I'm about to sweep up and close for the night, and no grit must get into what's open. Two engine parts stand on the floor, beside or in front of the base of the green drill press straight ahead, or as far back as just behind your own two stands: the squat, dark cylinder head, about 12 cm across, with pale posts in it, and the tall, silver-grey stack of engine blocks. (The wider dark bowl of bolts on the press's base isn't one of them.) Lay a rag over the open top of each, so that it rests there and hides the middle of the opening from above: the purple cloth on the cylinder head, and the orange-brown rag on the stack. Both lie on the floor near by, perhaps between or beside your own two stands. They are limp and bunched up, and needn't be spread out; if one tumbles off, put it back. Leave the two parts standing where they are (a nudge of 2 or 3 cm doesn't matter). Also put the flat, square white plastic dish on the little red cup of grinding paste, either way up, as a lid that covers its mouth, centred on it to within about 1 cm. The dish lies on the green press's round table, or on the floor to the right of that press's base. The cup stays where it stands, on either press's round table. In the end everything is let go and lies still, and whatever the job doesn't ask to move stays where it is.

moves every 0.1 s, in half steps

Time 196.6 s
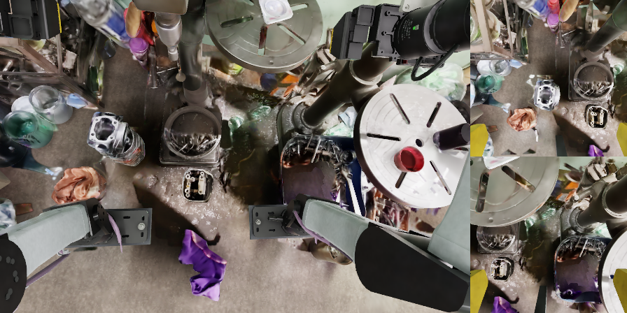C574 R564586319500587549600499502095 L437585316499588548600500502094

R490512525500496500500
R480524552500492500500
R475536568498490500500
R472544576498490502500
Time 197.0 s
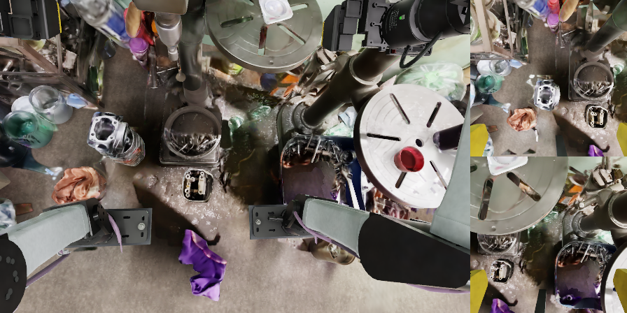C574 R561588325498588548600499506095 L437585316499588548600500502094

R470544577500490502500
R470536575502492500500
R468538575502492500500
R466540577502492500500
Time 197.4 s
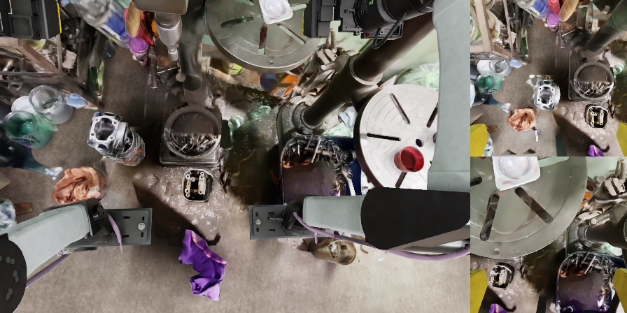C574 R556596337494588546599500513095 L437585316499588548600500502094

R468536575504492500500
R466536575504492500500
R466536577506492500500
R466532575506492500500
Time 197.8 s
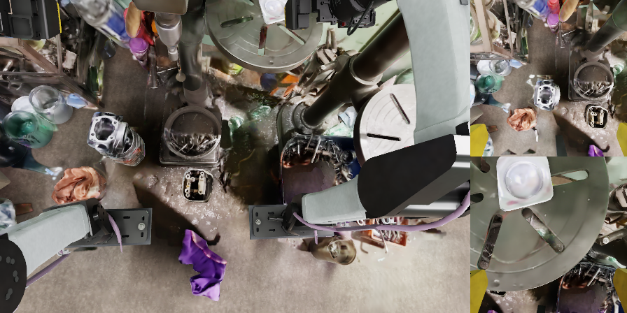C574 R552603346492589545598500518095 L437585316499588548600500502094

R464530577508492499500
R464528577510492501500
R466526571510492501500
R474516554508494499500
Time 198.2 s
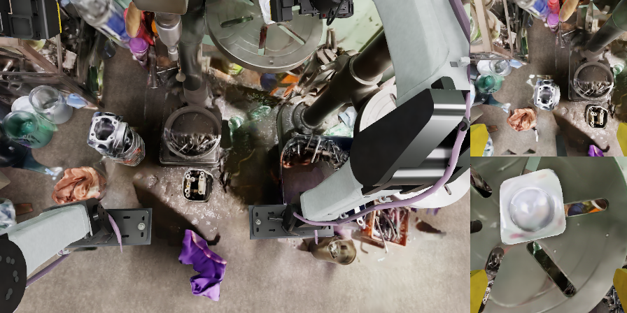C574 R547610357490588546598500522095 L437585316499588548600500502094

R476512546508494499500
R477508542508494499500
R479512540506496500500
R481514536504496500500
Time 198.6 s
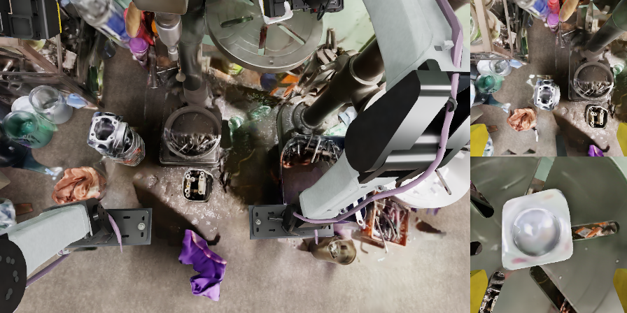C574 R544614363488587547597500524095 L437585316499588548600500502094

R482512529
R484508525
R486504523504496500500
R486504521
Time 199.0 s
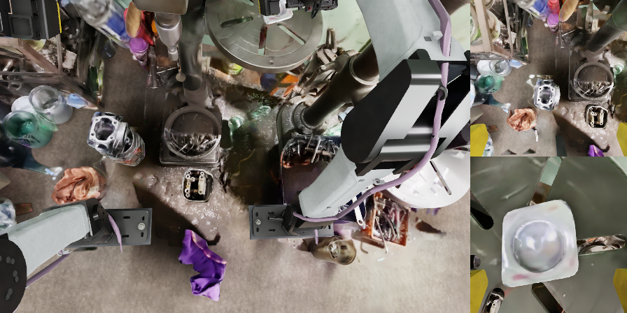C574 R542616366488587548597500526095 L437585316499588548600500502094

R486506521
R485506519
R487504515
R491502511
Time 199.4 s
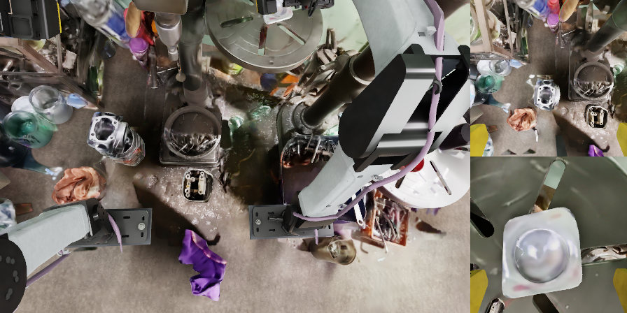C574 R541617367487587548596499526095 L437585316499588548600500502094

R495500508
R495498508
R494500506
R496500504
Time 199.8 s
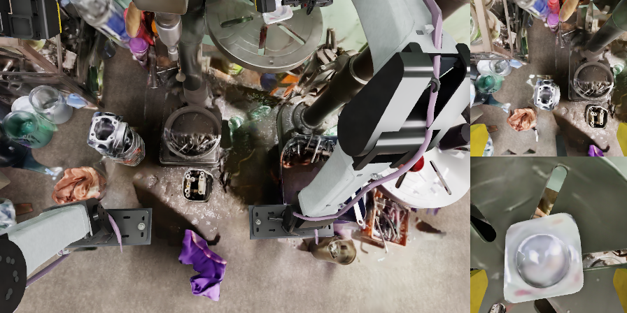C574 R540617368487586549596499527095 L437585316499588548600500502094

hold
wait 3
R498506504
R494510506500498500500
R493514509
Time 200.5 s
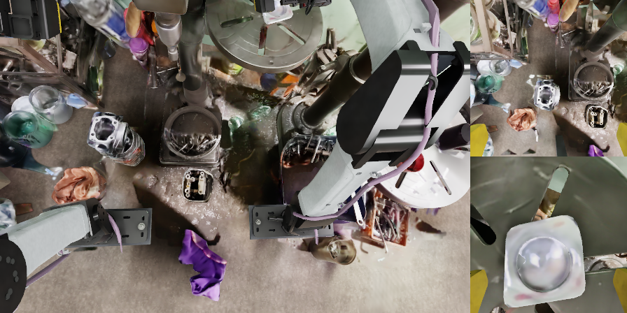C574 R540618369487587548596499527095 L437585316499588548600500502094

R491514511
R491514511
R491514511
R493510509
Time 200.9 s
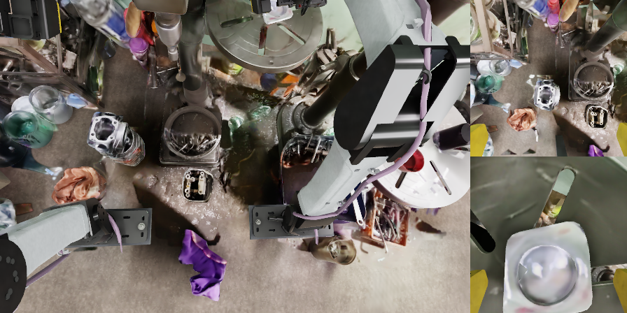C574 R539620370487587548596499528095 L437585316499588548600500502094

R496504504
hold
hold
hold
R500506500
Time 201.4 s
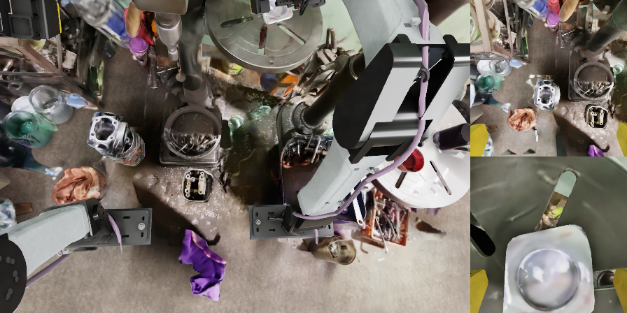C574 R538620371487586548596499528095 L437585316499588548600500502094

R500512500
R500514498
R500520496
R500524494
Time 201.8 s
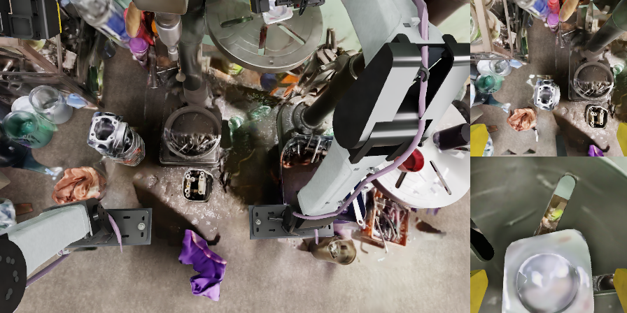C574 R538620372486586550596499528095 L437585316499588548600500502094

R499524492
R499524492
R499518492498500500462
R500514494498500500462
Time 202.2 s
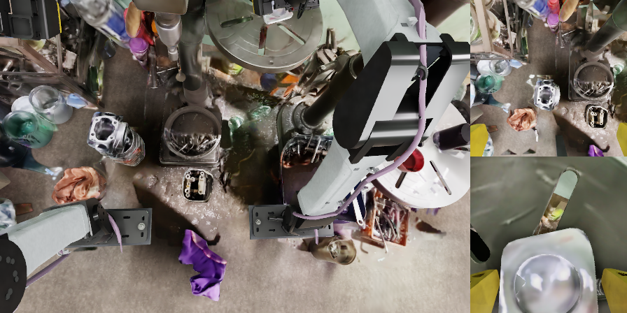C574 R538622372486586550596499528073 L437585316499588548600500502094

R502510494498500500480
R501510492496500498488
R501510492496500498488
R501510492496500498488
R501510492
R501510492
R501510492
R501510492
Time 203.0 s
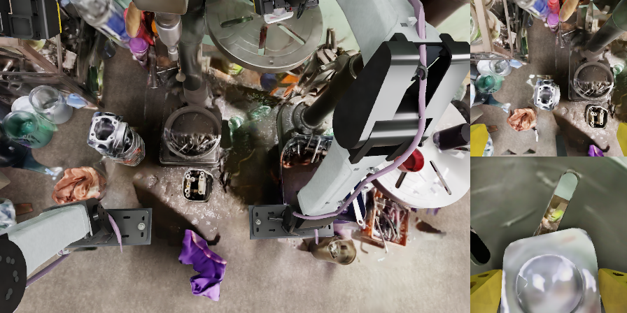C574 R538622372486585550596499528070 L437585316499588548600500502094

R501510490
R501510490
R501510490
R501510490
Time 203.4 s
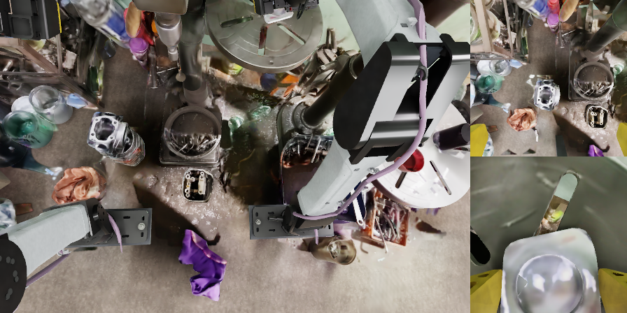C574 R538622372486585551596499528070 L437585316499588548600500502094

R501510490
R501510490
R501508492
R502508494
R502508494
R502508494
R502508494
R502508494
R502508494
R502508494
R502508494
R502508494
R502508494
R505478482
R508452471
R528442454498508500490
R546432448504514504490
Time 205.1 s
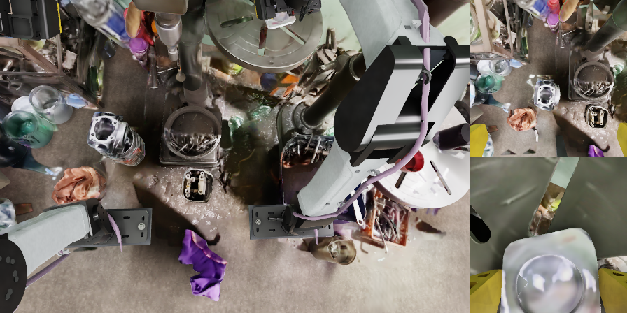C574 R540622366489589544596498527070 L437585316499588548600500502094

R560424443510522505490
R550422470517520507490
R553422484523524508490
R554424492529526510490
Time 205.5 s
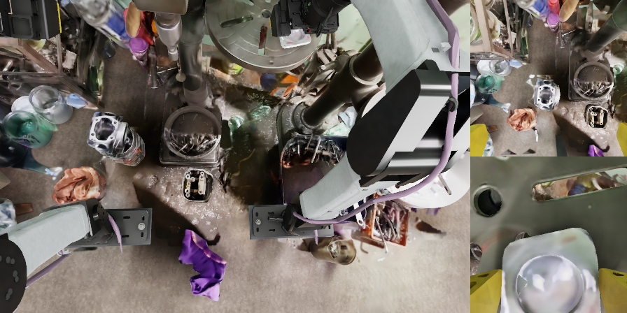C574 R548621353494593536598499519070 L437585316499588548600500502094

R561426483531528510490
R550420500535524507490
R550422504537524507490
R552428502537526505490
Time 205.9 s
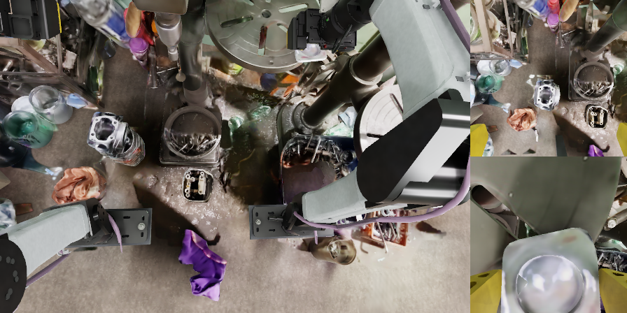C574 R557621344498594534600500507070 L437585316499588548600500502094

R559434491537530505490
R551430508539526505490
R551430508538526503490
R554436504538526503490
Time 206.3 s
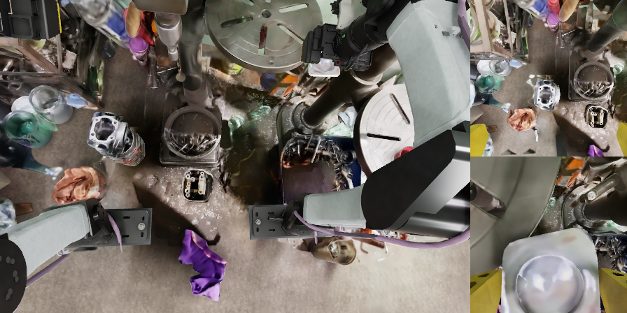C574 R564621336502594533600500494070 L437585316499588548600500502094

R563442491536530503490
R555438506538526501490
R553436506538526499490
R554442502538526497490
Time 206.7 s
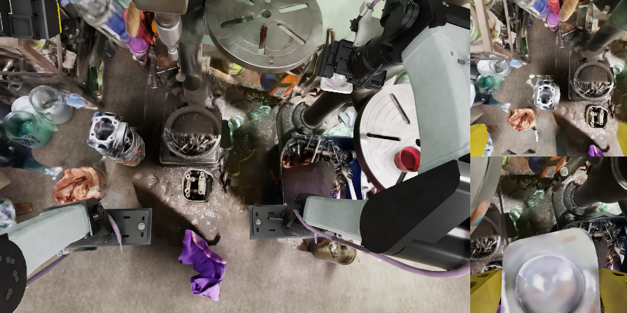C574 R572621327506594532598500481070 L437585316499588548600500502094

R563446489538530497490
R556442502538526495490
R556442504538524493490
R560446499538526493490
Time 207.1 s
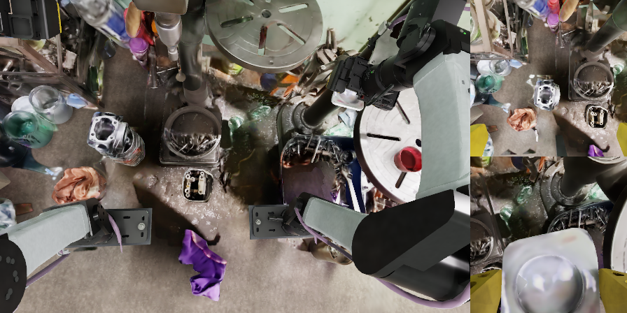C574 R579622319511594531595500468070 L437585316499588548600500502094

R567452487536530493490
R558448499537526491490
R556448502537524489490
R562452495535526487490
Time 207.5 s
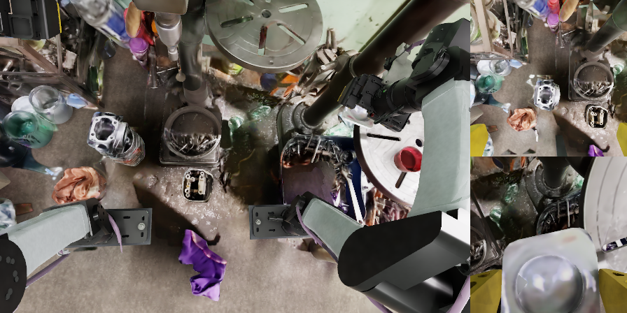C574 R585623311515594529590499457070 L437585316499588548600500502094

R573454484535532485490
R562450499535524485490
R562450497535524481490
R568454493533526481490
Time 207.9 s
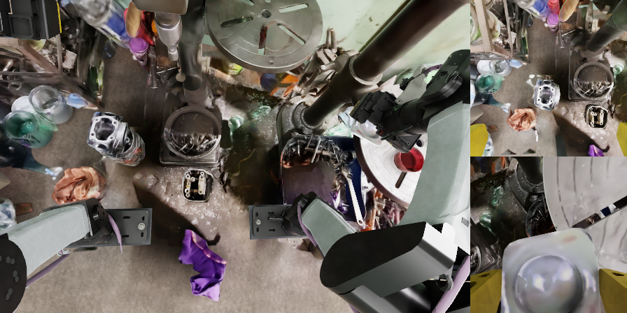C574 R592625301520594526581499442070 L437585316499588548600500502094

R576458478532530479490
R566452499532522477490
R566452499532520475490
R572452494532520471490
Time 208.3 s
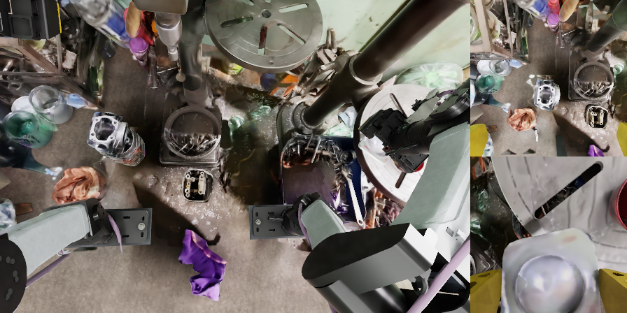C574 R598627292524595522572498430070 L437585316499588548600500502094

R581456482532526471490
R572452498530520470490
R567448509530514470490
R567448513530512468490
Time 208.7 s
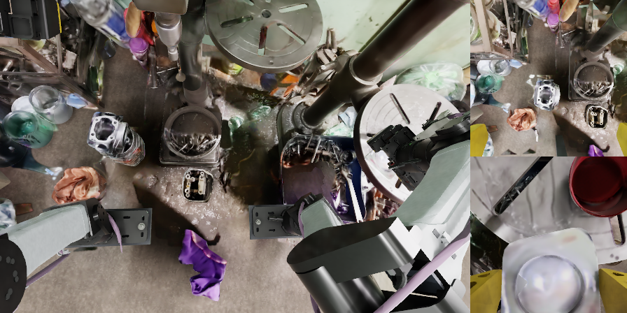C574 R602629285527594519562497422070 L437585316499588548600500502094

R569448509530514468490
R565446513528512468490
R564444519528508468490
R562444521528506468490
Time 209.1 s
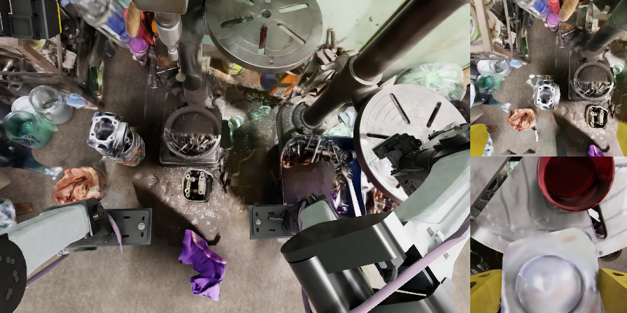C574 R604630281529594517557497418070 L437585316499588548600500502094

R560446519526506468490
R560446521526504468490
R560444523525504466490
R560444523525504466490
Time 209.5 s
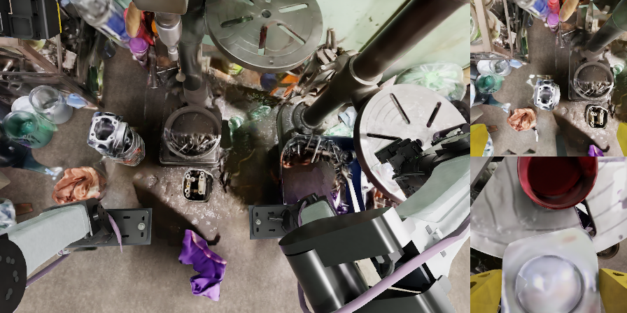C574 R606631278530594515553496415070 L437585316499588548600500502094

R558442527525502466490
R557442530525502466490
R555440534526500468490
R553440534526500468490
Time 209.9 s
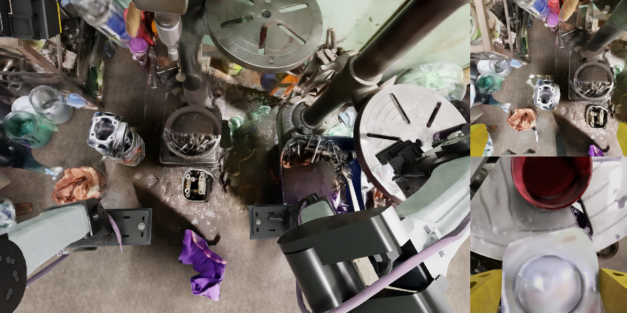C574 R606631278531594515552496415070 L437585316499588548600500502094

R553440534526500468490
R553440534526500468490
R551444532524500470490
R546452528520500474490
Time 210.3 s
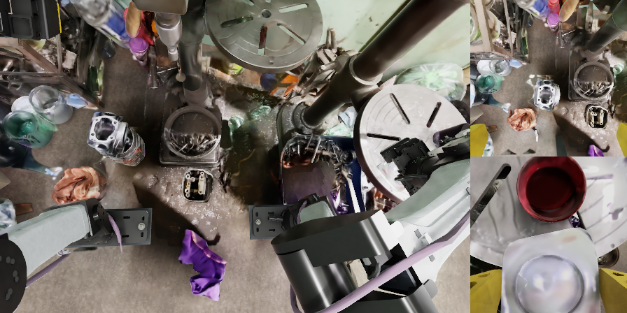C574 R608628279536591520552498415070 L437585316499588548600500502094

R538462523514500479490
R528476518509500485490
R517486511505500490490
R510492505502500494490
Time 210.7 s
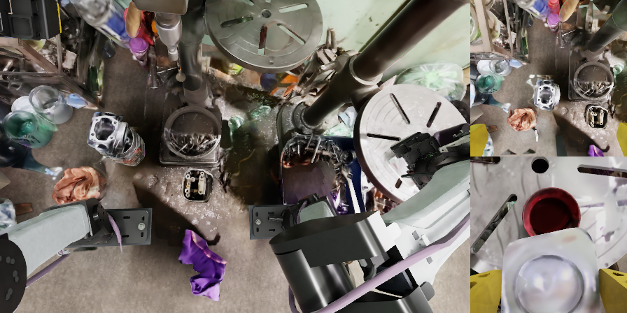C574 R613624282543587525552499415070 L437585316499588548600500502094

R506496502
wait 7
R498504498
R498504498
R521516512
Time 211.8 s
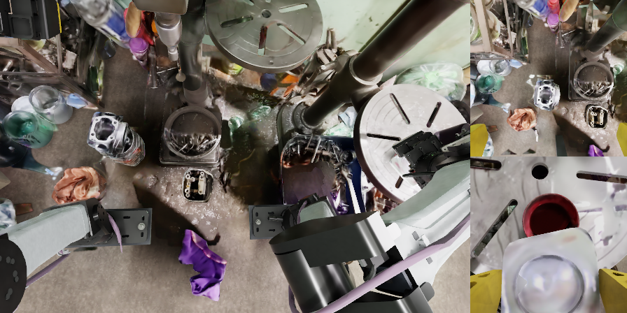C574 R613624282544586525552499415070 L437585316499588548600500502094

R540526525
R544524527
R548520526
R546510524505502492490
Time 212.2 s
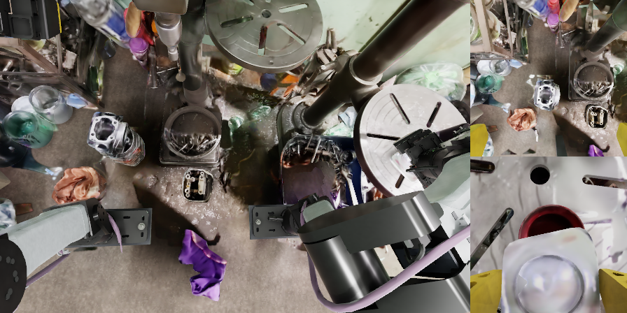C574 R619629285541588524553499415070 L437585316499588548600500502094

R546510524505502492490
R540512523504502494490
R527506516504502496490
R519506511504502496490
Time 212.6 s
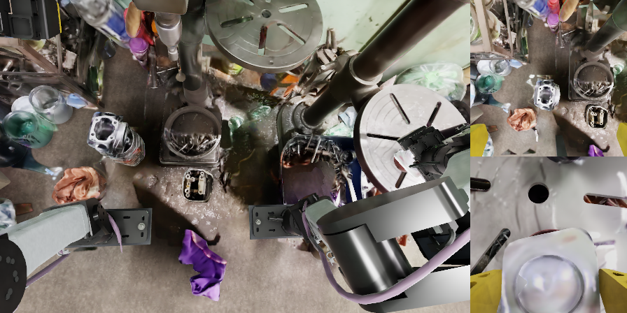C574 R623631288543587525553499415070 L437585316499588548600500502094

R515508507
R510516505
R506524504
R502528500
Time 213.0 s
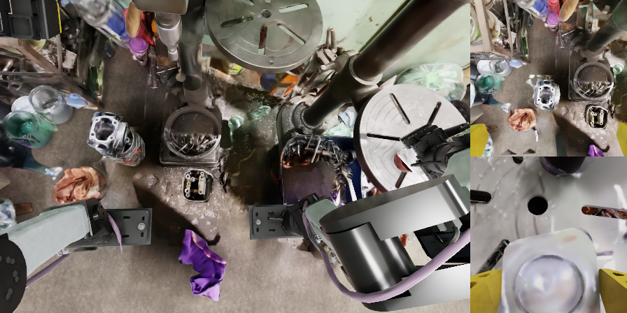C574 R625631289545585526553498415070 L437585316499588548600500502094

R498532498
R496532498
R496526498
R496522496
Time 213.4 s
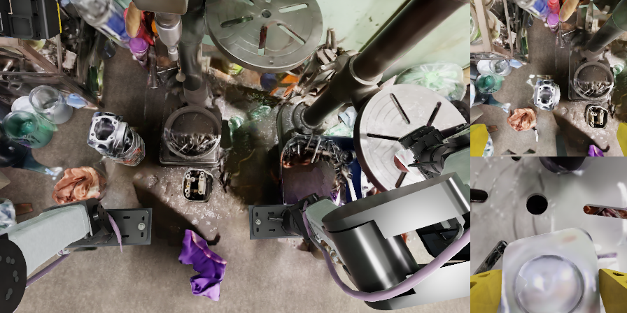C574 R626633289545585526553498415070 L437585316499588548600500502094

R494520496
R494520496
R492520497
R494518496
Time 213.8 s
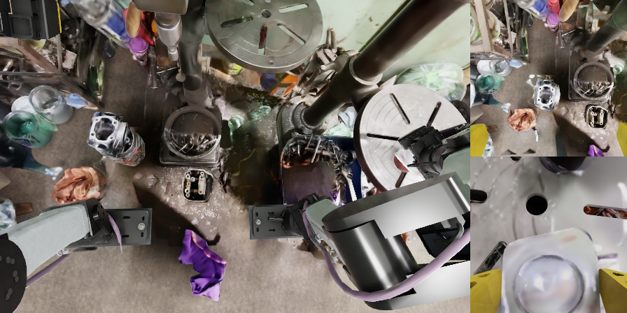C574 R626634289545585526552498415070 L437585316499588548600500502094

R494516496
R496510498
R498504498
hold
hold
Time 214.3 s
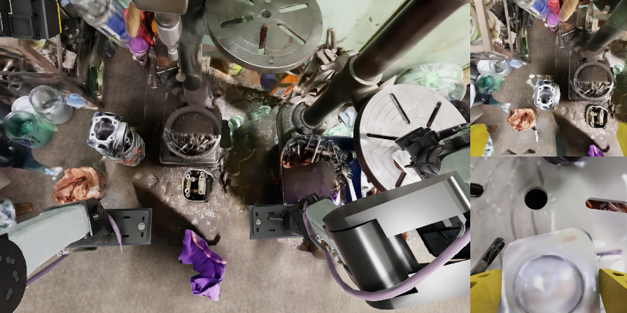C574 R625635289544586526552499415070 L437585316499588548600500502094

R500502500500500500526 L488528497496488496500
R500502500500500500526 L475556494491476493500
R500502500500500500518 L473560492491472491500
L467556493493468491500
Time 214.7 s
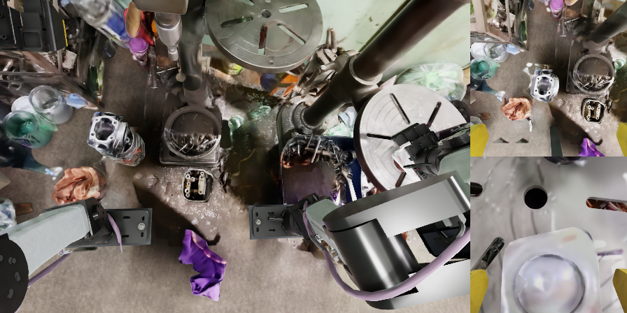C574 R625635289544586526552499415094 L434594314499591541599497511094

L465552495499464492500
L467548495500466494500
L467554493498464494500
L465556495500462494500
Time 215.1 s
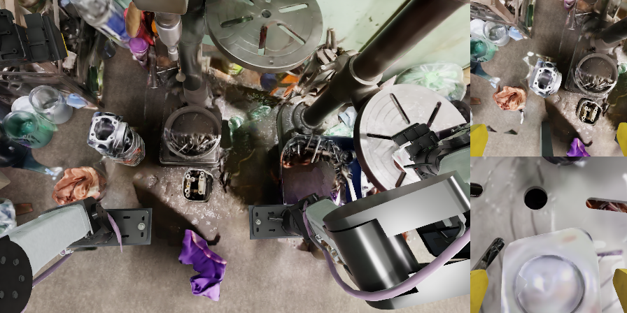C574 R625635289545586526552499415094 L431603313497593536597494525094

L465552495500466494500
R492472501500498502500 L465558491498464494500
R482442503 L463558493500462494500
R480428506500496502500 L467558493498466496500
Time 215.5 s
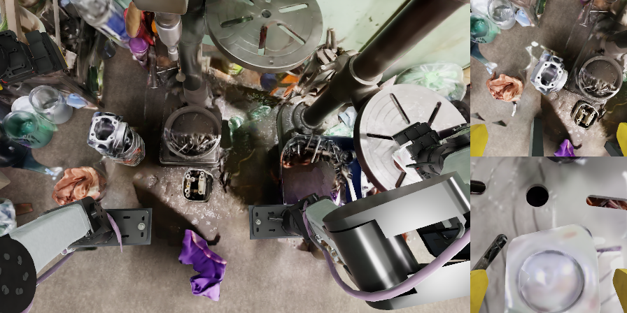C574 R624632289543586526552499415094 L426615311495595530590491544094

R455438512500490504500 L469558492498466496500
R427466512499486512500 L469556494500466496500
R403488512495484518500 L467564491498464494500
R426494504497488514500 L473546494498472496500
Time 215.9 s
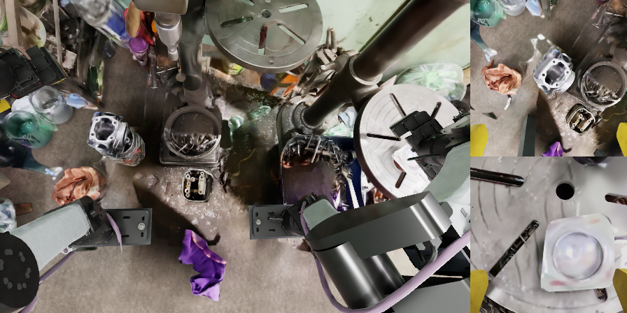C574 R615626292539587529559500419094 L422625309494596526581489557094

R424498502497488516500 L474548496496472496500
R418504503499488518500 L473554494496470496500
R398508510500482522500 L469570484494466494500
R420508504499488518500 L477554486494474496500
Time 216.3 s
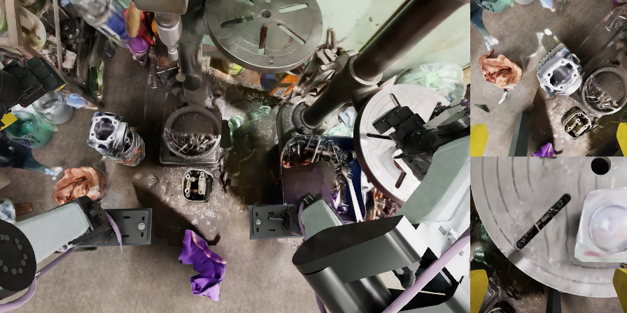C574 R604626294532590531565504424094 L419634308494597522572489568094

R422512502499488518500 L477550490496474496500
R418518503500486520500 L475554490498472496500
R400522506500482524500 L472570482494466494500
R424514502500486520500 L479554484494474496500
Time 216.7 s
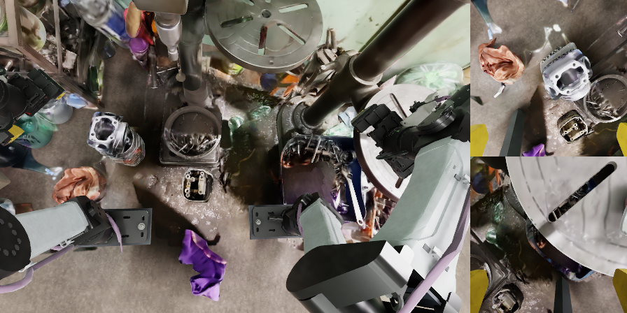C574 R593628296522592533571509430094 L416643306494598518563490577094

R426514500500488520500 L479552488496474496500
R420518500500486520500 L475554486498470498500
R402524502500480524500 L474570478494466494500
R426516498502486520500 L482554479494474496500
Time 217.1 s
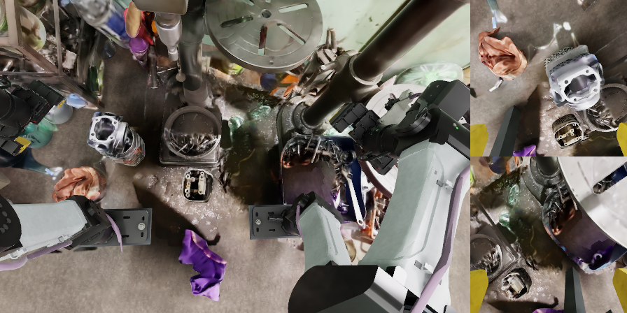C574 R583630297513593535576513436094 L414650304495599515553490584094

R428516498502488522500 L481552483496472498500
R422518498502486522500 L478554482498470498500
R404522500500480526500 L476570474494464496500
R428516498500486520500 L484554477494474496500
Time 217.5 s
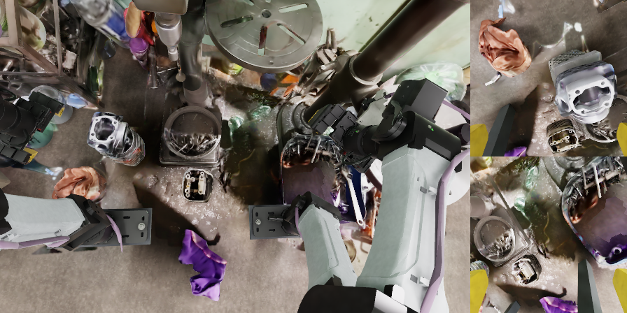C574 R570633297499593536580522445094 L411661301496599511539491591094

R429514496500488522500 L482552479496474498500
R423516496502486524500 L480556479496470498500
R407520495502480526500 L480572470494464496500
R404520498502480528500 L483580463492462495500
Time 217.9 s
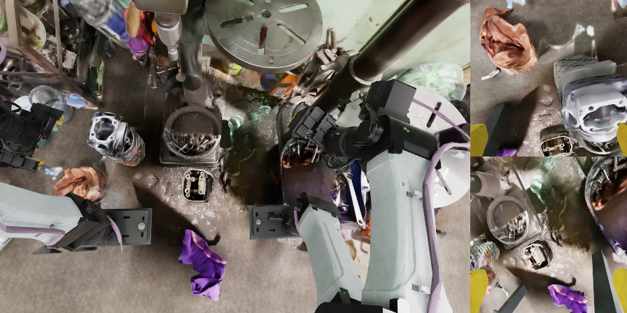C574 R558637297487593534583529453094 L409670298497600508526493596094

R404518500504480530500 L481578463494462496500
R410514501504482528500 L479570468496462498500
R410512499506482530500 L479572468496462498500
R408510499506480530500 L481574467494462498500
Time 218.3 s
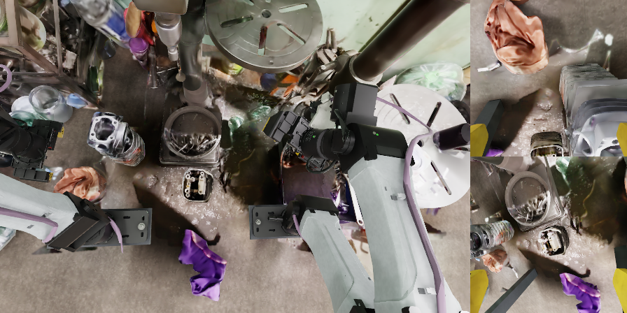C574 R545640296473591532584538462094 L407680294499600506510495599094

R412510499506482530500 L483572467494462498500
R410508499506480530500 L485572463494462498500
R409506497507480532500 L487572459494460500500
R414504499506482530500 L489568461494462500500
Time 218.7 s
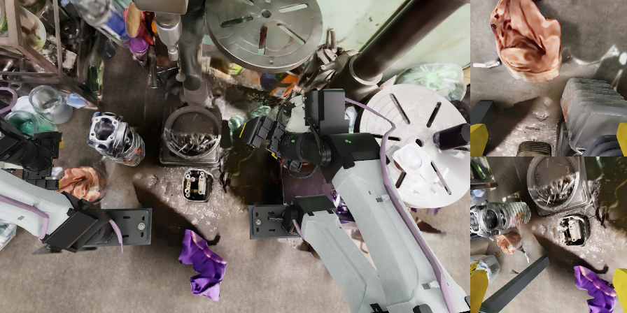C574 R530643293457586528583550475094 L404693289500600503490497599094

R442498503506490522500 L491572459494462498500
R466490507505496516500 L489570461496462500500
R487490509505500510500 L491568461496464500500
R490492503503498508500 L492544473496474500500
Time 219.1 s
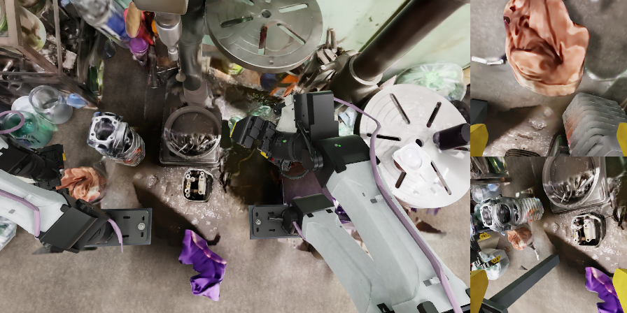C574 R526643294451582529580556478094 L403704284501600501474499597094

R492496501 L492536479496478502500
R494496498 L490530481496480502500
R496498498 L496534476494480500500
L502532474494482498500
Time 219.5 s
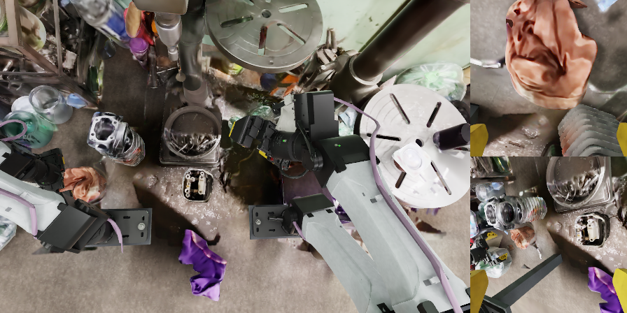C574 R525642294449581529579558479094 L401709282500600502464498593094

L502526476494484498500
L502522478494486498500
L502520478494486496500
L506522477494488496500
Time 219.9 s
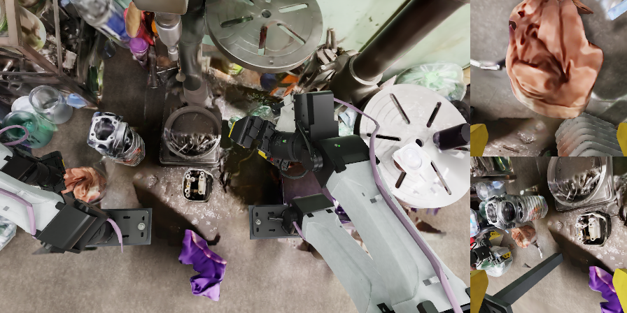C574 R524642294448581528579558479094 L400712281499600502459498591094

L508522475494488496500
L510518477494490496500
L510512479494492496500
L511506483494494496500
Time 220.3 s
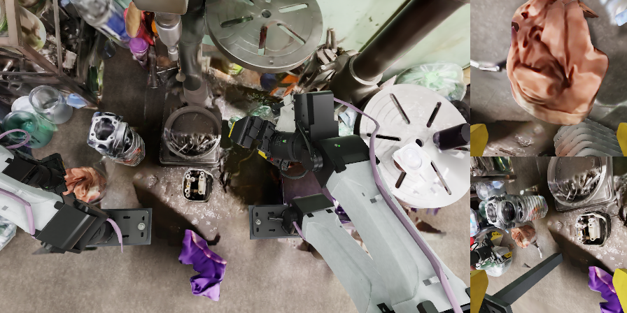C574 R524642294448581528579558479094 L400714280499600502456498590094

L511506483494496494500
L513506481492496495500
L513506481492496495500
L517504481492498495500
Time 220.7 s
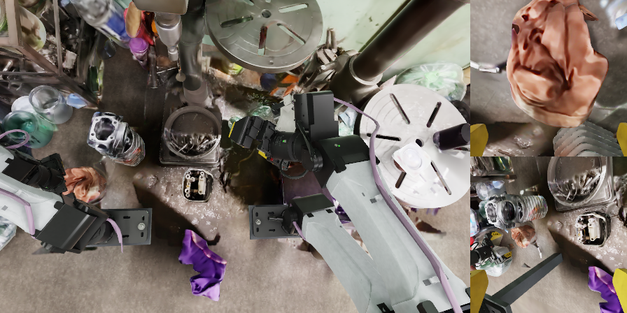C574 R524642294448581528579558479094 L399714280499600502455498589094

L515504485494498494500
L511502489496500496500
L509500493
L506500496
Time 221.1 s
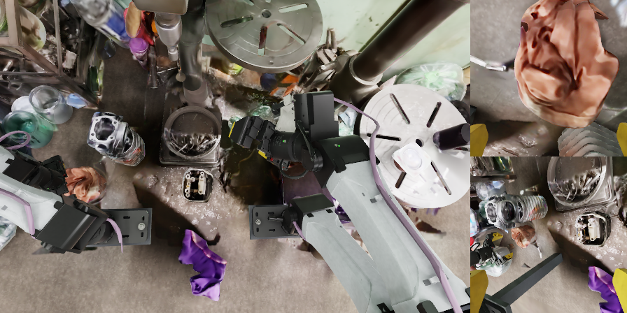C574 R524642294448581528579558479094 L401715278500600499454501589094

hold
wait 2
L500528496500492500500
L501558492500486500500
L501556490500486500500
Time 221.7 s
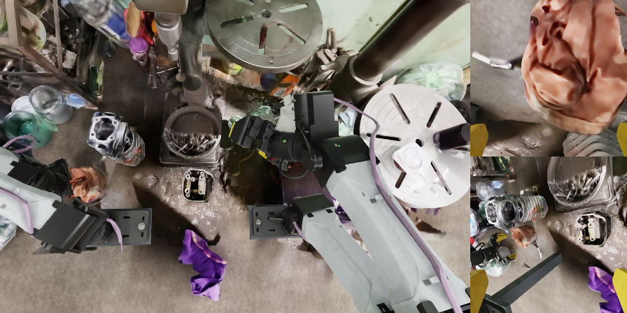C574 R524642294448581528579558479094 L403719276503600497453504588094

L488562501504490504500
L473564514507494509500
L477554514507496509500
L481554514507498507500
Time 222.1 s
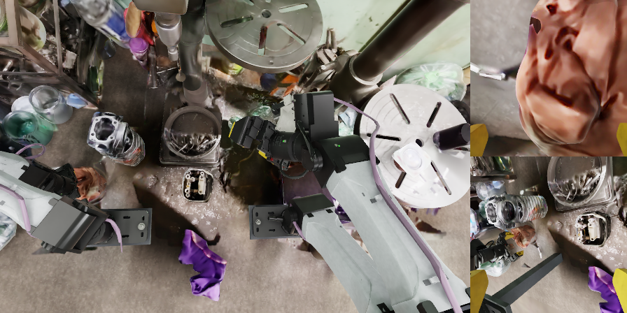C574 R524642294448581528579558479094 L403730275504600497449505586094

L483552511507498507500
L483558511505498508500
L487554511504498506500
L487540509504500506500
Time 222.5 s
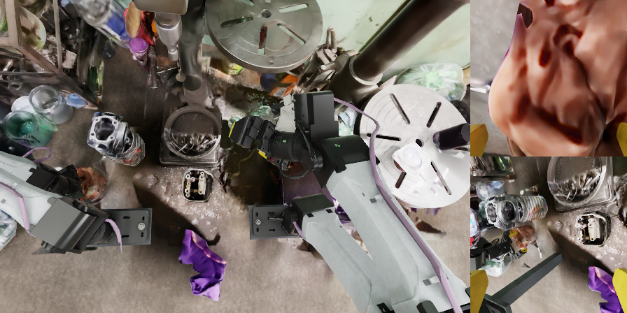C574 R524642294448581528579558479094 L402738276502600499449502586094

L496540502
L500532498498500502494
L505524492496500500494
L509516485492500499500
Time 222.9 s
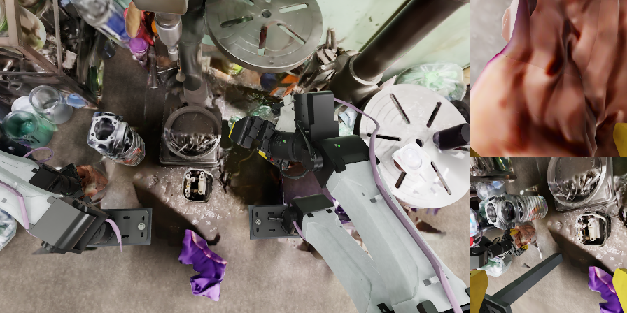C574 R524642294448581528579558479094 L400740279500600503449497586089

L511514483492500499500
L513512483492500499500
L513512481492500499500
L511512483492500499460
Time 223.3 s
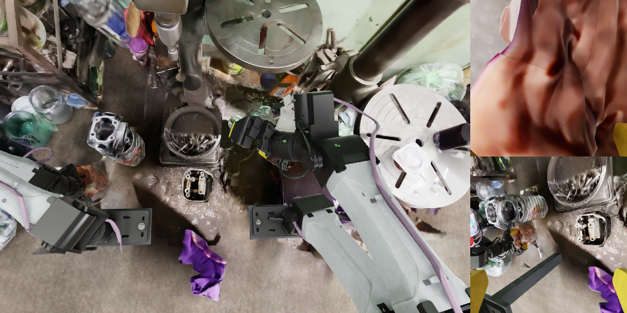C574 R524642294448581528579558479094 L399741279500600504449497586080

L509512483492500499460
L514512479490500497460
L518510478490500495473
L515508481490500497481
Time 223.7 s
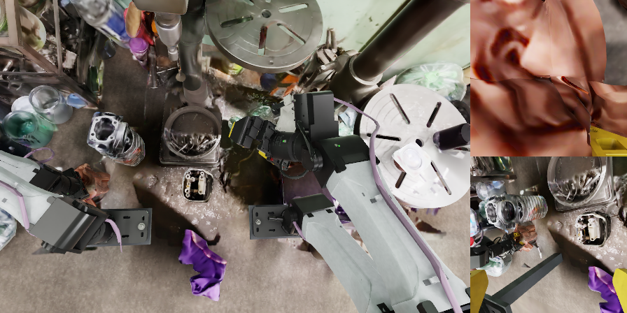C574 R524642294448581528579558479094 L400742278500600503449498586034

L509506485492500499490
L507504487494500498491
L507502489494500498491
L507488491
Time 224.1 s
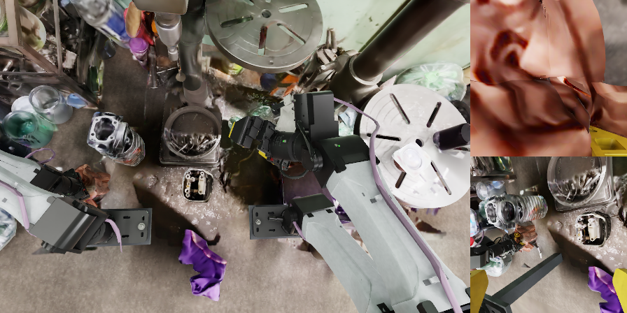C574 R524642294448581528579558479094 L400742278500600502449499586034

L507476491
L507440491
L504404496
L489374513
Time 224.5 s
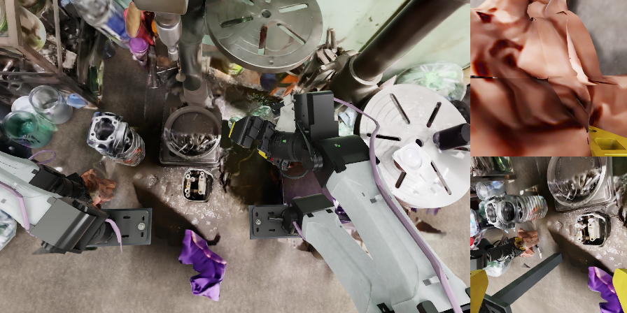C574 R524642294448581528579558479094 L406735272505600493449508585034

L463364535513500509490
L457364540515500511490
L469364535515500507490
L482406526510500503490
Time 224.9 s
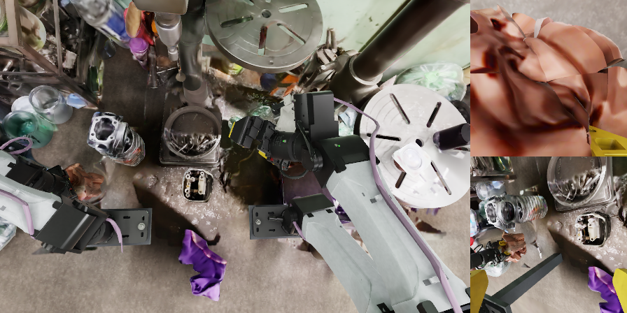C574 R524642294448581528579558479094 L402717274501600495449505586033

L488446523510500501490
L495478518510500499490
L494486521510500501490
L486486525512500505490
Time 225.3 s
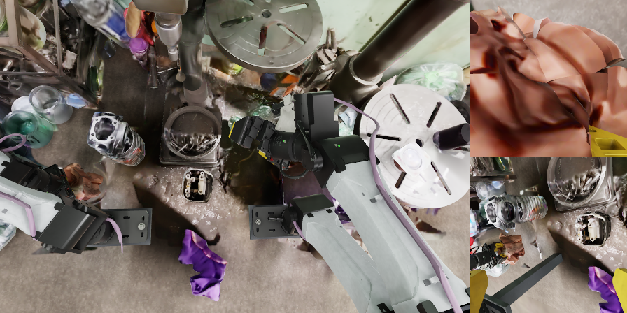C574 R524642294448581528579558479094 L403712273503600493449507586033

L480486528512500505490
L482486528512500505490
L482488526512500505490
L491492517508500503490
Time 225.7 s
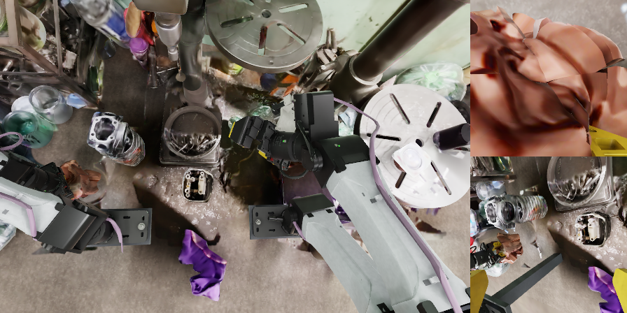C574 R524642294448581528579558479094 L402710275502600496448504586033

L495496510
L496500506
L494500502
L494500502
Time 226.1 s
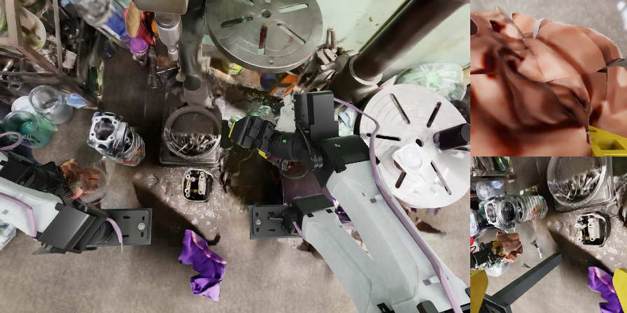C574 R524642294448581528579558479094 L402710276502600499448502585033

L496500500
hold
hold
hold
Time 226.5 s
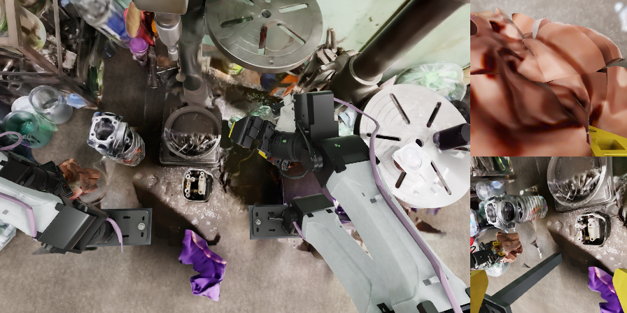C574 R524642294448581528579558479094 L401710276501600499448502585033

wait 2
L496482500498516502490
L490462501496534504490
L490448505496548506490
L494444504493556507490
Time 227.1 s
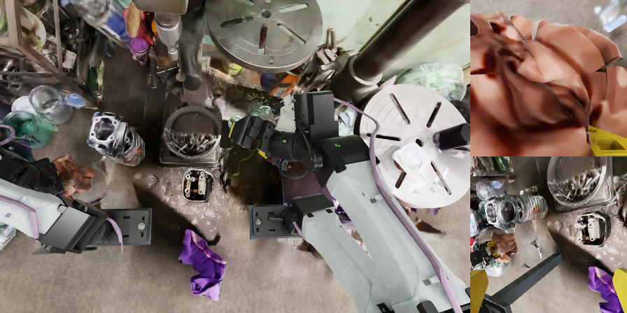C574 R524642294448581528579558479094 L398704278496600501459498591033

L508450505490560505490
L517454507488562501490
L517454509488562501490
L515454511488562503490
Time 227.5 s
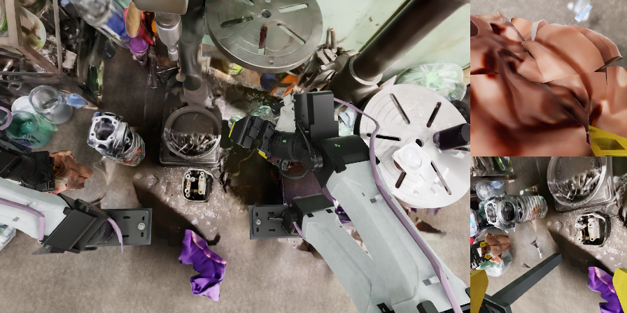C574 R524642294448581528579558479094 L399695282492600501486498599033

L515452513490562505490
L517454515490562505490
L519454517490562503490
L518456519490562505490
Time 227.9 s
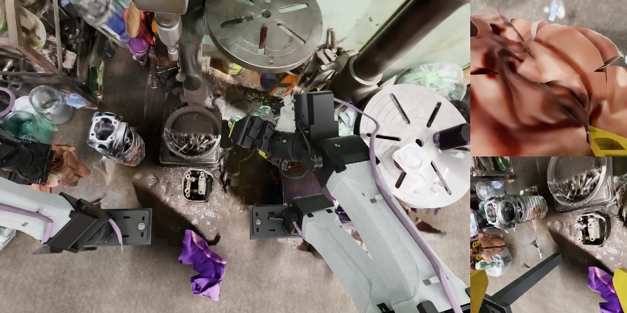C574 R524642294448581528579558479094 L400687286489599503515498599033

L520456522490562505490
L518454527491562507490
L519454533493560507490
L515452537495560508490
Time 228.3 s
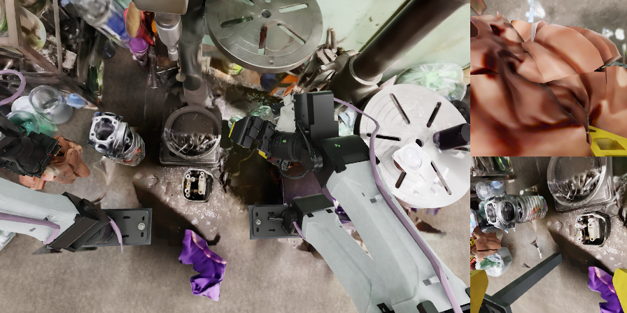C574 R524642294448581528579558479094 L405680290487599505543501590033

L511452543497560508490
L512450545497560510490
L514452547497560510490
L518452547499560510490
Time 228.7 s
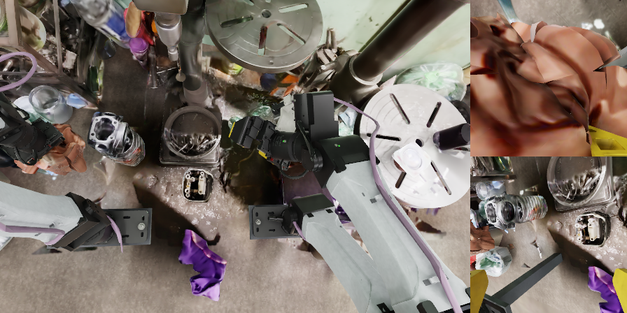C574 R524642294448581528579558479094 L408672296485598510567503574033

L520452547499560510490
L522452546499560510490
L524454550501560510490
L526456552501560510490
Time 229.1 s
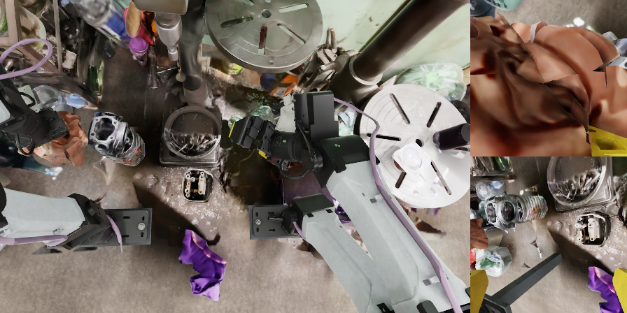C574 R524642294448581528579558479094 L412666302484598514585506552033

L528460554503560510490
L533462558503560508490
L537478559503556508490
L539492559504552506490
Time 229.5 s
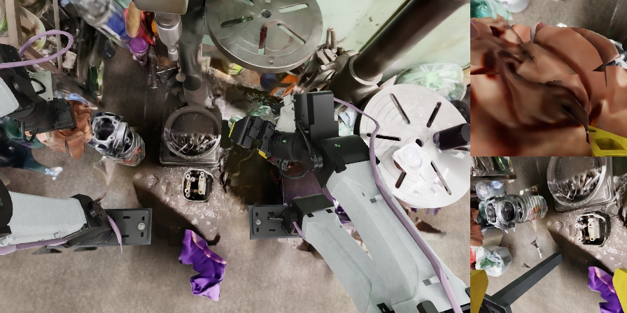C574 R524642294448581528579558479094 L417662308485597519596510527033

L534516547504536504490
L523534536504522502490
L514542531504512502490
L514542523504508502490
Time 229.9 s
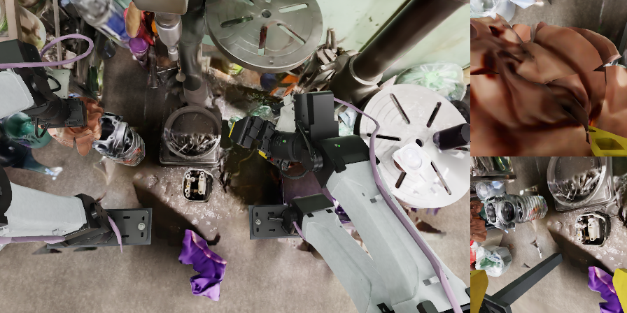C574 R524642294448581528579558479094 L421666311487597520598510516033

L512536521504506502490
L508528521506504502490
L506526520
L505524518
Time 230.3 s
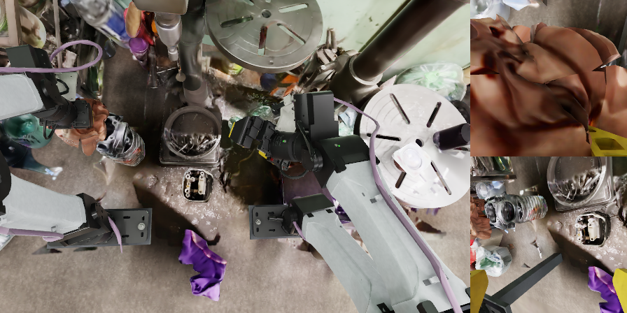C574 R524642294448581528579558479094 L423670312487597521599510514033

L507526515
L507526515
L505522514
L503516512
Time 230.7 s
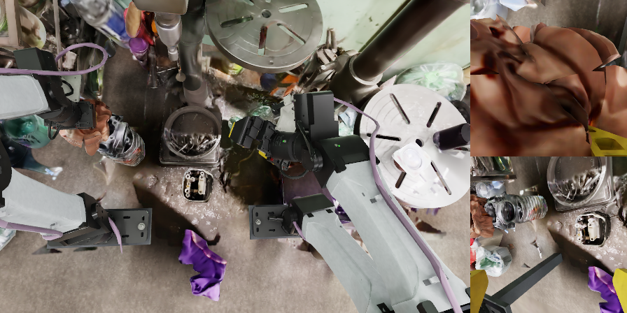C574 R524642294448581528579558479094 L424672313487597521599511513033

L503512510
L503512510
L503512510
L503510510
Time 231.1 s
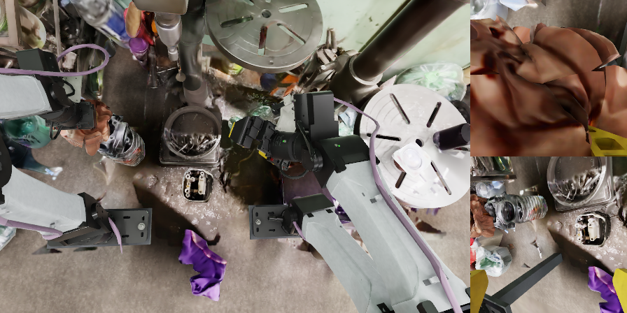C574 R524642294448581528579558479094 L424673313486597521598511514033

L503506508
L501502508
L500500506
L500498506
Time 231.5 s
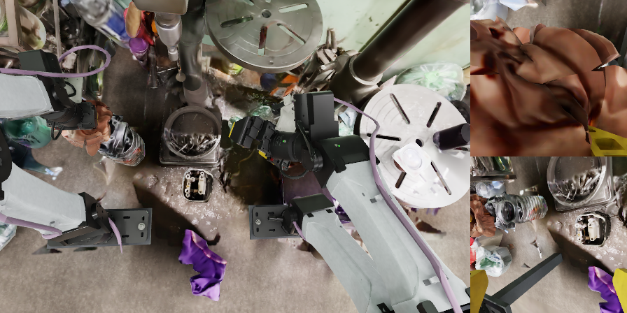C574 R524642294448581528579558479094 L424674313486597521598512514033

L500498506
L500496506
L500498506
L500498504
L500498504
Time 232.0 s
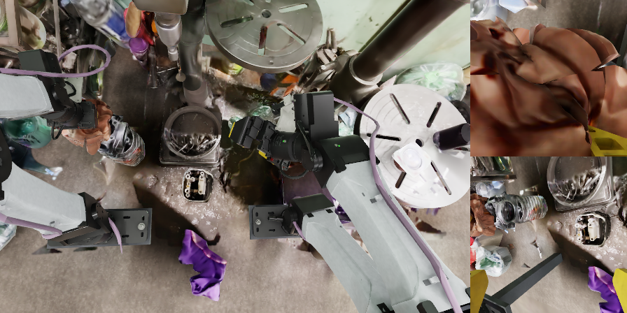C574 R524642294448581528579558479094 L424674314486596522598511514032

hold
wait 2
L506506500495500484490
L510512499492502471490
L522516498491504459490
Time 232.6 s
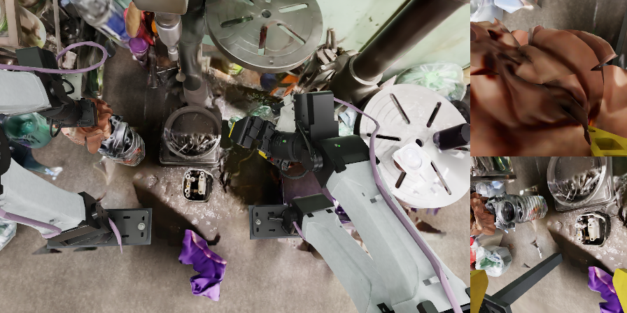C574 R524642294448581528579558479094 L424674315489597522599508514032

L533516491490506455490
L539512489491508463490
L545510484490508473490
L550510478490508481490
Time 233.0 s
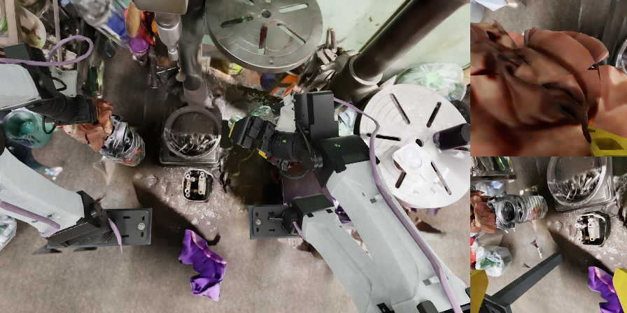C574 R524642294448581528579558479094 L424675317502598521599495515032

L548512472487506487490
L540512471487504489490
L529518466486502495490
L523522462486500501490
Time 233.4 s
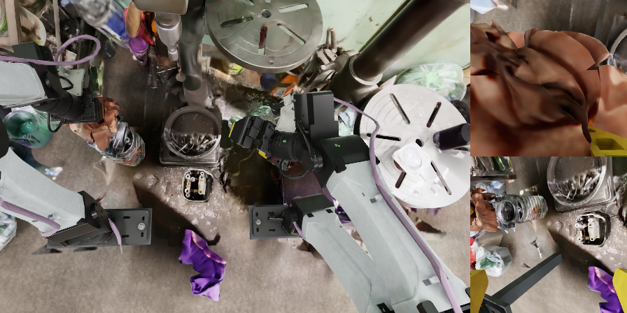C574 R524642294448581528579558479094 L428675318504598521599493512032

L523526462486500503490
L521522462486500501490
L517518463486498497490
L517518463486498495490
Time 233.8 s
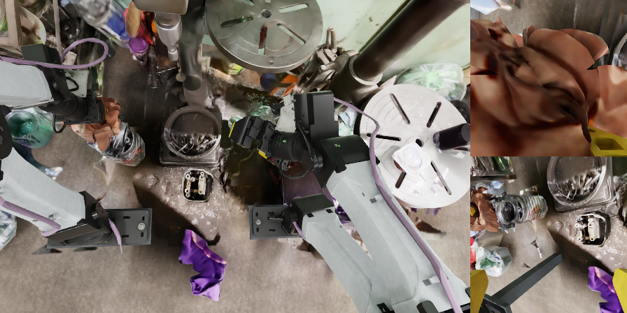C574 R524642294448581528579558479094 L429676318500598521599497512032

L517518463485500493490
L517518463485500493490
L517516463485500493490
L515516465488500495490
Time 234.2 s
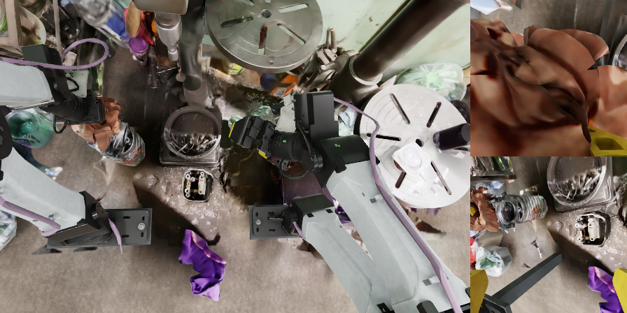C574 R524642294448581528579558479094 L429676318500598522599498513032

L515516467488500495490
L515514467486500495490
L515514467485500493490
L515514467485500493490
L515514467485502493490
L515514467485502493490
L515514467485502493490
L515514467485502493490
L515514467485502493490
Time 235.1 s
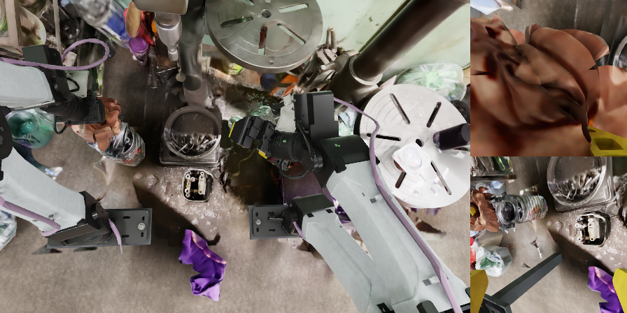C574 R524642294448581528579558479094 L429676318499598522599498513032

L512512473490500495514
L510510479492500497500
L507508485494500498500
L494500498498500504490
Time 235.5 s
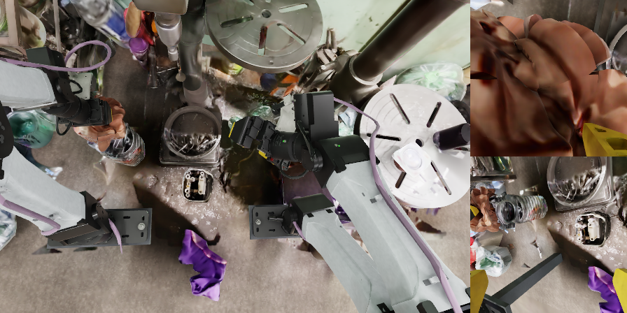C574 R524642294448581528579558479094 L431677317503598521599494512045

L488500499498500506490
L486498499496498506500
L484496499497498508505
L486496497495498508513
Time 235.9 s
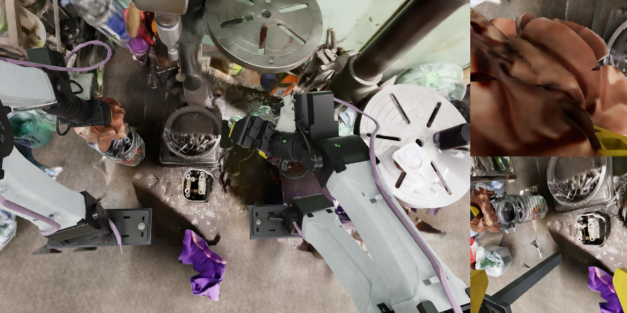C574 R524642294448581528579558479094 L432677316504598520599493512042

L486496495493498509511
L484496495493498509512
L480494500495498508508
L476492504497498510505
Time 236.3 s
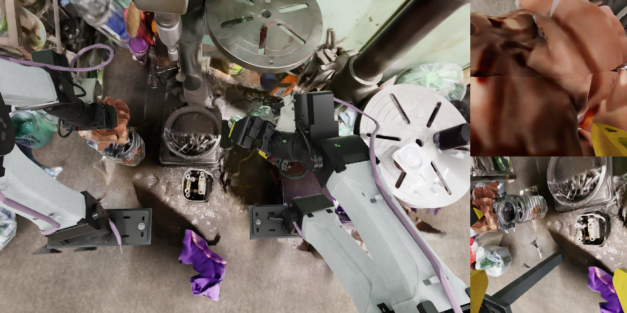C574 R524642294448581528579558479094 L434678313507599513599492512057

L473488518505498512500
L470484528509498513500
L468482533511498515500
L468482533511498515500
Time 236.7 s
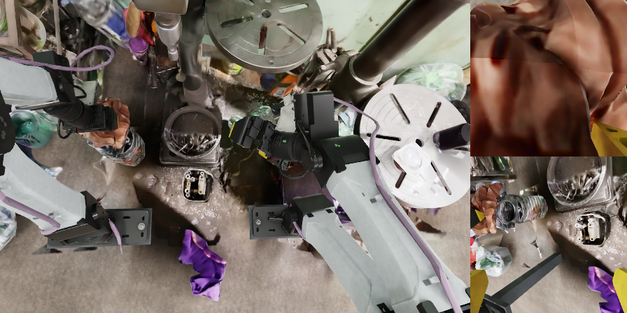C574 R524642294448581528579558479094 L433678312506599511599493512058

L474484528511498511500
L482488524509498509500
L487490519509500507500
L489490517508500505500
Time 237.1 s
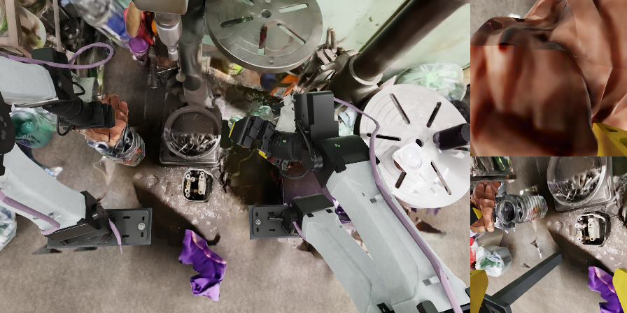C574 R524642294448581528579558479094 L432678314503599513599496512058

L491492513506500504500
L497494508
hold
hold
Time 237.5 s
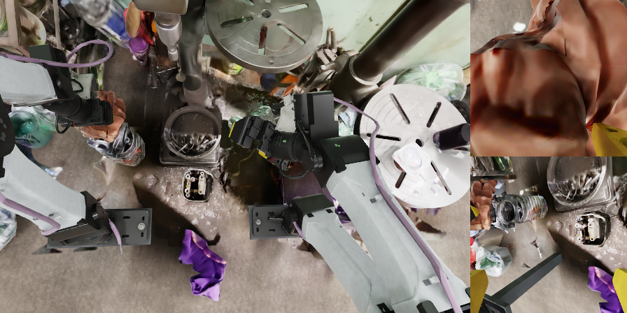C574 R524642294448581528579558479094 L430677316500599515599498513058

L504500496
L504500496
L504500496
L504502496
L504502496
L504502496
L504502496
L502502496
L502502496
L502502496
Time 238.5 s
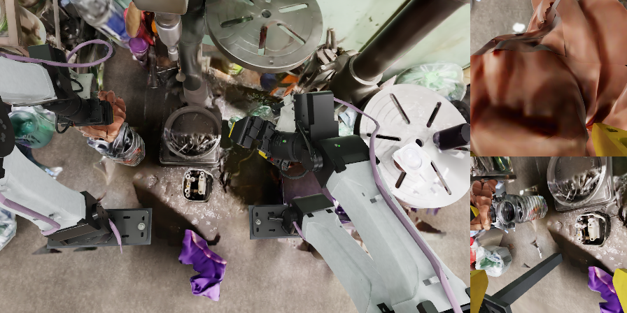C574 R524642294448581528579558479094 L431677316501599516599497512058

L502502496
hold
hold
hold
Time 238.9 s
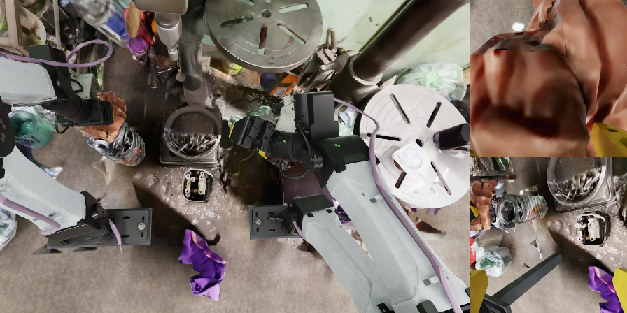C574 R524642294448581528579558479094 L431677315501599515599497512058

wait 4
L502498494499498514500
L503496488496498528500
L509498485495496541500
L511500487498494544500
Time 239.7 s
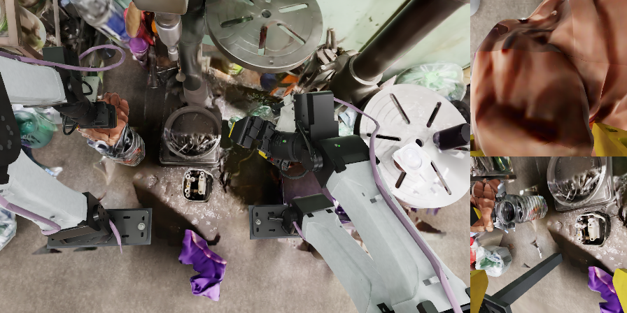C574 R524642294448581528579558479094 L433677313491599512599508510058

L502500494501490536500
L496500496501488536500
L496500498501488536500
L498502500501490536500
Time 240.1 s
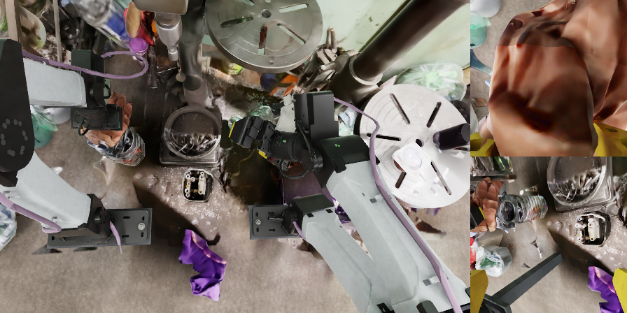C574 R524642294448581528579558479094 L434677313475596512597524511058

L500508498499490538500
L498512496497488542500
L496510498501490534500
L490502503504492524500
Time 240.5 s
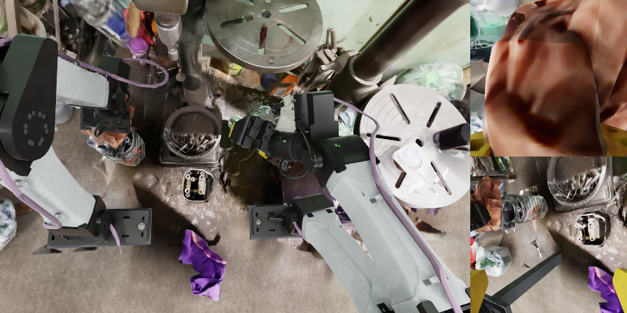C574 R524642294448581528579558479094 L436679312461592510592538510058

L486498503503492514500
L490498503503494510500
L492500503503494508500
L492500503503496508500
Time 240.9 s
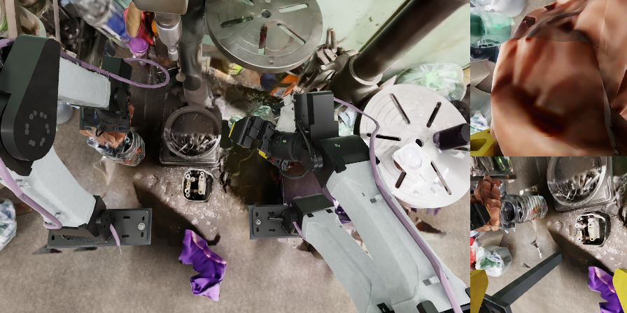C574 R524642294448581528579558479094 L435679313458590510591540513058

L494502500500496506500
L494502500
hold
hold
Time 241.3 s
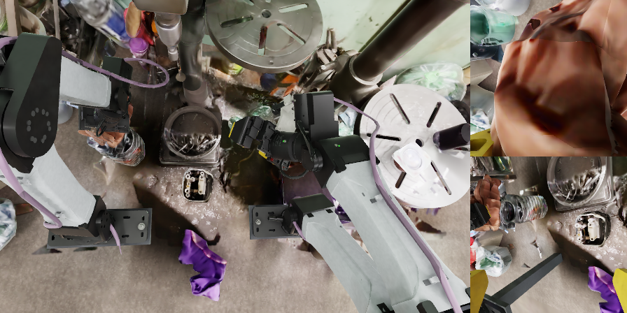C574 R524642294448581528579558479094 L434679313456589509589542514058

hold
hold
hold
hold
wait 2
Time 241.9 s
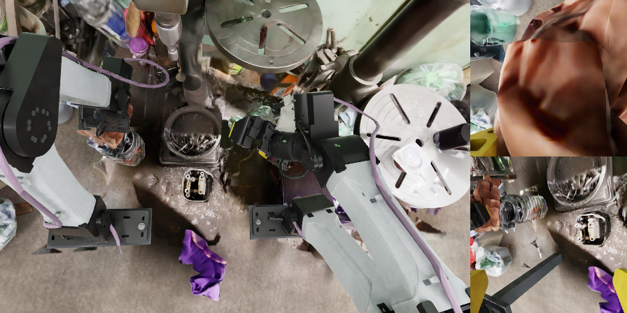C574 R524642294448581528579558479094 L434679313456589509589543515058

L500500500500500500505
L500498500500500500505
L498498500500502500510
L496498500500502498508
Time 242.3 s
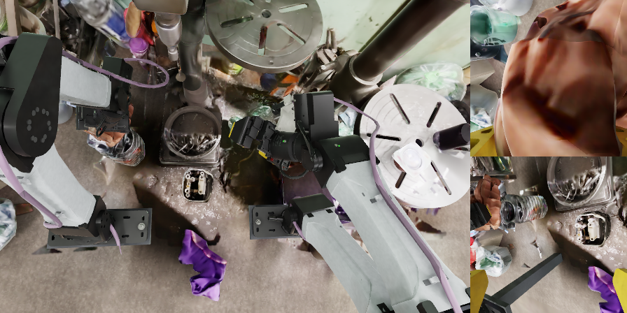C574 R524642294448581528579558479094 L434679313455589509589543515066

L494496498500502498513
L494492498500502498509
L494488496500502498516
L494486494500502498512
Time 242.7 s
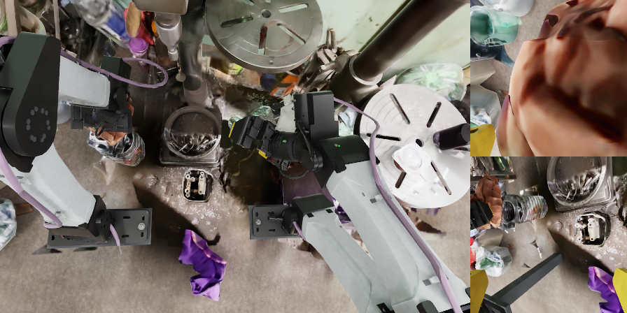C574 R524642294448581528579558479094 L433679313455589509589543515084

L496486496500502498506
L498486496
L498486496
L498488498
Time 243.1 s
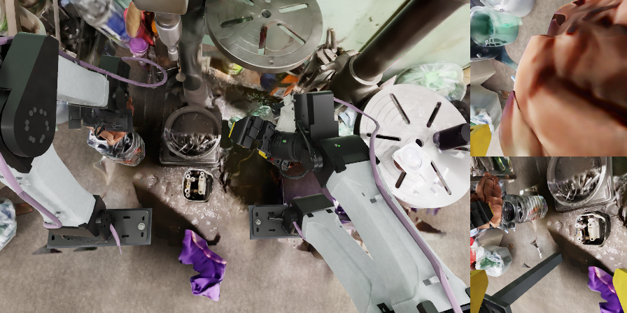C574 R524642294448581528579558479094 L433678313455589509589543515090

L498488496
L500488496
L500490496
L501498492
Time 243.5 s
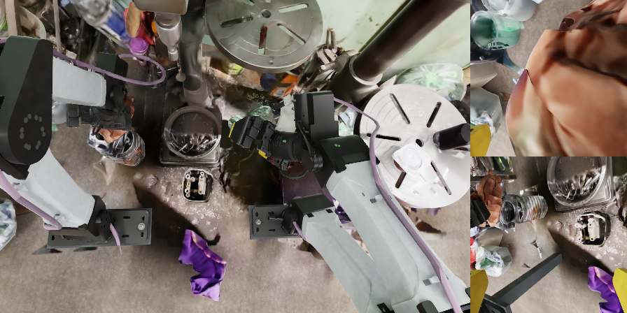C574 R524642294448581528579558479094 L432676314455589511589543515090

L501504490
L503504492
L504502496
hold
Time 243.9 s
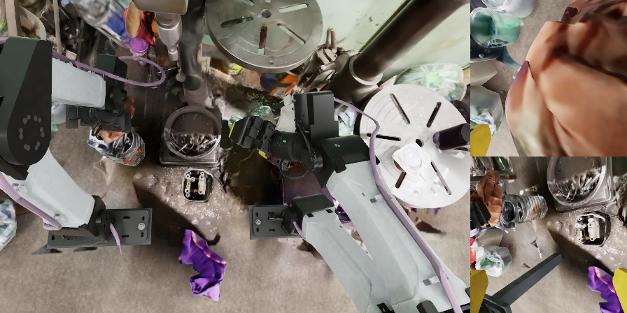C574 R524642294448581528579558479094 L432677313455589510589543514090

hold
hold
hold
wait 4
L499504508498512504505
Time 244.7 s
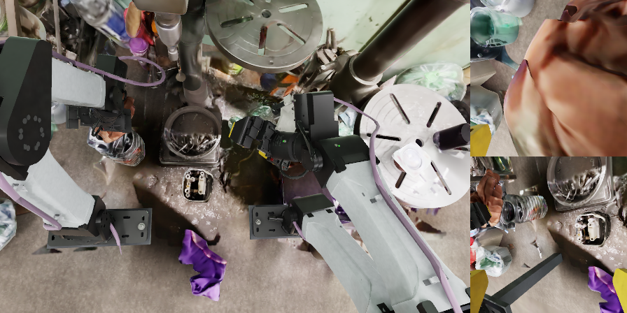C574 R524642294448581528579558479094 L433677312456589510589543514091

L497508516497522508505
L498512524495532514500
L496514530497538518500
L494518531496538522500
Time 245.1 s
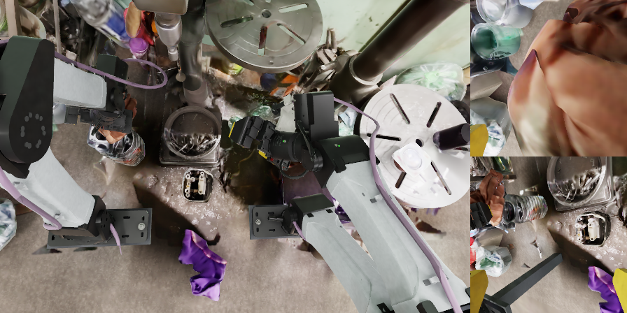C574 R524642294448581528579558479094 L432678315455588514589546502094

L494518529498538522500
L496514522499526518492
L495510514499516512492
L495508510499508510495
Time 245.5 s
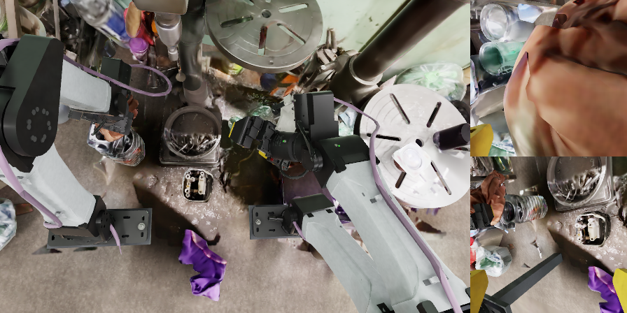C574 R524642294448581528579558479094 L432679317453586519586550490087

L495508508501506508500
L494508506501504508500
L494508506501502508500
L494506504500500506474
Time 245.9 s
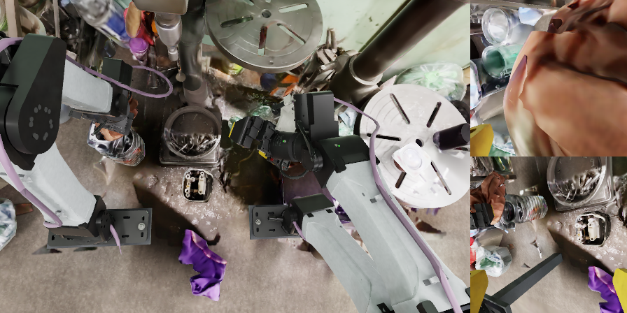C574 R524642294448581528579558479094 L432679317452585520585551487080

L494504502500500504474
L492500503500498504486
L490496503
L490496503
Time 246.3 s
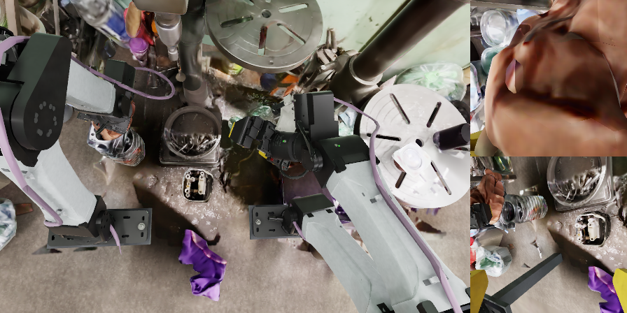C574 R524642294448581528579558479094 L433680317451585521585552486061

L492496503
L494484498
L493472493
L496470478
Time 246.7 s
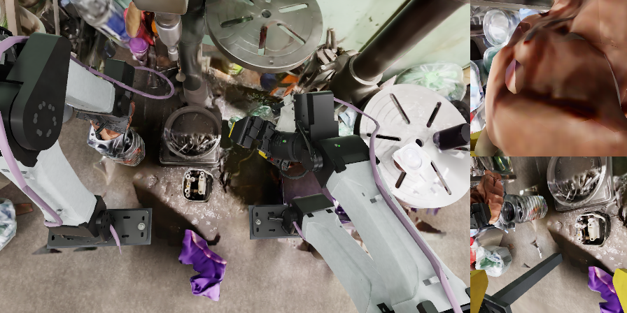C574 R524642294448581528579558479094 L431679317450584520584553487061

L498470470
L508480469
L511492467500502494500
L516500471499502492500
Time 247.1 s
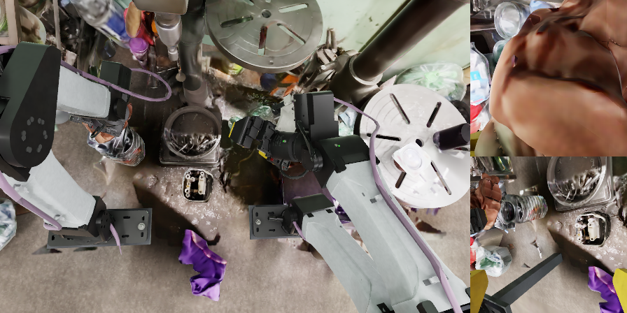C574 R524642294448581528579558479094 L430676314447582520582556489061

L516502471499502492500
L518502478501502492500
L519504484501502492500
L519508490503502492500
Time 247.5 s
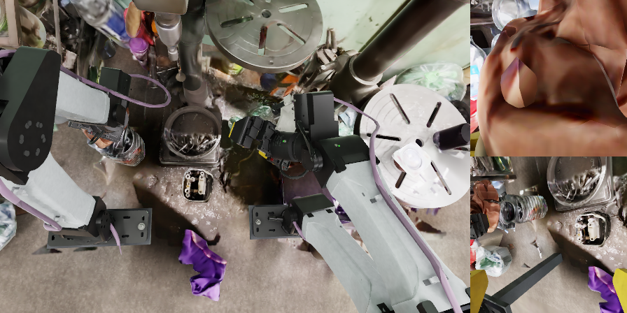C574 R524642294448581528579558479094 L429677310446582519582556488061

L517512493503502492500
L517510493501502492500
L517510493501502490500
L519510492499502490500
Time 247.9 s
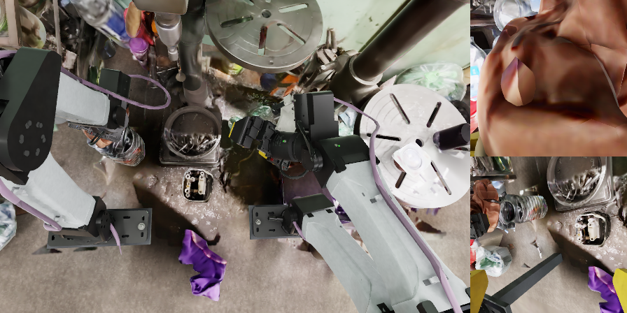C574 R524642294448581528579558479094 L429677311446582520582556489061

L519510492499502490500
L519510490497502490500
L519510490497502490500
L517510491497502490500
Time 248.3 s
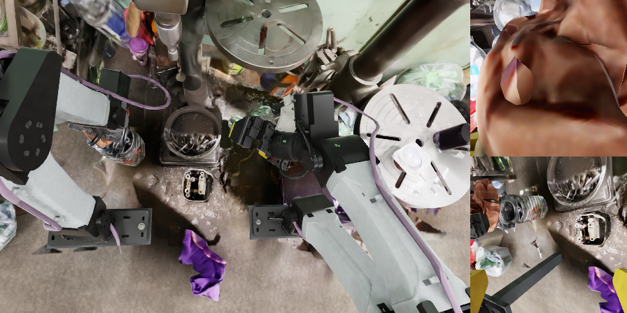C574 R524642294448581528579558479094 L429677310447582520582556490061

L517508493497504492500
L516506495497504492500
L510504497500502494500
L508502499
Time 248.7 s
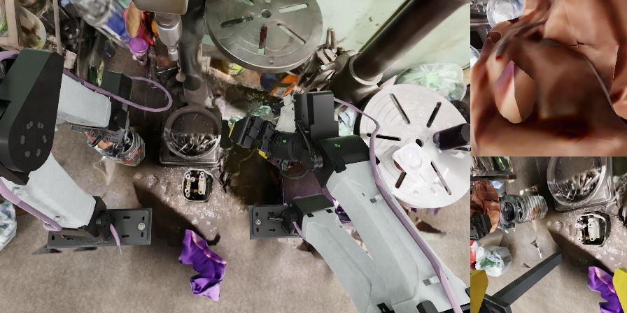C574 R524642294448581528579558479094 L431678310448583520583554489061

L506500500
hold
hold
hold
hold
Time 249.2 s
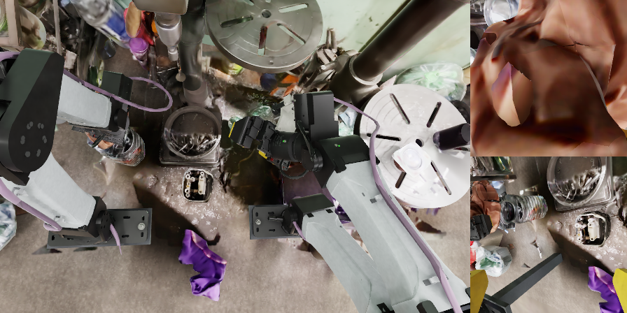C574 R524642294448581528579558479094 L431679309450584520584553489061

hold
hold
hold
hold
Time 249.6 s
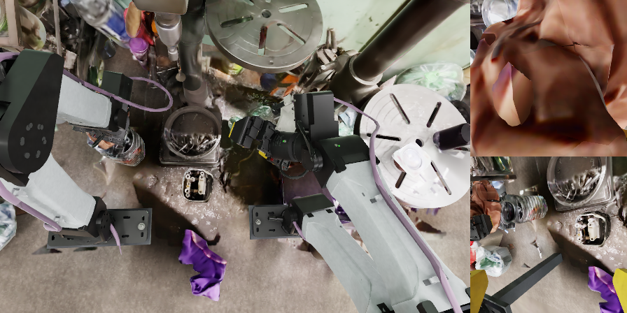C574 R524642294448581528579558479094 L432679309450585520584552488061

hold
L496498502
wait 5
L496500494
L495502486
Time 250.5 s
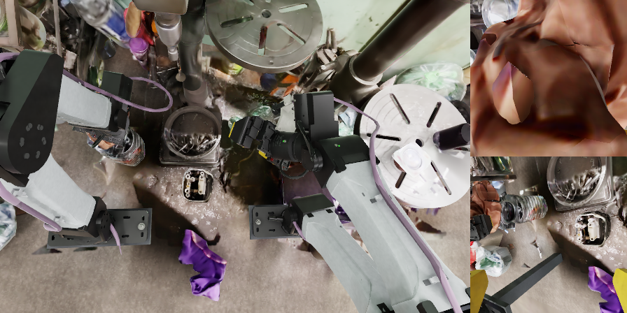C574 R524642294448581528579558479094 L432679309450584520584552488061

L495502484
L493502489498500502505
L494500494498500502505
L492498497498500502510
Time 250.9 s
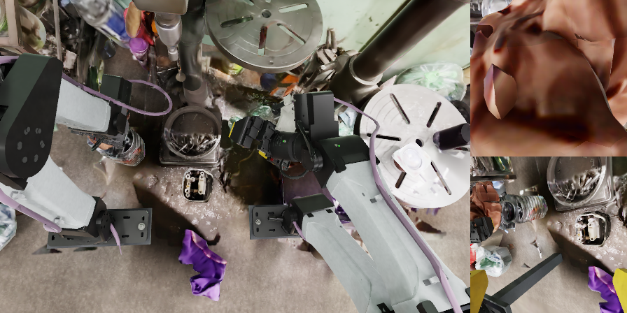C574 R524642294448581528579558479094 L432679308450584521584552489067

L492498497498500502507
L490496499498500502513
L488494499498500502509
L488490497498500502519
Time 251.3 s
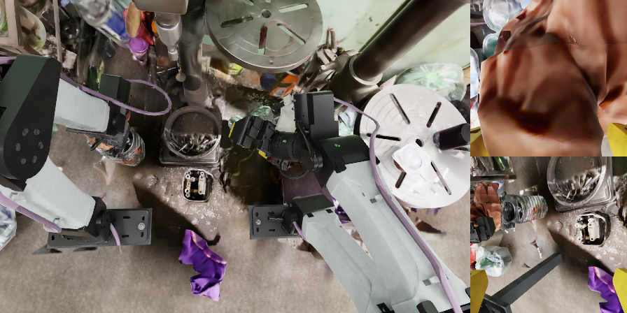C574 R524642294448581528579558479094 L431678308450584521584553488080

L488486497500500502514
L490490497498500500508
L492496495
L494502494
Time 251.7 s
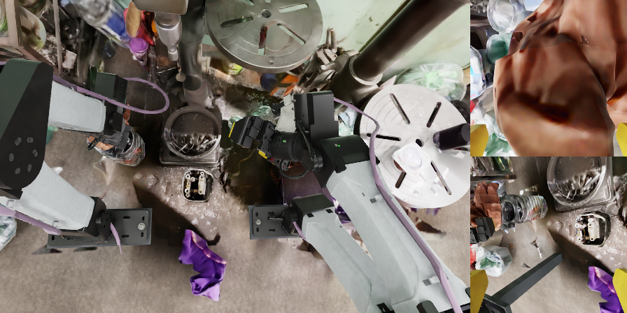C574 R524642294448581528579558479094 L430676308450584522584553488094

L496502496
L496502496
L496502496
hold
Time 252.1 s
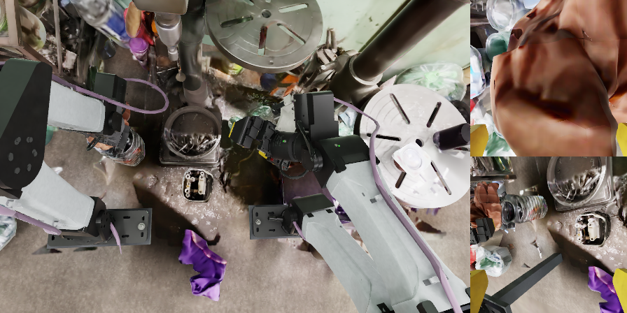C574 R524642294448581528579558479094 L430677307450584521584553488094

hold
hold
hold
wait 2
L506494500
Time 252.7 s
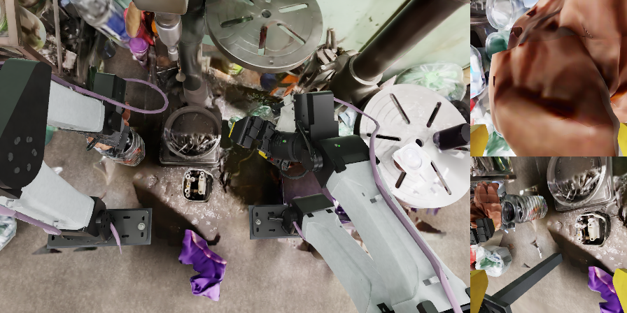C574 R524642294448581528579558479094 L430677307450584520584553487094

L512488497
L518478497
L522468498
L526460498
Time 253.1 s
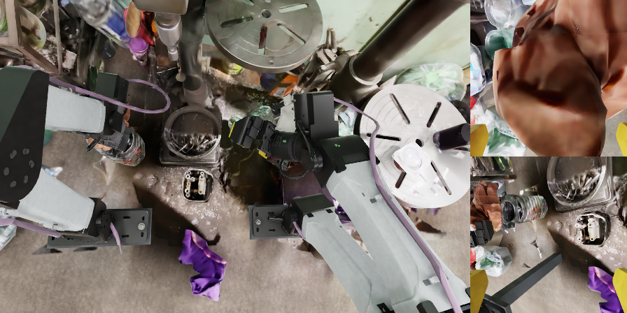C574 R524642294448581528579558479094 L432674306451585519584552486094

L526456496
L518466497504496502500
L508480497502494502500
L502490500502494504500
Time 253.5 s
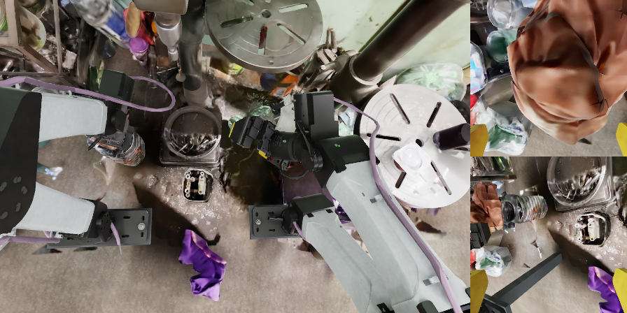C574 R524642294448581528579558479094 L434670305451585519585551486094

L500492502502496504500
L501492508504498504500
L501492510506498504500
L501492510506498504500
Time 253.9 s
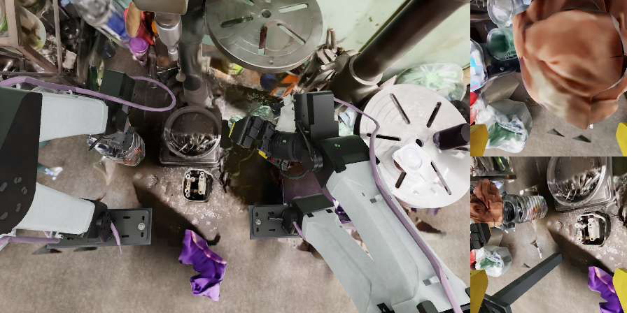C574 R524642294448581528579558479094 L434670305451585519584552487094

L500494506
L500496506
L500496504
hold
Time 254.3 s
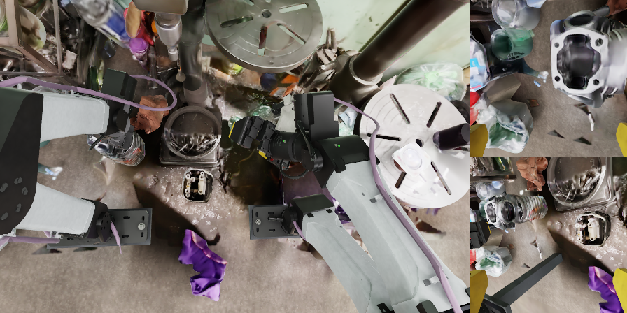C574 R524642294448581528579558479094 L434670305449584520584553489094

hold
hold
hold
hold
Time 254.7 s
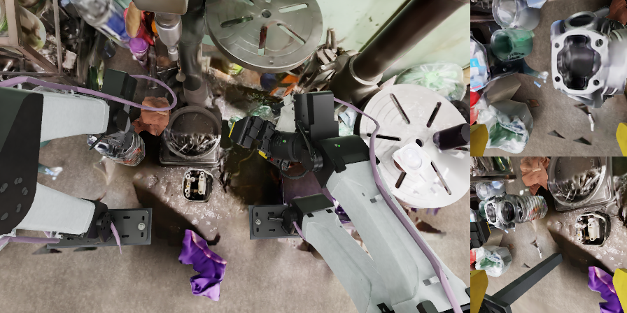C574 R524642294448581528579558479094 L434669305449584520584553489094

hold
hold
hold
hold
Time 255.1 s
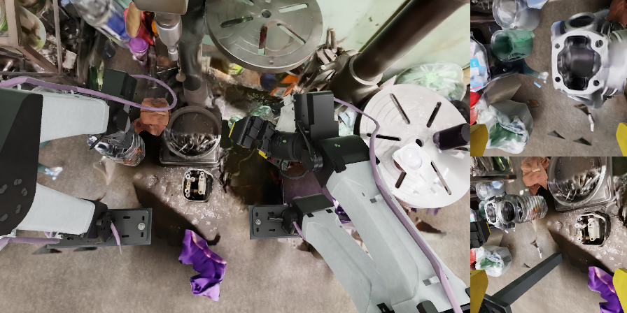C574 R524642294448581528579558479094 L434669305449584520584553489094

hold
hold
hold
hold
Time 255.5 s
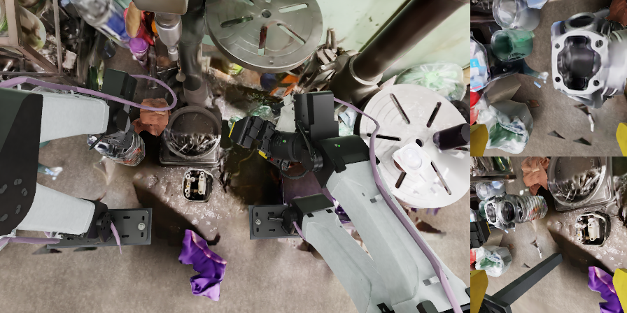C574 R524642294448581528579558479094 L434669305449584520584553489094

hold
hold
hold
hold
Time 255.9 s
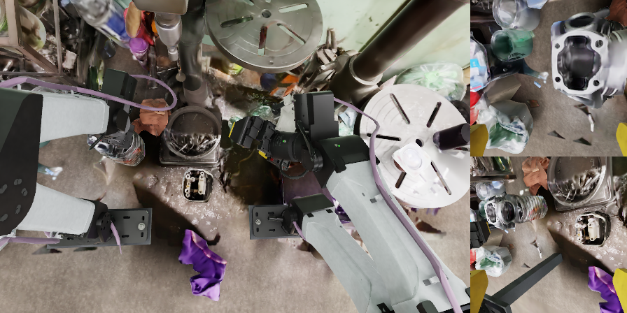C574 R524642294448581528579558479094 L434669305449584520584553489094

hold
hold
hold
hold
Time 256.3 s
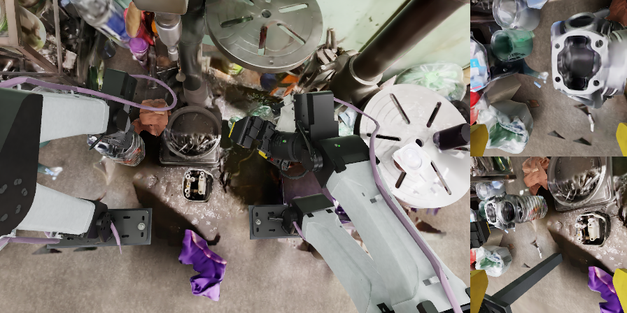C574 R524642294448581528579558479094 L434669305449584520584553489094

hold
hold
hold
hold
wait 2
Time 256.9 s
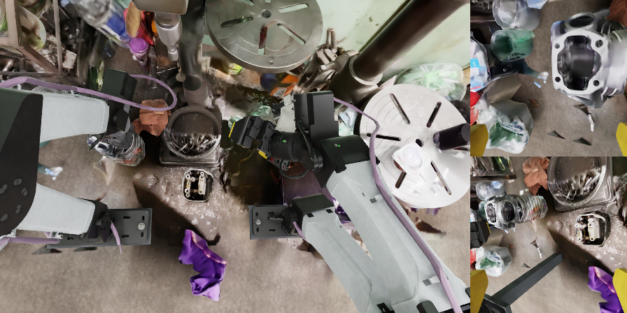C574 R524642294448581528579558479094 L434669305449584520584553489094

L508510523499492488488
L518520547498482476488
L525532566497472464486
L527544564495466458493
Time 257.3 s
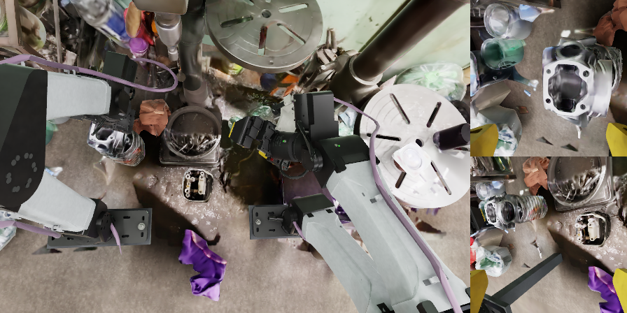C574 R524642294448581528579558479094 L438670316457588519589545495077

L528550554492464454490
L530552548490462455493
L530552548490462453490
L530552548488462453493
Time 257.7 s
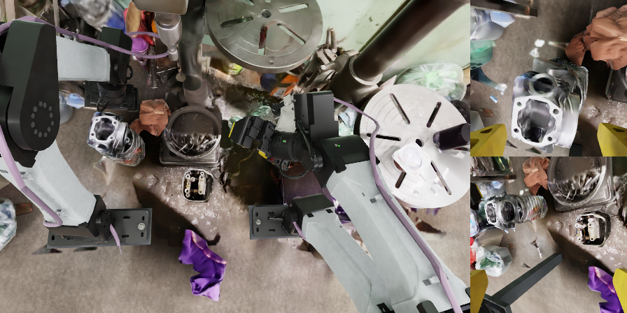C574 R524642294448581528579558479094 L442675328473595513596526510065

L530554546488462453490
L532556544488462453493
L531560540486462451500
L529562536486462451500
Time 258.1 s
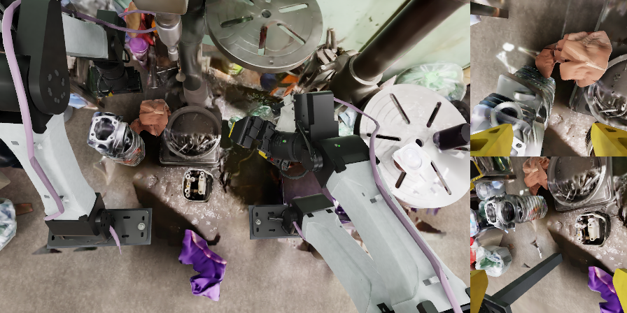C574 R524642294448581528579558479094 L446680340492599509596505526057

L525564534486462451500
L525566532486462451500
L524568528484462451500
L522572524484462451500
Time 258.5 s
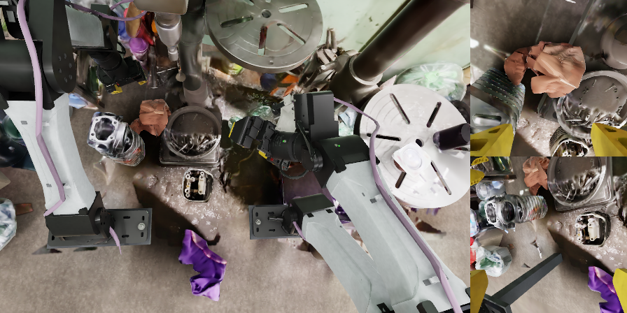C574 R524642294448581528579558479094 L448688349512599507590487542057

L519572515482464453500
L514568505483468457500
L512562497483472461500
L511544489486480471500
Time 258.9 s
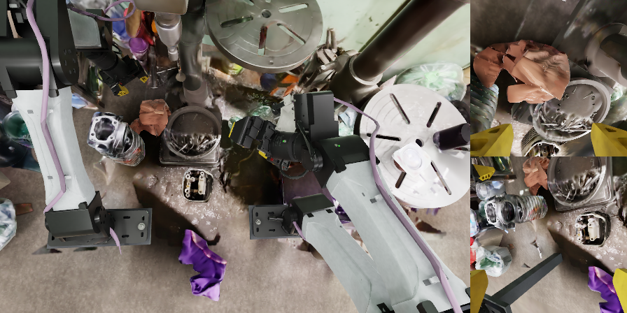C574 R524642294448581528579558479094 L449695354527596506580474555057

L509540487488482475500
L507538485488484479500
L503542486488486479500
L499544484488486481500
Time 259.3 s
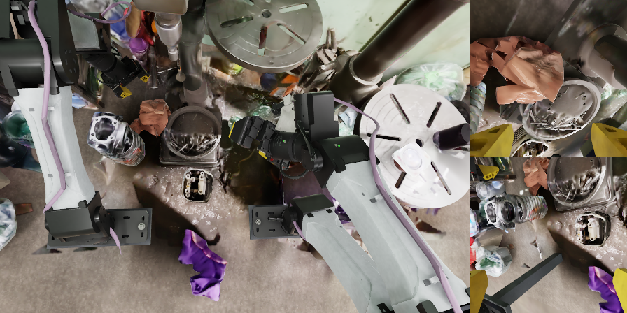C574 R524642294448581528579558479094 L450697355533594506575470559057

L499544484488486481500
L501542484488488481500
L501540486488488481500
L503536484491490485500
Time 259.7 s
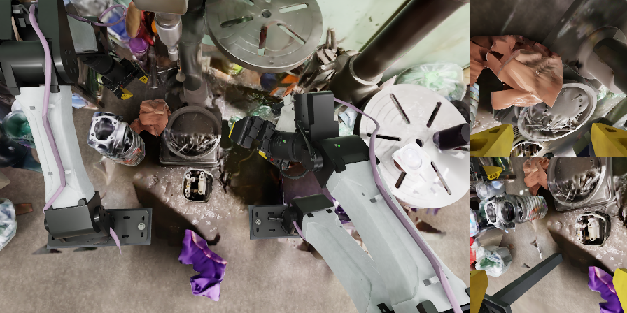C574 R524642294448581528579558479094 L450701355539592506570467563057

L502530480489492487500
L504526480491494489500
L502526480491494491500
L502526478491494491500
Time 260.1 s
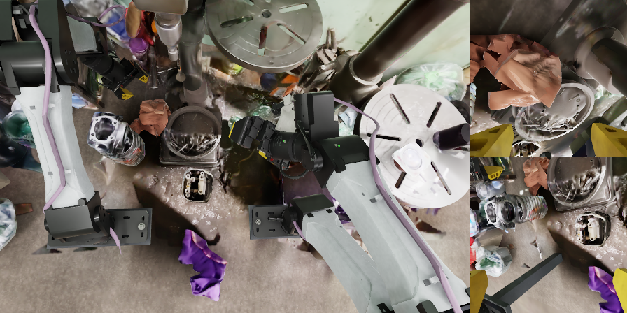C574 R524642294448581528579558479094 L450701356540591506569466563057

L500526478491494493500
L500522480491496493500
L501514488494498496500
L502504494
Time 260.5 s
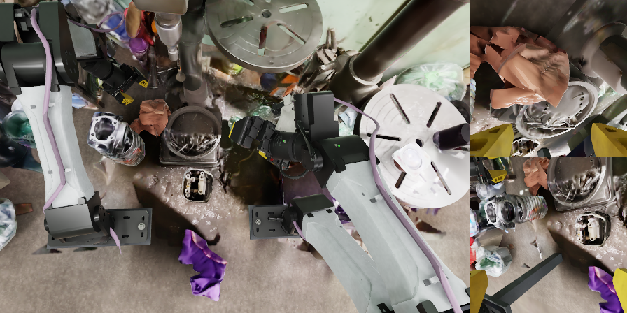C574 R524642294448581528579558479094 L450704353543590503567466566057

hold
hold
hold
hold
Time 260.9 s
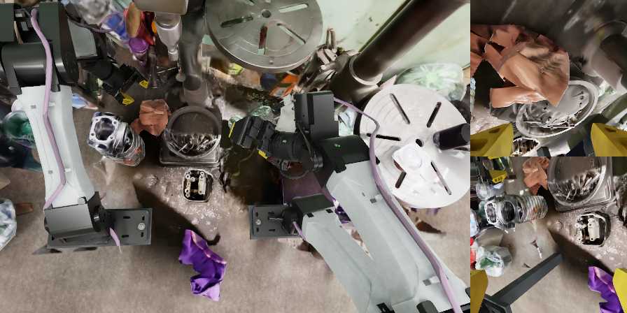C574 R524642294448581528579558479094 L450704353543590503566466567057

hold
hold
L500514500508514497500
L498526500514526495500
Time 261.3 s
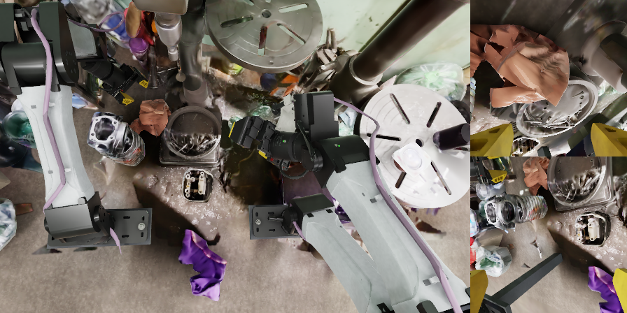C574 R524642294448581528579558479094 L450704353544590503568465565057

L498540498519538492500
L496550494523544492500
L495550492525548492506
L496546498529550492506
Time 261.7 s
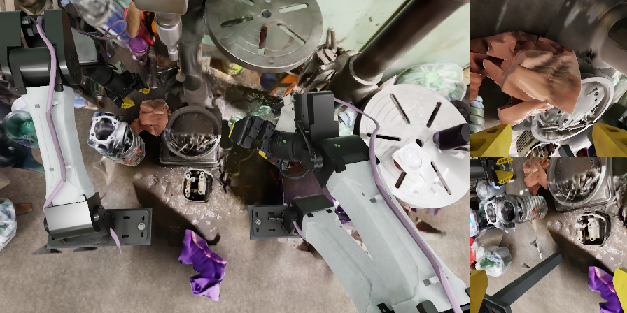C574 R524642294448581528579558479094 L450711351548588501577458549060

L496544502533552491505
L496542502533552491500
L498548500533550489500
L502554498533548485500
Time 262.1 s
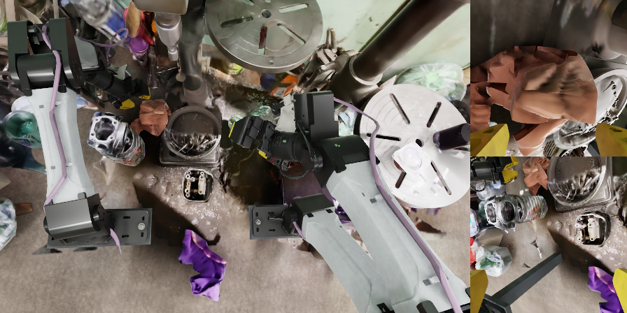C574 R524642294448581528579558479094 L449717351551586501583450527063

L508554495527538484500
L511546491521530482500
L511530491515520485500
L514520495511514485500
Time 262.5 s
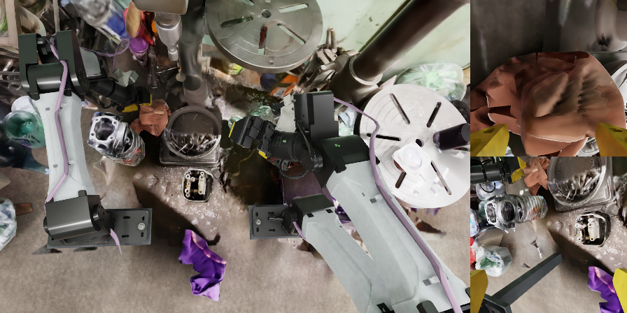C574 R524642294448581528579558479094 L450726350558582502581443509063

L514514497509510485500
L516516497507508485500
L513512493505506488500
L515512491503504486500
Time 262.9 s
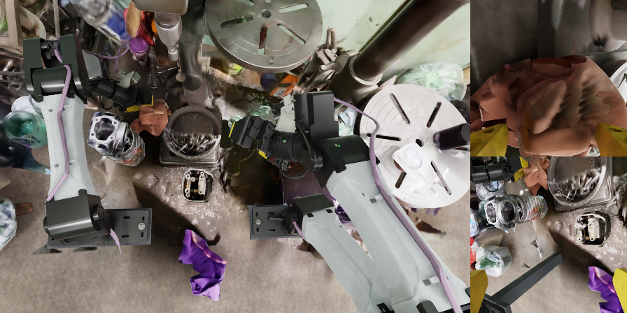C574 R524642294448581528579558479094 L451728350561579502579439505063

L517510493503502486500
L518512495503502486500
L517512493503502486500
L513508493503502488500
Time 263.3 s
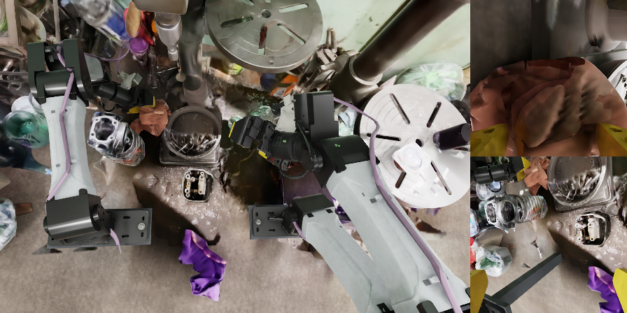C574 R524642294448581528579558479094 L453729350565576503576435505063

L511504493501502492500
L507500493502502494500
L506500496502502496500
L506500496
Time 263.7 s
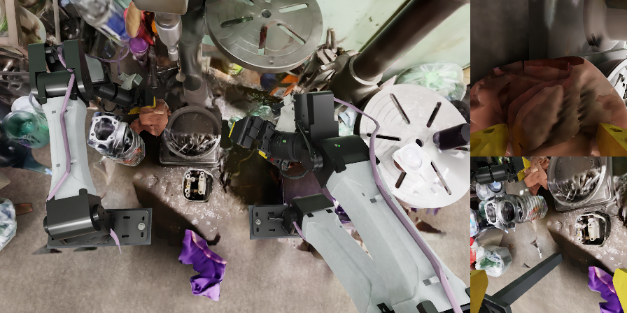C574 R524642294448581528579558479094 L453729350566575503575434505063

L506502496
L506502496
L504502494
L502502494
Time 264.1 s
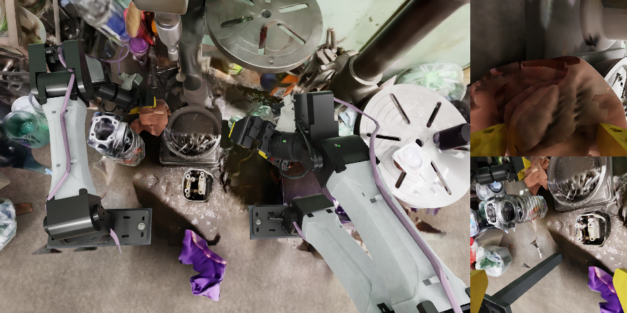C574 R524642294448581528579558479094 L454729350567574503574433504063

L502502496
L502502496
L502504496
L500502496
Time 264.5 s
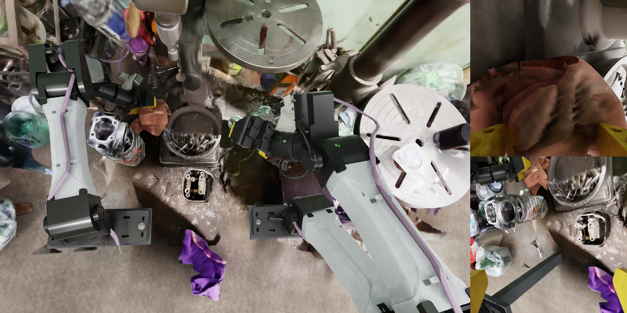C574 R524642294448581528579558479094 L454729350567574503574433503063

L500502496
hold
hold
hold
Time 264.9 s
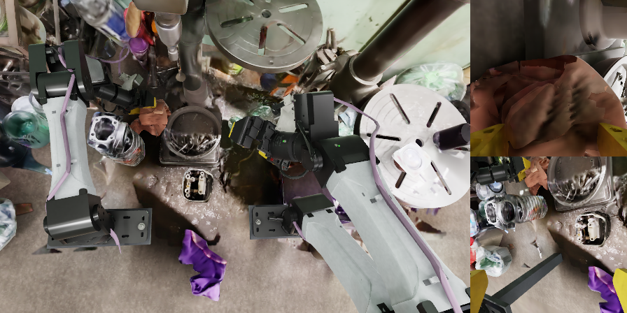C574 R524642294448581528579558479094 L454729350567574503574433503063

hold
hold
hold
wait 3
L502500500500500500485
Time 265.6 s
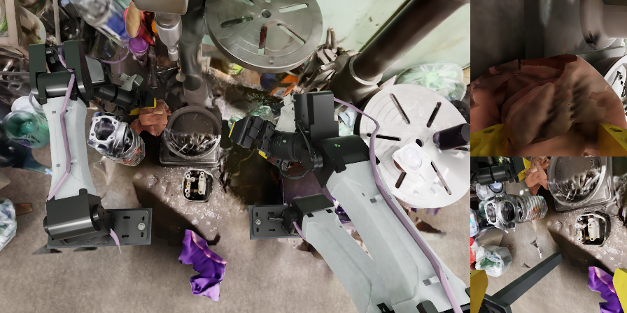C574 R524642294448581528579558479094 L454730349567574503574432504060

L504498502500500500484
L508496501500500500475
L512494503500502500483
L512492505502500500475
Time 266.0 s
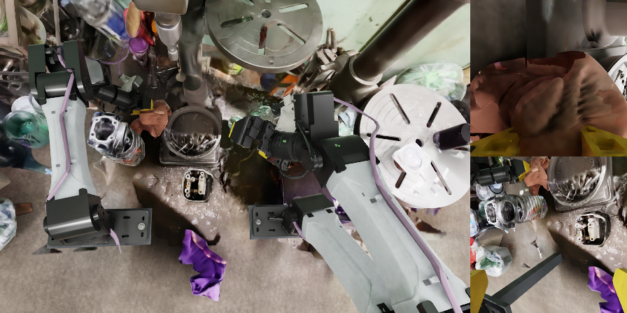C574 R524642294448581528579558479094 L453730349567574503574433504029

L515490507502500500483
L515488507500500500475
L515484511500500498483
L517480515500500496489
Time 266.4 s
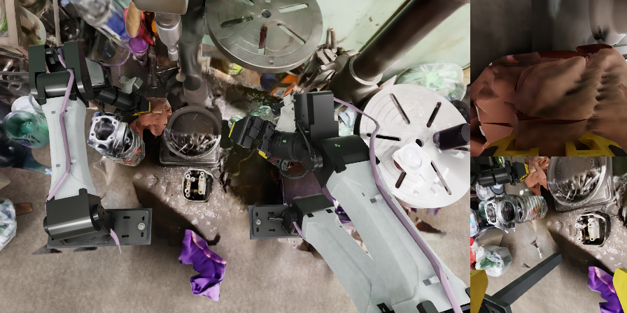C574 R524642294448581528579558479094 L453731348566575503575434504011

L517478515502500496490
L515478515502500496490
L515478515502500496490
L513480515
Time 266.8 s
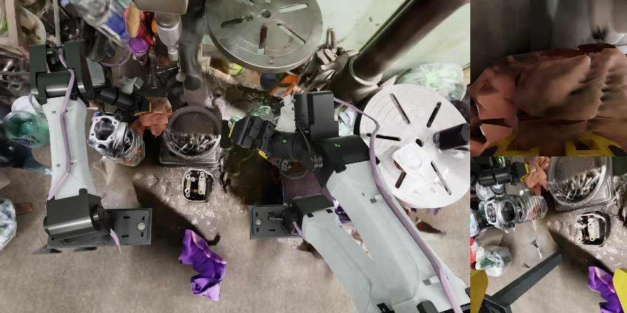C574 R524642294448581528579558479094 L454731348566575503575434504011

L511480515
L511480515
L509480513
L507482511
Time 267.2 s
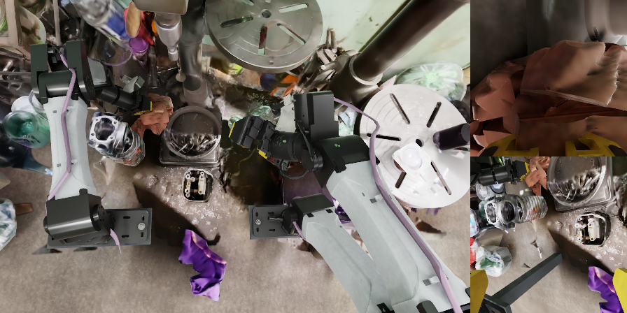C574 R524642294448581528579558479094 L455731349566575503575434503011

L505484508
L502488504
L498496498
L494504496
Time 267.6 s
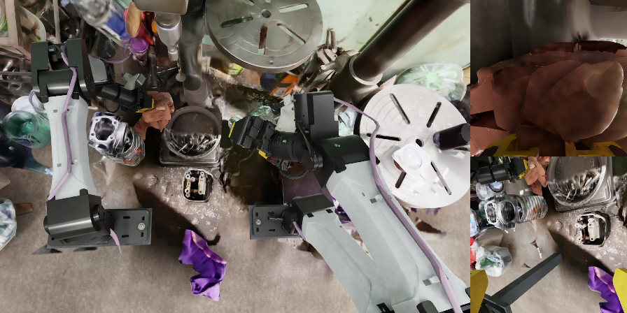C574 R524642294448581528579558479094 L457728349569572503572430504011

L488508499
L486510499500500506490
L486510499500500506490
L486510501500500506490
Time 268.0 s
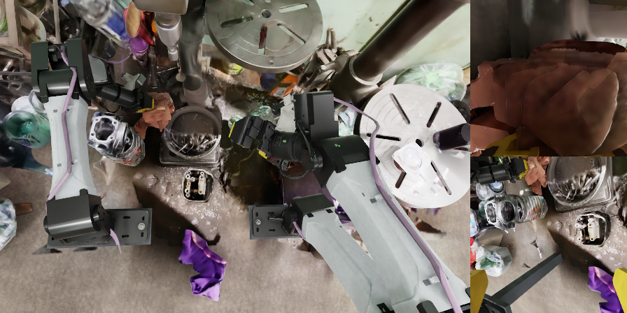C574 R524642294448581528579558479094 L457728349570572503572430504011

L488510501500500506490
L490508501500500506490
L492508501
L494506500
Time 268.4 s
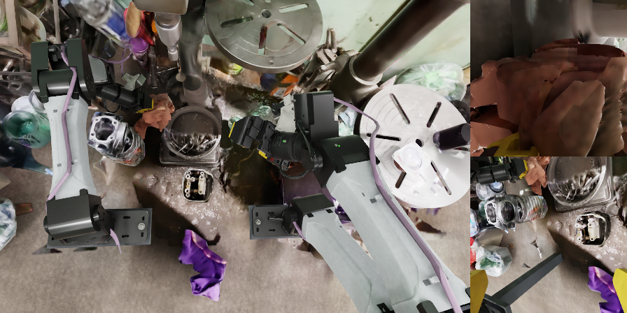C574 R524642294448581528579558479094 L457728349569573502573431504010

L494506500
L496504502
L496504502
hold
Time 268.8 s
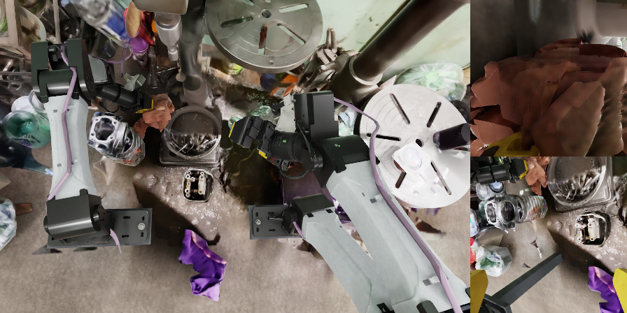C574 R524642294448581528579558479094 L456728349568574502573432504010

hold
hold
hold
hold
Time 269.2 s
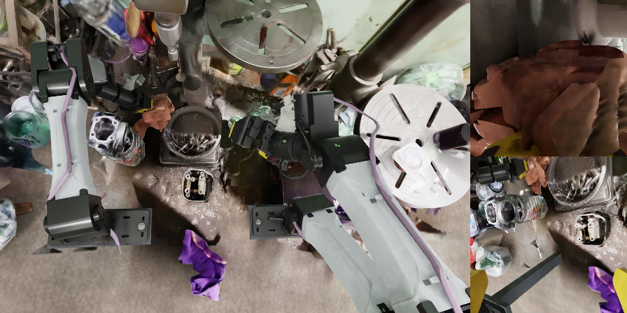C574 R524642294448581528579558479094 L456729349567574503574432504010

hold
hold
hold
hold
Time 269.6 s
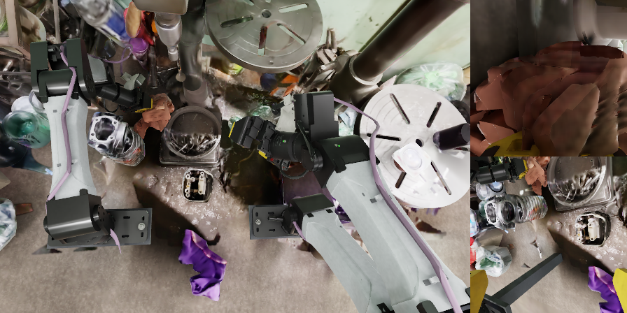C574 R524642294448581528579558479094 L456728350567574503574433503010

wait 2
L502502498
hold
L502502498
L504502496
L504502496
L504502496
L504502496
L502502496
L500490496498500504491
L498476498499500510491
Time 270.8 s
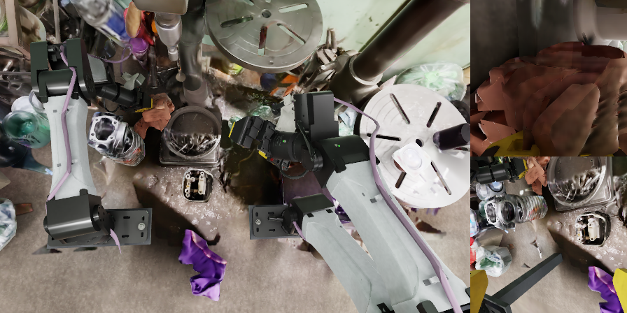C574 R524642294448581528579558479094 L456728350567574503574433503010

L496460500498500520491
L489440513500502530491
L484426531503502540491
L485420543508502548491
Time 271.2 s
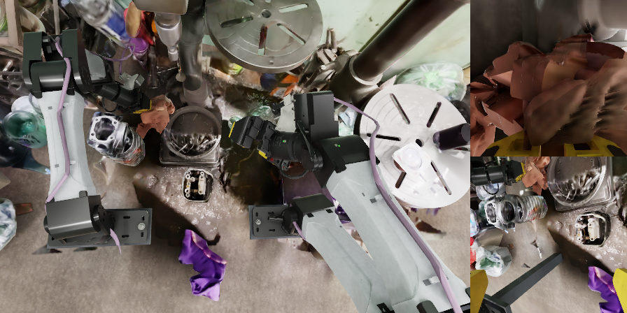C574 R524642294448581528579558479094 L455723347559581500580441506009

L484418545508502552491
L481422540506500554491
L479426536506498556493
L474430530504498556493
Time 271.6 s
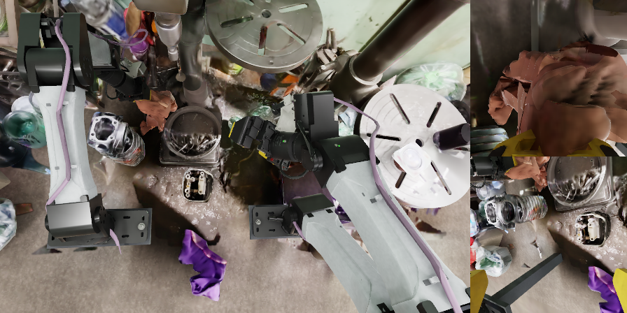C574 R524642294448581528579558479094 L455714351540591501591460504002

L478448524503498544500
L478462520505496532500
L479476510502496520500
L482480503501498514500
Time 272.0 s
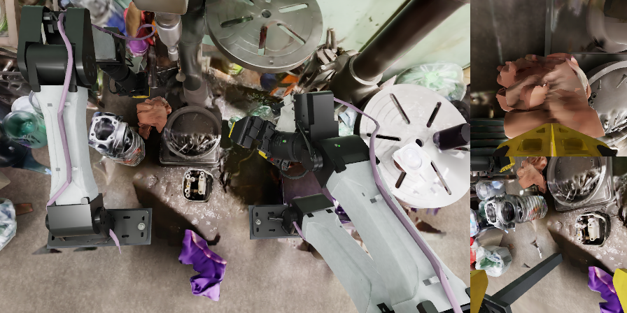C574 R524642294448581528579558479094 L454711353530595501595470504000

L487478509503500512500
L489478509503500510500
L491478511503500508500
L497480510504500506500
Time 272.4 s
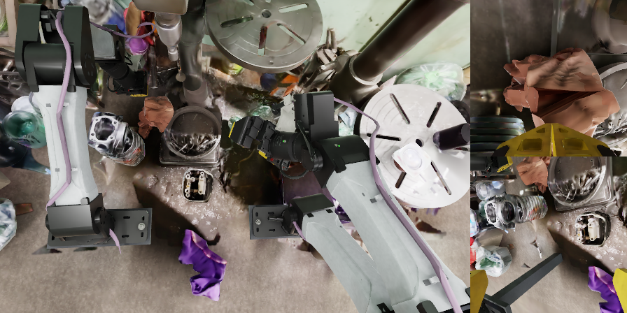C574 R524642294448581528579558479094 L452709353526597502596474504000

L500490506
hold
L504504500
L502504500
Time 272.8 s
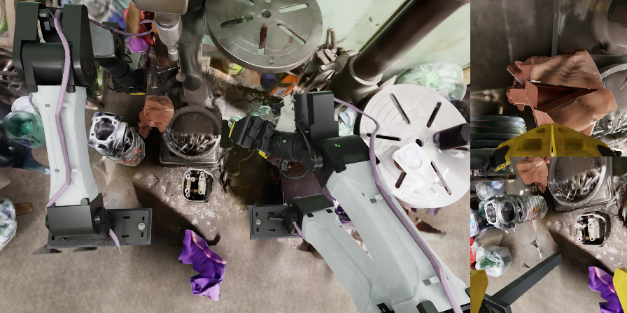C574 R524642294448581528579558479094 L452708354525597503597475504000

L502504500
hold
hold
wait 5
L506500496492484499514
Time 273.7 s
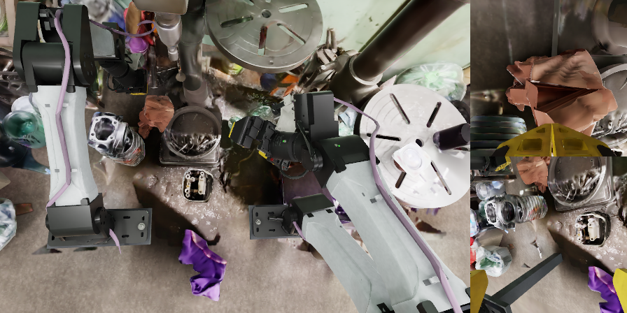C574 R524642294448581528579558479094 L452708354525597503597475505002

L507498493488470499511
L511494491484458499518
L511492491482450499509
L511490489480446500516
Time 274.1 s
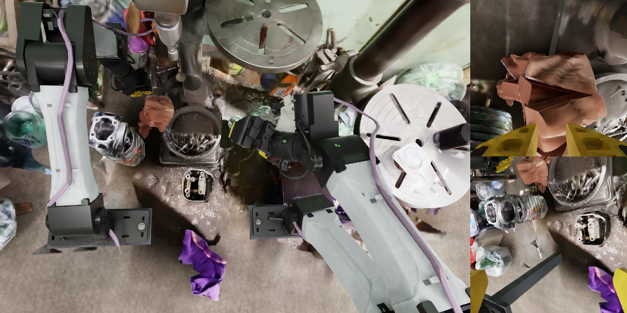C574 R524642294448581528579558479094 L454708354525597502594476523023

L509486487478444500511
L507484487478444500517
L507482489478444502511
L507480491480444502515
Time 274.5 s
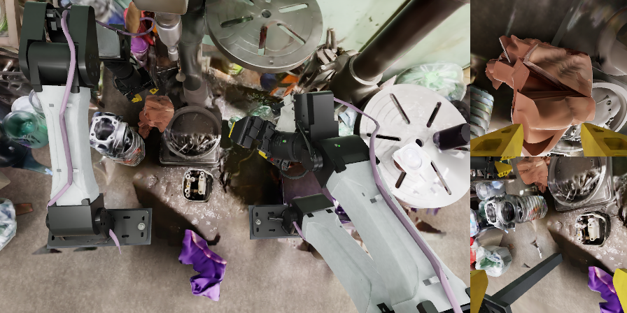C574 R524642294448581528579558479094 L456708352525597499585479549044

L509478491480444504510
L507480493480444504515
L505484492480444504510
L503488492478442504513
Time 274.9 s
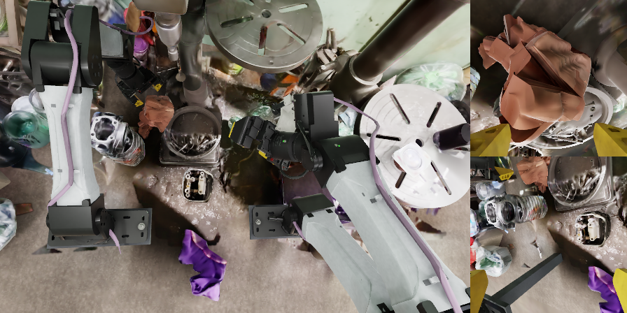C574 R524642294448581528579558479094 L458707352525597497569485571062

L503490492478442504508
L503494490478442504511
L503498492480444504508
L503502492480444506511
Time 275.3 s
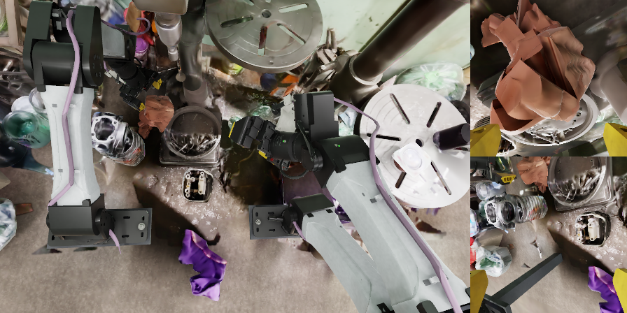C574 R524642294448581528579558479094 L458707352525597495548492588077

L503506490478444506507
L503510488476444506511
L503514486476442504508
L501514486480458504500
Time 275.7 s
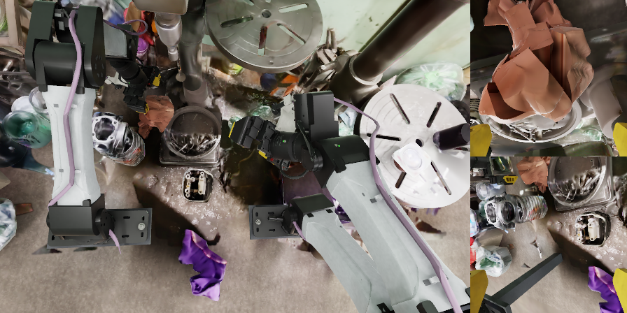C574 R524642294448581528579558479094 L459707352525597495524499597089

L499516484484474503500
L499516484488486503500
L499516484490492503500
L497516484490496503500
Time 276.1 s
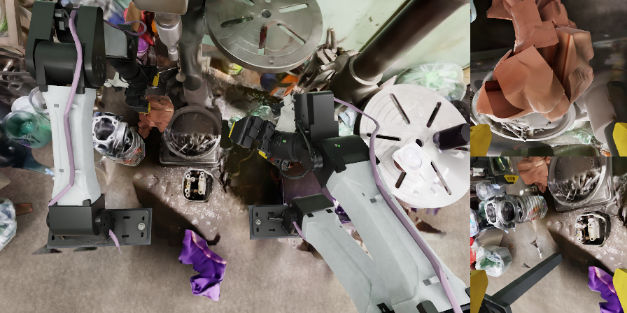C574 R524642294448581528579558479094 L459707353525597495516501599089

L497516484490498503500
L497516484492498503500
L497512484492500503500
L497506488
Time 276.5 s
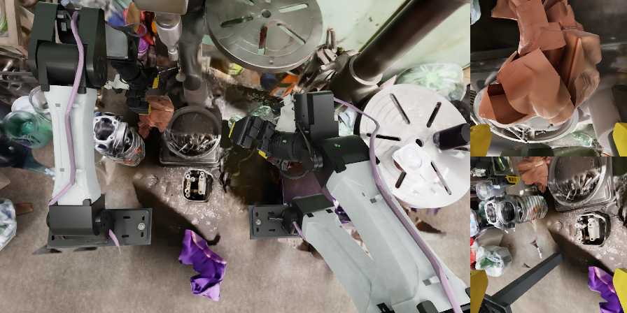C574 R524642294448581528579558479094 L459709351525597492515504599089

L497504492
hold
hold
hold
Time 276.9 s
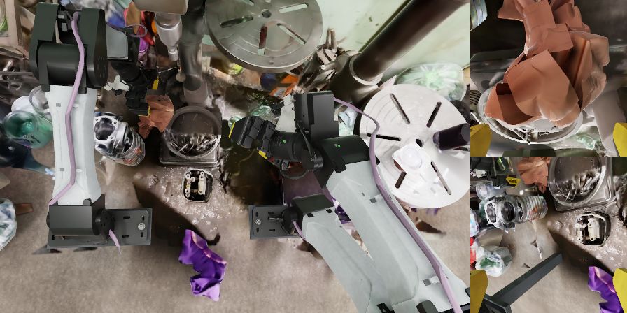C574 R524642294448581528579558479094 L459709350524597491515506599089

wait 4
L501500486502488504505
L501502468501476508505
L503514468501478508500
L504510496506484506500
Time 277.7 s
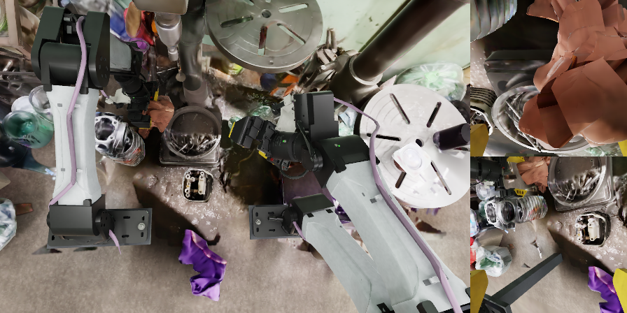C574 R524642294448581528579558479094 L459714341522596485509513599094

L503518538518490503500
L501538538516494503500
L502554530510494501500
L504562520506496502500
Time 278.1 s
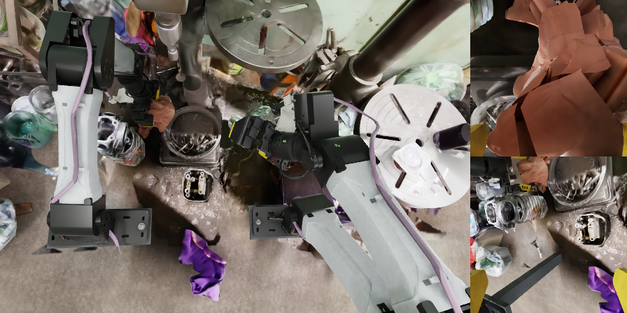C574 R524642294448581528579558479094 L460720345521597491506507600094

L503550516
L501536518506498500500
L502526522506498500500
L502520520506498500500
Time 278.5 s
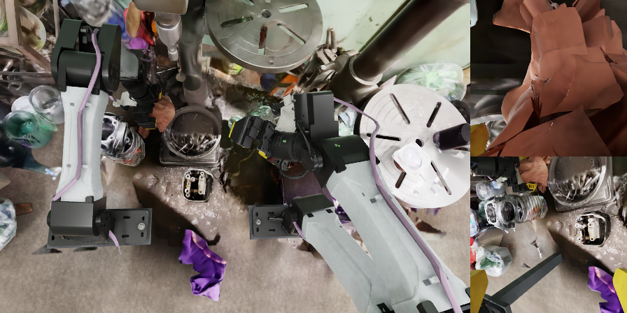C574 R524642294448581528579558479094 L460726346521597492506507600094

L501518514
L501518508
L501520508
L501520510
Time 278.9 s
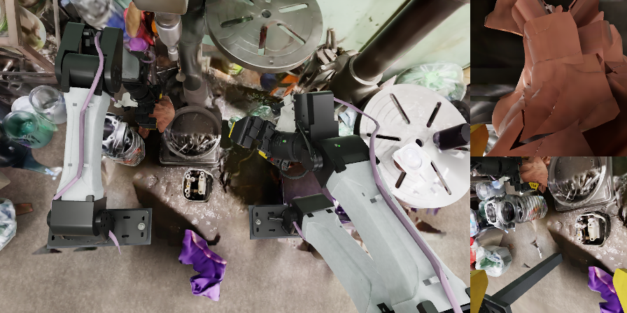C574 R524642294448581528579558479094 L460729347521597492506507600094

L501516510
L501508508
L501502508
L501500508
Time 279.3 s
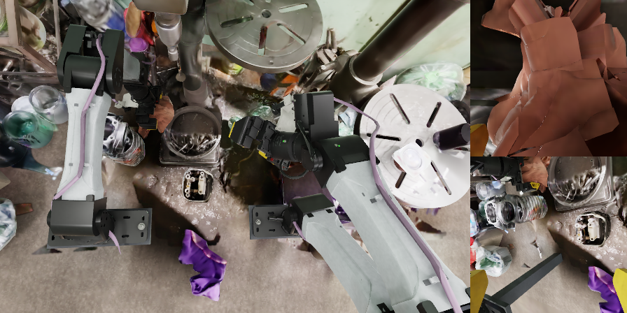C574 R524642294448581528579558479094 L460731347521597492506507600094

L501502508
L501500508
L500500506
L500500504
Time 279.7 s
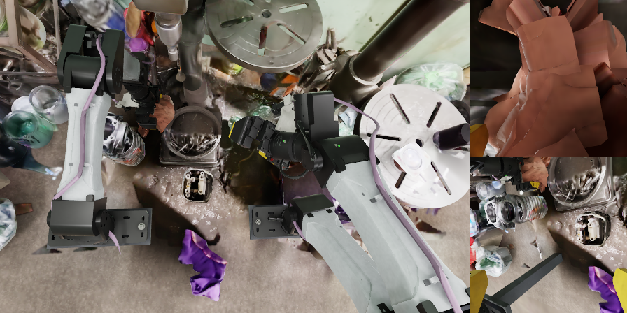C574 R524642294448581528579558479094 L460731348521598493506506600094

L502500502
hold
hold
hold
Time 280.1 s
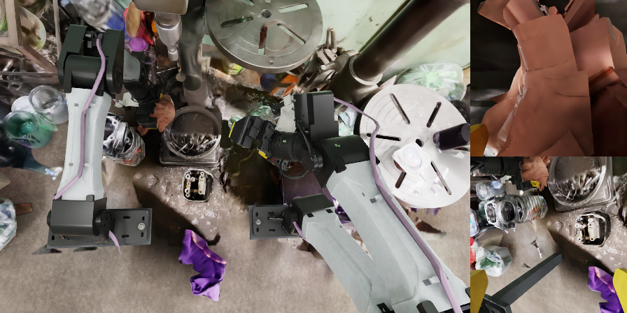C574 R524642294448581528579558479094 L460731349521598494505505600094

hold
hold
hold
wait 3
L500498500500500500495
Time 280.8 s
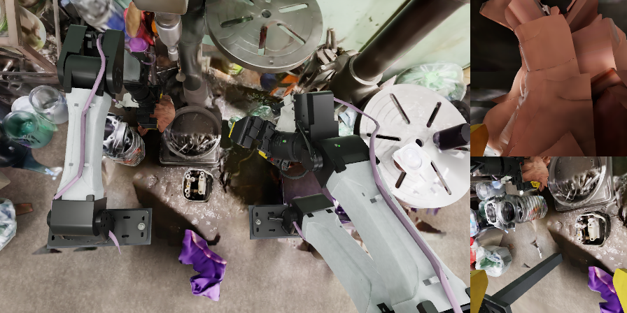C574 R524642294448581528579558479094 L460731348521598494505505600093

L500500500500500500495
L500500500500500500492
L500498502500500500492
L500498502500500500492
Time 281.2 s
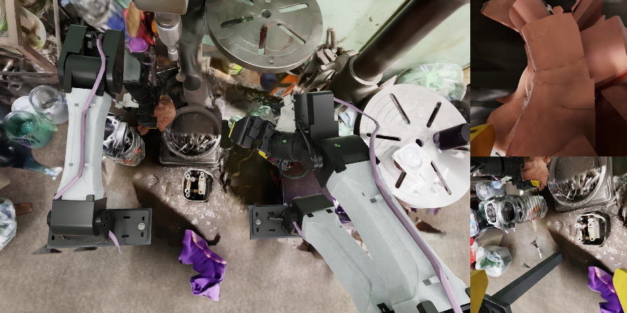C574 R524642294448581528579558479094 L460731348521598494505505600082

L500498502500500500495
hold
hold
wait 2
L500498502500500500495
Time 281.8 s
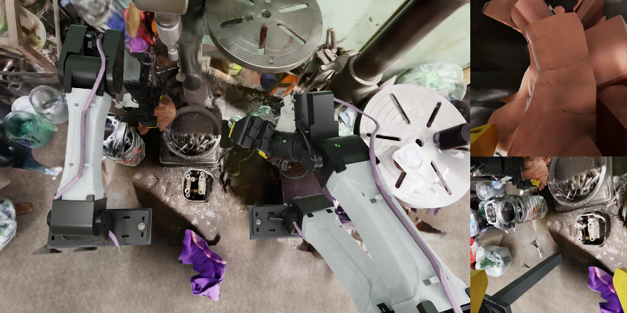C574 R524642294448581528579558479094 L460731348521598494505505600078

L500498502500500500495
L500498502500500500492
L500498504500500500492
L498498504502500500492
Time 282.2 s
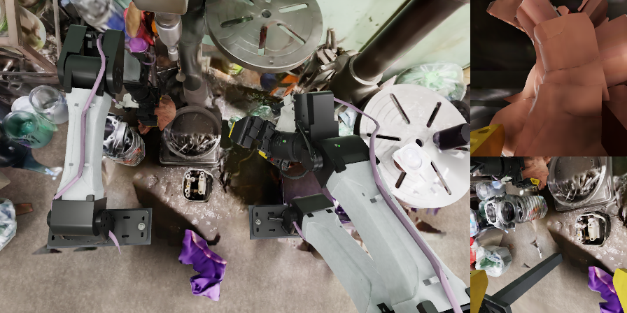C574 R524642294448581528579558479094 L460731347521598493505506600069

L498500504502500500492
L500500504502500500493
L500500504502500500495
L500500502502500500495
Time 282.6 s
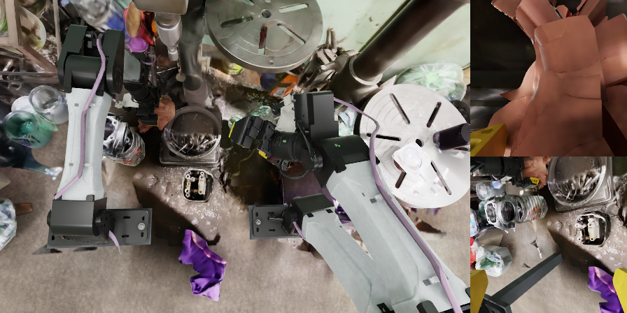C574 R524642294448581528579558479094 L460731348521598493505506600065

hold
L498500502502500500506
hold
hold
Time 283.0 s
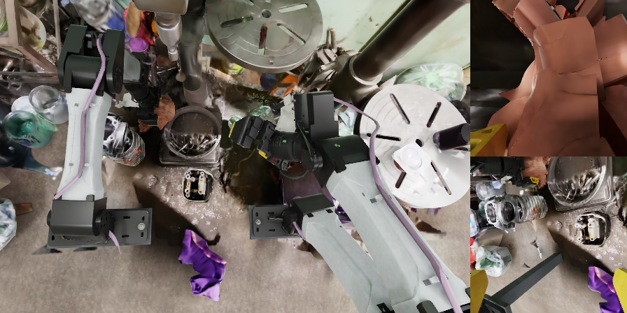C574 R524642294448581528579558479094 L460731348521598494505505600064

hold
hold
hold
hold
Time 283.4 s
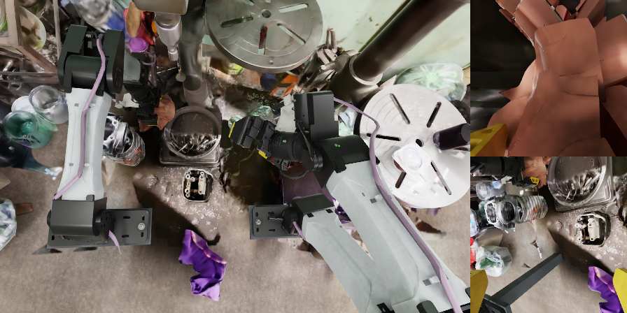C574 R524642294448581528579558479094 L460731348521598494505505600064

hold
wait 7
L498490502
L494482500
L492468501
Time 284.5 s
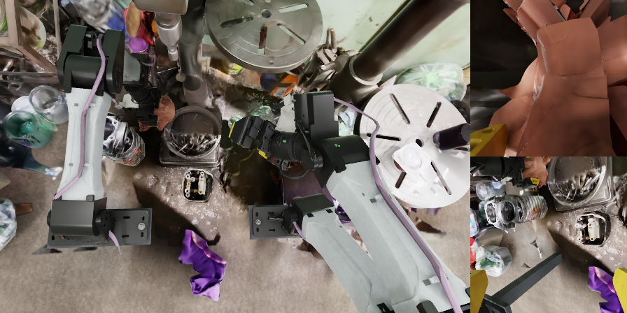C574 R524642294448581528579558479094 L460731347521598493505506600064

L490456505
L491460511
L491470513
L493484507
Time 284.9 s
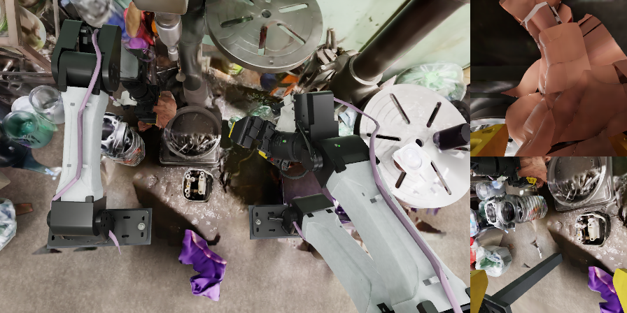C574 R524642294448581528579558479094 L460727348521598494506505600064

L494490500
L494490500
L494490500
L494490502
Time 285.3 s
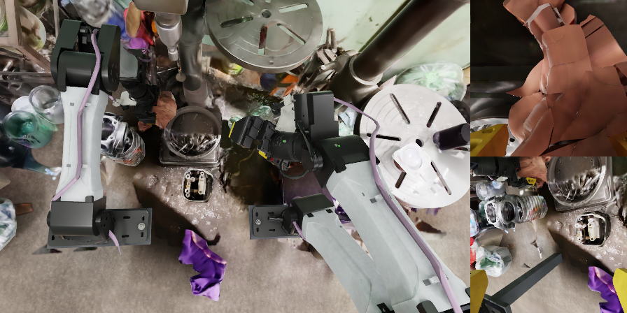C574 R524642294448581528579558479094 L460727347521598494506505600064

L496492504
L498494504
L500498502
hold
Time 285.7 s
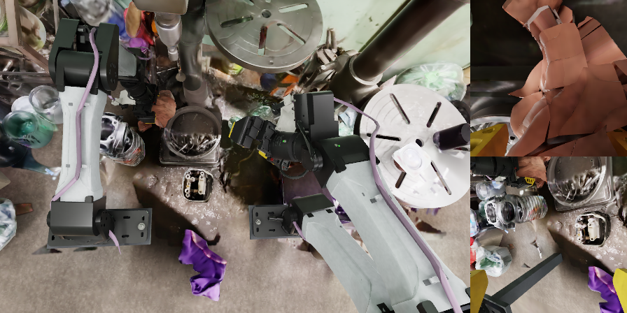C574 R524642294448581528579558479094 L459726348521598494506505600064

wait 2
L498482504500500502500
L496462506498500506500
L495444508499500508500
L493436513501500510500
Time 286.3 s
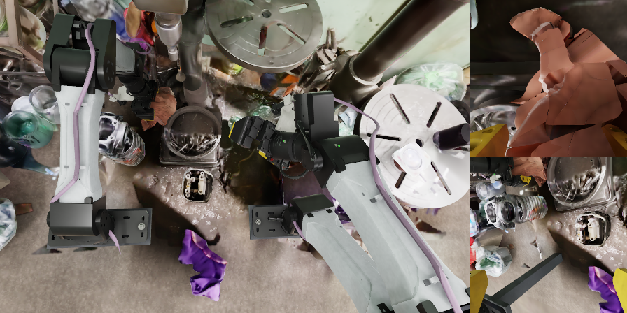C574 R524642294448581528579558479094 L459721349520598494506505600064

L493430507501504512500
L492428499499508514500
L491418491501516518500
L493408491504524520500
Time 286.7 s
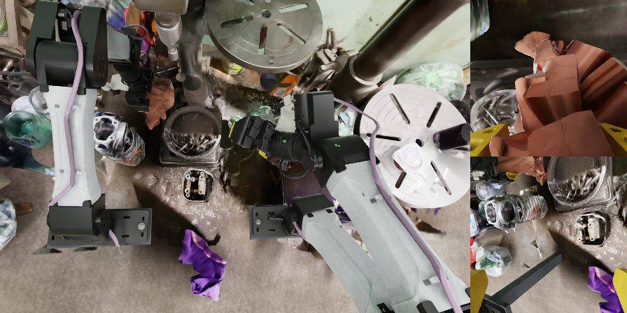C574 R524642294448581528579558479094 L456707351514599496509503600063

L493402489506534524500
L493402491508540523500
L487410485508544523500
L482420479508548523500
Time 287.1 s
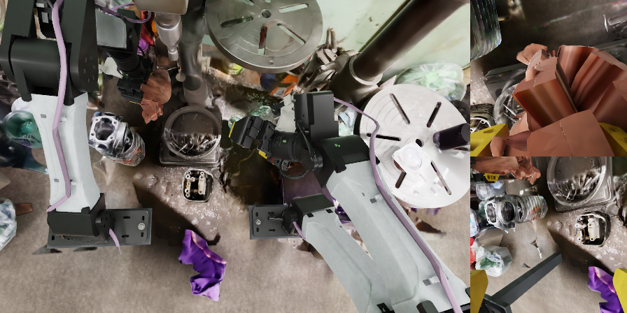C574 R524642294448581528579558479094 L455689350504600501526498597063

L480432476508550523500
L480438476510554523500
L480444478510556523500
L478446482512556523500
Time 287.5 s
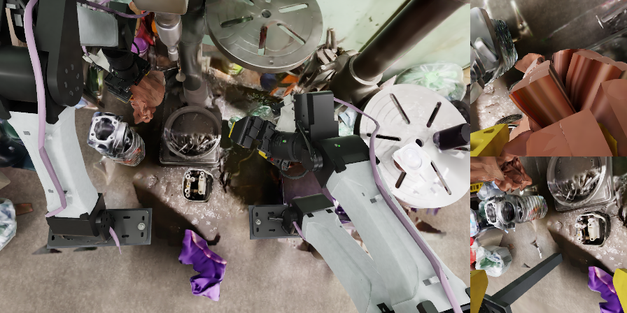C574 R524642294448581528579558479094 L452678344496600505549498587062

L479448488512556523500
L479450492514556523500
L478448496514556525500
L478448496514556525500
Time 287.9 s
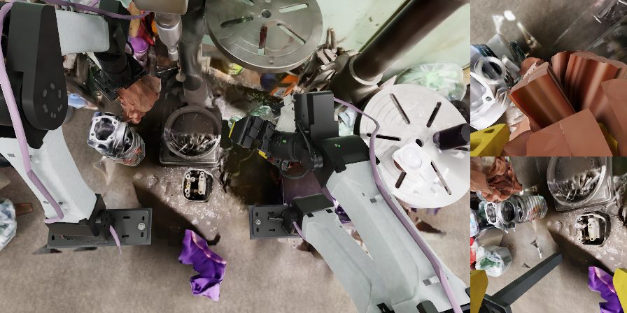C574 R524642294448581528579558479094 L449670339490599510570500572062

L482464505512540519500
L489482513509526515500
L493498519507514509500
L497506514505508508500
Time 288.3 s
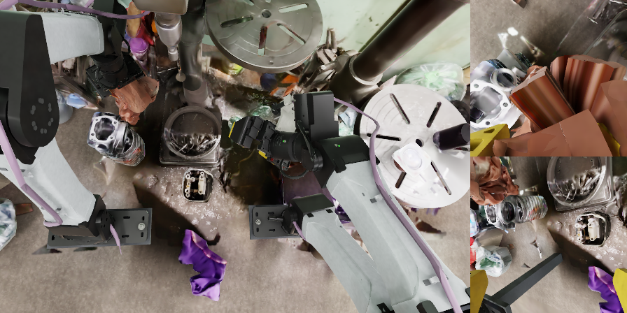C574 R524642294448581528579558479094 L448666338487598514578501562062

L497506514506504506500
L497506514506502506500
L499506512504502504500
L501504510
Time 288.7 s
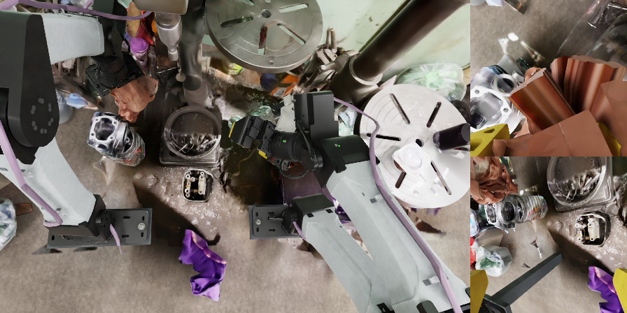C574 R524642294448581528579558479094 L447666339486598516579502561062

L502504506
L502506504
L502506502
L502506500
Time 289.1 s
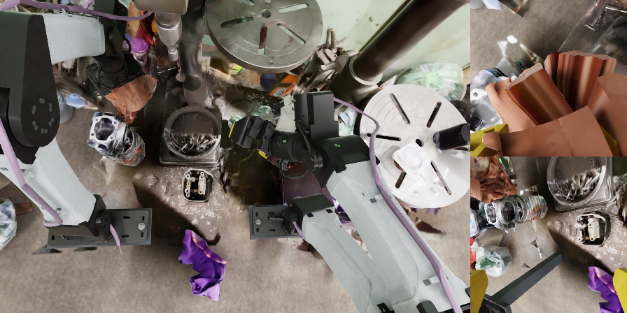C574 R524642294448581528579558479094 L448666340485597517580501561062

L502504500
hold
hold
hold
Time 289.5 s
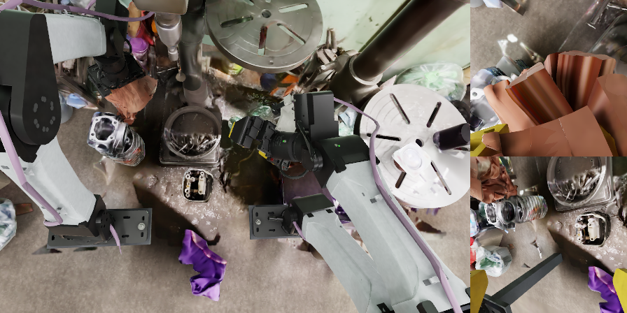C574 R524642294448581528579558479094 L448667339485597517580502560062

hold
hold
hold
hold
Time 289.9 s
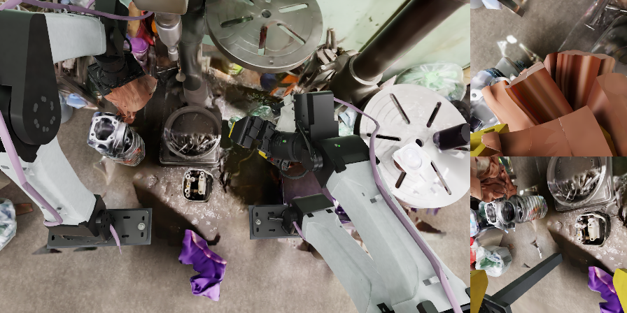C574 R524642294448581528579558479094 L448666340485597517580501560062

hold
hold
hold
L500500500500498500507
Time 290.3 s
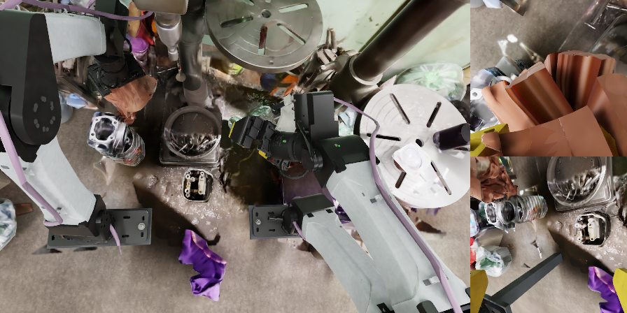C574 R524642294448581528579558479094 L448666340485597517580502560062

hold
hold
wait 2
L496492504506514502500
L493484511510528503500
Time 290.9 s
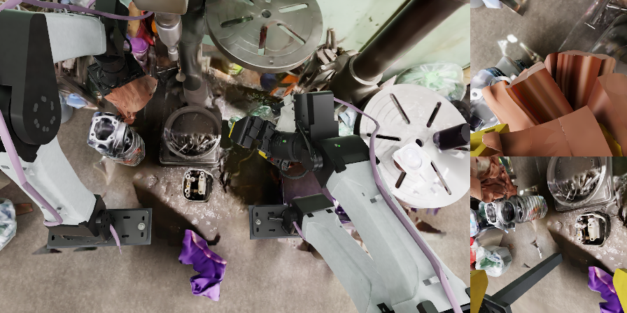C574 R524642294448581528579558479094 L448666340485597517581502559062

L489474515517542507500
L485466515521548506500
L481454518526552504500
L478450520528552502500
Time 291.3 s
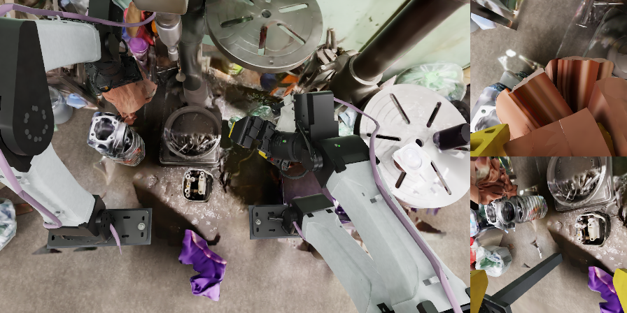C574 R524642294448581528579558479094 L446664339487596525591502541062

L475452514532552501500
L479456510532554499500
L478458504536554499500
L476454506538556497500
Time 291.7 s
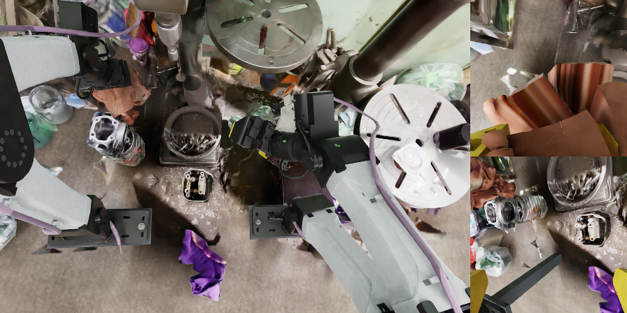C574 R524642294448581528579558479094 L442661338493594534597499523061

L476452506542556499500
L479450508544556499500
L483452507544552500500
L487454509542548501500
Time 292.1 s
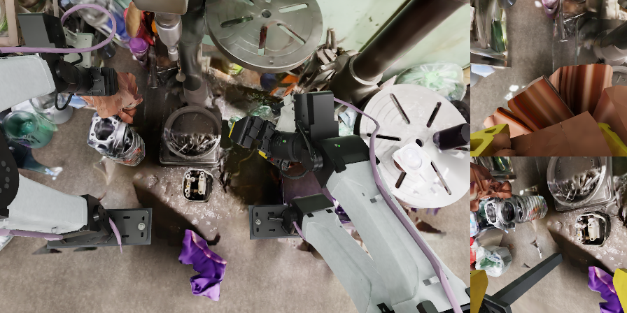C574 R524642294448581528579558479094 L437659334504589546600495502061

L491456511540542501500
L497460514534534501500
L499460512532528503500
L499460510532526503500
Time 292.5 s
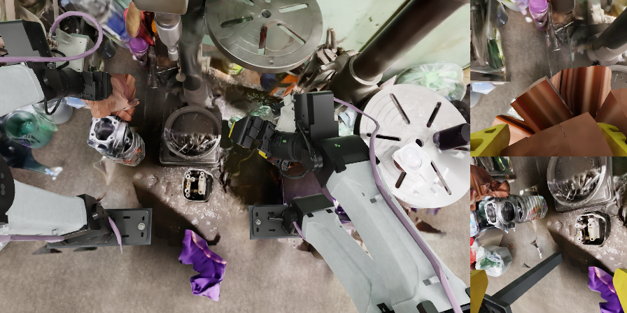C574 R524642294448581528579558479094 L435657333512583554599495487061

L493460507532526503500
L488460505532526503500
L491462507532524503500
L499464508528520502500
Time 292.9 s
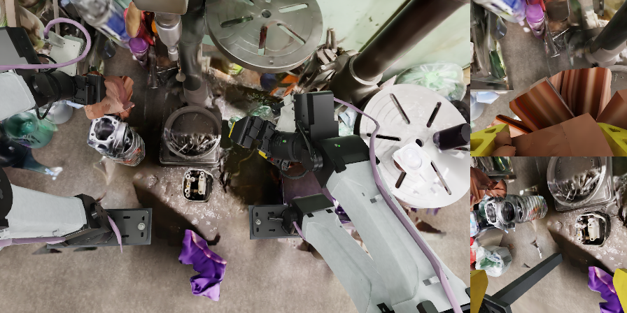C574 R524642294448581528579558479094 L432655332515580558598496480061

L503468512524516502500
L505468514520512502500
L503470512518510503500
L503472510518508501500
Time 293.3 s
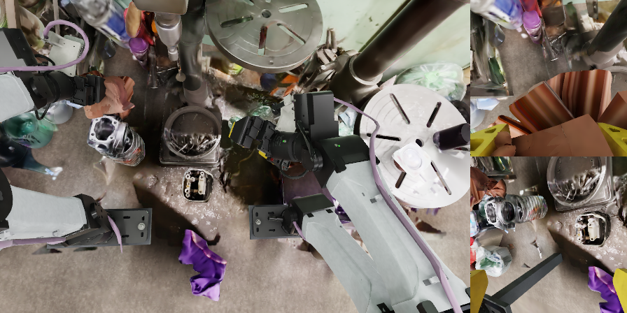C574 R524642294448581528579558479094 L433654333518577561597497475061

L501474508516506501500
L500484506510502501500
L500494504
hold
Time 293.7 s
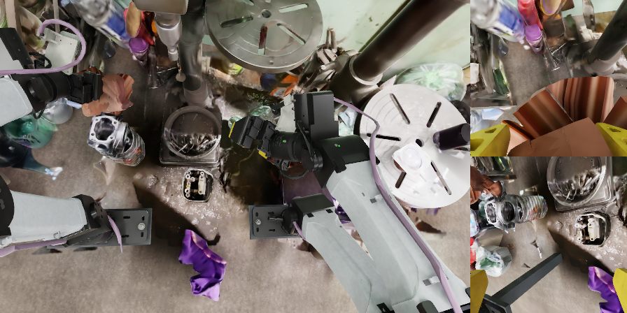C574 R524642294448581528579558479094 L433651334518573566596500473061

hold
L502504498
L502504498
L502502498
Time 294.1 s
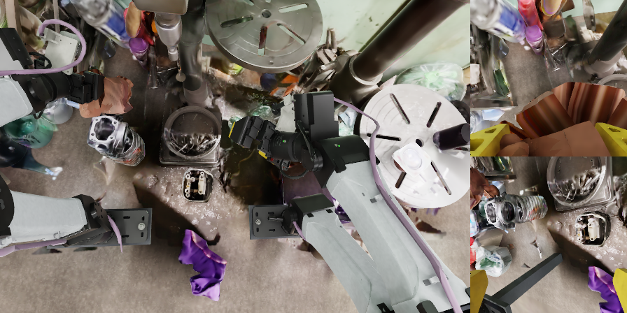C574 R524642294448581528579558479094 L433651334518573566596500473061

hold
hold
hold
hold
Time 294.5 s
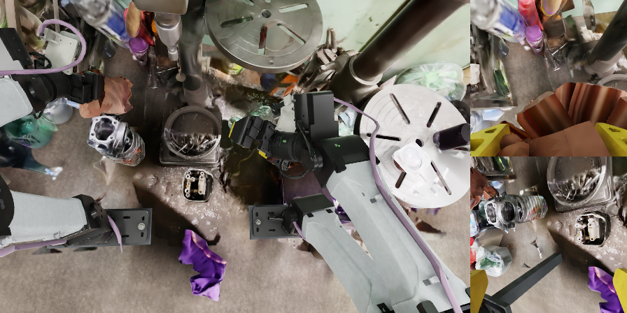C574 R524642294448581528579558479094 L433651334518573566596500473061

hold
hold
hold
hold
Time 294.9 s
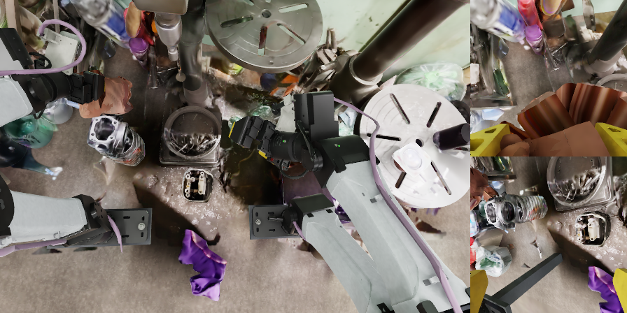C574 R524642294448581528579558479094 L433651334518573565596500473061

hold
hold
hold
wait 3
L484498501506514502500
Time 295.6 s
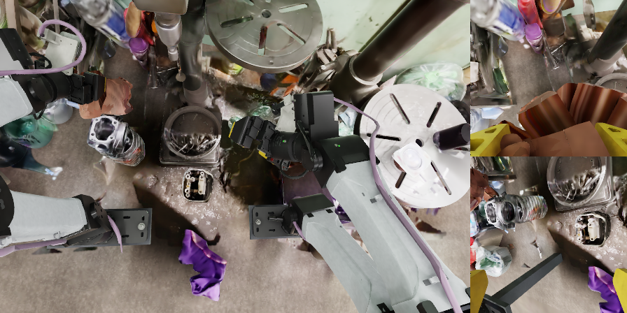C574 R524642294448581528579558479094 L433652334518574565596499473061

L472496504512528505500
L467504495521538506500
L473514490525546508500
L492526473527542508500
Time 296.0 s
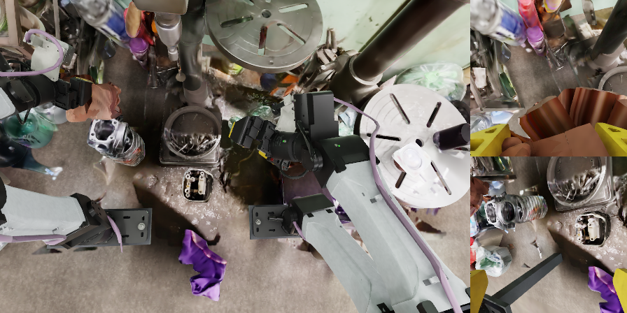C574 R524642294448581528579558479094 L426653331524570567593504463061

L503532464529538508500
L512536455529528506500
L513536457526522504500
L511532465526516504500
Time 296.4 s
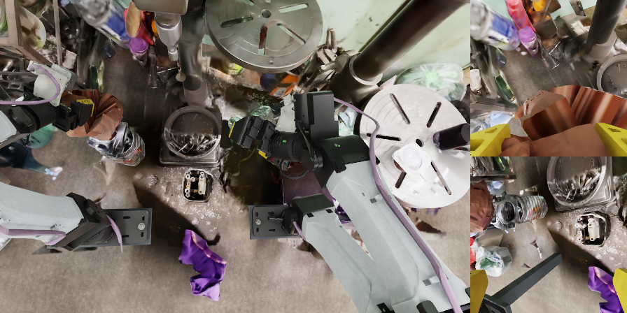C574 R524642294448581528579558479094 L426660322529565571589509456061

L508530471527514506500
L506528477525512506500
L505526484522512504500
L506516494518512505500
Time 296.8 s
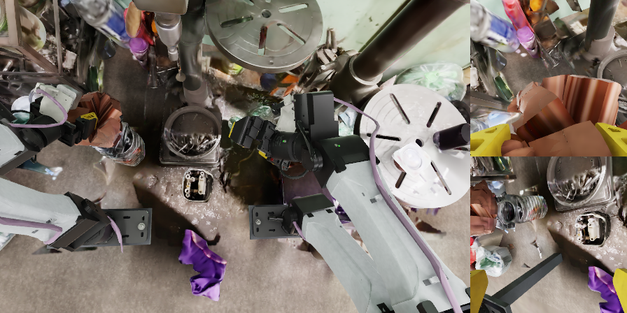C574 R524642294448581528579558479094 L426665318529561574588513455061

L506512498516510505500
L508512495514510503500
L507518491512508499500
L507516491510506497500
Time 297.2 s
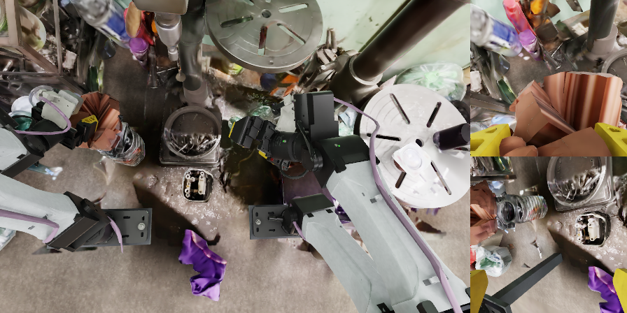C574 R524642294448581528579558479094 L425667317529557577587518454061

L509514493508506499500
L511514493508506499500
L511518491508506499500
L511518489506506498500
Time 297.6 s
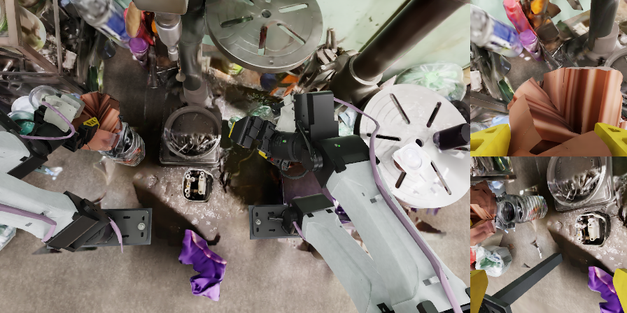C574 R524642294448581528579558479094 L425669317528556578587519454061

L509512493506506498500
L513508493504506496500
L513508493504506496507
L513508493502506494500
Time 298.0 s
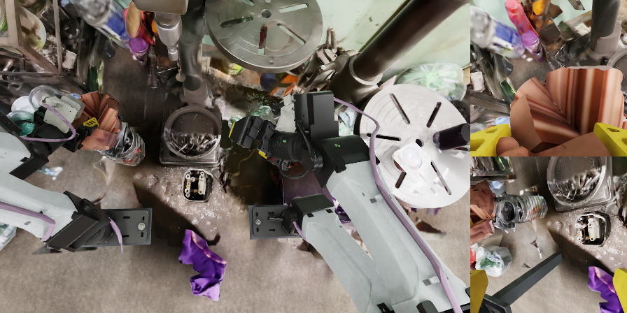C574 R524642294448581528579558479094 L425670317528555579586522455060

L513508491502506494500
L513506491500506494500
L513506493500504494500
L511506493498502494500
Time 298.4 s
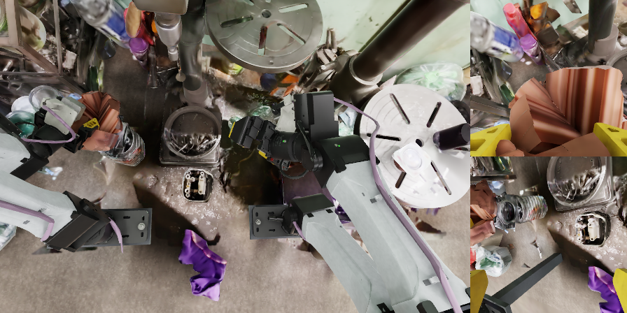C574 R524642294448581528579558479094 L425670316530553579586522453060

L509506493496500494500
L506506496
L506506496
L504504496
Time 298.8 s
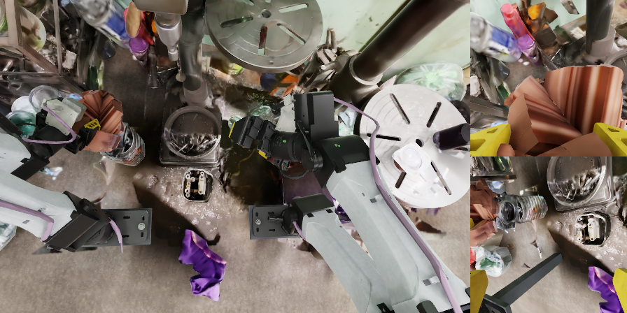C574 R524642294448581528579558479094 L426670316531553579586521453060

L502504498
hold
hold
hold
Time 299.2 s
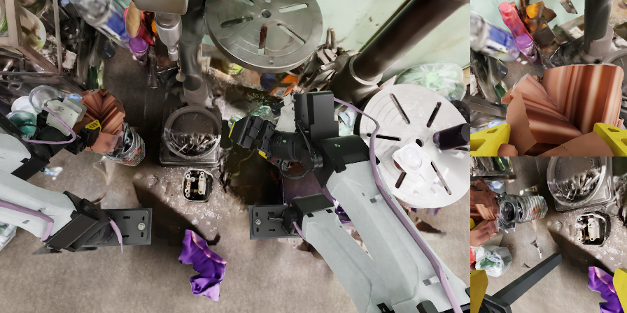C574 R524642294448581528579558479094 L427670316531553579586519452060

hold
hold
hold
hold
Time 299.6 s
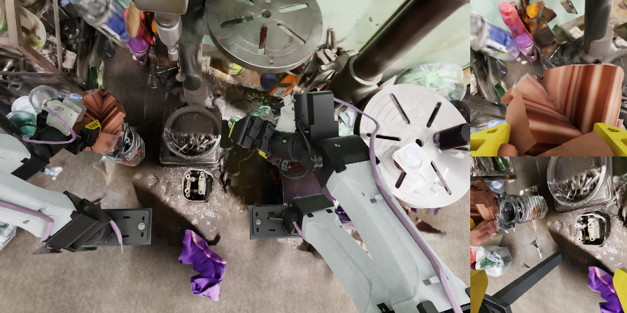C574 R524642294448581528579558479094 L427670316531553579586519453060

hold
L500506498
L500512496
L502516494
L504516494
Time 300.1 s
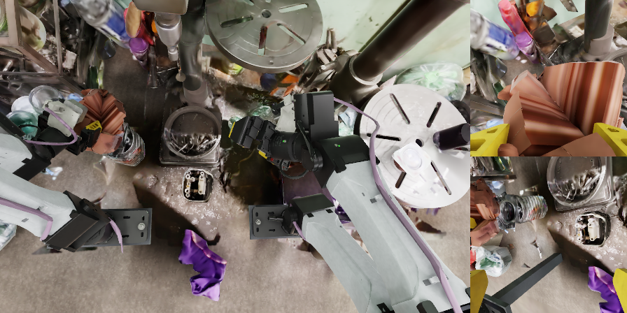C574 R524642294448581528579558479094 L427672315531554579586519453060

L506516494
L505518492
L505516492
L506512494
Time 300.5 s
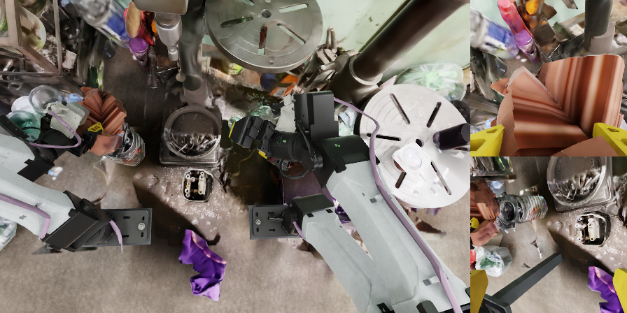C574 R524642294448581528579558479094 L427674315531553579586520453060

L506508494
L506506494
L506504494
L507504493
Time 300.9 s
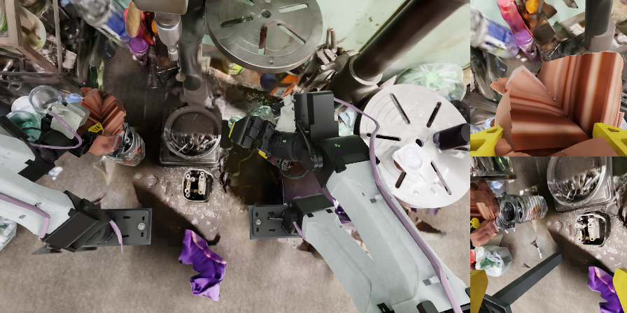C574 R524642294448581528579558479094 L427674315530553579586520453059

L506504496
L506504496
L506502498
L504502498
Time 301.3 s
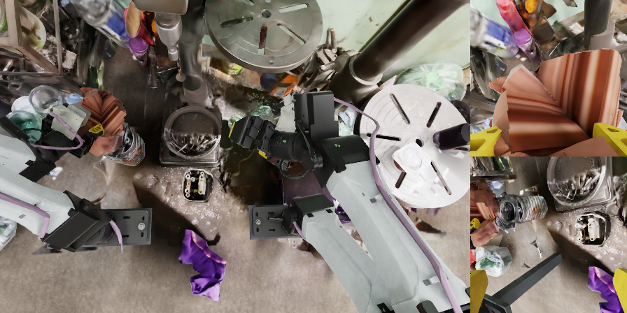C574 R524642294448581528579558479094 L427675314530554579586520453059

hold
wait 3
L502500500500502500514
hold
L500498502502502500495
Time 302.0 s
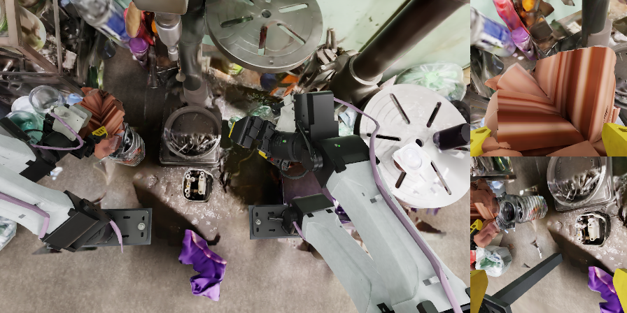C574 R524642294448581528579558479094 L428675314531554578586519453070

L498496504502500502494
L498496504502500500494
L500496502502500500495
L498498500502500500495
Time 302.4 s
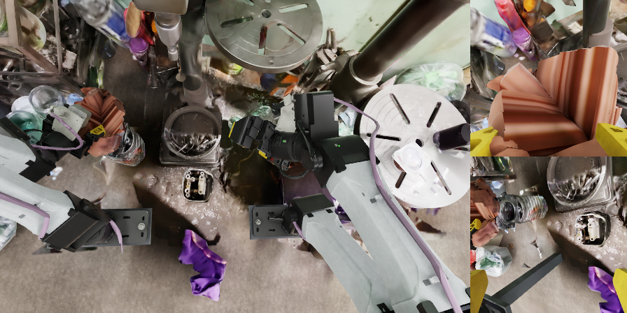C574 R524642294448581528579558479094 L427675314531554578586520453063

hold
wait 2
L502496502
L500496502
L500492502502500500505
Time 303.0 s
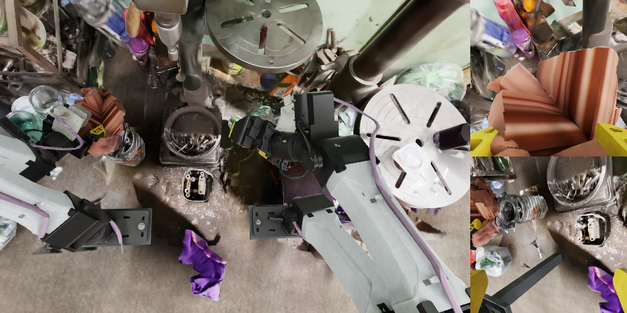C574 R524642294448581528579558479094 L427675314531554578586519453063

L500490502502500500505
L500490502
L498492502
L498492502
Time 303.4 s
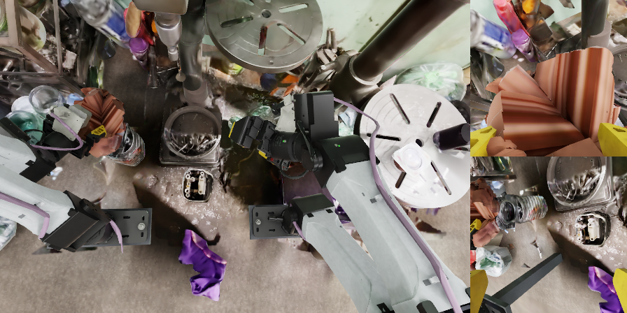C574 R524642294448581528579558479094 L428675314532553578586519452067

L498492502
L496492502
L496494502
L496496502
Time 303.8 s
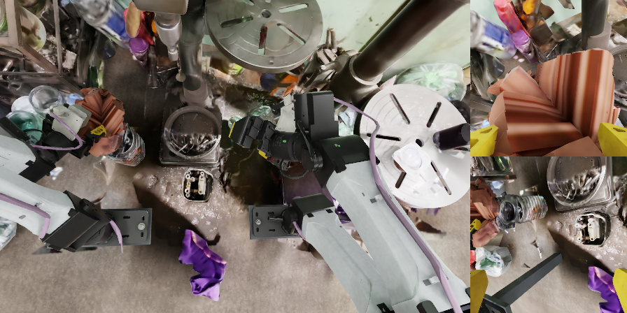C574 R524642294448581528579558479094 L428674314532553578586519452067

L498496502
hold
hold
hold
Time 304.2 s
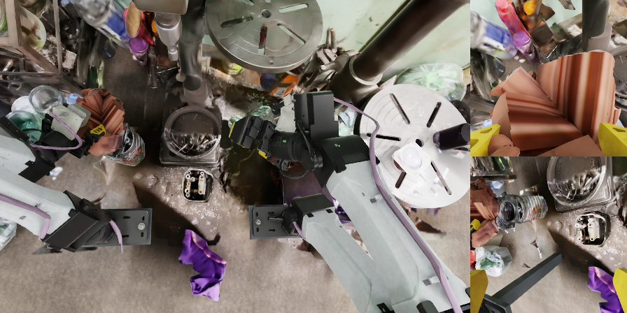C574 R524642294448581528579558479094 L428674314531553579586519453067

hold
hold
hold
L496496500498500502506
L494490502498500502506
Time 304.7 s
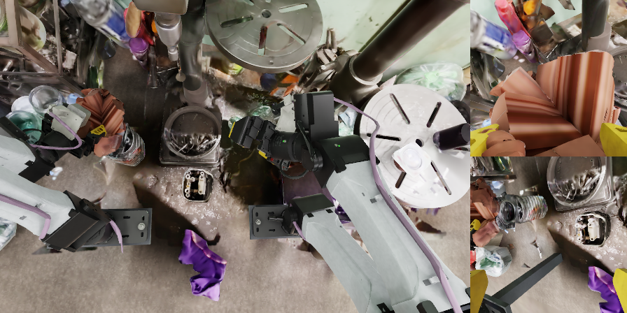C574 R524642294448581528579558479094 L428673314532553578586519453071

L492484503500500502508
L490482505500500502505
L491486507
L489490507
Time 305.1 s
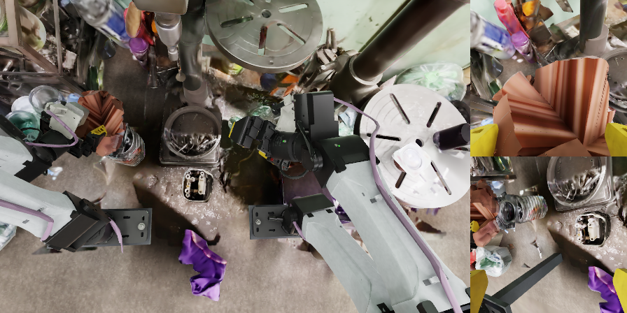C574 R524642294448581528579558479094 L428671314532554578586517452077

L489494509502500506500
L489496509502500506500
L489496507504500506500
L489496507504500506500
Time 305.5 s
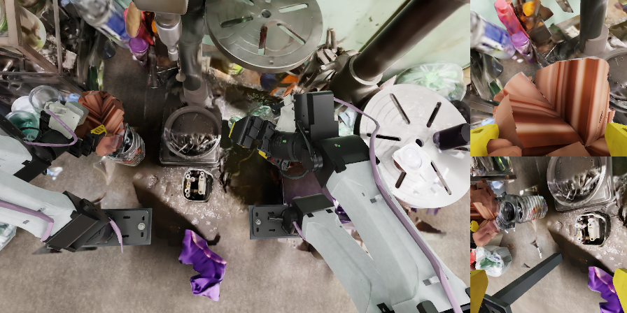C574 R524642294448581528579558479094 L428671314532554578586517452077

L491496507502500506500
L491498507502500506500
L492498505
L494498504
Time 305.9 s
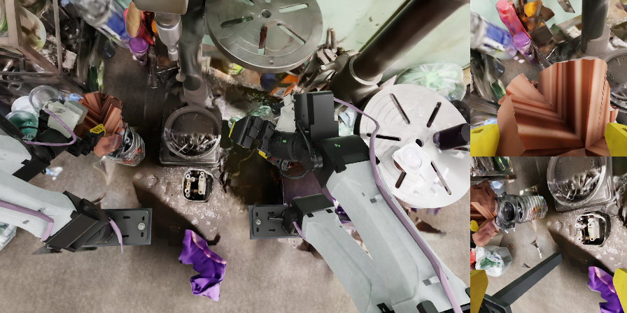C574 R524642294448581528579558479094 L428671314532554578586518452077

L494500502
L494500502
L496498502
L496498502
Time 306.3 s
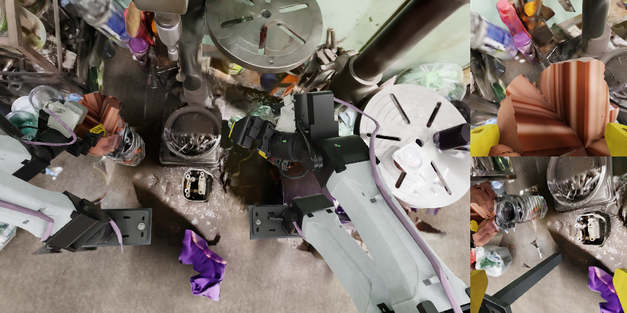C574 R524642294448581528579558479094 L427671314532554578586518452077

L496498502
hold
hold
hold
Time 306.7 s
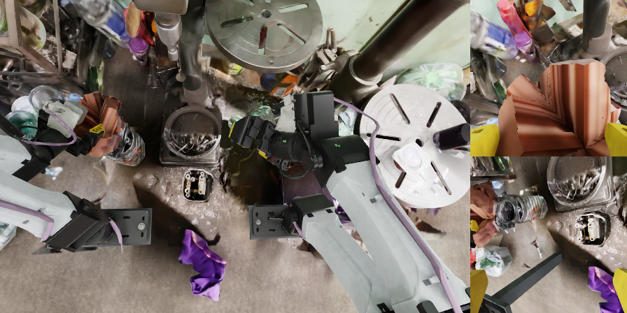C574 R524642294448581528579558479094 L427671314531554578586519453077

hold
hold
hold
hold
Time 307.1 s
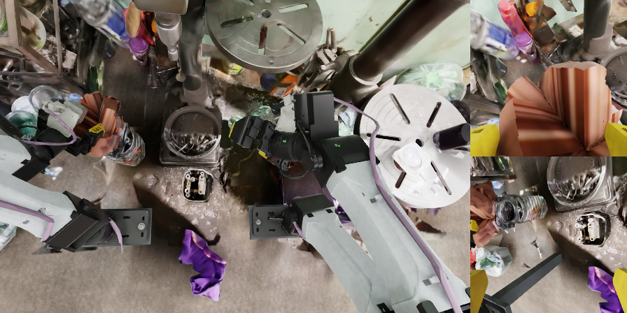C574 R524642294448581528579558479094 L427671315531554578586519453077

hold
hold
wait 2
L498500500
L494500500
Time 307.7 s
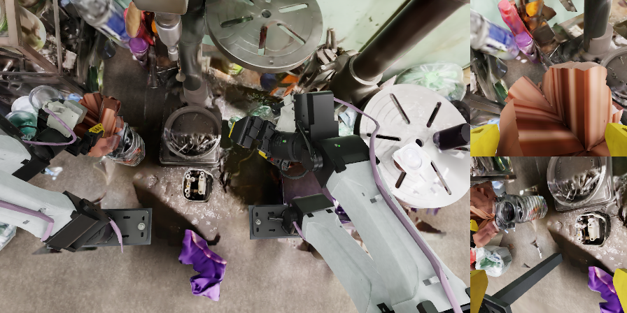C574 R524642294448581528579558479094 L427671315531554578586520453077

L492500503
L492502501
L498504496
L504506494
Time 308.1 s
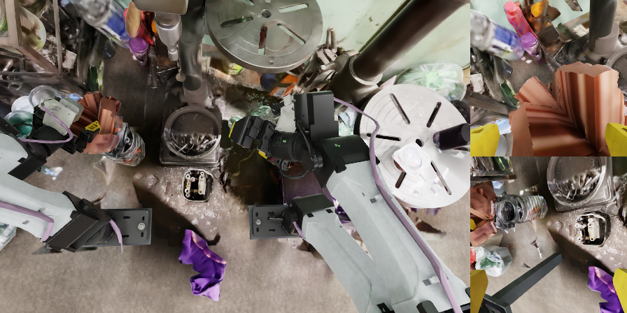C574 R524642294448581528579558479094 L424670316529553579586522453077

L507506493498502494500
L507506493498502494500
L507506493498502494500
L509506493498502494500
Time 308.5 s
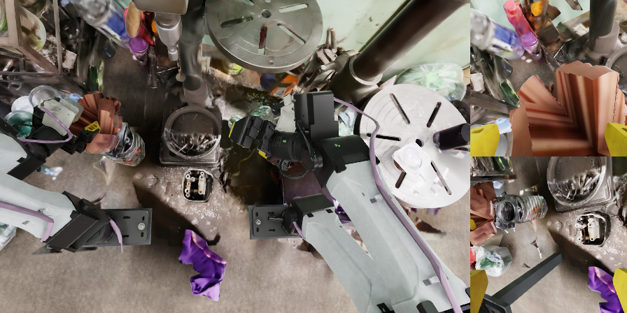C574 R524642294448581528579558479094 L424670316529554579585522453077

L510504495498502494500
L508504495498502494500
L508502497
L504502498
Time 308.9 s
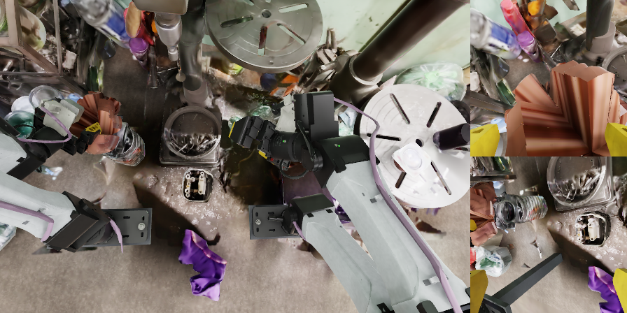C574 R524642294448581528579558479094 L425671315531554578586520452077

hold
hold
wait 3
L506502500
L512502499
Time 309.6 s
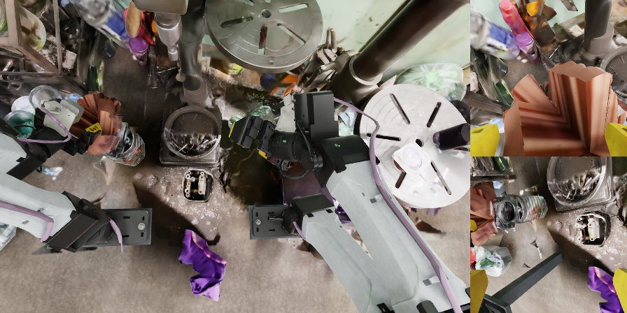C574 R524642294448581528579558479094 L425671315532554578586519452077

L516504497
L518504495
L516504497
L510502499
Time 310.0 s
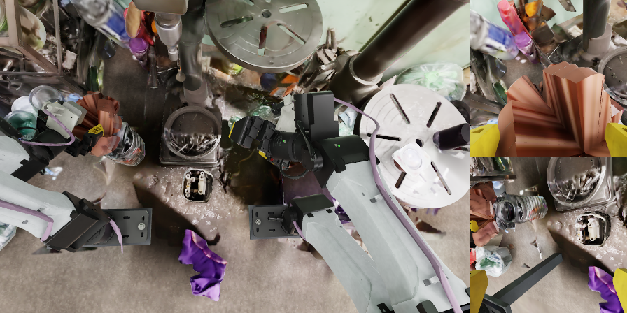C574 R524642294448581528579558479094 L427671314532553578586519452077

L506502502
L506502500
L506502500
L508502499
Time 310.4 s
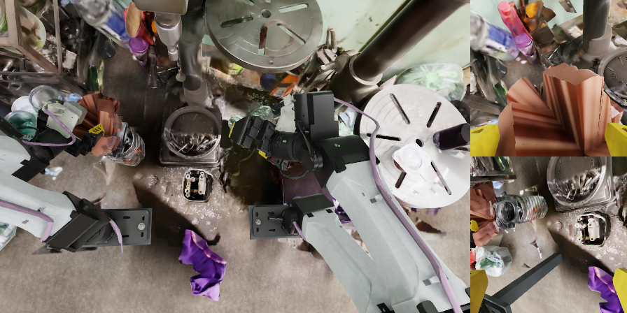C574 R524642294448581528579558479094 L427671314532553579586520452077

L506502500
L502502500
L496502500
L496502500
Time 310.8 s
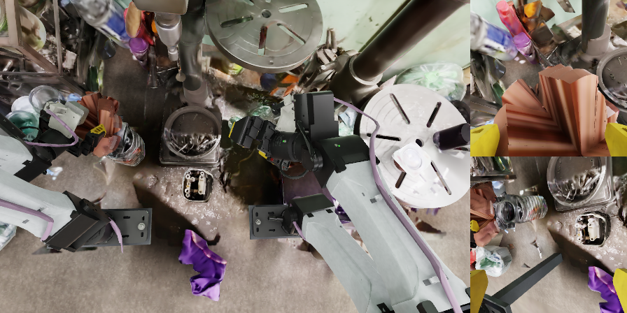C574 R524642294448581528579558479094 L428671314532554578586519452077

hold
hold
hold
hold
R477516512504490504495
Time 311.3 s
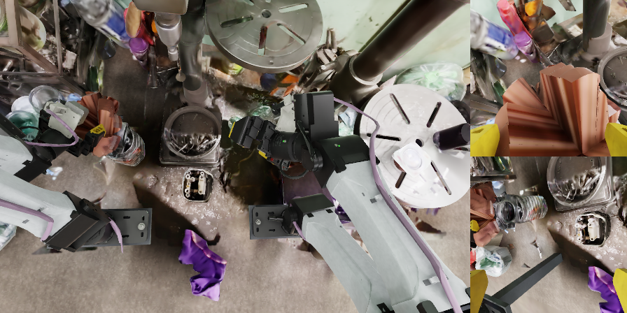C574 R524642294448581528579558479094 L427671314531554578586519453077

R456530526511478509495
R456532526511478509500
R444532531517472515493
R433524539526468520493
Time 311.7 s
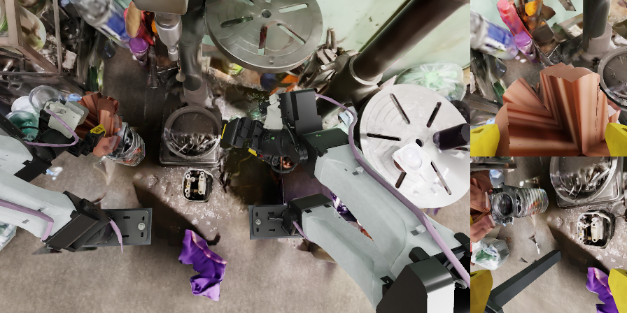C574 R519650296444579523579560487085 L427671314531554578586519453077

R443512535526472518500
R439514535528472520493
R433512535532470522493
R421522536532464526490
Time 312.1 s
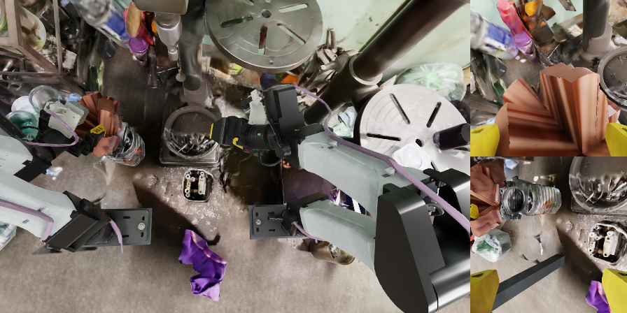C574 R511656300436574520576565502076 L427671314531554578586519453077

R416526535532464526493
R413520537538464529490
R411514537543464531493
R407510540547464534500
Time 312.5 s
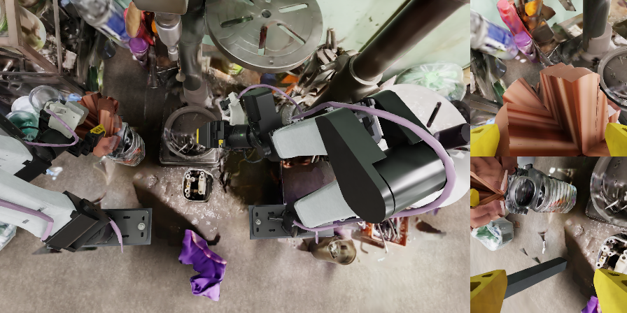C574 R500665302427566514568571520065 L427671314531554578586519453077

R403506544549464536500
R425490540543472531500
R425486542543472531500
R421490542545472531500
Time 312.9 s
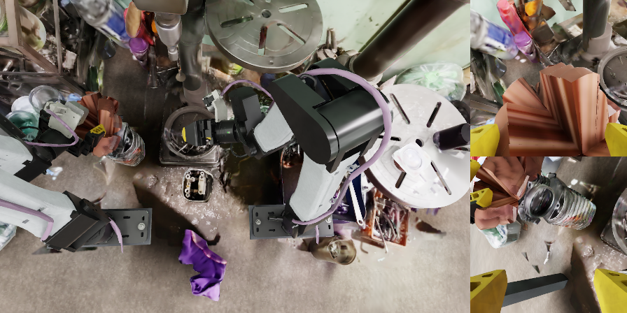C574 R490669307418555514556573539065 L427671314531554578586519453077

R434498527534476523500
R434502523534474523500
R430496528538472525500
R416502535542468529500
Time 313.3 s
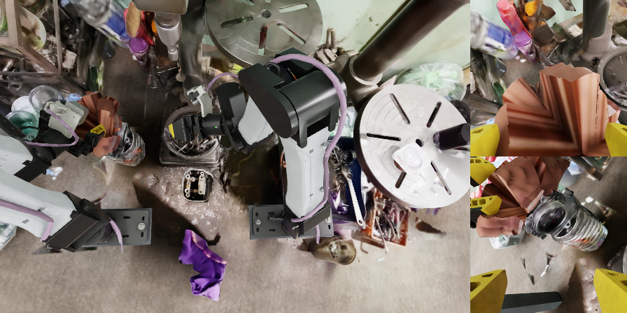C574 R480672312411545511543571556065 L427671314531554578586519453077

R412504529542466529500
R416498525545468531500
R416494523545468533500
R417492521545470533500
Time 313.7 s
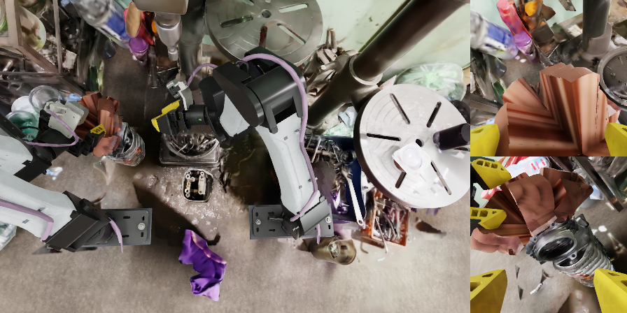C574 R467674319405531506525563574065 L427671314531554578586519453077

R419492516543472533500
R444490504532478524500
R450494498526482520500
R453496494519486517500
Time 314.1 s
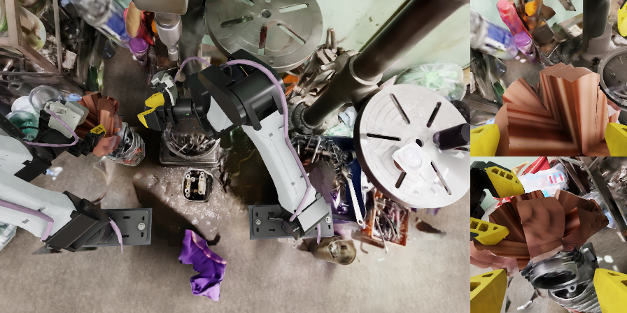C574 R457673322402519501511553584065 L427671314531554578586519453077

R450502496517488515500
R457506493513490511500
R465506493511492509500
R475506494509494507500
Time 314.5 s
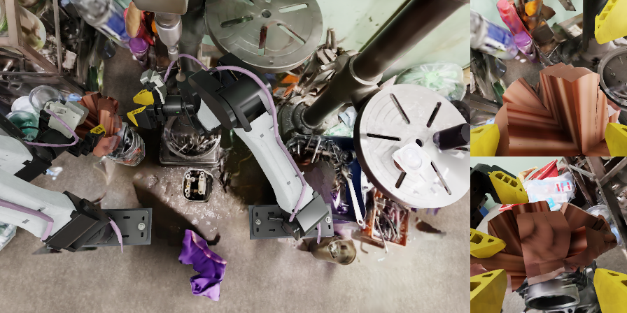C574 R450673323401514498504547588065 L427671314531554578586519453077

R479508492506494506500
R481510489504496504500
R481510487
R481512487
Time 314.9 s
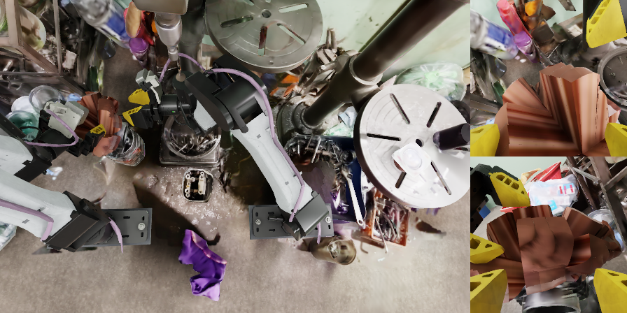C574 R448673323401512496502545589065 L427671314531554578586519453077

R479512490
R485512493
R492514495
R498516496
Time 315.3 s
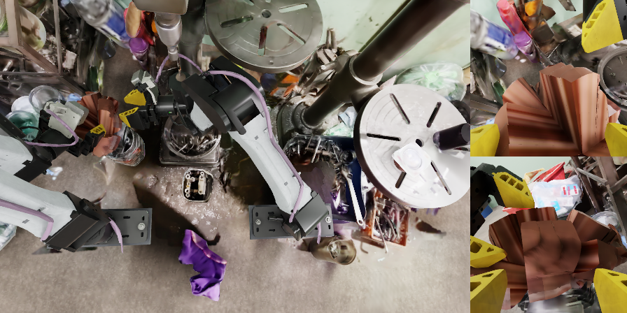C574 R446673322401511495500544590065 L427671314531554578586519453077

R498516496
R498514496
R498514496
R500512496
R498506498
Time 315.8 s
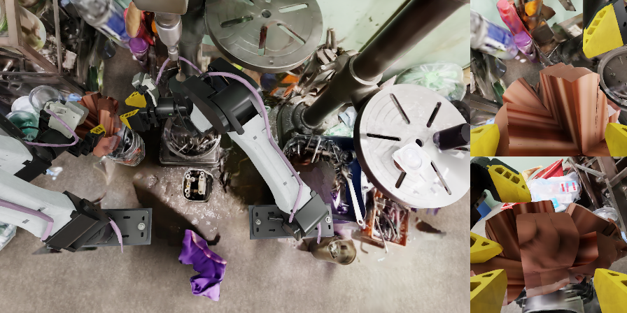C574 R446675321401512495501545589065 L427671314531554578586519453077

R498498500
R498494502
R500496500
hold
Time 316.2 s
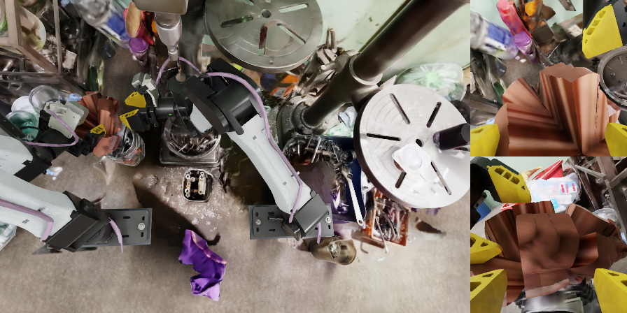C574 R445675322401512496501545589065 L427671314531554578586519453077

hold
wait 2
R484498499
R470498498
R470498498
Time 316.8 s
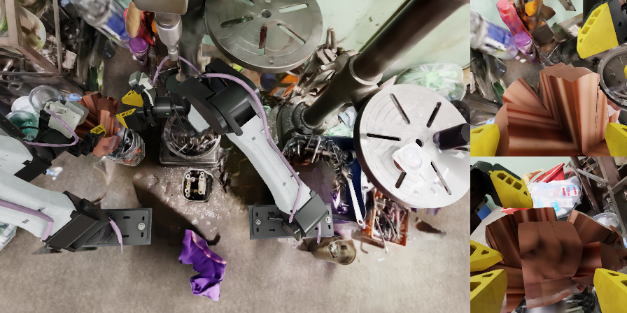C574 R442673322401510495500543590065 L427671314531554578586519453077

R472506496
R478518498494502494500
R482520501494502494500
R484520501494502494500
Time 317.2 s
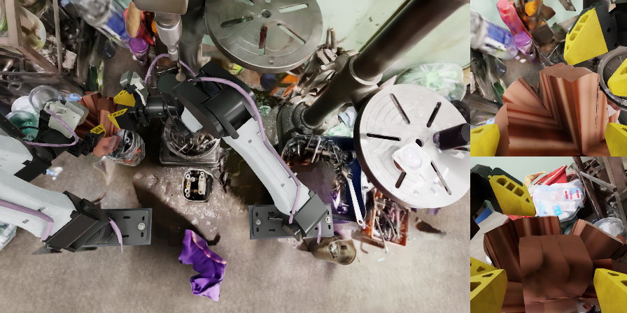C574 R438673321401509495499543590065 L427671314531554578586519453077

R486518501494502494500
R486518501494502494500
R484518499496502494500
R484518497496500494500
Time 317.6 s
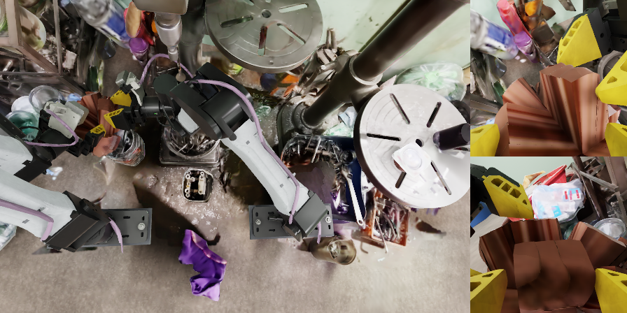C574 R436674321401510495500543590065 L427671314531554578586519453077

R488518499496500494500
R494516500496500494500
R498516502496502494500
R502516500496502494500
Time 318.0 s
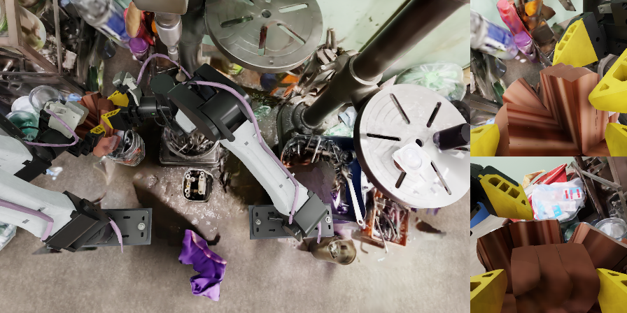C574 R434674321401510495500543590065 L427671314531554578586519453077

R502514500496502494500
R502514500496500496500
R502514500496500496500
R502512498
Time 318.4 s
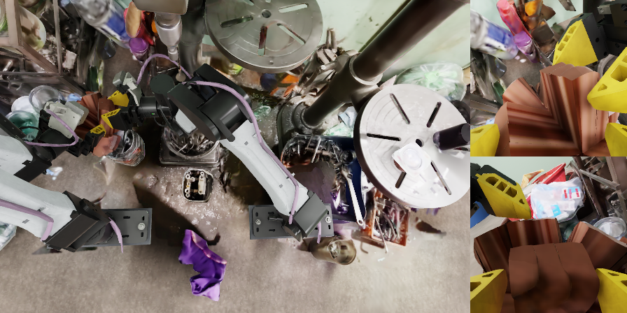C574 R434674321401510495500544590065 L427671314531554578586519453077

R502510498
R500508500
R500506500
R500504500
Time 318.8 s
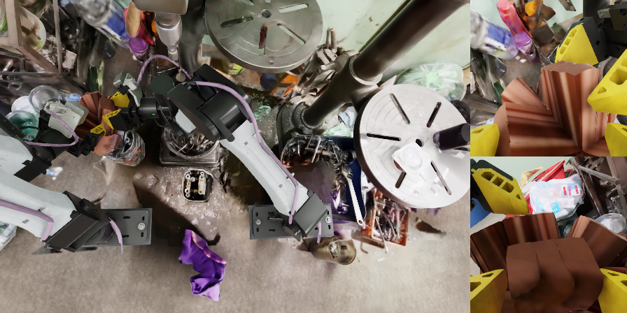C574 R434676321401512495501545589065 L427671314531554578586519453077

hold
R500496500
R500494502
R500494500
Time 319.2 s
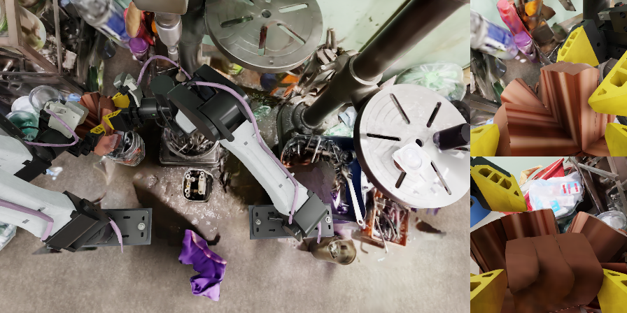C574 R435676321401512495501546589065 L427671314531554578586519453077

R500494502
R498494502
R498494500
R498494502
R500494502
R496496500
R494496500
R494496500502500500495
R494498500502500500495
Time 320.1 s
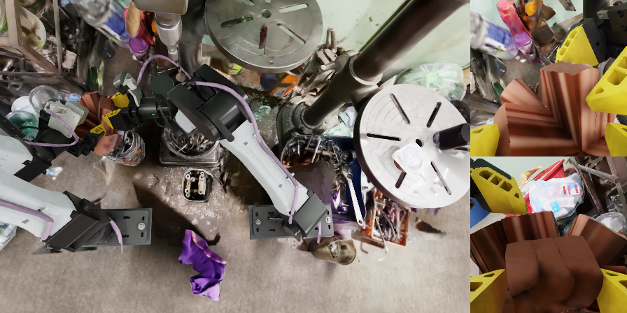C574 R434676321401512495501546589062 L427671314531554578586519453077

R496500498500500500495
hold
hold
hold
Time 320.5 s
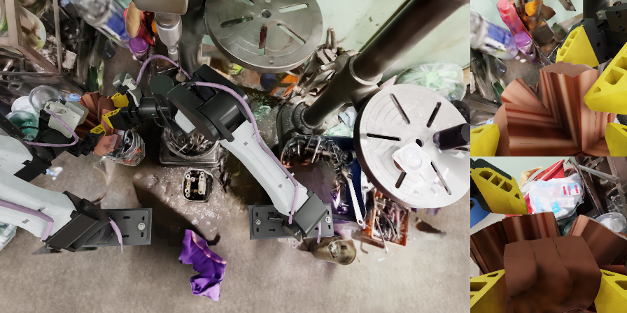C574 R434676321401512495501545589059 L427671314531554578586519453077

hold
hold
R500502500500500500495
R500502500500500500495
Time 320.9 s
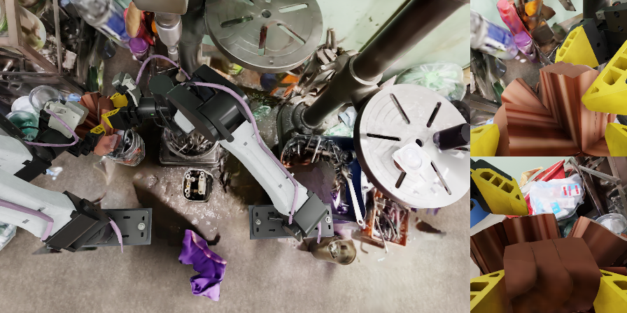C574 R434676321401512495501545589055 L427671314531554578586519453077

R500502500500500500495
R502502500500500500495
R502502500500500498495
R502502500500500498495
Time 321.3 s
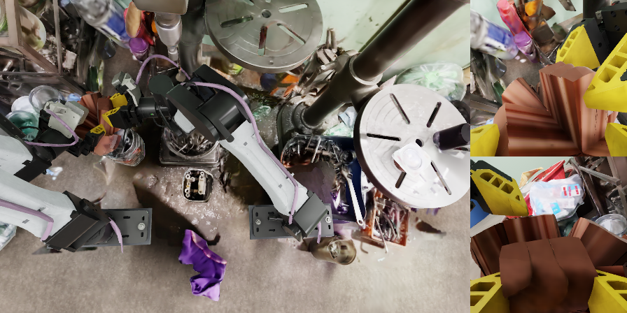C574 R434675321401512495501545589049 L427671314531554578586519453077

R502502500500500498495
R502502500500500498495
R502502500500500500495
R502502500500500500495
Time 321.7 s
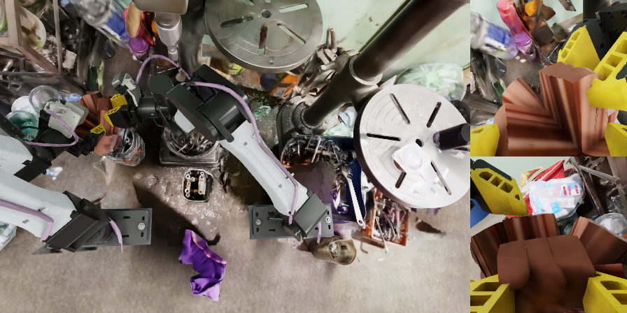C574 R434676321401512495501545589042 L427671314531554578586519453077

hold
hold
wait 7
R500500500500500500495
R500500500500500500495
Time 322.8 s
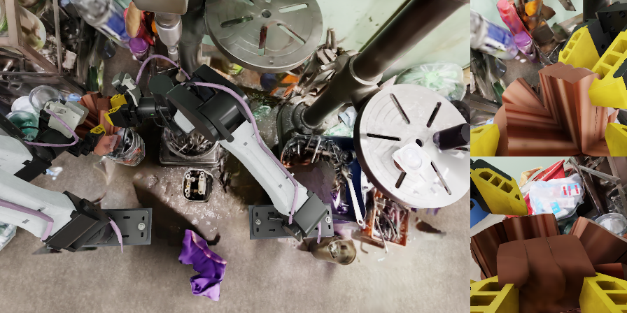C574 R434676321401512495501545589037 L427671314531554578586519453077

R500500500500500500495
R500500500500500500495
hold
hold
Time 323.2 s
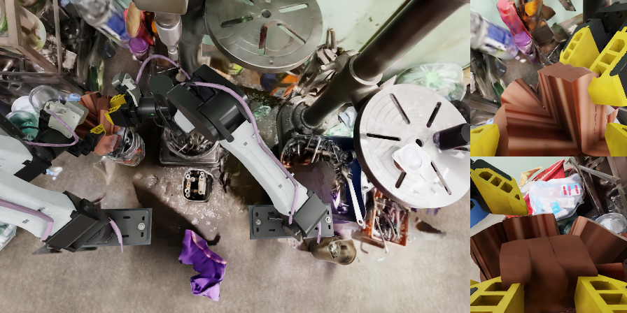C574 R434676321401512495501545589031 L427671314531554578586519453077

hold
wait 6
R500500500500500500495
R500500500500500500495
R500500500500500500495
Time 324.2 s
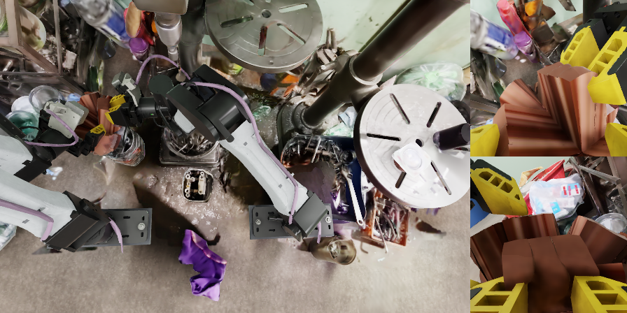C574 R434676321401512495501545589027 L427671314531554578586519453077

R500500500500500500495
hold
hold
hold
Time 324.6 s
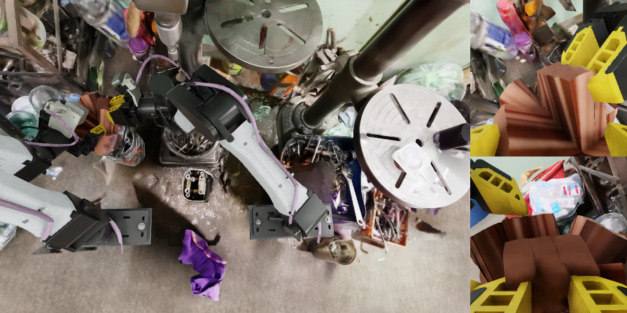C574 R434676321401512495501545589023 L427671314531554578586519453077

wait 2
R506500500
R510500499
R512500499
R512494499
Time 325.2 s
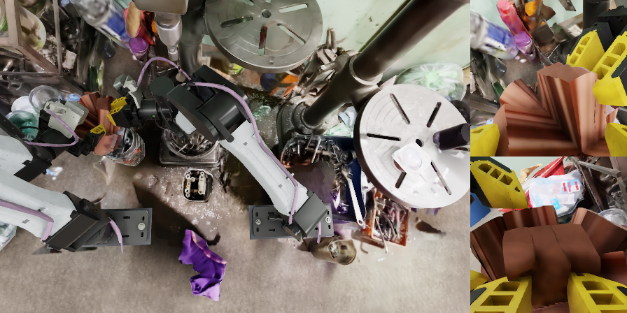C574 R435677320401513495502546589023 L427671314531554578586519453077

R508490503
R504488504
R500484504
R498484502
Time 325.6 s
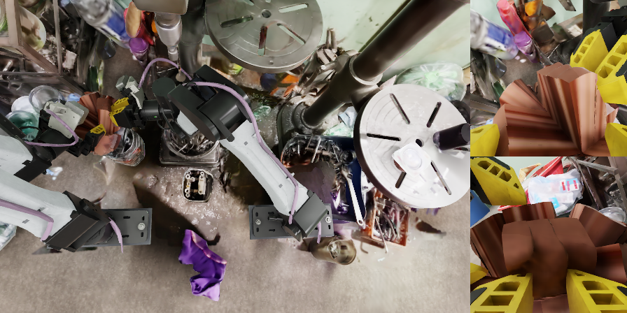C574 R436678320401513496502546589023 L427671314531554578586519453077

R498486504
R498486502
R498486504
R498486502
R498488502
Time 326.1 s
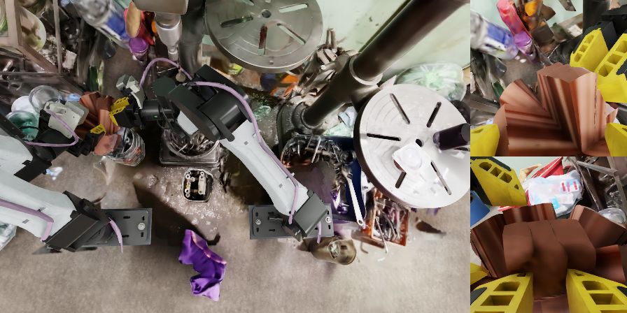C574 R436677320401513496502546589023 L427671314531554578586519453077

R496488502
R496490502
R496490502
R496490502
R496490502
R496490502
R496490502
R496490502
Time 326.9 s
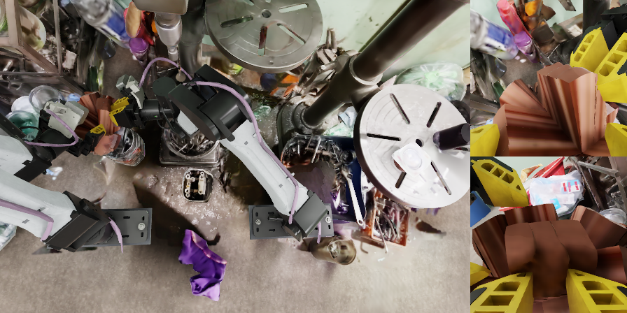C574 R436677320401512495501546589023 L427671314531554578586519453077

R498492502
R498496502
hold
hold
hold
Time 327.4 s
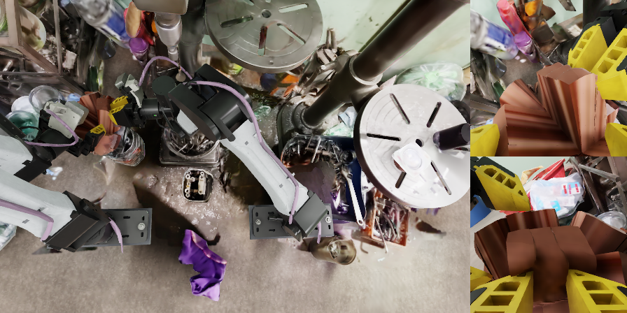C574 R436676320401512495501545589023 L427671314531554578586519453077

R500502500500500500540
R500502500500500500540
R500502500500500500530
R500502500500500500509
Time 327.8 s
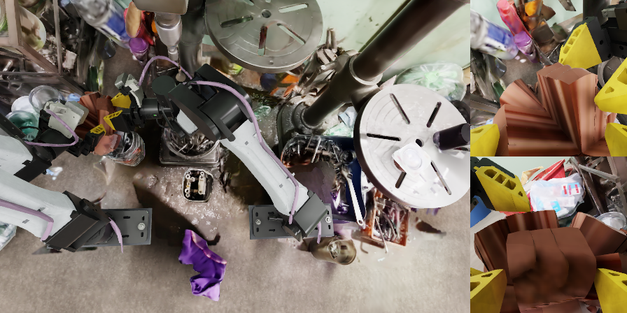C574 R435676320401512495501545589068 L427671314531554578586519453077

R502502500500500498505
R502502500
hold
hold
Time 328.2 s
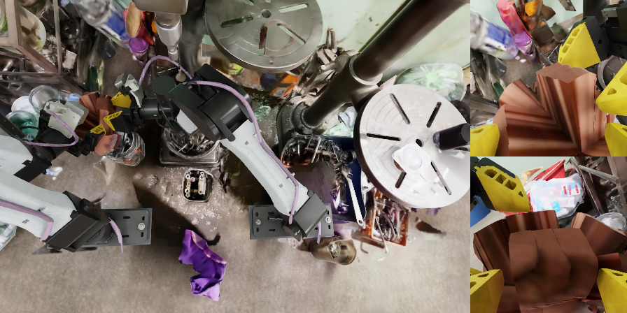C574 R435676320401512495501545590070 L427671314531554578586519453077

R492494505
R485482509
R479482510
R477482510
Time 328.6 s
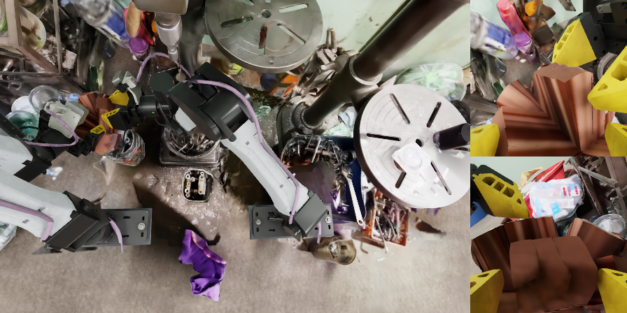C574 R434674322401512495501545589070 L427671314531554578586519453077

R483492507
R488500503
R492504499
R494502498
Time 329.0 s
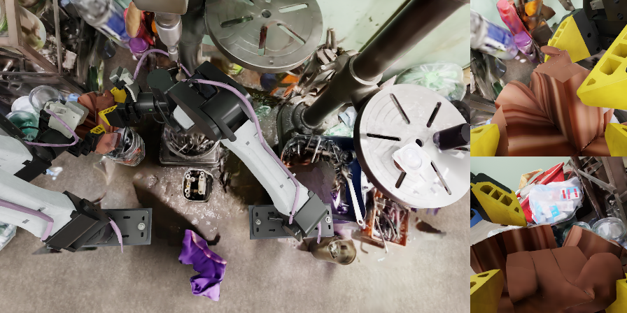C574 R433673323401512495501545589070 L427671314531554578586519453077

R494502498
R494500498
R494500498
R494500496
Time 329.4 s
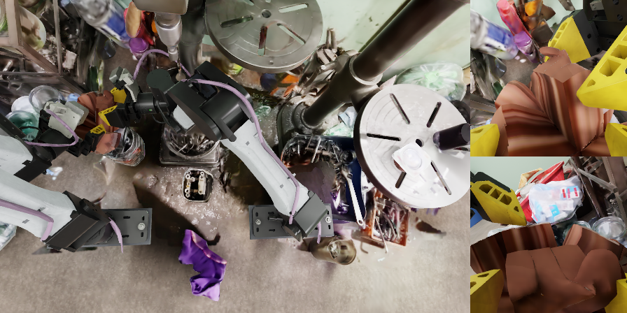C574 R433673323401512495501545589070 L427671314531554578586519453077

R494500498
hold
hold
hold
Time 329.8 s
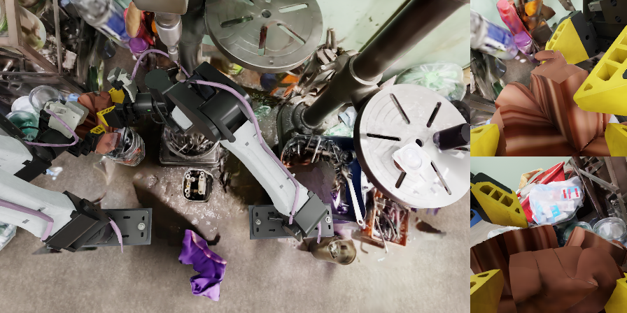C574 R432673322401512495501545589070 L427671314531554578586519453077

hold
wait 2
R502502500498500500495
R502502500498500500495
R502502500498500500495
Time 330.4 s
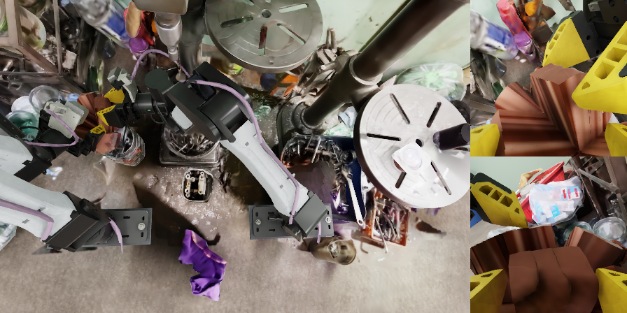C574 R432673322401512495501545589066 L427671314531554578586519453077

R502502500500500500495
R502502500500500500495
hold
hold
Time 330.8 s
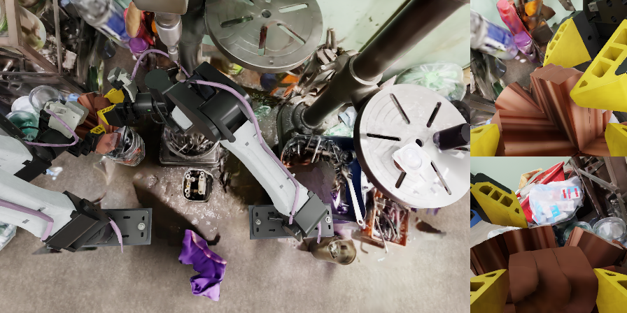C574 R432673322401512495501545589061 L427671314531554578586519453077

hold
hold
R502500500500502500495
R502502500500502500495
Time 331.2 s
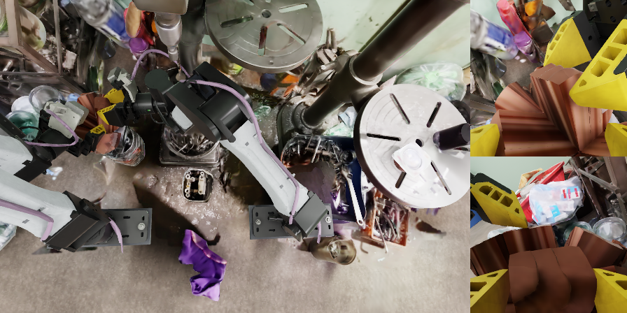C574 R432673322401512495501545589059 L427671314531554578586519453077

R502502500500500500495
R502502498500500500495
R502502498500500500495
R502502498500500500495
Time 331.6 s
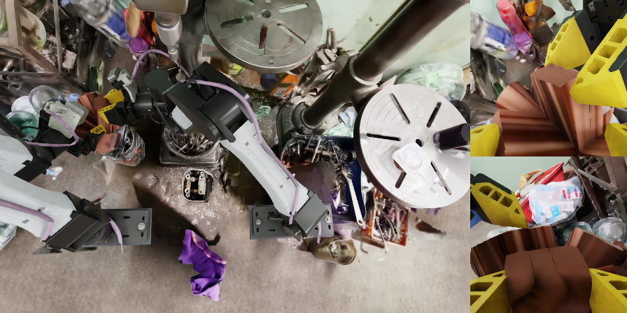C574 R432673322401512495501545589052 L427671314531554578586519453077

R502502500500500500495
R500502500500500500495
R500500500500500500495
R500502500500500500495
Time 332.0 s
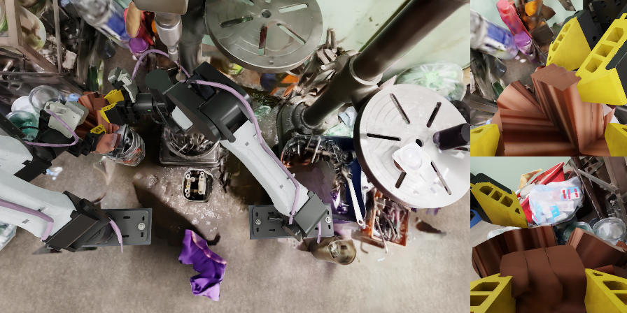C574 R432673322401512495501545589044 L427671314531554578586519453077

R500502500500500500495
R500502500500500500495
R500502500500500500495
R502502500500500500495
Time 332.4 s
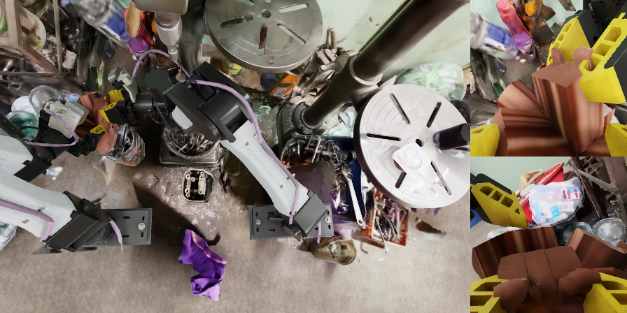C574 R432673322401512495501545589042 L427671314531554578586519453077

R500502500500500500495
R500502498498500500508
hold
hold
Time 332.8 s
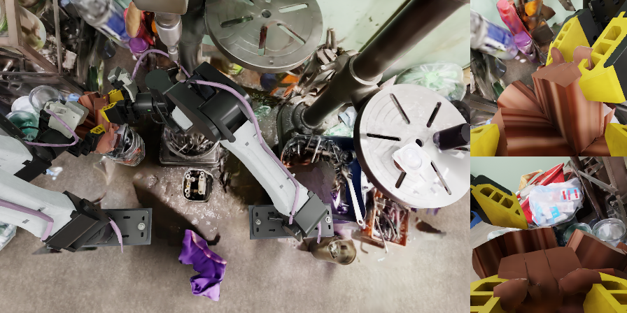C574 R432673323401512496501545589042 L427671314531554578586519453077

hold
hold
hold
R500504500
R502504500
hold
R500504500
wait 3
R508504497 L502500500
R514504497 L504500498
R522504494 L508500497
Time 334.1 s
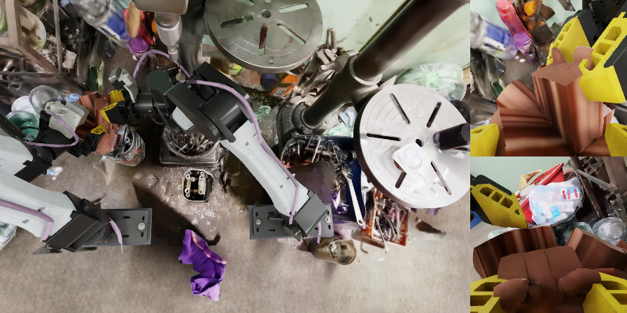C574 R432673322401512496502545589042 L428671314531554578586519453077

R521502492 L510498499
R518496495 L508498501
R514488497 L508496503
R514484495 L506498504
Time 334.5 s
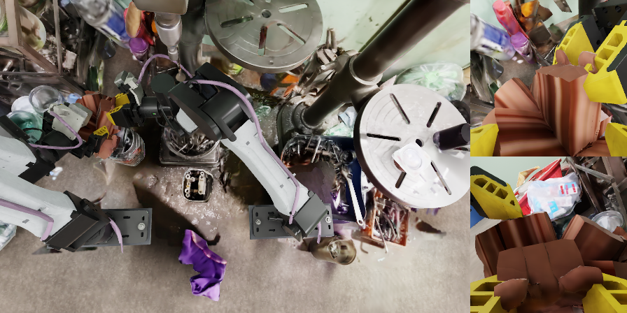C574 R435675321401513497503547588042 L429672313532554578586519452077

R516482495 L506498502
R514480495504496504500 L506498502
R512476497504496504500 L504500502
R504472500506496506500
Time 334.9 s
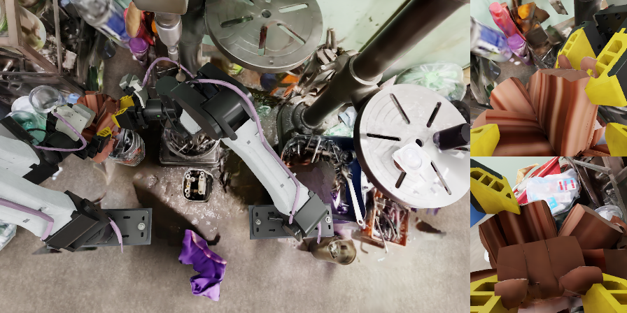C574 R438677320401515497504548588042 L432671313533553578585518451077

R500470500506496506500 L496498504
R498468500506496506500 L494500504
R498468500506496506500 L494500502
R498468500506496506500 L494500502
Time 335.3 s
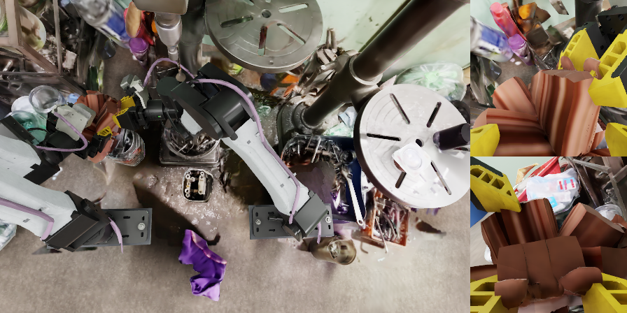C574 R439677320401514497504548588042 L432671313532554578586519452077

R496468500506496506500 L494500502
R496468502506496506500 L496500502
R496472502506496506500
R496482500504496504500
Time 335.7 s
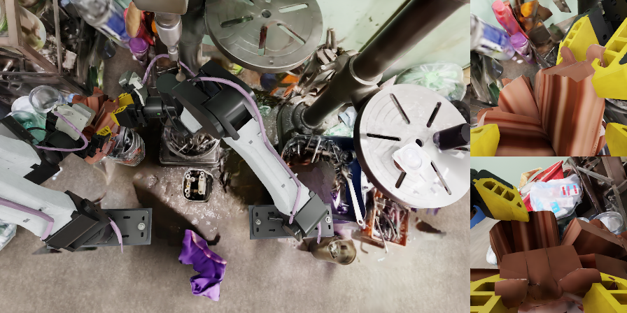C574 R438673321401512496502546589042 L431671313531554578586519453077

R500496498
R500504498
R500504500
R500504500
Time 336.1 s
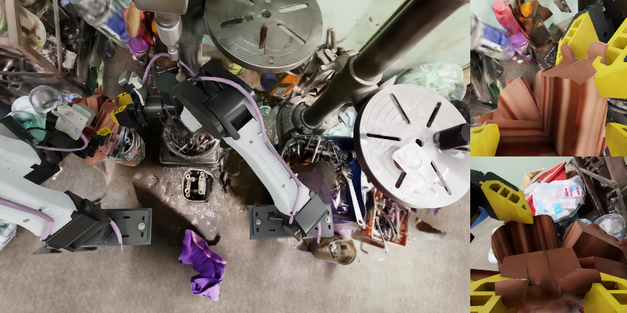C574 R438672320401512495501545589042 L431671313531554578586519453077

R500504502
R500504502
R500504502
R500504502
R500504500
R500504500
R500504502 L496486496492496499500
R500504502 L489472491480494498500
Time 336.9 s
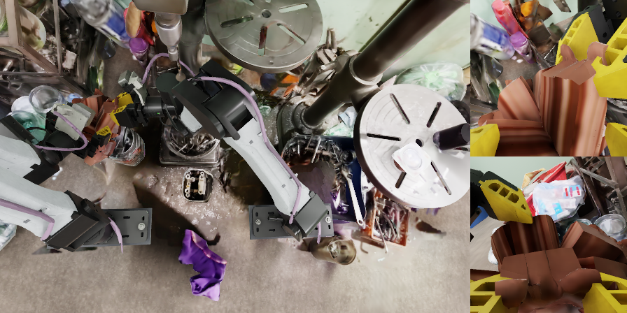C574 R438672320401512495501545589042 L431670313530555578586519453077

L483460487472492498500
L482462481463490495500
L489476465453488490500
R500504500 L494484452447488486500
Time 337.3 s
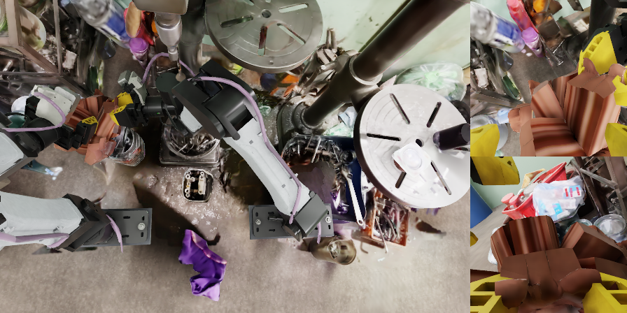C574 R438672321401511495501545589042 L426660314525563574588517456077

R500504500 L492478446447488486500
R500504500 L485472443449486488500
R500504500 L483466441449486490500
R500504500 L479464439451486492500
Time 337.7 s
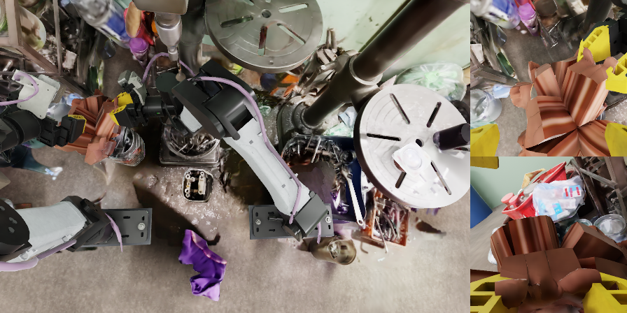C574 R438672321401512495501545589042 L422652310522575562591507459077

L488478449461490493500
L499494458473494494500
L507506467481498493500
L504504478488498497500
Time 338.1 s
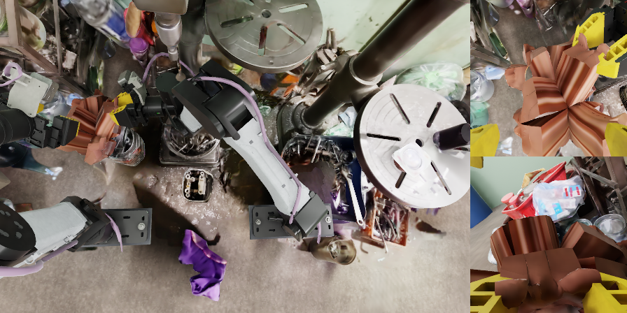C574 R438672321401512495501545589042 L422651306523582553592500461077

L499500486494498498500
L497498490
L495496492
L496494496
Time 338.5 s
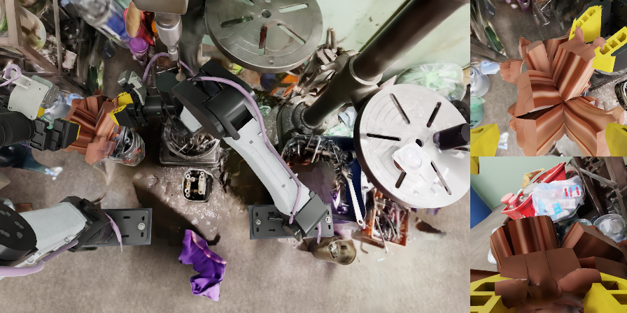C574 R438672321401512495501545589042 L422651305523583551592498462077

L496494500
L496496502
L496498504
hold
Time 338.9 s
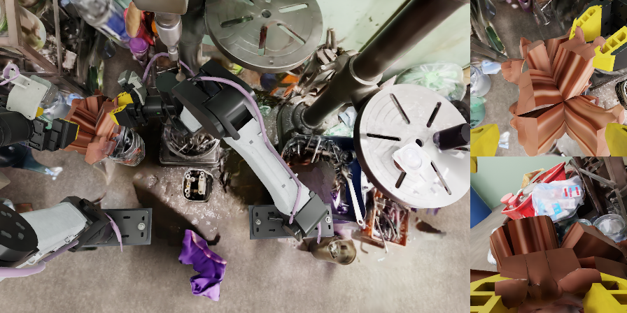C574 R438672321401512495501545589042 L421650304523583551592498462077

hold
R508502497
R514502497
R519502492
R525502492
R525496492
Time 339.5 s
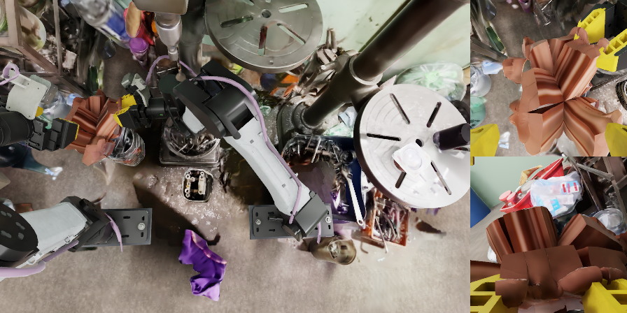C574 R440674320401513496502547588042 L421650305523583551592498462077

R521490492
R515484493504498504500
R515482493504496506500
R517478493506496506500
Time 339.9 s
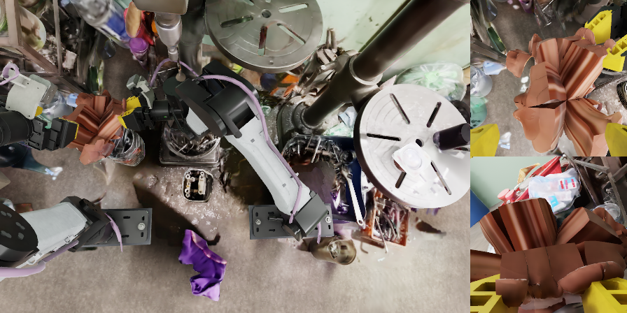C574 R443676320401514497504548588042 L421650305522583552592499462077

R515476493506496506500
R509476493506496506500
R502472496507496507500
R500470496509496507500
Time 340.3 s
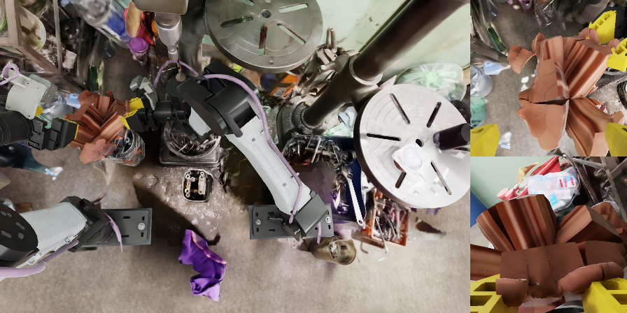C574 R445676319401515497505548588042 L421650305522583552592499462077

R500470496507496507500
R500472496506496506500
R500474496506496506500
R498476498506496506500
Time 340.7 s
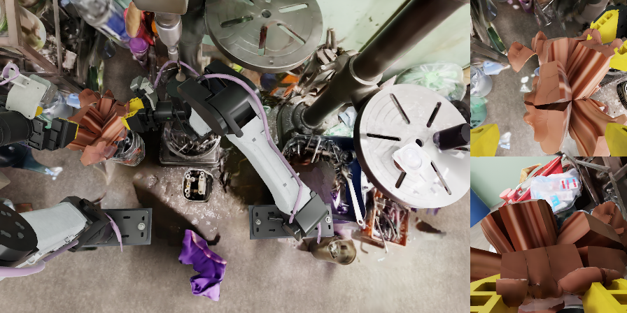C574 R445675319401513496503547588042 L421650305523583552592499462077

R498480500504498504500
R498488500
hold
hold
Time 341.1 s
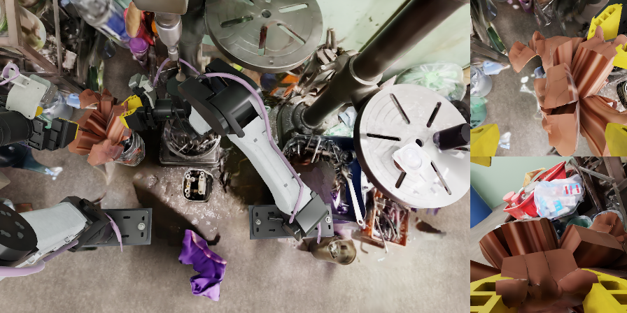C574 R444672319401512496501545589042 L421650305523583552592499462077

R500504500
R500506500
R500504500
R500504500
R500504500
R500504500
R500504500
R500504500
R500504500 L504516506486502495500
R500504502 L509532513471502490500
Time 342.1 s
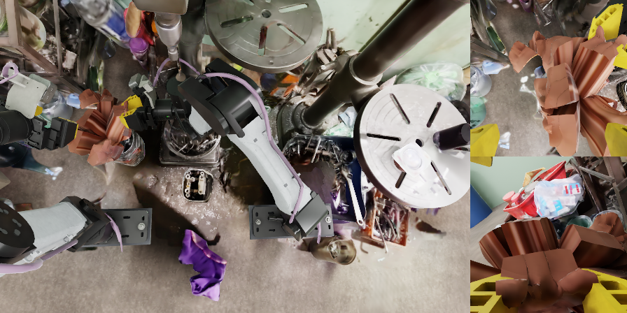C574 R444672319401512496501545589042 L421651306524583550592497461077

L511546517459500487495
L515552513453500486495
L514554505449496486494
L516554501447496486494
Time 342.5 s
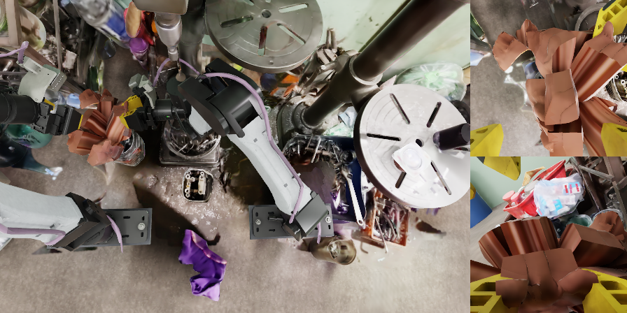C574 R445673319401512496502546589042 L421658311531590532591483461070

L520552496453496490494
L521550490459496491494
L523544484469496494495
L521542484476496496500
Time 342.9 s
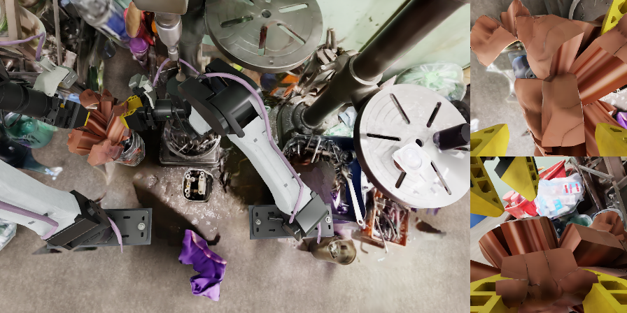C574 R445673319401512496502546589042 L423665313534592519590474465063

L519536486484498497500
L517536491488498499500
L515534493492500501500
L515532493492500501500
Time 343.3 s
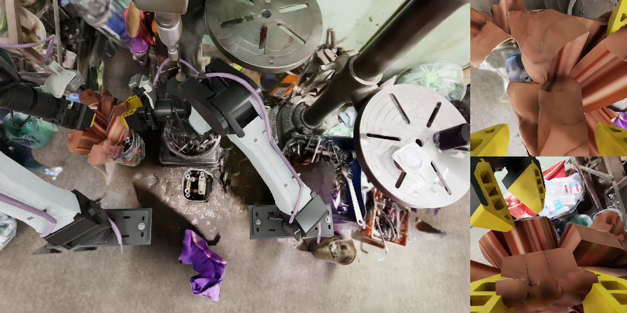C574 R445673319401512496502546589042 L425669314535592515590471467062

L517530489492500501500
L517530485492500501500
L519530480492500501500
L517530481492500499500
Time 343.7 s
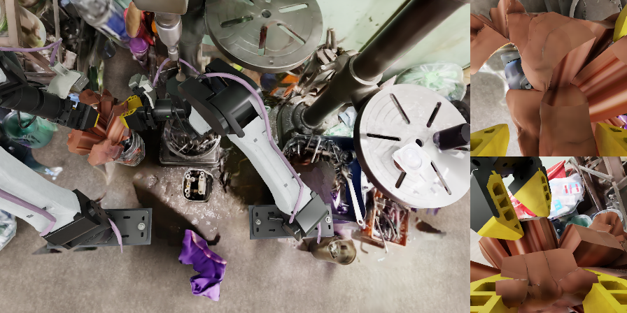C574 R444673319401512496502546589042 L426672315535592516590472467062

L517528481492500499500
L515522481492500499500
L515516481492500499500
L515512481490500499500
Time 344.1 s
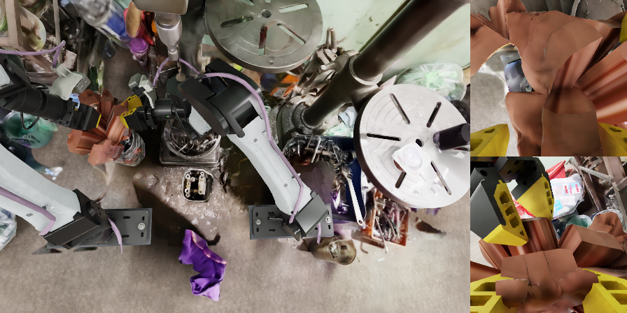C574 R444673319401512496502545589042 L426674315535592516590472467062

L514512479490502499500
L514512479490502499500
L514512479490502499500
L512510479492500499500
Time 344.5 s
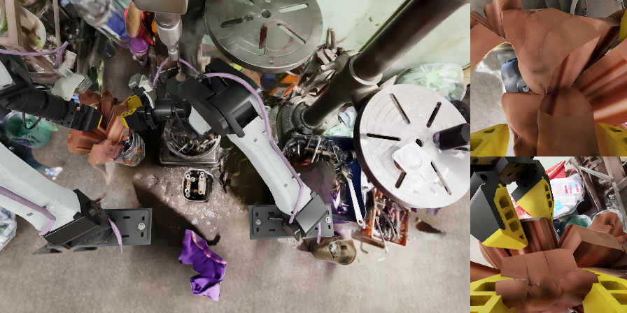C574 R444673319401512496502545589042 L427674315535593515590472467062

L509508481494500498500
L503502490
L500500496
hold
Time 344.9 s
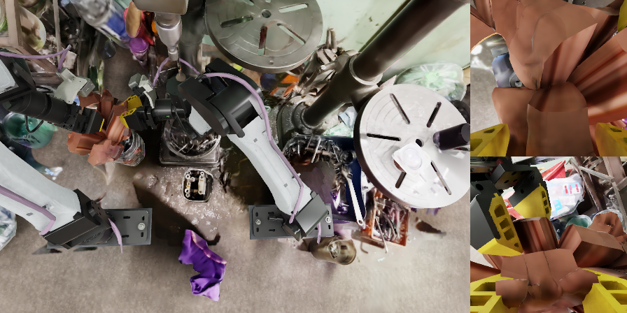C574 R444673319401512496502545589042 L428675312535593513590470468062

hold
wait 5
R502502498500500500514
hold
R502502498500498500496
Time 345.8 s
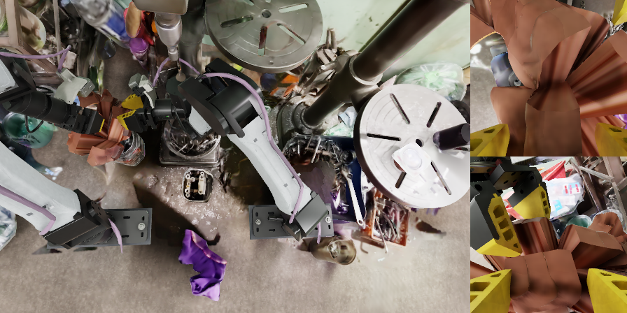C574 R444673319401512496502545589053 L428675312535593512590470468062

R502502498500500500495
R502502500500500500495
hold
hold
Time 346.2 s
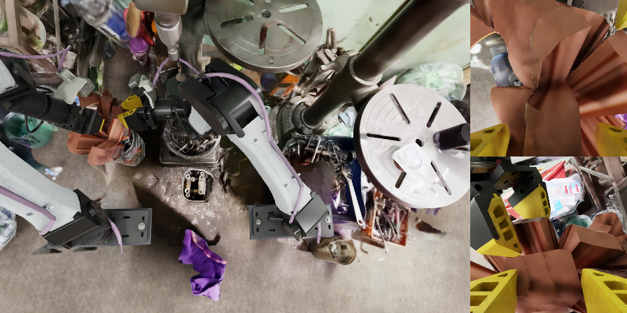C574 R444673319401512496502545589046 L428675312535593512590470468062

hold
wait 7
R500500498500498500507
R500500498500498500507
hold
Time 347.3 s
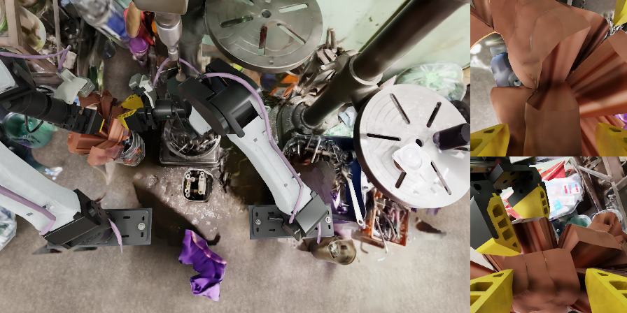C574 R445673319401512496502545589052 L428675312535593512590470468062

hold
hold
hold
hold
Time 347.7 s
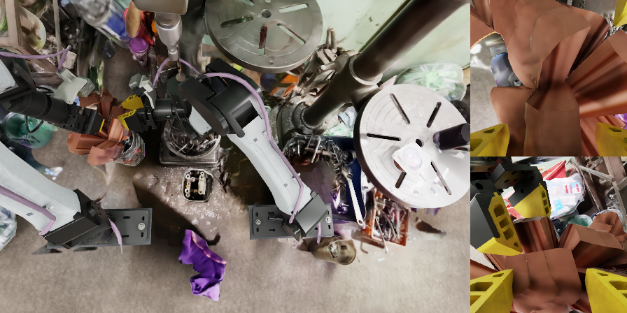C574 R445673319401512495501545589052 L428675312535593512590470468062

hold
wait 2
R500500500500502500506
R498500502500502500506
hold
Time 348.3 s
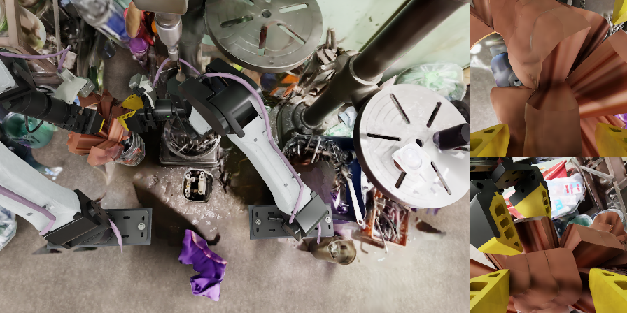C574 R445673319401512495501545589057 L428675312535593512590470468062

hold
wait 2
R500500502500500500506
R500500502500500500506
hold
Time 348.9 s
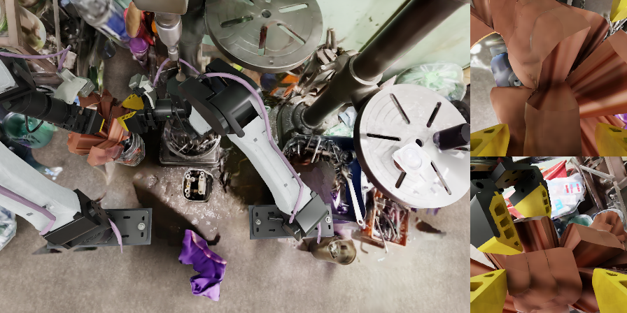C574 R445673319401512495501545589063 L428675312535593512590470468062

hold
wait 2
R500500500500500500508
R500500500500500500508
hold
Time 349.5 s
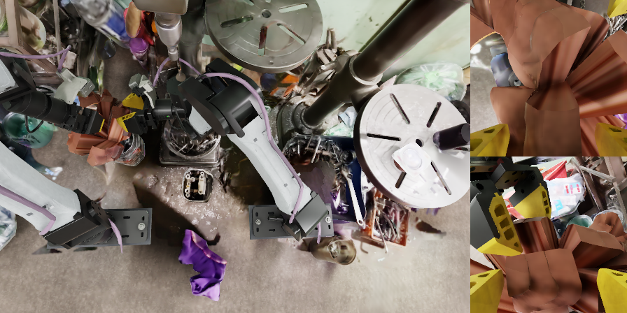C574 R445673319401512495501545589070 L428675312535593512590470468062

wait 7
R512500501
R524500502
R546500502
R562498501
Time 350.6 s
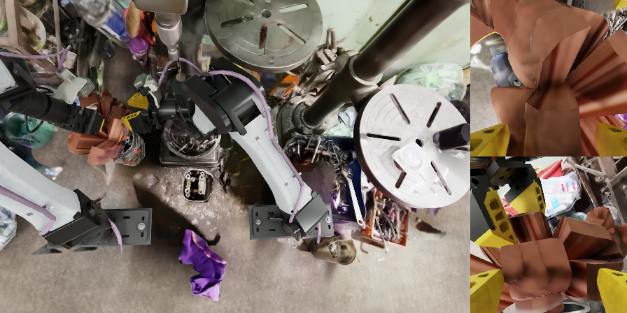C574 R449674320401513497504547588070 L428675312535593512590470468062

R573500484502498496505
R574498470504496494505
R555488465506494494500
R535482455509496489506
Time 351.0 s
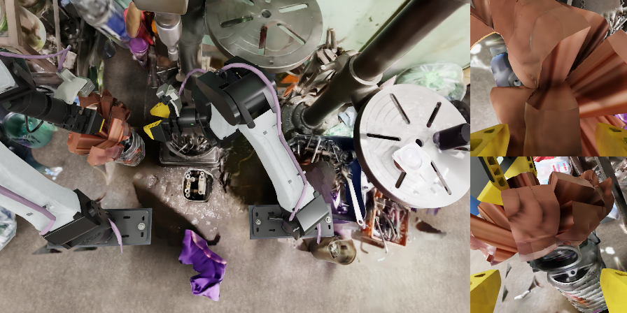C574 R461680317402520499509551586074 L428675312535593512590470468062

R520484444511496481506
R513494441508498477500
R513508435506500471506 L500500502500500500508
R517520434505502465505 L500500500500500500508
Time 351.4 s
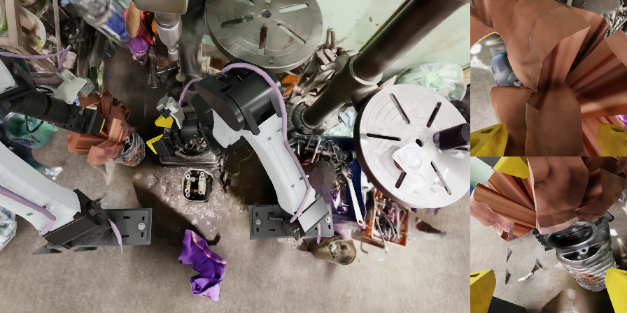C574 R465681308405531498513548587082 L428675312535593512590470468065

R518516446504504470500 L500500500500500500505
R520516446505504467505
R524518444505506463505
R522514452504504470500
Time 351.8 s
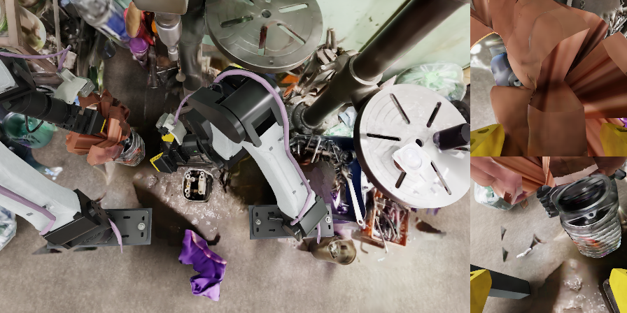C574 R469686297412547499523545586089 L428675312535593512590470468070

R524516448503504466506
R530520445503506464506
R528514452501504468500
R530514445501504466500
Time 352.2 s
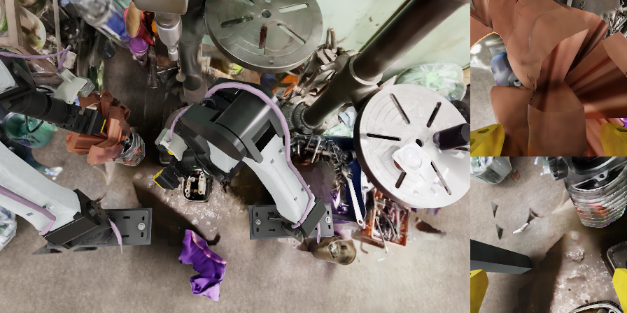C574 R473690286423564499532539586094 L428675312535593512590470468070

R536516445501506464500
R534512451499508468500
R538514443497506466500
R544516442497510464500
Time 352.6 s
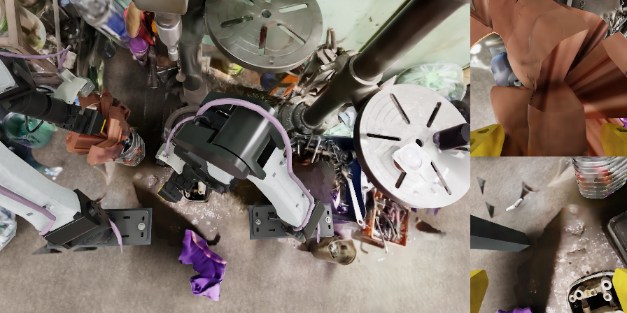C574 R478694277435576500538533586094 L428675312535593512590470468070

R542512445497510466500
R545510438497508466500
R549508438499510466500
R553506434499512466500
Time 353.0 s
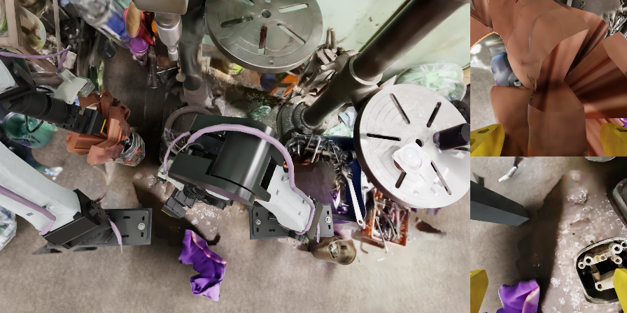C574 R483696268447585500543527586094 L428675312535593512590470468070

R557508429499512466500
R559510431499514468500
R563512433500514470500
R549506456500514478500
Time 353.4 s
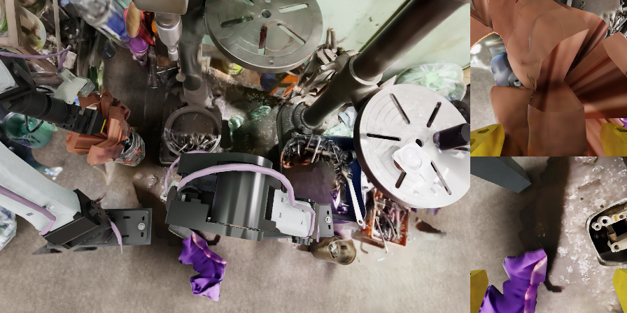C574 R491698254462593499547520586094 L428675312535593512590470468070

R545506458500514480500
R542506450500514480500
R549510434500512478500
R540508451501510482500
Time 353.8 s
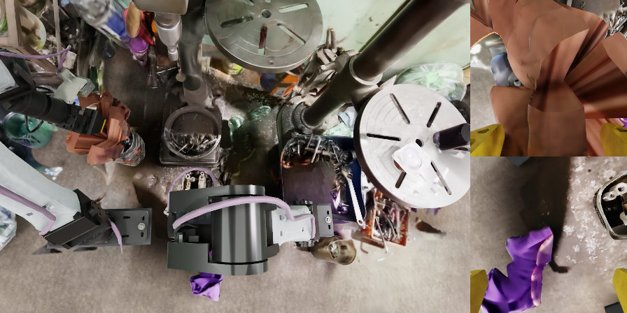C574 R495700245469595500549516586094 L428675312535593512590470468070

R539516457502514480500
R536524453502514478500
R541534437504512474500
R541526455502510478500
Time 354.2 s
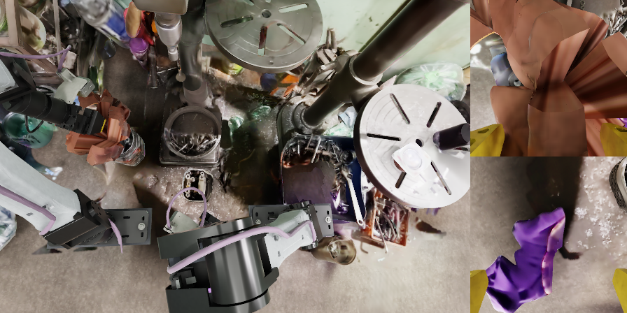C574 R497703235476597499550513585094 L428675312535593512590470468070

R537530463504514476500
R533536461506514475500
R528544450506512473500
R533534459506508477500
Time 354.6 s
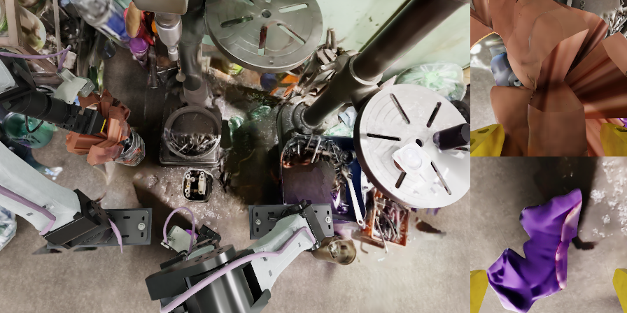C574 R498709225484599499553509585094 L428675312535593512590470468070

R534526475506510477500
R537524483506510477500
R535524481506508477500
R533520481505506482500
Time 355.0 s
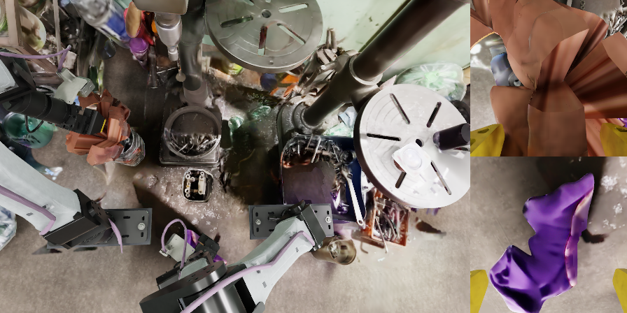C574 R498714219490599501555505583094 L428675312535593512590470468070

R533516487505506482500
R534512493505506484500
R534512495505506484500
R532510495505504484500
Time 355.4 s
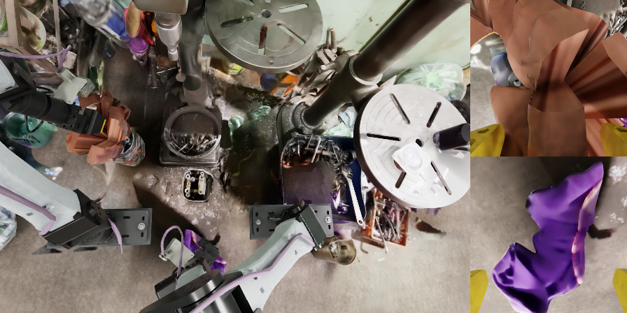C574 R498716216493600501557503582094 L428675312535593512590470468070

R532510495505502484500
R530510496505502486500
R532506501505502486500
R533504505505502488500
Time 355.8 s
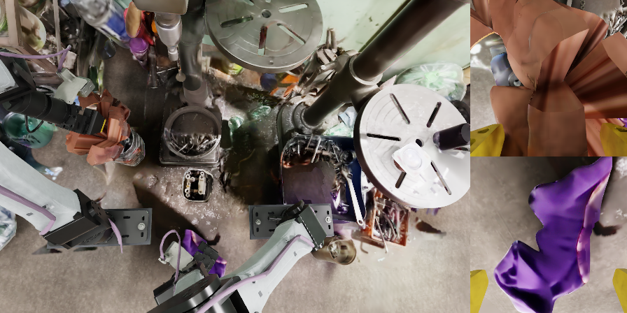C574 R498718213495600501557502582094 L428675312535593512590470468070

R531500510505502488500
R529500510505502490500
R529500510505502490500
R529500510503502490500
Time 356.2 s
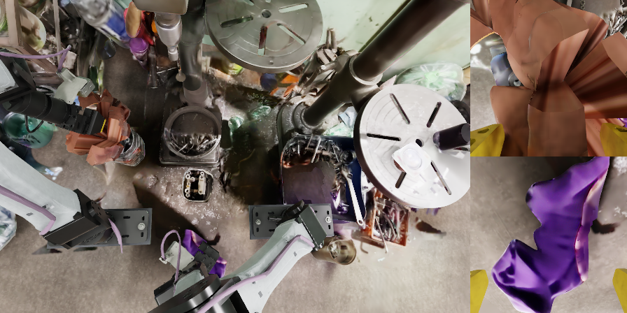C574 R499718214496600501557501582094 L428675312535593512590470468070

R525500508503502490500
R521500508503500492500
R512498505
R504498502
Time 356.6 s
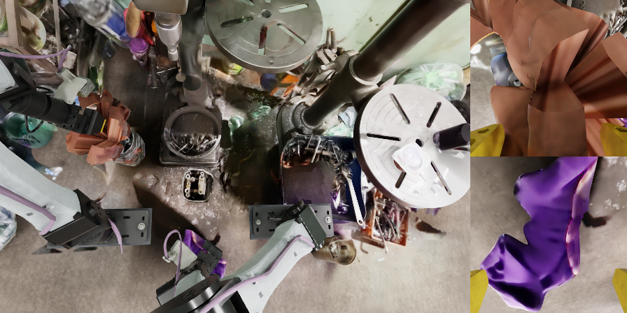C574 R502718215500600503558497582094 L428675312535593512590470468070

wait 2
R496498498
R496498498
R496498498
R496498498
R496498498
R496498498
R496498498
R499528490 L498492500
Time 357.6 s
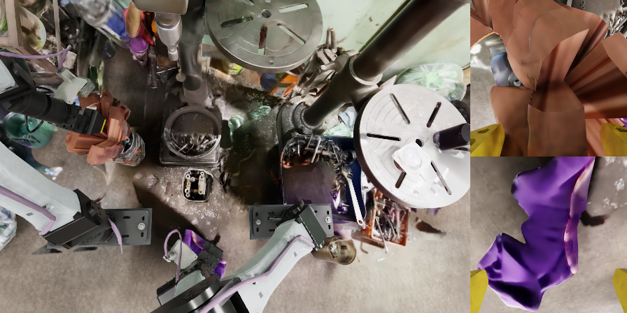C574 R503718215501600503558497582094 L428675312535593512590470468070

R501556484 L494484498
R504584478 L492478499
R507568483 L492478503
R501568488 L484466503
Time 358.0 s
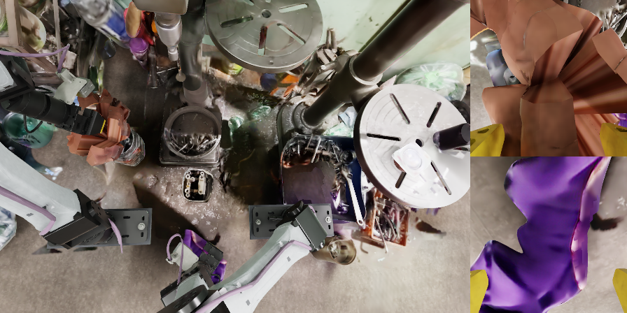C574 R504728213502600504556495583094 L429674311536593510590468469070

R493572489496504504500 L480458502
R493590489496504504500 L476448502
R502568494 L480458502
R502558496 L478444496
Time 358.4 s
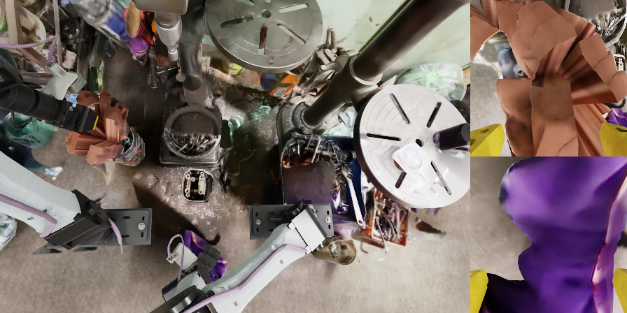C574 R503740211500600503557497582094 L426668311536593512590469469070

R502554496 L473430490
R504552500 L471430492
R508548503 L469420492
R506544502 L473418484
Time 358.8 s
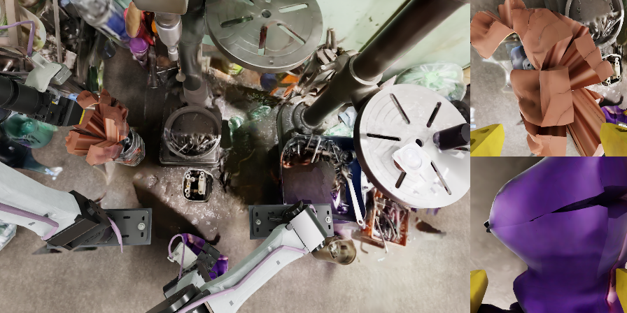C574 R503746211501600503558497582094 L422658311536593513590470469070

R506544502 L474420480
R506544502 L472418480
R506542502 L476422478
R504534500498500502494 L484444481
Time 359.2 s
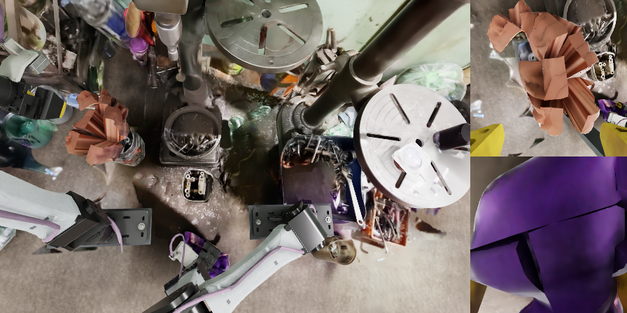C574 R504750212502600505557495582094 L417647310536592514590470469070

R502524498498500504494 L493466483
R498516494496500504500 L499484486
R495514492494500504500 L497490490
R495514492494500504500 L496490494
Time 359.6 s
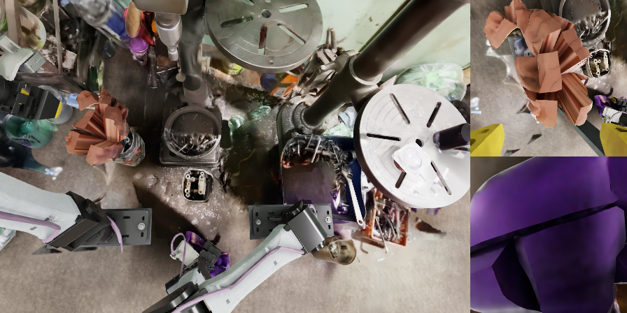C574 R504751212503600505557494582090 L418645309538592512589468468070

R495514490494500504500 L494490496
R493512491494500506460 L492492497
R491508491494500506460 L492494499
R483504485493500509460 L494496500
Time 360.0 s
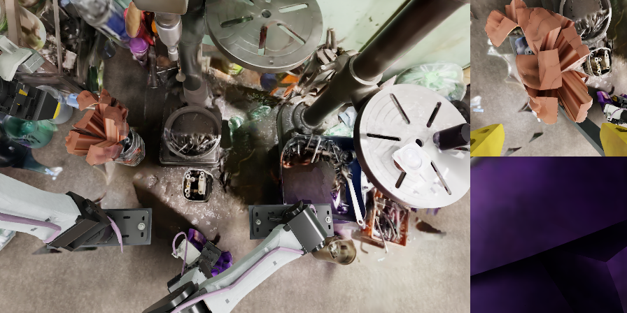C574 R506752214504600507557492582075 L417644308536592512589469468070

R483504483493500509460 L496498502
R480502481493500509460
R480502481493500509460
R478502482493500509460
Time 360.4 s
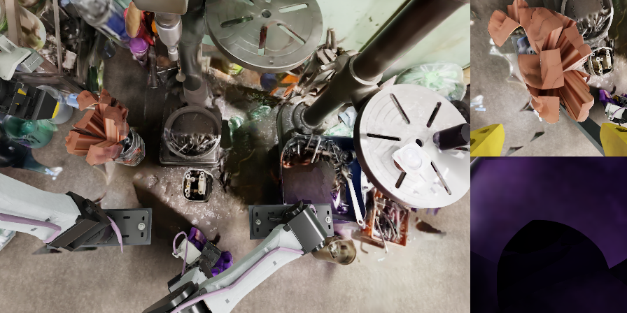C574 R506752214504600507557492582072 L417644308536593512590470468070

R480488481493500509490
R480476481493500509490
R480446481493500509490
R476418478493500509490
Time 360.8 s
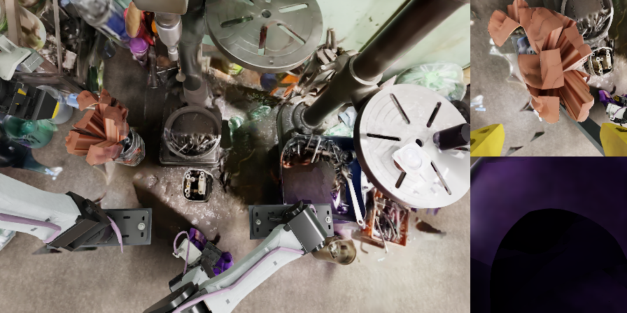C574 R506750213502600504557495582071 L417644308536593512590470468070

R474412478494502506490
R477406486
R490406495
R505410508
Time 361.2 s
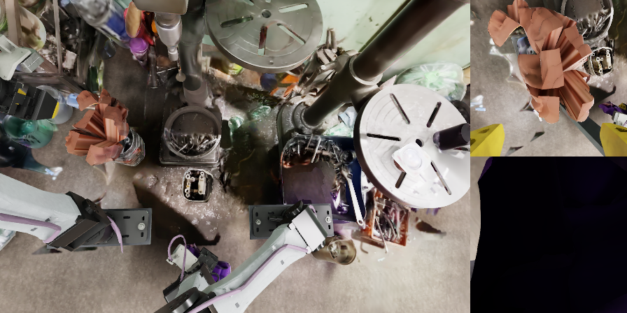C574 R502736209497600500557502582071 L417644308536593512590470468070

R509406509506500494490
R509408511506500494490
R513410513507500493490
R513434513507500491490
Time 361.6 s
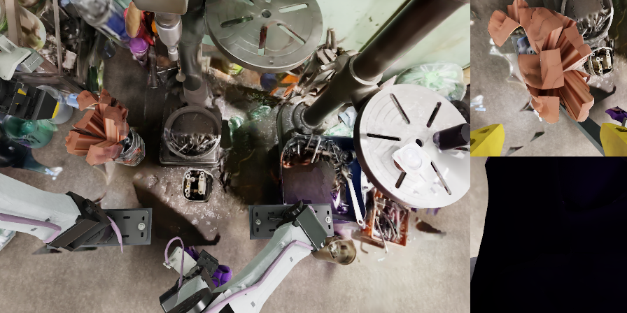C574 R501725209496600499557503582071 L417644308536593512590470468070

R515446515507500491490
R522452518509500489490
R519450517507500491490
R515450515507500493490
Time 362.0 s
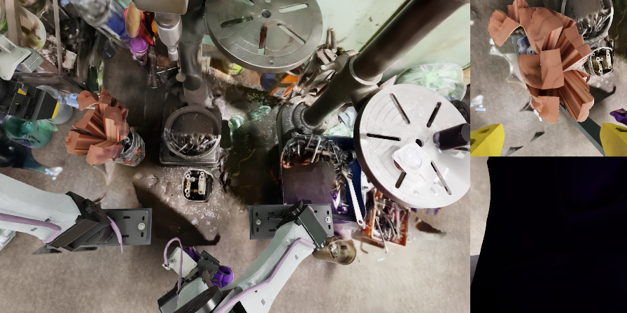C574 R502718209497600500558502582071 L417644308536593512590470468070

R515458515507500493490
R513462513506500494490
R515464515506500494490
R515464515506500494490
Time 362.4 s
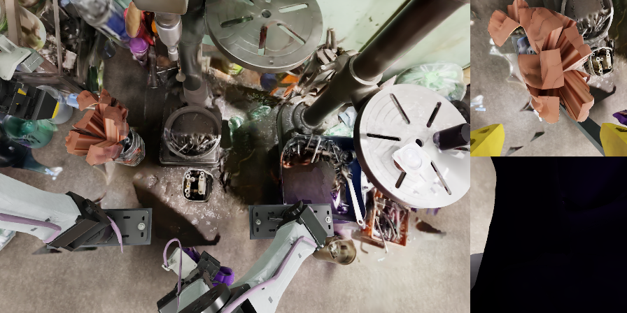C574 R502714209497600500557502582070 L417644308536593512590470468070

R513464515506500494490
R513468513506500494490
R513474513506500494490
R513480515507500493490
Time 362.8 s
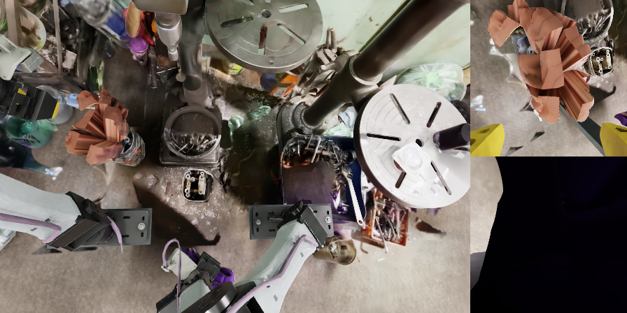C574 R502712209497600500557502582070 L417644308536593512590470468070

R515484515507500493490
R513484515506500494490
R509486513506500496490
R507490509
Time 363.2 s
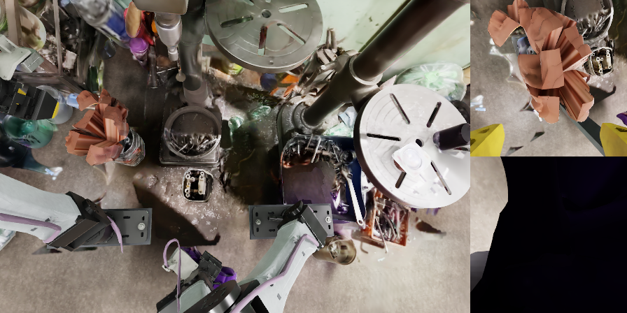C574 R503710210499600501557499582070 L417644308536593512590470468070

R505496508
R502500506
R498500504
hold
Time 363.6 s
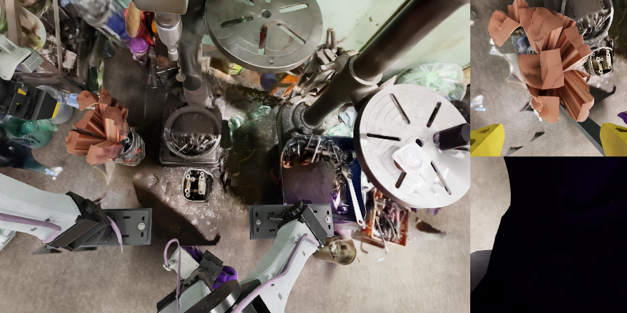C574 R504710211501600503557497582070 L416644308536593512590470468070

R496500502
hold
hold
hold
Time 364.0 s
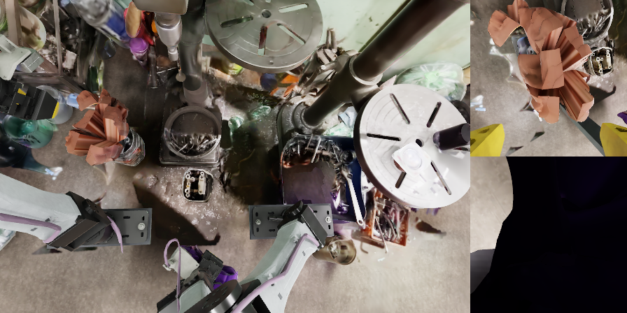C574 R504710211500600503557497582070 L416644308536593512590470468070

hold
hold
hold
hold
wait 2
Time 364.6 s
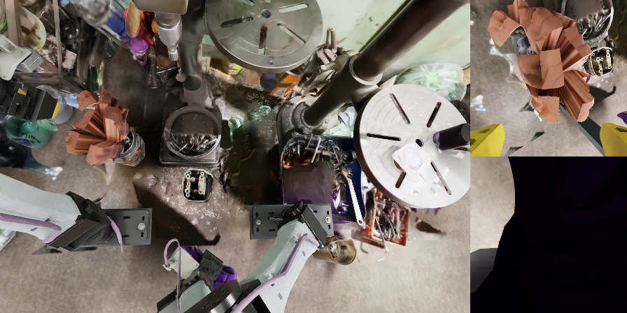C574 R504710211500600503557497582070 L416644308536593512590470468070

hold
hold
hold
hold
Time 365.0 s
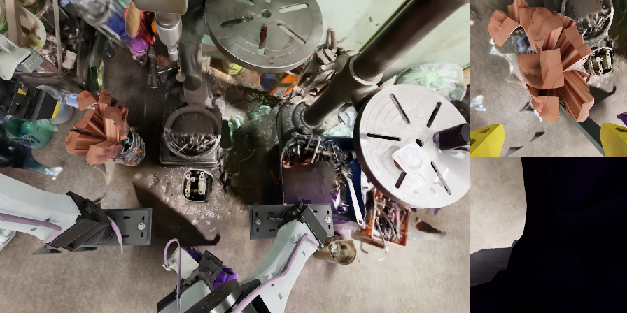C574 R504710211500600503557498582069 L416644308536593512590470468070

hold
hold
hold
hold
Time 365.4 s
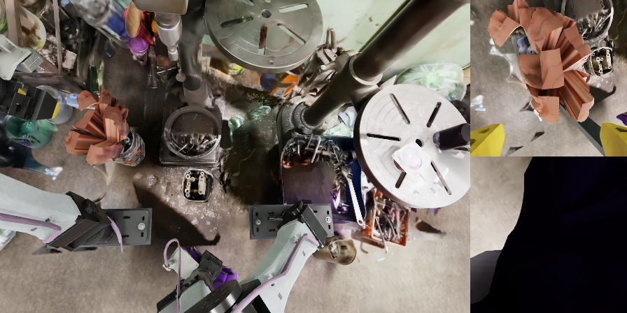C574 R504710211500600503557498582069 L416644308536593512590470468070

hold
hold
hold
hold
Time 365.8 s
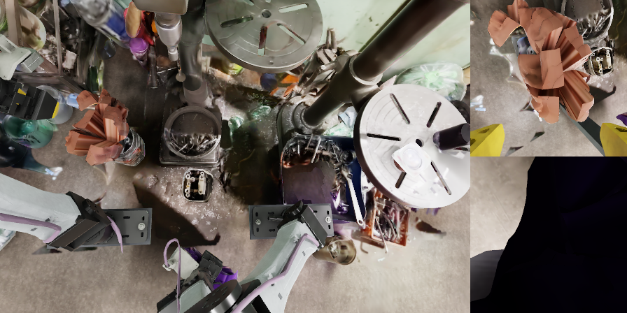C574 R504710211500600503557498582069 L416644308536593512590470468070

hold
hold
hold
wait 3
R506496528498496500490
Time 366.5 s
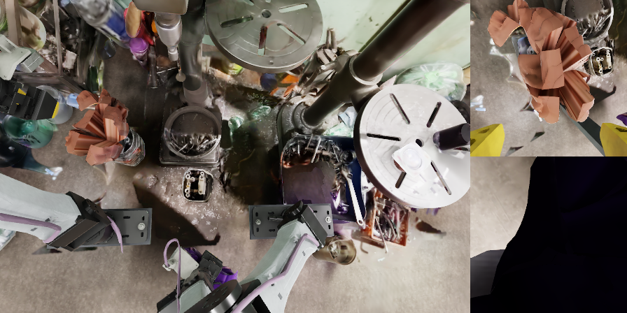C574 R504710211500600503557498582069 L416644308536593512590470468070

R513492557498490502490
R514490579498486504490
R517490583498482504490
R510490577496478506490
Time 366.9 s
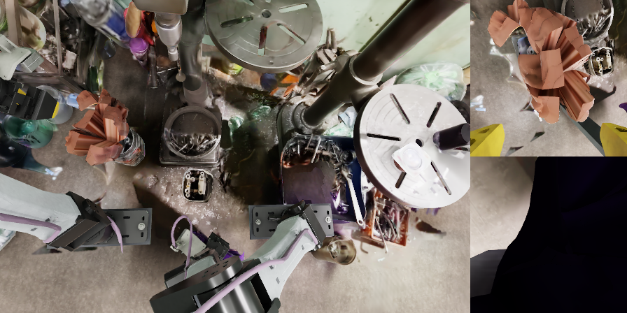C574 R509708225501600504555496584068 L416644308536593512590470468070

R500488570495476510490
R494490573495474512490
R490492575495472510490
R491496561497474508490
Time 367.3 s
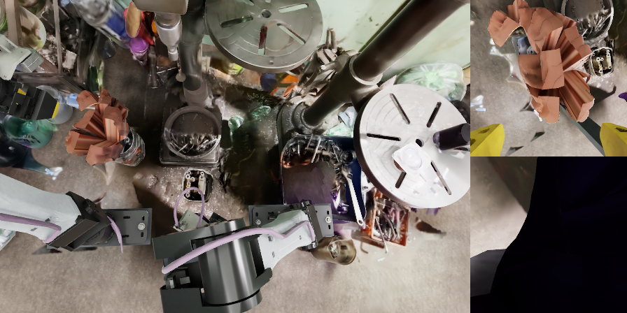C574 R509706239497600502550499587068 L416644308536593512590470468070

R487498561497472508490
R485498563496470506490
R488498553496474506490
R487500559496474504490
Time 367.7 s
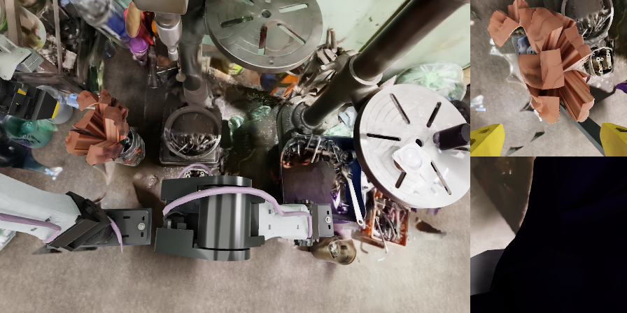C574 R508706251495600502543500590068 L416644308536593512590470468070

R483504560496470504490
R484504555496472502490
R470508557496474500490
R464510551498470496490
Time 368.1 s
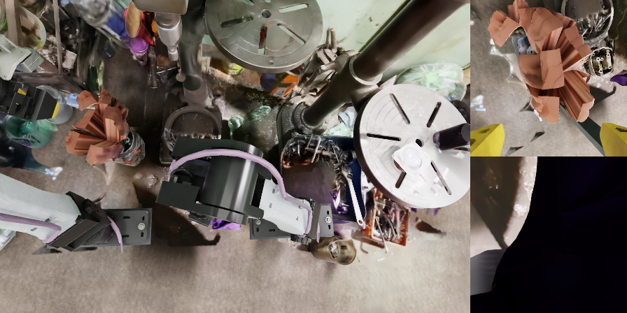C574 R504706262492600503535500594068 L416644308536593512590470468070

R458514555497470492490
R462518555495472488490
R478522548495474482490
R489524535494478480490
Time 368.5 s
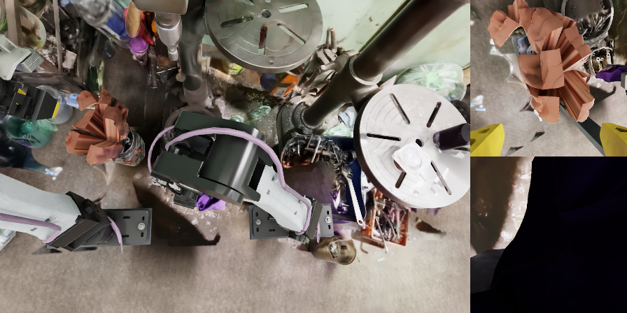C574 R492706274490599505525498597068 L416644308536593512590470468070

R500522522493480483490
R507530511493484483490
R511536507493488485490
R510540503493492487490
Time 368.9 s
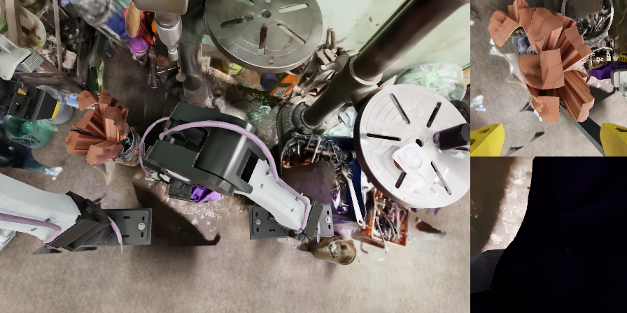C574 R489708278493600504518498598068 L416644308536593512590470468070

R510536501495494488490
R510532501495496490490
R508528501495496492490
R508528501495496492490
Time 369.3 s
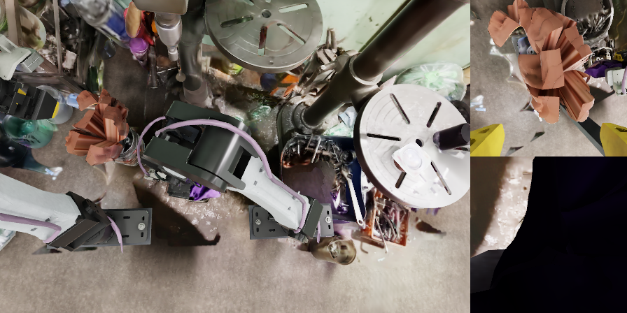C574 R488711280495600504515497599068 L416644308536593512590470468070

R508530501495496492490
R508530499495498492490
R512526497495498492490
R515520493496500494490
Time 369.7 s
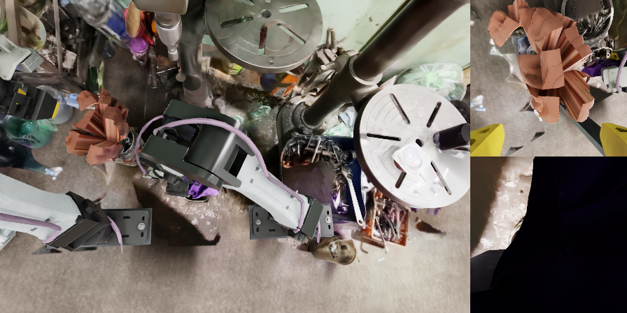C574 R487712281496600504514497599068 L416644308536593512590470468070

R515518491494500494490
R515518491494500494490
R515518491494500494490
R513516491496500494490
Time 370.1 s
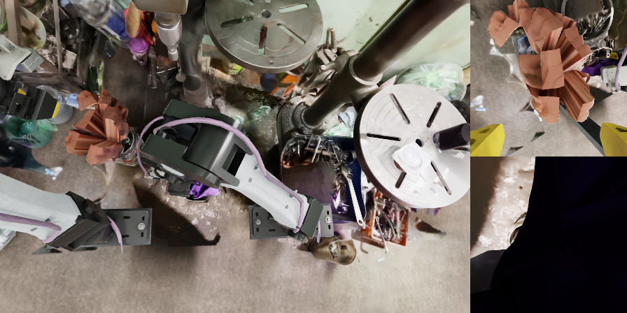C574 R489714281497600503514497599068 L416644308536593512590470468070

R507508493
R502502496
R498500498
hold
R500526500
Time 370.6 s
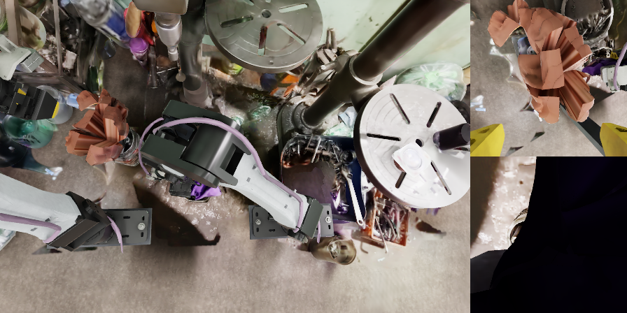C574 R489715281499600502514498599068 L416644308536593512590470468070

R502546500
R504552500
R502546502
R494536506
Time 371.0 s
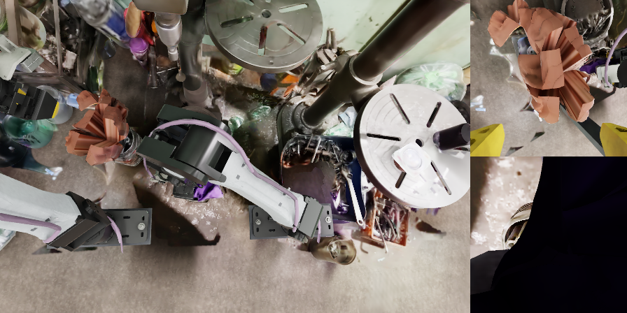C574 R492722280502600501514499599068 L416644308536593512590470468070

R487530509503500508490
R489526507502500506490
R492520505
R494518504
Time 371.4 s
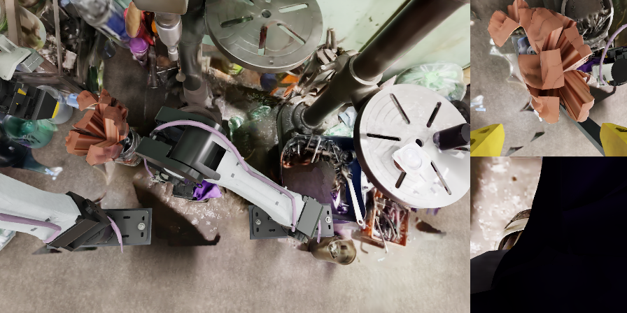C574 R491727280500600502514498599068 L416644308536593512590470468070

R496516504
R498518504
R498520504
R498516502
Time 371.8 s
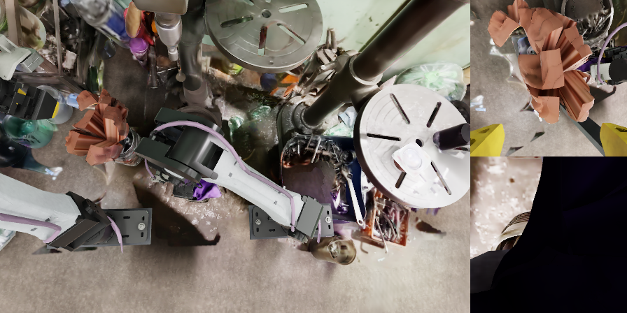C574 R491729281500600502514498599068 L416644308536593512590470468070

R498512502
R498510502
R498510502
R498508502
R500508502
R502508500
R502508500
R500508500
R500508500
R500508500
R500508500
R500508500
R500508500
R500514500
R500520500
R500522500
R500520500500500504514
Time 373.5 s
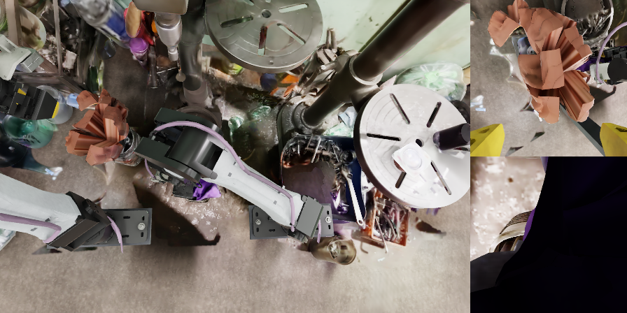C574 R491729281501600502514498599068 L416644308536593512590470468070

R500520500
R500520500
R500512498498500504491
R500508496498500502491
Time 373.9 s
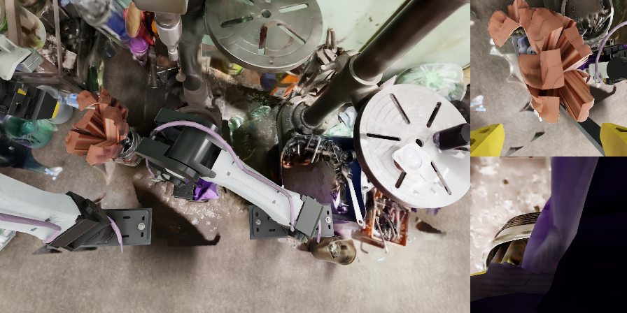C574 R491731282500600503514497599076 L416644308536593512590470468070

R500508494498498502493
R501508492
R501506492
R501506492
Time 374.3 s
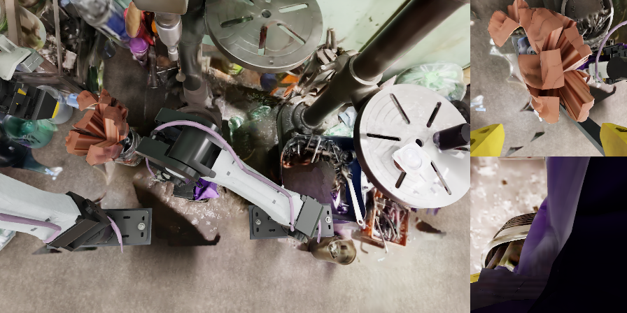C574 R491731282500600503515497599075 L416644308536593512590470468070

R502506494496498502514
R502506494496498502508
R502506494
R498498496
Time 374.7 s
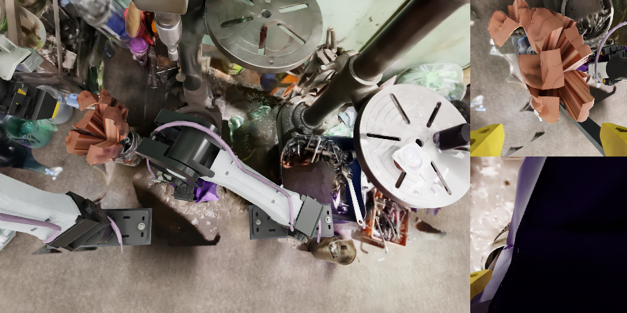C574 R491733281498600502513498599084 L416644308536593512590470468070

R498494498
R500494498
R500494500
R500494500500502498512
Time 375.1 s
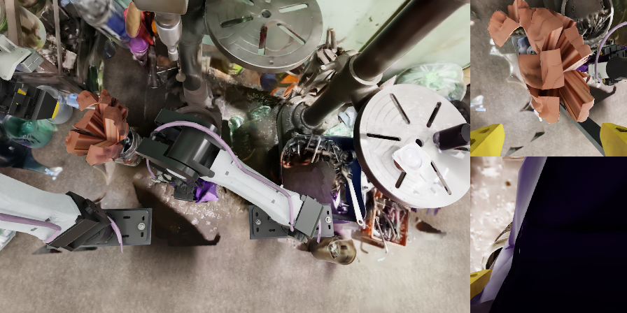C574 R491733281498600502513498599083 L416644308536593512590470468070

R500494500500502498512
R500496500500502498507
R500496502
R500496504
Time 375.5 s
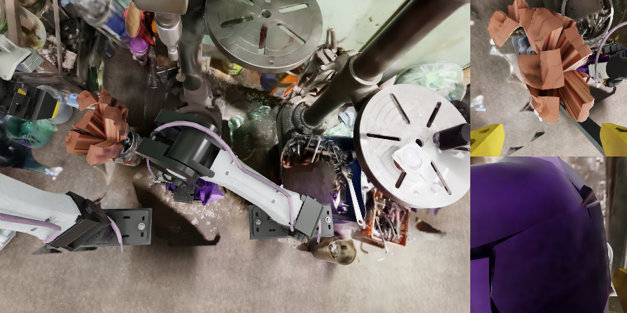C574 R491733281498600501513499599094 L416644308536593512590470468070

R498496504
R496496504
R494496504
R494496504
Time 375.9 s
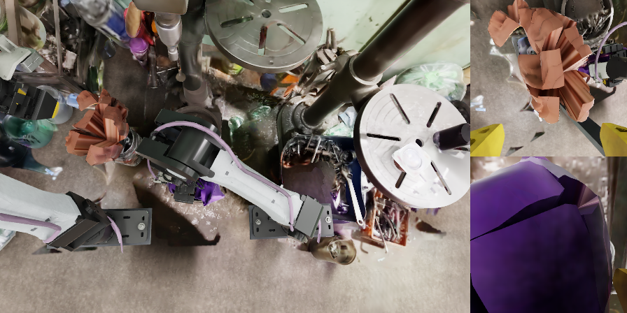C574 R492733280499600501514500599094 L416644308536593512590470468070

R492496505
R492496505
R494496506
R494496504
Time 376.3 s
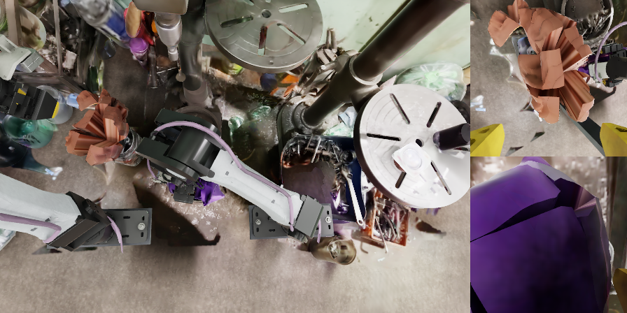C574 R491733280499600501514499599094 L416644308536593512590470468070

R494496504
R496498502
hold
hold
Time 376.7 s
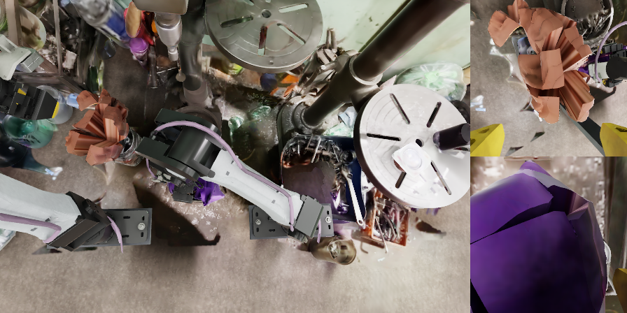C574 R491732281498600501514499599094 L416644308536593512590470468070

hold
hold
R500488500
R500476500
R502454500
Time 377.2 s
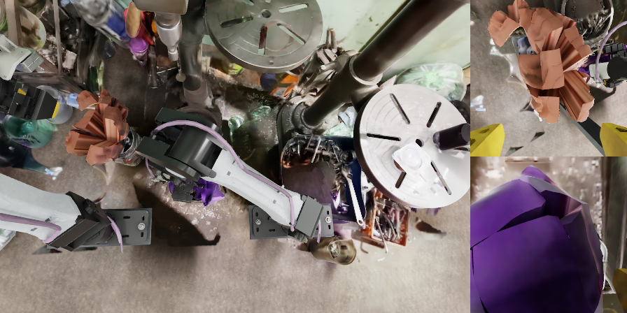C574 R490730281498600501514499599094 L416644308536593512590470468070

R504440498
R508422497
R510410495
R512404495500500506500
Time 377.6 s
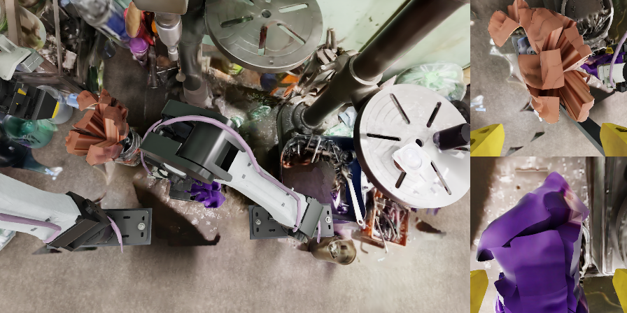C574 R489716282495600502514498599094 L416644308536593512590470468070

R513406493501500514500
R515420493502500524500
R506432496503498534500
R494460498500498530500
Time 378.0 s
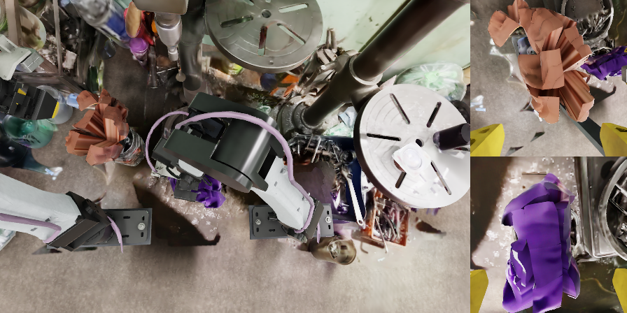C574 R493702281486599505516497599094 L416644308536593512590470468070

R482482499500496522500
R476496502499496514500
R484502499499496510500
R490502497498496506500
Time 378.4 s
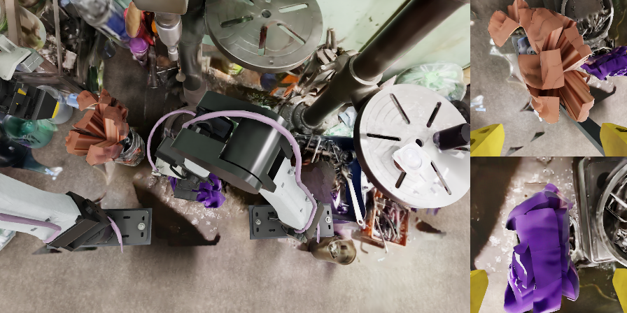C574 R491701281480598505515498599094 L416644308536593512590470468070

R492502497498496506500
R498504496
R502504496
R504504496
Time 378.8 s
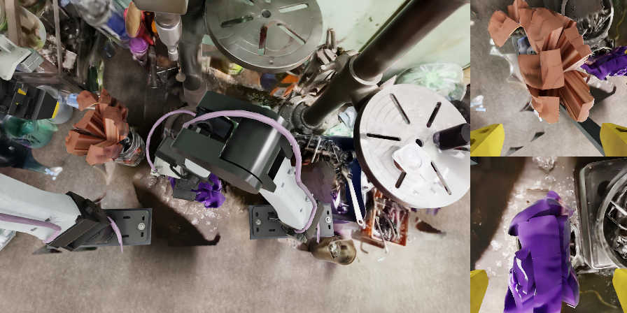C574 R490701281478597505514498599094 L416644308536593512590470468070

R506504498
R504504498
R506504498
R504504498
R504504498
R504504500
R504504500
R504504500
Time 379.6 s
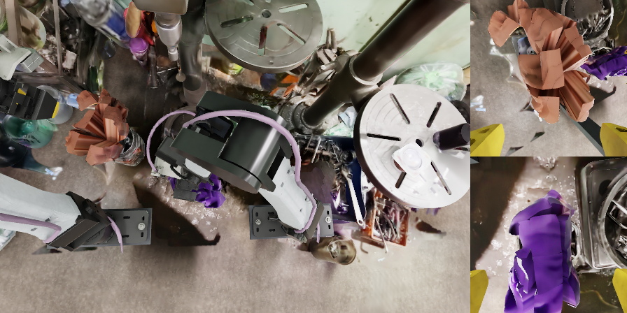C574 R490701281478597504514499599094 L416644308536593512590470468070

hold
hold
hold
hold
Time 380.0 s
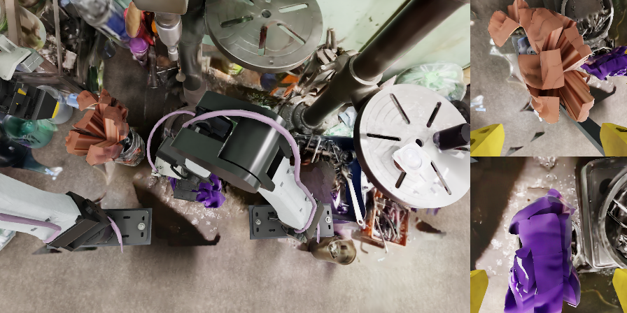C574 R490701281478597504514499599094 L416644308536593512590470468070

hold
hold
hold
hold
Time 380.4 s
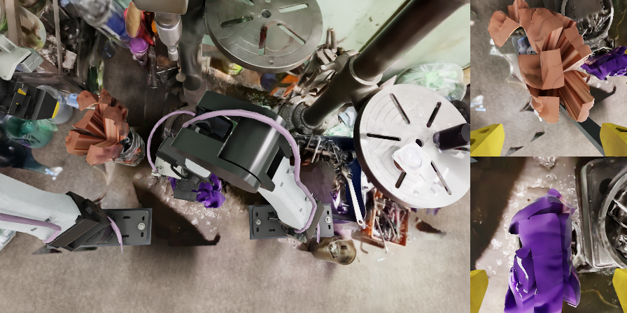C574 R490701281478597504514499599094 L416644308536593512590470468070

hold
hold
hold
hold
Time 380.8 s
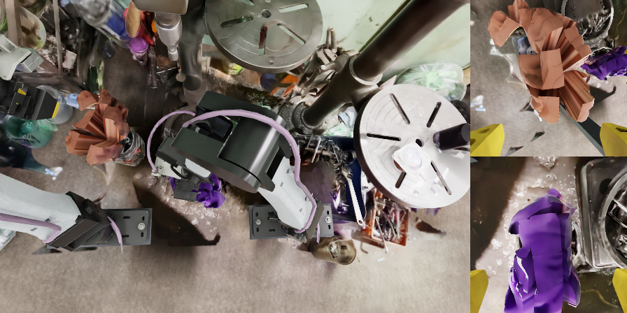C574 R490701281478597504514499599094 L416644308536593512590470468070

done
